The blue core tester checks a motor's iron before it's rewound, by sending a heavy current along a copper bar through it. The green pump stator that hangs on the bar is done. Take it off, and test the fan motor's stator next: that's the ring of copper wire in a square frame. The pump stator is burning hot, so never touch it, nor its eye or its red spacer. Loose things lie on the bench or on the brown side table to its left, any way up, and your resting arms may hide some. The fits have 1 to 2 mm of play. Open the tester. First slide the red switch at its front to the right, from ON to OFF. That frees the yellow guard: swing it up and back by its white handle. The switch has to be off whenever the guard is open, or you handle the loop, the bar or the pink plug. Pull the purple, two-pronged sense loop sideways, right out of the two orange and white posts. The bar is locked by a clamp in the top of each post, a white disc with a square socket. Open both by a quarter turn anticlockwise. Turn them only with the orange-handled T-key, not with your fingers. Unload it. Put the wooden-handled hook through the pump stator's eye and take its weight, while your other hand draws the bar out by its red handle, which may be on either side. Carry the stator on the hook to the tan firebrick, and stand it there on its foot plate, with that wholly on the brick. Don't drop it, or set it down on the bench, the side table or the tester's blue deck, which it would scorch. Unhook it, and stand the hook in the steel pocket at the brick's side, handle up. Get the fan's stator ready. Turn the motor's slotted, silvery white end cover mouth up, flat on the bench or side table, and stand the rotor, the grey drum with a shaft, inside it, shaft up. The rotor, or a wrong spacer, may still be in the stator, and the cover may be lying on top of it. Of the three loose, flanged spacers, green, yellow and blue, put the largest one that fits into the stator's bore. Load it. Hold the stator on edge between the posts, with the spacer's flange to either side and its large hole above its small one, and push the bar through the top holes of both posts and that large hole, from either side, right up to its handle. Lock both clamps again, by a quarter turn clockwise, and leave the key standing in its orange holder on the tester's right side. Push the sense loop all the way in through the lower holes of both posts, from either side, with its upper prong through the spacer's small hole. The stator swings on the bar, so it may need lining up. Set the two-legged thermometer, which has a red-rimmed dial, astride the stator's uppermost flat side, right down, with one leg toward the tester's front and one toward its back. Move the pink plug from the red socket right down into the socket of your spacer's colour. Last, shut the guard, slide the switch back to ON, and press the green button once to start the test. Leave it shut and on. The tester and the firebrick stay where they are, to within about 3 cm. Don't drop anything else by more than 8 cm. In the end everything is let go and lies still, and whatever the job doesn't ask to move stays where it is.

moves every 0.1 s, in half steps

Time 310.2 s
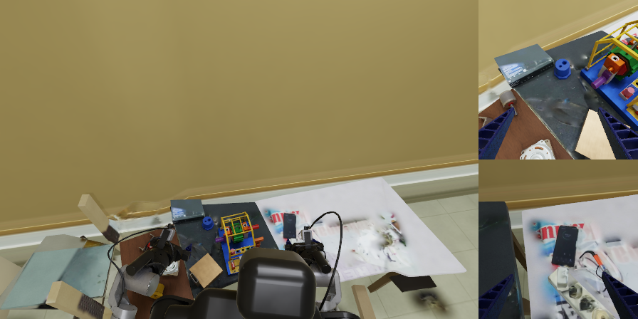C549 R578787377495556583600499506104e577755256 L444759362529558576593502463104e414734248

R473500487495500506460
R444500475491500513460
R430498471491500515460e501498492
R432498471491500513460e515498493
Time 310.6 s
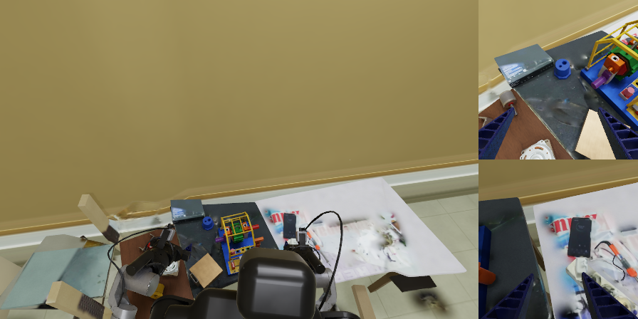C549 R567787373491561579600509505049e575755255 L444759362529558576593502463104e414734248

R433500469491496513460
R432500471491498515460
R432500471489500515476
R430498471489498515494e512500503
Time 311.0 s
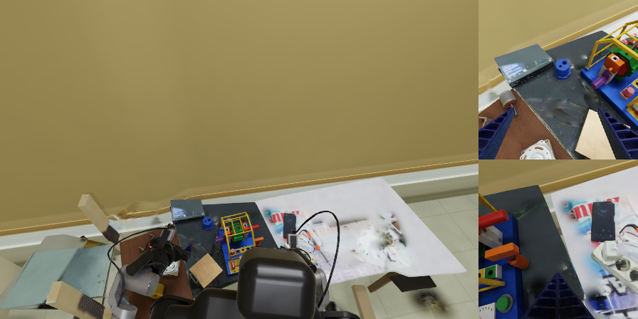C549 R553788366484565574598520504000e572755254 L444759362529558576593502463104e414734248

R433498469491498515500e526498504
R433498469491498513500
R433498469489500515500
R432498471488498517500e505500509
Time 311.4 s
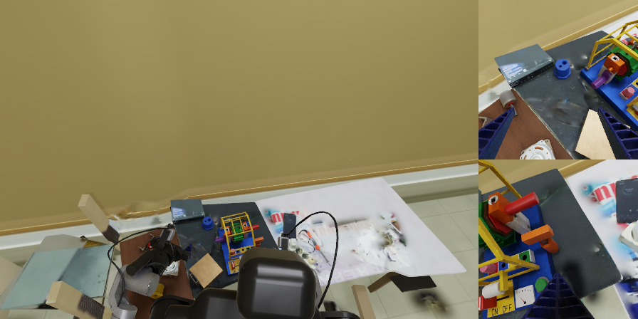C549 R539788360476569568595531502000e572755255 L444759362529558576593502463104e414734248

R434500472491498515500e517500510
R432500471491498511500
R433500469491498513500
R432504471491498515500e505500507
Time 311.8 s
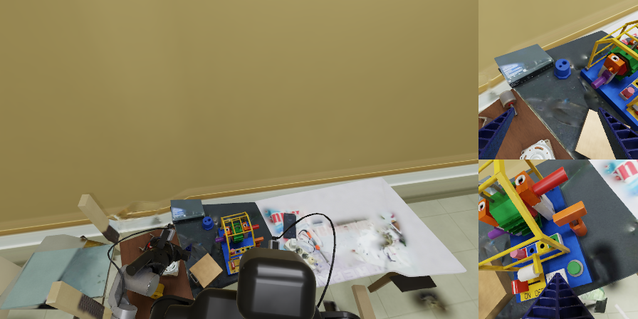C549 R526788354468571563591541500000e571756255 L444759362529558576593502463104e414734248

R435514470489500515500e515500511
R433516469489498513500
R435520470489498515500
R436524472491500515500e506500505
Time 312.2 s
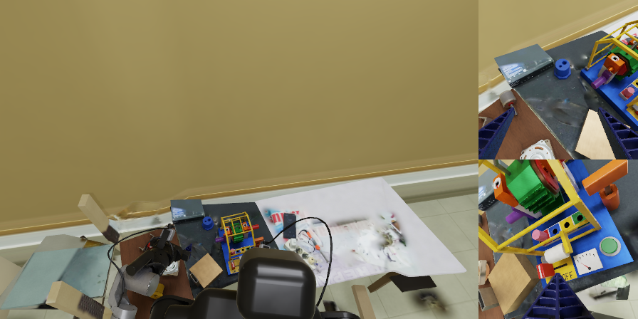C549 R512791348460571558586551496000e571756256 L444759362529558576593502463104e414734248

R444526473489500513500e519500512
R464516480493496505500
R471512485495498506500
R469514487495500508500e519500514
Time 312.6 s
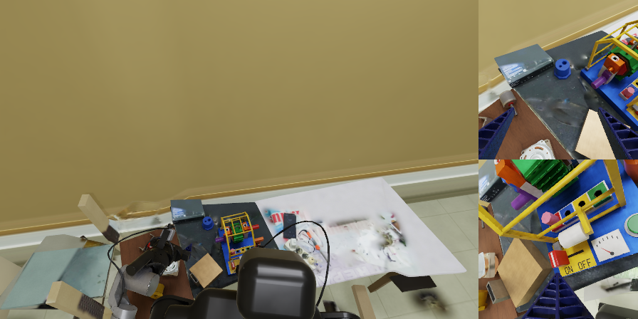C549 R504795345455571554582556494000e572756257 L444759362529558576593502463104e414734248

R469514485493500507500e528500523
R477510488497498506500
R481508490498498504500
R485510491496500504500e522498520
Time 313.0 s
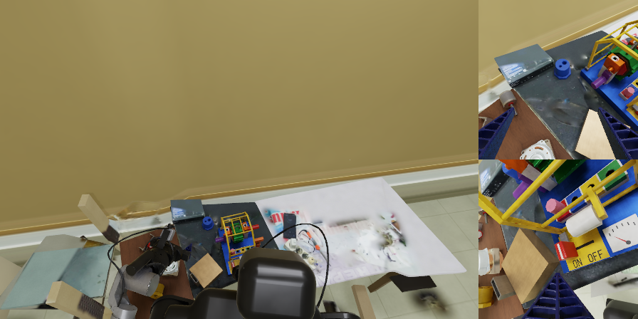C549 R500797343452571552580559492000e576756260 L444759362529558576593502463104e414734248

R485506492e527498529
R489506493500498502500
R487506493
R489508493496498502500e512498517
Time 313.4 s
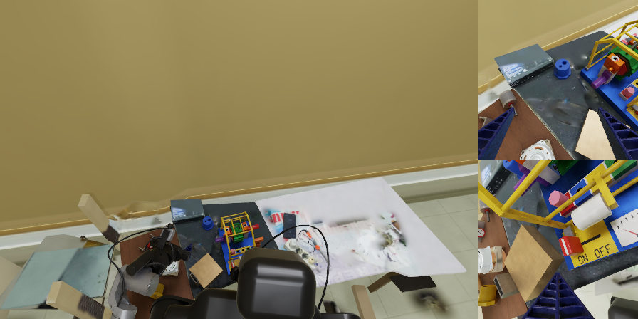C549 R497798341451571551579561491000e579755263 L444759362529558576593502463104e414734248

R490506495e520496524
hold
hold
hold
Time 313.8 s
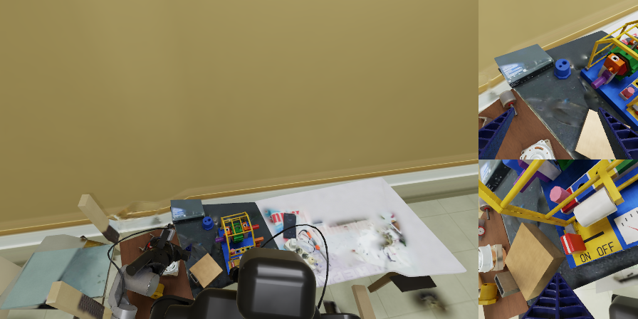C549 R496798341450571550579561491000e580755266 L444759362529558576593502463104e414734248

hold
R487518515
R473536530
R479534530
R494528525e510494539
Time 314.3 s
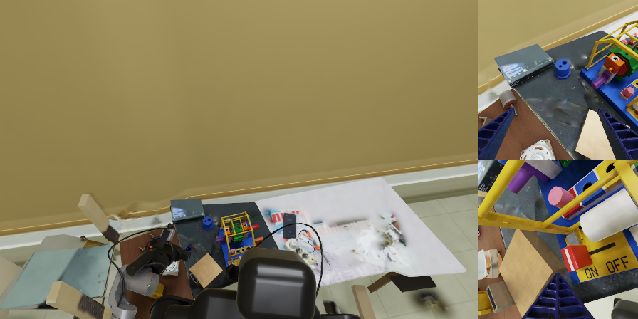C549 R493804346450571550578561491000e578755270 L444759362529558576593502463104e414734248

R512514519e531492533
R525504510
R529500507
R531496513
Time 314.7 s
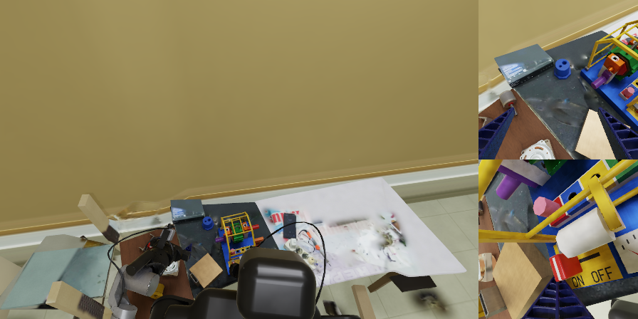C549 R497806348450571549579561491000e583754274 L444759362529558576593502463104e414734248

R529496515
R525496512e527492511
R521496512e525492510
R515496509
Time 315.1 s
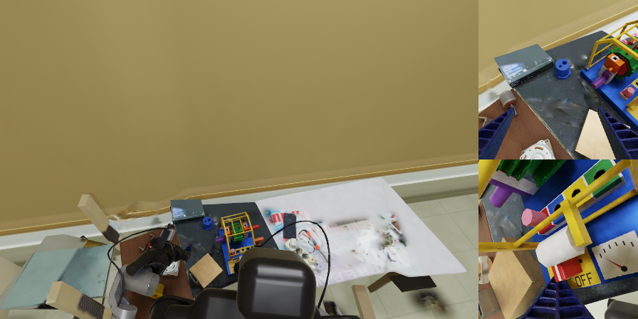C549 R501806349450572549579561491000e588752275 L444759362529558576593502463104e414734248

R507496507
R503496506
R492484499
R481472492
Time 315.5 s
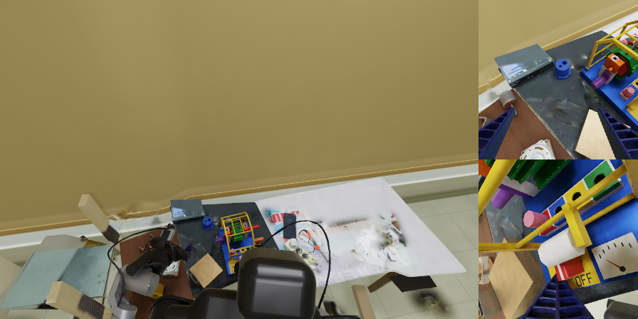C549 R501804349451571550579561491000e588752275 L444759362529558576593502463104e414734248

R483478492
R493494493
hold
hold
R502482498495512512500
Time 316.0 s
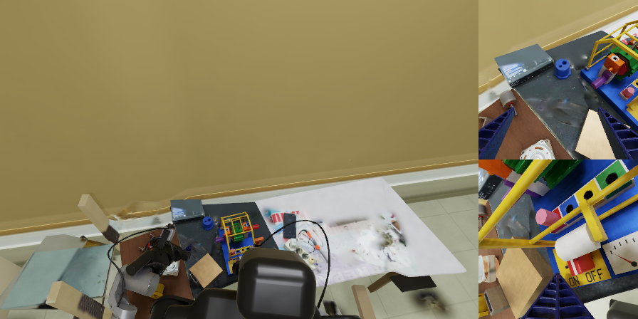C549 R500802348450571550578562490000e587753274 L444759362529558576593502463104e414734248

R504464498488522521500
R506458503486526525500
R508458503488528525500
R514466501488528523500
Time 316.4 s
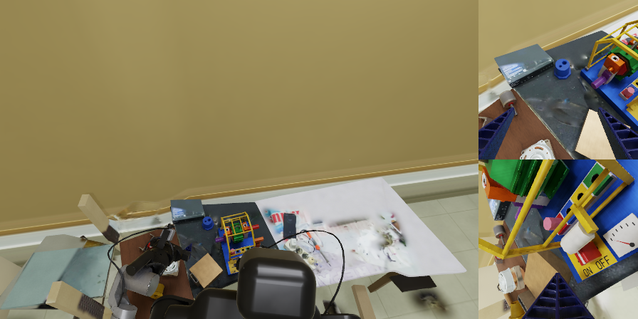C549 R501794348448567553562572469000e586754268 L444759362529558576593502463104e414734248

R518472502486526523500e507500473
R528484505486526525500e515496471
R535492507488526523500
R538500504486526521500
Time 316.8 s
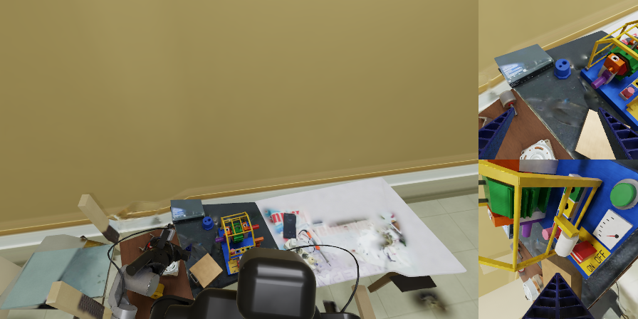C549 R507791349448564557541577451000e587753261 L444759362529558576593502463104e414734248

R532500503488522519500
R526500502492518515500
R514500503497508508500
R510500501495506506500e512496499
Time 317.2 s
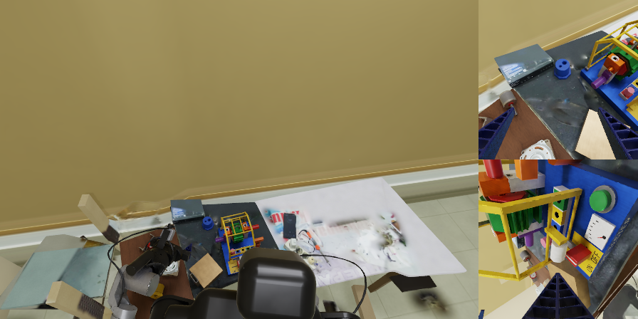C549 R511791349448562559528578444000e588753256 L444759362529558576593502463104e414734248

R514500503495508508500
R514498503497508508500
R516500502495510508500
R516500502495510508500
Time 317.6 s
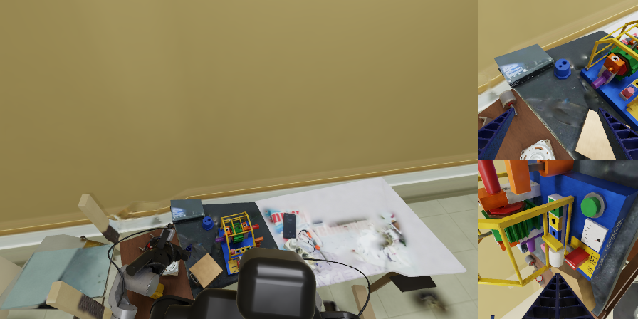C549 R514791350448561560521577440000e590752254 L444759362529558576593502463104e414734248

R512498503495510508500
R506498503497506506500
hold
hold
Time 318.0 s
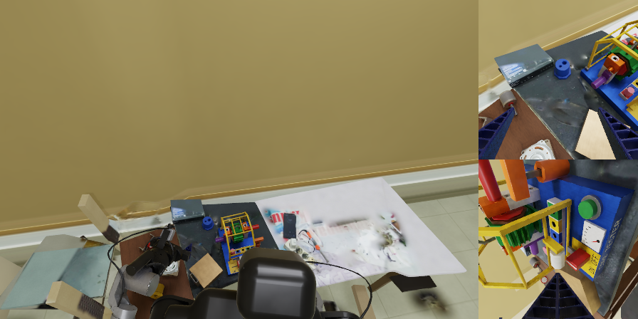C549 R515791350449560561516577438000e589752253 L444759362529558576593502463104e414734248

hold
hold
R502500500500500500538
R500502500500498500538
R500500500500500500527
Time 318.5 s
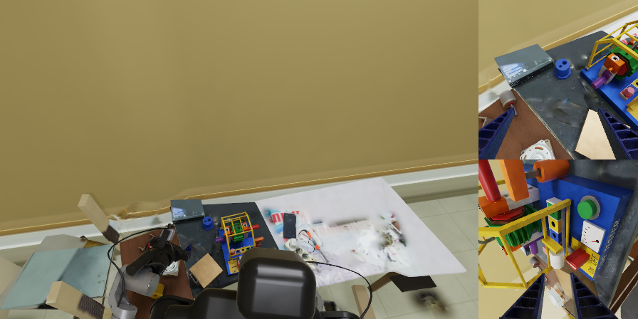C549 R515791350448560561516577438034e590752253 L444759362529558576593502463104e414734248

R500500500500500498507
hold
hold
hold
R491506511
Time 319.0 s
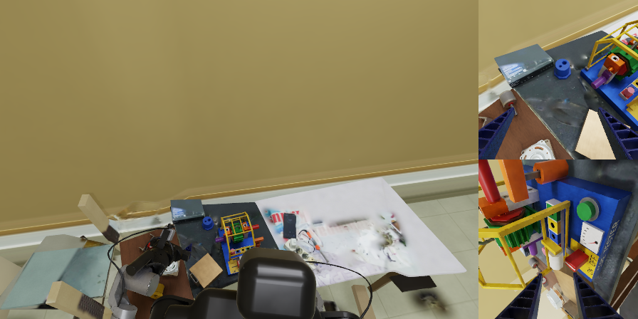C549 R515791350449561561517576438038e589752253 L444759362529558576593502463104e414734248

R484516519
R484520519
R491512509
R493508507
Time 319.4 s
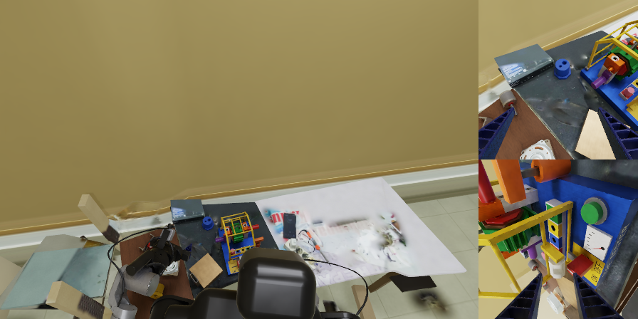C549 R513794353449561561517576438038e587753257 L444759362529558576593502463104e414734248

R493510509e506500517
R491510509e508500519
R493512507
R493510507
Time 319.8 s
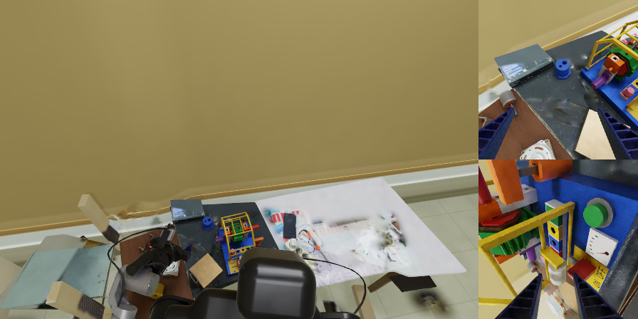C549 R511796355449561561517576438038e588753259 L444759362529558576593502463104e414734248

R493510509
R493508507
R498504504
Re508498505
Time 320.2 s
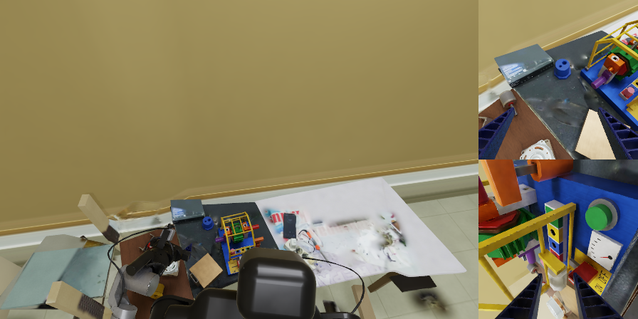C549 R510796356449561561516576438038e587754261 L444759362529558576593502463104e414734248

hold
hold
hold
hold
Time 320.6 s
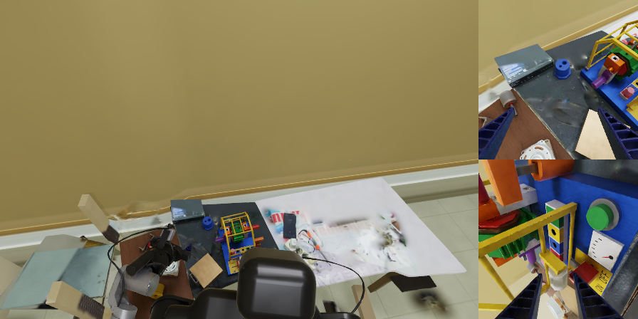C549 R510796356449561561517577438038e588753261 L444759362529558576593502463104e414734248

R500502498500500502471
R500502500500500502471
R500502498498500500484
R500500498500500500490
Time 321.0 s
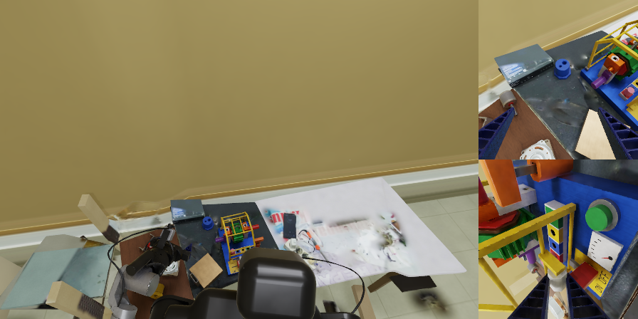C549 R510797356448560561516577438020e588753261 L444759362529558576593502463104e414734248

R500500498500500500490
R500500498500500500490
R497464512
R494428524496500500490
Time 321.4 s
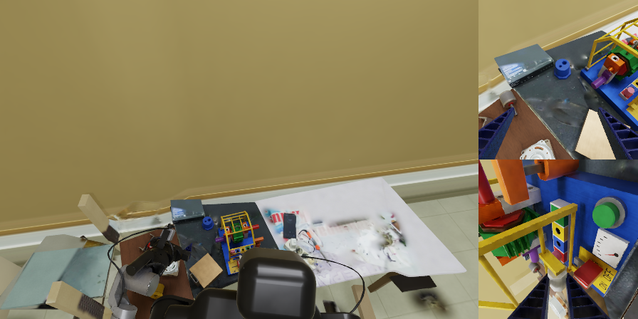C549 R510793358449561560517576437020e587753264 L444759362529558576593502463104e414734248

R488410537
R487410547
R485416557500500500490
R482420565e493482598
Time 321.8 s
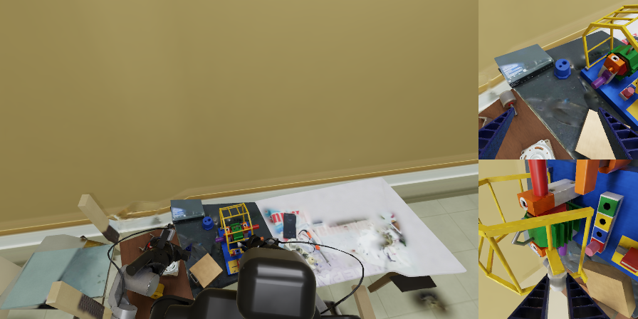C549 R507775367449563559517574435020e584752278 L444759362529558576593502463104e414734248

R481430571e496472600
R481444571498500500490
R481458569
R482468565496500500490
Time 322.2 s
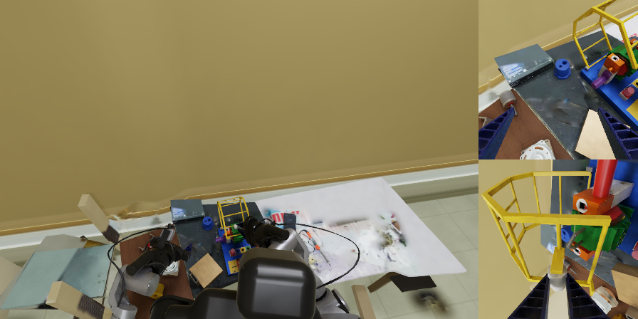C549 R503764382449563559517574435020e582746296 L444759362529558576593502463104e414734248

R487478549e500462562
R487484551e502458558
R484486563
R485490555498500498490
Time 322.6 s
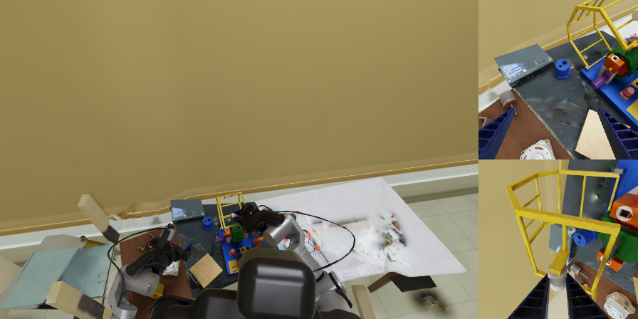C549 R500760393449564558517573434020e580738308 L444759362529558576593502463104e414734248

R487496555
R484498563496500500490e483452551
R487502555e487452547
R487506551
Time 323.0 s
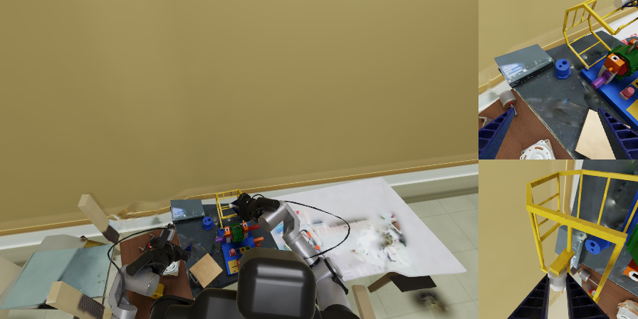C549 R497759405449565557517572433020e576730317 L444759362529558576593502463104e414734248

R487510551496500500490
R490510545
R493508529
R496508524e494472520
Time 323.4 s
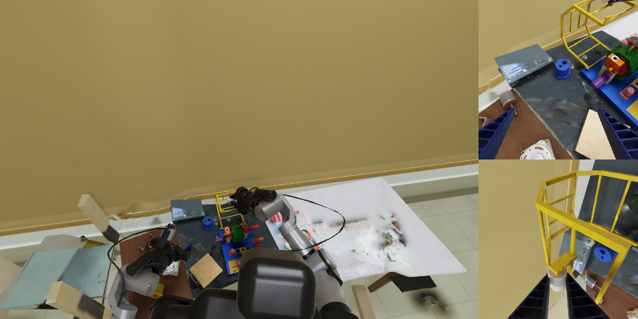C549 R495761413449566556518571432020e570724322 L444759362529558576593502463104e414734248

R496508522e496470520
R496508520
R496508516
R497506512
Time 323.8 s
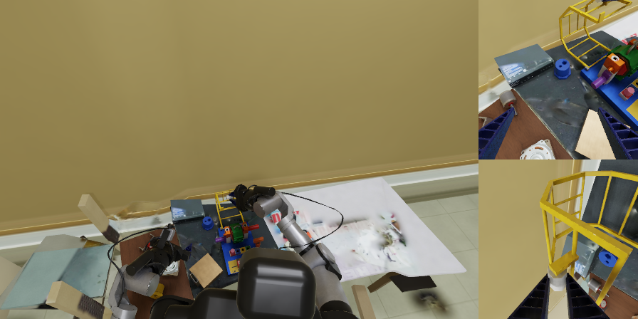C549 R494762417449566556518571432020e569720325 L444759362529558576593502463104e414734248

R499506512
R497506512e495478512
R497506512e495476512
R499506508
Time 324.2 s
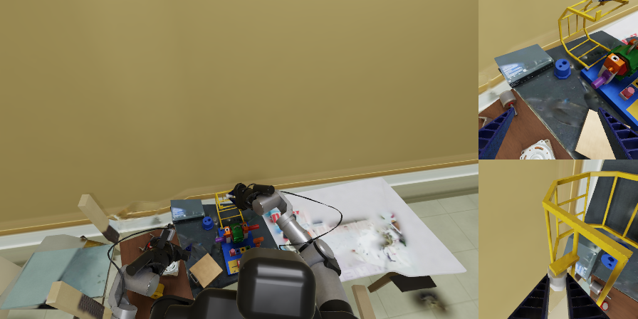C549 R493763420449566556517571432020e567717326 L444759362529558576593502463104e414734248

R500502504
hold
hold
hold
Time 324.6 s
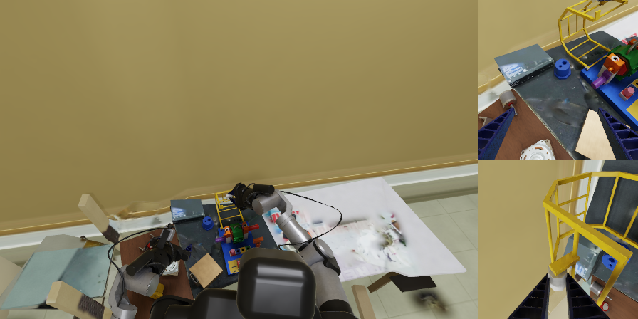C549 R493763420449566556517571432020e567716326 L444759362529558576593502463104e414735249

R500500500498500500517 L518514518503508514460
R500500500498500500517 L535530535505518527460
R509488487500500500512 L548534541505524529460
R516474475 L546536541505522529476
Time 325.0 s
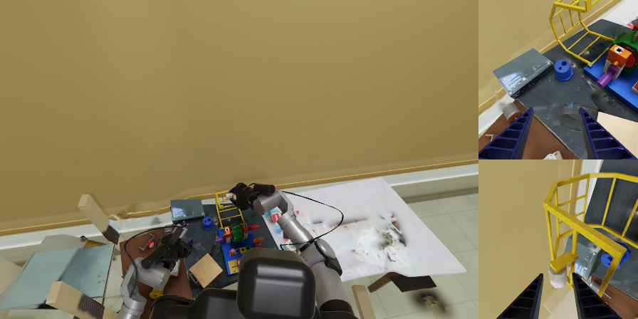C549 R495761419450566556517571431036e570717326 L450765369527560575586521453054e413738257

R521470472 L549536539505522531488
R519468470e551498497 L549538537503522530500
R512482481e532492499 L551540535505520529500
R501496492 L551542533505520529500
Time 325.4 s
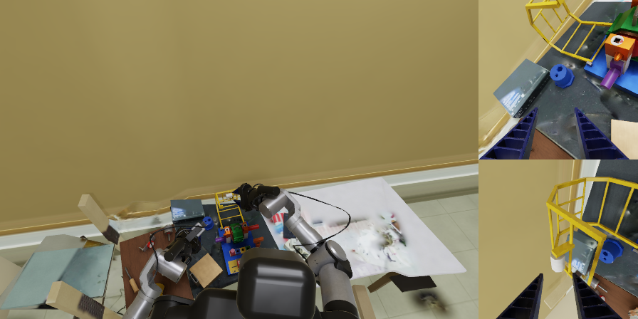C549 R499757415450566556517571432036e578717325 L459773377524563574570541442046e416742268

R494500495 L538528518502514516500
R496498498 L537528510502514518500
R496498498 L545540508505518527500
R496500498 L557548495503522528500
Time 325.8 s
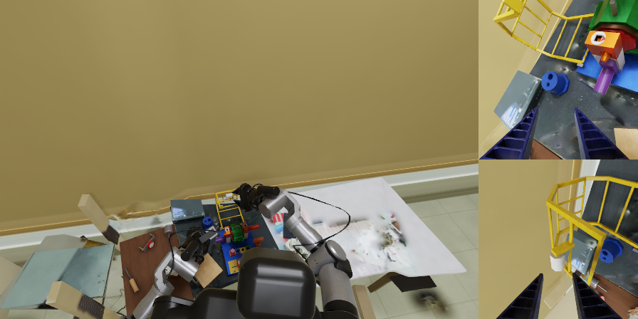C549 R499757415450566556517571432036e578717325 L468780379522564573555554436046e420745274

R496500498 L555548487503522530500
L533528491502512516500
L529524487503510514500
L527526487504512520500
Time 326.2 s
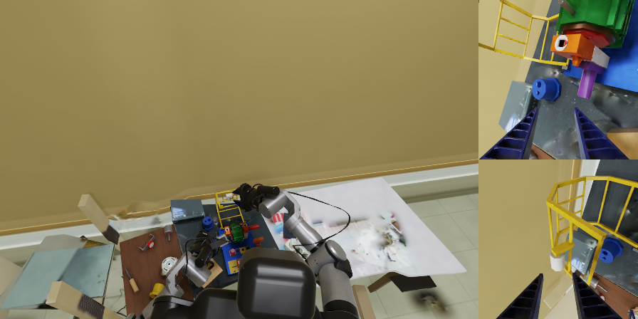C549 R498757415450566556517571432036e578717325 L475787377519565573538564433046e424748275

L534530481500514516500
L517516492501508510500
L515512493501506508500
L517512494503506510500
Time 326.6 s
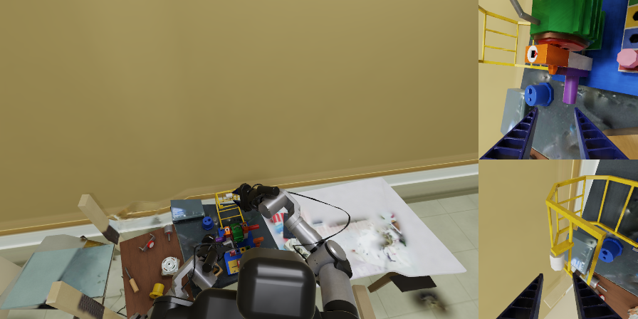C549 R498757414450566556517571432036e578717326 L479790375517566573528568432046e426749275

L517516492501506508500
Re506490505 L513514493499506506500
Re506490505 L511508495501504506500
R506500503 L510506497501504506500
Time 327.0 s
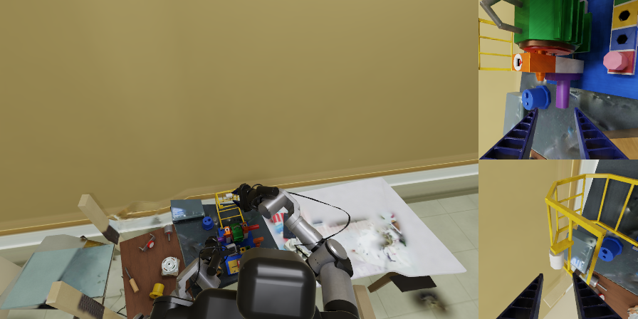C549 R498757414449566555518571431036e578716326 L481792374517566573523570432046e428750275

L509508495499504506500
L506506497501504506500
L508506497
L506506497500502502500
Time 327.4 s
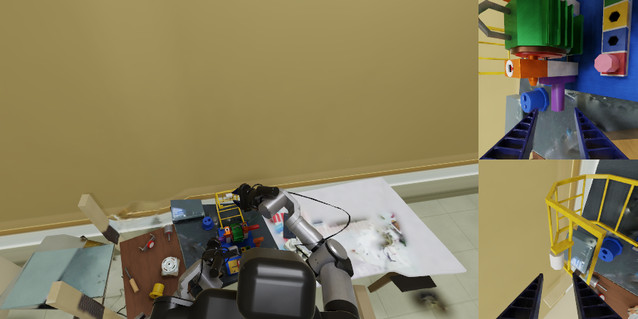C549 R498757414449566555518571432036e578716326 L483794373516566573519571432046e429750275

L504504498
hold
hold
hold
L501514514
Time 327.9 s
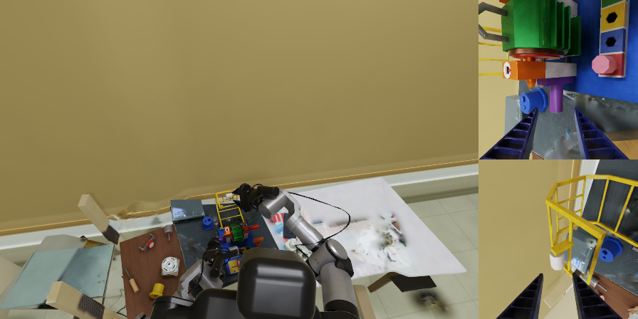C549 R498757414450566556517571432036e578716326 L483795373516567573518570431046e429750275

L503524526
L502522522
L500516520
L500516518
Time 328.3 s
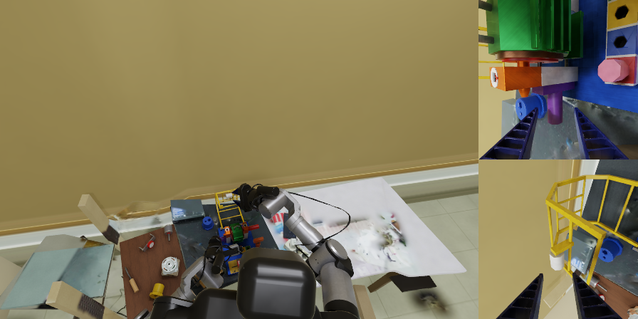C549 R498757414450566556517571432036e578716326 L484799378516567573518570431046e431751278

L502512516
L501510512
L501508512
L501508510
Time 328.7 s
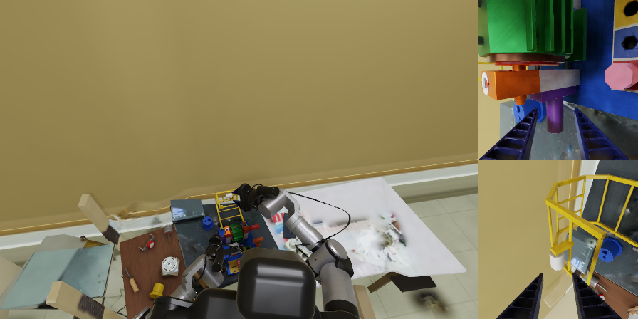C549 R498757414450566556517571432036e578716326 L484801380516567573518570431046e432751280

L501506508
L501506508
L501506510
L499504508
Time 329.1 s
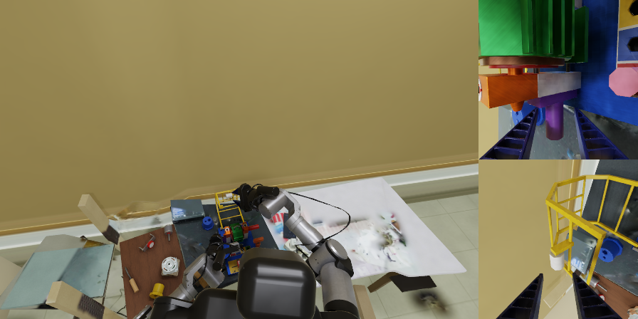C549 R498757414450566556517571432036e578716326 L484803381516567573518570431046e432751281

L500500504
hold
hold
hold
L500498502500500500463
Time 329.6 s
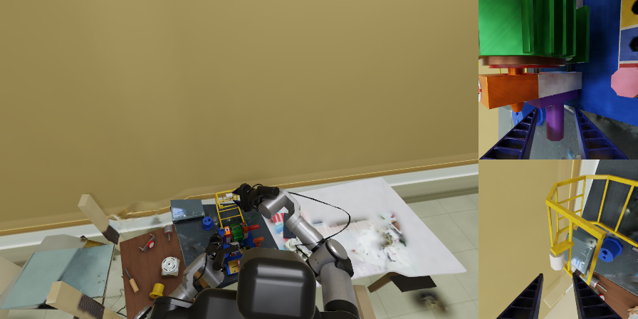C549 R498757414450566556517571432036e578716326 L484803382516567573518570431039e432751281

L500500500500500500463
L500500500500500500477
L500500500500500500490
L500500500500500500490
L500500500500500500490
L473500491
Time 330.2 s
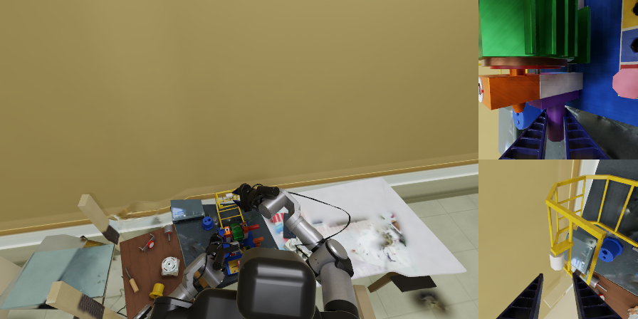C549 R498757414450566556517571432036e578716326 L483802382516567573518570431020e431751281

L447500485
L431502483
L435500482
L435500482
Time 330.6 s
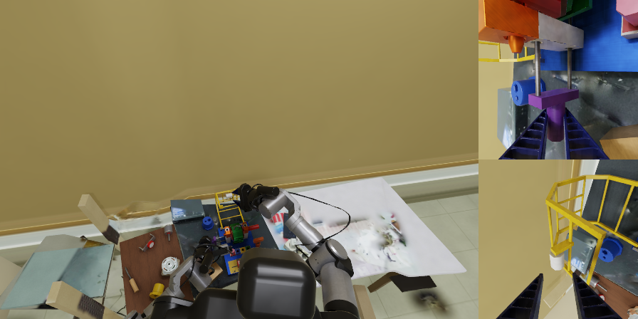C549 R498757414450566556517571432036e578716326 L471803378516567573518570431020e422746275

L435500482
L435500482
L435500482
L446484473
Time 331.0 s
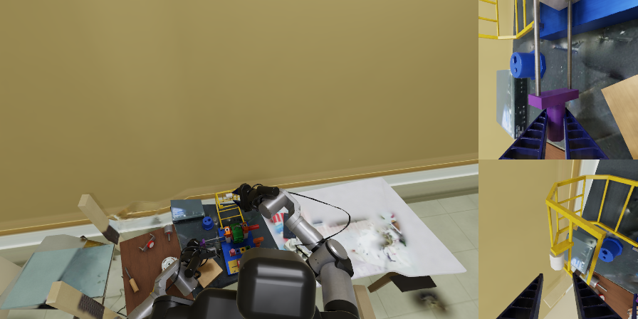C549 R498757414450566556517571432036e578716326 L458802374516567573518570431020e413740270

L455470462
L459462468
L454464479
L466492519
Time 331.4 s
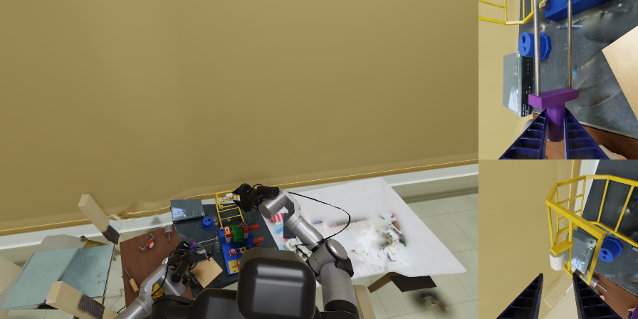C549 R498757414450566556517571432036e578716326 L449796370516567573518570431020e406732265

L483520549
L489526555
L493516531
L496516524
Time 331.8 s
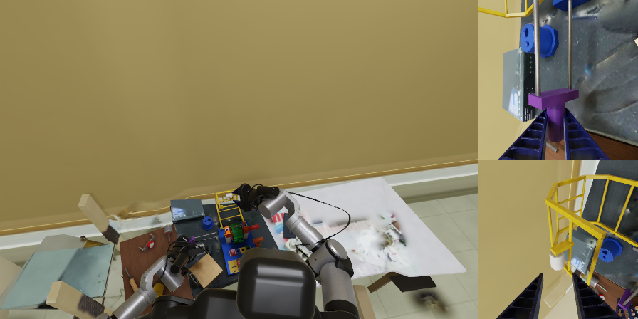C549 R498757414450566556517571432036e578716326 L446800379516567573518570431020e406733272

L500520526
L498518526
L498514520
L498510516
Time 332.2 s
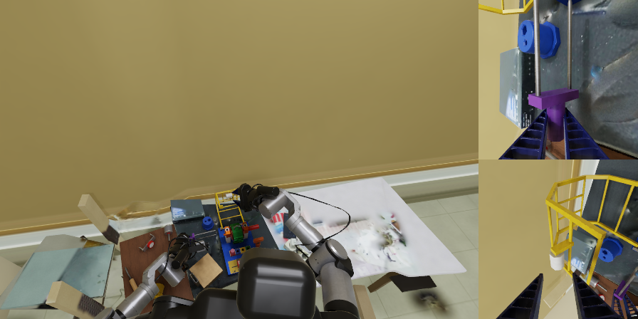C549 R498757414450566556517571432036e578716326 L446803383516567573518570431020e408735276

L499508512
L499508510
L499508508
L501506508
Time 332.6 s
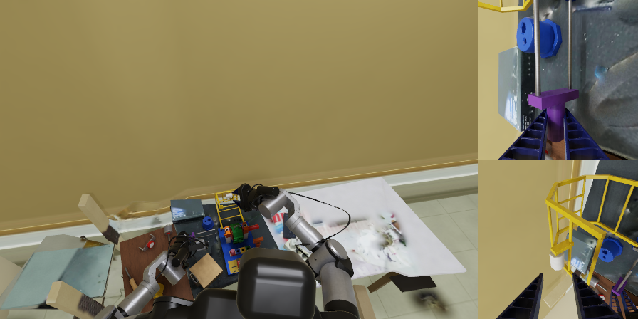C549 R498757414450566556517571432036e578716326 L445805385516567573518570431020e409736278

L501506508
L501506508
L499504506
hold
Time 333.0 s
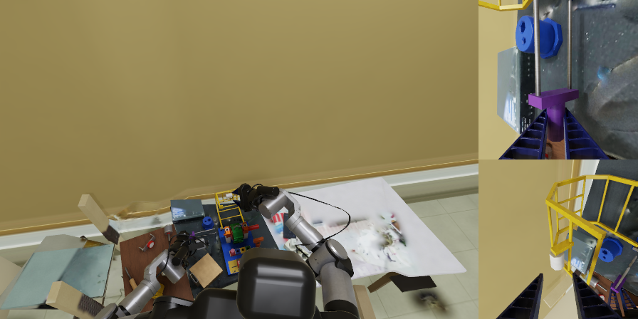C549 R498757414450566556517571432036e578716326 L445806387516567573518570431020e409736279

hold
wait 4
L500508500
L500514500
L500516500
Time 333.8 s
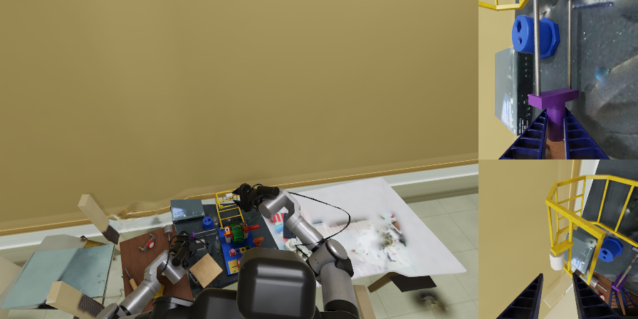C549 R498757414450566556517571432036e578716326 L445808387516567573518570431020e410737279

L500512500
L500508500
L502508500
L502510500
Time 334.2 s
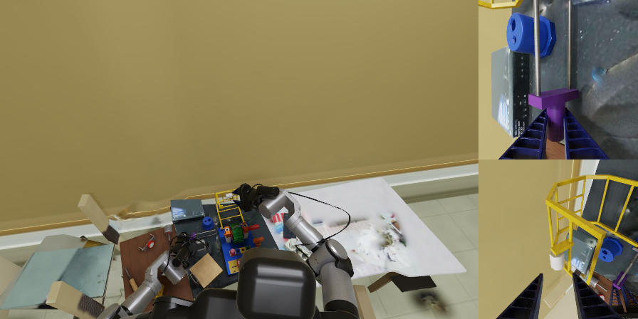C549 R498757414450566556517571432036e578716326 L445810387516567573518570431020e411738279

L500510500
L500508500
hold
hold
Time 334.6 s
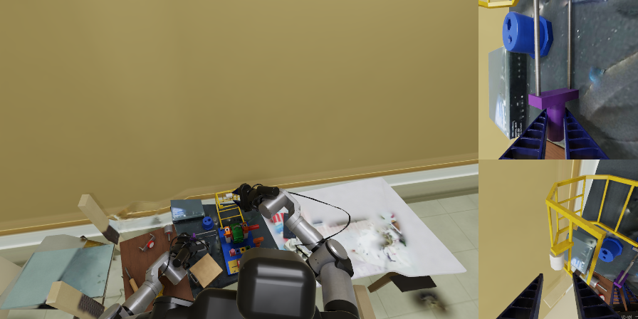C549 R498757414450566556517571432036e579716326 L445811387516567573518571431020e412738279

hold
hold
R520508480505494488500 L500500500500498500521
R540516460510488475500 L500500500500498500521
R532516465508490481500 L498500500500500500514
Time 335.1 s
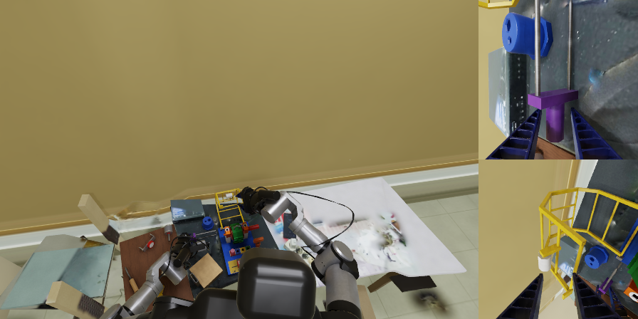C549 R503759410454569556528571436036e584716324 L446811387516567573518571432038e412738279

R525514466510490483500 L498478478500498498500
R538518461512490477500 L498456458
R532518461508490481500 L500458460
R532516461508488481500 L518456482495490489500
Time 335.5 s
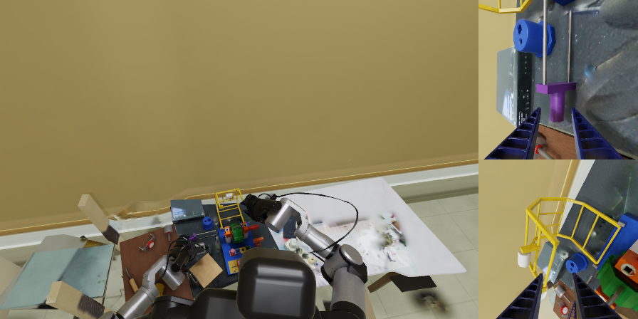C549 R510762403459571558542571444036e592717321 L446804380515567572521569431039e409736274

R542518458512488475500 L535448493490482481500
R534516463510490479500 L536450503494486483500
R532516461508490481500 L538452506496486484500
R546518458512488477500e535512473 L544450504492480481500
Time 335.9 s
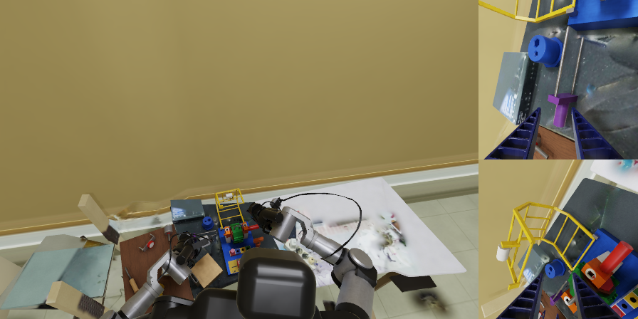C549 R519765395467572561558567453036e599717318 L454795380515570570539561431039e411738276

R538518463510490481500e526514476 L537456508494486483500
R535518465508492483500 L535456509496486484500
R546518462510488477500 L536454505492482483500
R542520462508490479500 L540454506494486483500
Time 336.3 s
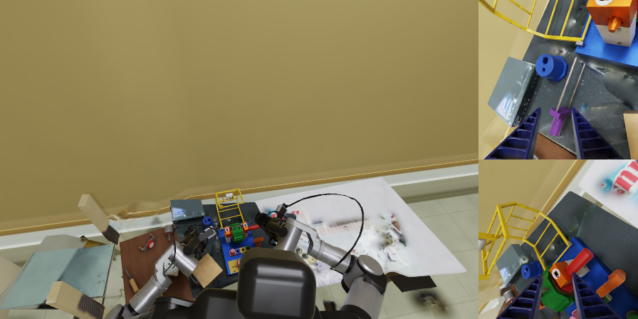C549 R528769388473572564571560463036e606718312 L462786381516572567554551433039e415741281

R543520466510490481500 L535454507494484483500
R552524465510488477500 L540452506492482481500
R547522468508490481500 L537454508496486484500
R546520476510490481500e527506466 L538456506494484483500
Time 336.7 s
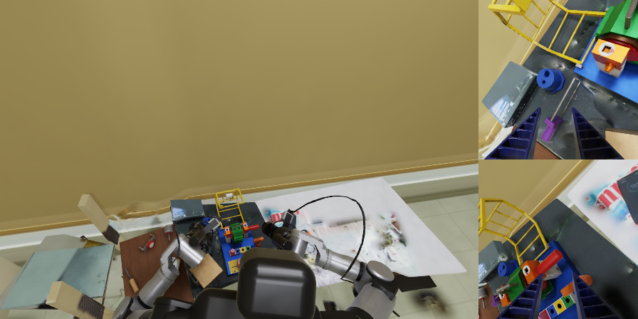C549 R538773382479570568582551473036e613718307 L469778382517574565567540438039e422744289

R558524477512488475500e530506463 L544452504492480481500
R548520481508492481500 L537456508495486485500
R548520486508490481500 L537460508493486485500
R557522491512486475500 L546458504490478481500
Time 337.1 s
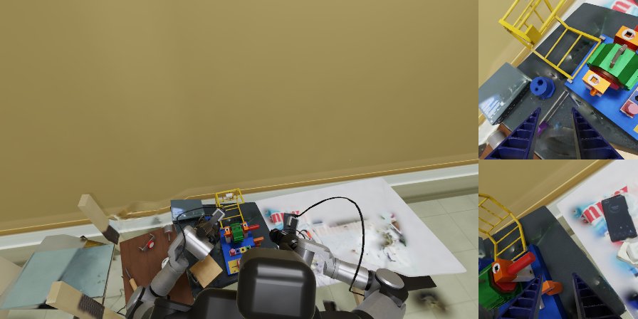C549 R550777379485567572591538484036e619717300 L478769383517576563579527445039e430745298

R547522490508492481500 L538464506493484485500
R545522490508492483500 L538472506493484487500e530490545
R557522495512488475500 L548474503487476485500e541486554
R547522492508492481500 L542480502491486489500
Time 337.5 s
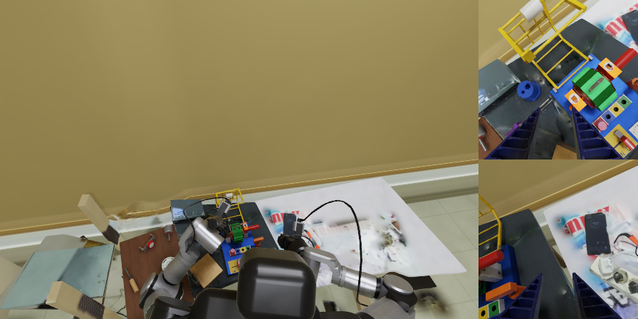C549 R560781378490564576597524493036e623716294 L487763383517578560588515456039e439744308

R545520496508490483500e513504471 L544488504493484491500
R560524500512488475500 L554494501487474491500
R550520499508494481500 L548494499491484493500e528476543
R547522496508492481500 L544498500490482495500e505460551
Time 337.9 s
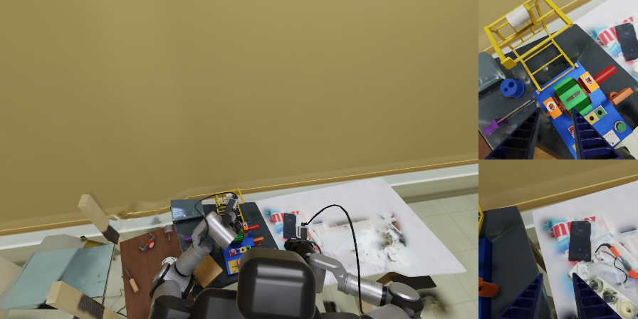C549 R570784378493559580599510502036e626716289 L497762384514581556595506469039e447741316

R558522502512488475500 L554502501486474495500
R551526495506494480500 L546500498490484495500
R520510498503498492500 L539500496490484499500e509446549
L558502485486476497500e523430558
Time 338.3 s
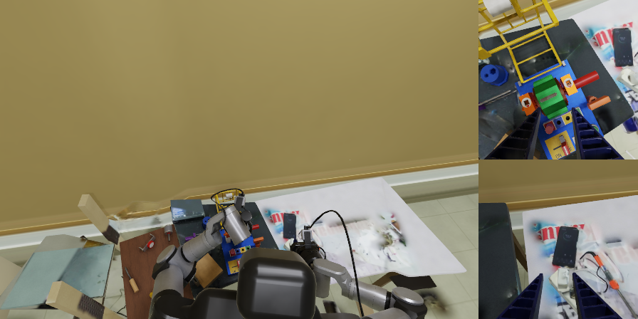C549 R577787378495556583600500506036e628715286 L508762382509586550599499485039e451730326

L547496494492484501500
L546504486488482501500
L555514475482472498500
L540508486490482501500
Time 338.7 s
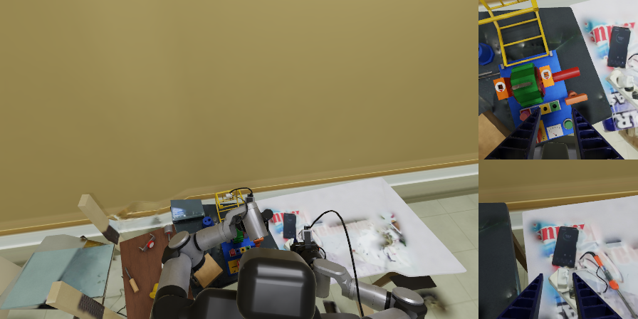C549 R577787378495556583600499506036e628715286 L519763379503590543600497500039e461721333

L534514481488482503500
L543524472482472502500e559468510
L549536475482472502500
L538546482484474502500
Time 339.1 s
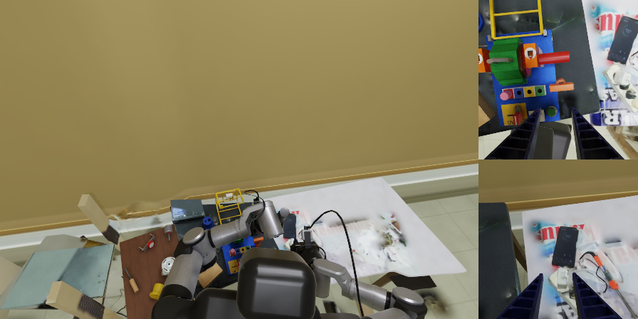C549 R577787378495556583600499506036e628715286 L528769374495595531598499519039e472716334

L525538486488480503500
L508534499494490501500e510482505
L499536508e491482511
L491532513
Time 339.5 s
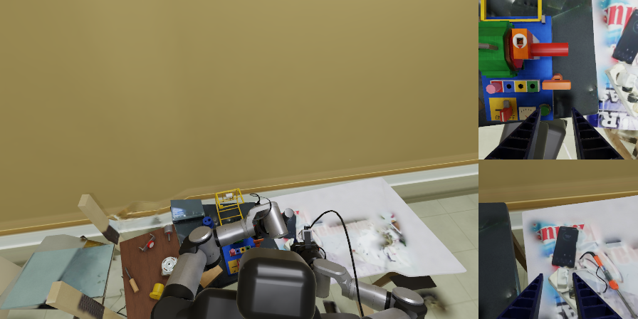C549 R577787378495556583600499506036e628715286 L531777373493596527597500525039e476714334

L495526506
L498522504
L498520502e495482510
L498516502e493476511
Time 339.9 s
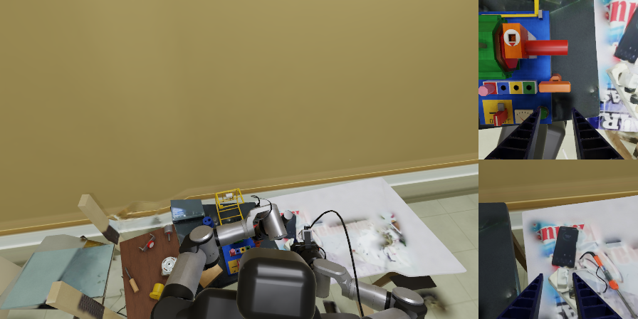C549 R577787378495556583600499506036e628715286 L531781374493596526597500525039e475714335

L491508509
L498510502
L498512502
L498512502e499484506
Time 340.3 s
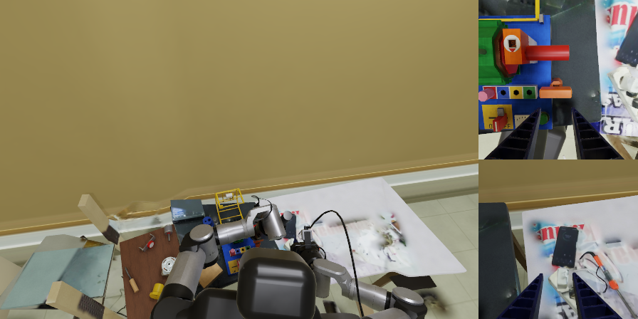C549 R577787378495556583600499506036e628715286 L531783374493596527597500525039e475712335

L498510500498498500500e499480508
L493502507
L496502502
hold
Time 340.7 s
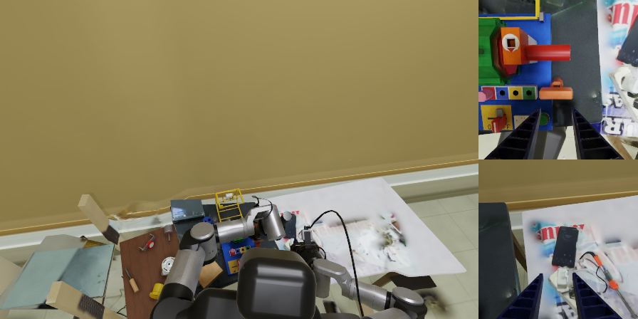C549 R577787378495556583600499506036e628715286 L530784375493596527597500525039e475710336

hold
hold
L498500500500498500536
L500500500500500500536
L500500500500500500522
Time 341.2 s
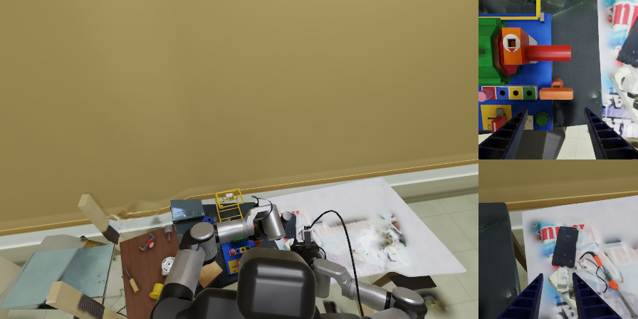C549 R577787378495556583600499506036e628715286 L530784375493596527597500526073e475710336

L500500500500500500505
hold
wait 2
L498520504
L497536506
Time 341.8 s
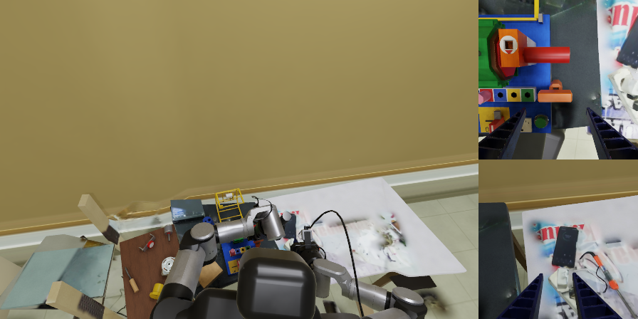C549 R577787378495556583600499506036e628715286 L530786376493596527597500526075e475711336

L496534502
L498526502
L498524504
L496524502
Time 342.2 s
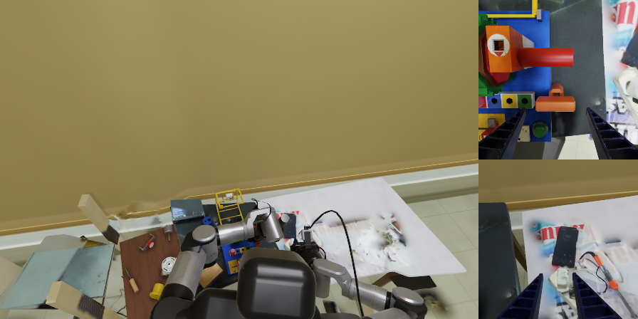C549 R577787378495556583600499506036e628715286 L530791376493596527597500526075e476713335

L498518502498502500500
L498516500e500494502
L498514500e500494502
L495508506
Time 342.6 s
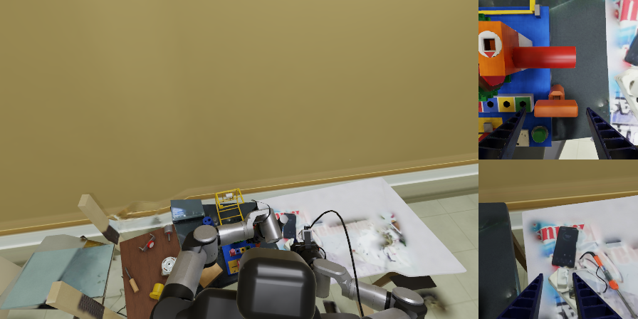C549 R577787378495556583600499506036e628715286 L530795377493596526597500525075e476713335

L500508504
L500510502
L498510500
L498506500
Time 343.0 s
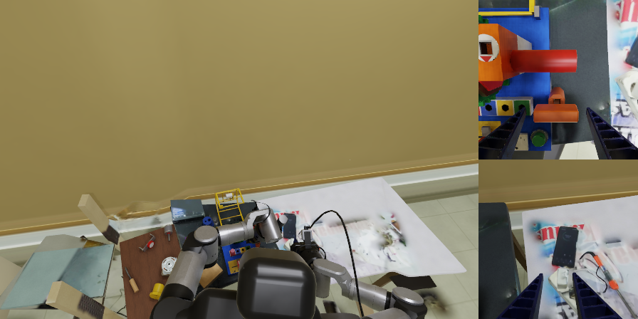C549 R577787378495556583600499506036e628715286 L529796377493596526597500525075e477713335

hold
hold
hold
L500502498500500500462
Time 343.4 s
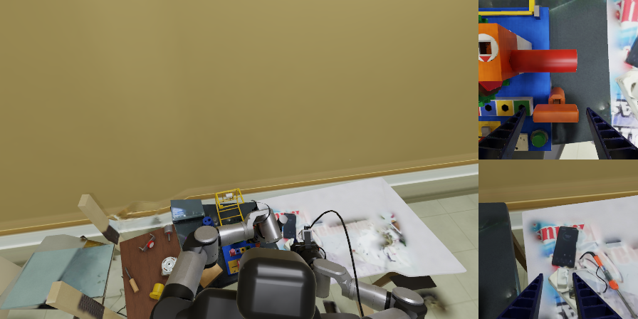C549 R577787378495556583600499506036e628715286 L529796377493596526597500525069e477713334

L500502498500500500462
L500502498500500500475
L500500500500500500488
L500500500500500500488
L500500500500500500488
L500472500
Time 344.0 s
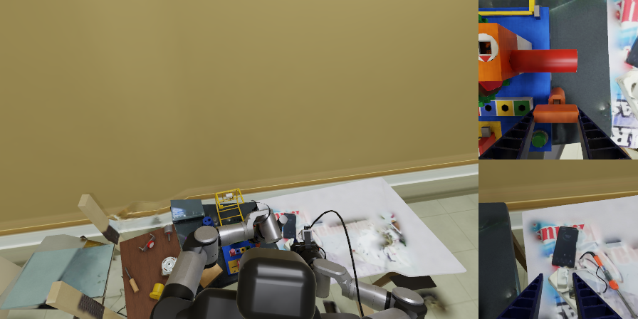C549 R577787378495556583600499506036e628715286 L529795377493596526597500525050e476713335

L500442500
L496428498500508500490
L491432493500518500490
L485442489500528498490
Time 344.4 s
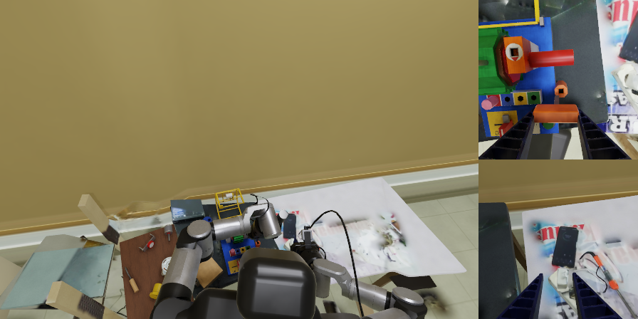C549 R577787378495556583600499506036e628715286 L528783376495596526599500516050e471708338

L483448484500534498490
L480452482500536500490
L480454482500536500490
L477452484502536500490
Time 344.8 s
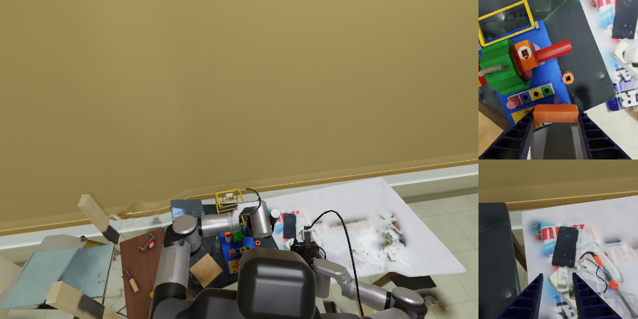C549 R577787378495556583600499506036e628715286 L523773372502596526599500490050e460703340

L477452484502536500490
L477456484500536500490
L475458486500536500490
L473464487500534500490
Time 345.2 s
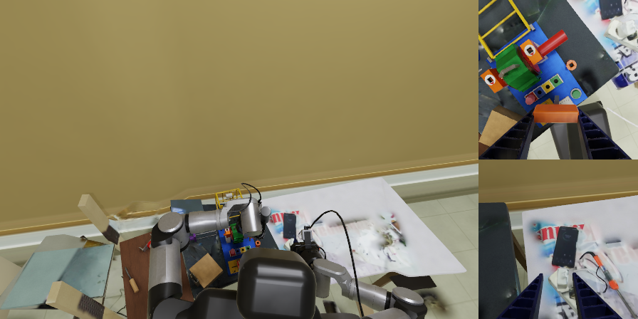C549 R577787378495556583600499506036e628715286 L518765369509597524593501463050e450699340

L471470487500534498490e448472495
L465482489500536498490e445478491
L458492496502536500490
L457498504500534500490
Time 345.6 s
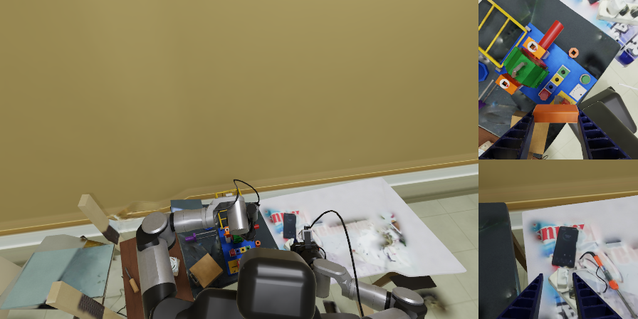C549 R577787378495556583600499506036e628715286 L510762367516596521579500439050e439695339

L458500516500534500490
L461504526500534500490
L463508533498532500490
L464512537498532500490
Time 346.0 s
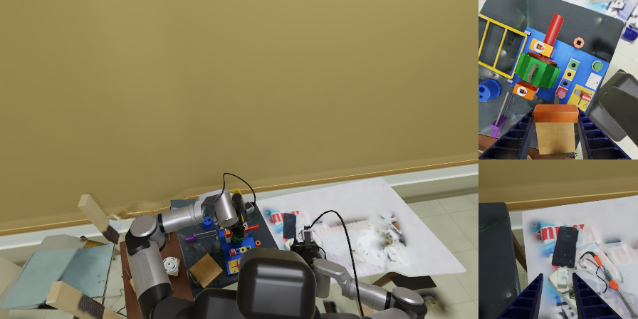C549 R577787378495556583600499506036e628715286 L502763372521597516559500420050e432695336

L466514539500532500490
L470516537500528500490
L475514532500522500490
L480512524500518498490
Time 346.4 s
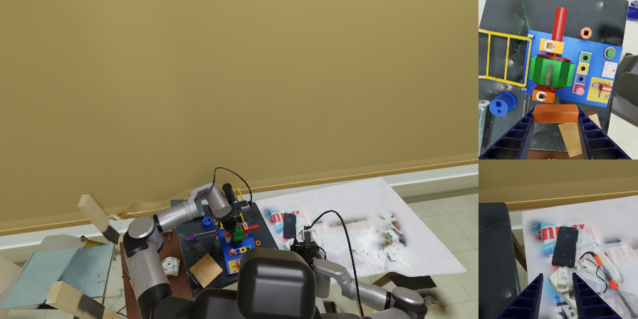C549 R577787378495556583600499506036e628715286 L497767379523597511541501409050e430696335

L489506515498510498490
L491504513498508500490
L493504513500510500490
L491504513500510500490
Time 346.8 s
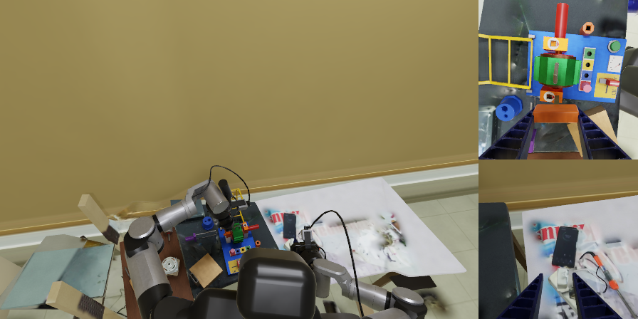C549 R577787378495556583600499506036e628715286 L494768382524597509533500406050e430697335

L493504509500508500490
L495504508500506500490
L495502508500506500490
L495502508500506500490
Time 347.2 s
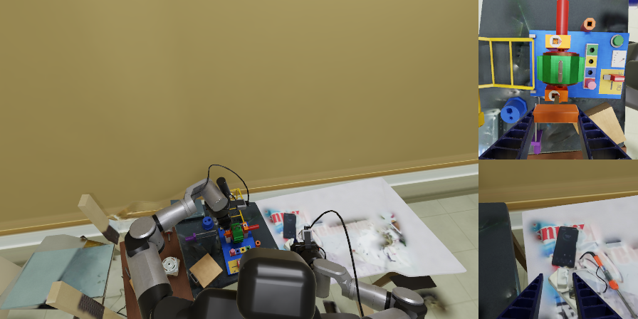C549 R577787378495556583600499506036e628715286 L493769384524597508528500404050e431697335

L495504508500506500490e502512500
L495502506e502512498
hold
hold
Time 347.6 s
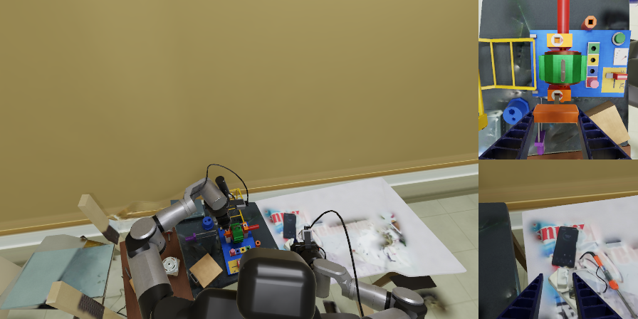C549 R577787378495556583600499506036e628715286 L493769384525597507526500404050e431699335

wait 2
L500504500
L500508500502502498490
L500512500
L500510500
L502508500
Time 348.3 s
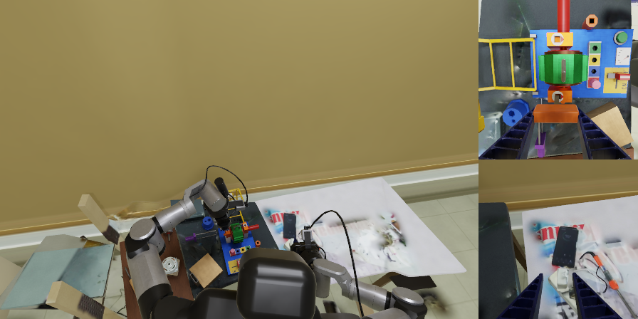C549 R577787378495556583600499506036e628715286 L492771385525596508526501403050e431700335

L502510500
L500512500
L500510500
L500506500
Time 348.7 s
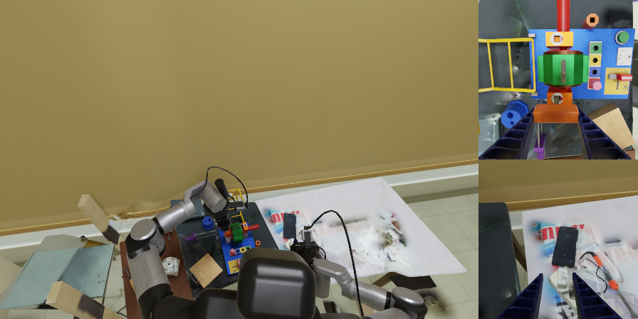C549 R577787378495556583600499506036e628715286 L493773385525596508526501403050e431701335

hold
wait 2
L500500500500484500490
L500500500500468500490
L500500500500464500490
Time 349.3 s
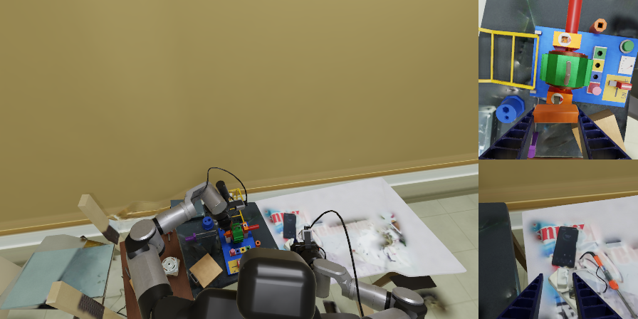C549 R577787378495556583600499506036e628715286 L493773385524596511541501409050e430701334

L500500500500464500490
L500500500500466500490
L500500500500466500490
L500500500500464500490
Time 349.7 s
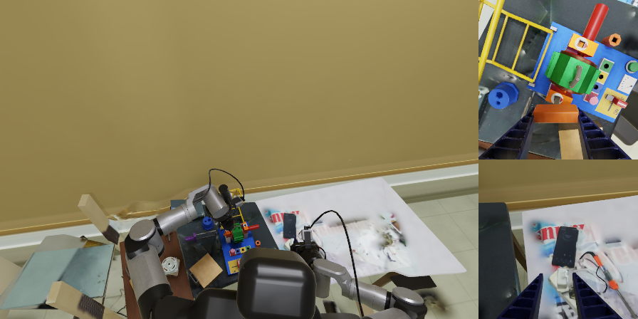C549 R577787378495556583600499506036e628715286 L492773385520596517564500424050e430701334

L500500500502464500490
L500500500502466500490
L500500500500466500490
L498500500500464500490e510516501
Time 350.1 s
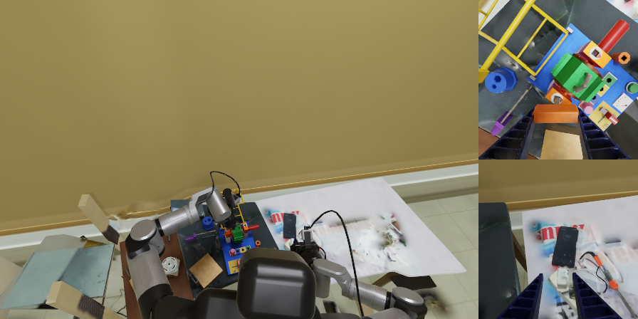C549 R577787378495556583600499506036e628715286 L492773385515596522583500444050e431701335

L500500500500464502490e512516501
L500500500500464500490
L498500500500464500490
L498500500500464500490
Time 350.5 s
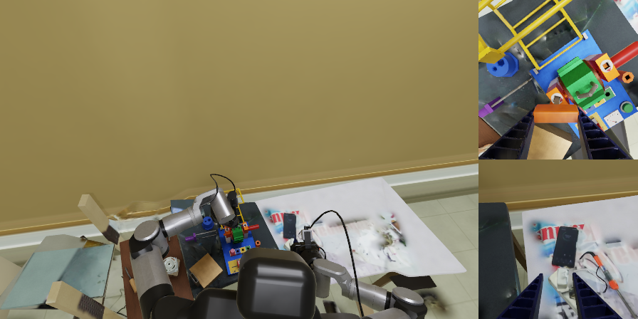C549 R577787378495556583600499506036e628715286 L492773385508596526595500469050e433704335

L498500500500464500490
L500500500500466502490
L500500500500464502490
L498500500500464500490
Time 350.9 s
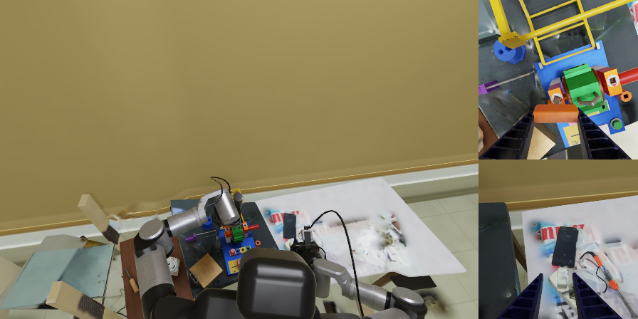C549 R577787378495556583600499506036e628715286 L492773385500596527600501496050e437704336

L498500500500464500490
L498500500500464500490
L498500500500464500490
L498500500500464500490
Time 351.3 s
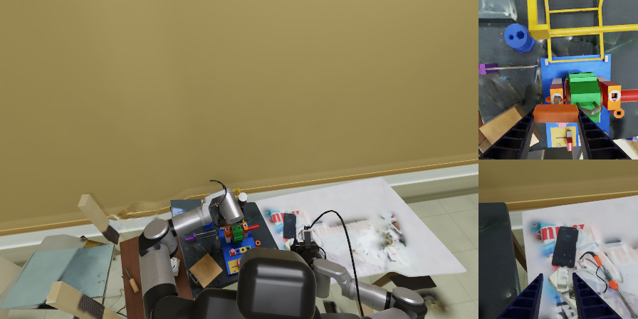C549 R577787378495556583600499506036e628715286 L492773385494596526597500524050e440705337

L498500500500464502490
L498500500500464502490
L498500500500464500490e519486508
L498500500498478500490e509484507
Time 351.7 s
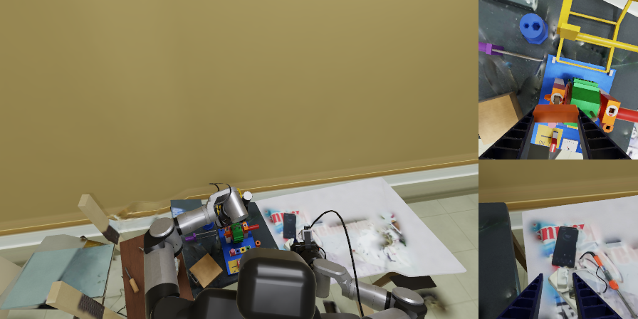C549 R577787378495556583600499506036e628715286 L491773385487596523588500547050e444705338

hold
hold
hold
hold
L500496500500516500490
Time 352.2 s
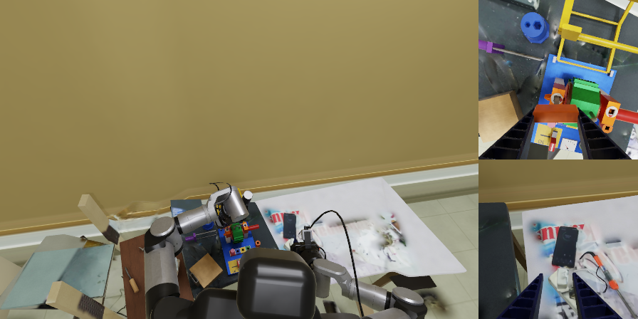C549 R577787378495556583600499506036e628715286 L491773385487596523589501546050e444704338

L500490500500532500490
L502476502502536500490
L505466507502534500490
L512468517500536498490
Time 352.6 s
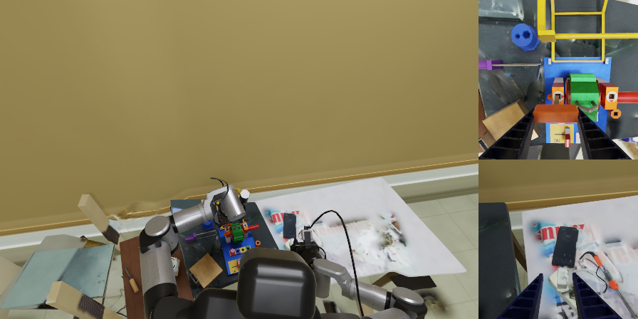C549 R577787378495556583600499506036e628715286 L492769386493596525598502522050e441701338

L520474524500538498490e501470506
L516480526502536500490e503474506
L513480527502536500490
L516482526500534498490
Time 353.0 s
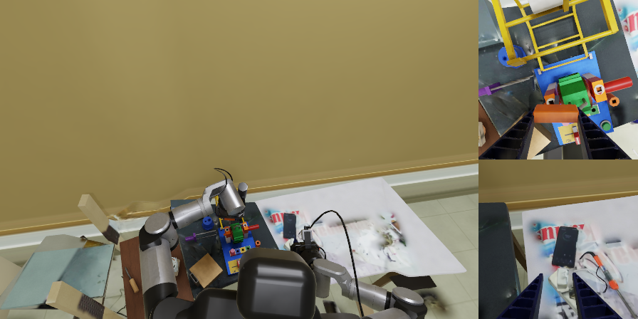C549 R577787378495556583600499506036e628715286 L495765390500597526600501494050e442697339

L519480528502536498490
L522480526502536498490
L522482524500536498490
L522486524500536500490
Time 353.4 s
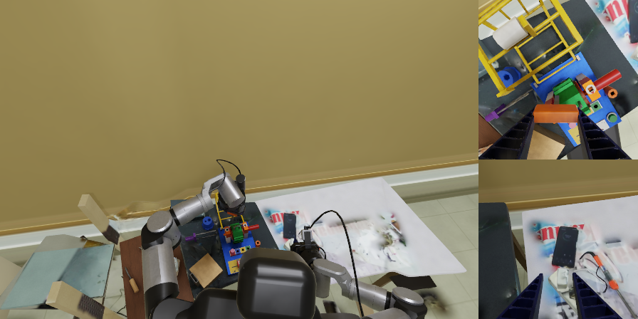C549 R577787378495556583600499506036e628715286 L499763395508597525594501466050e445695340

L522488524500536500490
L524490520500536498490
L526494519500534498490
L529496509500536498490
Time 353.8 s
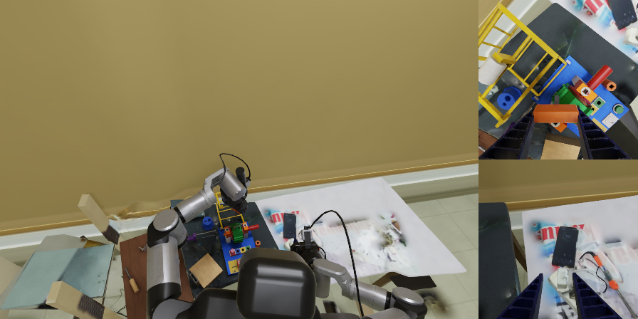C549 R577787378495556583600499506036e628715286 L504762399514597521581501441050e449694341

L530496501502536498490
L527502493502536498490
L528508485500538498490
L524514480500536500490
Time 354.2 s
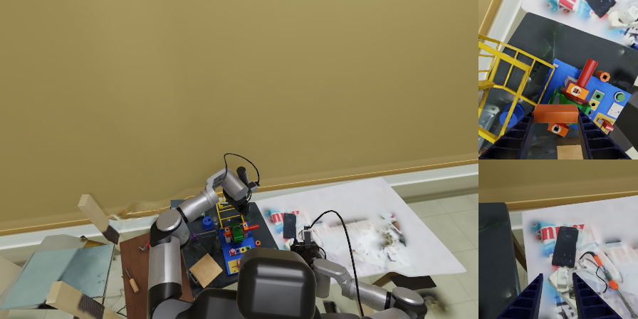C549 R577787378495556583600499506036e628715286 L509763397520597517562501421050e451695341

L520516480500536500490
L518518480500534498490
L514516483500528498490e502520498
L511512485498524500490e506518499
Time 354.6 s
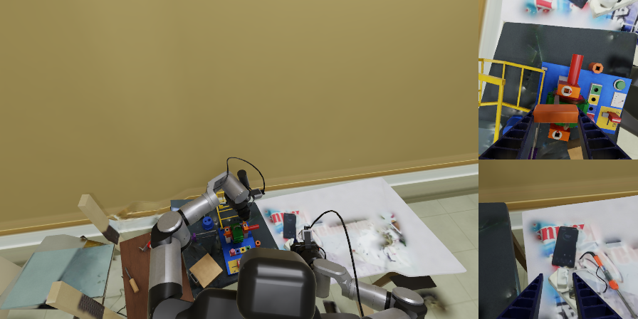C549 R577787378495556583600499506036e628715286 L512767393523597512542501409050e452698341

L511506491498512500490
L507504495500508498490
L505506494500512498490
L507506495500514500490
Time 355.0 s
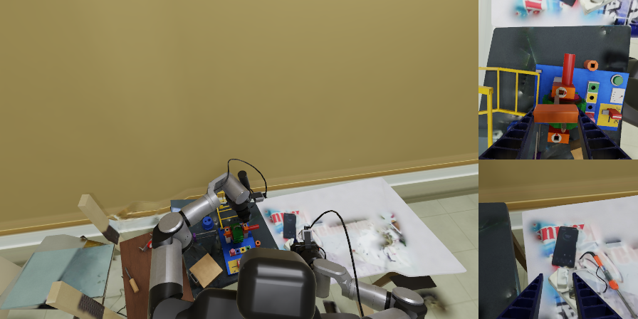C549 R577787378495556583600499506036e628715286 L513768392524597509534501406050e452700341

L509504495500512500490
L509504493500512498490
L507504495500512498490
L504504496500508500490
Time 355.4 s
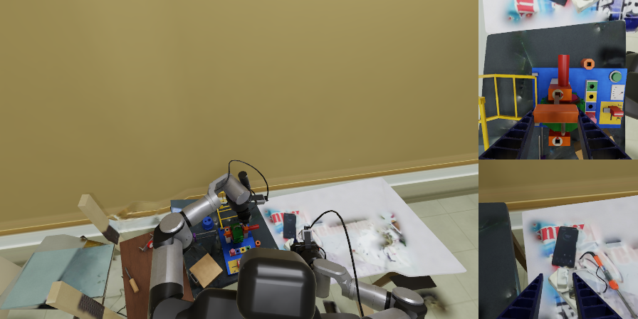C549 R577787378495556583600499506036e628715286 L514769390525597507527500404050e453700341

hold
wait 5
L502500500
L502504500
L500508500
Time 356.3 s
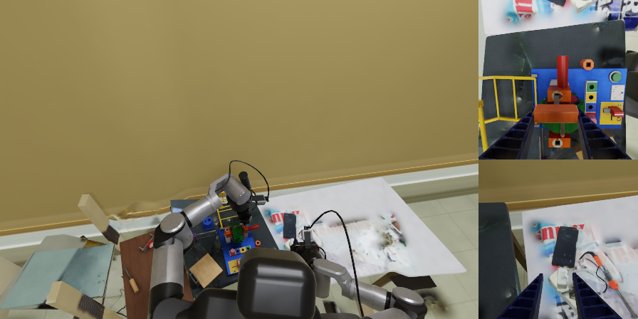C549 R577787378495556583600499506036e628715286 L515770390525597507526501403050e454700341

L498512500
L498514500
L500512498
L498512498
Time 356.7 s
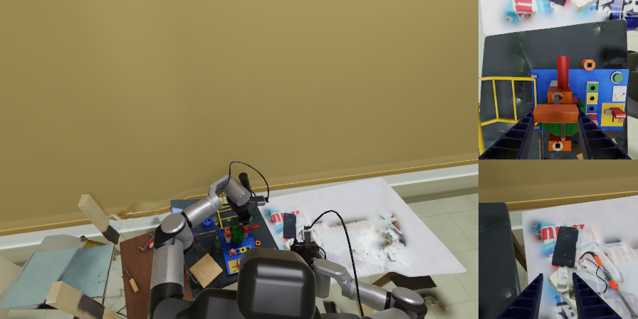C549 R577787378495556583600499506036e628715286 L514772390525597507525501403050e454701340

L498512500
L500508500
L500506500
L498504500
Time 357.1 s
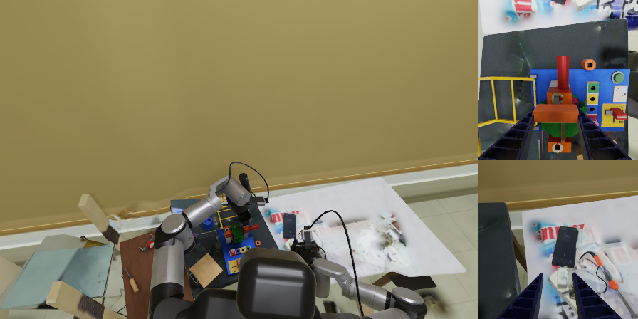C549 R577787378495556583600499506036e628715286 L514773390525597507526500403050e454702340

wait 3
L498502500500484500490
L500502500500468500490
L500502500500464500490
L500500500500464500490
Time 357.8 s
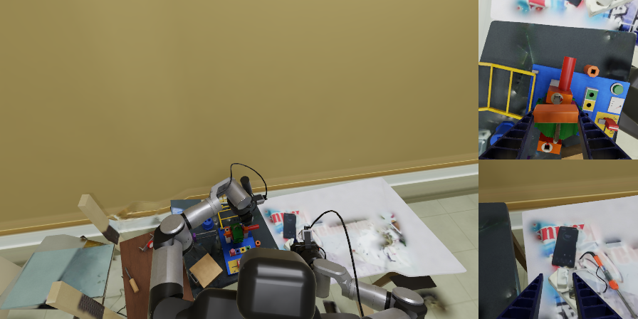C549 R577787378495556583600499506036e628715286 L514773391523597512547500412050e453702340

L500500500502464500490
L500500500502464500490
L500500500500466500490
L500500502500466500490
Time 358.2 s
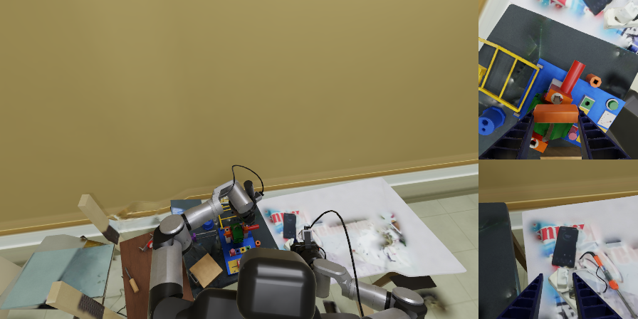C549 R577787378495556583600499506036e628715286 L514773391518597518570500428050e452703340

L498500502500464500490
L498500500500464500490
L500500500500464502490
L500500500500466502490
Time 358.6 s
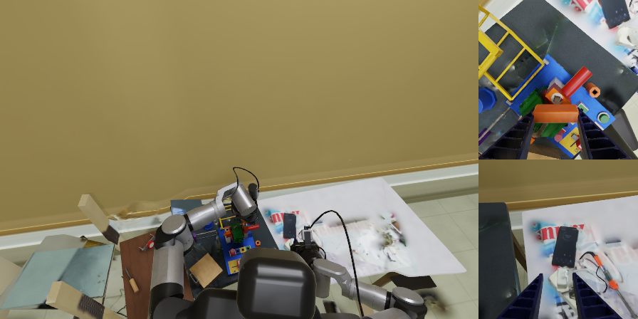C549 R577787378495556583600499506036e628715286 L514773391513597522587500450050e454703340

L498500500500466500490e512514497
L498500500500464500490e514514497
L498500500500462500490
L498500500500464500490
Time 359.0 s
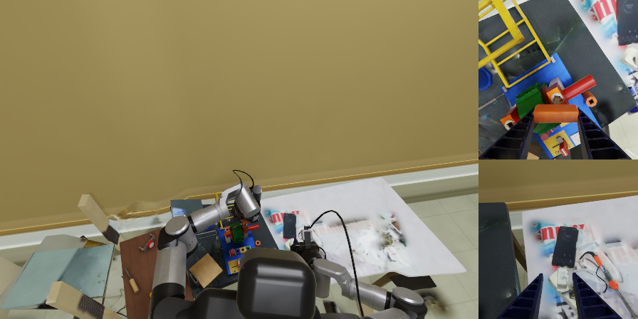C549 R577787378495556583600499506036e628715286 L514773391506597525597500476050e457705340

L498500500500464500490
L498500500500464502490
L498500500500464502490
L498500500500462500490
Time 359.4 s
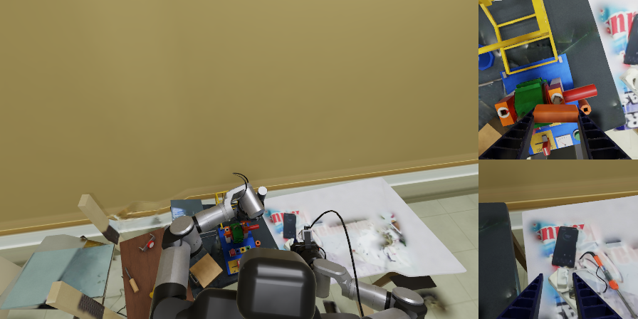C549 R577787378495556583600499506036e628715286 L514773391499596526600500503050e461705340

L498500500500462500490
L498500500498464500490
L498500500498464500490
L498500500500464500490
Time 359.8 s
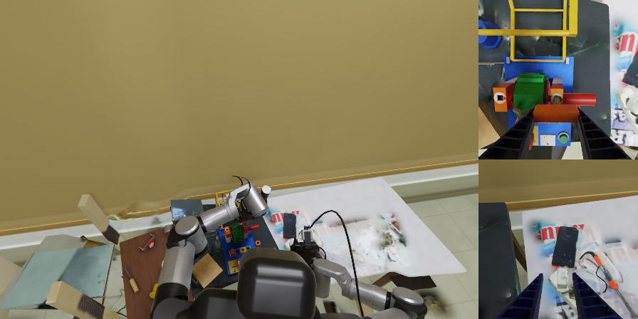C549 R577787378495556583600499506036e628715286 L513773391492597525595500530050e465705339

L498500500500464502490
L498500500500462502490
L498500500500478500490
Le500490502
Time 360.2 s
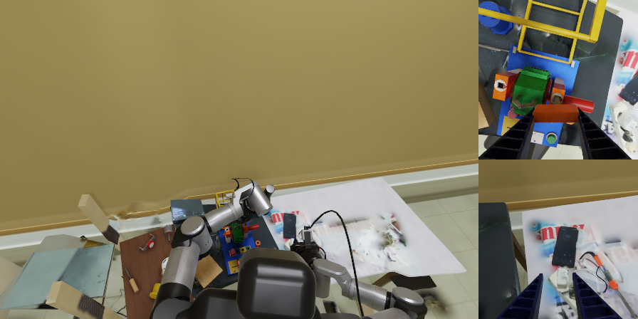C549 R577787378495556583600499506036e628715286 L513773391487597523588500548050e470704339

Le498490504
hold
hold
hold
L500496500500514500490
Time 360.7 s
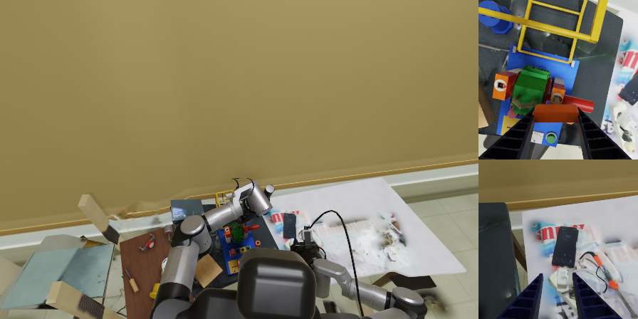C549 R577787378495556583600499506036e628715286 L513773391488597523589500546050e469703340

L500492500500530500490
L504474498500530500490
L507460495500526500490
L528444479500516500490
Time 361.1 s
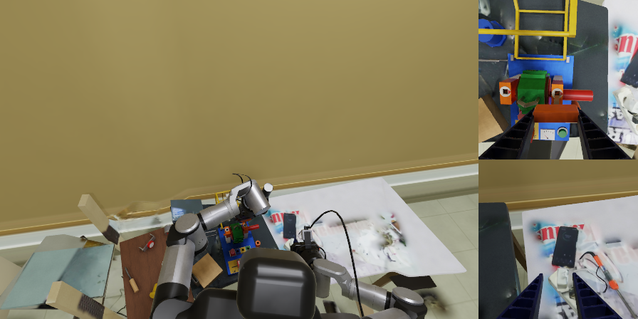C549 R577787378495556583600499506036e628715286 L514767390492597524596501529050e466701340

L543440466
L554480459e524476500
L550520461e524492498
L535532469
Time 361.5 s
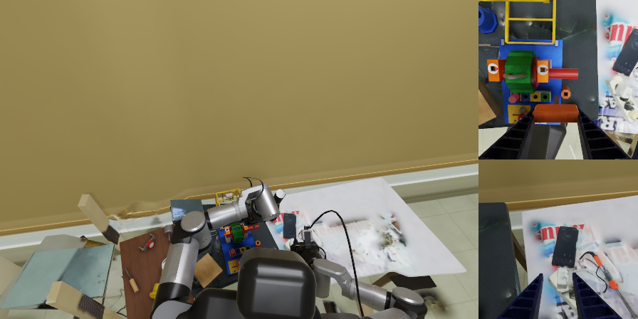C549 R577787378495556583600499506036e628715286 L524765382492597524596501528050e470698340

L526542480
L517560488
L511568485
L507544491
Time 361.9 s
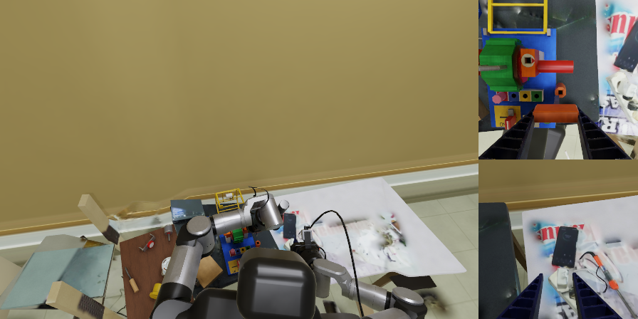C549 R577787378495556583600499506036e628715286 L527776379492597525596501527050e473703339

L505534494
L506534497500502500490e504506498
L507536493e504506498
L504526496
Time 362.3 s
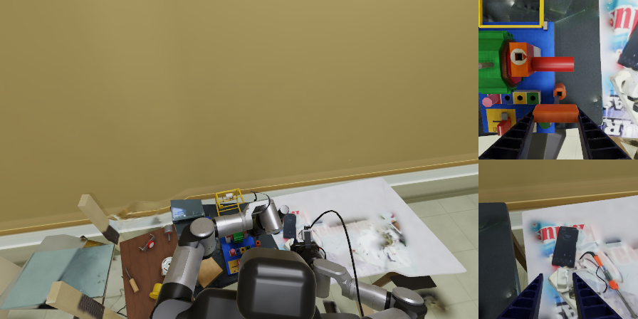C549 R577787378495556583600499506036e628715286 L528783378493597525597501526050e474705338

L504520496
L502518496
L502514496
L502512496
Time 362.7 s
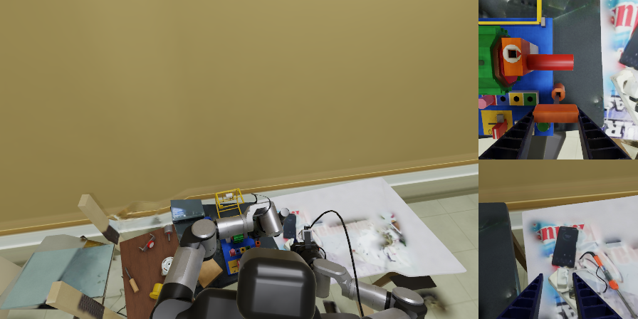C549 R577787378495556583600499506036e628715286 L529786378493597525597501526050e475706337

L502512498
L502512498
L502512498
L502510498
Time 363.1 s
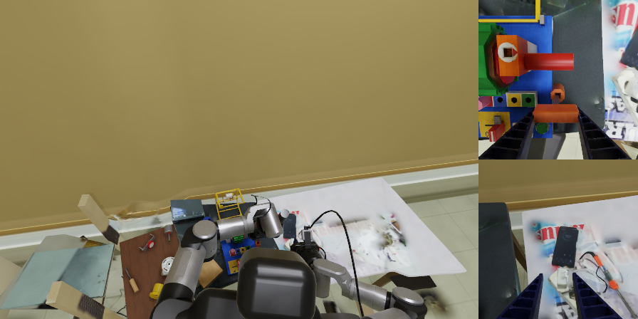C549 R577787378495556583600499506036e628715286 L529788377493597525596501526050e476707337

L502506498
hold
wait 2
L500504498
L500508498
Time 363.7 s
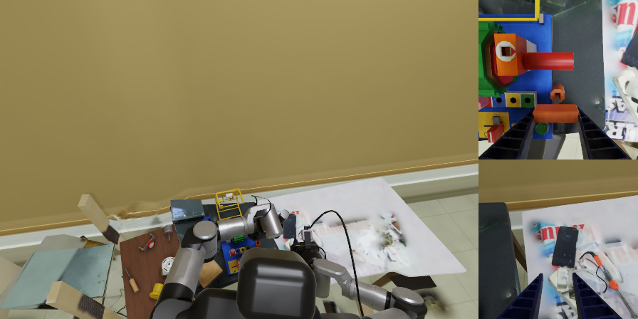C549 R577787378495556583600499506036e628715286 L529789377493597525596501526050e476708337

L502516498
L502520498
L498520500
L498518500
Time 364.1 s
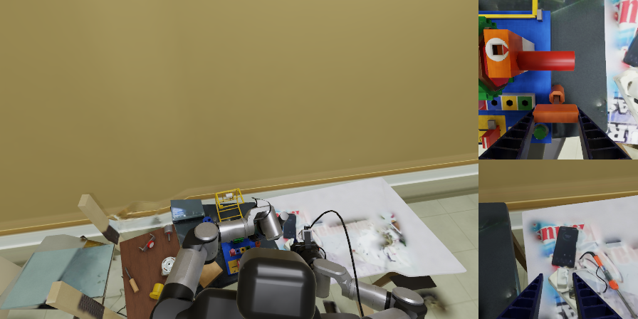C549 R577787378495556583600499506036e628715286 L529792377493597525597501526050e477709336

L500514500
L500508498
L500506500
L500508500
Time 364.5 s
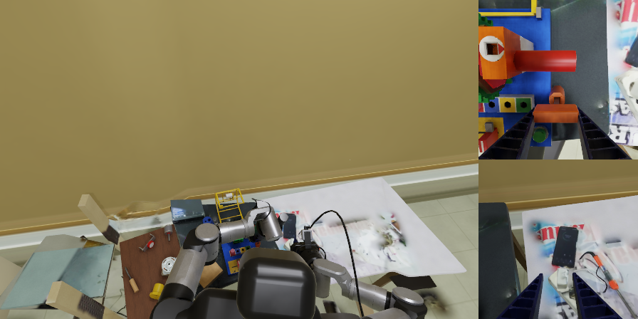C549 R577787378495556583600499506036e628715286 L529794377493597525597501526050e477710336

L500510500
L500512500
L500508498e502492502
L500504498e500490504
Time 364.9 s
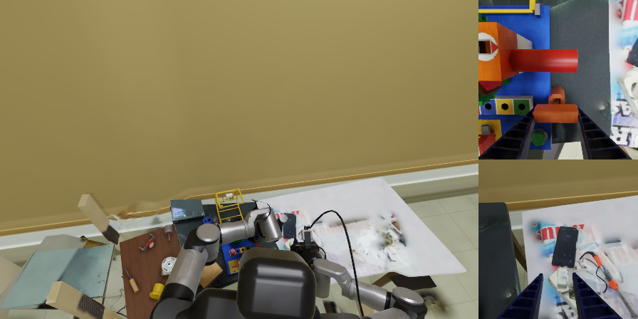C549 R577787378495556583600499506036e628715286 L529796377493597525596501526050e478710335

hold
hold
hold
L500498500498500498540
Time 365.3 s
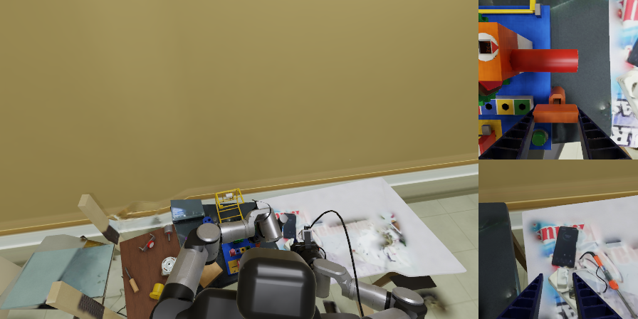C549 R577787378495556583600499506036e628715286 L529796377493597524597501526055e477709336

L500498500498500498540
L505462492500502500528
L510426479502504500509
L493440465514516497500
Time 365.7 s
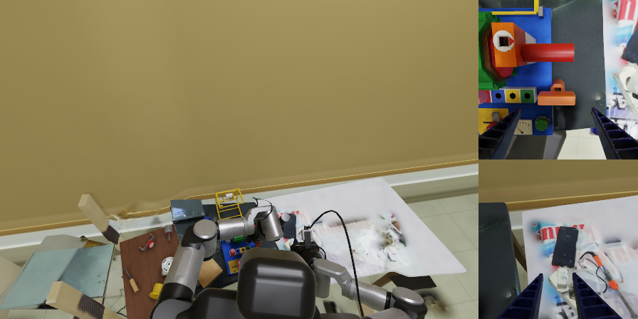C549 R577787378495556583600499506036e628715286 L530787375494596527597499524088e473706338

L473478449524526496500
L449502445522526500500
L442502454518524500500
L443502470516518500500
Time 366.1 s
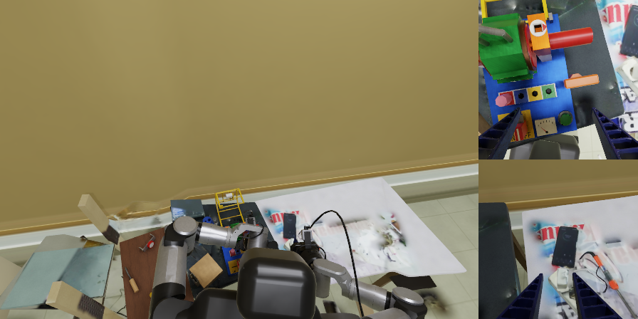C549 R577787378495556583600499506036e628715286 L519786367501590543600496508088e456705339

L443502468516518500500
L439500470518518500500
L433502467518516502500e425516481
L433504469516514502500e428520477
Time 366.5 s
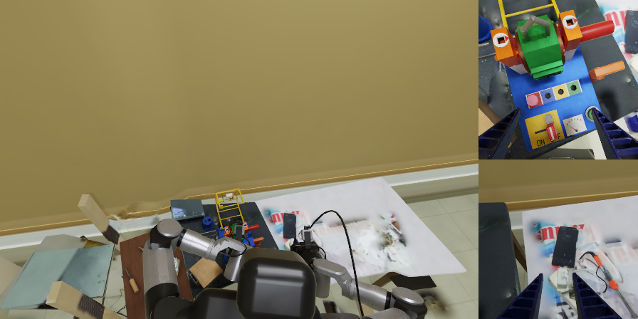C549 R577787378495556583600499506036e628715286 L507785362507583556600495495088e442707337

L433504467516510502500
L430502471516508502500
L454504476508506501500
L452504479510502501500
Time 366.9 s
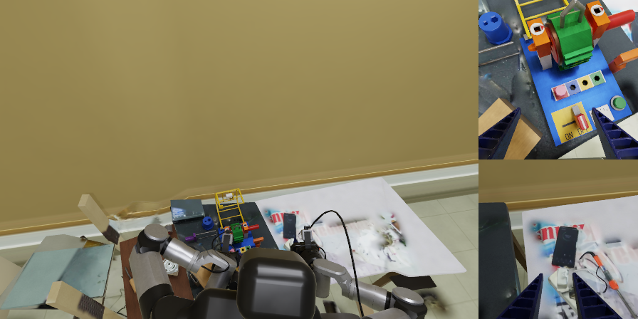C549 R577787378495556583600499506036e628715286 L495785358509576564599497489088e430708332

L442500480516502500500
L426506471514502503500
L452504479508500503500
L452504479508498503500e456522460
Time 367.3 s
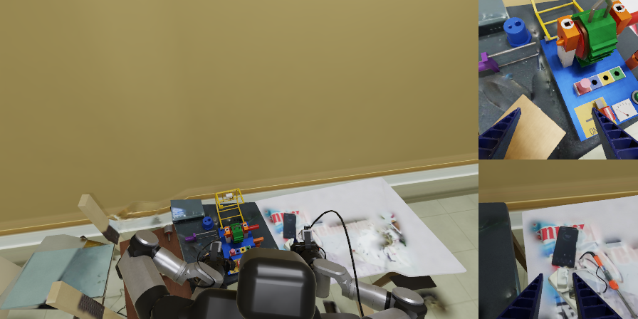C549 R577787378495556583600499506036e628715286 L484785355510569572599499488088e421709327

L439498482514496501500e439526442
L424506475514494501500
L452504481508498501500
L450506481506496503500
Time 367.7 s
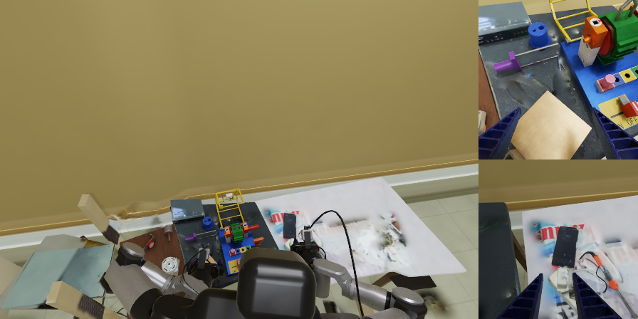C549 R577787378495556583600499506036e628715286 L472785352507562578600500490088e411712316

L441500484514494501500e449514429
L424508477514492503500e442516412
L445510483508492501500
L449510487508492501500
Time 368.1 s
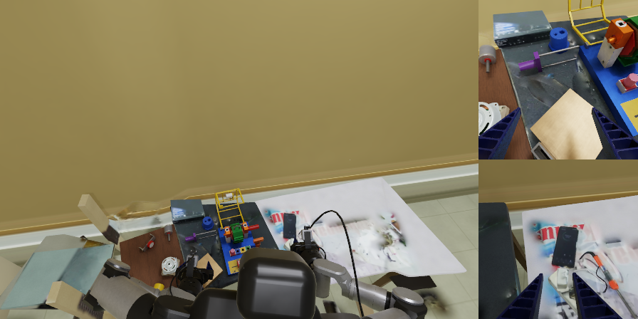C549 R577787378495556583600499506036e628715286 L460785349504554584600501495088e403714304

L439510488514490501500
L425518483514486503500e474510437
L449512487508490503500e479508446
L447514491508486501500
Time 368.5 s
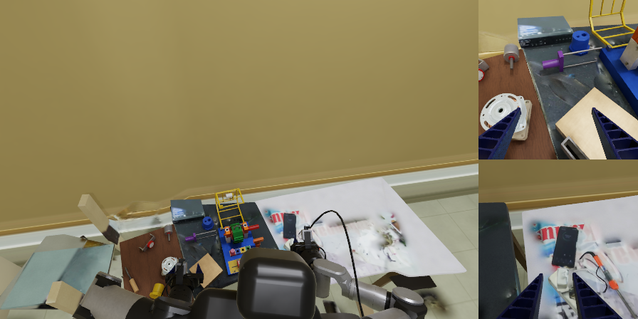C549 R577787378495556583600499506036e628715286 L448788346496547588600502503088e399715295

L438516496512482499500
L433522492512480503500
L456514494508486503500e497516470
L466512497506490501500e497512470
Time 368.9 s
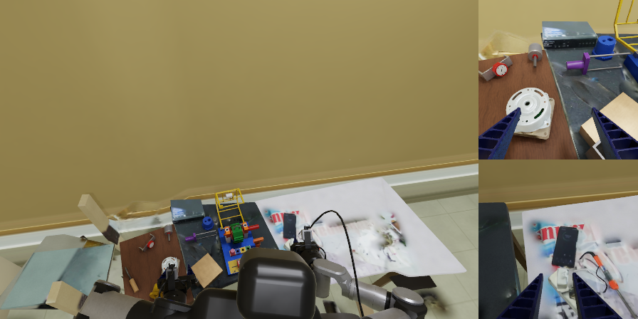C549 R577787378495556583600499506036e628715286 L438791345486541590599502515088e399718290

L464510497508488499500
L466510497506490501500
L474508498506492501500
L478504500506492501500
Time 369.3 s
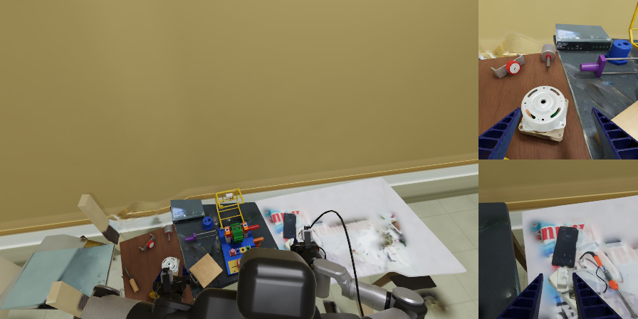C549 R577787378495556583600499506036e628715286 L432793344480537591598500521088e399720287

L482504498504494500500
L484504500e496504478
L488502499502496500500e496504476
L486502499
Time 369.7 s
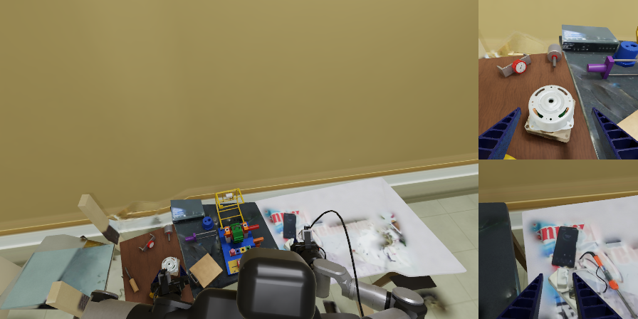C549 R577787378495556583600499506036e628715286 L429794344478535591597500524088e399721284

L488502499502496500500
L488502499
L492502499502496500500
L496500502e501504486
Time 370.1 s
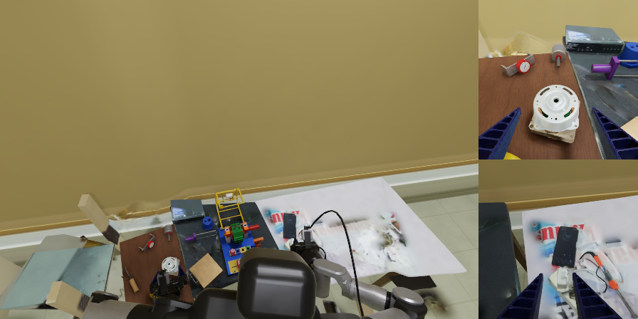C549 R577787378495556583600499506036e628715286 L428795344476535591597500526088e399721284

Le499502488
hold
hold
hold
L495514514
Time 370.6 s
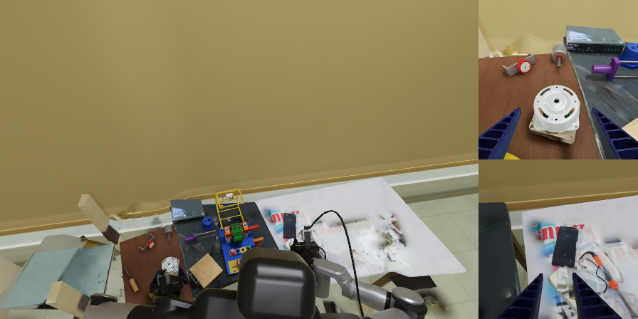C549 R577787378495556583600499506036e628715286 L427795344475535591596500526088e399722283

L492526523
L494520524
L496516520500498500500
L496514518
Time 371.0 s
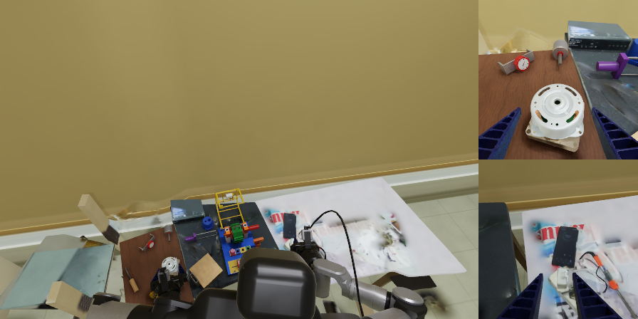C549 R577787378495556583600499506036e628715286 L426800348475535590596500527088e401724284

L496512518
L497510514
L499508512
L499506510
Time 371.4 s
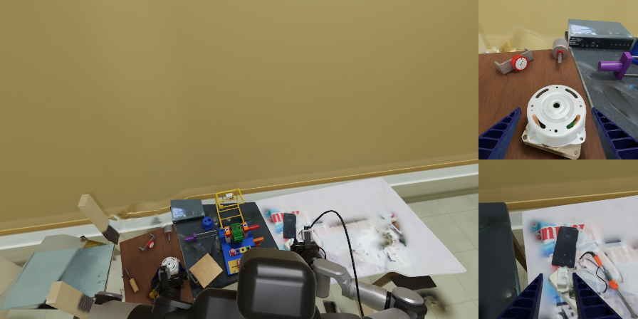C549 R577787378495556583600499506036e628715286 L426802350475535590596500527088e402725285

L497506510
L497506510
L499506510
L499504508
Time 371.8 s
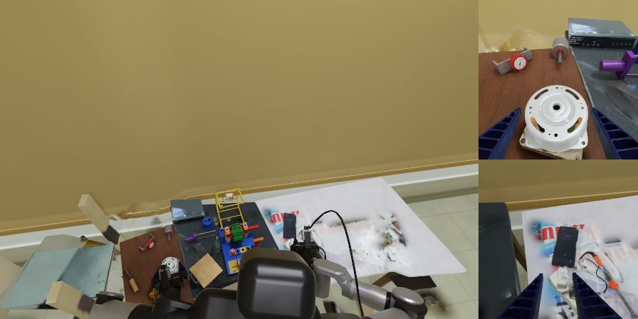C549 R577787378495556583600499506036e628715286 L425804352475535590596500527088e402726285

L499500506
hold
Le501504492
Le501504492
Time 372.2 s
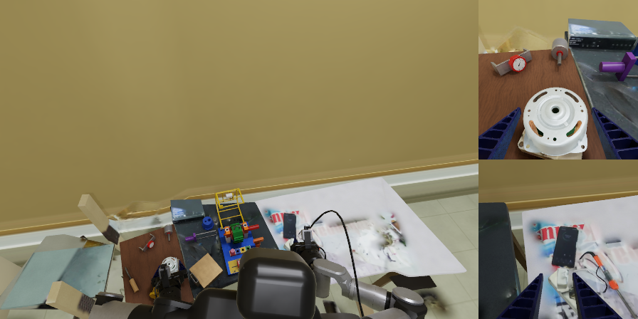C549 R577787378495556583600499506036e628715286 L425803352475535590596500527088e402726285

hold
hold
hold
L500500500500500500478
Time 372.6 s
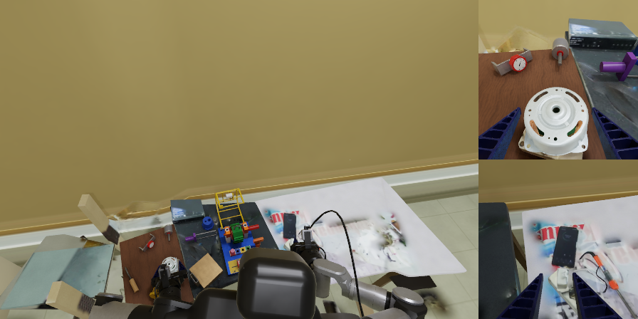C549 R577787378495556583600499506036e628715286 L425804352475535590596500527084e402726285

L500500500500498500478
L500500500500500500488
L500500500500500500490
L500500500500500500490
L498500498500500500490
L498470498
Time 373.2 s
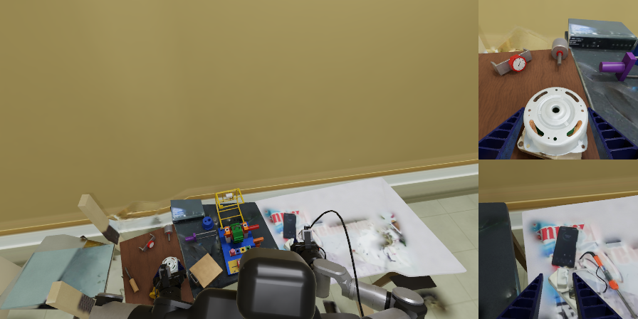C549 R577787378495556583600499506036e628715286 L425803352475535590596500527078e402726284

L498442498
L501444492499502514490
L506460484497508528490
L506478478495510534490
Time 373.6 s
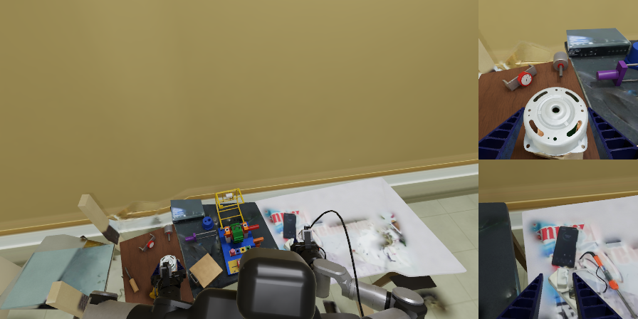C549 R577787378495556583600499506036e628715286 L425793350473532591596515523078e399722284

L502488478495508536490
L506492478495508534490e506516476
L504490478495510536490e505516470
L500492478495508536490
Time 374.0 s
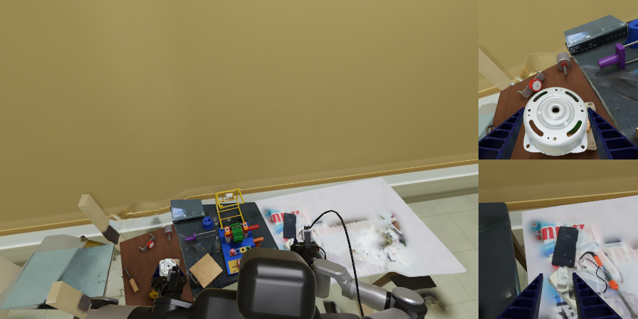C549 R577787378495556583600499506036e628715286 L427791346472529591590542515078e400724281

L502492478497508534490
L502492478497510534490
L500492476495510536490e503510466
L502492476494510538490e504510458
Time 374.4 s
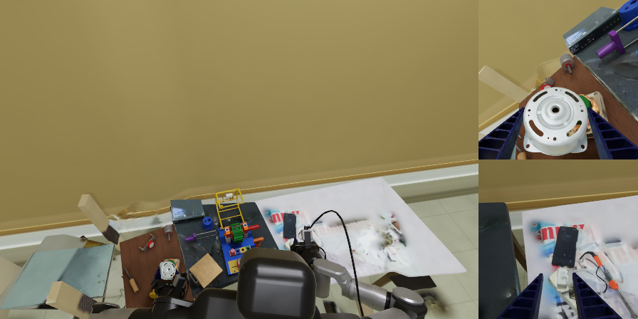C549 R577787378495556583600499506036e628715286 L428789341472524593576565506078e402727277

L500494476495508536490
L500492478495508536490
L502494478495508536490e505508464
L502494476495508536490e506508454
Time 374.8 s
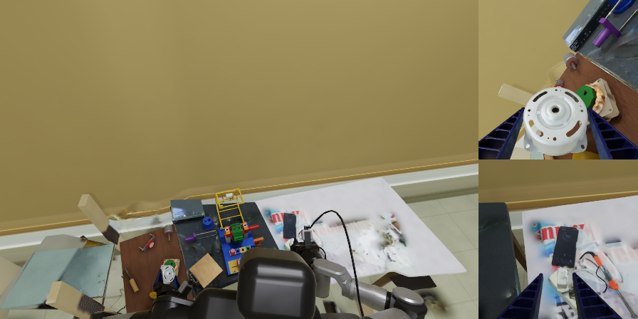C549 R577787378495556583600499506036e628715286 L429787337472520594556583499078e403729271

L499496474495506536490
L502496476495508536490
L504496476495508536490
L504496474495508536490e509504453
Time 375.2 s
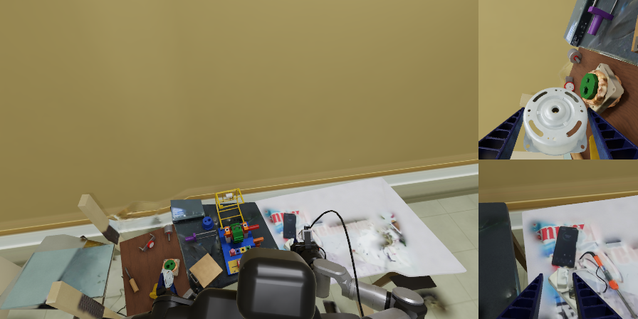C549 R577787378495556583600499506036e628715286 L430786332474516595531595492078e404730266

L505498472495506536490e512502443
L499502470492504537490
L504500474492506537490
L508500475495504536490e518506460
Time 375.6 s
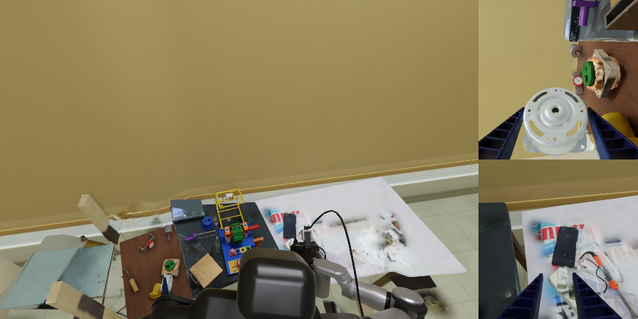C549 R577787378495556583600499506036e628715286 L432785327474513596503599487078e407732258

L510500477495504536490e521506452
L506504480492502537490
L511504487494504538490
L511508493495504536490
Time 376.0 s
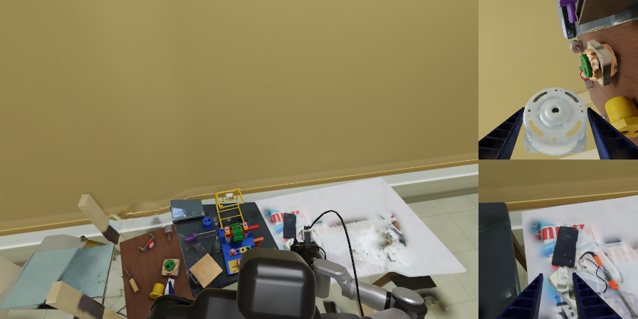C549 R577787378495556583600499506036e628715286 L434786323474511596474595482078e411734252

L508514497493504535490e525512470
L508516503494504538490e529514469
L502520500494500538490
L504520502494502538490
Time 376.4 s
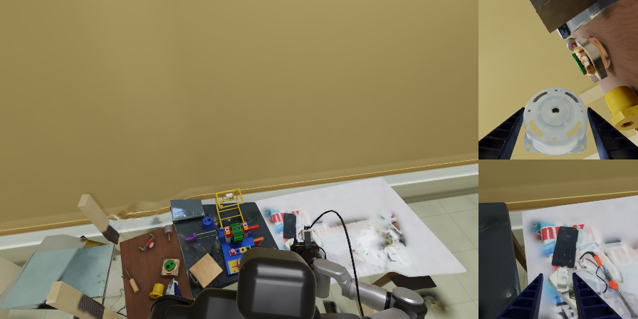C549 R577787378495556583600499506036e628715286 L436790323473508596449583479078e417737248

L506518505494502538490
L504518504494502538490
L505520507495502536490e527514489
L503520506495502536490e527514487
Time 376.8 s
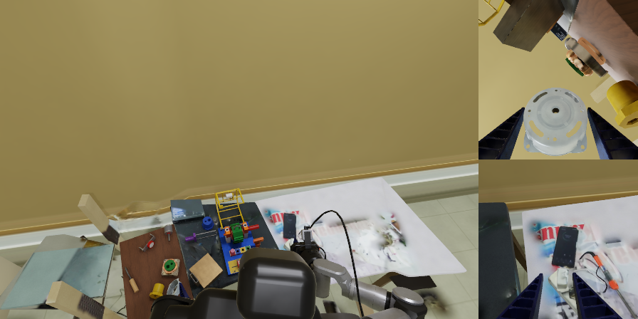C549 R577787378495556583600499506036e628715286 L438794324473505596428565476078e422741248

L500522502492502537490
L502522502492504537490
L505522507494504538490
L505522507494502538490
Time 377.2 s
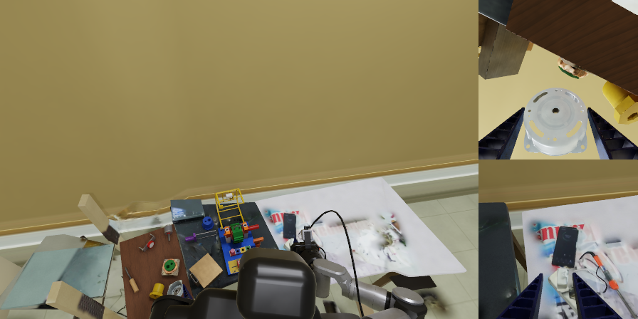C549 R577787378495556583600499506036e628715286 L438799324474504597412540475078e426744248

L505520507494502538490
L502510504498502522490
L500508504498502518490e516506496
L502510504498502524490e520508496
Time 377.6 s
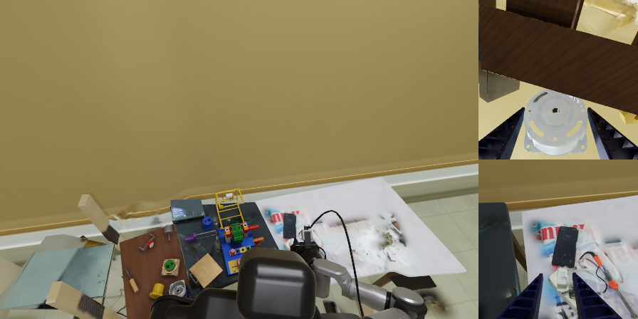C549 R577787378495556583600499506036e628715286 L439802325476501597405522476078e430746249

L500514502496500522490
L500506502497500512490
L502504504499500510490
L502506504499500514490
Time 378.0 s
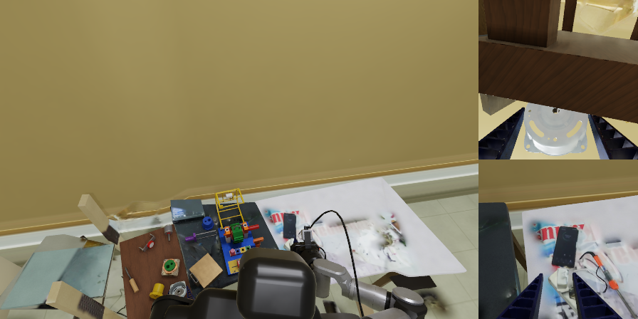C549 R577787378495556583600499506036e628715286 L440804325476502597404511476078e432748249

L502506504498502516490
L502506504498502516490
L502506504499500514490
L502502504501500508490
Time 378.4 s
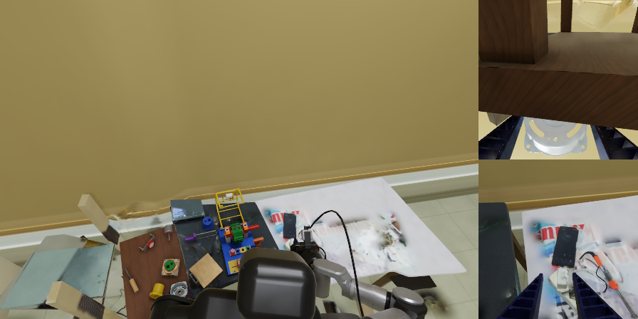C549 R577787378495556583600499506036e628715286 L440806326476501597403500476078e434749250

hold
hold
L500496502
L500496502
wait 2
L500506502
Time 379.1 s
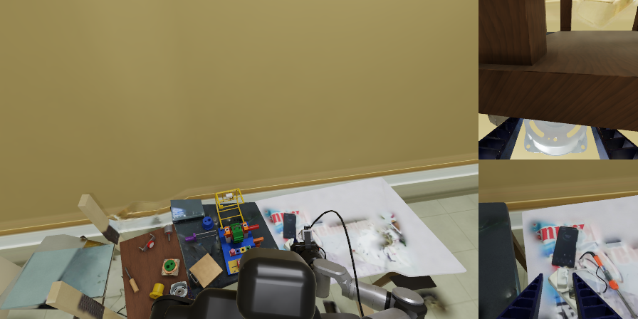C549 R577787378495556583600499506036e628715286 L440806326476500597403500476078e435749251

L500512502504500498490
L500514502
L498512502
L498506500
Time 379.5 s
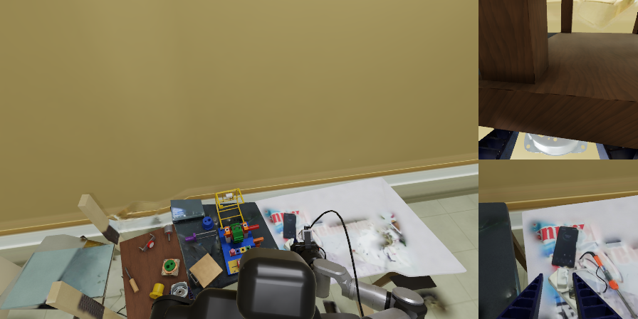C549 R577787378495556583600499506036e628715286 L440809326476499597403501476078e439751253

L498506500
L500510500
L500510500
L498508500
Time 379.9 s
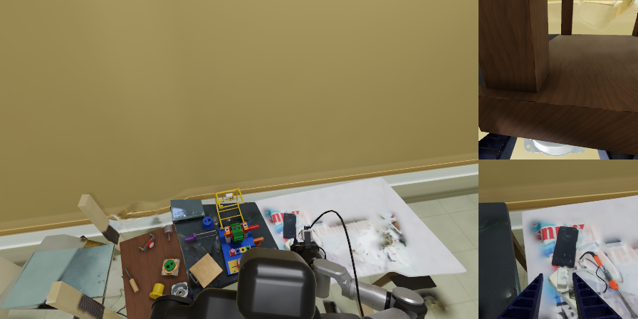C549 R577787378495556583600499506036e628715286 L440810326476498597403501476078e441752254

L498504500
hold
hold
hold
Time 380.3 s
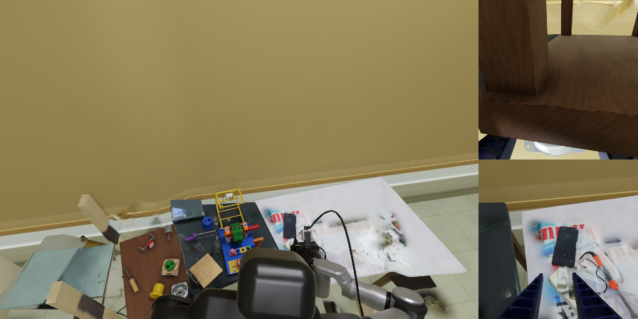C549 R577787378495556583600499506036e628715286 L440811326476498597403501476078e441752254

L498500500502500500523
L500500500502500500523
L507482469500500500515
L516462435
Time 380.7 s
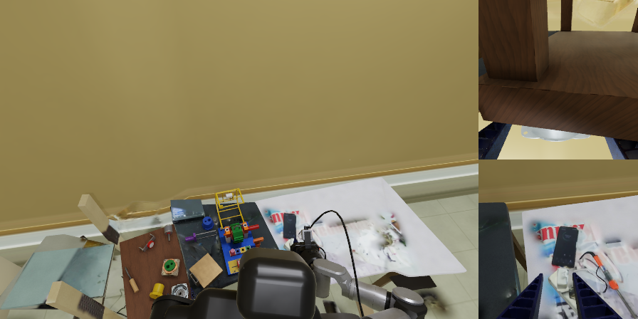C549 R577787378495556583600499506036e628715286 L441808322476497597403500476099e440751252

L506452436501498488500
L496446459504496476500
L483448486509494471500
L477454506509492465500e473470465
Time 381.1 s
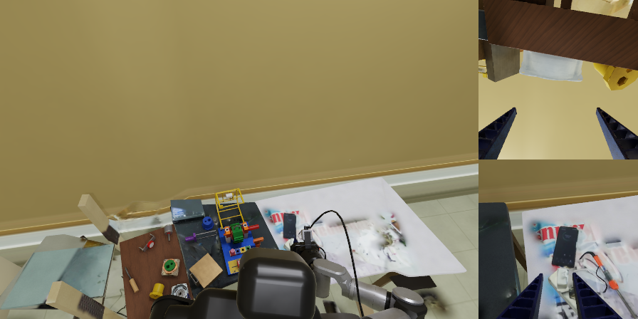C549 R577787378495556583600499506036e628715286 L439797316473497596405519474099e432744243

L470456515509490465500e475470467
L467454513509488465500
L470456515509490465500
L472456515509492465500
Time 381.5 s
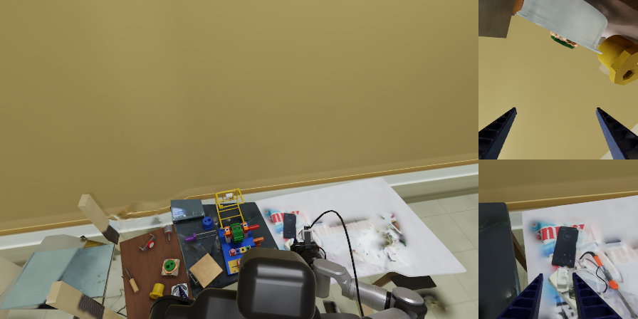C549 R577787378495556583600499506036e628715286 L433788319465499594416544469099e426739239

L472460517509492465500
L472462521509490465500
L473466526509490465500
L473470528510492463500
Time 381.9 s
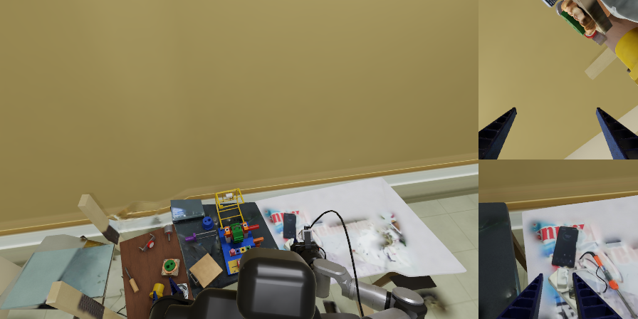C549 R577787378495556583600499506036e628715286 L426781324458502591433567467099e420734239

L475474532509492465500
L475476534509492465500
L474480538509492465500
L474484542509492465500
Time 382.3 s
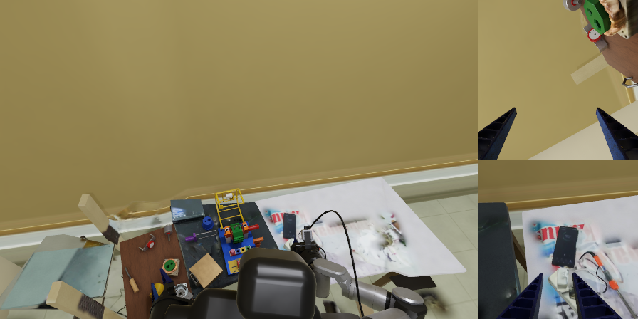C549 R577787378495556583600499506036e628715286 L420777331453509588456584468099e416732240

L477488548511492465500e493500511
L477490552511492465500e495504514
L477494552511490465500
L479494554511492467500
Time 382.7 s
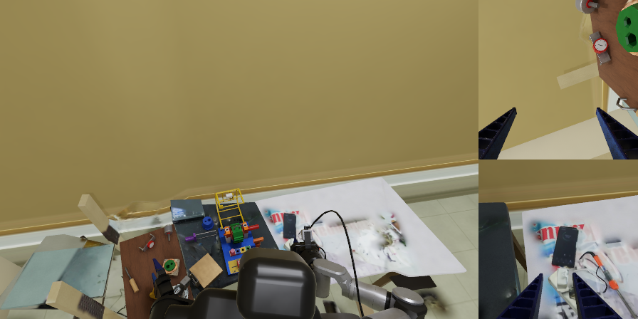C549 R577787378495556583600499506036e628715286 L415776341450515585482595473099e414733244

L481496556511492465500
L480494558511492465500
L482494559511492467500
L484494559511492467500
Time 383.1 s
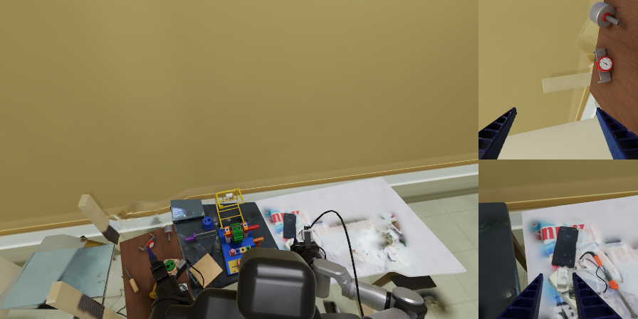C549 R577787378495556583600499506036e628715286 L411777353449522583509597480099e413734250

L486494561511492465500
L488492561511492465500
L490492561511492467500
L492494562511492467500
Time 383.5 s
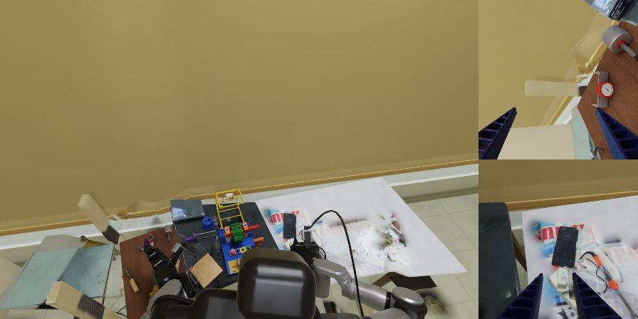C549 R577787378495556583600499506036e628715286 L408777365450530582536593488099e412737257

L494500558511492465500
L497504554511490465500
L502512546511490467500
L506516543511492467500
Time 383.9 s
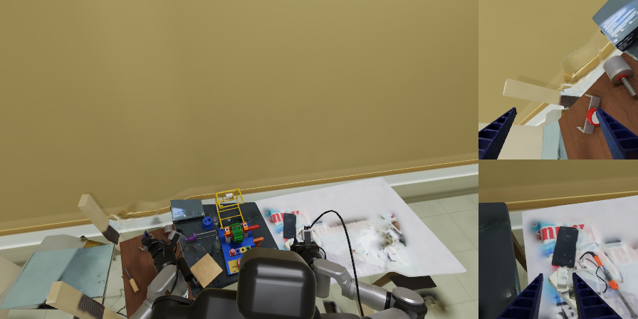C549 R577787378495556583600499506036e628715286 L408779376453536581560580499099e414740263

L507524535509492465500
L509526533509490465500
L513532527509490467500
L516536524511492467500
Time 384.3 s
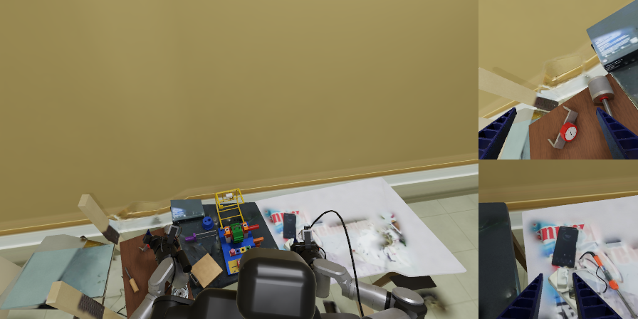C549 R577787378495556583600499506036e628715286 L411785382458542581578562509099e418744267

L518542518509492465500
L519544516509492465500
L519540516509492469500
L515536509506492475500
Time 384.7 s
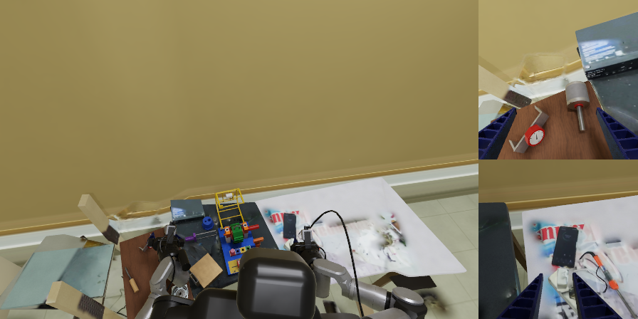C549 R577787378495556583600499506036e628715286 L415794385464546581590540518099e423747268

L513528509506494480500
L508516505503498490500
L506512505503498490500
L508514505503498488500
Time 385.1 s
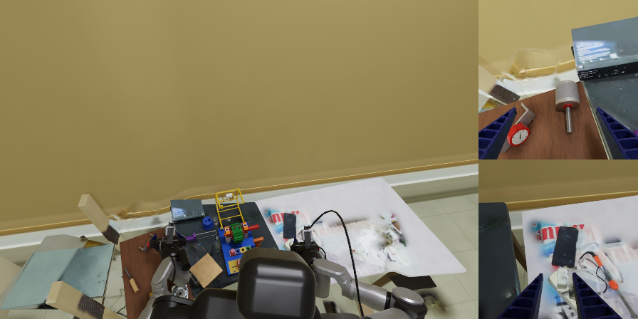C549 R577787378495556583600499506036e628715286 L416798386466547581593530521099e425748268

L508514505503498490500
L506510505503498490500
L506508505501498492500
L504508504501498494500
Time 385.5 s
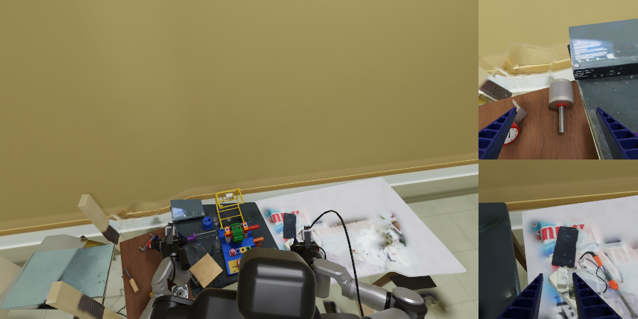C549 R577787378495556583600499506036e628715286 L418800387468548581594524523099e427749269

L506508503503498494500e514506497
L506510503503498492500
L502508500
hold
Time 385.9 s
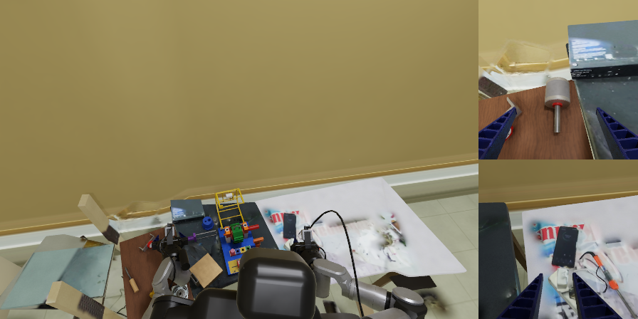C549 R577787378495556583600499506036e628715286 L418801388468548582595520525099e428750269

hold
hold
hold
L495516512500500500468
L490528521500500500468
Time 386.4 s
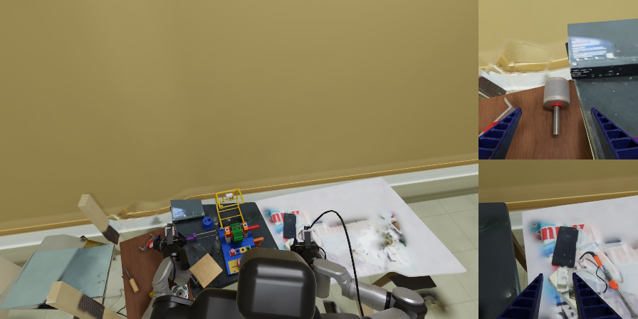C549 R577787378495556583600499506036e628715286 L418804389469548582595520525079e429750270

L490522519500500500481
L491518515
L492516515
L495516514
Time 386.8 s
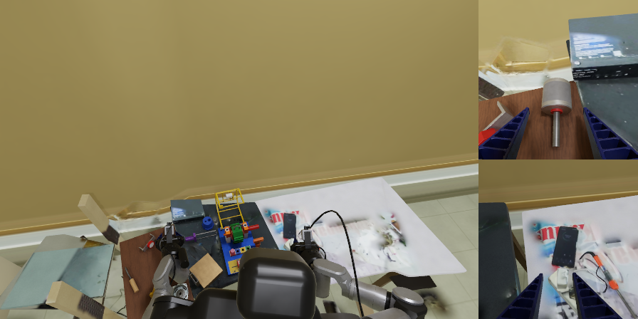C549 R577787378495556583600499506036e628715286 L416808392469548582595519525068e430751274

L495512510
L497506506
L497504506
L499504508
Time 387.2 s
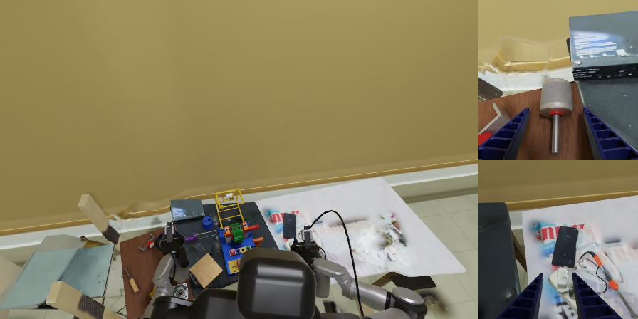C549 R577787378495556583600499506036e628715286 L415810393469549582595519525068e431751275

L497506508
L497506508
L497506506
L497504506
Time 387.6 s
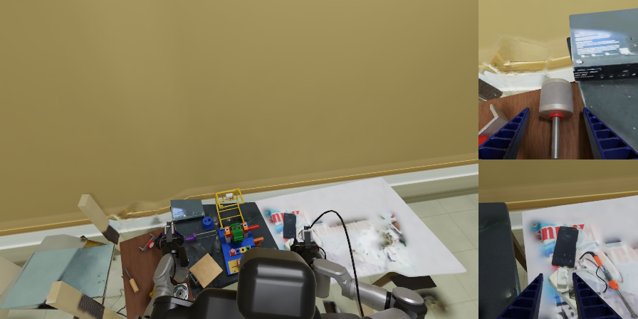C549 R577787378495556583600499506036e628715286 L415811394469549582595519525068e431751277

L500502504
hold
hold
hold
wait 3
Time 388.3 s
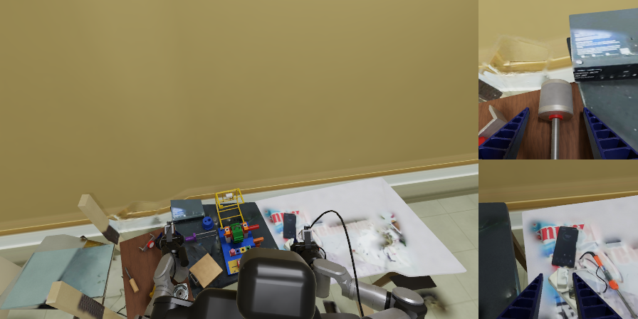C549 R577787378495556583600499506036e628715286 L415811395469548582595520525068e431751277

L500500500498500500460
L500500500498500500460
L500498500500502500475
L500498500500502500488
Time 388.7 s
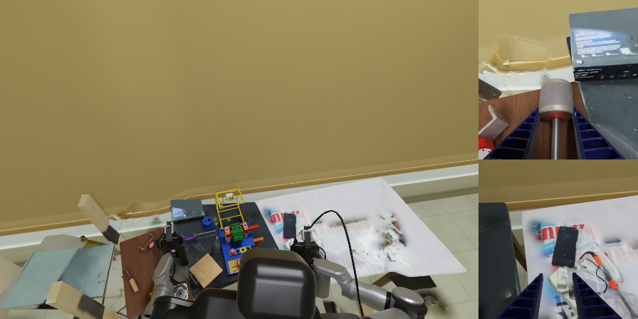C549 R577787378495556583600499506036e628715286 L415811395469549581595519525041e431751277

L500498500500500502488
L500498500500500502488
L502468496498502500490
L503436492494502499490
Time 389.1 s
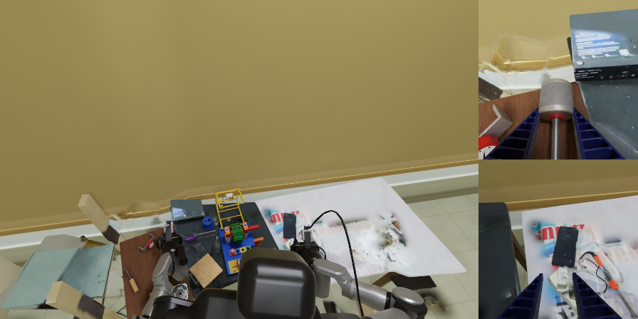C549 R577787378495556583600499506036e628715286 L414808394469551580595520524041e427749277

L510428477482506500490
L522440458470508499490
L523444452466510499490
L525446452464510499490
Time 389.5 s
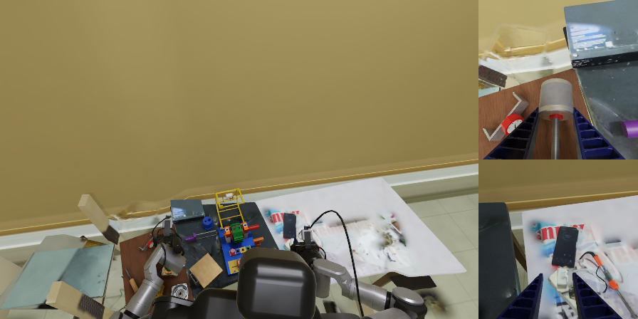C549 R577787378495556583600499506036e628715286 L418797384474569567596523515041e415741278

L521446454466508501490
L522446456466510499490
L523454450466510499490
L519456450468508501490e486476537
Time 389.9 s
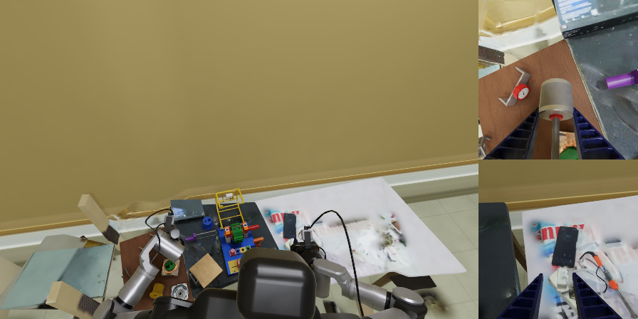C549 R577787378495556583600499506036e628715286 L422788372478586547597524502041e409735285

L513474469482506500490
L513484469484504498490
L520492442470506499490
L516488457478506500490e482468524
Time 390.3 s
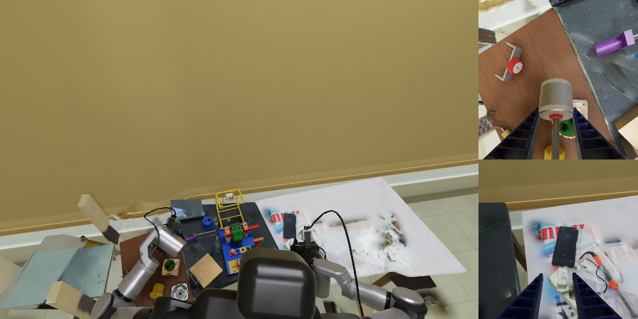C549 R577787378495556583600499506036e628715286 L426785363481593532597522495041e408732289

L518492458480506500490e478462524
L520498440470508501490
L516500455478506500490
L514500457478506500490e490472523
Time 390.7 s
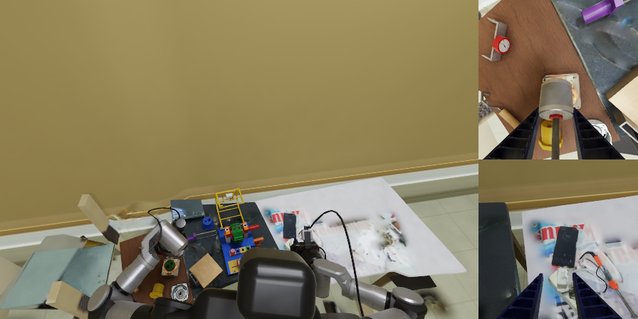C549 R577787378495556583600499506036e628715286 L430785353483597516597520487041e406727294

L520504438466508499490e485458533
L516510437462508500490
L518520439462508500490
L518528439464508501490
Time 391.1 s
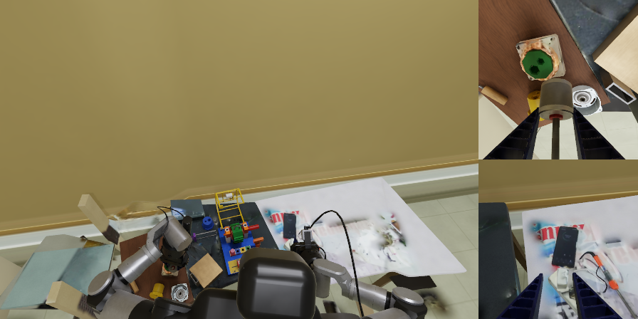C549 R577787378495556583600499506036e628715286 L435788340484598490596513477041e405721301

L514532439464508501490
L513532445464506499490e513492531
L512528455470506499490e515496528
L507522467478506500490
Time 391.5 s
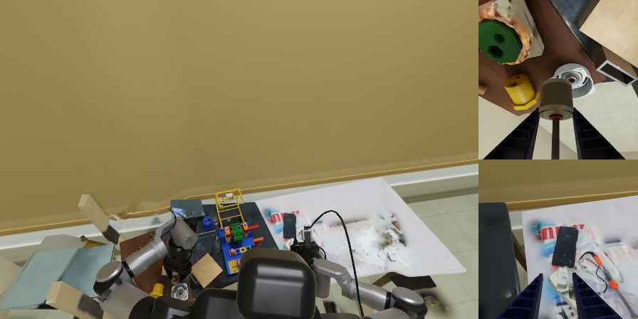C549 R577787378495556583600499506036e628715286 L438795329484594469595506470041e408720307

L506512478486504501490
L504508482488502501490
L504510480488502499490e502482520
L504512480488502499490e502476522
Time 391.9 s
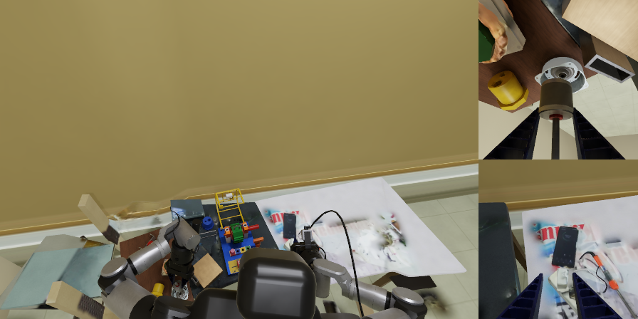C549 R577787378495556583600499506036e628715286 L440797325485591461595502469041e410720310

L497508486490502503490
L501506486492502501490
L501506488494502499490
L501504490494502499490e500478518
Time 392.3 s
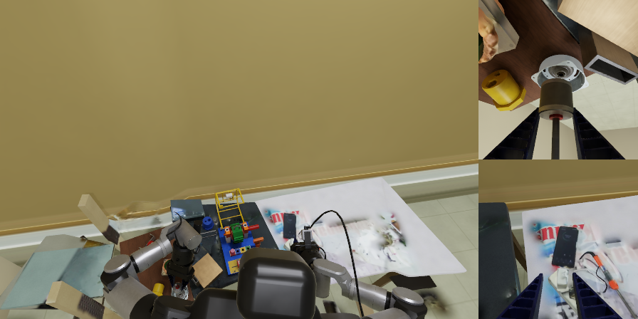C549 R577787378495556583600499506036e628715286 L441799323484589456595501468041e411719312

L501504488492502499490e502472522
L495504493494502503490
L499504492
L501502492
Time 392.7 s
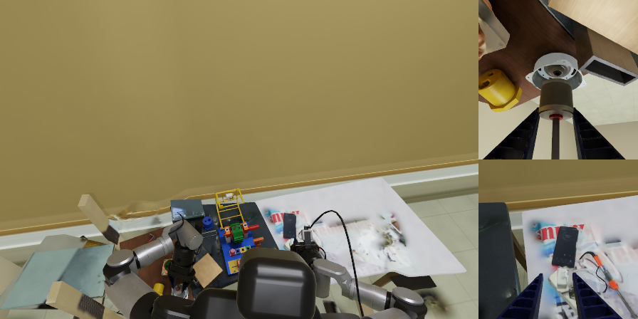C549 R577787378495556583600499506036e628715286 L441800322483587454594500467041e412717314

L498500496e499488508
L498500496e499488508
L496498500
hold
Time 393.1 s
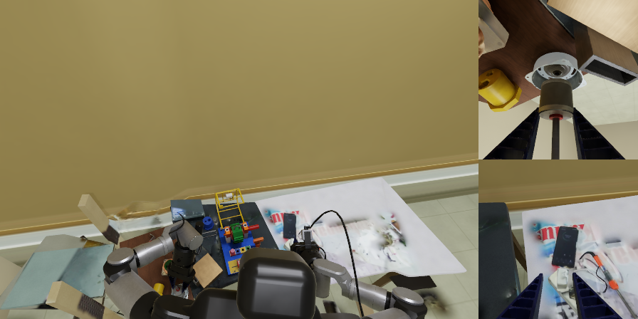C549 R577787378495556583600499506036e628715286 L441800321483587454594501467041e412716315

hold
L500512498
L500522498
L500524496
L498520496e507492513
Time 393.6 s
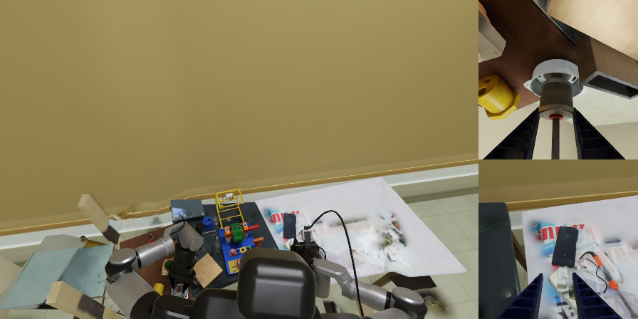C549 R577787378495556583600499506036e628715286 L441803321483587454594500467041e412717315

L500514498e507486515
L496510502
L498510500
L500512498
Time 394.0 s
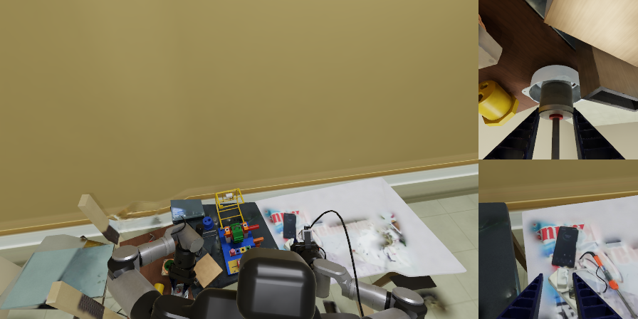C549 R577787378495556583600499506036e628715286 L441806321483587454594501467041e413715317

L500512498
L500512496e507494511
L498510498e507490513
L496504502
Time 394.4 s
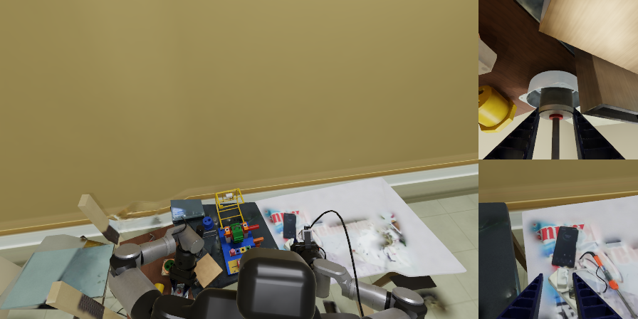C549 R577787378495556583600499506036e628715286 L441808321483587453594500467041e414715318

hold
hold
hold
L500500500498502500521
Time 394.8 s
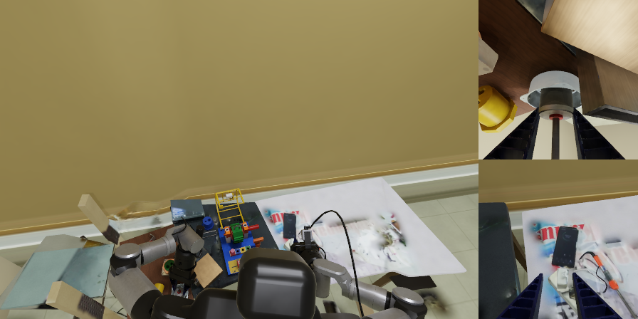C549 R577787378495556583600499506036e628715286 L441808321483587453594500467043e414714319

L500500500498502500521
L503466510500500500514
L506434521
L498438538509508495500
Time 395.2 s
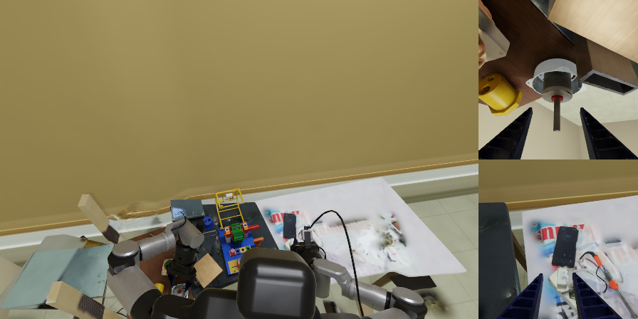C549 R577787378495556583600499506036e628715286 L441800324483587454594500465060e413710319

L488456543513516489500
L478476542517520488500e475452494
L478490542521522486500e473456487
L474494536519524488500
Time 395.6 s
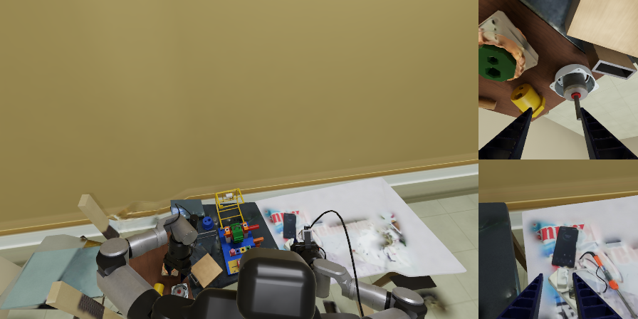C549 R577787378495556583600499506036e628715286 L437795333486594468587497451060e407701317

L474494536519524488500
L475496534519524486500
L475496534519524486500
L475496532519522488500
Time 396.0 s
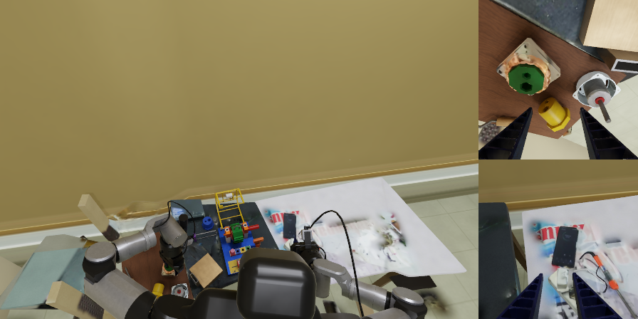C549 R577787378495556583600499506036e628715286 L431794341491598485577497436060e402695311

L479496528515518489500
L484496521511514491500
L488498517509510493500
L489498513509508495500
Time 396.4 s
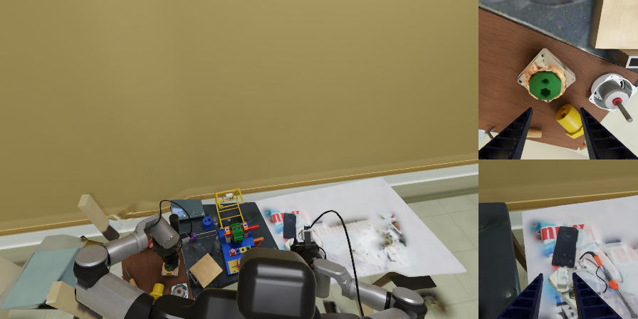C549 R577787378495556583600499506036e628715286 L428793346496600494570498428060e399691307

L491498511506506497500
L491498507504506496500
L495500508504506496500
L493500507
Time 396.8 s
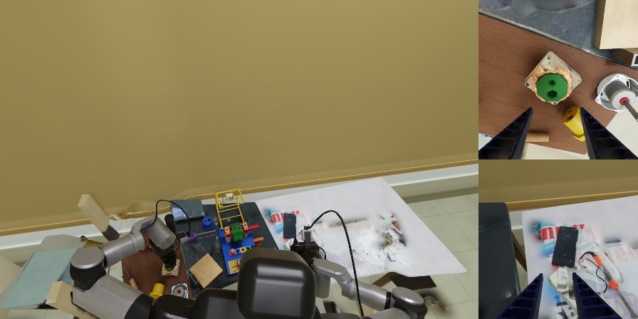C549 R577787378495556583600499506036e628715286 L427793348499600498566499425060e398690305

L493500507504504498500
L493500507504504496500
L494500503
hold
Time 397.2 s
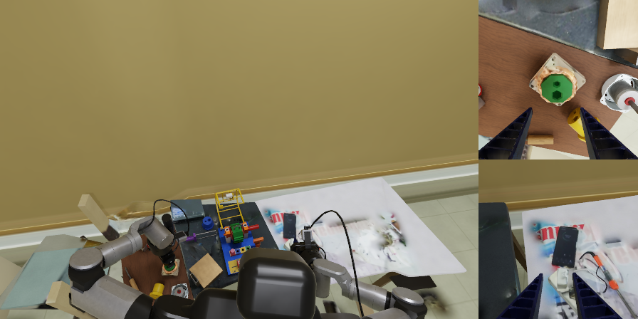C549 R577787378495556583600499506036e628715286 L426793350500600500565500424060e397689305

hold
hold
hold
L500520498500500500514
L500536498502500500514
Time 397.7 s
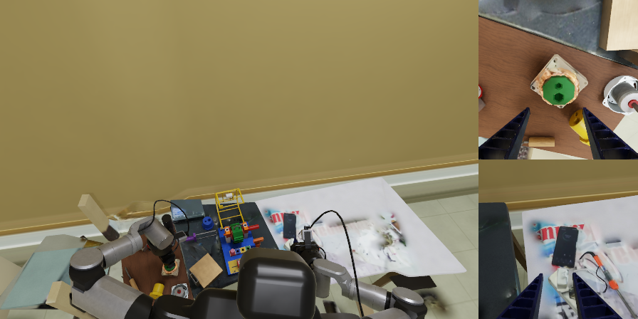C549 R577787378495556583600499506036e628715286 L426795350500600501565500424070e397690305

L501534494500500500507
L500526496
L500524500
L500522498
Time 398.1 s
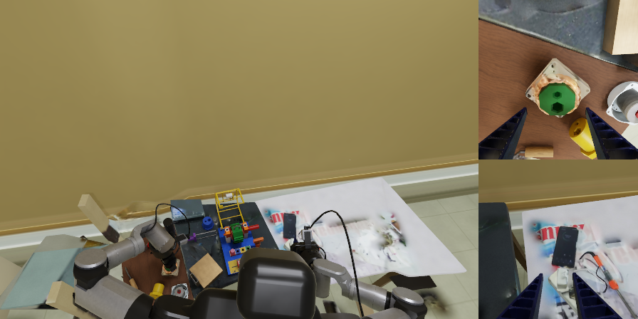C549 R577787378495556583600499506036e628715286 L426800350500600501565500424073e398694306

L500518498
L500516498
L500514498
L500512498
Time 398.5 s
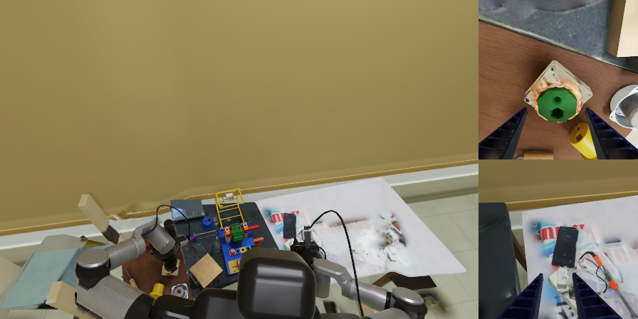C549 R577787378495556583600499506036e628715286 L426803350500600501565500424073e398695306

L500512498
L498512498
L498510496
L500506498
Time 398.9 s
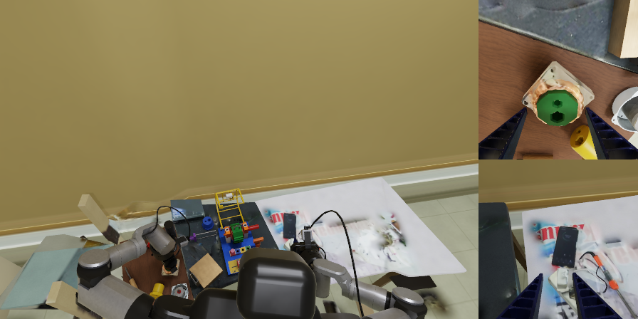C549 R577787378495556583600499506036e628715286 L426805350500600501565500424073e399696306

hold
hold
hold
hold
L500500498500500502461
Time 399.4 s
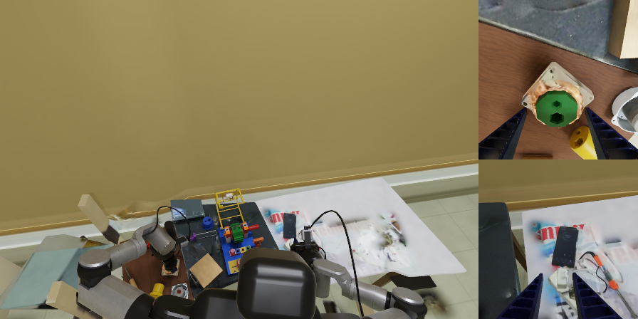C549 R577787378495556583600499506036e628715286 L426805350500600500565500424067e399697306

L500500498500500502461
L502500498500500500476
L502500500500500500488
L502500500500500500488
L502500500500500500488
L502476500
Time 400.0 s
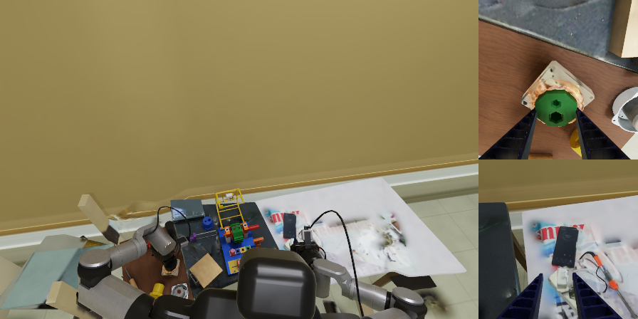C549 R577787378495556583600499506036e628715286 L426805349499600500565500424048e399696306

L502454500
L499442506
L502442504
L500448524
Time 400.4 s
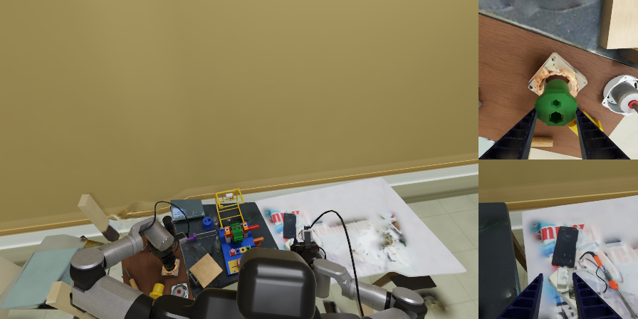C549 R577787378495556583600499506036e628715286 L426794350499600500565500424048e398691305

L498456544500496498490
L494476564502492498490
L491492571502490500490
L491498571500490500490
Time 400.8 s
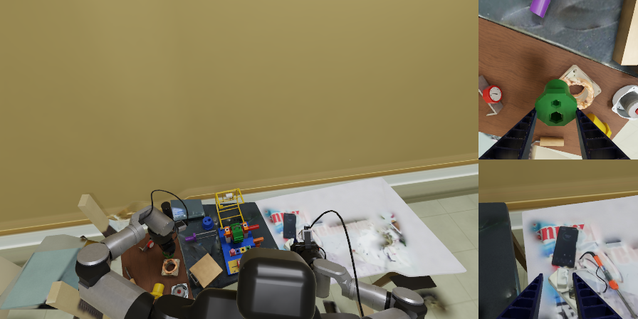C549 R577787378495556583600499506036e628715286 L424790362500600500569500427048e401693311

L491504573502490500490
L489512571502488500490
L490514563500490500490e539542536
L492506539500494500490e524528520
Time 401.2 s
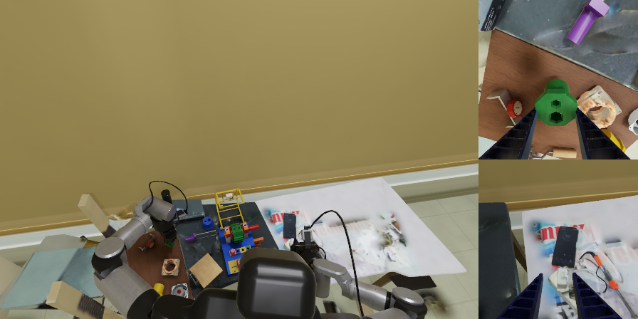C549 R577787378495556583600499506036e628715286 L423793375500600500573500432048e408700318

L496514526500494498490
L494524524500494500490
L498522526
L496516522502496500490
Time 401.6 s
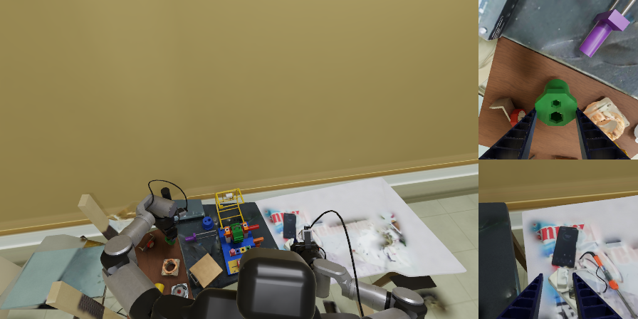C549 R577787378495556583600499506036e628715286 L422797379500600500575500434048e413704322

L496512518
L497510512500496500490
L499508512
L499506510
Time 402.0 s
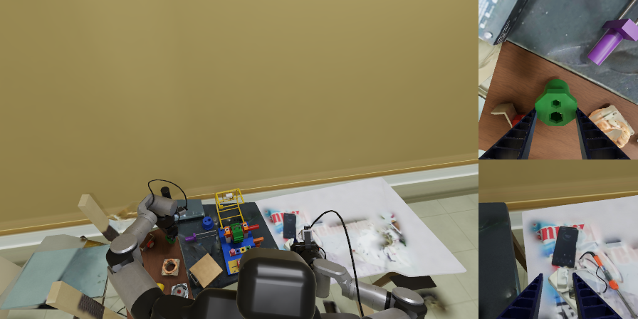C549 R577787378495556583600499506036e628715286 L422799382500600500577500436048e415706324

L499506508
L497506510
L499506510
L499504508500498500490
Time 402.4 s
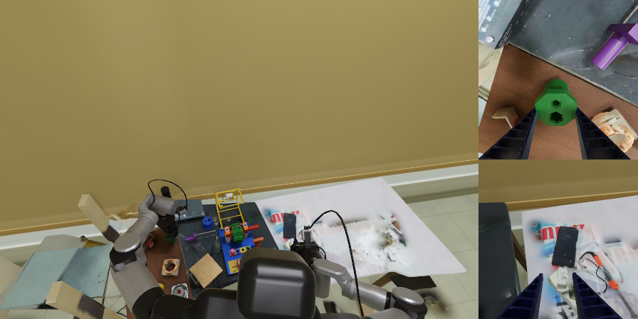C549 R577787378495556583600499506036e628715286 L422801383500600500577500436048e417707325

L500500504
L498498502
hold
hold
L498506500
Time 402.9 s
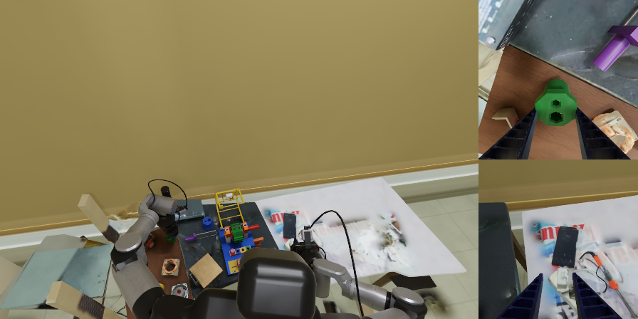C549 R577787378495556583600499506036e628715286 L421801383500600500577500436048e418707325

L498512500
L500514500
L498514498
L498510498
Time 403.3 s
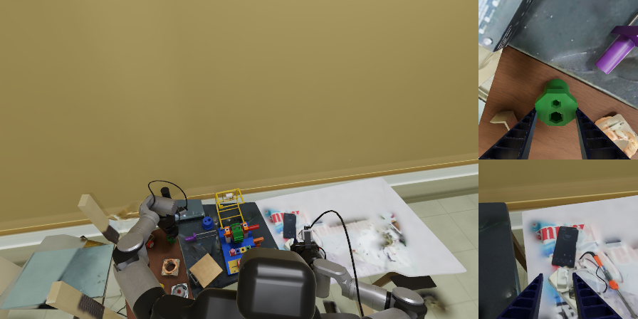C549 R577787378495556583600499506036e628715286 L421803383500600500577500436048e419709326

L498508498
L498510500
L498512498
L500510498
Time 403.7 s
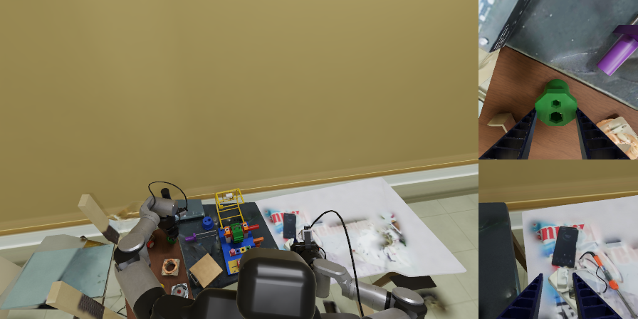C549 R577787378495556583600499506036e628715286 L421805383500600500577500436048e420709326

L500506500
hold
hold
hold
hold
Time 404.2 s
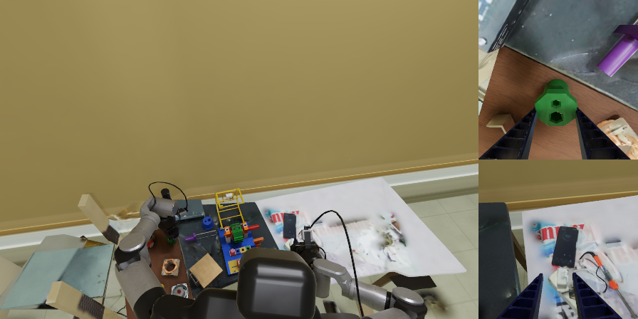C549 R577787378495556583600499506036e628715286 L421805383500600500577500436048e420710326

L500500500500498500534
L500498500500498500534
L498462496502498500523
L499426492504498500505
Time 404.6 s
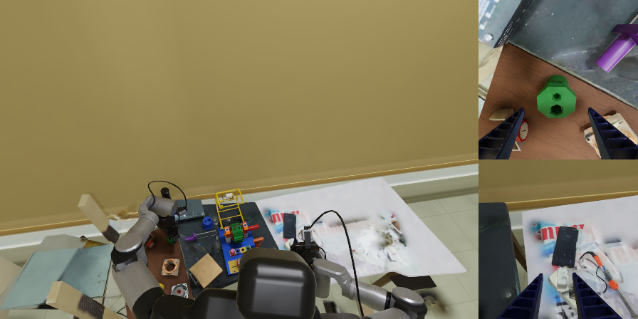C549 R577787378495556583600499506036e628715286 L421800383500600501578501438080e416707323

L499446466515496493500
L504482440525492488500
L500500442515494493500
L507500444515496491500
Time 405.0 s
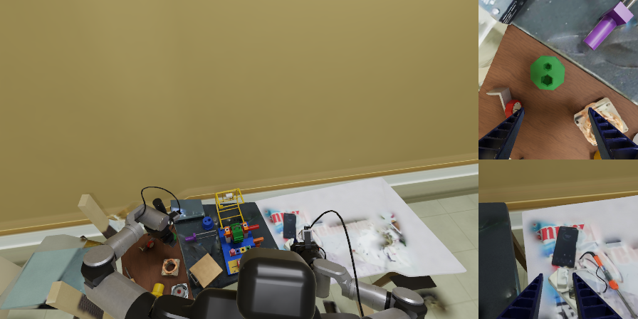C549 R577787378495556583600499506036e628715286 L420795374505599515582505443080e401698309

L502498440525490488500
L493504443515494495500
L504504442515494493500
L502498438525488488500
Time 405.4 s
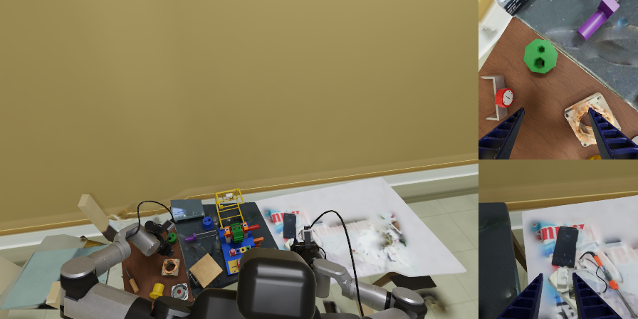C549 R577787378495556583600499506036e628715286 L419794365509594533587509451080e394688297

L498504440513494493500
L504506438513494491500
L493500451521490494500
L502506440511494493500
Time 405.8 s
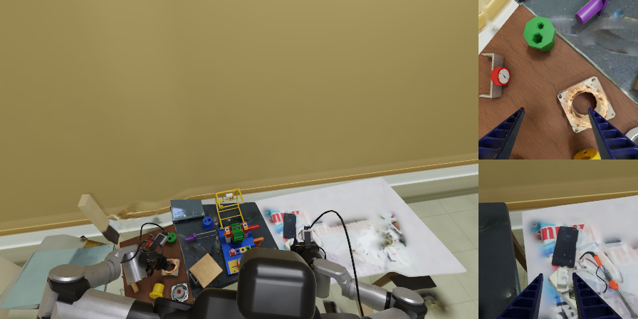C549 R577787378495556583600499506036e628715286 L418795354510588545590511458080e392679289

L510502463507498493500
L499502470508496497500
L499500466513494495500
L496504455511494495500
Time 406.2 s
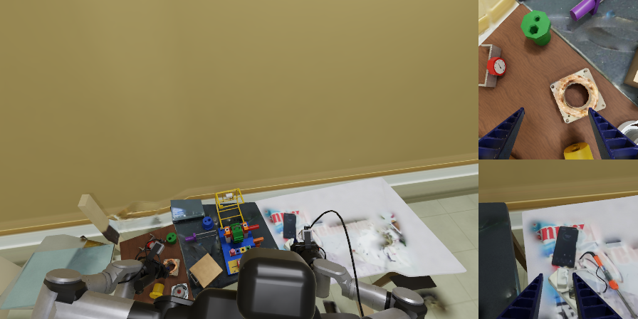C549 R577787378495556583600499506036e628715286 L418795348512584553592511462080e391677285

L498502456513494493500
L501500468509496495500e496502476
L498500454515492493500e494510459
L494498439525486490500
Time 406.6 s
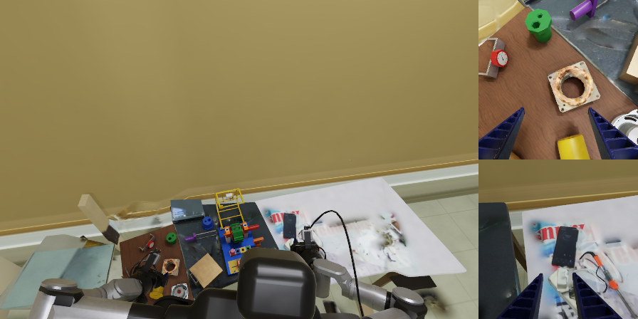C549 R577787378495556583600499506036e628715286 L418794341513576564594511467080e390678278

L498504442517490492500
L495504443517490492500
L493496443527486491500
L489504449515488493500
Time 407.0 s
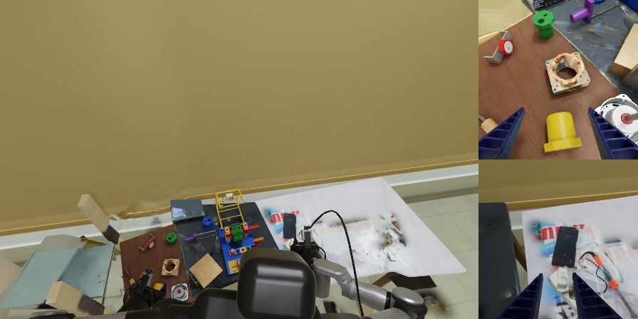C549 R577787378495556583600499506036e628715286 L417794329513564575597509476080e390685263

L491504451515488493500
L491496445527486491500
L491506449513490493500
L490506461513492495500
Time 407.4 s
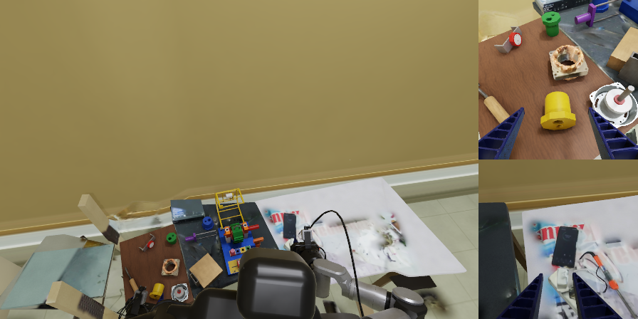C549 R577787378495556583600499506036e628715286 L416794320510553584599506484080e393691251

L493498463521490492500
L492508455517490494500
L496502480510494497500
L497512492508496497500
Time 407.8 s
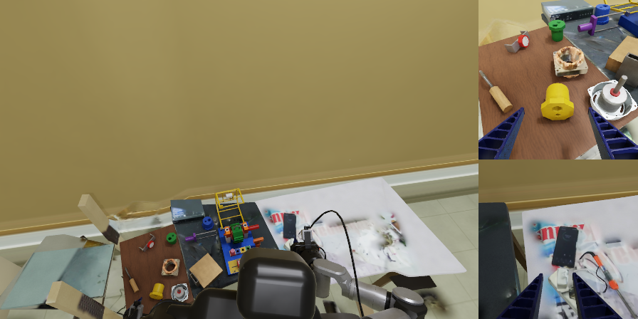C549 R577787378495556583600499506036e628715286 L416795313508543590599503490080e397698244

L498516498510496497500
L496520496508494497500
L498514500508496497500
L498512500506498499500
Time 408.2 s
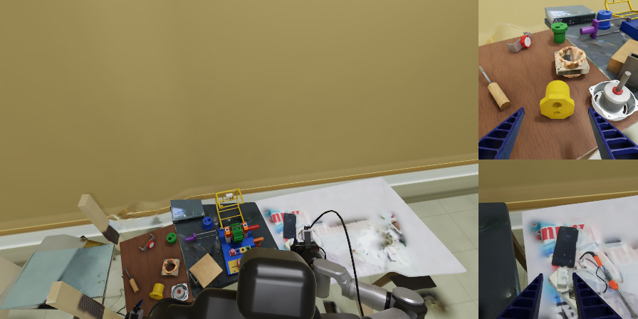C549 R577787378495556583600499506036e628715286 L415798312506537593600502493080e399705241

L498510500504496498500
L498508498504496496500
L500508500506498497500
L498508500506498499500
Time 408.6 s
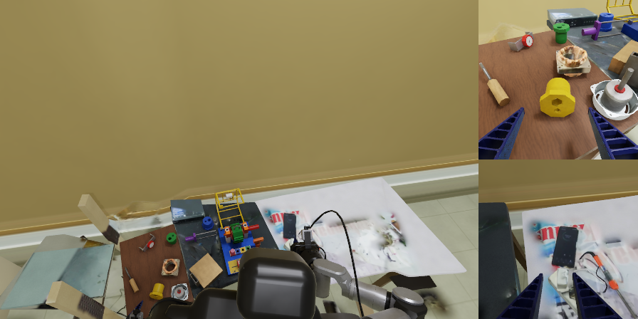C549 R577787378495556583600499506036e628715286 L415800312505534594600500495080e401709240

L498506500
hold
hold
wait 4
L503514514502502500500
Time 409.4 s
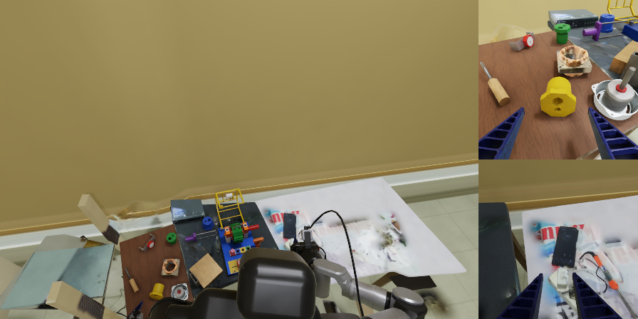C549 R577787378495556583600499506036e628715286 L415801312505533594600500495080e402711240

L503526526504504500500
L502522524504504500500
L500520518
L500518516500502500500
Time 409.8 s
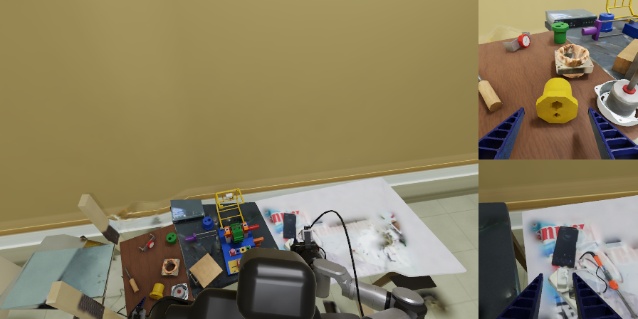C549 R577787378495556583600499506036e628715286 L416806317507531595600500493080e403717242

L503516514
L501514510500502500500
L501508506
L499506506
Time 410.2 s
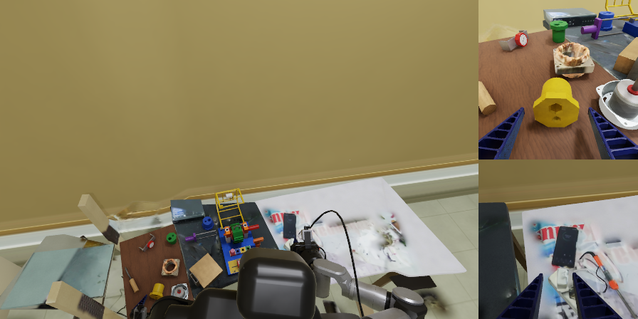C549 R577787378495556583600499506036e628715286 L416808319508530595600500492080e404719244

L499508506
L499508506
L501508506
L501508506
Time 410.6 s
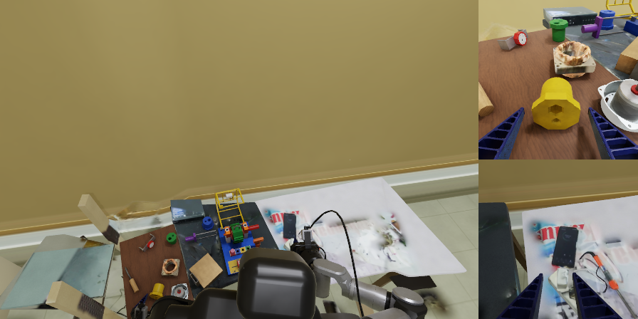C549 R577787378495556583600499506036e628715286 L416809321508530595600500492080e404720244

L499506506
L500504502
hold
hold
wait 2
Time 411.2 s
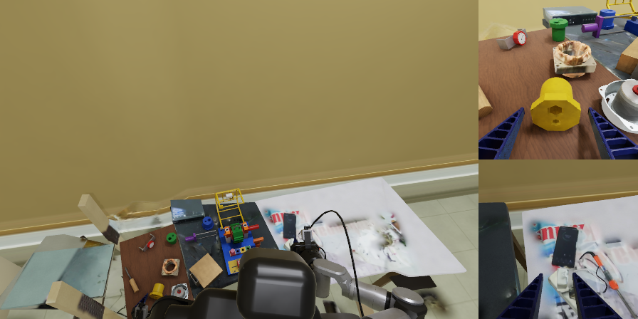C549 R577787378495556583600499506036e628715286 L416810321508530595600500492080e404721245

L500502500500500500461
L500502500500500500461
L500500500500500500476
L500498500500500500488
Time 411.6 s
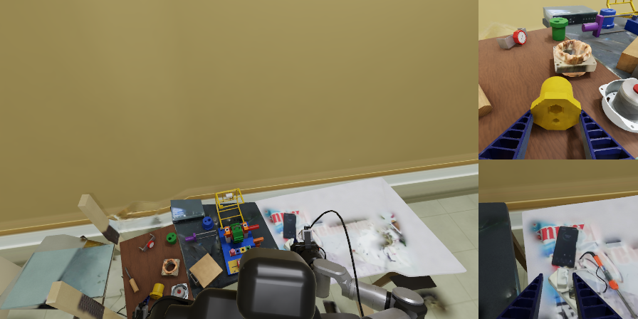C549 R577787378495556583600499506036e628715286 L416810321508530595600500492054e404719245

L500498500500500500488
L500498500500500500488
L502468502
L503438506496500502490
L527428529482500500490
L552432549470500499490
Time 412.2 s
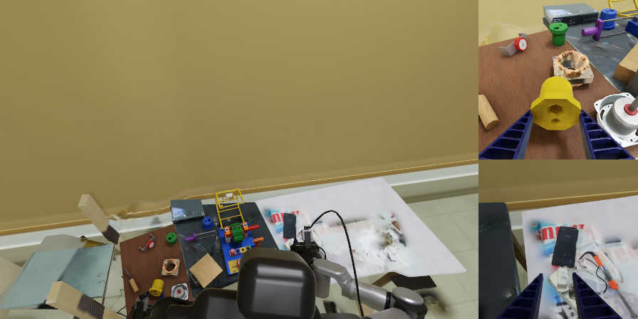C549 R577787378495556583600499506036e628715286 L418800324506541591600502493054e398708245

L563430560468500497490
L543454536482500496490
L547454539482500496490
L542464542468498499490
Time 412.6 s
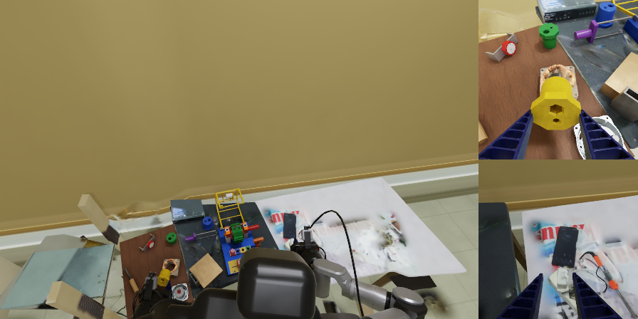C549 R577787378495556583600499506036e628715286 L426792332504558581600500495054e393695252

L559454558464502497490e467436631
L553468553460502500490e479444639
L548478549460502502490e492456626
L536484546458502502490e502464609
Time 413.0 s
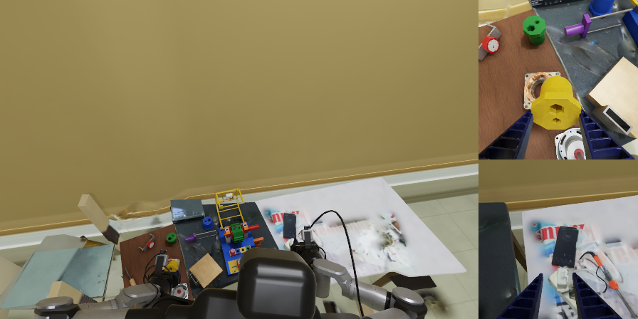C549 R577787378495556583600499506036e628715286 L433788340504577564600498496054e389687274

L526488543458500502490e508476587
L512490541458500500490e509486571
L500492540458500500490e508500559
L489496535458498502490e509518549
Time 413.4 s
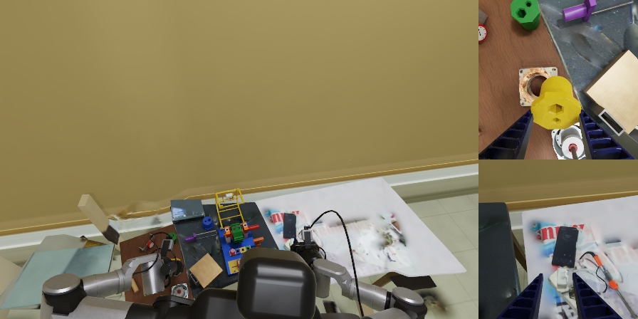C549 R577787378495556583600499506036e628715286 L434789344502592539600499497054e391686286

L487502531458498500490e510540547
L483506527460498500490
L478510524466496501490
L479514514468496501490
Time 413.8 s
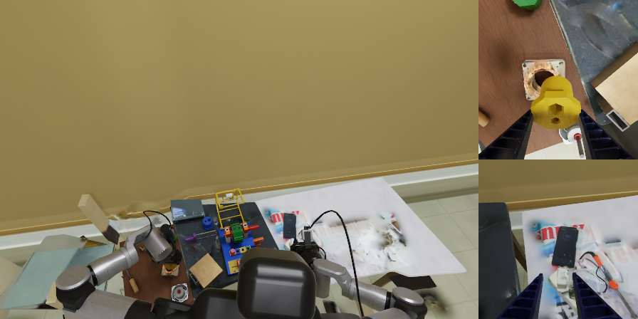C549 R577787378495556583600499506036e628715286 L431791347502599510600498498054e394695295

L481512512474496501490
L485508511478498502490
L491504507488498501490
L493504505492498501490
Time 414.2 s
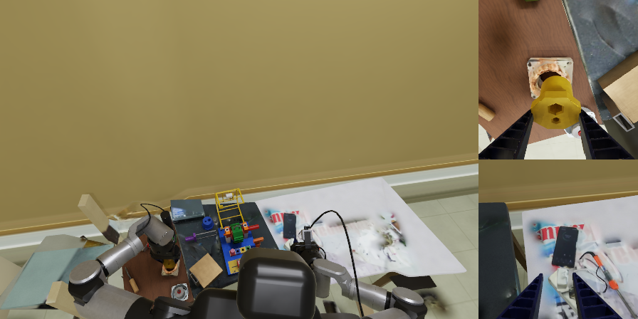C549 R577787378495556583600499506036e628715286 L428793349501600496600499500054e397702301

L492506501488498501490
L494506503488498501490
L492504503488498501490
L492504503486500501490
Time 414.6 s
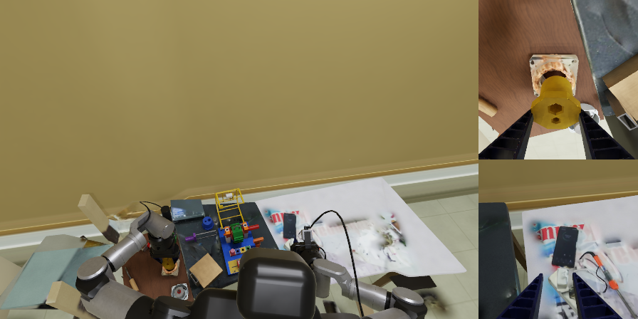C549 R577787378495556583600499506036e628715286 L427794349501599487600499501054e400705305

L492504503488500501490
L496502504
hold
hold
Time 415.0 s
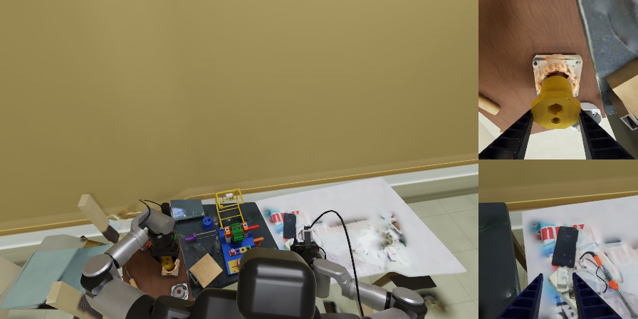C549 R577787378495556583600499506036e628715286 L426795349500599483600500501054e402707307

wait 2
L502504498
L502508496500500498490
L500508498
L498506498
L500510500
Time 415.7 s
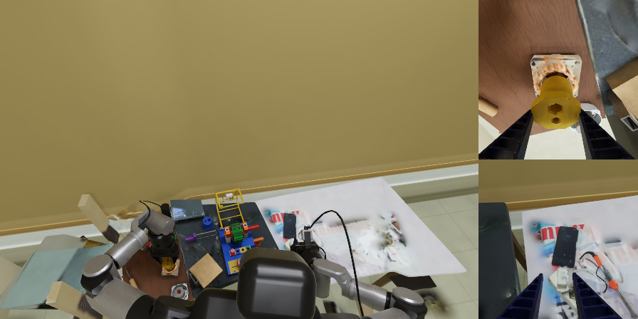C549 R577787378495556583600499506036e628715286 L426796349501599483600499501054e402707307

L500516500
L498518500
L498518500
L498520498
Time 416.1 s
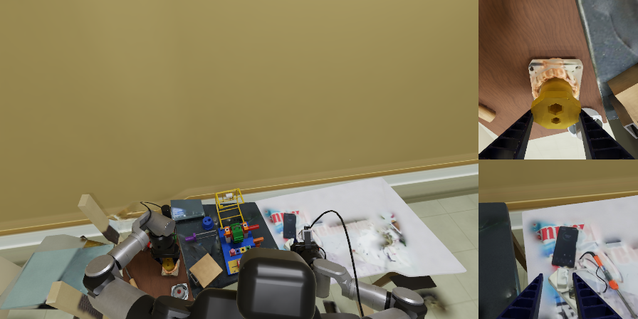C549 R577787378495556583600499506036e628715286 L426799349501599483600499501054e403709307

L498520498
L498518498
L500514500
L498512500
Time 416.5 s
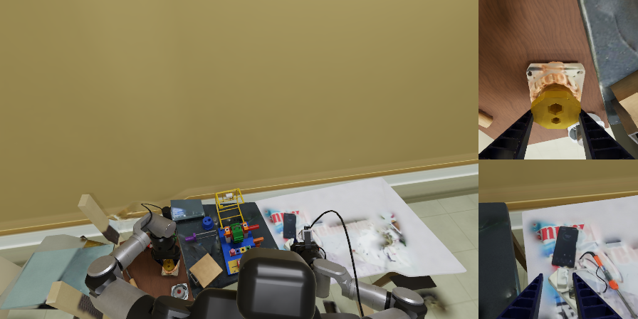C549 R577787378495556583600499506036e628715286 L426802349501599483600499501054e403711308

L498512500
L498512500
L500512498
L498510498
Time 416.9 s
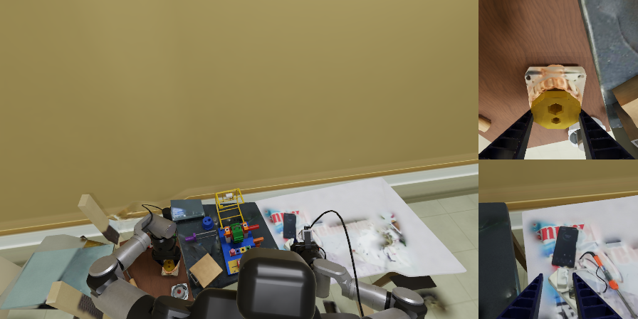C549 R577787378495556583600499506036e628715286 L426804349501599483600499501054e404712308

L498506500
hold
hold
hold
hold
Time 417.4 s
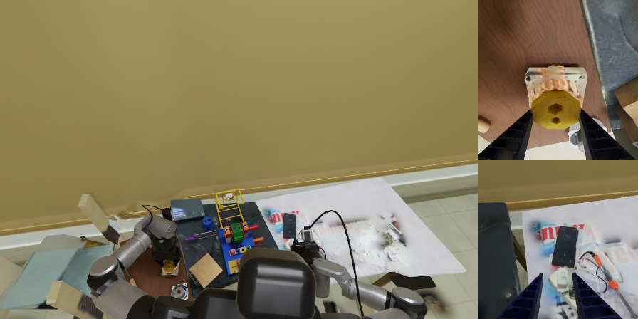C549 R577787378495556583600499506036e628715286 L426805349501598483600499501054e404712308

L500500500500500500521
L500500500500500500521
L497464506500498500514
L497430514502498500500
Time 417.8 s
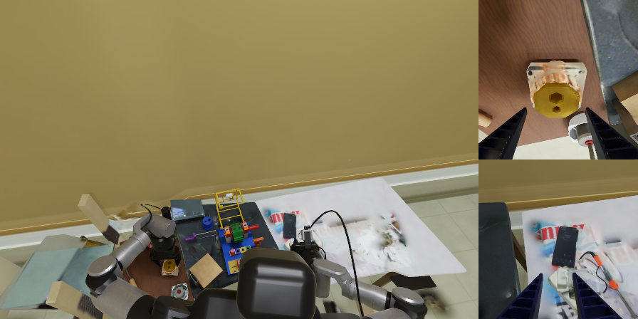C549 R577787378495556583600499506036e628715286 L425800349501598482600499502074e403710307

L482446542518490506500
L471482553525482508500
L456502538525480508500
L447508527527480511500
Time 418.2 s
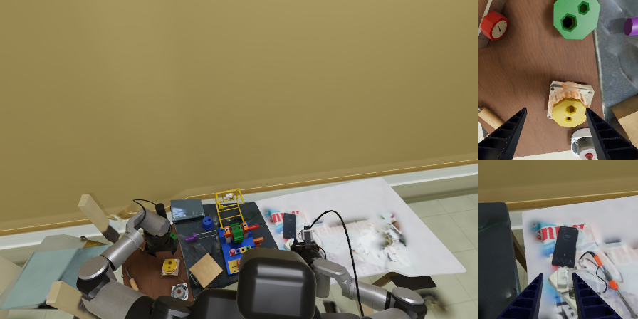C549 R577787378495556583600499506036e628715286 L418796359496600501599504515074e399705304

L437512512527482511500
L433512504525482508500
L430512495525480510500
L433510492527480511500
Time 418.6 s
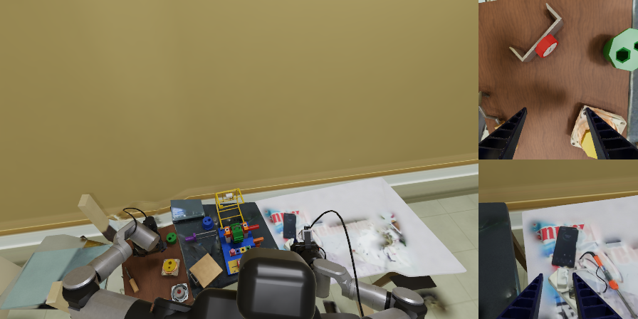C549 R577787378495556583600499506036e628715286 L403799361487597520595506531074e394700294

L435512484525482508500e481480448
L436512480525482508500e485486450
L438512474525480508500
L441510470523482510500
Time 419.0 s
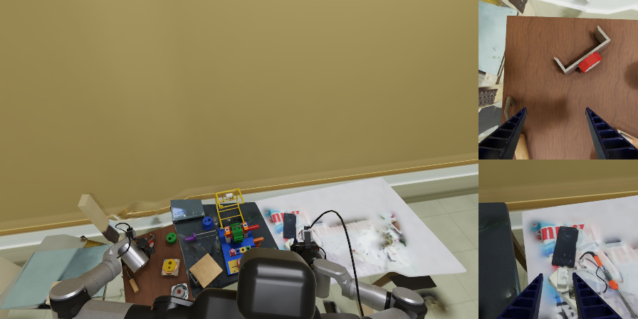C549 R577787378495556583600499506036e628715286 L389801358476590537589505545074e391696285

L468508479512490505500
L478506476512490503500
L472502479520486506500
L475510465514488505500
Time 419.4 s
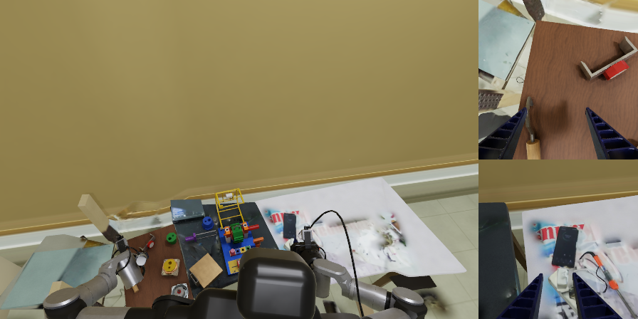C549 R577787378495556583600499506036e628715286 L383802353468584545584504554074e390696278

L490504483508494501500
L493502485506496501500
L491500485508494503500
L492504479506494503500
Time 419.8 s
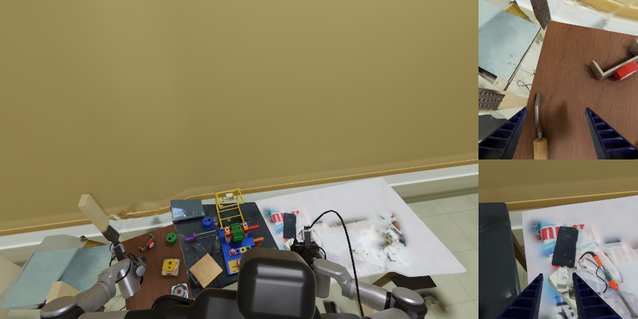C549 R577787378495556583600499506036e628715286 L380802350465580548582502557074e390697274

L491500485506494503500
L493500487506496501500
L495502489506496501500
L497502490
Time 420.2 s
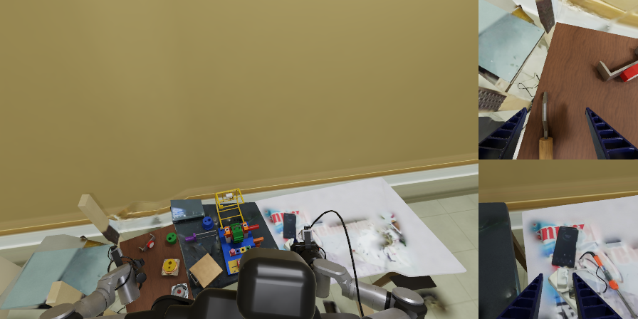C549 R577787378495556583600499506036e628715286 L379802348462578550580501559074e390699270

L497500490504496500500
L495500491506496503500e504514478
L497502492
hold
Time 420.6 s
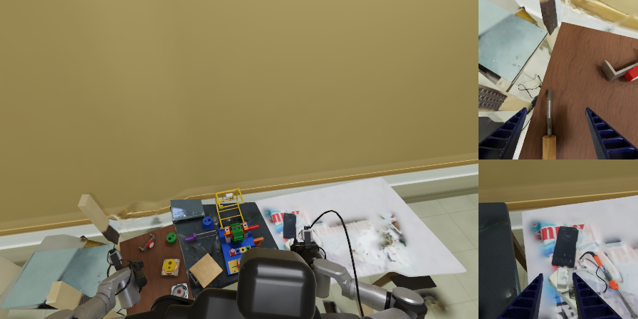C549 R577787378495556583600499506036e628715286 L378803346461576551579500561074e391701267

hold
hold
hold
L500518502500500500472
L500536502500500500472
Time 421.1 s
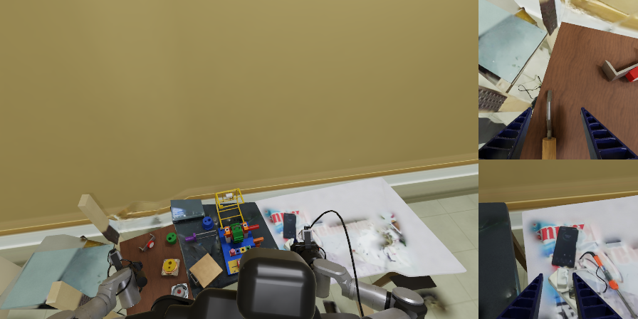C549 R577787378495556583600499506036e628715286 L378805346461576551579500561055e391703267

L504538504500500500485
L507530509
L511516511
L513506509
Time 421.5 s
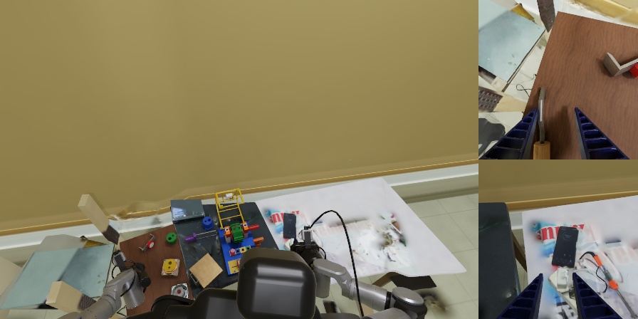C549 R577787378495556583600499506036e628715286 L380810348460576551579500561047e393709267

L513500511
L517502512
L515494511
L515486509
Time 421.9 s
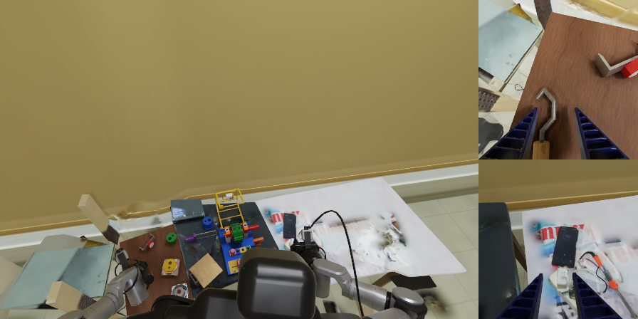C549 R577787378495556583600499506036e628715286 L382809349460576551579500561047e393709268

L515474491
L519466474
L525480450
L529494445
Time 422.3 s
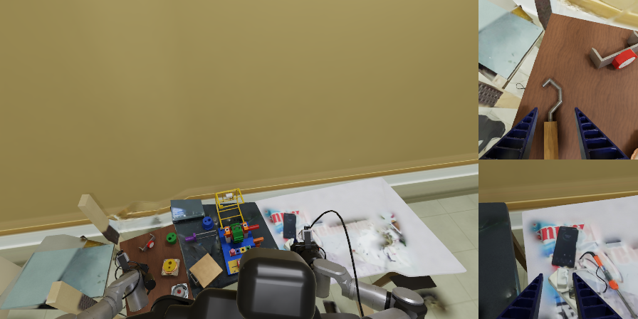C549 R577787378495556583600499506036e628715286 L386804343460576552579500561047e392705265

L527502446e506502456
L517500471e507504471
L512500479
L512498477
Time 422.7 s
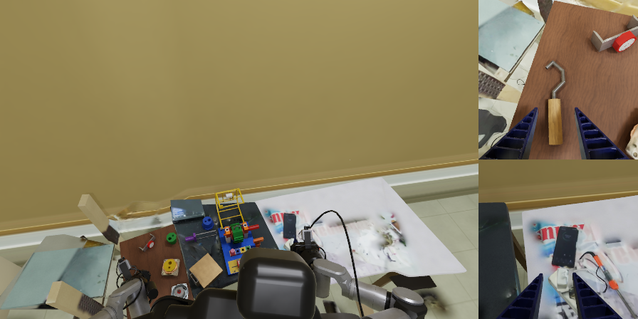C549 R577787378495556583600499506036e628715286 L390804337460576552580500561047e393705259

L513500471
L510500479
L508500485
L507500487
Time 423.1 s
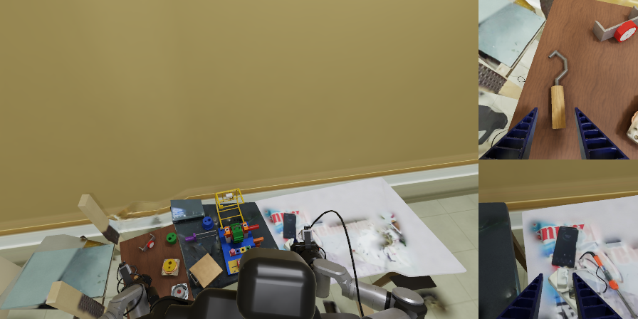C549 R577787378495556583600499506036e628715286 L392803333461576552580500561047e393704256

L507500489
L505500490
L505500490
L505500490
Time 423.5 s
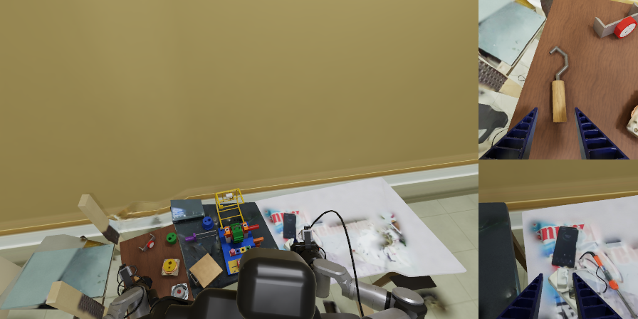C549 R577787378495556583600499506036e628715286 L393803331461576552580500561047e394704255

L505502490
L503502494
hold
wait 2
L497518508502496502500
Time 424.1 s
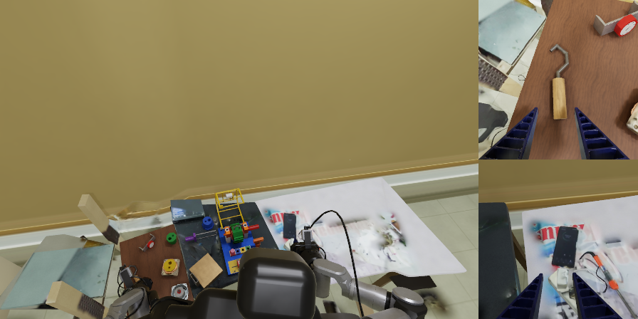C549 R577787378495556583600499506036e628715286 L393804330460576551579500561047e394705254

L492532515506494505500
L492528517506496505500
L493522513
L493520513502498504500
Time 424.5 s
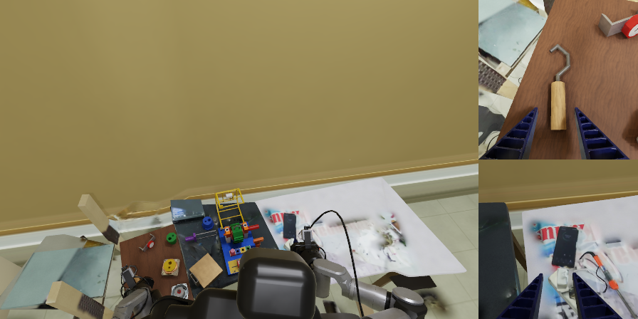C549 R577787378495556583600499506036e628715286 L392809333456573552577501563047e397713254

L495518512
L495516508
L497506506
L497506506
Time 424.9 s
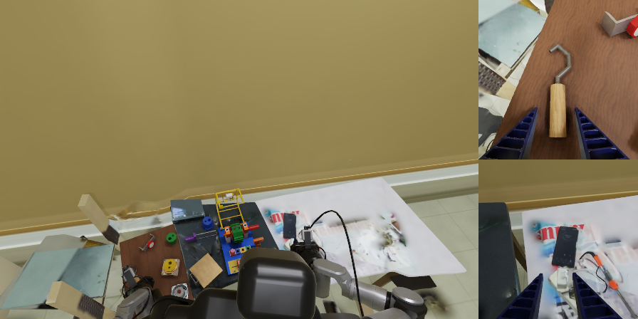C549 R577787378495556583600499506036e628715286 L391812334455573552577501564047e398716254

L497508506
L497510506502500500500e508514499
L497510506e508514499
L495508508
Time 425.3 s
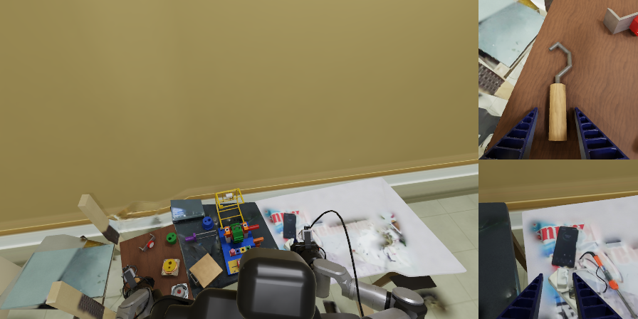C549 R577787378495556583600499506036e628715286 L390814334455572553577501564047e399718254

L495504508
L499502506
hold
hold
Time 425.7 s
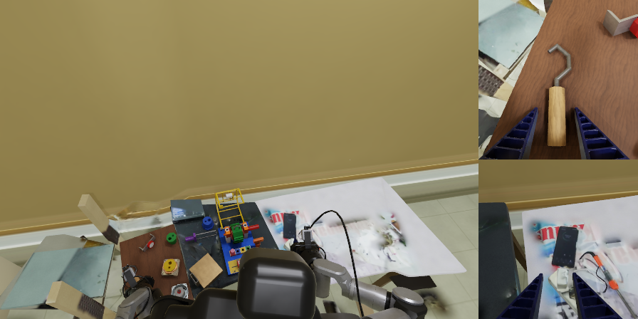C549 R577787378495556583600499506036e628715286 L390814335455572553577501564047e399718254

hold
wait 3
R500502500498500500493 L500500500500500500462
R500502500498500500493 L500500500500500500462
L500500500500500500476
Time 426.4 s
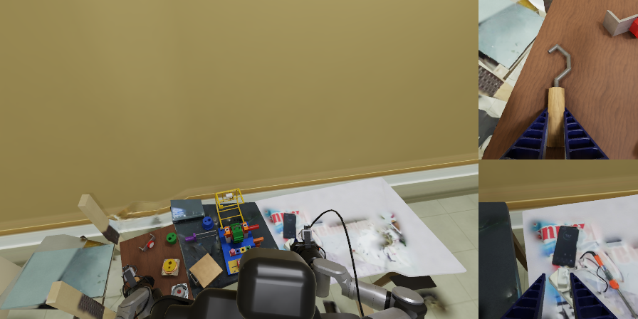C549 R577787378495556583600500506030e628715286 L390814335455572553577501564019e399718255

L500500500500500500490
L500500500500500500490
L500500500500500500490
R493494507495506514500 L502470500500498500490
R484490517488512525500 L506442503500496498490
R488486519494508518500 L503452506
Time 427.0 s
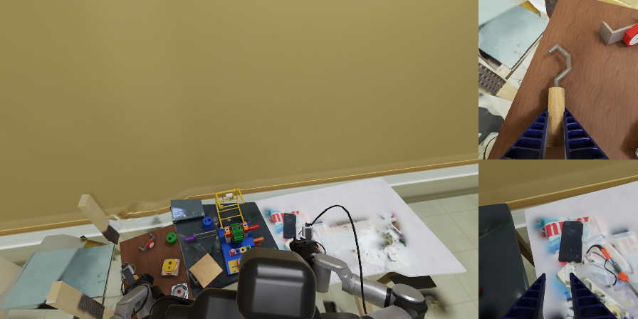C549 R576787379493560579600510501030e627714288 L391808336455573552576500565019e397714255

R483490514496508516500 L513458513501494492490
R475498506490510519500 L522448518501486486490
R469492509490510521500 L529432531505486486490e489480513
R471492509492510521500 L534436527504484484490
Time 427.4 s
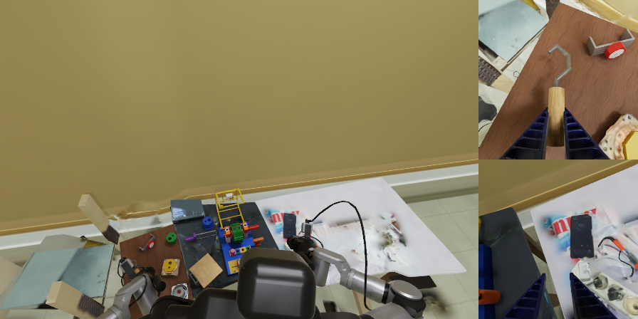C549 R571786380490565576597523493030e626714291 L396798339458577548568493573019e395710258

R469494509492510519500 L531436529504484484490
R467496509492510519500 L531434533506484484490
R479494508497506514500 L518458524505492490490
R481496506495506514500 L518458522505492490490
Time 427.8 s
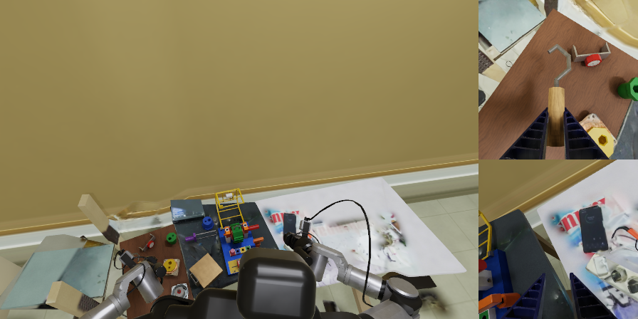C549 R566786381487567573593534486030e625715293 L401788343461580545560485579019e393707262

R474498503492508519500 L528448521504484484490
R467494507492510521500 L531432533506484484490
R479496506495506514500 L518456524503492490490e501506514
R481494508495506512500 L518456524505490490490e502512516
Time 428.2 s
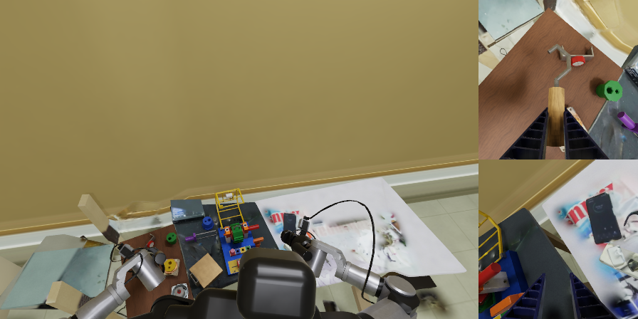C549 R561786382482570570587544479030e623715295 L406778347465584542550478584019e392706266

R473498505492510517500e490516503 L528448523503484486490
R467494507492510521500e488520503 L531434533506484484490
R482498502495506514500 L518458522505490490490
R482498504495506514500 L516458522505490490490
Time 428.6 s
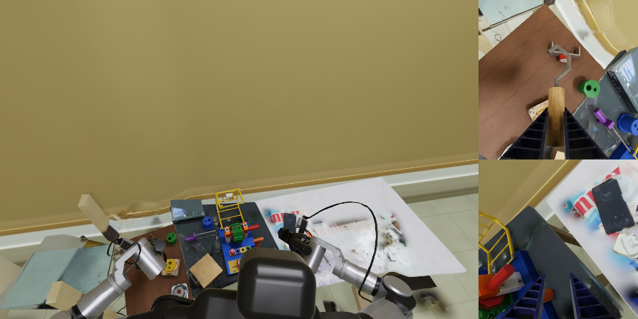C549 R556785382478571567581552471030e622718295 L412769351470586540538472588019e392707272

R474500503490510519500 L526448521501486486490
R469496507492510521500 L527432533505484486490
R479494508497506514500 L516456522505490490490
R480496504495506514500 L518460524503490490490e493456529
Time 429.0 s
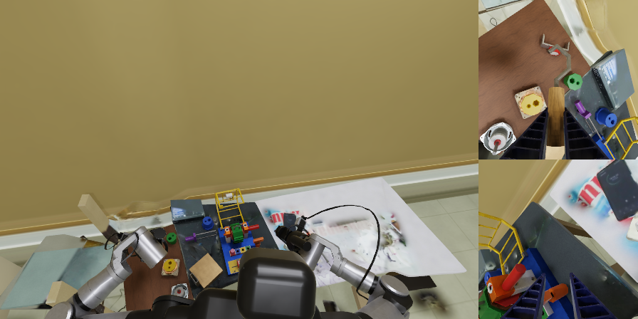C549 R551785383473572564572559464030e620719297 L417759355475589539527468591019e392704279

R472498503490510519500 L530452525502484484490e494440544
R467496507490510521500 L531440533506484484490
R467496509490510521500 L539452534502484482490
R467496509490512523500 L543458536500484480490e506450547
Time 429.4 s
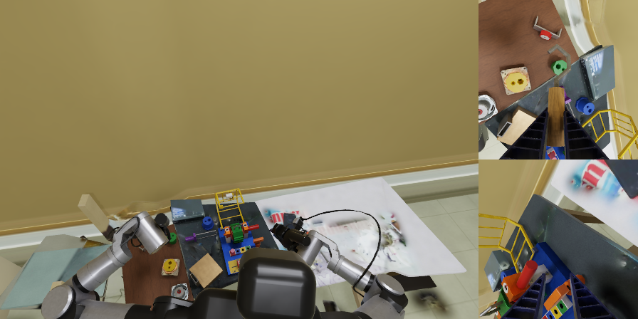C549 R545785383467572561559566454030e618721298 L426749361483591537510465593019e392696289

R469494507492510521500 L539462534502486482490e505450535
R471496505492510521500 L543474536502488482490
R467498505490512523500 L554486539500488478490
R469498505490510521500 L554490539498488478490
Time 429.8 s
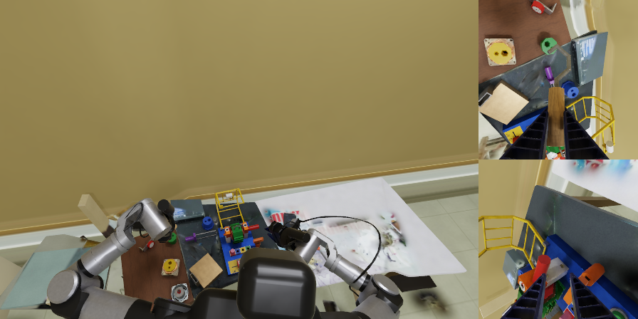C549 R538785384460571558545570445030e615724299 L436744369494593536496464593019e394691297

R471498505490510519500 L555494535498490478490
R471498505490512521500e480526496 L559496536498492478490e518512538
R467496505490510521500e480528494 L561498536496492478490e520512538
R484498504495506512500 L534498523499496486490
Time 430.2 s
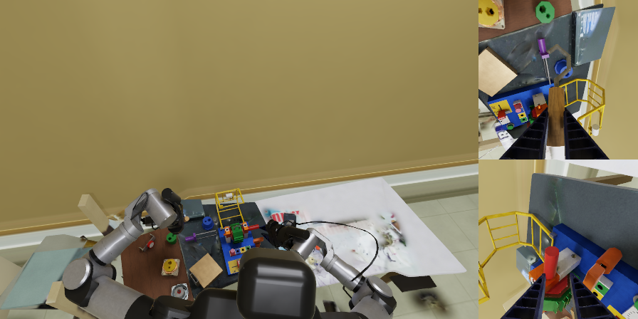C549 R532784385455569556531571437030e611728299 L448744375506594534486467593019e398695306

R484498504495506512500 L538498520499496486490
R476500504492510519500 L554498525496494482490
R469498505490510521500 L565500530496496478490
R482498502493506513500 L540500520497496486490
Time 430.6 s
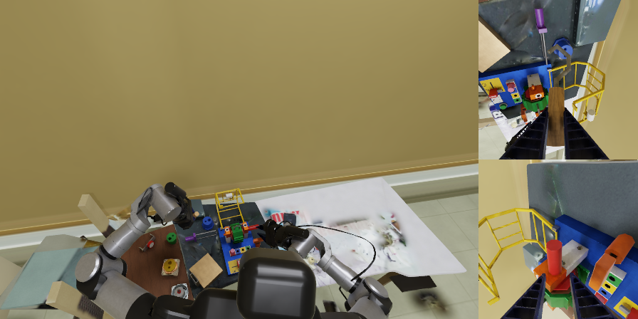C549 R528785385450567555520570432030e609731299 L458744380518593532479472594019e403700312

R494496503499504506500 L541502516495498485490
R498498504 L556506519496498482490
L566510522494498477490
L543506516495498485490
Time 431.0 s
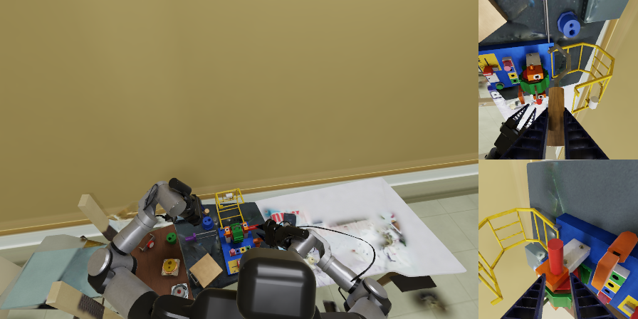C549 R527785386450566555518571431030e609731298 L470746384530591529475478594019e408705316

L541510514495500487490
L557516517496500482490
L565522518494502479490
L539514514495500487490
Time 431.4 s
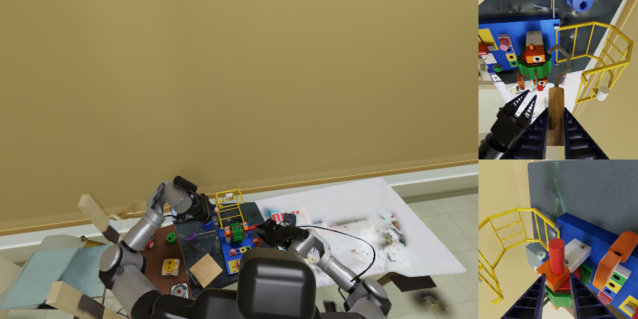C549 R527784386449566556517571432030e609731298 L481749387541588525473485595019e413710320

L539516512495500487490
L555522515494502481490
L561528514494502481490
L539518512495500487490
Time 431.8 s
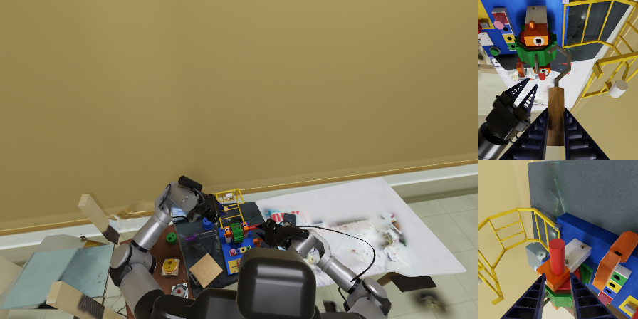C549 R527784386449566556517571432030e609731298 L491753390551583521473492596019e419715322

L531514509497502490490
L531514511497502490490
L529514507495500489490
L524510506497500492490
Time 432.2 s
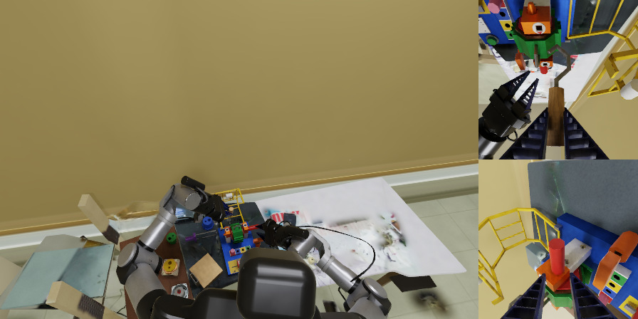C549 R527784386449566556517571432030e609731298 L498756391557580519474496596019e423718324

L518508506499500494490
L516506506
L512504503498500496490
L510504503
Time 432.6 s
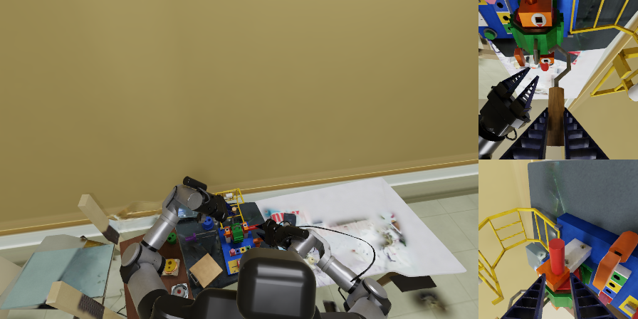C549 R527784386449566556517571432030e609731298 L501758392560578518474498597019e425719324

L508504505498500498490
L508504505498500498490
L508504503498500496490
L508502503
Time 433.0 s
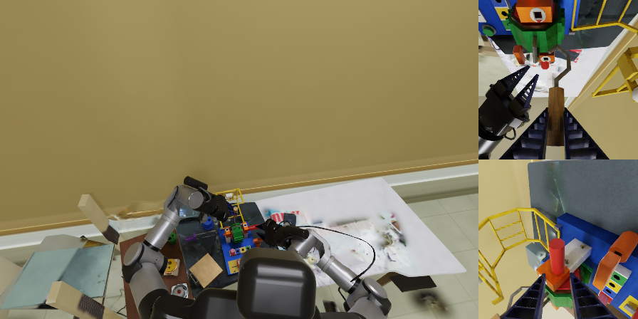C549 R527784386449566556517571432030e609731298 L503758393562577517474500597019e426720325

L504502502
hold
hold
hold
R491516513 L501498492502494498490
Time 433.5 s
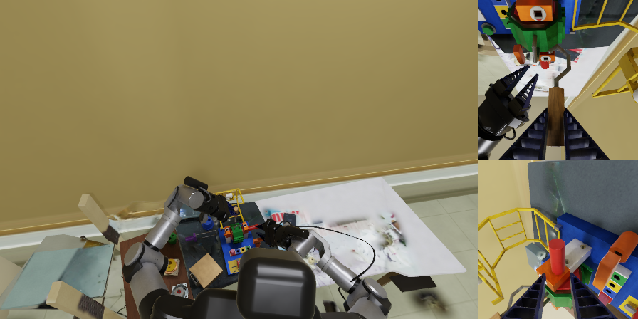C549 R527785387449566556517571432030e608731299 L503758393562577517473500596019e426720324

R481530528 L502498482502488498490
R486524519 L498500484500492498490
R491520515 L502500484
R486524517 L504500480
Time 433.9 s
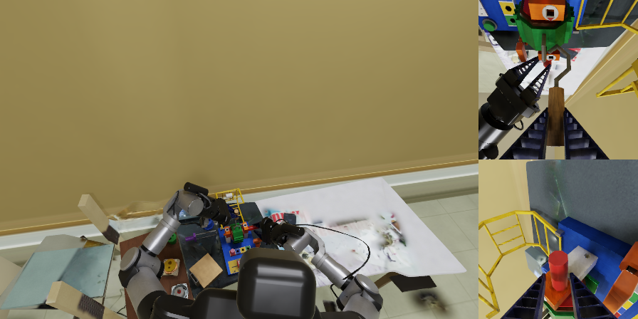C549 R523789391449566556517571432030e604733302 L504758389562576520469500595019e423722321

R491516511 L502500484
R500506502 L502500484
L502500482
L501500486
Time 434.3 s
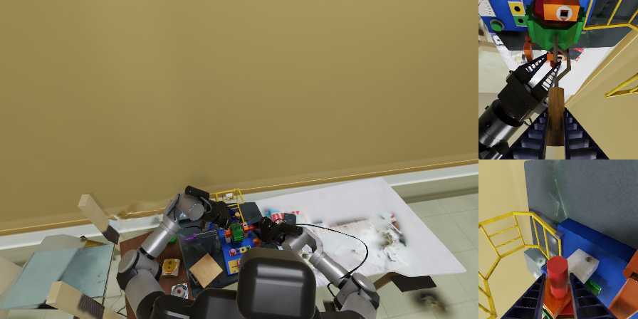C549 R523791392449566556517571432030e602733303 L505758386562576520469500595019e422723320

L498494496
L498486500
L498484500
L500486500
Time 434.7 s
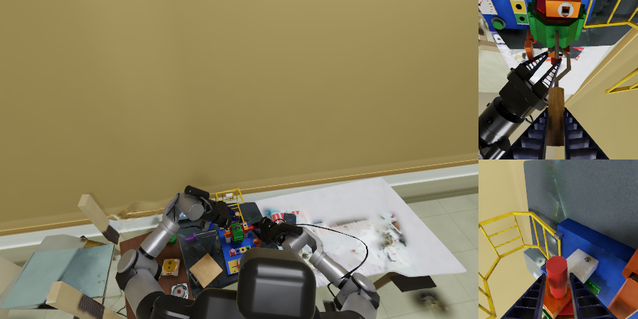C549 R523791392449566556517571432030e602733303 L505757385562576521469500595019e421722320

L498490500
L498488500
L498488500
L500488500
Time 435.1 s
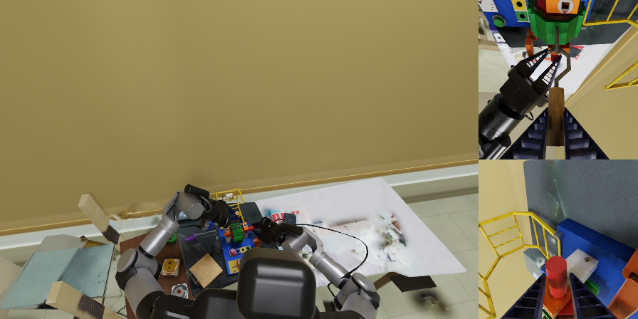C549 R523791392449566556517571431030e602733303 L505755385562576521469500595019e421722320

L498492500
L500494500
L500494500
L500494500
L500494500
L500494500
L500494502
L500496502
L500496502
L500496502
L500496502
L500496502
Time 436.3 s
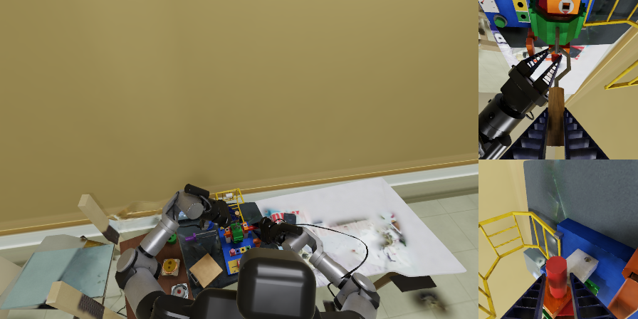C549 R523791392449566556517571432030e602733303 L504754385562576520469500595019e421721320

hold
hold
hold
R500500500500498498479
R500500500500498498479
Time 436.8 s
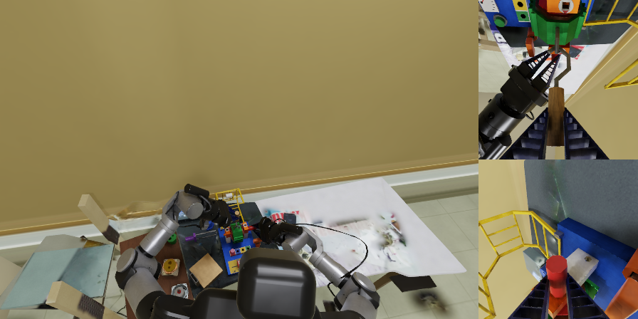C549 R523791392449566555518571432020e602733303 L504754385562576520469500595019e421721320

R500502500500500500490
R500502500498500500490
R502502500498500500490
R524502506
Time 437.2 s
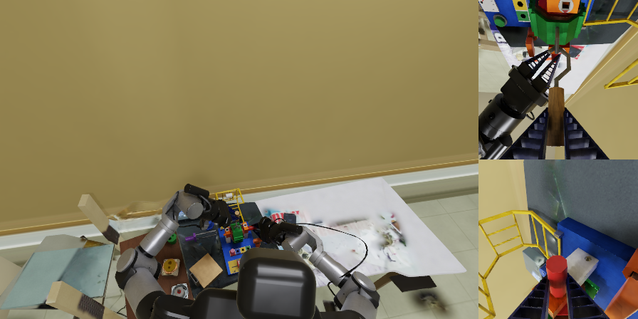C549 R523791392449566555518571432020e602732303 L504754385562576520469500595019e421721320

R543502512
R555502517
R555502517
R557502517
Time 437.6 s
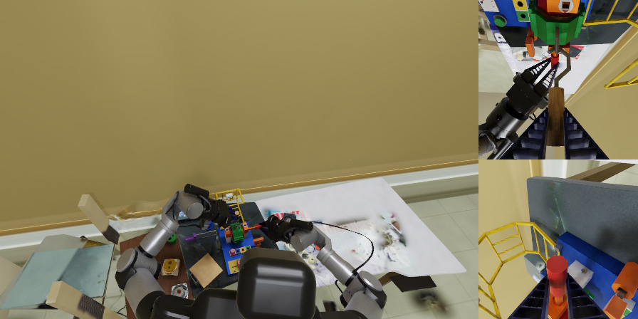C549 R533791394449566554519570432020e606729303 L504754385562576520469500595019e421721320

R557502517
R557502517
R557502517
R551502515
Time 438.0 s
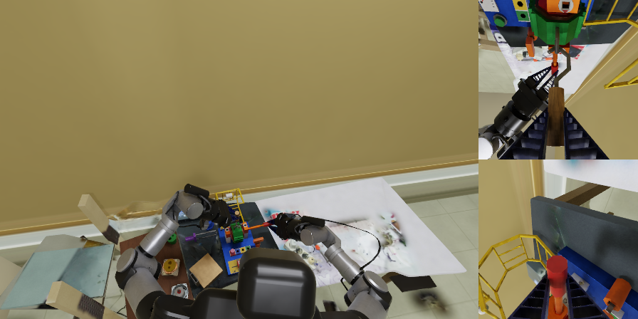C549 R543791397449566554519571432020e609727303 L504754385562576520469500595019e421721320

R543502512
R535500509
R524500506
R518500506e499508494
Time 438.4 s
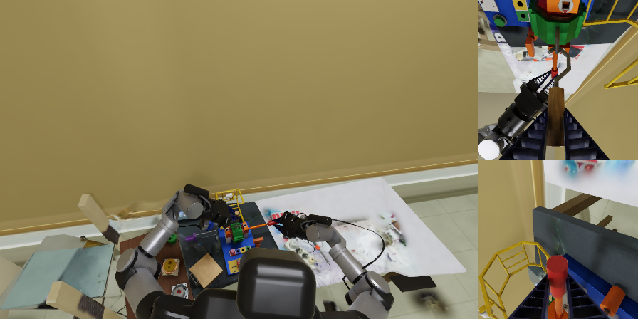C549 R549791399449567555519570432020e610726302 L504754385562576520469500595019e421721320

R518502506e497508494
R518502506
R516500506
R516500506
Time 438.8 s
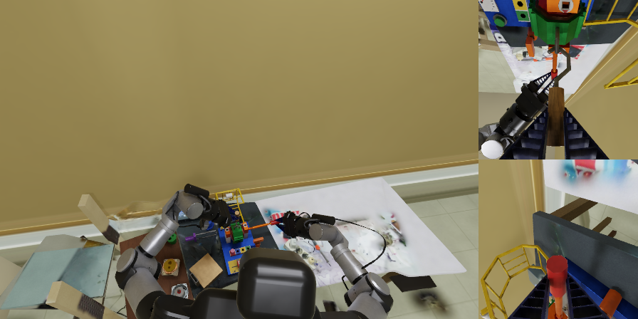C549 R552791400449567555519570432020e610727302 L504754385562576520469500595019e421721320

R516500506
R514498505
R508498505
R504498502
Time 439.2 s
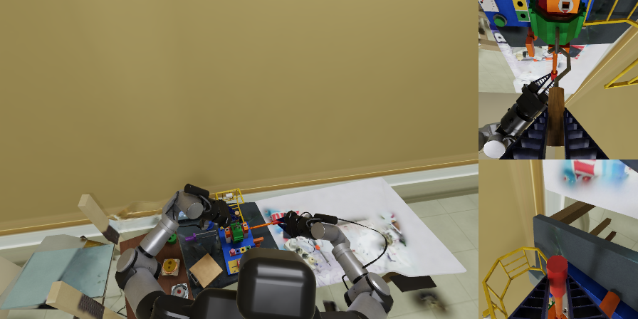C549 R554791400449567555519570431020e610727302 L504754385562576520469500595019e421721321

hold
hold
L500470500
L500442500
L502424500
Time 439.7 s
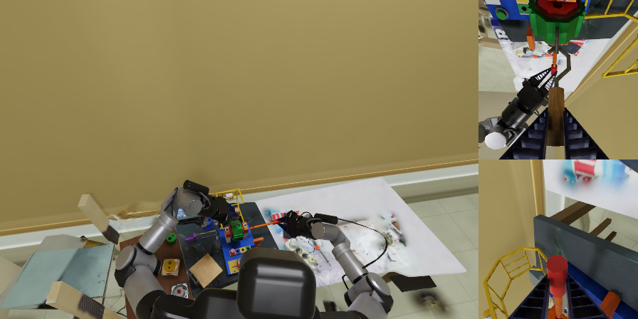C549 R555791400449567555519570431020e610727302 L504746385562576520469500595019e421718322

L502428500
L498428500
L494428499
L469434493500496500490
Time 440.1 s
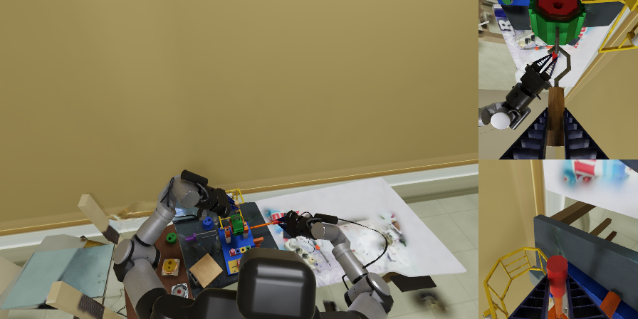C549 R555791400449567555518570431020e610727302 L503731385562576521469500595019e420711325

L445438485500492500490
L436462472500490502490
L439484462500492502490
L453498465e467508465
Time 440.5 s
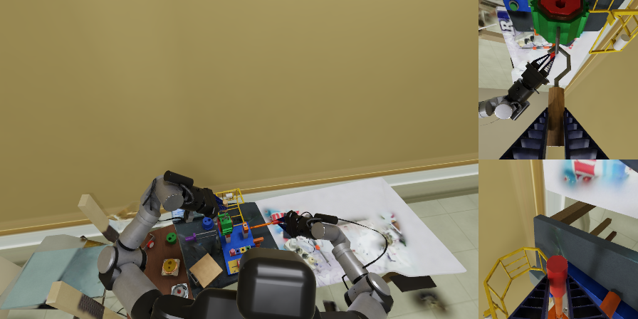C549 R555791400449567555518570431020e610727302 L491724379560576524463499593019e411707319

L460502460500494500490e468514459
L463508446498492500490
L467508451500494500490
L472522455500494500490
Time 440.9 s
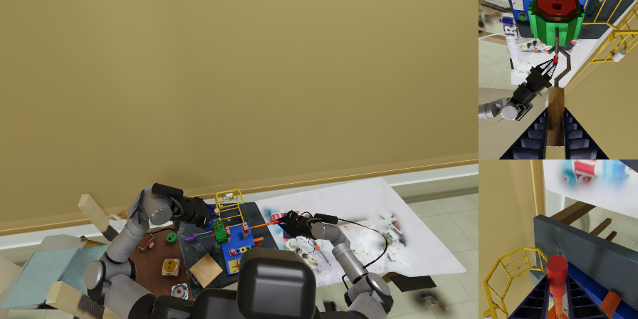C549 R555791400449567555518570431020e610727302 L484725370559576527459499591019e404710309

L471540451500492500490
L474540455498492500490
L478544460498492500490
L480550460500492500490
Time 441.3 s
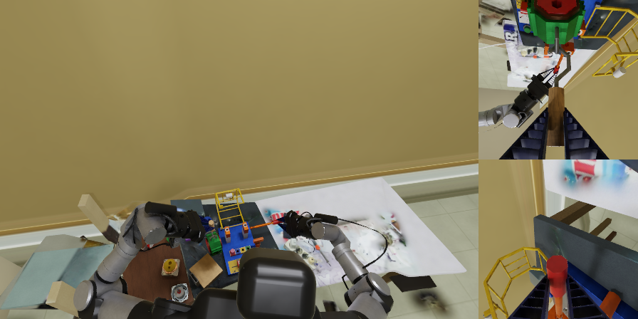C549 R555791400449567555518570431020e610727302 L479733361558576531454499589019e400715297

L482548462498494500490
L481548464498494500490
L481552464500492500490
L485548464498494500490
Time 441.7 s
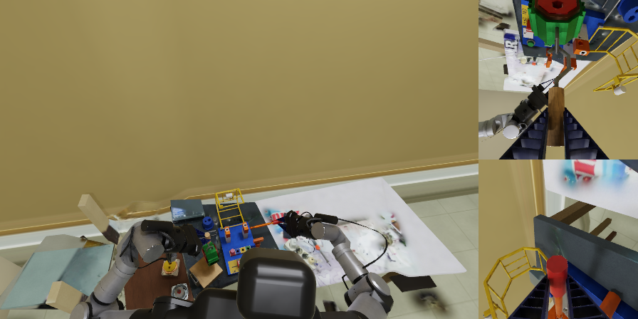C549 R555791400449567555518570431020e610727302 L475743354556576533450499587019e400722284

L492526479
L492522483500496500490
L492524483
L492526481
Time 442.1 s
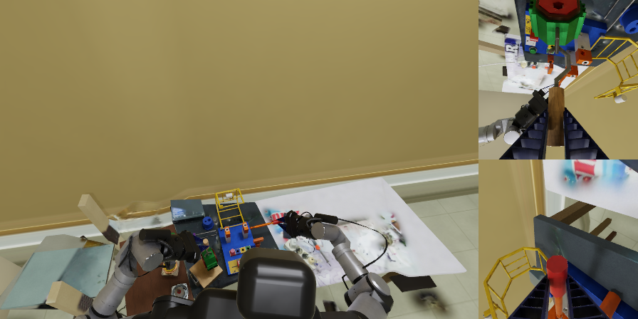C549 R555791400449567555518570431020e610727302 L473748350556576535449499586019e400725276

L493520485498496500490
L495518487
L497514490
L497512492
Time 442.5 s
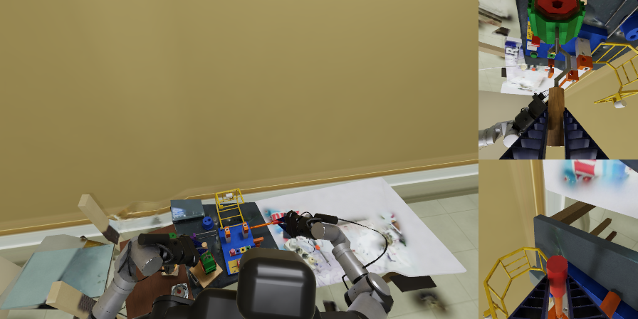C549 R555791400449567555518570431020e610727302 L472750348555576535447499585019e401727272

L497510492
L497510492
L497510492500498500490
L497510492
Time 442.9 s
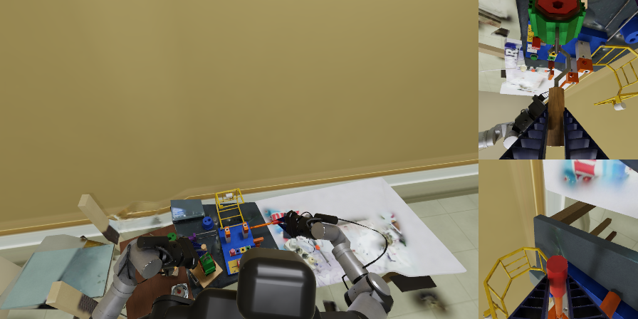C549 R555791400449567555518570431020e610727302 L472752347555576536447499585019e402727269

L501506494
L500504498
hold
hold
L500504498
L500504498
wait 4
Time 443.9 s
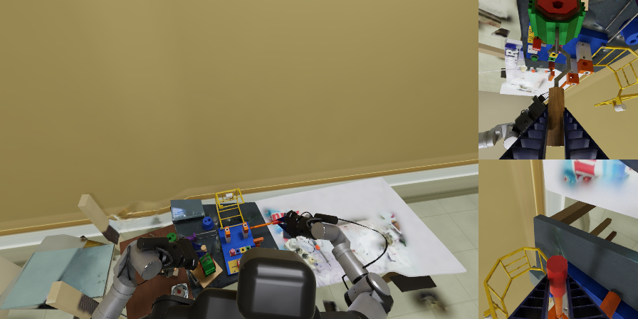C549 R555791400449567555518570431020e610727302 L472753347555576536446499584019e402728268

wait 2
L500512500
L500524500498502500490
L500524498
L500518500
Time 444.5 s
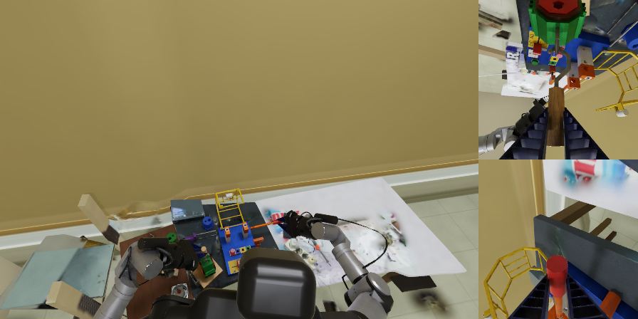C549 R555791400449567555518570431020e610727302 L471757347555576535447500585019e403729267

L502518500
L502520500
L500524498
L498528496
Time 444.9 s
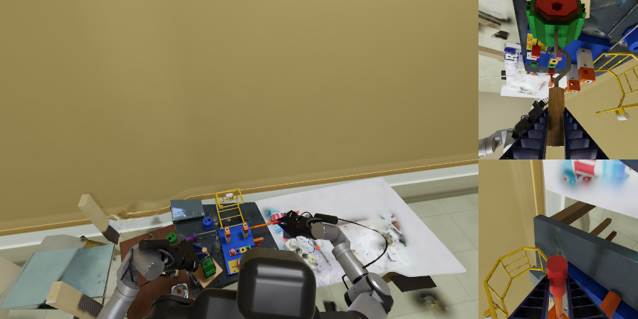C549 R555791400449567555518570431020e610727302 L472760347555575535447499585019e404730266

L496518502
L493508507
L489504515
L488504517
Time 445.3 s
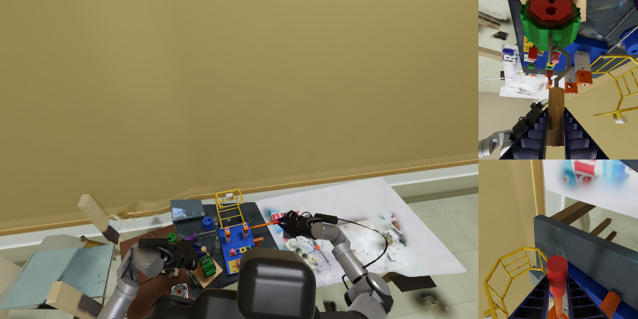C549 R555791400449567555518570431020e610727302 L470762350555576535447499585019e404731267

L491502515
L493502511
L493504507
L493504505
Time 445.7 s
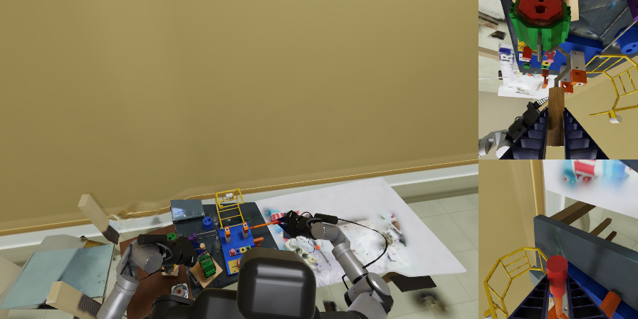C549 R555791400449567555518570431020e610727302 L469762353555575535447499585019e404730269

L493504505
L493504505
L493504505
L496504504
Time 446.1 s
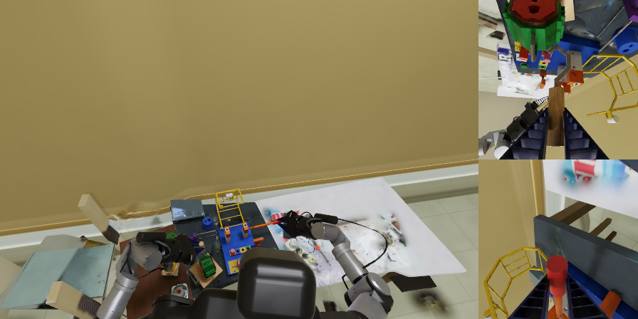C549 R555791400449567555518570431020e610727302 L468762354555575535447499585019e404730271

L498504500
L498502496
L498502496
L498504498
L498504498
L498504498
L498502496
L498502496
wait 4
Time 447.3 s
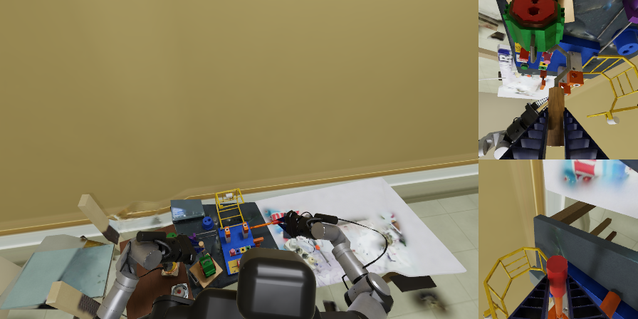C549 R555791400449567555518570431020e610727302 L468762354555576535447500585019e404730271

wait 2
L483470508500492500490
L468442519500484500490
L469470489502484500490
L478510454502486500490
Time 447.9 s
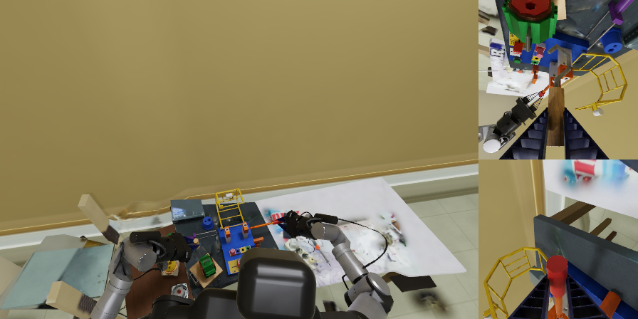C549 R555791400449567555518570431020e610727302 L462756353552576540439500579019e403728267

L483524446500488500490
L486532454500490500490
L488546459500488500490
L490546461500488500490
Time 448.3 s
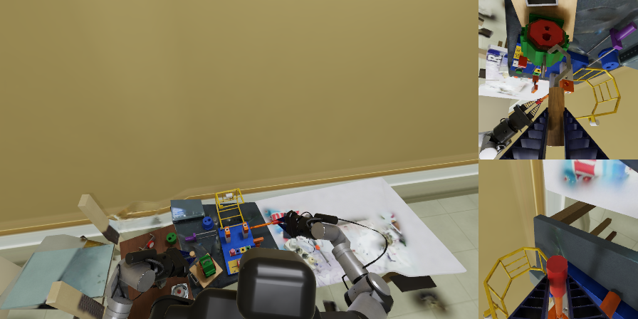C549 R555791400449567555518570431020e610727302 L459764344548576544432499574019e409731251

L497528474498494500490
L498522482498496500490
L496524482500494500490
L498524480
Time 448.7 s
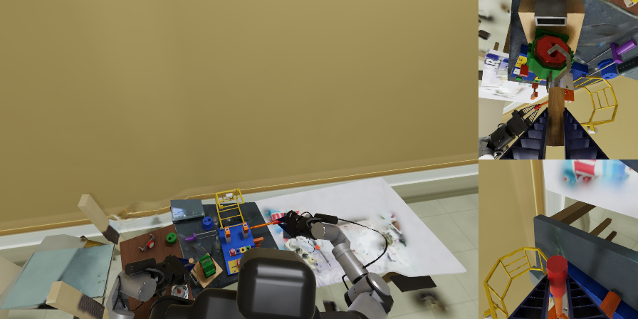C549 R555791400449567555518570431020e610727302 L458769339546576546430500571019e413731243

L498520484500496498490
L497516490
L497514490
L499512494500496500490
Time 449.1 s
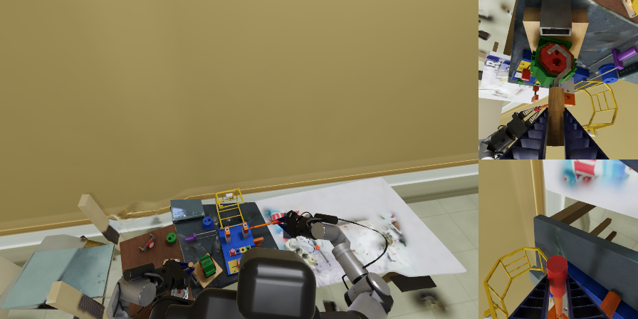C549 R555791400449567555518570431020e610727302 L458772337545576547428500570019e416731238

L499510494
L501508494
L499508494
L499510494
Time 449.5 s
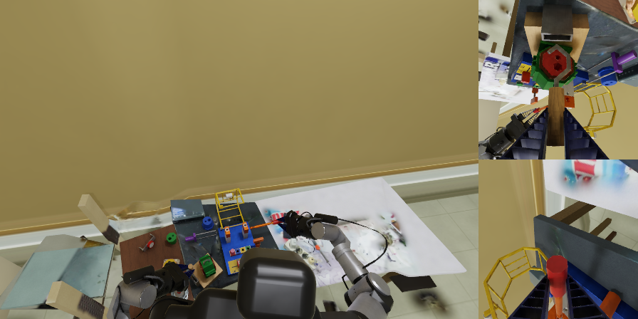C549 R555791400449567555518570431020e610727302 L458773336545576547428500569019e418731236

L500508496500498500490
L500504498
hold
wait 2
L500506500
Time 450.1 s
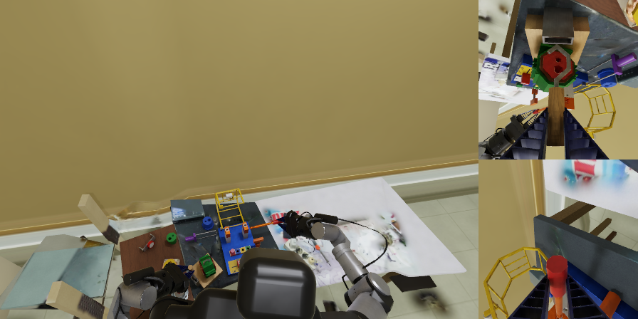C549 R555791400449567555518570431020e610727302 L458774335545576548427500569019e419731235

L500510500500498500490
L500520500
L500524500
L500526500
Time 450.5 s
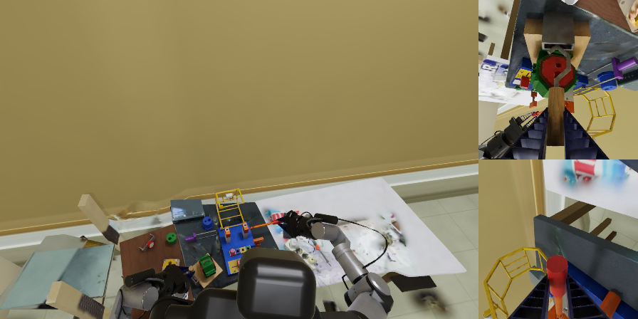C549 R555791400449567555518570431020e610727302 L458778335544576548427500568019e421732235

L500526500
L500526500
L500526500
L500526500
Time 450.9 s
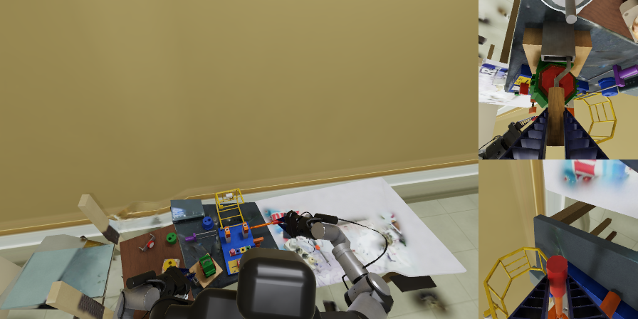C549 R555791400449567555518570431020e610727302 L458783335544576548427500568019e422733234

L500526500
L500524502
L500520502
L500516502
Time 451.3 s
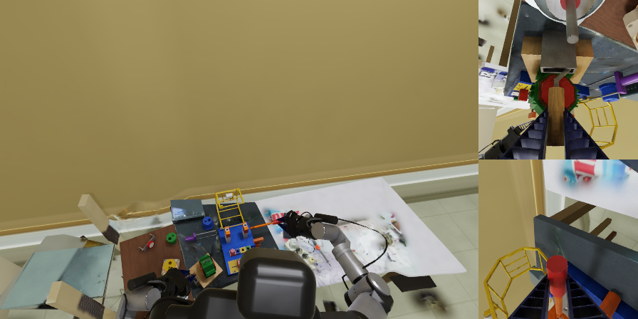C549 R555791400449567555518570431020e610727302 L457787335544576548427500568019e424734234

L500510500
L500508500
L500510502
L500512500
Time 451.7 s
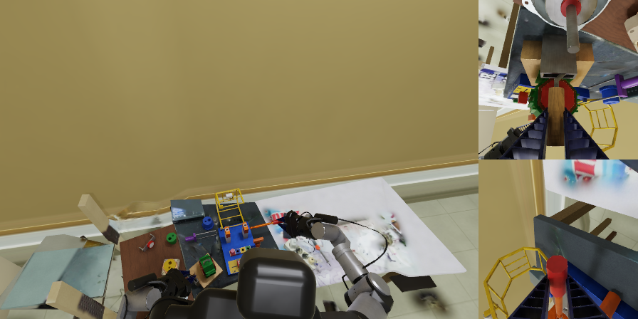C549 R555791400449567555518570431020e610727302 L457789335544576548427500568019e424734234

L502510502
L500510502
L500506502
hold
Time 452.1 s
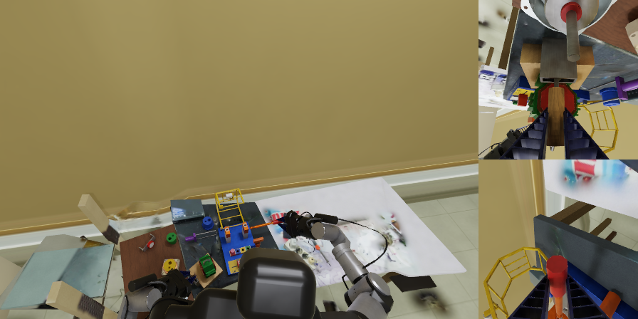C549 R555791400449567555518570431020e610727302 L457791335544576548427500568019e425735234

hold
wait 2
L500500500500500500540
L500500500500500500540
L489466487500500500540
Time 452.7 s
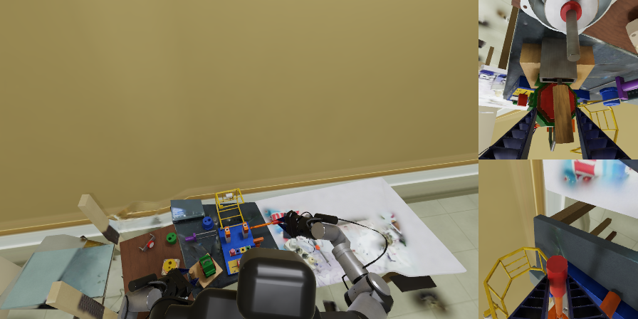C549 R555791400449567555518570431020e610727302 L457789335544576548427500568055e424734234

L476430476500500500540
L457444470487492507536
L447470467475486512521
L446486475471486513507
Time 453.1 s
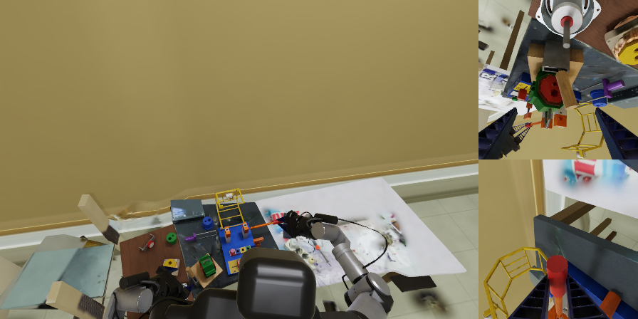C549 R555791400449567555518570431020e610727302 L449780329538583541422505562098e417727234

L448496481469484513500
L452498497471484513500
L453498510471484513500
L457500526471484513500
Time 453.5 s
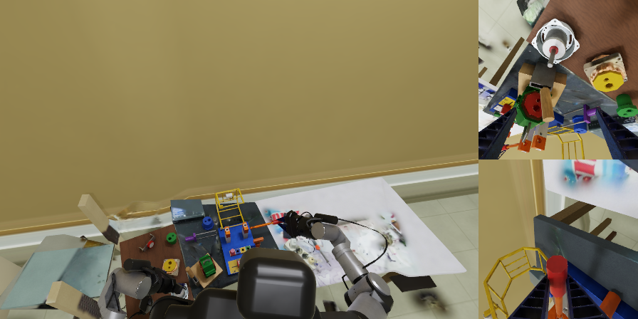C549 R555791400449567555518570431020e610727302 L439780328525594524413511549098e407724246

L466500537469484513500
L474508540469486513500
L478518538471486513500
L481526534469484511500
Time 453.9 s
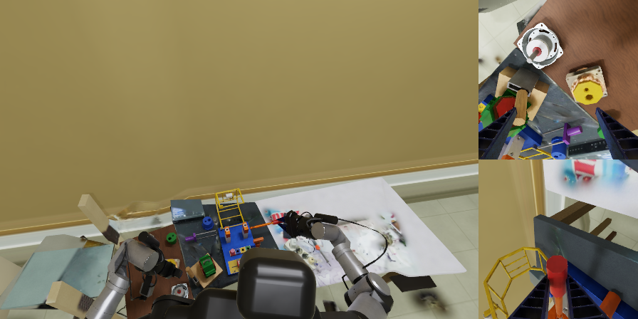C549 R555791400449567555518570431020e610727302 L433783336515599504407513535098e399722271

L483530534469482511500e485466611
L485532535469482513500e493462610
L481536532468484515500
L485538531467484513500
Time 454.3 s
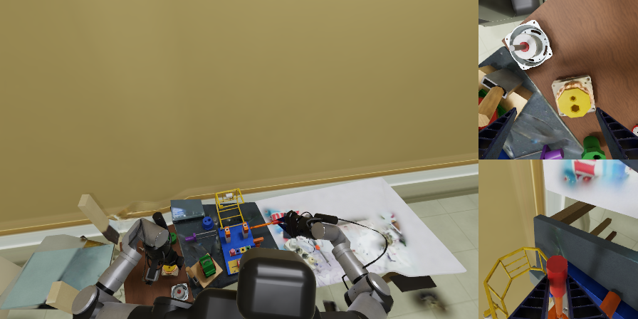C549 R555791400449567555518570431020e610727302 L430790343507598482403510520098e400719292

L487538531467482511500
L487532529471482511500e540492588
L488528523477486510500e535482576
L484522519481488510500
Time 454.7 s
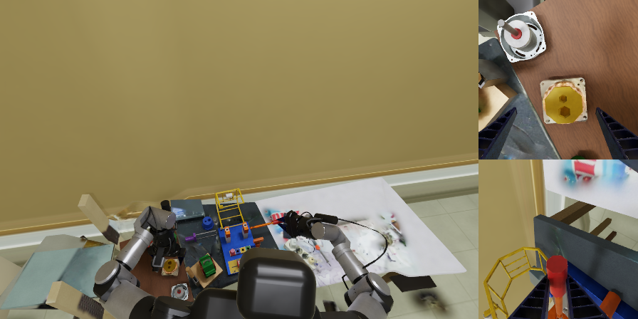C549 R555791400449567555518570431020e610727302 L428797348503593464400506508098e409719309

L495512510487494505500
L495508508492494503500
L493510509489494505500e521484534
L495512508489494505500e522480538
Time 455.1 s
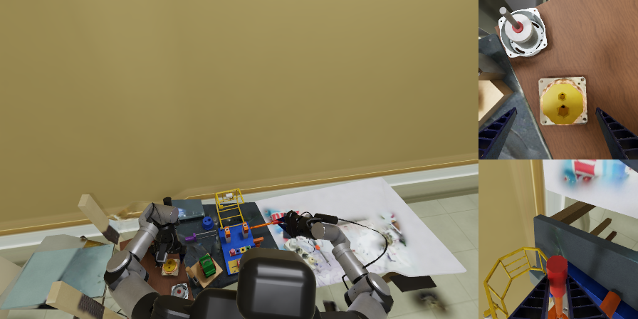C549 R555791400449567555518570431020e610727302 L427799350502590457400504503098e415718316

L489508509493496505500
L493506505494496503500
L497506506494496503500
L496506504492496503500
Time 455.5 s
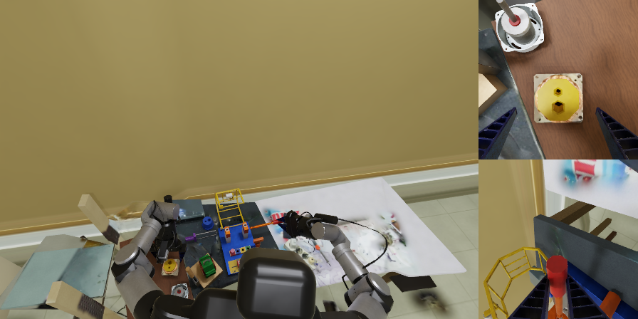C549 R555791400449567555518570431020e610727302 L426801351501588453400501501098e419717321

L496506504492496501500e526488527
L496504504496496502500e514484519
L492500503
L496498500
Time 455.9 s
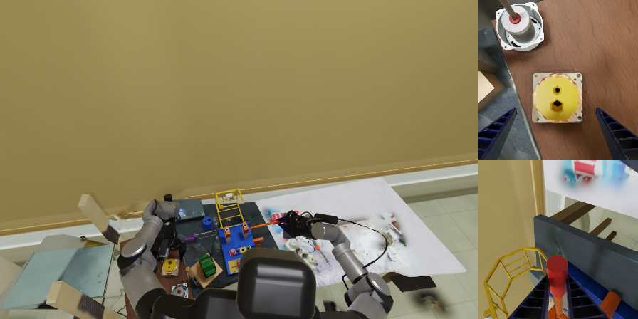C549 R555791400449567555518570431020e610727302 L426802352501587450400500499098e422716324

hold
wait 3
L499518492
L499534486
L500532484
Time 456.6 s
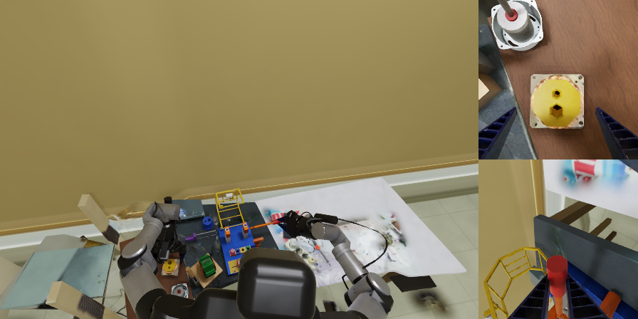C549 R555791400449567555518570431020e610727302 L426806351501587450400500499098e422718324

L499526488
L499524492
L499522490
L499516492
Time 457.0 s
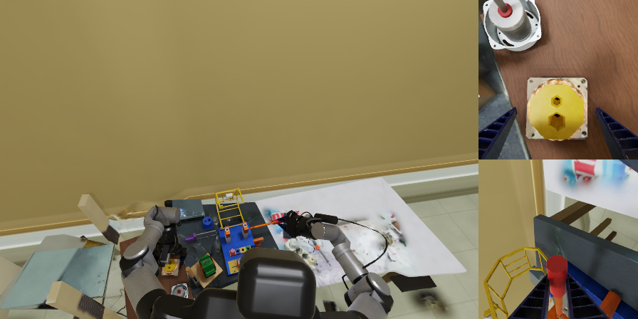C549 R555791400449567555518570431020e610727302 L426810349501587450400500499098e423719323

L499514492
L499512494
L499512494e502494504
L498512496e503494506
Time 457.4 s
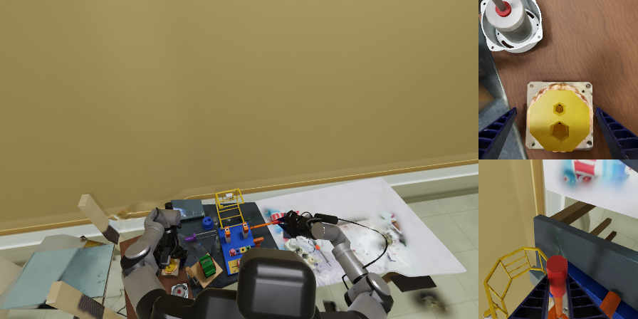C549 R555791400449567555518570431020e610727302 L426812348502587450400501499098e424720323

L492508497
L500508498
L502506498
hold
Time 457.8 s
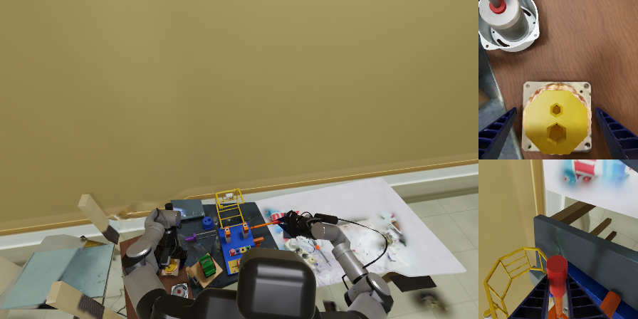C549 R555791400449567555518570431020e610727302 L426813348501587450400500499098e424720323

hold
hold
hold
L500500498500502500461
L498500498500502500461
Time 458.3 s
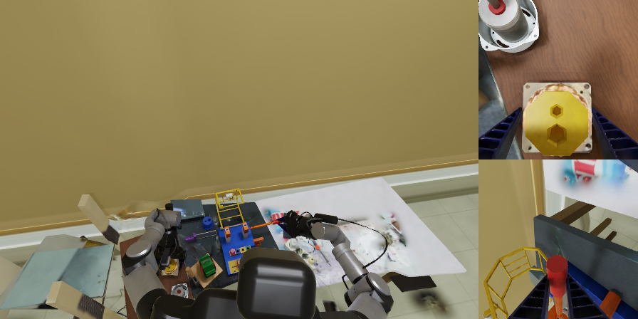C549 R555791400449567555518570431020e610727302 L426814348501587450400500499079e424720323

L498500500500500500475
L500500500500500500488
L500500500500500500488
L498500500500500500488
L502470504
L503440506502502498490
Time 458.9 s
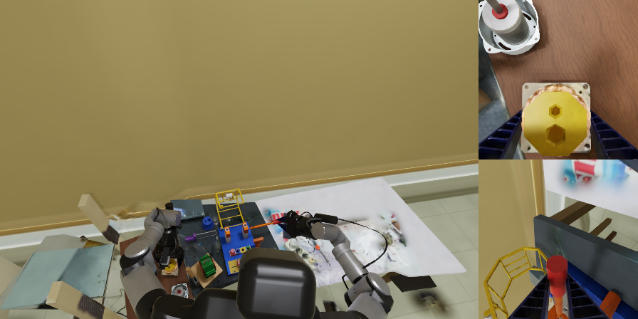C549 R555791400449567555518570431020e610727302 L426810348501587450400500499073e422718323

L517432528515510489490
L532442543524518482490
L540450548526522478490
L540452548526522480490
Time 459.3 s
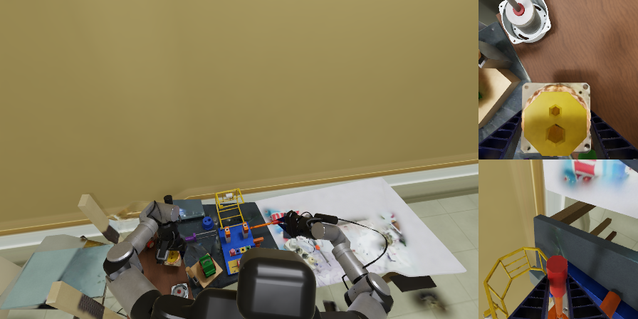C549 R555791400449567555518570431020e610727302 L432799356506593464401511513073e413711319

L538456544526520480490
L542458540526520478490
L541460536524518480490
L545462534526518480490
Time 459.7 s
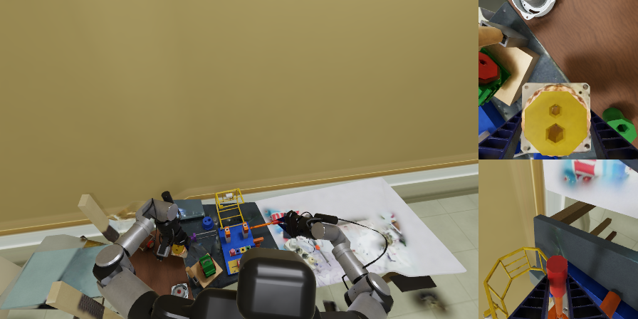C549 R555791400449567555518570431020e610727302 L440791364516597480407522530073e408708315

L549464533526520480490
L551466531526520480490
L559466530526518480490
L562466528526518480490
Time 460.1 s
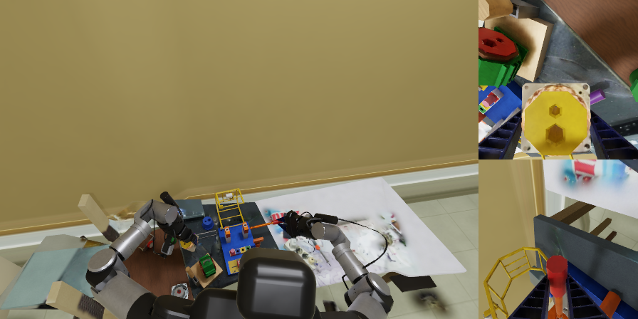C549 R555791400449567555518570431020e610727302 L451786370528596495416527547073e405706312

L566466526526520478490
L564468526526520480490
L541478516517510488490
L545478514517510488490
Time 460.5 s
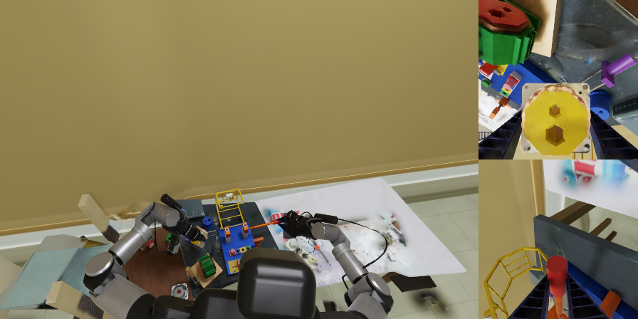C549 R555791400449567555518570431020e610727302 L462782373539592506425528560073e404708310

L558472520522516482490
L570466525526520478490
L568470523526520478490
L566470522526518478490
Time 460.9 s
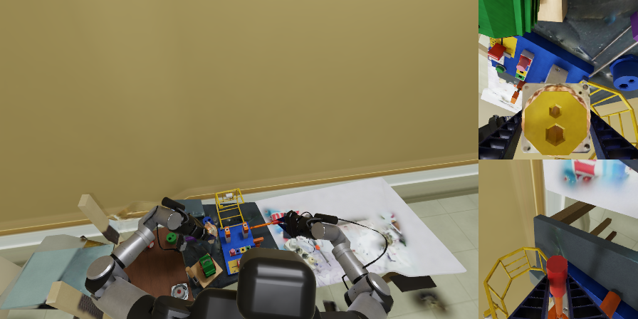C549 R555791400449567555518570431020e610727302 L475777377553584515439525575073e404712308

L566470522526518478490
L566470520528518479490
L566470520526518478490
L566468520526518478490
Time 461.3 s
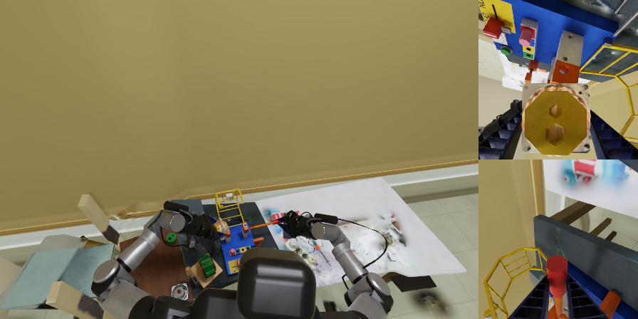C549 R555791400449567555518570431020e610727302 L489773380567572521455517587073e408719308

L566468522526516478490
L562468522526516478490
L562468522526518478490
L558490524522516480490e551550509
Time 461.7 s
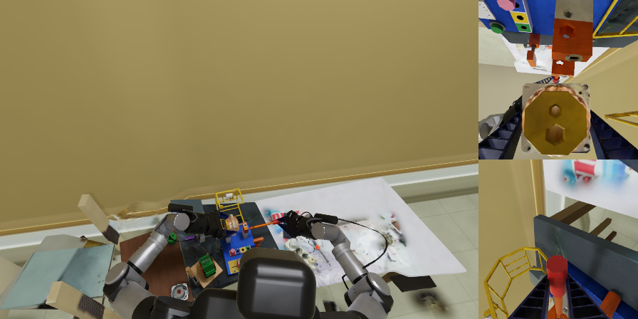C549 R555791400449567555518570431020e610727302 L502770384579557522469505595073e415727309

L556510521522514482490e559552510
L531536515511506487490
L507552509
L497554506
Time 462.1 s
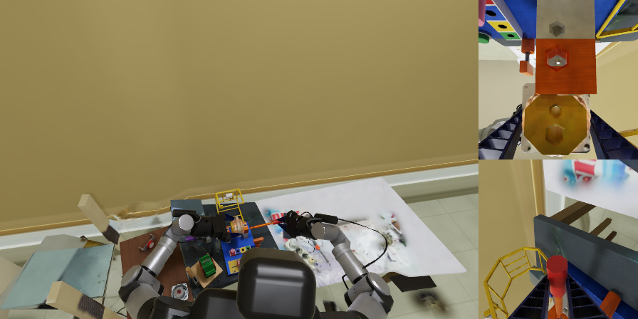C549 R555791400449567555518570431020e610727302 L507780385583551522474500597073e424735309

L502542504
L504532504
L504524504
L504510504
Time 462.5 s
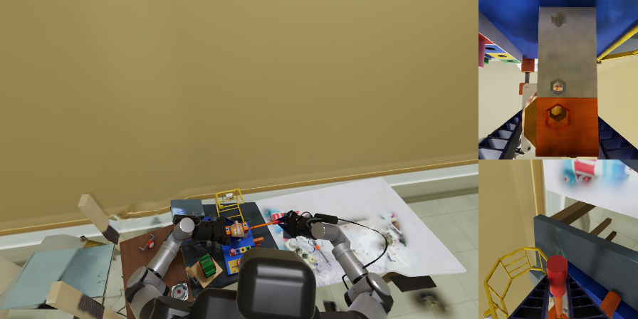C549 R555791400449567555518570431020e610727302 L507789385583551522474501596073e428738309

L504504504
L505504507
L505502507
L505498507
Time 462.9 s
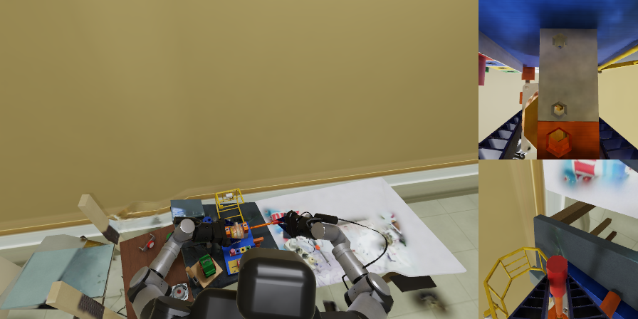C549 R555791400449567555518570431020e610727302 L507793385583551522474501597073e429739309

L505496507
L505496507
L505494509
L505494509
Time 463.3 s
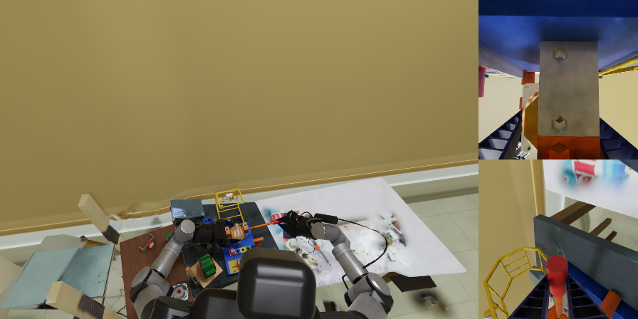C549 R555791400449567555518570431020e610727302 L507795385583551522474501597073e431739310

L505492507
L505488507
L505486507
L505486507
L505486507
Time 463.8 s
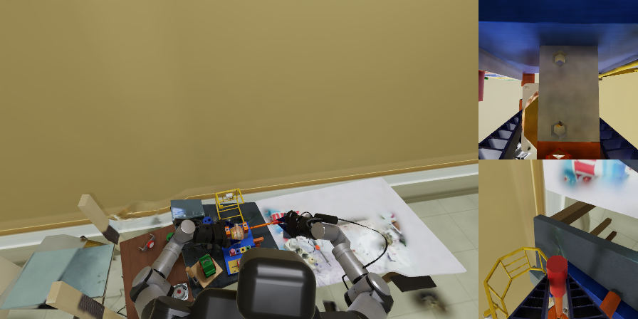C549 R555791400449567555518570431020e610727302 L507795385583551522474501596073e431739310

L505484507
L504490504
L502490504
L502490504
L502490504
L502490504
L502490504
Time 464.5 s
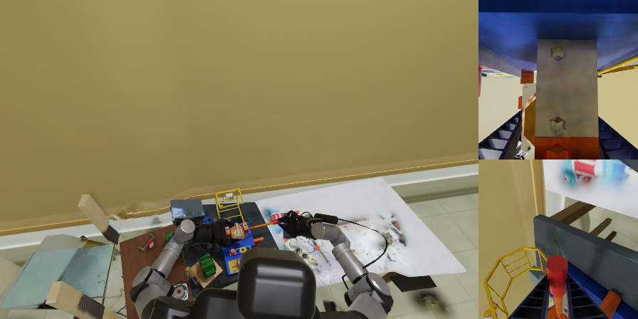C549 R555791400449567555518570431020e610727302 L507794385583550522474501596073e431739310

L502494504
L502496502
hold
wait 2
L494498499
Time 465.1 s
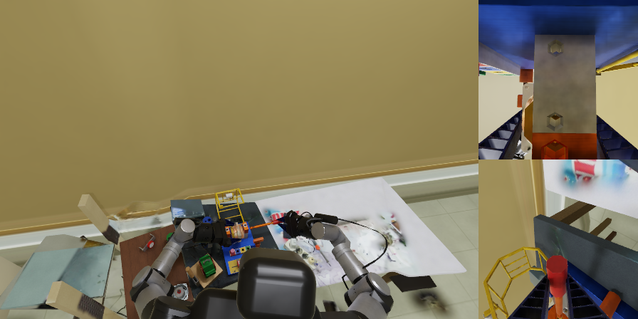C549 R555791400449567555518570431020e610727302 L507793386584550522474501597073e431739310

L486498497
R494498499502500502490 L486500497
R486498497504500502490 L494502497
R488498499
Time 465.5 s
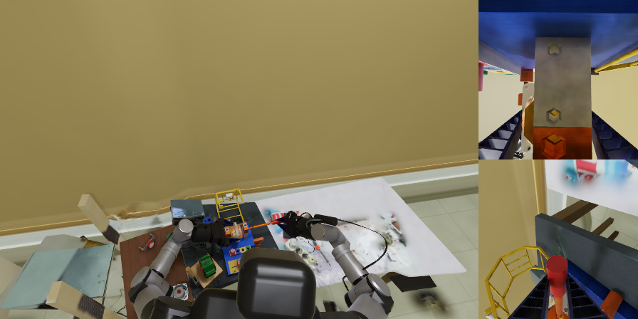C549 R554791400449565556518571432020e610728301 L505793386584550523474501596073e430739309

R494500499
R490500497
R484500496
R480500494
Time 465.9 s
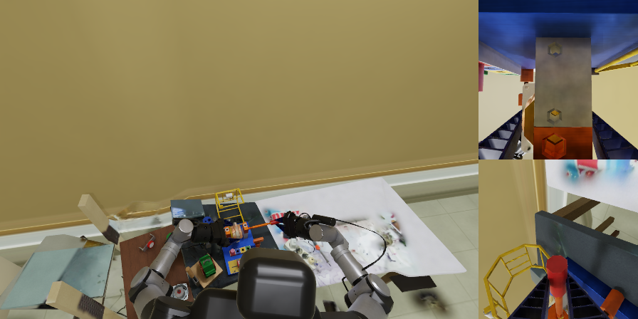C549 R552791400449565556517572432020e610728301 L505793385584550522474501596073e430739309

R478500494
R475500494
R473500493
R471500493
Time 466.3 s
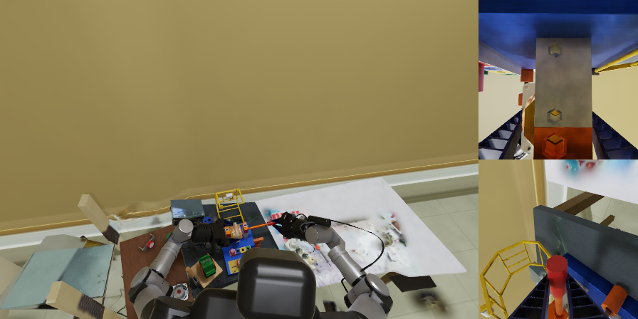C549 R547791398449565556517571432020e609728301 L505793385584550522474501596073e430739309

R471498493
R471498493
R469498493
R463498490
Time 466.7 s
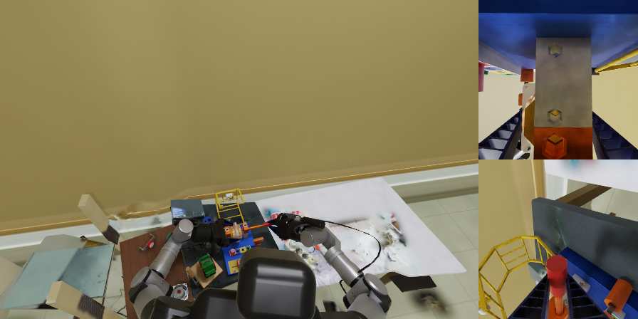C549 R542791397449566556517571432020e608729301 L505793385584550522474501596073e430739309

R457498490
R453498487
R457498488e482518496
R471498493e486516495
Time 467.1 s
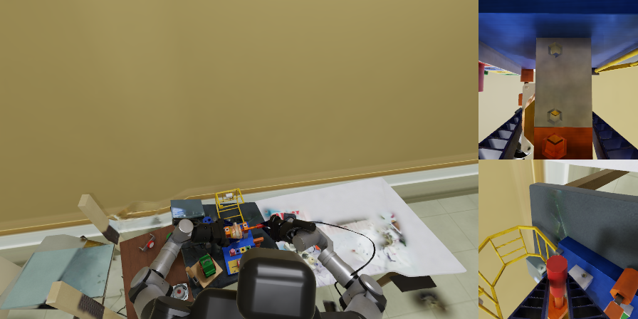C549 R534791395449565556518572433020e606731301 L505793385584550522474501596073e430739309

R478498494
R480498496
R482498496
R484500494
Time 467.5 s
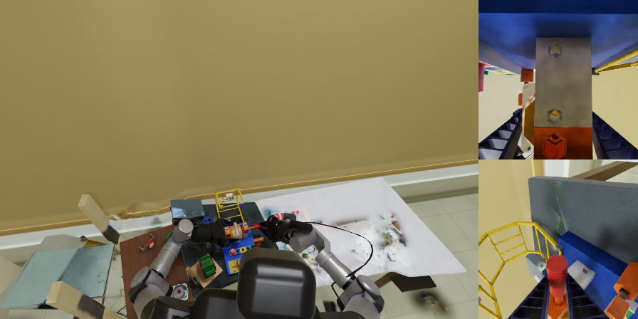C549 R531791394449565556518572432020e604733301 L505793385584550522474501596073e430739309

R484500494
R482500494
R490500497
R490500497
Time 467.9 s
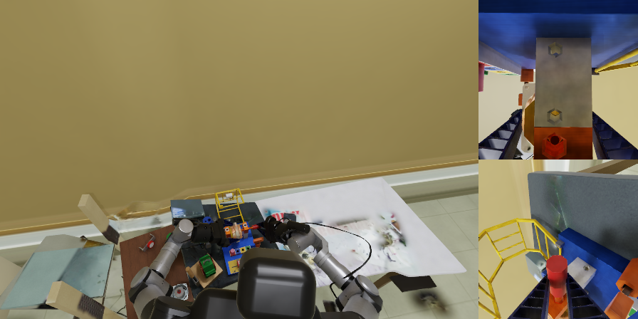C549 R529791393449565556518572432020e603733301 L505793385584550522474501596073e430739309

R488500497
R486500497
R486500497
R488500497
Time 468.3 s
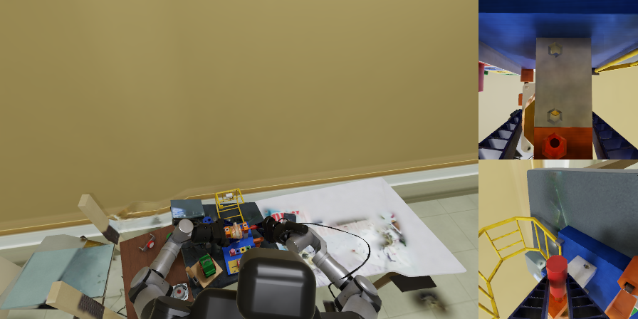C549 R527791393449565556518572432020e603734301 L505793385584550522474501596073e430739309

R492500497
R494498497
R494498497
R494500497
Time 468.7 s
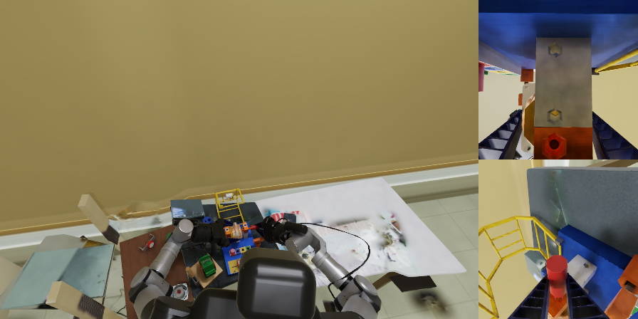C549 R526791393449565556518572432020e603734301 L505793385584550522474501596073e430739309

R496500500
R496500500
R496498500
R496498500
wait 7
L500500500500500500521
L500500500500500500521
R496500498 L482486494500502502514
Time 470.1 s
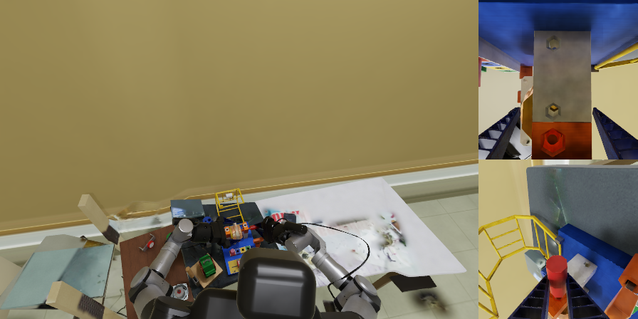C549 R526791393449565556518572433020e602734301 L505792386584549522474500597092e429739309

R492500497 L469470489
R490500495502502500490 L471470493
R492500497 L479478490
R490500497 L481482492
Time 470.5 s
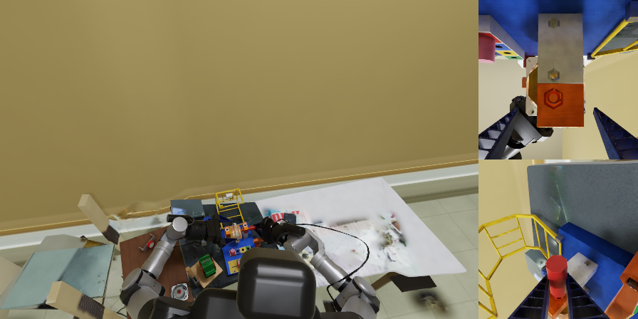C549 R525791392450565557517572433020e602735301 L500785384584549522475500597092e424736307

R492500497 L480486494
R494500497 L486488495
R494500497 L488492495
R494500497 L490496495
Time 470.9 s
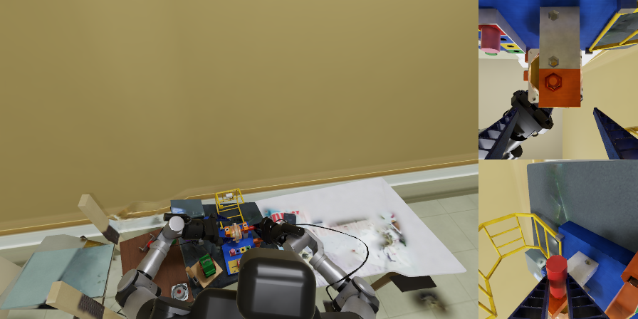C549 R524791392450565557517572433020e601735301 L498782384584549522475500597092e421735306

R496500498 L490498495
R496500498 L490498495
R492500497 L494500497
R488498497 L496504498
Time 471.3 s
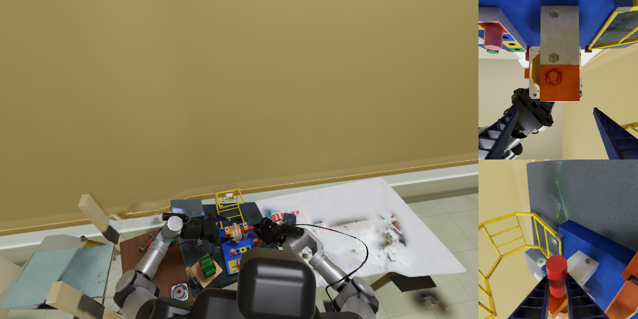C549 R523791392450565557517572433020e601736301 L497781384584549522475500597092e420735306

R488498497 L498506498
R492500497 L498506498
R494500497 L498504498
R496498498 L498504498
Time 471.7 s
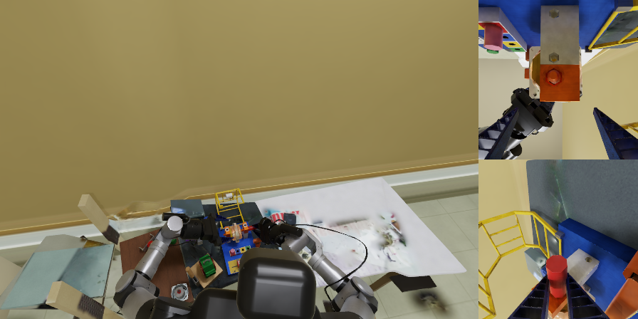C549 R523791392450565557517572433020e600736301 L497781384584549522475500597092e420734306

R496498498 L498506498
R496500498 L496506498
R496500498 L496506498
R496498498 L498506498
R496498498 L498506498
R496500498 L496506498
R496500498 L496506498
R496498498 L498506498
R496498498 L498506498
R496500498 L496506498
R496498498500498500514 L502490496503510510483
R496498498500498500508 L507472495510520521483
R514482481 L510462497514524521491
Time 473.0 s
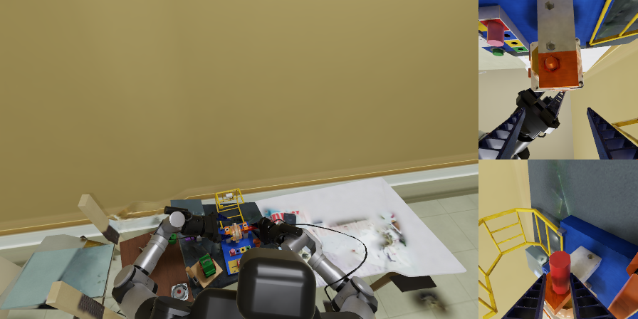C549 R522789391449564557517573433028e601736300 L498777383581556517484493598077e419731310

R534466463500498496500 L511470495510522519500
R535468467501498494500 L506480497506516517500
R538482480508494483500 L510478497510518517500
R550496485513488471500 L513478493512524521500
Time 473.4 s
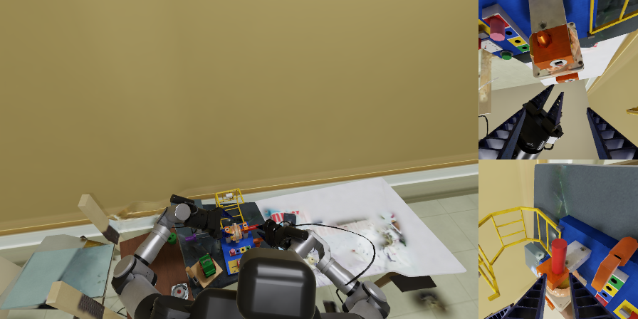C549 R529783385452566558526573437027e609733297 L500771382575565510500485599076e419724316

R551502487513486467500 L519476494512526523500
R551506491515486467500 L520480496514526525500
R549504493515486469500 L525488494514526523500
R549506491513486467500 L529492493514524523500
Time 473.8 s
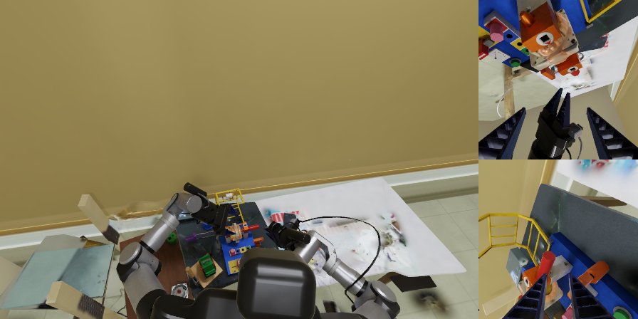C549 R539783384462570561549571449027e614728295 L504767381564577504522477595076e423718324

R547506490513486467500 L533500489512526523500
R547504490513486467500e515492487 L537502490512526523500
R547504490513486467500e515494485 L535504491514524523500
R547504492513486469500 L535504491514526523500
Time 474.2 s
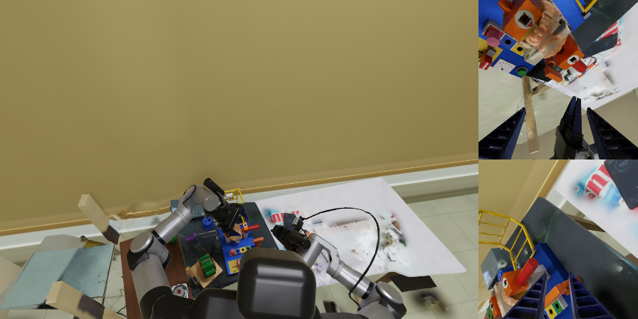C549 R547783382471570565569562464027e617726293 L512767379551586501544474586076e432713331

R549504493513486467500 L537504490512526523500
R551506491513486467500 L537504491512524523500
R551506489515486469500 L537504493514524523500
R553508489513486467500 L537504493514526523500
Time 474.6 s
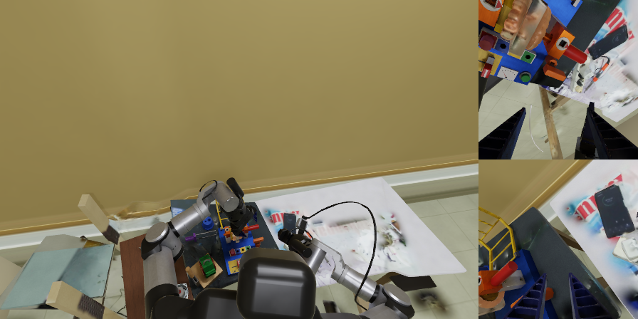C549 R557783381480568570585547478027e621723291 L520767377536593501563475573076e444709337

R549510487513486467500 L533510493514526525500
R549510491513486467500 L529516495514524525500
R549514489511486469500 L522522496514524523500
R549512491513488469500e511502471 L516526498514524523500
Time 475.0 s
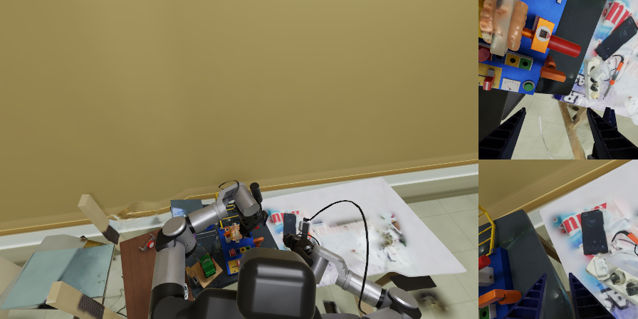C549 R566784380488564576596527493027e624721287 L527770376520598506580480557076e456705340

R547514488513488467500e507508469 L510532497512524525500
R545514488513488469500 L510534499512524523500
R529510493508492483500 L502520502509514515500
R527512493506494484500 L500520502507512513500
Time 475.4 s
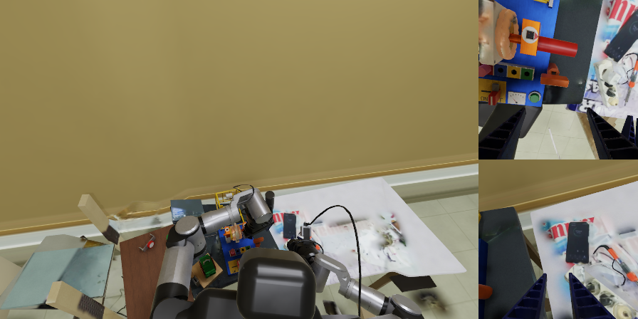C549 R573785379492559581599511502027e626721282 L529775375508599511589488543076e465705340

R533508495508492479500 L500524502509514515500
R533514491506494478500 L502524498507514515500
R525510494503496486500 L498514502505508511500
R515508495 L498514504505506509500
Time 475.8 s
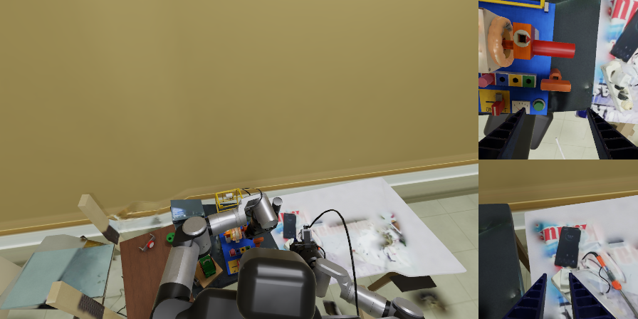C549 R576786378494556583600501507027e626721280 L529779375501599515594494535076e470705339

R510504499 L500514504505508509500
R510504499 L500514500505508509500
R510504499 L500512502505506507500
R510504499 L500512502503506506500
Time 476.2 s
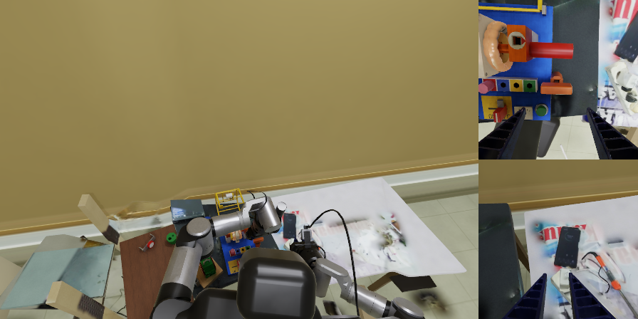C549 R576786378494556583600501507027e626721280 L530781375497598518596497529076e472705338

R510504499 L500512504503506506500
R510504499 L500512504505506507500
R506502501 L498506502
L498502502
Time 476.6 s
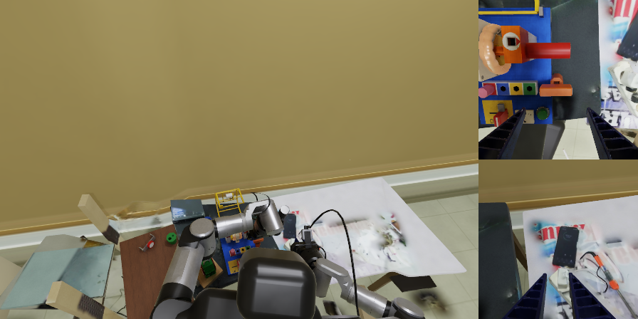C549 R577787378495556583600500507027e626721280 L530783374495598520597500525076e474705338

L498502504
L498502504
L498502504
L498502504
L498502504
hold
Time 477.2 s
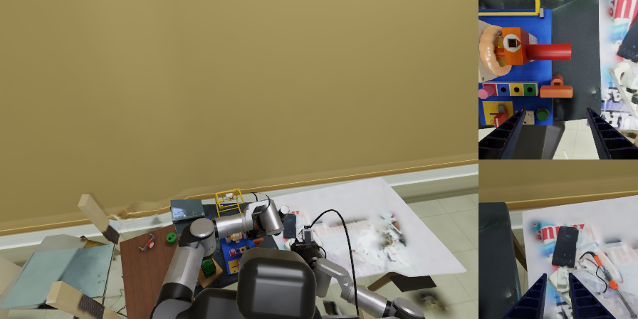C549 R577787378495556583600499507027e626721280 L530783375495598521597500526076e474706338

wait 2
L498520502
L498536504
L494534499
L496528502
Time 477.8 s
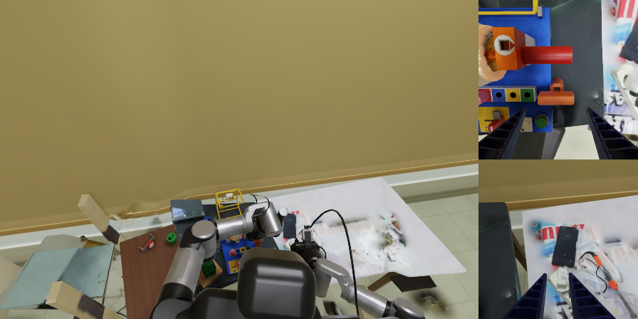C549 R578787378495556583600499507027e626721280 L530788376495598521597500525076e475708337

L498526502
L496524500
L498518500
L498516500
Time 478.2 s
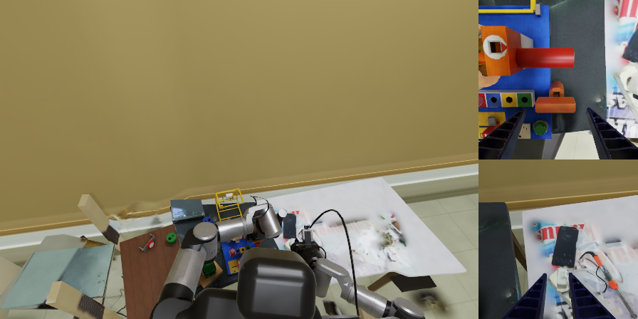C549 R578787378495556583600499507027e626721280 L530792376495598521597500525076e476710336

L498514500
L496512500
L498512500
L498514500
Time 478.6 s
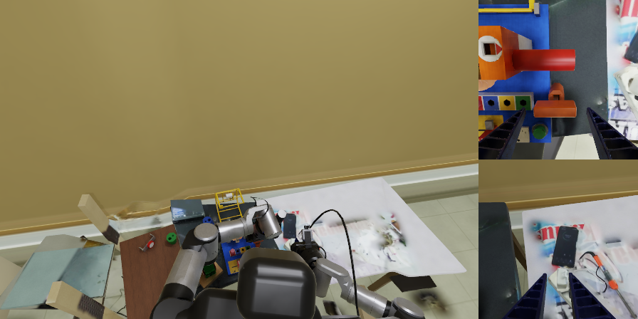C549 R578787378495556583600499507027e626721280 L530794377495598521597500525076e477710336

L498512498
L498506498e500492502
Le500492504
L495498506
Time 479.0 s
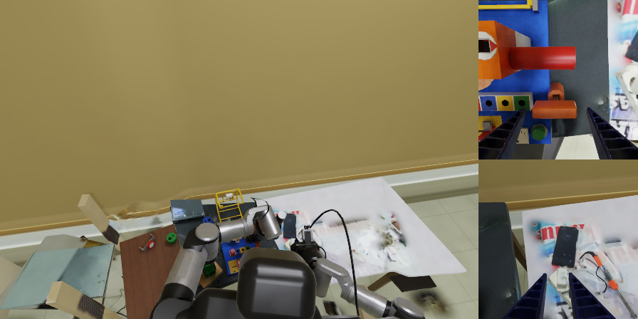C549 R578787378495556583600499507027e626721280 L530795376495598521597500525076e477710336

L496500502
hold
hold
hold
L498500500502498500461
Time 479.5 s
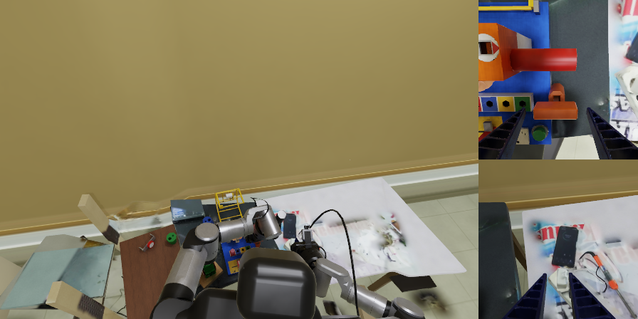C549 R578787378495556583600499507027e626721280 L530795377495598521597500526069e477710336

L500500500502498500461
L498502498500500500475
L498502498498500500488
L498502498498500502488
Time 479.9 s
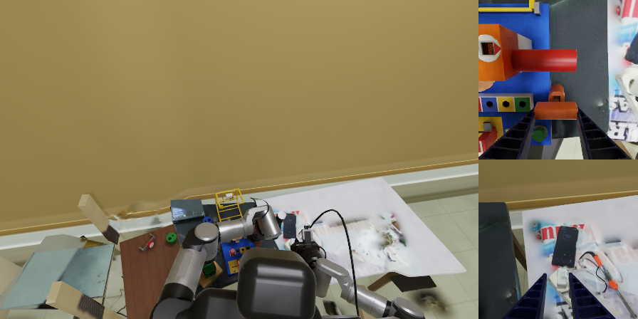C549 R578787378495556583600499507027e626721280 L530795377495597522597499526050e476709336

L498502498500500502488
L498474498
L498444498
L494432499498490500490
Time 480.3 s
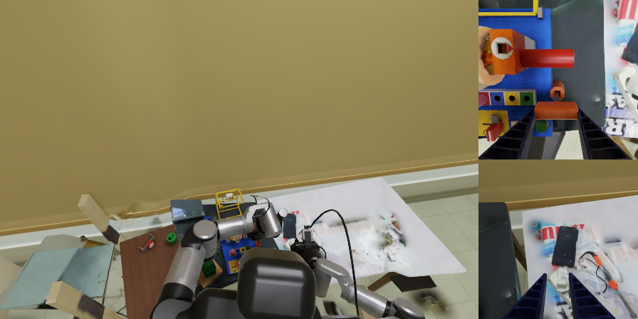C549 R578787378495556583600499507027e626721280 L529788376494597521596500528050e475706337

L490436503500482500490
L487444505500474498490
L486454503500468498490
L482458504500466500490
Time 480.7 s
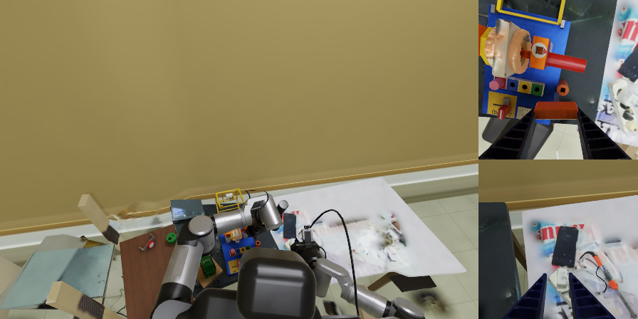C549 R578787378495556583600499507027e626721280 L526777377490598520588500547050e473701339

L482456504500466500490
L479456506500464498490
L479458506500464498490
L482460504500466500490
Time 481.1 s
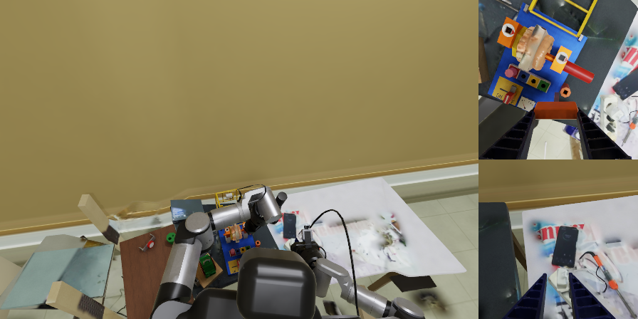C549 R578787378495556583600499507027e626721280 L521769378485598516572500569050e472697340

L480462504500464500490e495462506
L475464506500464498490e491460505
L471466511502466500490
L469478507498466500490
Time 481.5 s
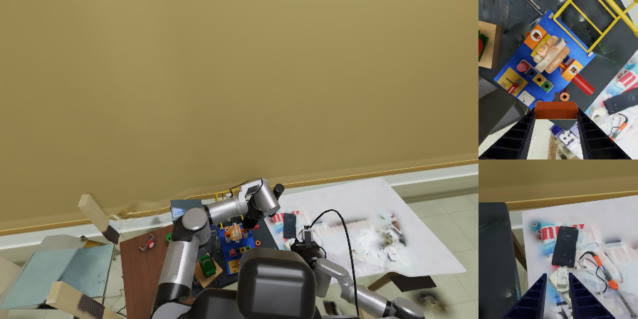C549 R578787378495556583600499507027e626721280 L516762379482598512552499586050e470691341

L465486509498464500490
L459494510500462500490
L457500508500464500490e474482503
L457504506498466500490e474482503
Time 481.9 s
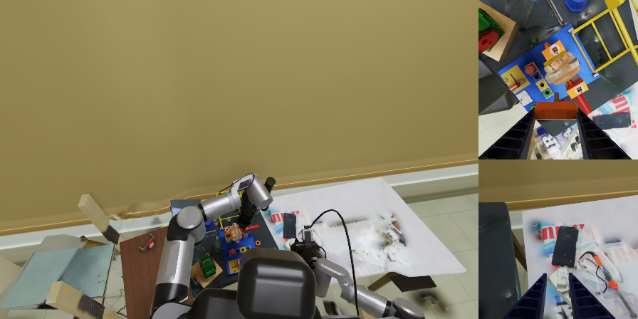C549 R578787378495556583600499507027e626721280 L508761381480598506526500597050e466690342

L457502512502466500490
L459510510500464500490
L459518506498464500490
L465520505498466500490
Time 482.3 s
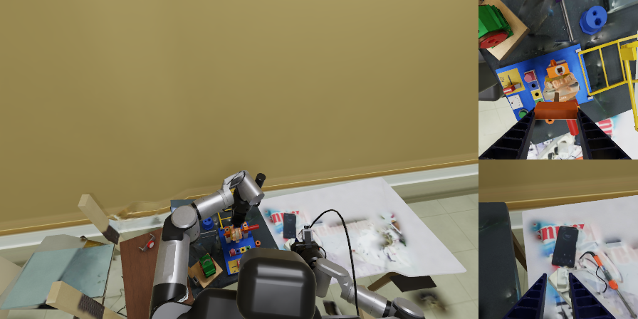C549 R578787378495556583600499507027e626721280 L499763383479598501500499600050e462689342

L471518505498472500490e484496500
L478516504500478498490e486492501
L483506506502488500490
L490506501500492500490
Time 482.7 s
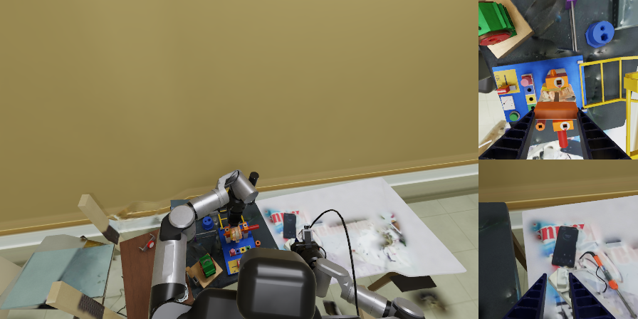C549 R578787378495556583600499507027e626721280 L495765384479598498486499599050e459689342

L490508501498490500490
L488510501498488500490
L490508501500490500490
L490508499500492500490e496490500
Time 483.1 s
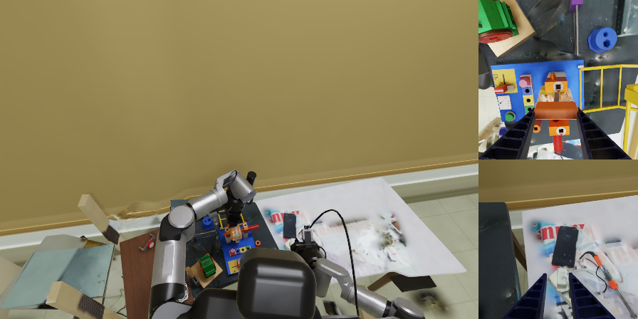C549 R578787378495556583600499507027e626721280 L493767384480598496479500598050e459690342

L490508501500492500490e496490500
L489504505500492500490
L494502501500492500490
L496502500
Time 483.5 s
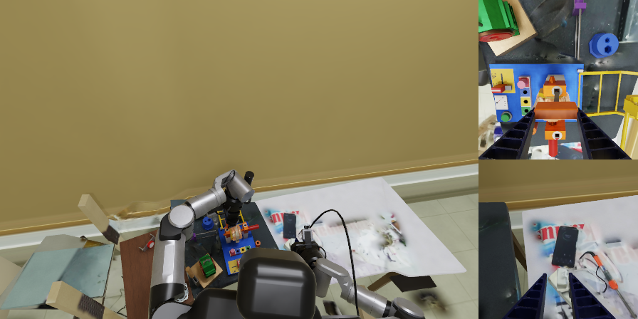C549 R578787378495556583600499507027e626721280 L492768384480598495474500597050e458689342

hold
hold
hold
L498504500499500506490
L498504500497502510490
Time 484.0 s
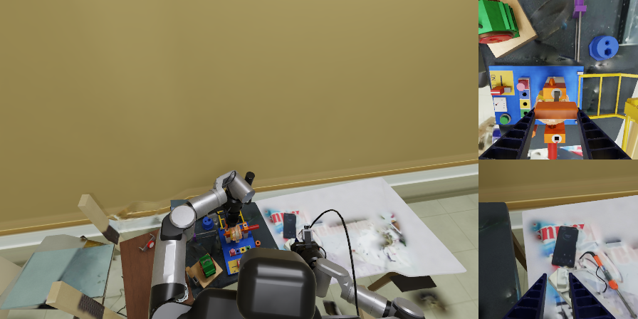C549 R578787378495556583600499507027e626721280 L491769384477597494474500597050e459689342

L500506500497502506490
L500506504
L500508502
L500510500
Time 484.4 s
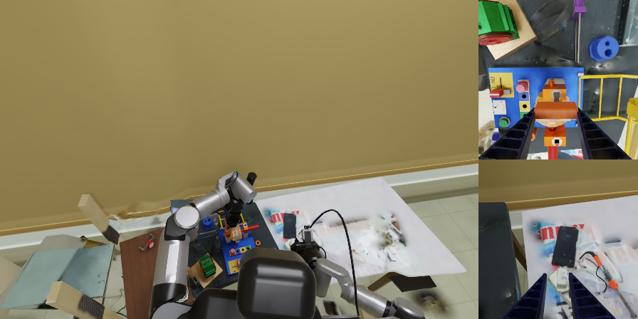C549 R578787378495556583600499507027e626721280 L491770384476597494475500597050e462690342

L500510500
L498510498
L498506498e502492500
L498504500e504490500
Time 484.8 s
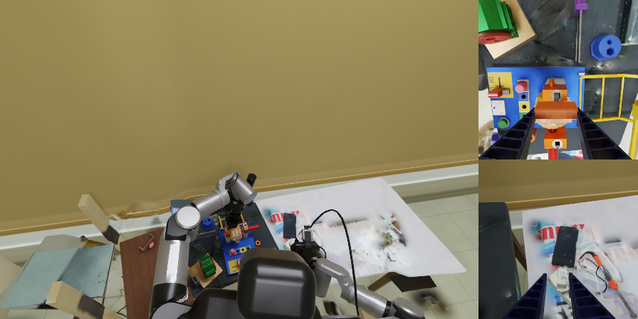C549 R578787378495556583600499507027e626721280 L492772384476597494475500597050e462690342

hold
hold
hold
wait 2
L498498500500516502490
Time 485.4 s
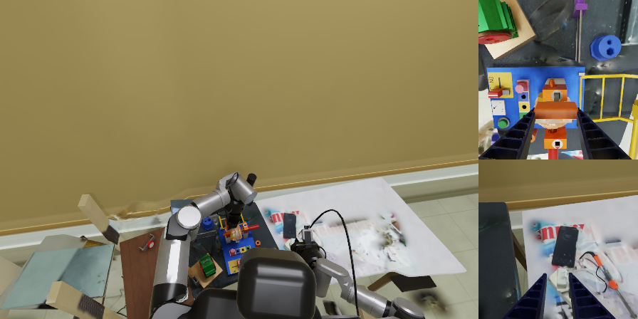C549 R578787378495556583600499507027e626721280 L492772384476597494477500597050e462689342

L498498500500532502490
L496500500502536500490
L496500500500536500490
L496500500500538502490
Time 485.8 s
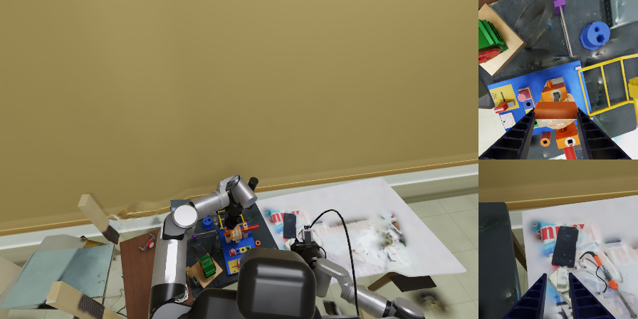C549 R578787378495556583600499507027e626721280 L492771384475597501504499600050e459688342

L496500500500536502490
L496500500500536500490
L496500500500536500490
L496500502500536500490
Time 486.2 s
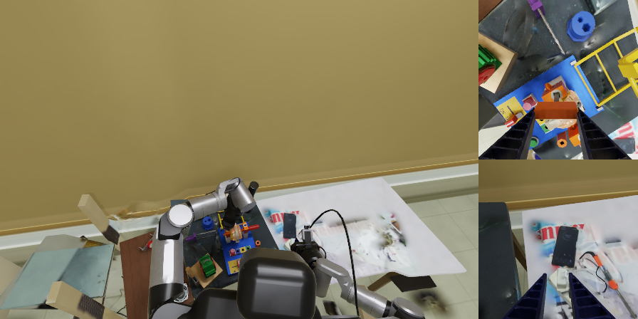C549 R578787378495556583600499507027e626721280 L492771384477597508531500595050e455687342

L496500502502536500490
L498500502502536500490
L498500502500536502490
L498500502500536502490
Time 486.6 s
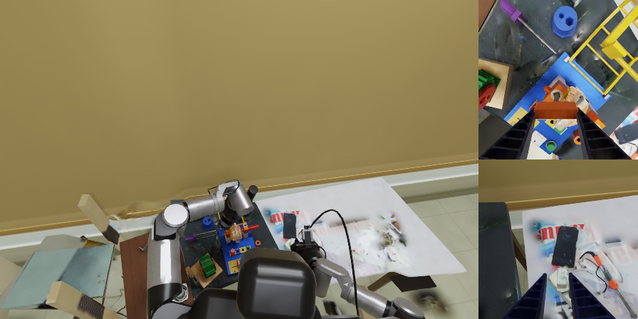C549 R578787378495556583600499507027e626721280 L492771384479597514556500583050e452686342

L496500502502536500490e474506498
L496500502502536500490e472508497
L498500502500536500490
L498500502500536500490
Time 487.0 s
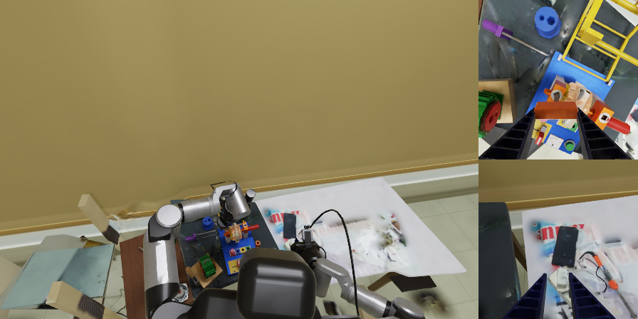C549 R578787378495556583600499507027e626721280 L492771384484597520577500563050e447686341

L498500502502534500490
L498500502502534500490
L498500502500536500490
L498500504500536498490
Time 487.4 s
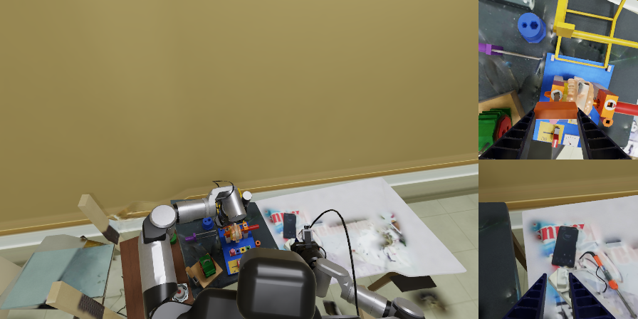C549 R578787378495556583600499507027e626721280 L492771384490597523592500540050e443686340

L498500504500536498490
L498500502502536500490
L500500502502536500490
L500500504500536500490e478512494
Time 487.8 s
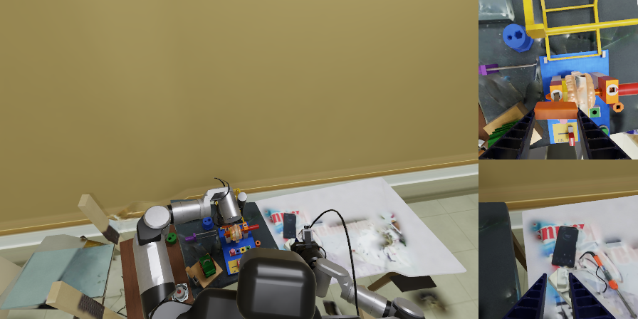C549 R578787378495556583600499507027e626721280 L492771384497597525599500513050e439685339

L498500504500534500490e478514494
L500500502502518498490
hold
hold
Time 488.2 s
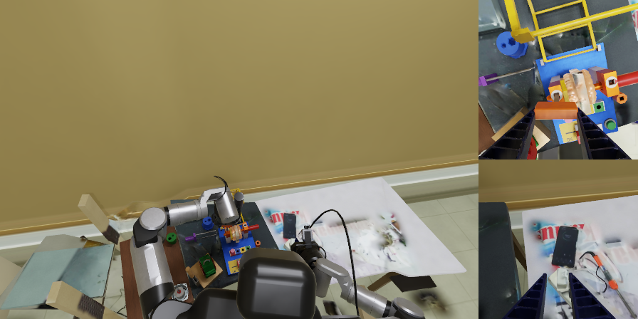C549 R578787378495556583600499507027e626721280 L492771384500597526600499501050e437687338

hold
hold
L500496502500484500490
L500492502500468500490
L507476507502470500490
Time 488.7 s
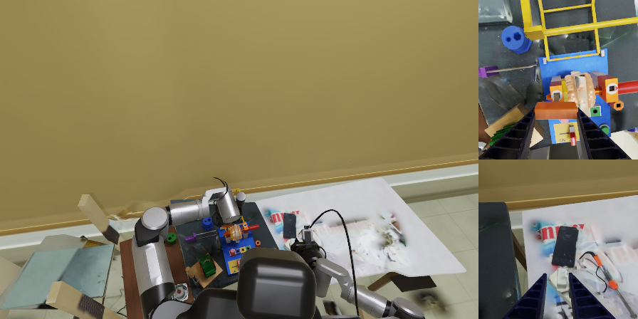C549 R578787378495556583600499507027e626721280 L492771385497597525599499516050e439687339

L515464511502476500490
L542470522504488498490
L564486526504498498490
L558492524504500498490
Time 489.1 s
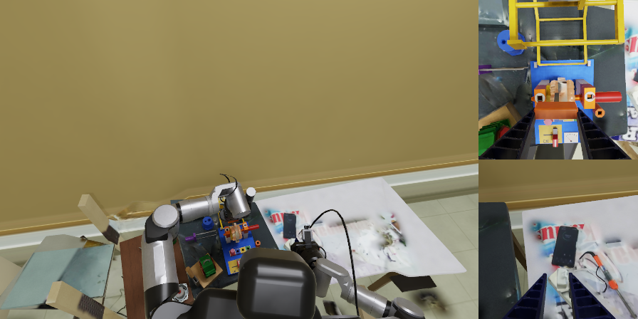C549 R578787378495556583600499507027e626721280 L500767389495596528597499523050e448686341

L547496513
L542502504498498500490
L538504500e540516504
L528500501e530514501
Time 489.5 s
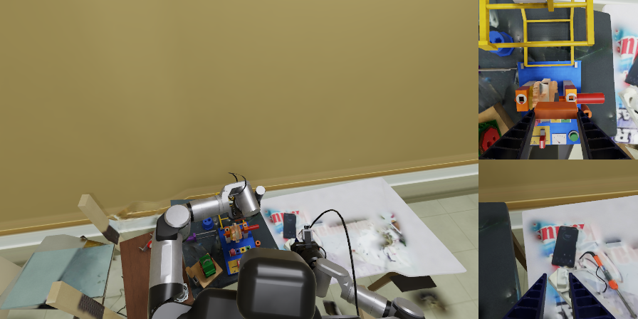C549 R578787378495556583600499507027e626721280 L507767391494596528597499524050e456688342

L524502498
L520502498498498500490
L518500498
L516498498
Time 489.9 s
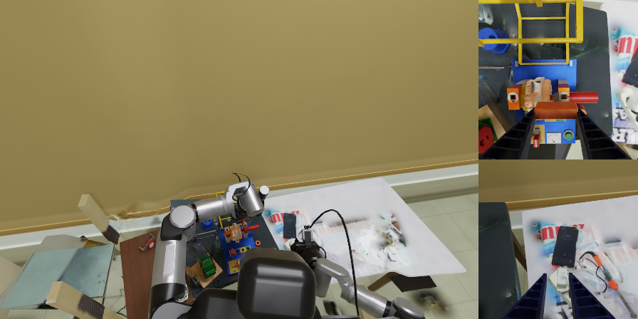C549 R578787378495556583600499507027e626721280 L510768391493596527597500525050e459689342

L514500497
L516500498
L516500498498498498490
L514498499
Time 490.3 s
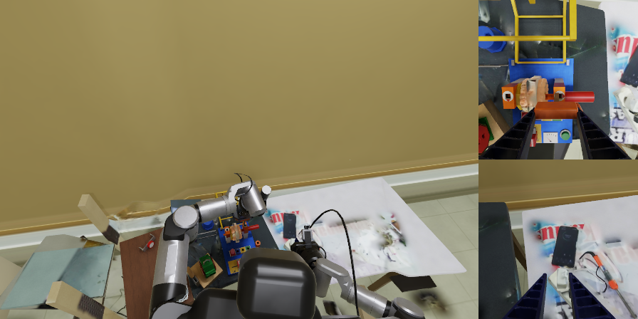C549 R578787378495556583600499507027e626721280 L512768391493596527597499526050e462690342

L510498499
L508496497
L506496497
L506498497
L506498497
L506498497
L506498497
L506498497
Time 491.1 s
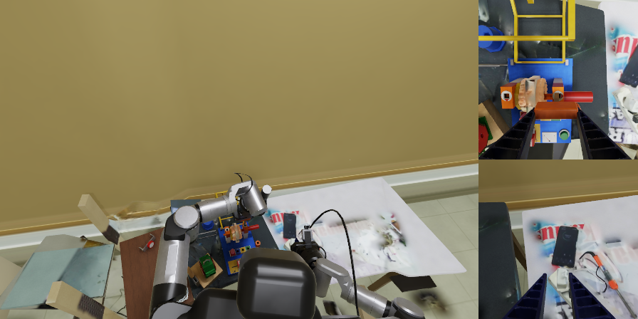C549 R578787378495556583600499507027e626721280 L513768391494596527597499526050e462690342

L504498496
L502498498
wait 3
L500502500498502500490
L500506500496502498490
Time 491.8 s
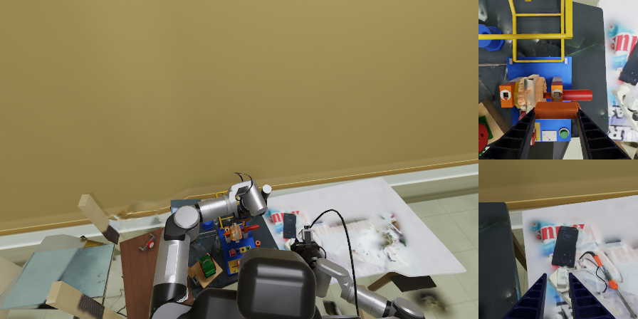C549 R578787378495556583600499507027e626721280 L513768391495596526597499525050e462690342

L500510500
L500514500
L498512500
L498512498
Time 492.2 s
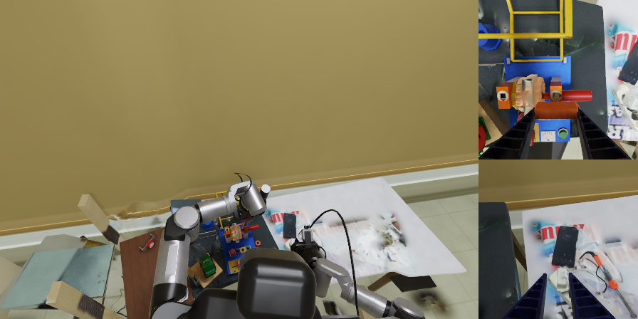C549 R578787378495556583600499507027e626721280 L513769391495597525597498525050e462691342

L498512498
L500514500
L498512500
L498506502
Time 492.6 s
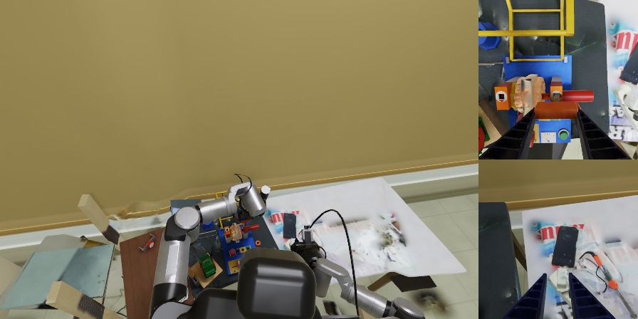C549 R578787378495556583600499507027e626721280 L513771391495597525597498525050e462691342

hold
hold
L500502502500516500490
L500502502500532500490
L500502502500536500490
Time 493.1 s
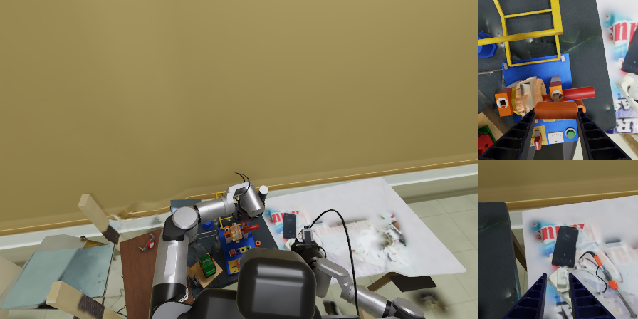C549 R578787378495556583600499507027e626721280 L513771390499597525600499509050e460691342

L500500502500536500490
L500500502500536500490
L500500502502536500490
L500500502502534498490
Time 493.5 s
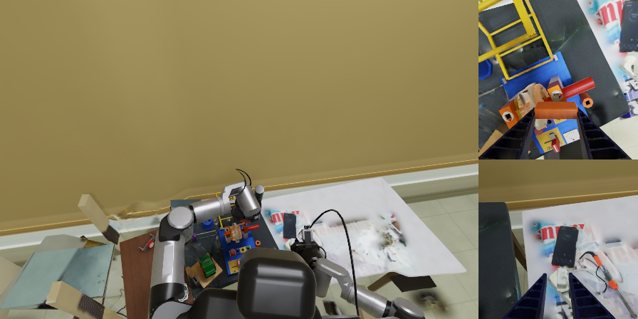C549 R578787378495556583600499507027e626721280 L514771390506597524598499481050e457691342

L502500502500534498490
L502500502500536500490
L502500502500536500490
L500500502500534498490e486514499
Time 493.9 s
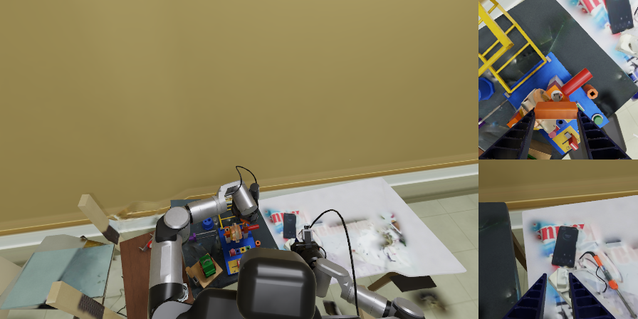C549 R578787378495556583600499507027e626721280 L514771390512597522589499455050e454692342

L500500500500534498490e486516499
L502500500500536498490
L502500500500536500490
L502500500500534500490
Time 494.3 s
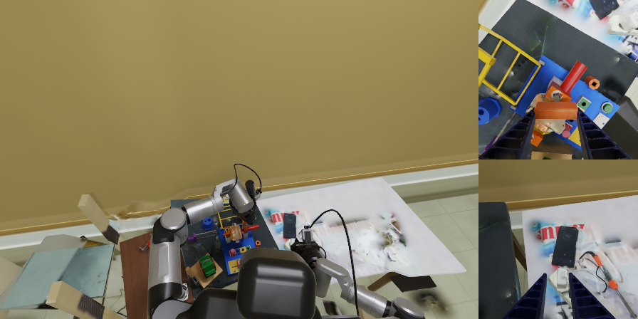C549 R578787378495556583600499507027e626721280 L514771390517597518573499432050e452694341

L502500500500534498490
L502500500500534498490
L502500500500534500490
L502500500500534500490
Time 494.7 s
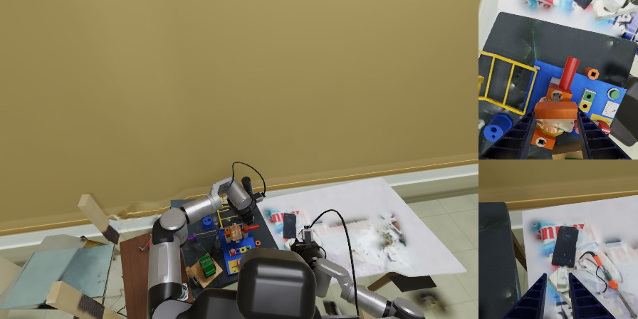C549 R578787378495556583600499507027e626721280 L514771390522597513552500414050e452694341

L502500500498536500490
L502500500498536498490
L502500500500534498490
L502500500500534500490
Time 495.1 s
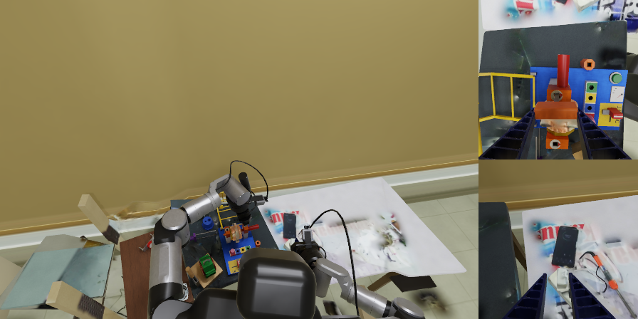C549 R578787378495556583600499507027e626721280 L514771390525597506526499403050e454695341

L502500500500534500490
L502500500500534500490
L502500500500536500490
L502500500500518500490
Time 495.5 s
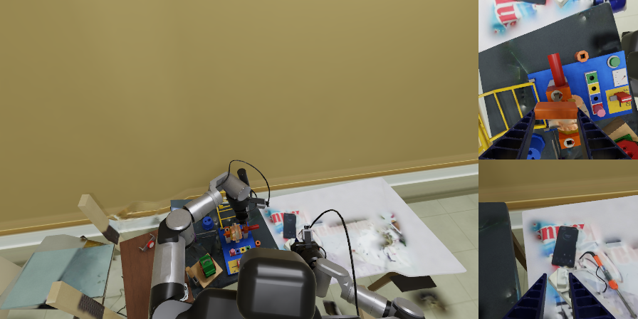C549 R578787378495556583600499507027e626721280 L514771390525597500501499400050e457696341

hold
Le502510498
Le502510498
hold
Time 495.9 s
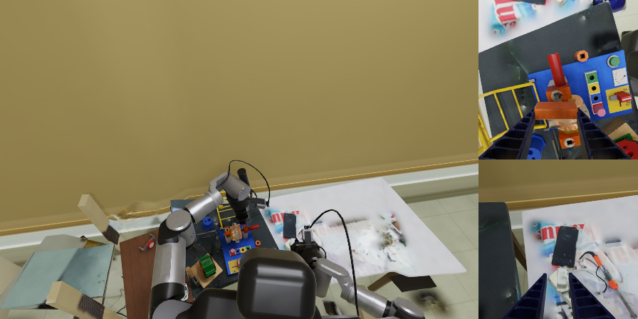C549 R578787378495556583600499507027e626721280 L514771390525597500501499400050e457697341

hold
hold
L502496500500486500490
L502492500500470500490
L504474496500472498490
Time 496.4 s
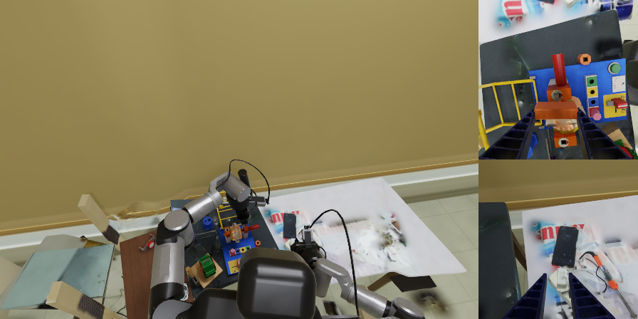C549 R578787378495556583600499507027e626721280 L514770390525597503515499401050e456696341

L507460493500476498490
L526446478500488500490
L542442464
L550480459500500502490
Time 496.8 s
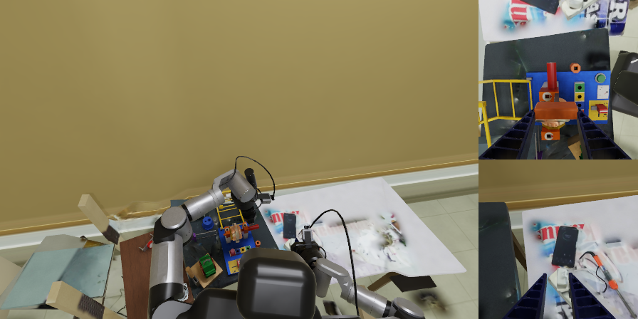C549 R578787378495556583600499507027e626721280 L520760385525597505524499403050e455692342

L546522458
L536536463
L520548476
L511564485
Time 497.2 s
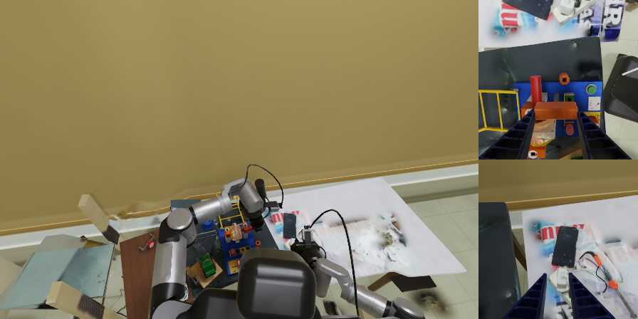C549 R578787378495556583600499507027e626721280 L528768380525597506524500403050e458695342

L508570485e513546493
L503546490e509534495
L505536490
L505534494
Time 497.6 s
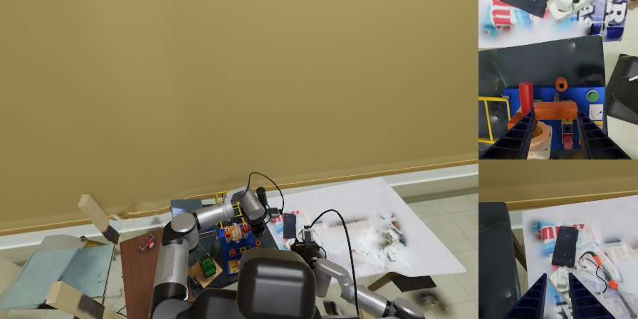C549 R578787378495556583600499507027e626721280 L529777378525597506523500403050e460701341

L503536490
L501530494
L500524496
L498520496
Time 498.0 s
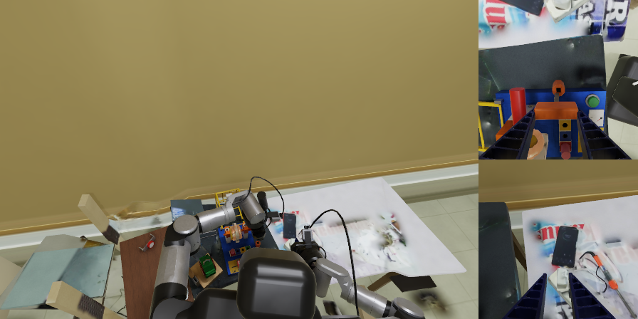C549 R578787378495556583600499507027e626721280 L530782377524597505524499403050e461704340

L498518496
L498516496
L498514498
L498514498
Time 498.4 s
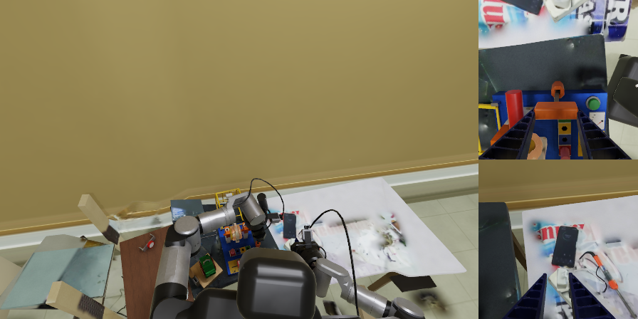C549 R578787378495556583600499507027e626721280 L530785377524597505524499403050e462705340

L498514496498498502490
L498512496
L498508498
L498506498
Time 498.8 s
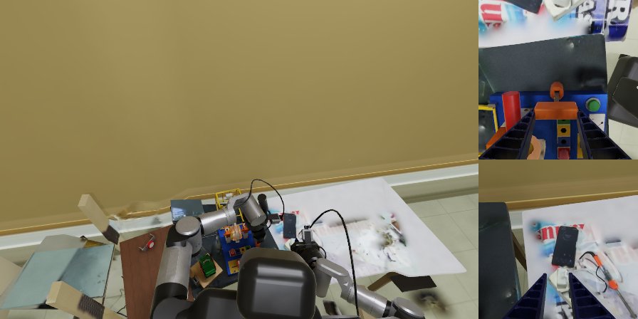C549 R578787378495556583600499507027e626721280 L531786377524597505524499403050e463706339

L498504498
L496504500
L496504500
L496502498
L498502498
L498504498
L496504500
L496504500
L496504498
L498502498
hold
L496508498500498504490
L496512498499498506490
L498518500
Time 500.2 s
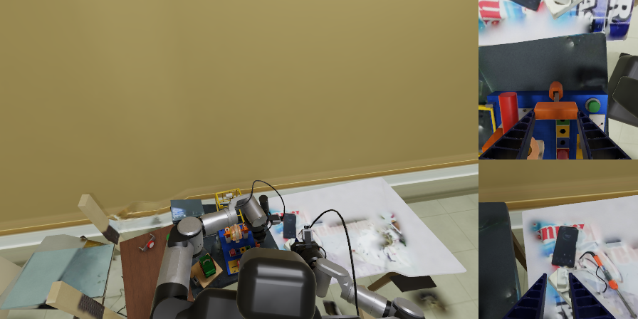C549 R578787378495556583600499507027e626721280 L531788376522597505525499403050e464706339

L496520502
L496522500
L496520498
L498518498
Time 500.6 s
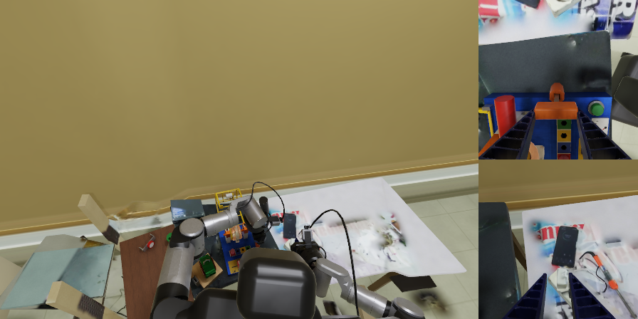C549 R578787378495556583600499507027e626721280 L531791377522597505525499403050e465708339

L496512498
L496510498
L498510498
L498514498
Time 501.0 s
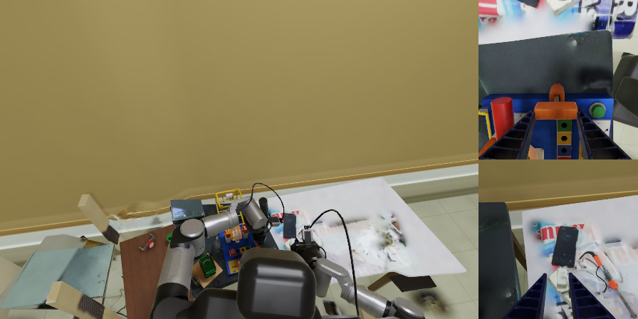C549 R578787378495556583600499507027e626721280 L530793377522597505525499403050e465708338

L498514498
L498510498
L498506500
L498504498
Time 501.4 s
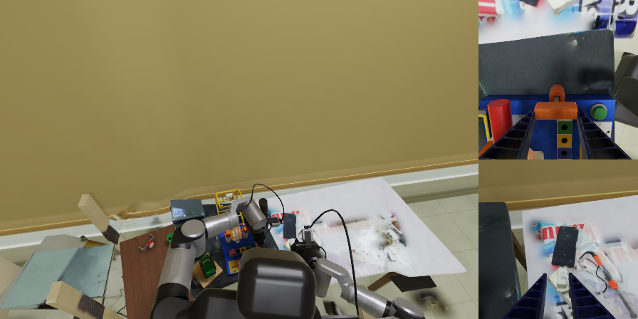C549 R578787378495556583600499507027e626721280 L530794377522597505525499403050e466709338

L498504498
L498504498
L498504498
L498504498
L498502498
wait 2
L498502500500498500514
L498500500500498500508
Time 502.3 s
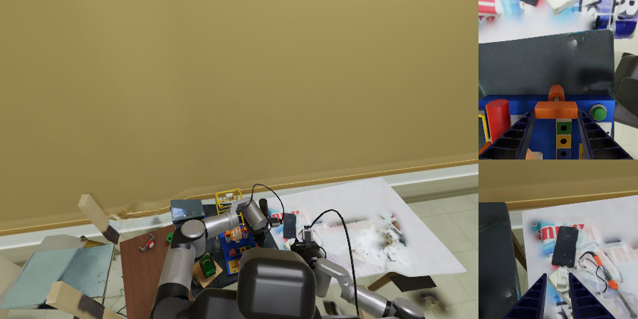C549 R578787378495556583600499507027e626721280 L531794377522597505526499403055e465709338

L494464497
L492426497
L490412503502502500500
L485420505
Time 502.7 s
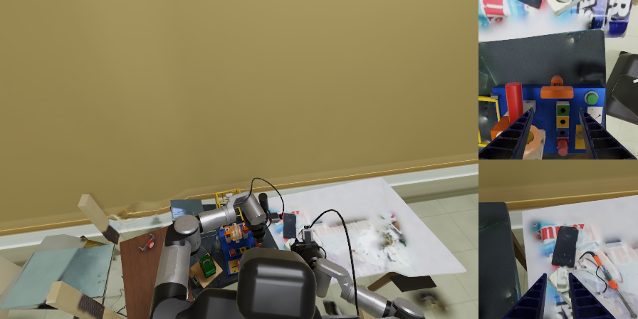C549 R578787378495556583600499507027e626721280 L528781376521598505526499403057e460703340

L459454506500502502500
L439482508
L427498505
L460500500
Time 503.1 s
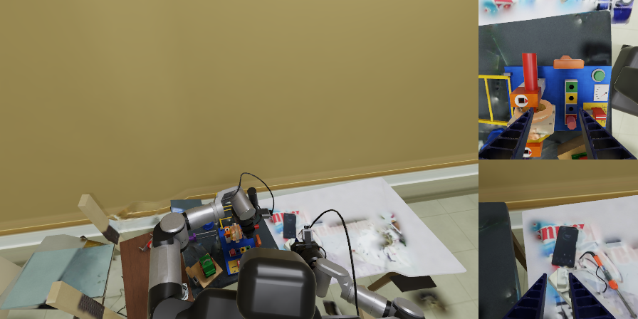C549 R578787378495556583600499507027e626721280 L517777378520598505526500403057e450700340

L460500500e469512493
L442500502e455512490
L425502507500498502500
L460500502
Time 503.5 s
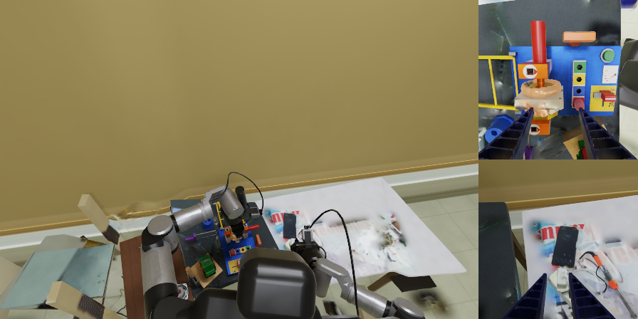C549 R578787378495556583600499507027e626721280 L505777379520598505526500403057e441701338

L460498502
L442498502
L425500507500500502500
L462500502
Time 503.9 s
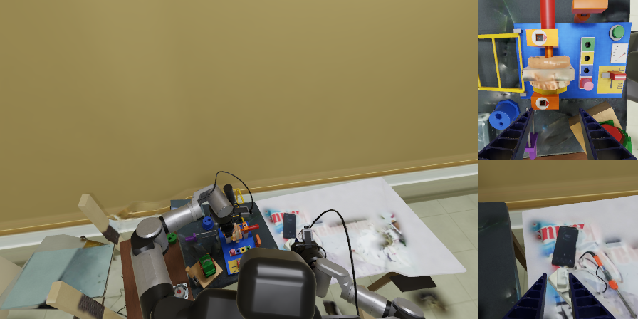C549 R578787378495556583600499507027e626721280 L494777380519598505525500403057e433700336

L461500504
L441500504
L425502507498498502500
L462502502e479508488
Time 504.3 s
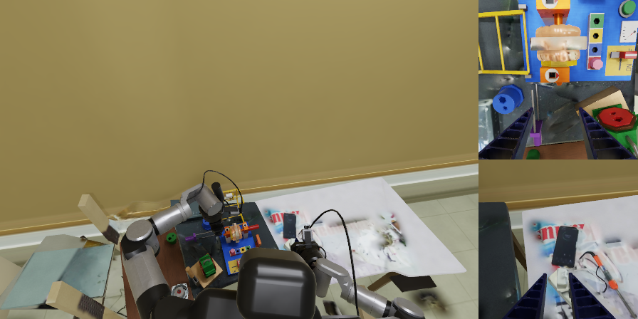C549 R578787378495556583600499507027e626721280 L483777381518598504525500403057e427699333

L459506504e479510486
L443512503
L425516507500498502500
L459510504
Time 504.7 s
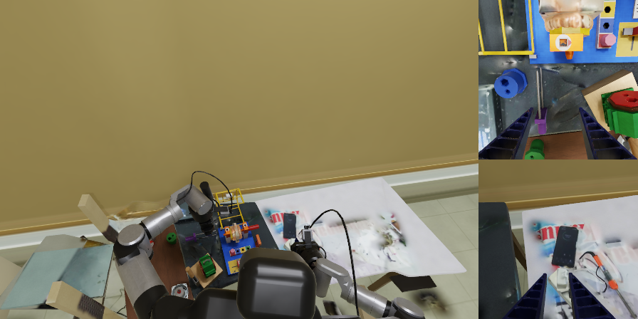C549 R578787378495556583600499507027e626721280 L472780382518598504525499403057e421701330

L461516504
L449526505
L431534505500498502500
L439538504
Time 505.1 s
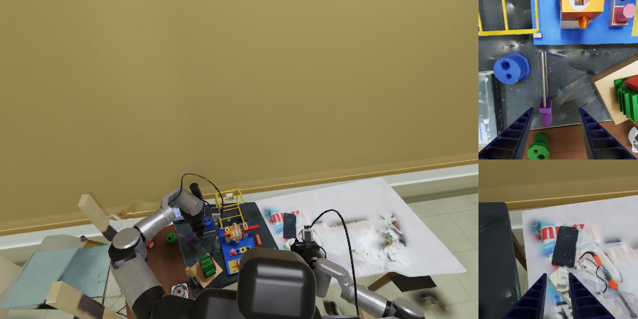C549 R578787378495556583600499507027e626721280 L461785383518598504524500403057e418702327

L441544504500500502500
L447542503
L464528501
L472522501
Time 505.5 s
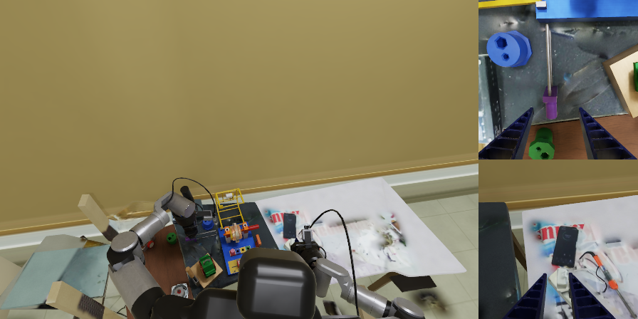C549 R578787378495556583600499507027e626721280 L453792384517598504524500403057e416704325

L472522501
L474524500
L480520500e504516496
L484516500
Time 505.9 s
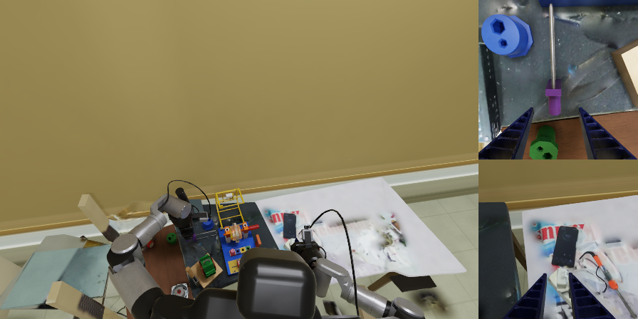C549 R578787378495556583600499507027e626721280 L448796384517598504524500403057e416707324

L486510501
L490508501498500502500
L494508499
L494506499
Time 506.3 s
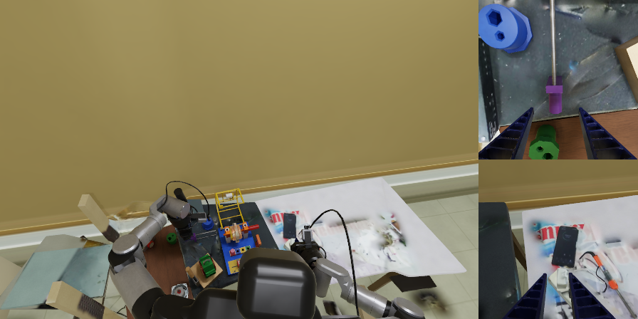C549 R578787378495556583600499507027e626721280 L446798384516599504524500403057e417708324

L490506501
L490508501
L494506499
L498504498
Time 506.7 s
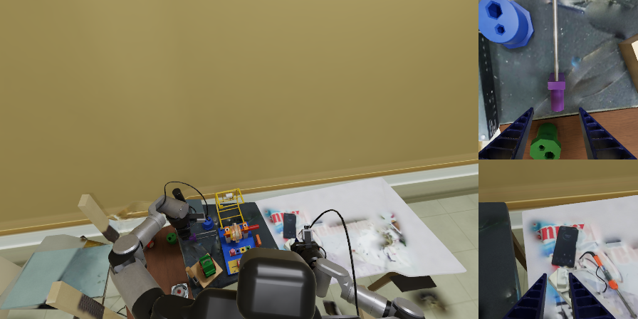C549 R578787378495556583600499507027e626721280 L444799384516599504524500403057e417708324

hold
hold
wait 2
L502520500500498500489
L504536500500498500489
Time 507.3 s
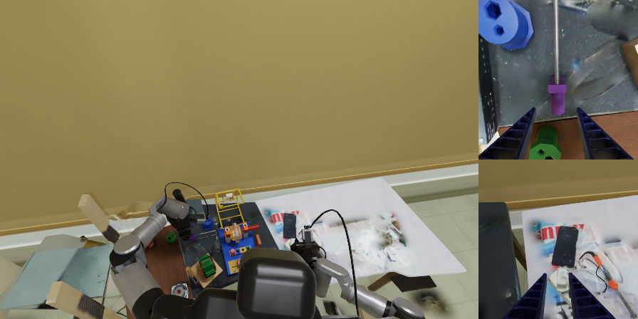C549 R578787378495556583600499507027e626721280 L445802385516599504525500403050e417709324

L500532498500498502494
L498524500
L500524500
L500522500
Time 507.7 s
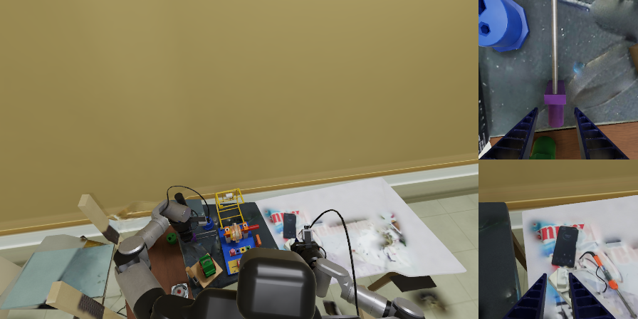C549 R578787378495556583600499507027e626721280 L445807384516599504525500403046e420712324

L500516500
L500512502
L498512500
L498512500
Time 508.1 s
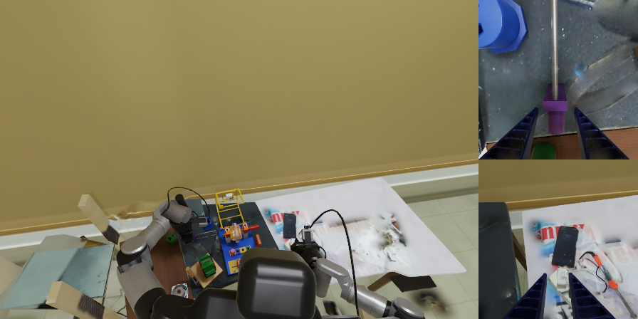C549 R578787378495556583600499507027e626721280 L446810385516599504525500403046e421714325

L498512500
L500510500
L498508500
L498504500
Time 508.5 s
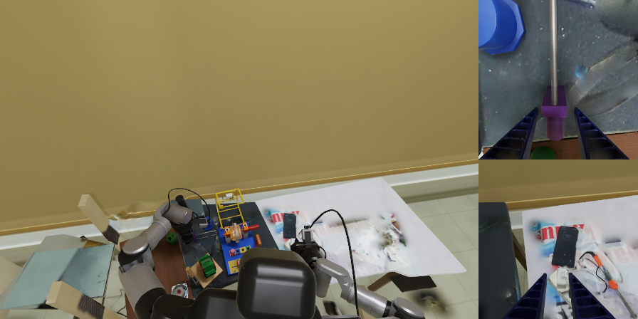C549 R578787378495556583600499507027e626721280 L446812384516599504525500403046e422715325

hold
hold
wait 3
L500500500500500500462
L500500500500500500462
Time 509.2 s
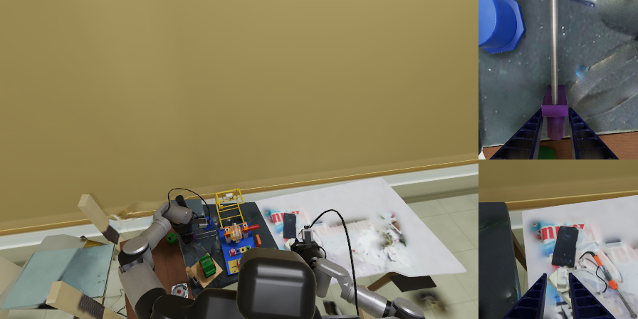C549 R578787378495556583600499507027e626721280 L446812384515599504526500403026e422715325

L500500500500500500477
L500500500500500500490
L500500500500500500490
L500500500500500500490
L501470494
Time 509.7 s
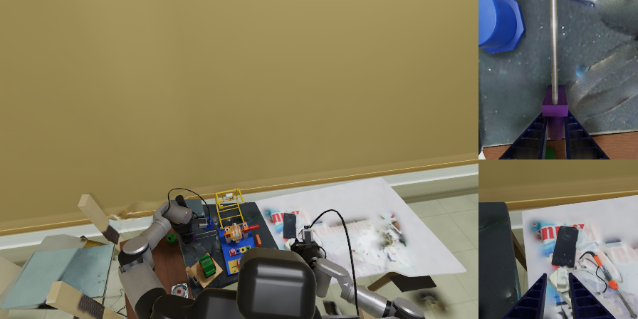C549 R578787378495556583600499507027e626721280 L446811384515599504526500403020e420714324

L501440486
L508432455
L519438424
L528462416500502498490
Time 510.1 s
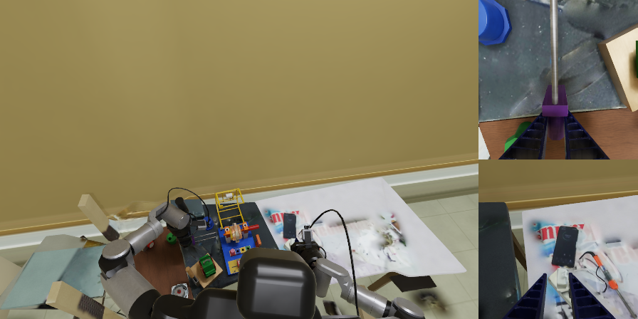C549 R578787378495556583600499507027e626721280 L447799373515599505527500404020e410706318

L533476431
L531484445
L523502486
L519518516500502498490
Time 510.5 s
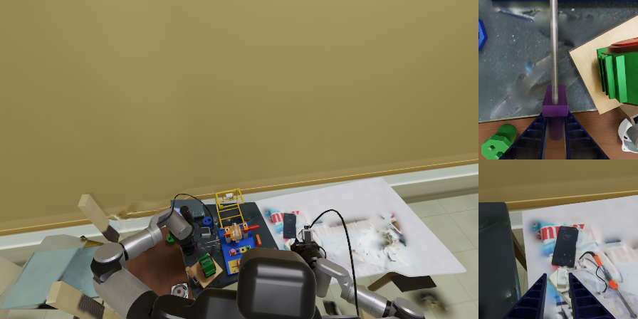C549 R578787378495556583600499507027e626721280 L452798366516599504526500403020e407704315

L514520523e519528512
L510514521
L511512515
L505508513
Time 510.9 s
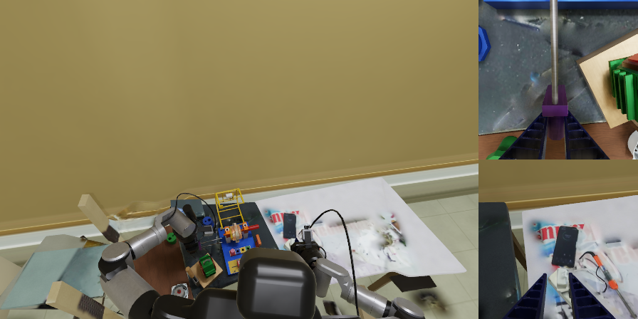C549 R578787378495556583600499507027e626721280 L455801369517599504526500403020e410709317

L505506513
L503506510
L505504509
L505504509
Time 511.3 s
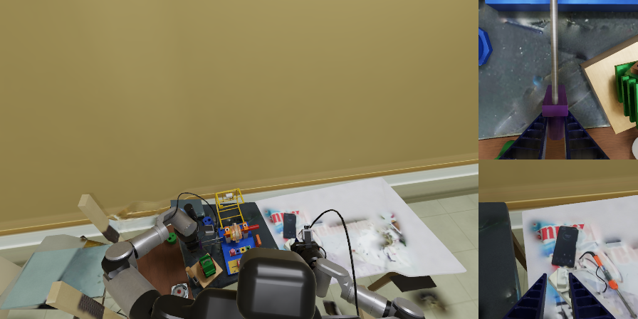C549 R578787378495556583600499507027e626721280 L456803371516599504526500404020e412710318

L505504511
L503502508
L501500506
L502498504
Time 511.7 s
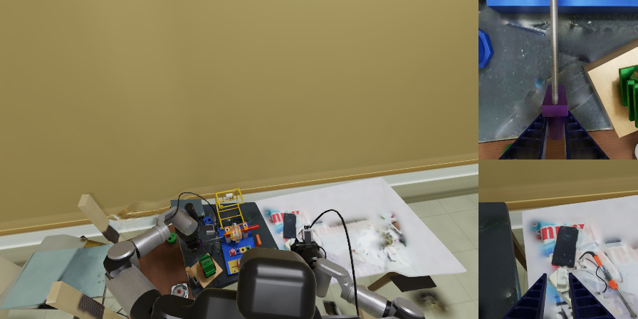C549 R578787378495556583600499507027e626721280 L456804372516599504526500404020e413711319

L502498502
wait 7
L506498503
L512498503500502498490
L510500501
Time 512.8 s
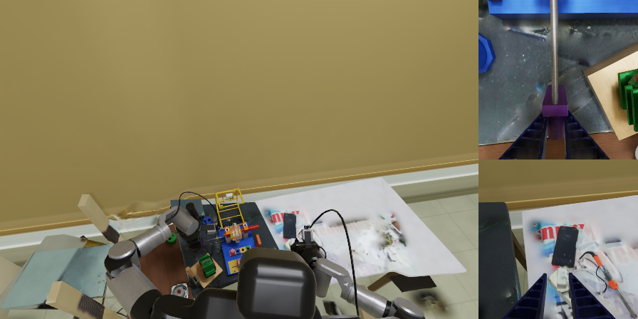C549 R578787378495556583600499507027e626721280 L457803372517598505525500403020e413711320

hold
L506500503
L510500503
L508500503
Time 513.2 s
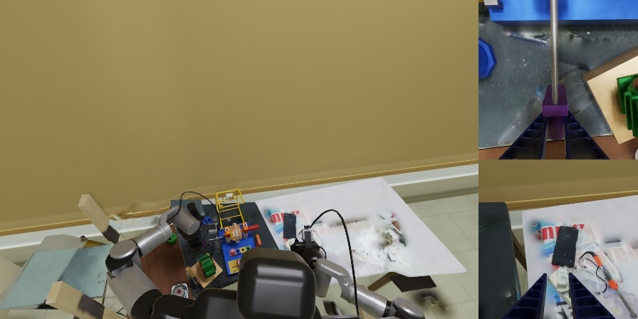C549 R578787378495556583600499507027e626721280 L459803373518598505525500403020e414711320

L506500503
L508500503
L508500501
L504502500
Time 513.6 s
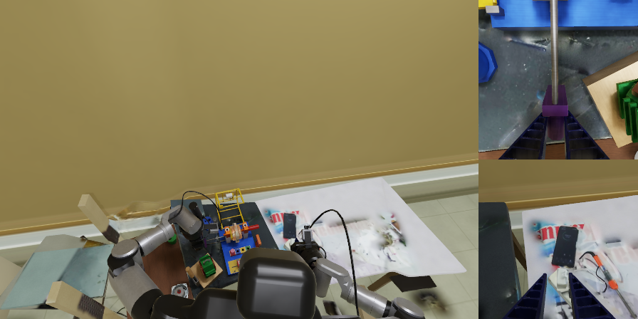C549 R578787378495556583600499507027e626721280 L461803374518598505525500403020e415712321

hold
hold
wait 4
L508500501
L518500504
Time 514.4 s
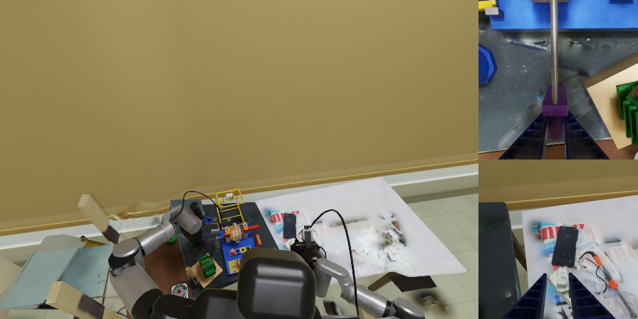C549 R578787378495556583600499507027e626721280 L462803374517598504525500403020e416712322

L522500506
L520500506
L520500506
L524500506
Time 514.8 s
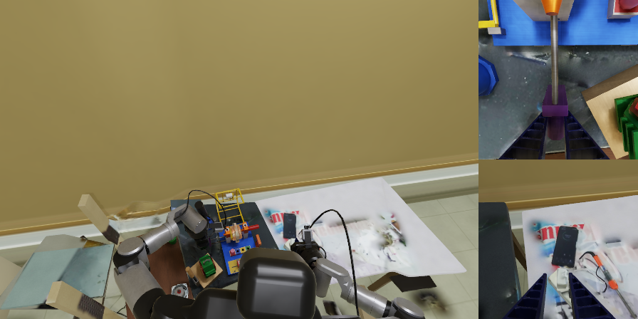C549 R578787378495556583600499507027e626721280 L466804375517598504525500403020e419713324

L535500509
L547500513
L549498513
L541500512
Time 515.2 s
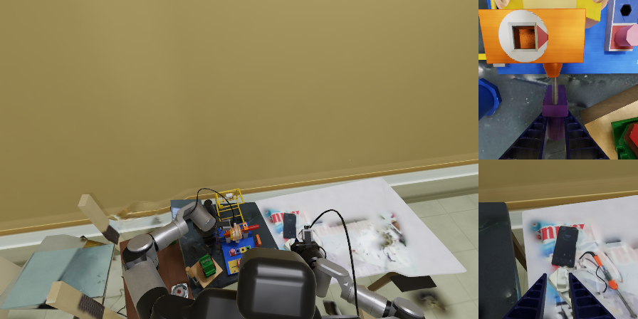C549 R578787378495556583600499507027e626721280 L476803377517598504525500403020e425715327

L527500509
L520500506
L520500506
L514500503
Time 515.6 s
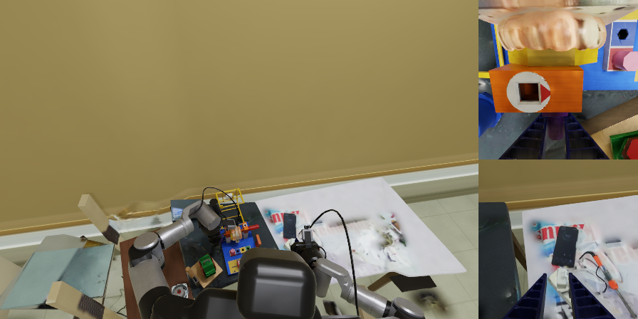C549 R578787378495556583600499507027e626721280 L480804379517598504525500403020e430715329

L510500503
L512500503
L514500503
L510500503
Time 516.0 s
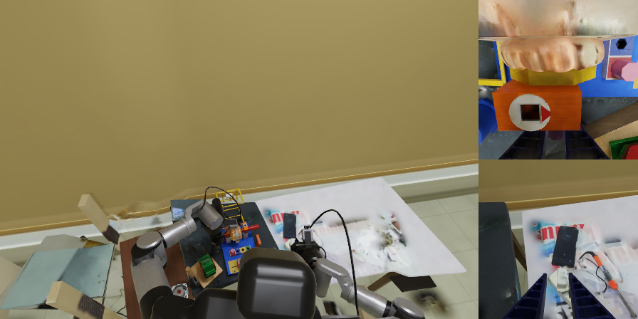C549 R578787378495556583600499507027e626721280 L483803379517598504525500403020e432716330

L508500503
L508500503
L510500503
L508500503
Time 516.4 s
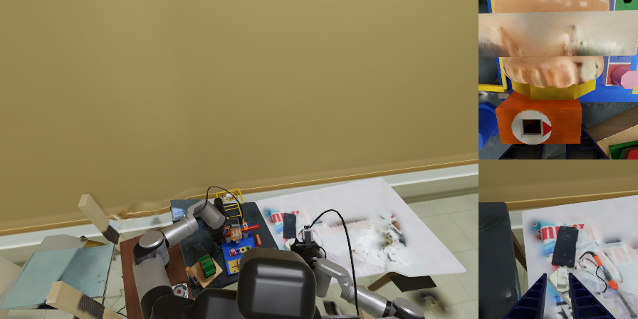C549 R578787378495556583600499507027e626721280 L484804380517598504525500403020e433716331

L504500500
hold
hold
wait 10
L504500500500500500540
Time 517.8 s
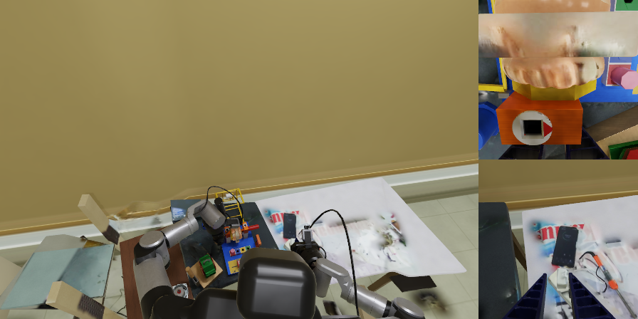C549 R578787378495556583600499507027e626721280 L485804380517598504525500403025e433715331

L504498500500500500540
L490460501500500502529
L478424502500502504510
L460434514505508511500
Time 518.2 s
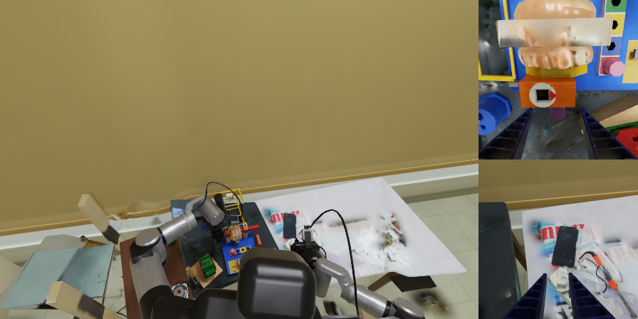C549 R578787378495556583600499507027e626721280 L482794380515599505524501403059e431711331

L442464519506512517500
L432476518506512521500
L432478520506510521500
L432480520506512523500
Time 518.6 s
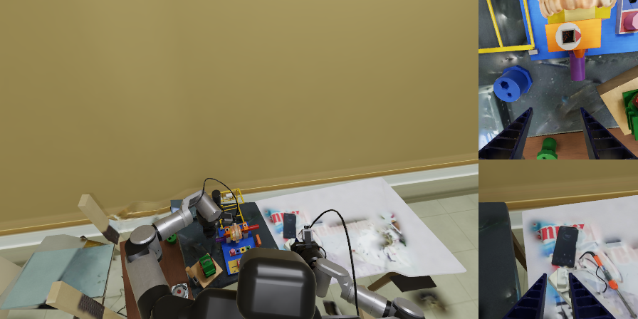C549 R578787378495556583600499507027e626721280 L469789385501600509514509401059e428706332

L430482519506512523500
L432486516506514521500
L426490513506514521500e483498490
L429490511504512522500e483500490
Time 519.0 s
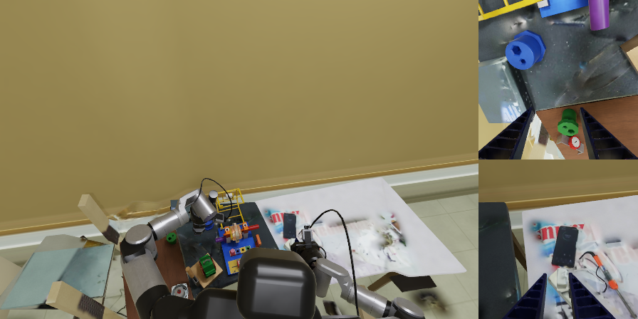C549 R578787378495556583600499507027e626721280 L455786389486598515502515401059e425704331

L429496503502512520500
L426500499502514520500
L422502497502512520500
L427504489500514520500
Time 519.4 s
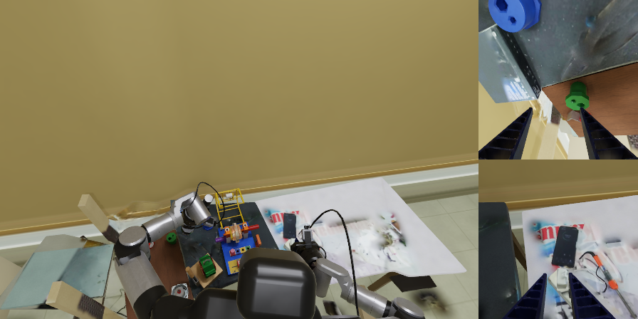C549 R578787378495556583600499507027e626721280 L440786389474595519490517402059e420702328

L425506483500514520500
L426508479500514520500
L453506483499508512500
L458514482497510512500
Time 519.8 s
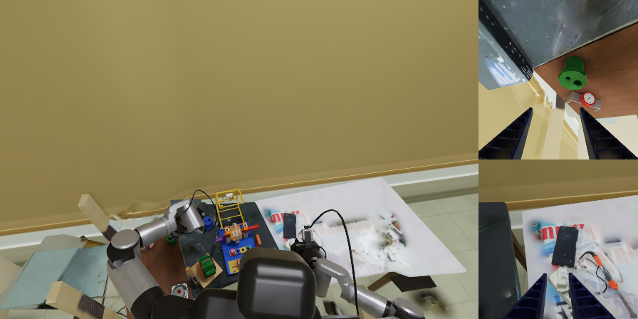C549 R578787378495556583600499507027e626721280 L428787387464591522479515403059e415701325

L444522479498516518500
L431528469496514522500
L437532470496514520500
L437534470496516520500
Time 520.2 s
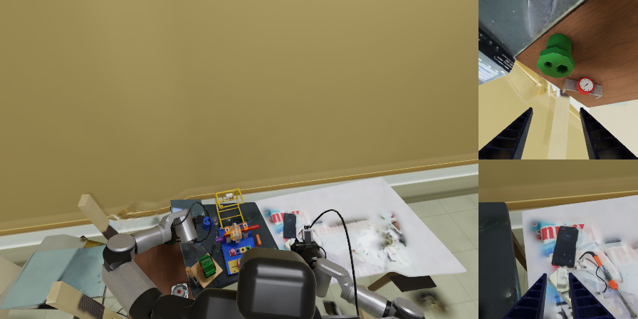C549 R578787378495556583600499507027e626721280 L415792382455585526466511407059e411702321

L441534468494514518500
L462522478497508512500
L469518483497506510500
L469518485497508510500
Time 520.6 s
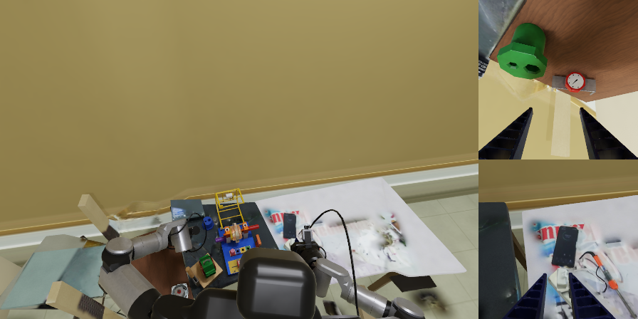C549 R578787378495556583600499507027e626721280 L408797379449581529458506409059e409704319

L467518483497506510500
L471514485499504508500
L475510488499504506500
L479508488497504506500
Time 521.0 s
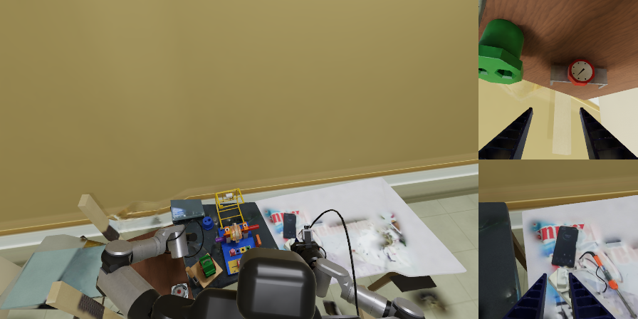C549 R578787378495556583600499507027e626721280 L403799377446579530454503411059e408705317

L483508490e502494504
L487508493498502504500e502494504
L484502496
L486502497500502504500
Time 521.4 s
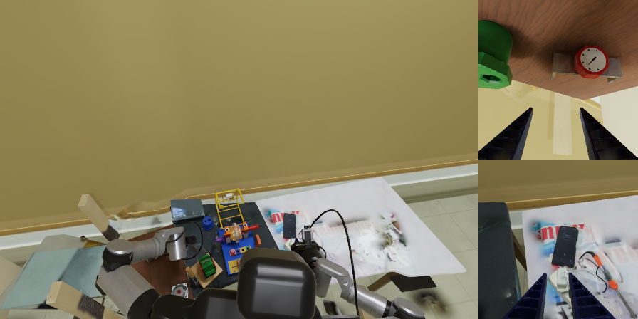C549 R578787378495556583600499507027e626721280 L402801376446578531453502412059e408704317

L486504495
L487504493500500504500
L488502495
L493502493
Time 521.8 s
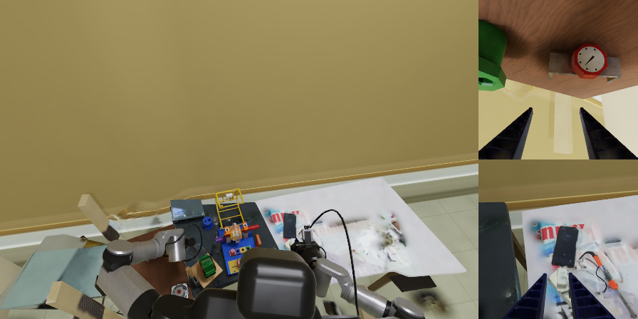C549 R578787378495556583600499507027e626721280 L401801376445577532452501412059e408705317

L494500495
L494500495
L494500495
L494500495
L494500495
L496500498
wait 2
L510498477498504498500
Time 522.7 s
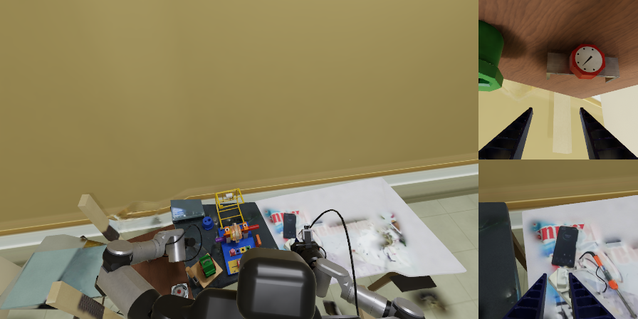C549 R578787378495556583600499507027e626721280 L400801374445577532452501413059e408705317

L522498458496510498500
L526500456496510498500
L516500475498506498500
L512500481498504498500
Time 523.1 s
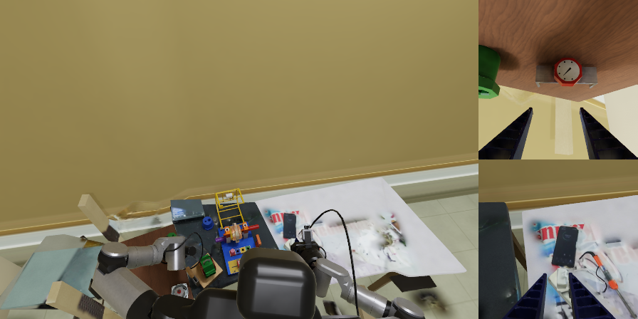C549 R578787378495556583600499507027e626721280 L404801368448578533447500415059e405703314

L512500479500504498500
L512500477500504498500
L510500481498504500500
L507500487
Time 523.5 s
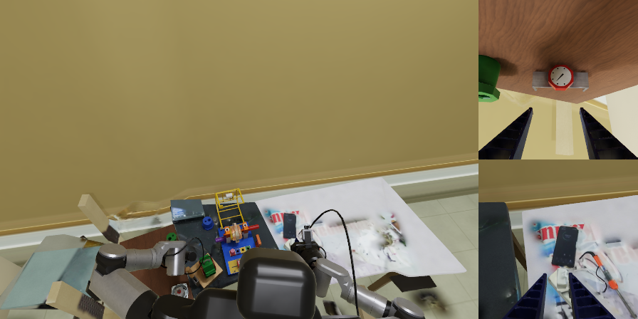C549 R578787378495556583600499507027e626721280 L407801364449579534445500417059e404702313

L507500489498504498500
L505500488
L505500490
L507500491
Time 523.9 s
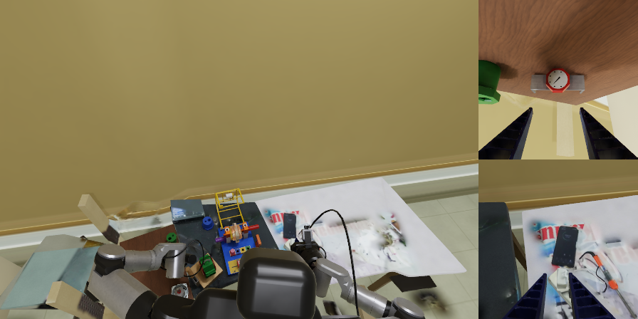C549 R578787378495556583600499507027e626721280 L408801362450580534443500418059e404702312

L505500492500502500500
L503500494
hold
hold
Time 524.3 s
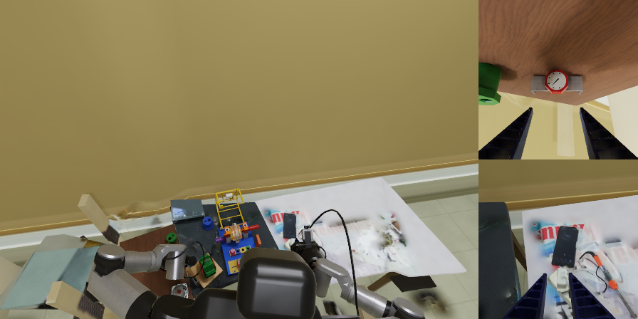C549 R578787378495556583600499507027e626721280 L408801361451580535443500418059e403702312

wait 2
L493518505
L489534509
L489530505
L491524505
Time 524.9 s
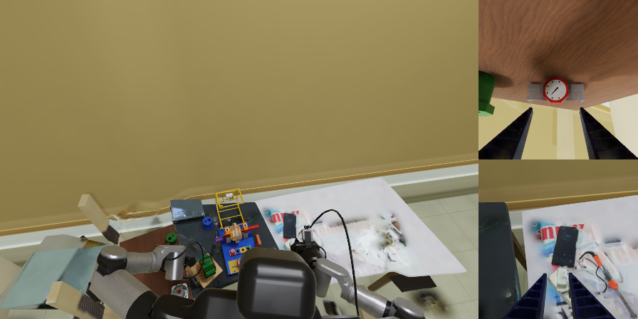C549 R578787378495556583600499507027e626721280 L406806362451580535443500418059e404705312

L493522507
L493520505
L494516503
L498514504
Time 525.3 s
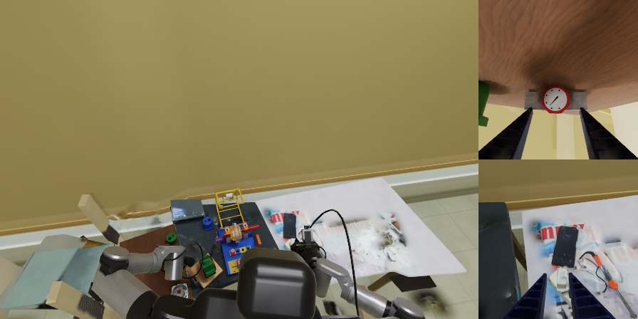C549 R578787378495556583600499507027e626721280 L405809363450580535443500418059e405707312

L498512504
L498510504
L498510502
L498512502
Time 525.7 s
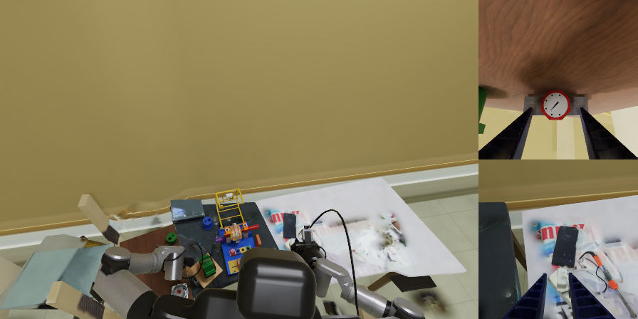C549 R578787378495556583600499507027e626721280 L404811364450580535443500418059e406708313

L498510502
L500504502
hold
hold
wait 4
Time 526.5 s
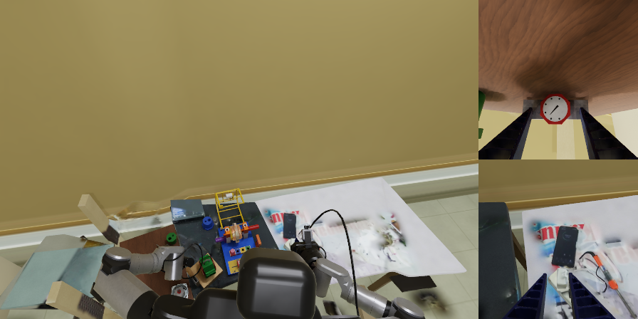C549 R578787378495556583600499507027e626721280 L404812364451580535443500418059e406709313

L502500500500500500462
L500500500500500500462
L500500500500500500476
L500500500500500500488
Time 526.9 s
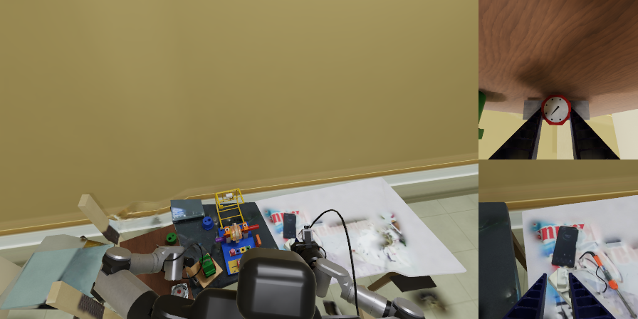C549 R578787378495556583600499507027e626721280 L404812364451580535443500418034e406708313

L500500500500500500488
L500500500500500500488
L500470502498500498490
L502440502
L517412516499492486490
L533408517497488474490
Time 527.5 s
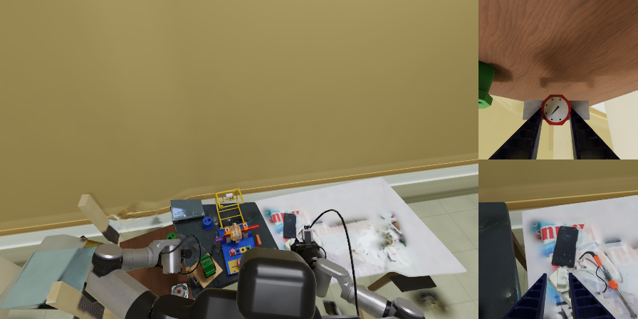C549 R578787378495556583600499507027e626721280 L406800364455585530447501416034e402698311

L537396532499486470490
L540400526497484470490
L539400530499484470490
L538402528497484470490
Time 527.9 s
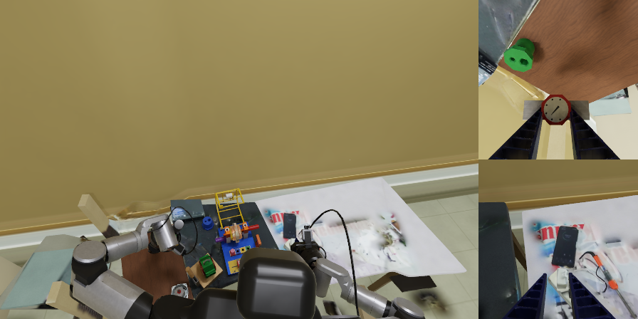C549 R578787378495556583600499507027e626721280 L414780367473594521459508409034e399684308

L541412530497484470490
L543420532499484470490
L551448529497484470490
L557468532497484472490
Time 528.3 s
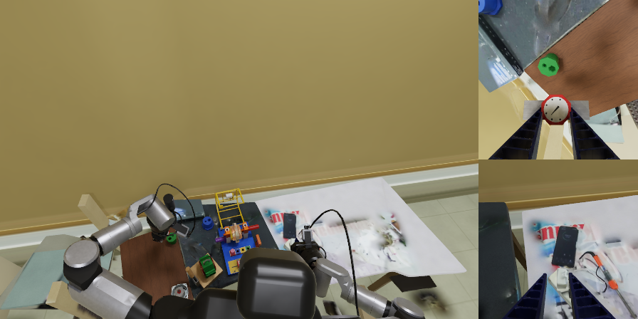C549 R578787378495556583600499507027e626721280 L425767373494599516472513405034e400678308

L540486520498490484490
L540492518497490486490
L559498514496488480490
L559496518498490480490
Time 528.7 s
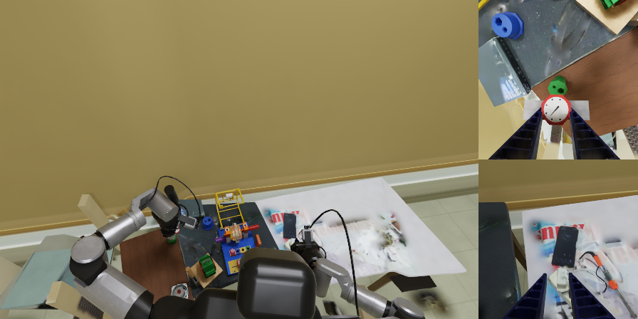C549 R578787378495556583600499507027e626721280 L436766376506599513482514403034e402681312

L559496516498490480490
L567496516496488480490
L569496515496488480490
L569498515496488480490e512530517
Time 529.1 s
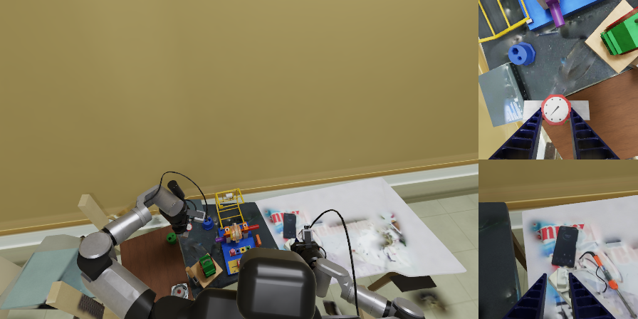C549 R578787378495556583600499507027e626721280 L451766379521597511492513401034e405684316

L569502513496488478490e513534515
L567506508496490478490
L563506510496488480490
L567508510496488480490
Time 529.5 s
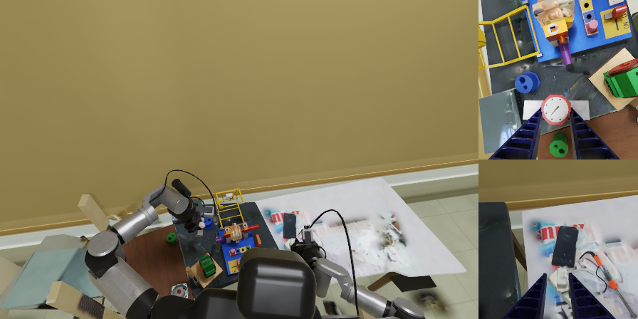C549 R578787378495556583600499507027e626721280 L465767381535593510502510401034e408690319

L564508508496490480490
L566508508494488479490
L567510510494486477490
L564510508496488480490e514542505
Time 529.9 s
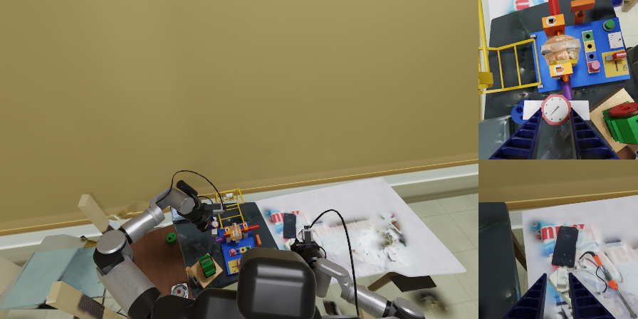C549 R578787378495556583600499507027e626721280 L480769383549587511512506401034e411695322

L560512506496488480490e514544503
L564510506496490478490
L556510507496490482490
L534506505497494488490
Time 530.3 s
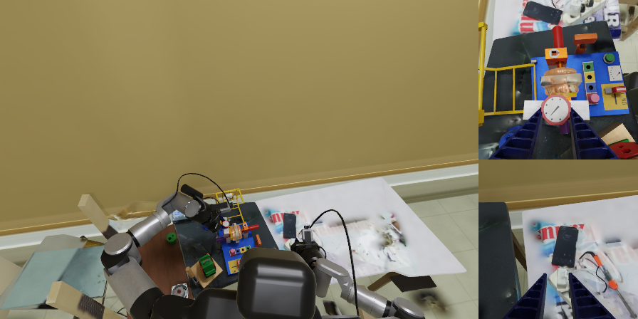C549 R578787378495556583600499507027e626721280 L492771384559580512519501402034e414703323

L528504503497494490490
L530504505497494490490
L530504503497496490490
L522504504499494492490
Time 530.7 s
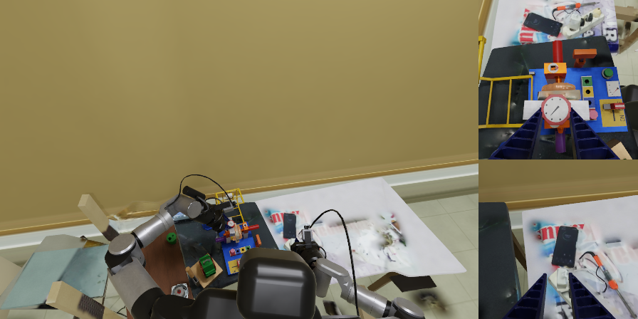C549 R578787378495556583600499507027e626721280 L497771385564575513523498403034e416706324

L518504504499496494490
L516504500
L512502501498498496490
L510500503e502514496
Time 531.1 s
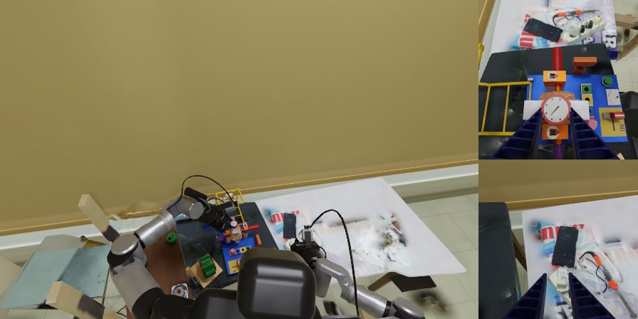C549 R578787378495556583600499507027e626721280 L501772385567573514524496403034e417707324

L508502503500496496490
L510500501
L510502499498498498490
L508500499
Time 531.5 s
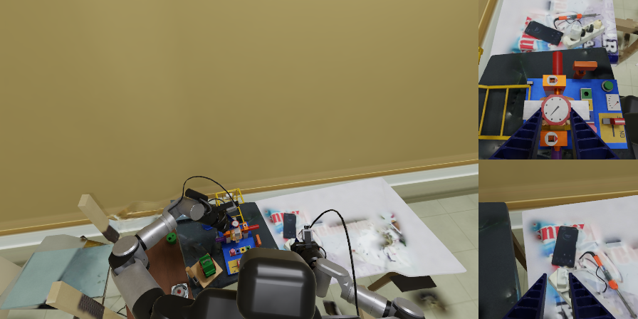C549 R578787378495556583600499507027e626721280 L502772385568572515526495403034e417709324

hold
hold
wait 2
L500504500
L500510500
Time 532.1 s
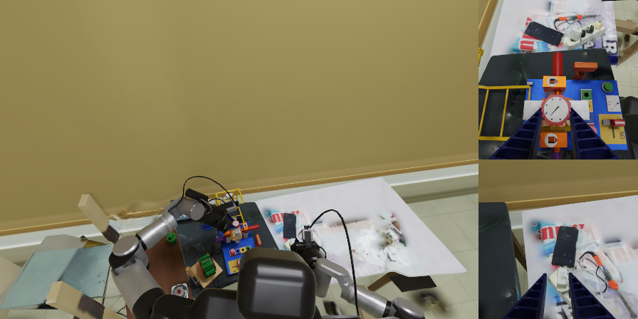C549 R578787378495556583600499507027e626721280 L503773386568572515526495404034e418710324

L500518498
L500524498
L500526498
L498522498
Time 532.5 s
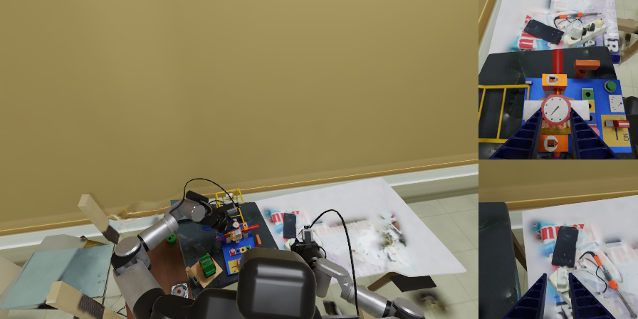C549 R578787378495556583600499507027e626721280 L503776386568572515526495404034e418711324

L498518498
L498510498
L498510498
L498512498
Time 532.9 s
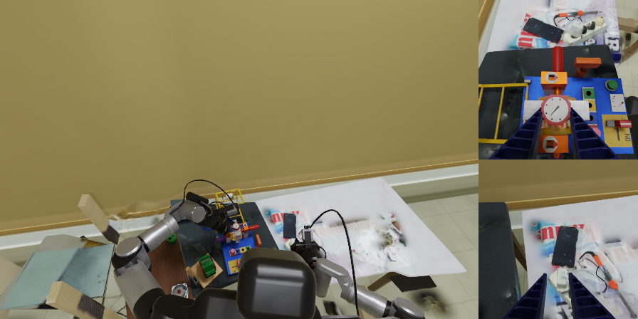C549 R578787378495556583600499507027e626721280 L503778385568572515526495404034e419712324

L498514498
L498514498
L500512498
L500508498
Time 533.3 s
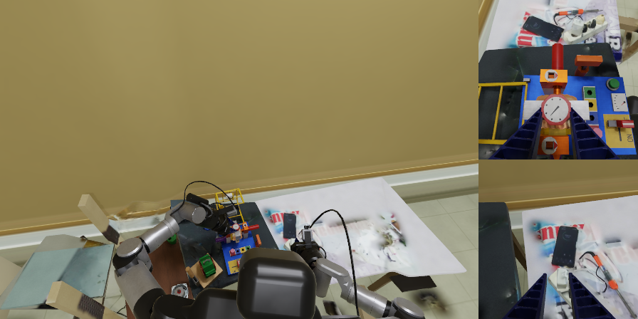C549 R578787378495556583600499507027e626721280 L503780385568572515526495404034e419713323

L498504500
hold
hold
hold
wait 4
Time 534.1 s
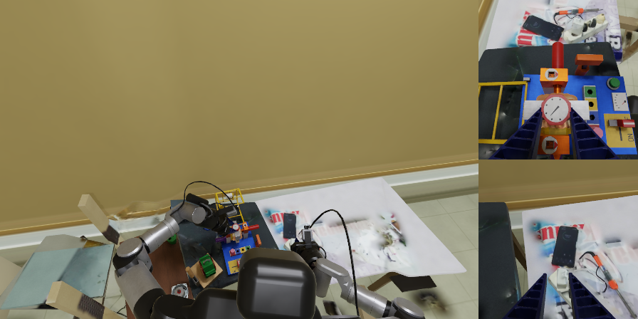C549 R578787378495556583600499507027e626721280 L503781385568572515526495404034e419713323

L500500498500500500521
L500500498500500500521
L485468492500498502514
L467436489
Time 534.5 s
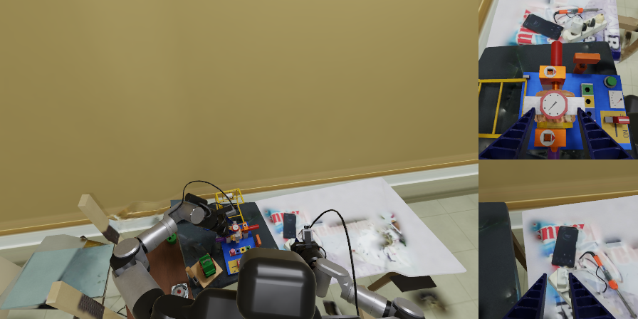C549 R578787378495556583600499507027e626721280 L500777384567573515527495404053e416711322

L477448472500484504500
L495478451495470508500
L506498432495472510500
L506500438495472510500
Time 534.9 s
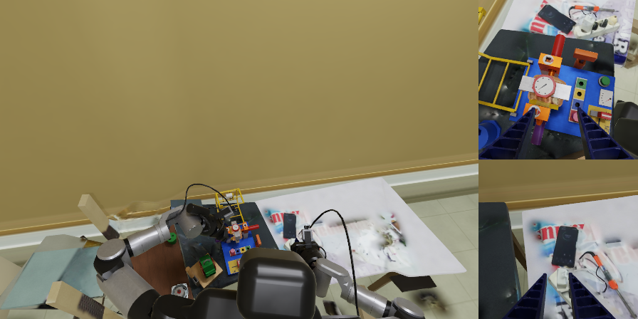C549 R578787378495556583600499507027e626721280 L497772376557577527549494413053e409703318

L507506446495474508500e489504487
L502516454497472508500e499522490
L504532460495470508500
L505544466493470509500
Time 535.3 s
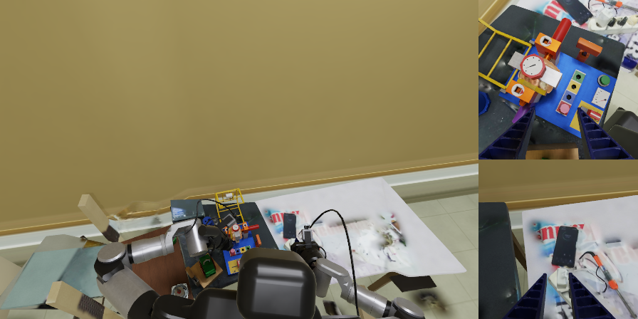C549 R578787378495556583600499507027e626721280 L497777369544581538569496427053e409707316

L505548470493472509500
L504540476495478506500
L502534482496482504500
L501520488498490504500
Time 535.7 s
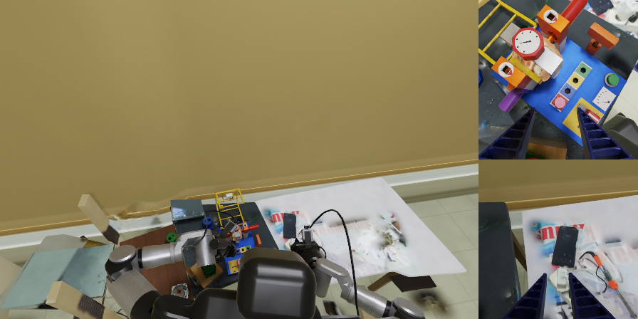C549 R578787378495556583600499507027e626721280 L497785365534584541579498439053e413715317

L501516490498492504500
L501516490498490502500
L501518490498490502500
L499516492498492504500
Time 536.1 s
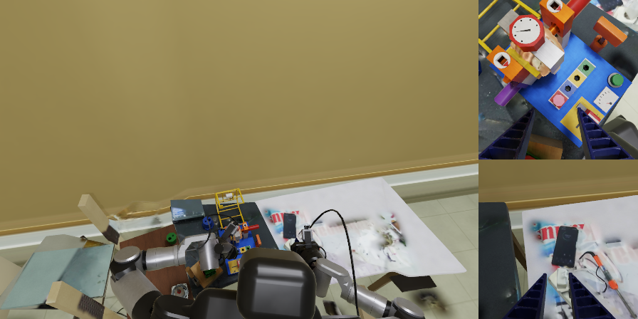C549 R578787378495556583600499507027e626721280 L497788364529585543584499445053e416718317

L501512492498494502500
L501510494500494502500
L499512494498494502500
L501512492498496502500
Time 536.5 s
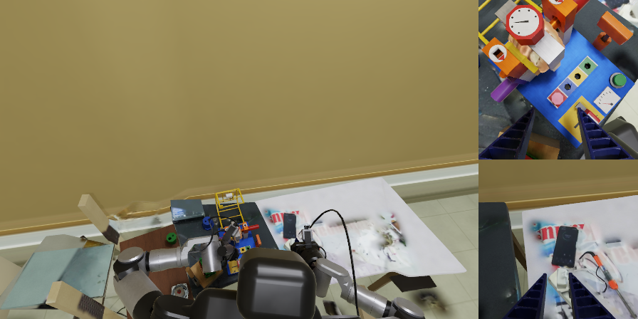C549 R578787378495556583600499507027e626721280 L497789363527586544586500449053e417721318

L499512494498494502500e507518495
L501508494e505514494
hold
hold
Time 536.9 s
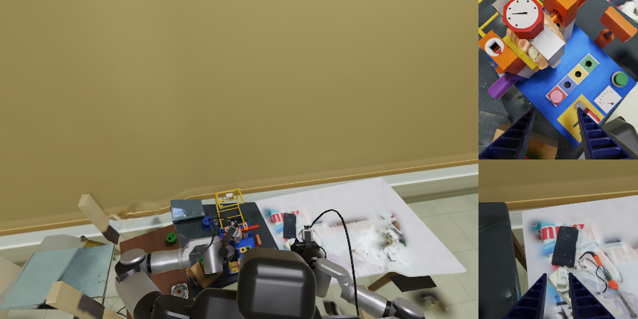C549 R578787378495556583600499507027e626721280 L497791363525587543587500450053e419723317

hold
L503518506500502500491
L505534511500502502491
L504532504498502502495
L504526504
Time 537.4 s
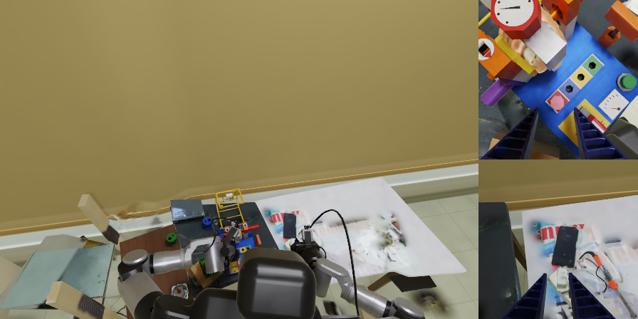C549 R578787378495556583600499507027e626721280 L498796365525587543586500449045e420724317

L504524504
L504522502
L504518502
L504514502
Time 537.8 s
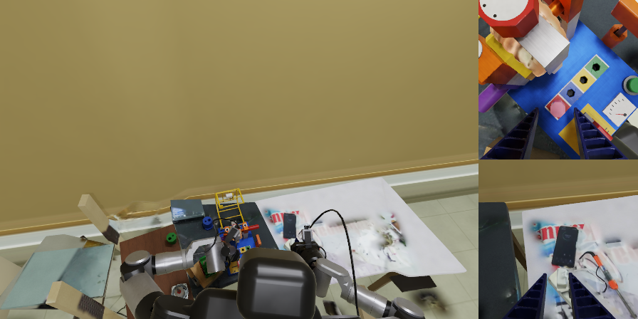C549 R578787378495556583600499507027e626721280 L498800366525587543586500449045e421726317

L502512500
L502510500
L502512500
L504512500
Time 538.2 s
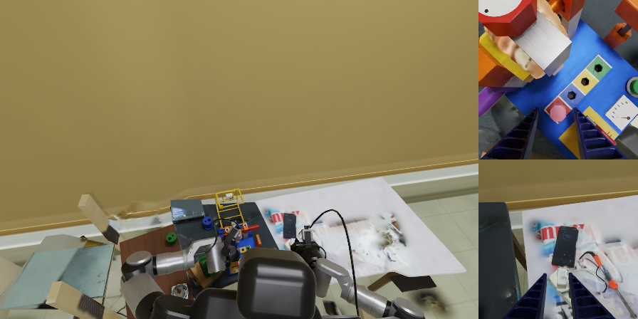C549 R578787378495556583600499507027e626721280 L499802366525587543586500449045e422727317

L502510498
L502504498
hold
hold
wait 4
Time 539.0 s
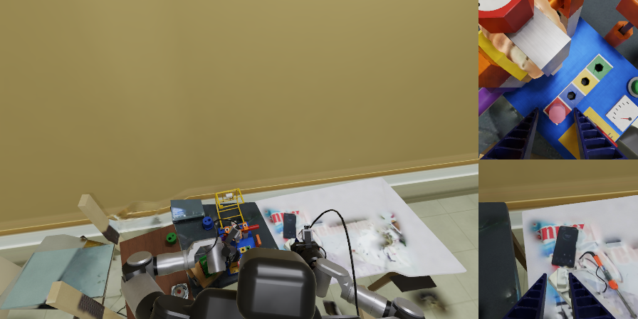C549 R578787378495556583600499507027e626721280 L499802366525587543586500449045e422727317

L502500500500500500463
L500500500500500500463
L500500500500500500477
L500500500500500500491
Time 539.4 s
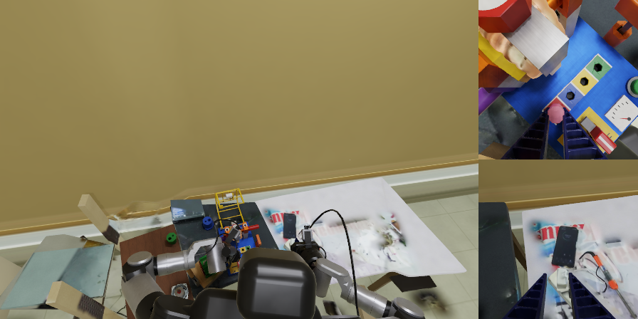C549 R578787378495556583600499507027e626721280 L499803366525587542586500449017e423727317

L500500500500500500491
L500500500500500500491
L500482500
L500466500
L519470508
L535486511
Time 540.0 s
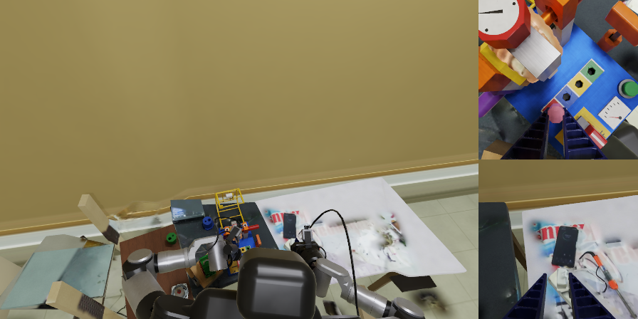C549 R578787378495556583600499507027e626721280 L502798366525587542586500449017e424726319

L533492511
L523498510
L521500508
L519500508
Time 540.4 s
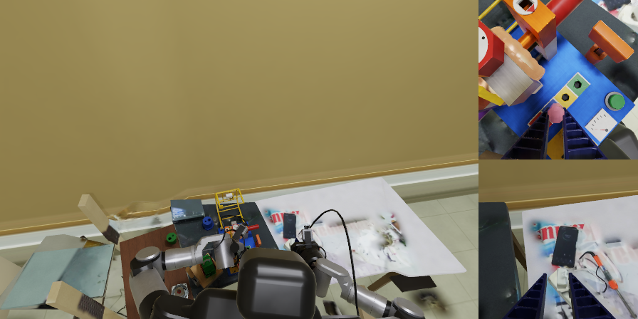C549 R578787378495556583600499507027e626721280 L508798368526587542586499449017e429728321

L513500507
L512500505e510510497
L510498505502498500490e508510497
L508500505
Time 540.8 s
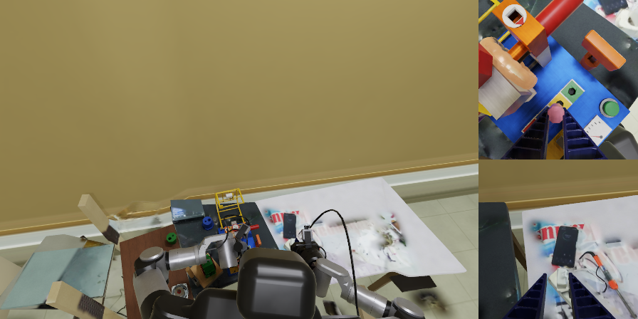C549 R578787378495556583600499507027e626721280 L510798369526587543586500449017e432729321

L506500505
L508500503
L508500505
L502500502
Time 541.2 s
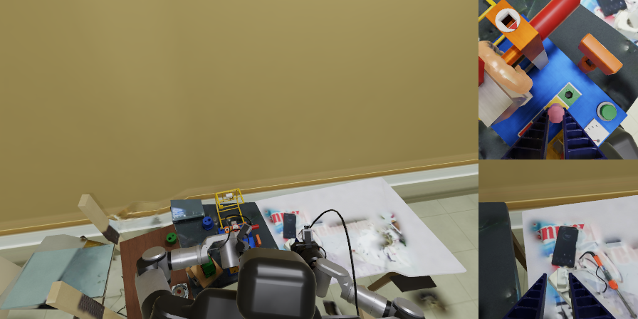C549 R578787378495556583600499507027e626721280 L512798369525587543586500449017e433730322

hold
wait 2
L498502500
L498504500498500500490
L498510500
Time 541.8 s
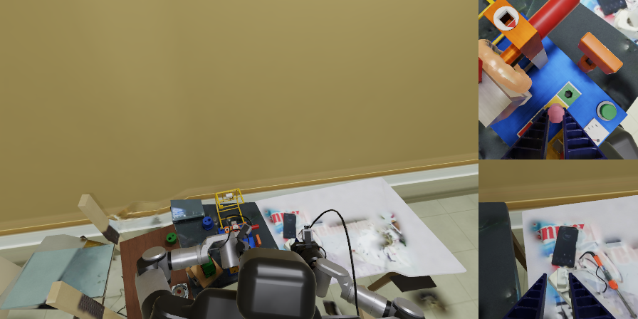C549 R578787378495556583600499507027e626721280 L512799369526587542586499449017e434730322

L498512502
L498514500
L500514498
L500512500
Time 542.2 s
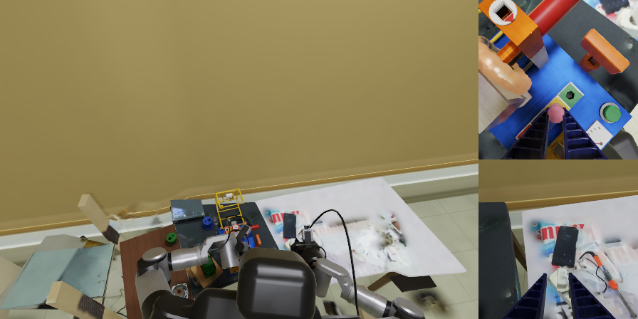C549 R578787378495556583600499507027e626721280 L512801369526587542586499449017e434730321

L500510500
L500512500
L498512500
L498506500
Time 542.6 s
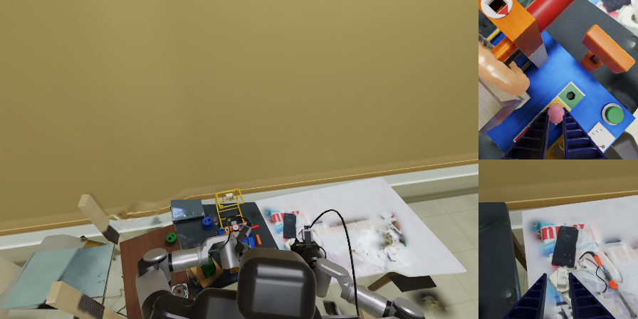C549 R578787378495556583600499507027e626721280 L512803369526587542586499449017e434731321

hold
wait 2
L500492502511498495490
L502484502519498490490
L502476502523500488490
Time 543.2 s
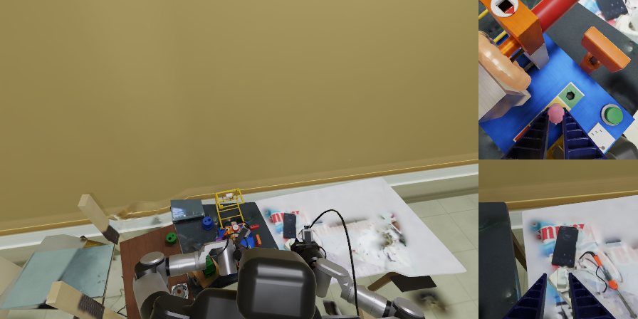C549 R578787378495556583600499507027e626721280 L511801369529582550587500450017e431733317

L503472506525498486490
L505472509525498486490
L507468511525498486490
L502484500513500491490
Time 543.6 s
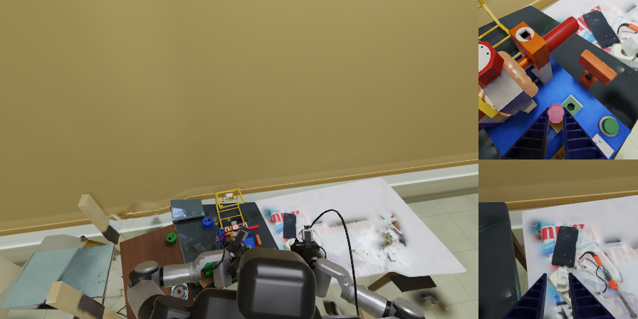C549 R578787378495556583600499507027e626721280 L512796371535569564587501451018e427736311

L501500492
hold
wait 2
L500502498489500505490
L498506498479502512490
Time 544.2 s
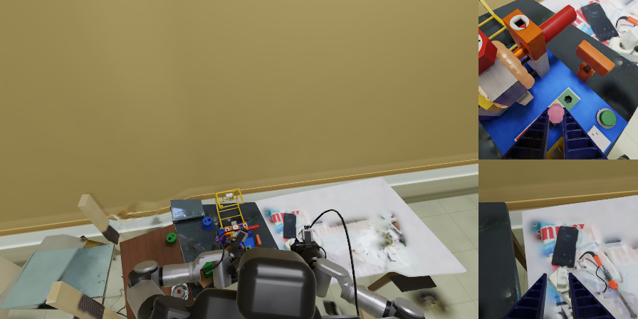C549 R578787378495556583600499507027e626721280 L512797369533574559587500451018e427735313

L501500506479502514490
L499500508477502512490
L498504504479502512490
L495504508483500512490
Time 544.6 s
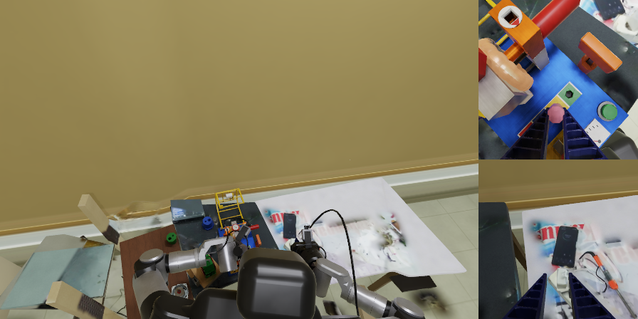C549 R578787378495556583600499507027e626721280 L511799369527586544586499449018e432730320

L500508502489500505490
L499508508
L500512502
L500512500
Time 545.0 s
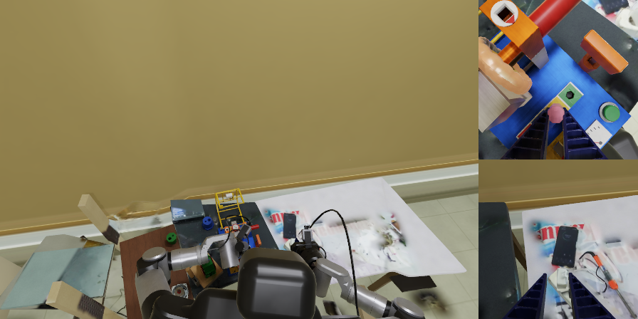C549 R578787378495556583600499507027e626721280 L512800369526587542586499449018e434730322

L500510500
L500510500
L500512500
L500512500
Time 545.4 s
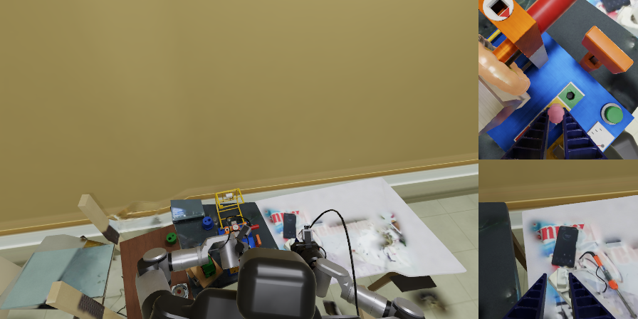C549 R578787378495556583600499507027e626721280 L512802369526587542586499449018e434731321

L498506500
hold
hold
hold
L498502498500500500521
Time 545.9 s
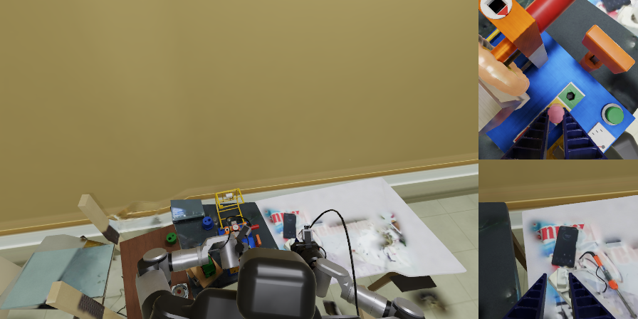C549 R578787378495556583600499507027e626721280 L512803369526587542586499449020e434731321

L498502498500500500521
L495464489500500502515
L490426483
L499398494512512501500
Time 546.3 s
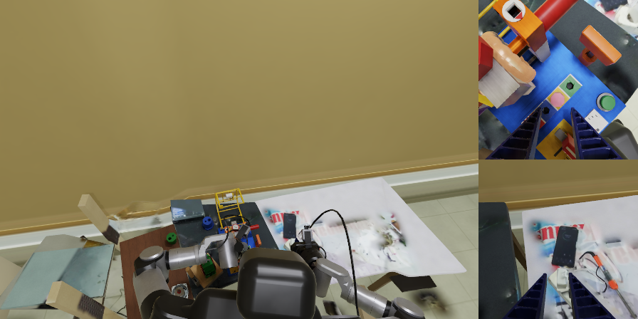C549 R578787378495556583600499507027e626721280 L510794367525587542585501448038e431727322

L502390498520522504500
L506388501522528506500
L504386504522528506500e486462517
L498396516522528506500e483464510
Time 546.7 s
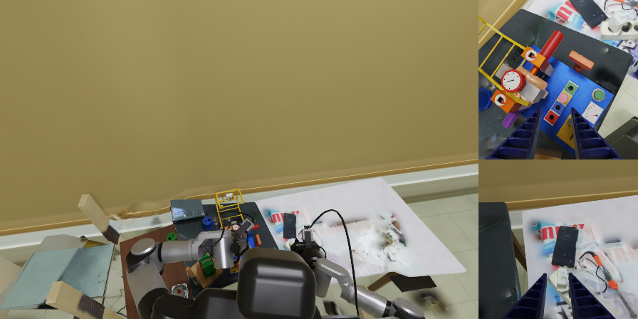C549 R578787378495556583600499507027e626721280 L509772367530582549573514433038e426719325

L496408524524528506500
L486430543524526506500
L483448555522528506500
L474472564519522508500
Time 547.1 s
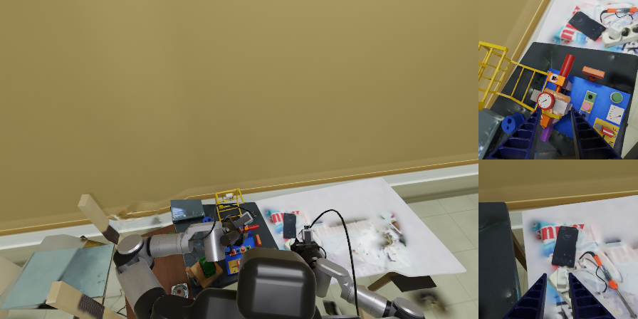C549 R578787378495556583600499507027e626721280 L506759376536575555557529423038e420710325

L471486568518518506500
L472496562514516505500
L470500561514516505500
L472498566514516503500
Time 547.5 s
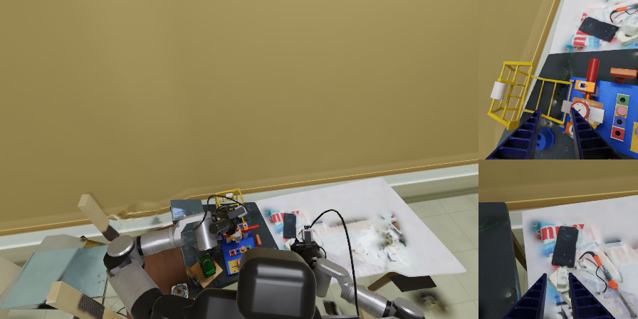C549 R578787378495556583600499507027e626721280 L501757389542570558544540419038e414706323

L467502567514514505500
L467502567514516505500e491500491
L467500567512516505500e494500495
L467498569512514503500
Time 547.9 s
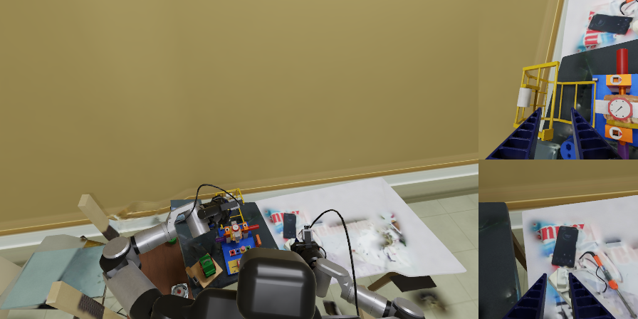C549 R578787378495556583600499507027e626721280 L495758402547566558531549419038e412705321

L480496544508506503500
L478498544508506503500
L481496550512514503500
L473498554512510503500
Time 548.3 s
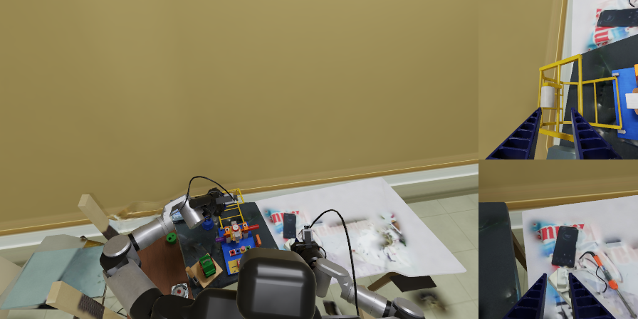C549 R578787378495556583600499507027e626721280 L491758412551563559523556420038e413704322

L494508540506504503500
L509516527
L518516518
L509508515
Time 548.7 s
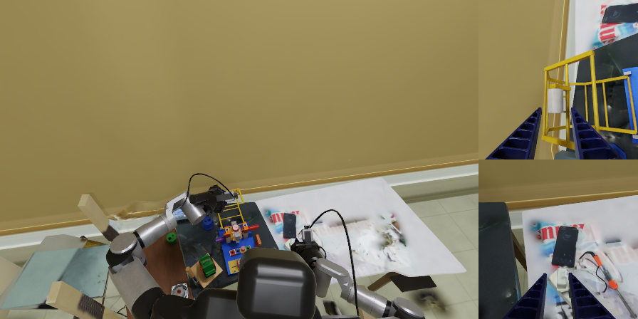C549 R578787378495556583600499507027e626721280 L492761417551563559522557421038e417705325

L509506511
L511506511
L511506509
L507502509
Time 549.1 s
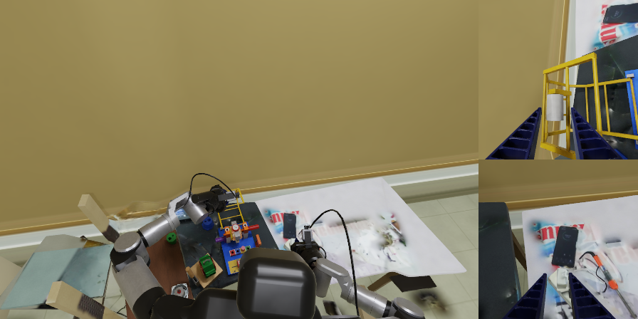C549 R578787378495556583600499507027e626721280 L493763419550563559522557421038e419707326

L505502509
L507504509
L509504507
L507502507
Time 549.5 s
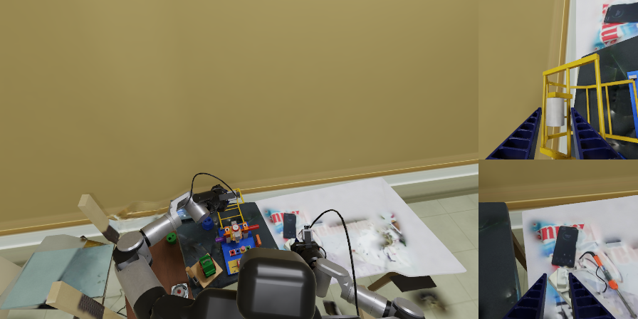C549 R578787378495556583600499507027e626721280 L494764420550563559522557421038e420707327

L504498504
L504498502
L504496500
L504496500
L502496502
L502496502
L502496502
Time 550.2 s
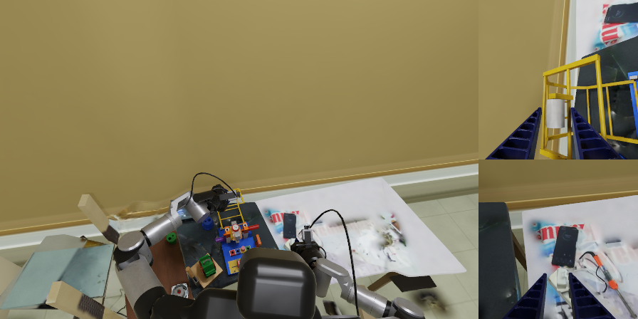C549 R578787378495556583600499507027e626721280 L495764420551563559522557421038e421708327

hold
hold
hold
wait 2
L502500500500500500471
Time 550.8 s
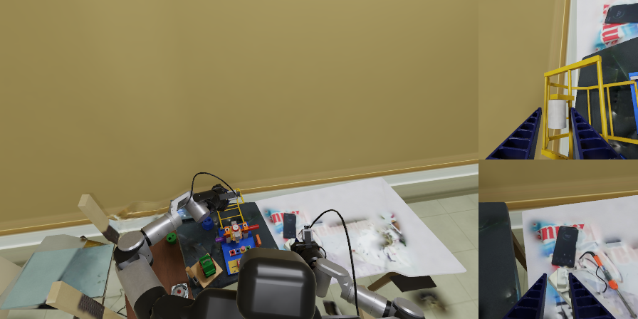C549 R578787378495556583600499507027e626721280 L495764421551563559522557421032e421707327

L500500500500500500471
L500500500500500500483
L500500500500500500489
L500500500500500500489
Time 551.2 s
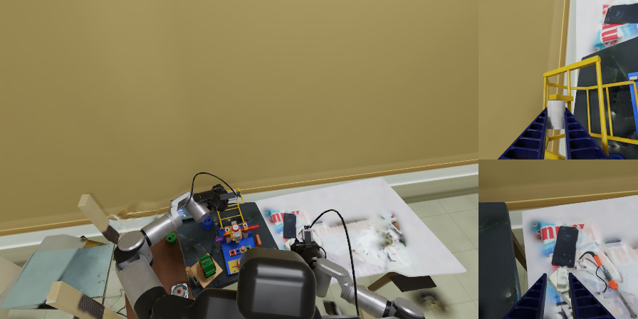C549 R578787378495556583600499507027e626721280 L495764420551563559521557421021e420707327

L500498500500500500489
L507490473
L515482445502500500490
L515482443
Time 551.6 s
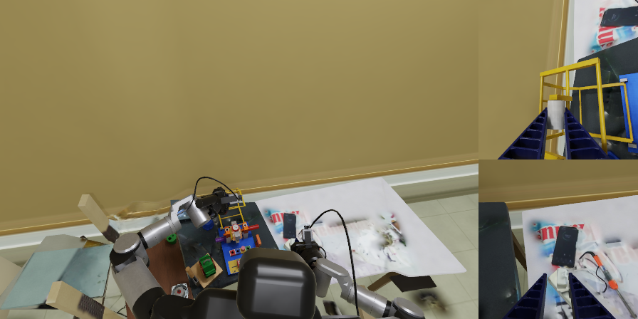C549 R578787378495556583600499507027e626721280 L497762414550562560522558421021e417707325

L516488441
L518492433502502500490
L516494441
L516500439
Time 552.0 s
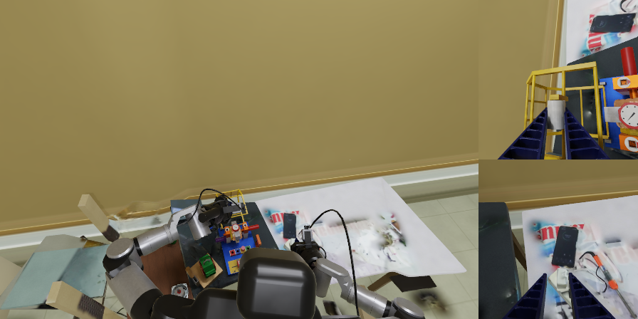C549 R578787378495556583600499507027e626721280 L500760402551562560521559422021e413709321

L518504433502500500490
L518506439e492532475
L516514439e494536475
L518518435502500500490
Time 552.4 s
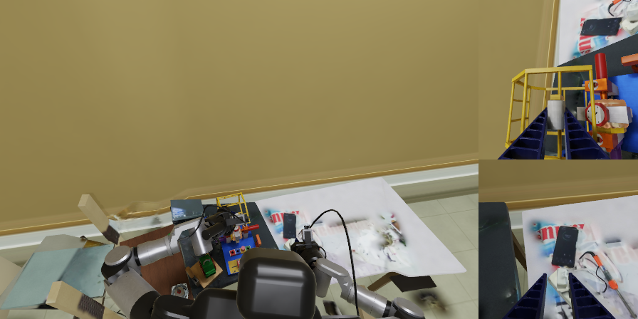C549 R578787378495556583600499507027e626721280 L503762390550561562521560423021e412714316

L516520441
L516526441
L516534437502502500490
L515532443
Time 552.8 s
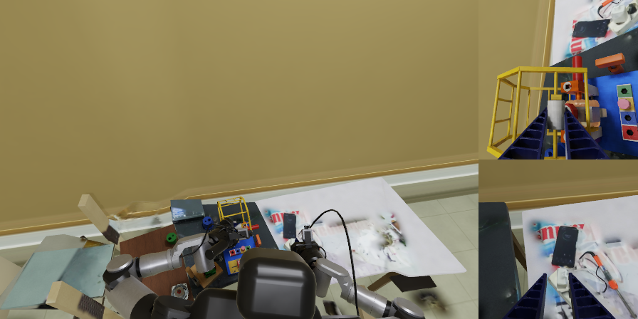C549 R578787378495556583600499507027e626721280 L506767379550560563520562425021e412722311

L513540445
L513546445
L513546447498500500490e510546461
L511552453e512548457
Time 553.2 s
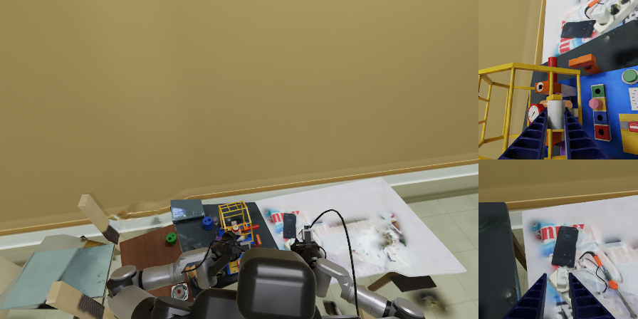C549 R578787378495556583600499507027e626721280 L509775369550559563520563425021e413730304

L510556457500498500490
L510552461
L507552469500500500490
L506550475
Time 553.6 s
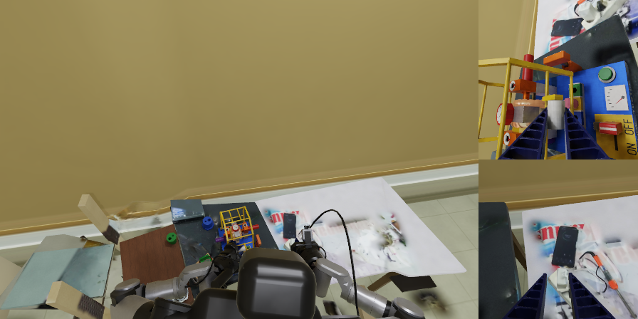C549 R578787378495556583600499507027e626721280 L511785361550559563520563425021e416737296

L504548478
L501532486
L501526492
L501524492502498500490
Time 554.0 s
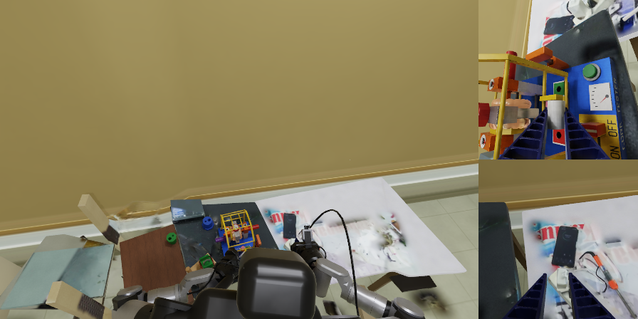C549 R578787378495556583600499507027e626721280 L512792358550559564520564425021e417740292

L501522494
L500518496
L500514496
L500506498
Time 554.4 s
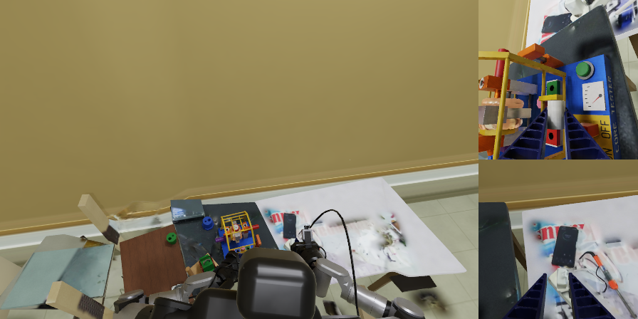C549 R578787378495556583600499507027e626721280 L512795357550559564520564426021e418741290

L500506500
L500508498
L500510498
L500510498
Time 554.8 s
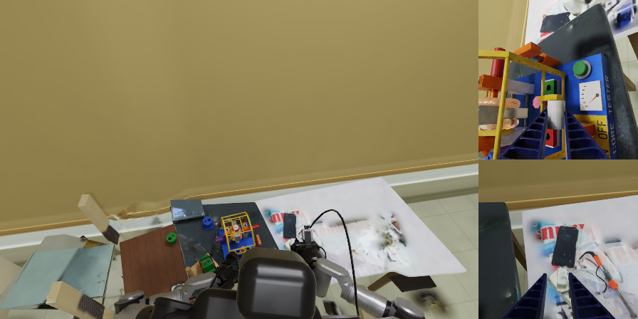C549 R578787378495556583600499507027e626721280 L512797357550559564520564426021e419742289

L500508498
L500504500
hold
hold
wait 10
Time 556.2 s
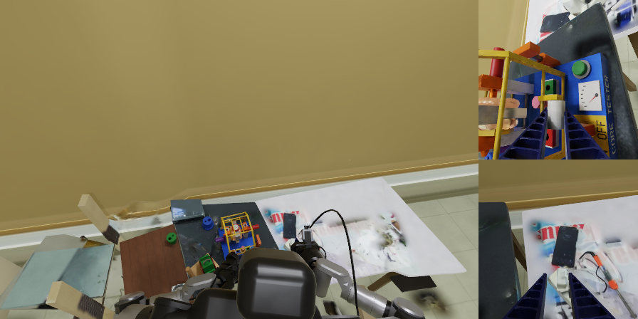C549 R578787378495556583600499507027e626721280 L512797357550558564520564426021e419742289

L498504500500500500516
L498504500500500500516
L484484480500500500511
L470466461
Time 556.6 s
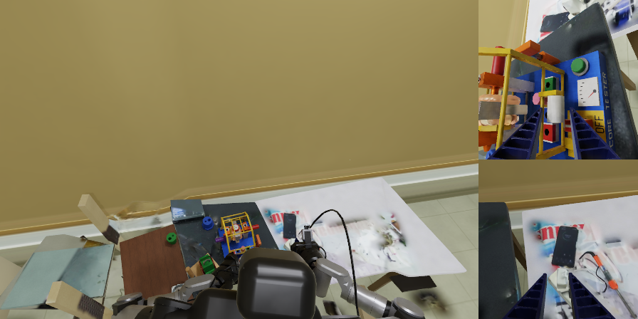C549 R578787378495556583600499507027e626721280 L510795354550558564519565426035e417741288

L475458463487492493500
L488456477473484487500
L499454494473482485500
L504456502473482485500
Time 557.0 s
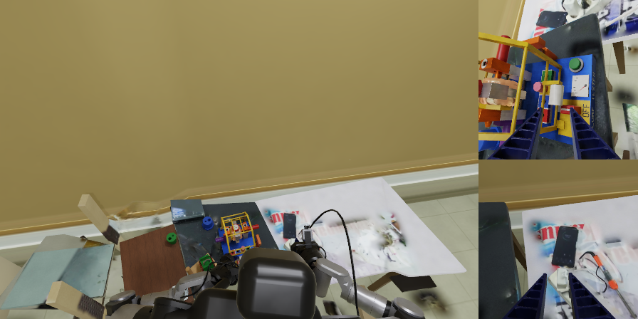C549 R578787378495556583600499507027e626721280 L507788349548566557533547418035e413738289

L504462504471482485500
L503460506473482485500
L504462504473480485500
L508464503473480485500e518506522
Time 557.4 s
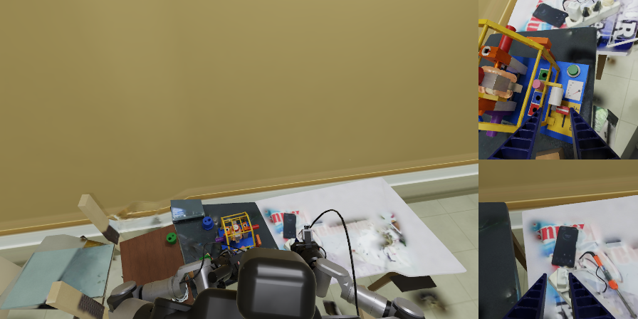C549 R578787378495556583600499507027e626721280 L508781349548573548549524416035e416737296

L512470503473480489500
L514474503473478491500
L524484502474476498500
L532494499474474503500
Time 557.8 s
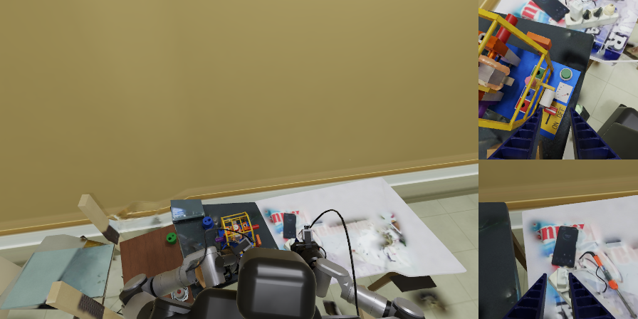C549 R578787378495556583600499507027e626721280 L512778348543581540563504423035e425740303

L530506499483472508500
L520520500491468513500
L513532495495468514500
L506536499499466514500e559508516
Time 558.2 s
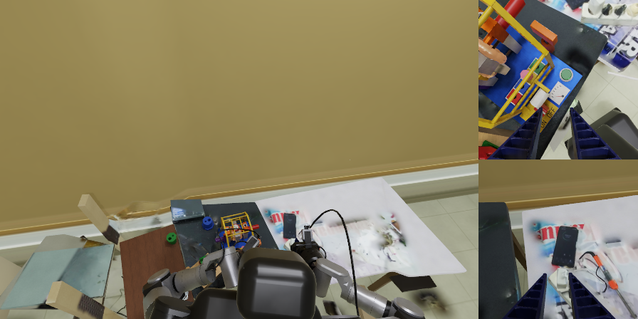C549 R578787378495556583600499507027e626721280 L516782349526586543580506441035e442745308

L502540496500466516500e555504515
L502538498502468516500
L500538498501470514500
L498532498501474514500
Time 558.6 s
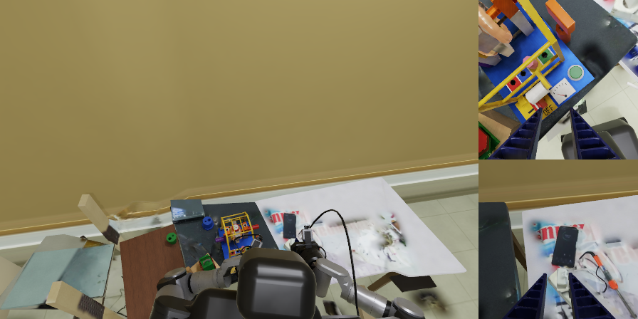C549 R578787378495556583600499507027e626721280 L517790347506588547591514462035e452745311

L498524500501478512500e524438585
L495508514505492509500
L497510506503492506500
L498512502501488506500
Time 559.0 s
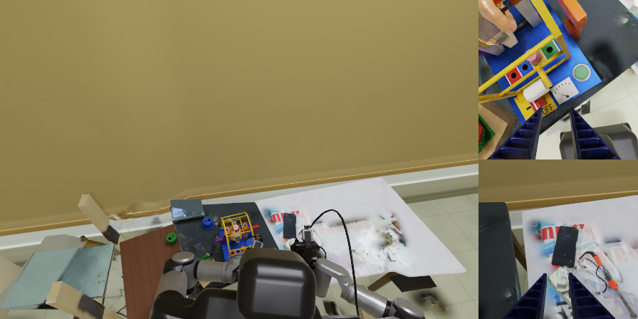C549 R578787378495556583600499507027e626721280 L516794348496588548594520471035e456737321

L500510500501490506500
L498510502502492504500
L498510502502492504500
L500510502502490504500e520480518
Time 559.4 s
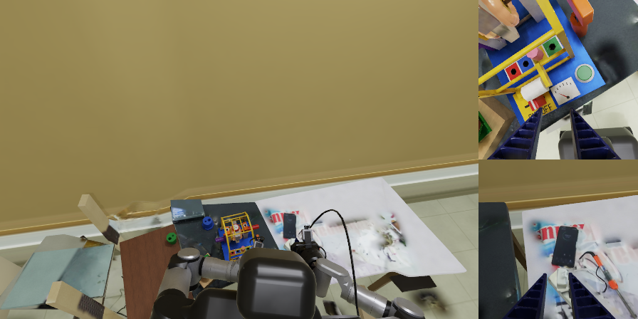C549 R578787378495556583600499507027e626721280 L516796348490587548595523478035e460735323

L500508502501492506500e522478518
L500504504
hold
Le501492506
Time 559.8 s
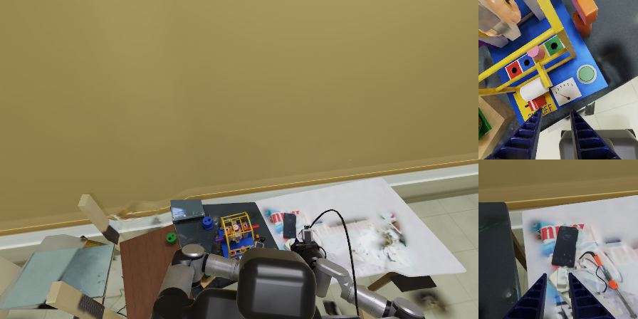C549 R578787378495556583600499507027e626721280 L516797348487587548595525480035e463732326

Le501492506
hold
hold
hold
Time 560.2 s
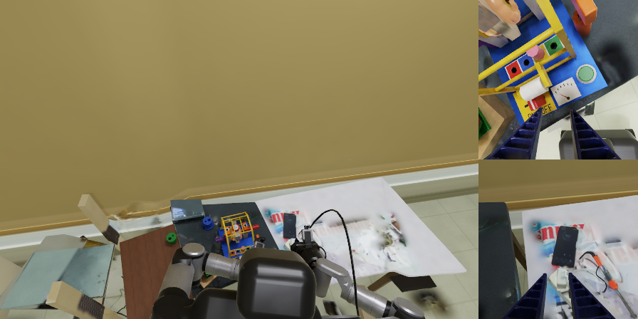C549 R578787378495556583600499507027e626721280 L516797348487587548595525480035e463732326

L497522514500498500465
L494546525500498498465
L482544522500500500479
L475534512e485488511
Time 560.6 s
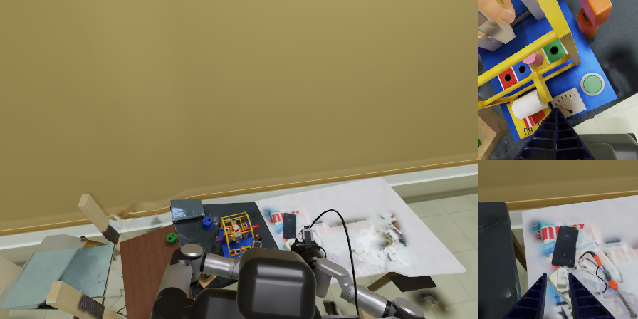C549 R578787378495556583600499507027e626721280 L514804352488587548595524481000e460732326

L474516501e483482514
L470502499
L473500491
L469502489
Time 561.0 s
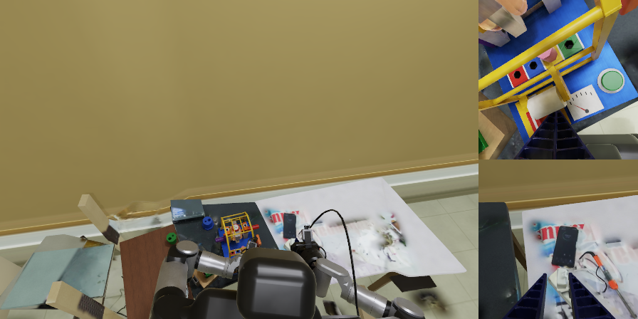C549 R578787378495556583600499507027e626721280 L509805352488587549595524480000e456730328

L473502489e483486510
L477502490e489482513
L482500494
L484500494
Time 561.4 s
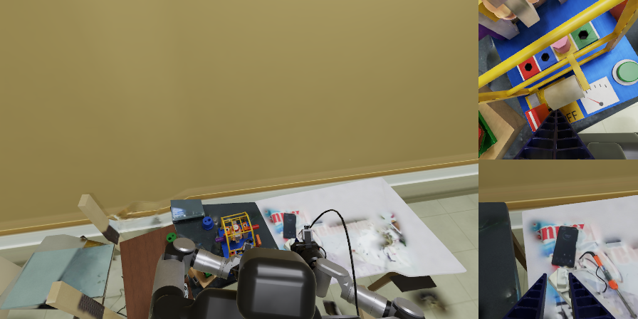C549 R578787378495556583600499507027e626721280 L505805351488587549595524480000e453727329

L490500497
L492502497e502492504
L506492497e515486509
L518480496
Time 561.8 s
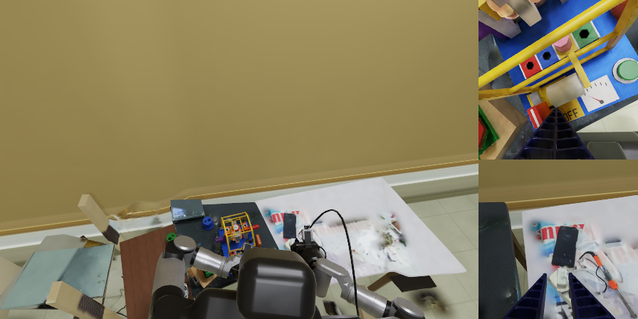C549 R578787378495556583600499507027e626721280 L505804350488587548595524480000e454726330

L516484498
L506494501
hold
hold
L516494475494504499500
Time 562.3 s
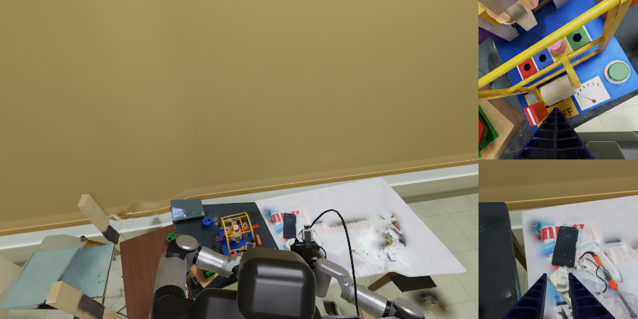C549 R578787378495556583600499507027e626721280 L507802349488587548595524480000e456725331

L533488451488512499500
L546484440486516497500
L530490461490510497500e527480513
L536490505490512499500e522460524
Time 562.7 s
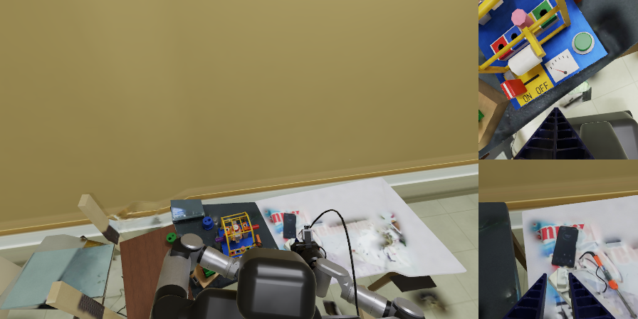C549 R578787378495556583600499507027e626721280 L514800340493591540593521469000e460723332

L544486542486518499500
L551482551486514497500
L541486558488510497500
L535492558488512497500
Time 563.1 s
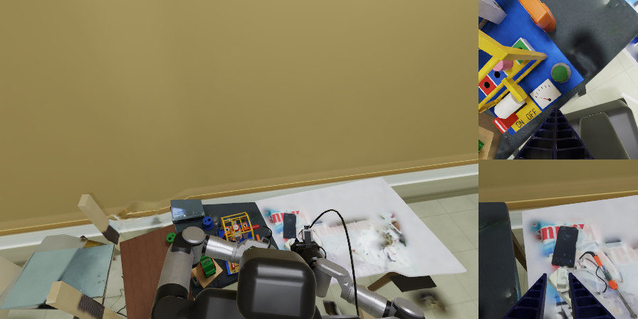C549 R578787378495556583600499507027e626721280 L523798350498595530588516456000e463717335

L525494557490508497500
L516496538494504499500
L510512517
L507526507
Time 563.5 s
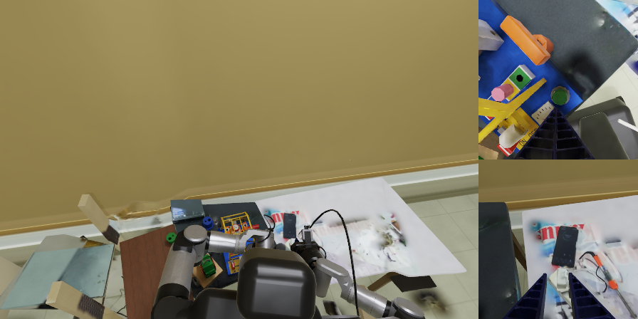C549 R578787378495556583600499507027e626721280 L527799357500596527587513453000e466715336

L502528504498502500500
L502522502
L502518500
L500516498
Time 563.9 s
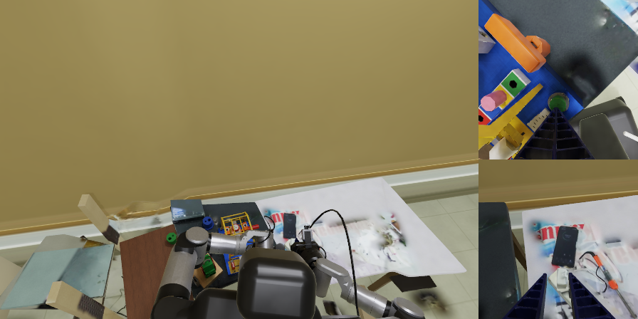C549 R578787378495556583600499507027e626721280 L527803357500596526587513452000e466717335

L498514498
L500510498
L500510498
L500510498
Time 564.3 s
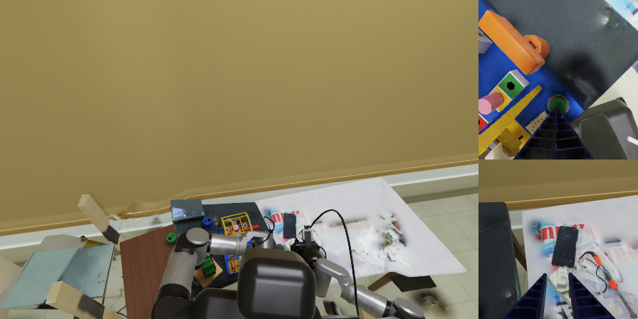C549 R578787378495556583600499507027e626721280 L527805358500596526587513452000e467718335

L500514498
L500514498
L498508496
L498506496
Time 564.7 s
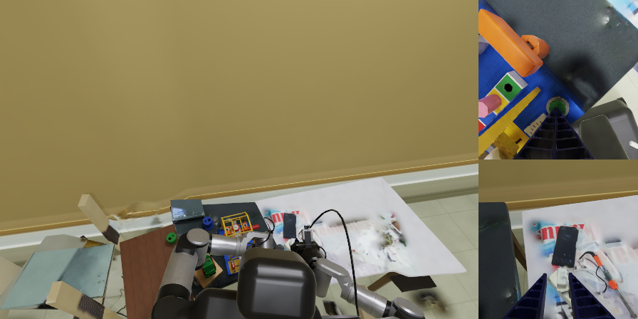C549 R578787378495556583600499507027e626721280 L527806358500596526587513452000e467718334

L498506496
L498506496
L498506496
L498506496
L498506496
L498506496
L498506496
L498506496
L498506496
L498506496
L498506496
L498506496
L498506496
L498476496
L498446496
L502428500
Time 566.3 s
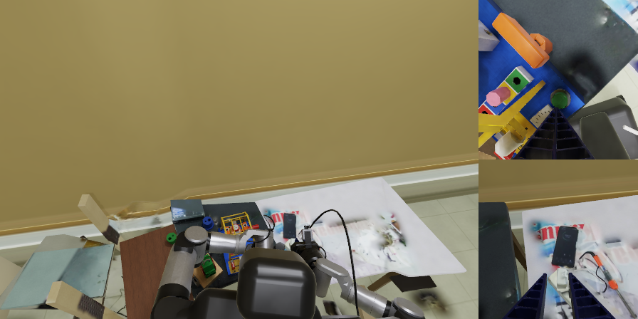C549 R578787378495556583600499507027e626721280 L526799357499597526587513452000e466716336

L504426500
L504458500
L504488500
hold
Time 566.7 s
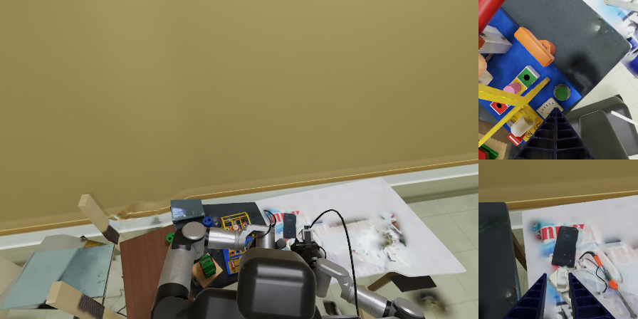C549 R578787378495556583600499507027e626721280 L527792357500597526587513452000e464711338

hold
L493456491497498490540
L486412483492496481540
L485392485492496477529
L490392481494498477509
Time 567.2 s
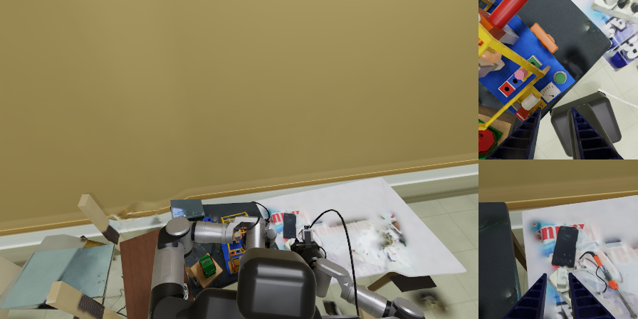C549 R578787378495556583600499507027e626721280 L524775354512597521589499455039e453705339

L486392483494498477500
L486392483494496477500
L485392485494496479500
L486392483494496479500
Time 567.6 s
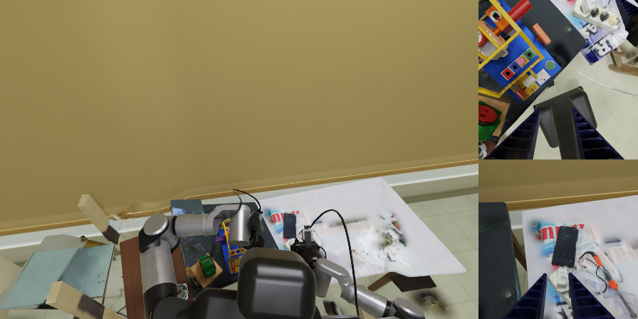C549 R578787378495556583600499507027e626721280 L520753349526595515589482458039e440698338

L477396486494496477500
L469398485496496478500
L445416487500492478500
L425434487504490480500
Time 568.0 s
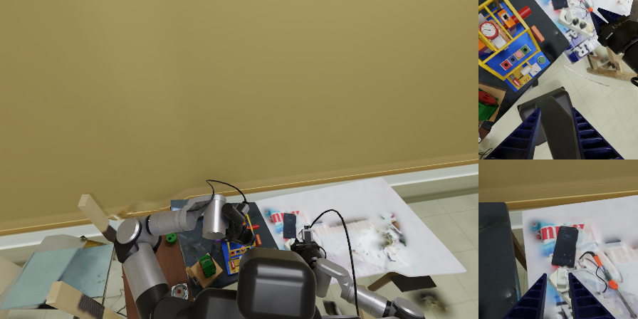C549 R578787378495556583600499507027e626721280 L511733346540590515587467463039e424691332

L421466490505492488500
L430488495507494493500
L430496493507494495500
L458498496504496496500
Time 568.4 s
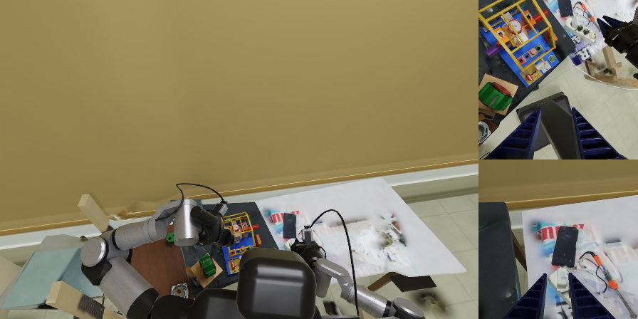C549 R578787378495556583600499507027e626721280 L496730345544587521587464466039e406688317

L458502500504496498500
L442500500506496499500
L428500501508494499500
L458502500506496501500
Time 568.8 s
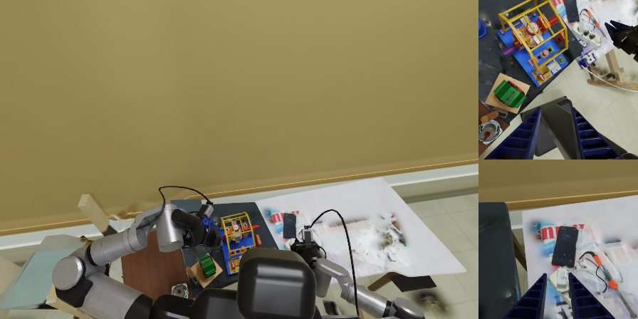C549 R578787378495556583600499507027e626721280 L485730345545586526587465467039e397683303

L456504502506496503500
L441502504508496503500
L427504507508494505500
L458502502
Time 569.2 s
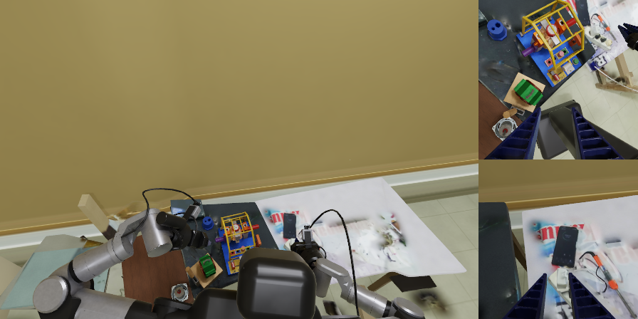C549 R578787378495556583600499507027e626721280 L474730346542585532589468467039e392683291

L457502506506496503500
L439504512512496505500
L432506514512494505500
L461504508506496503500e496530476
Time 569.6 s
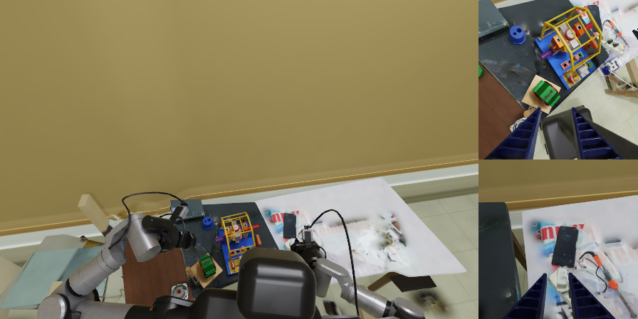C549 R578787378495556583600499507027e626721280 L462731348538584538591473467039e391696285

L465514513506498505500
L448526521511498511500
L440534522511496511500
L454544524511498511500
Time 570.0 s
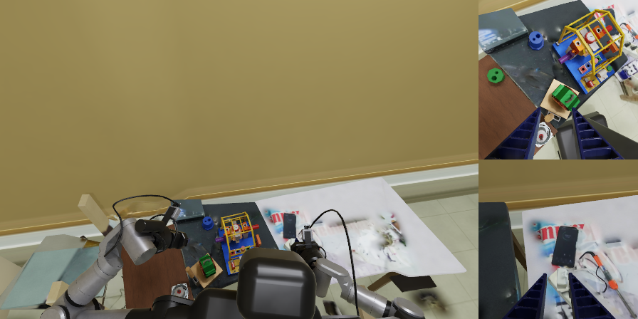C549 R578787378495556583600499507027e626721280 L452736353532583546593483467039e391702280

L463554525509498513500
L474556520507500511500
L485538513503500506500
L491532509503500506500
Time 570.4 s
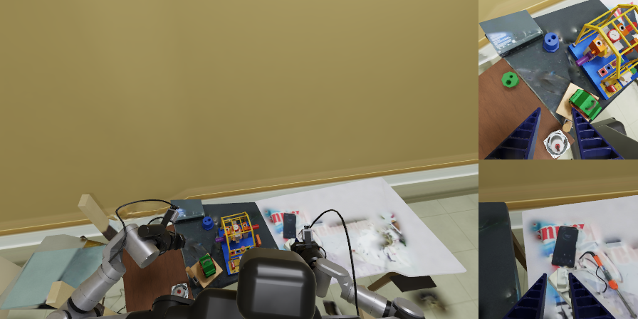C549 R578787378495556583600499507027e626721280 L447745358525583550594491467039e392706277

L489530513505500507500
L493530507502500504500
L493524509502500504500
L493520507504500504500
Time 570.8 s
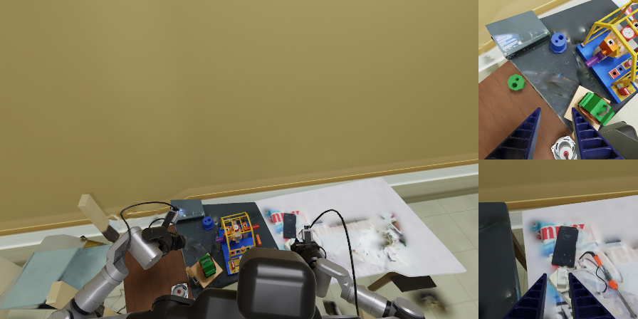C549 R578787378495556583600499507027e626721280 L445751360522582553594496467039e392707276

L493516505
L496514504500502502500
L495512506
L497510506502500502500
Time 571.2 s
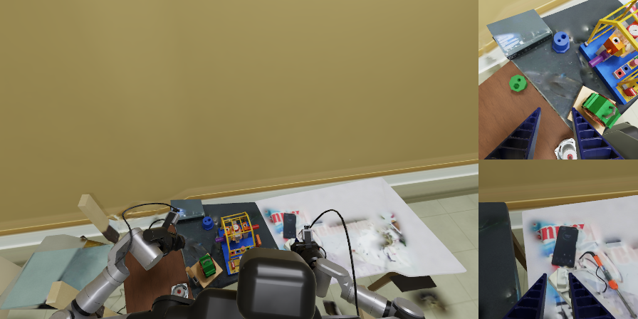C549 R578787378495556583600499507027e626721280 L444753361521582553594498467039e392708275

L497508506
L498508502502500502500
L498508504
L500506500
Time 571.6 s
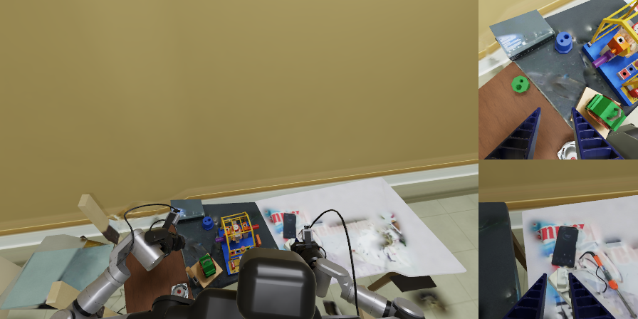C549 R578787378495556583600499507027e626721280 L444755362520582554594500467039e393709275

hold
hold
hold
hold
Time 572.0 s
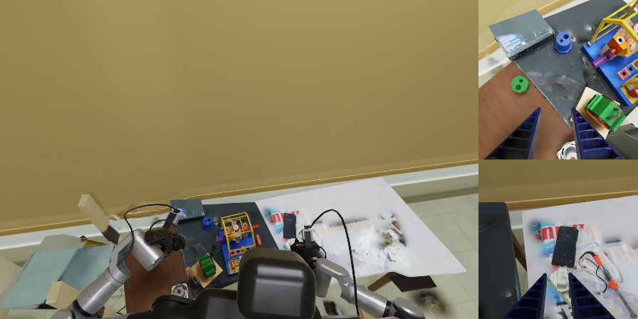C549 R578787378495556583600499507027e626721280 L444755362520582554594499467039e393709275

hold
hold
hold
hold
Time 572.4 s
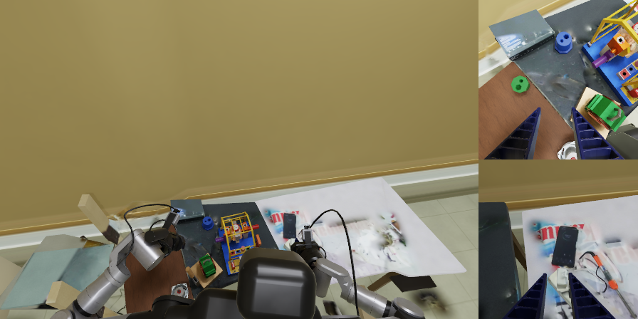C549 R578787378495556583600499507027e626721280 L444755362520582554594499467039e393709275

hold
hold
hold
hold
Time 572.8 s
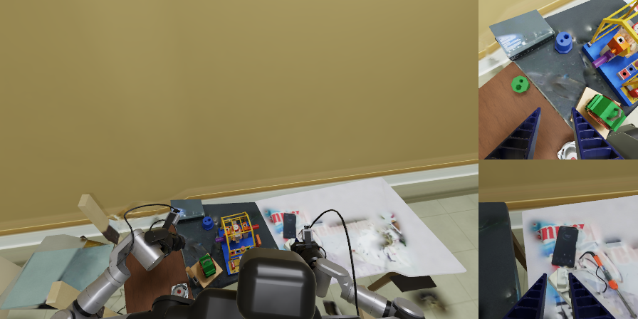C549 R578787378495556583600499507027e626721280 L444755362520582554594499467039e393709275

done
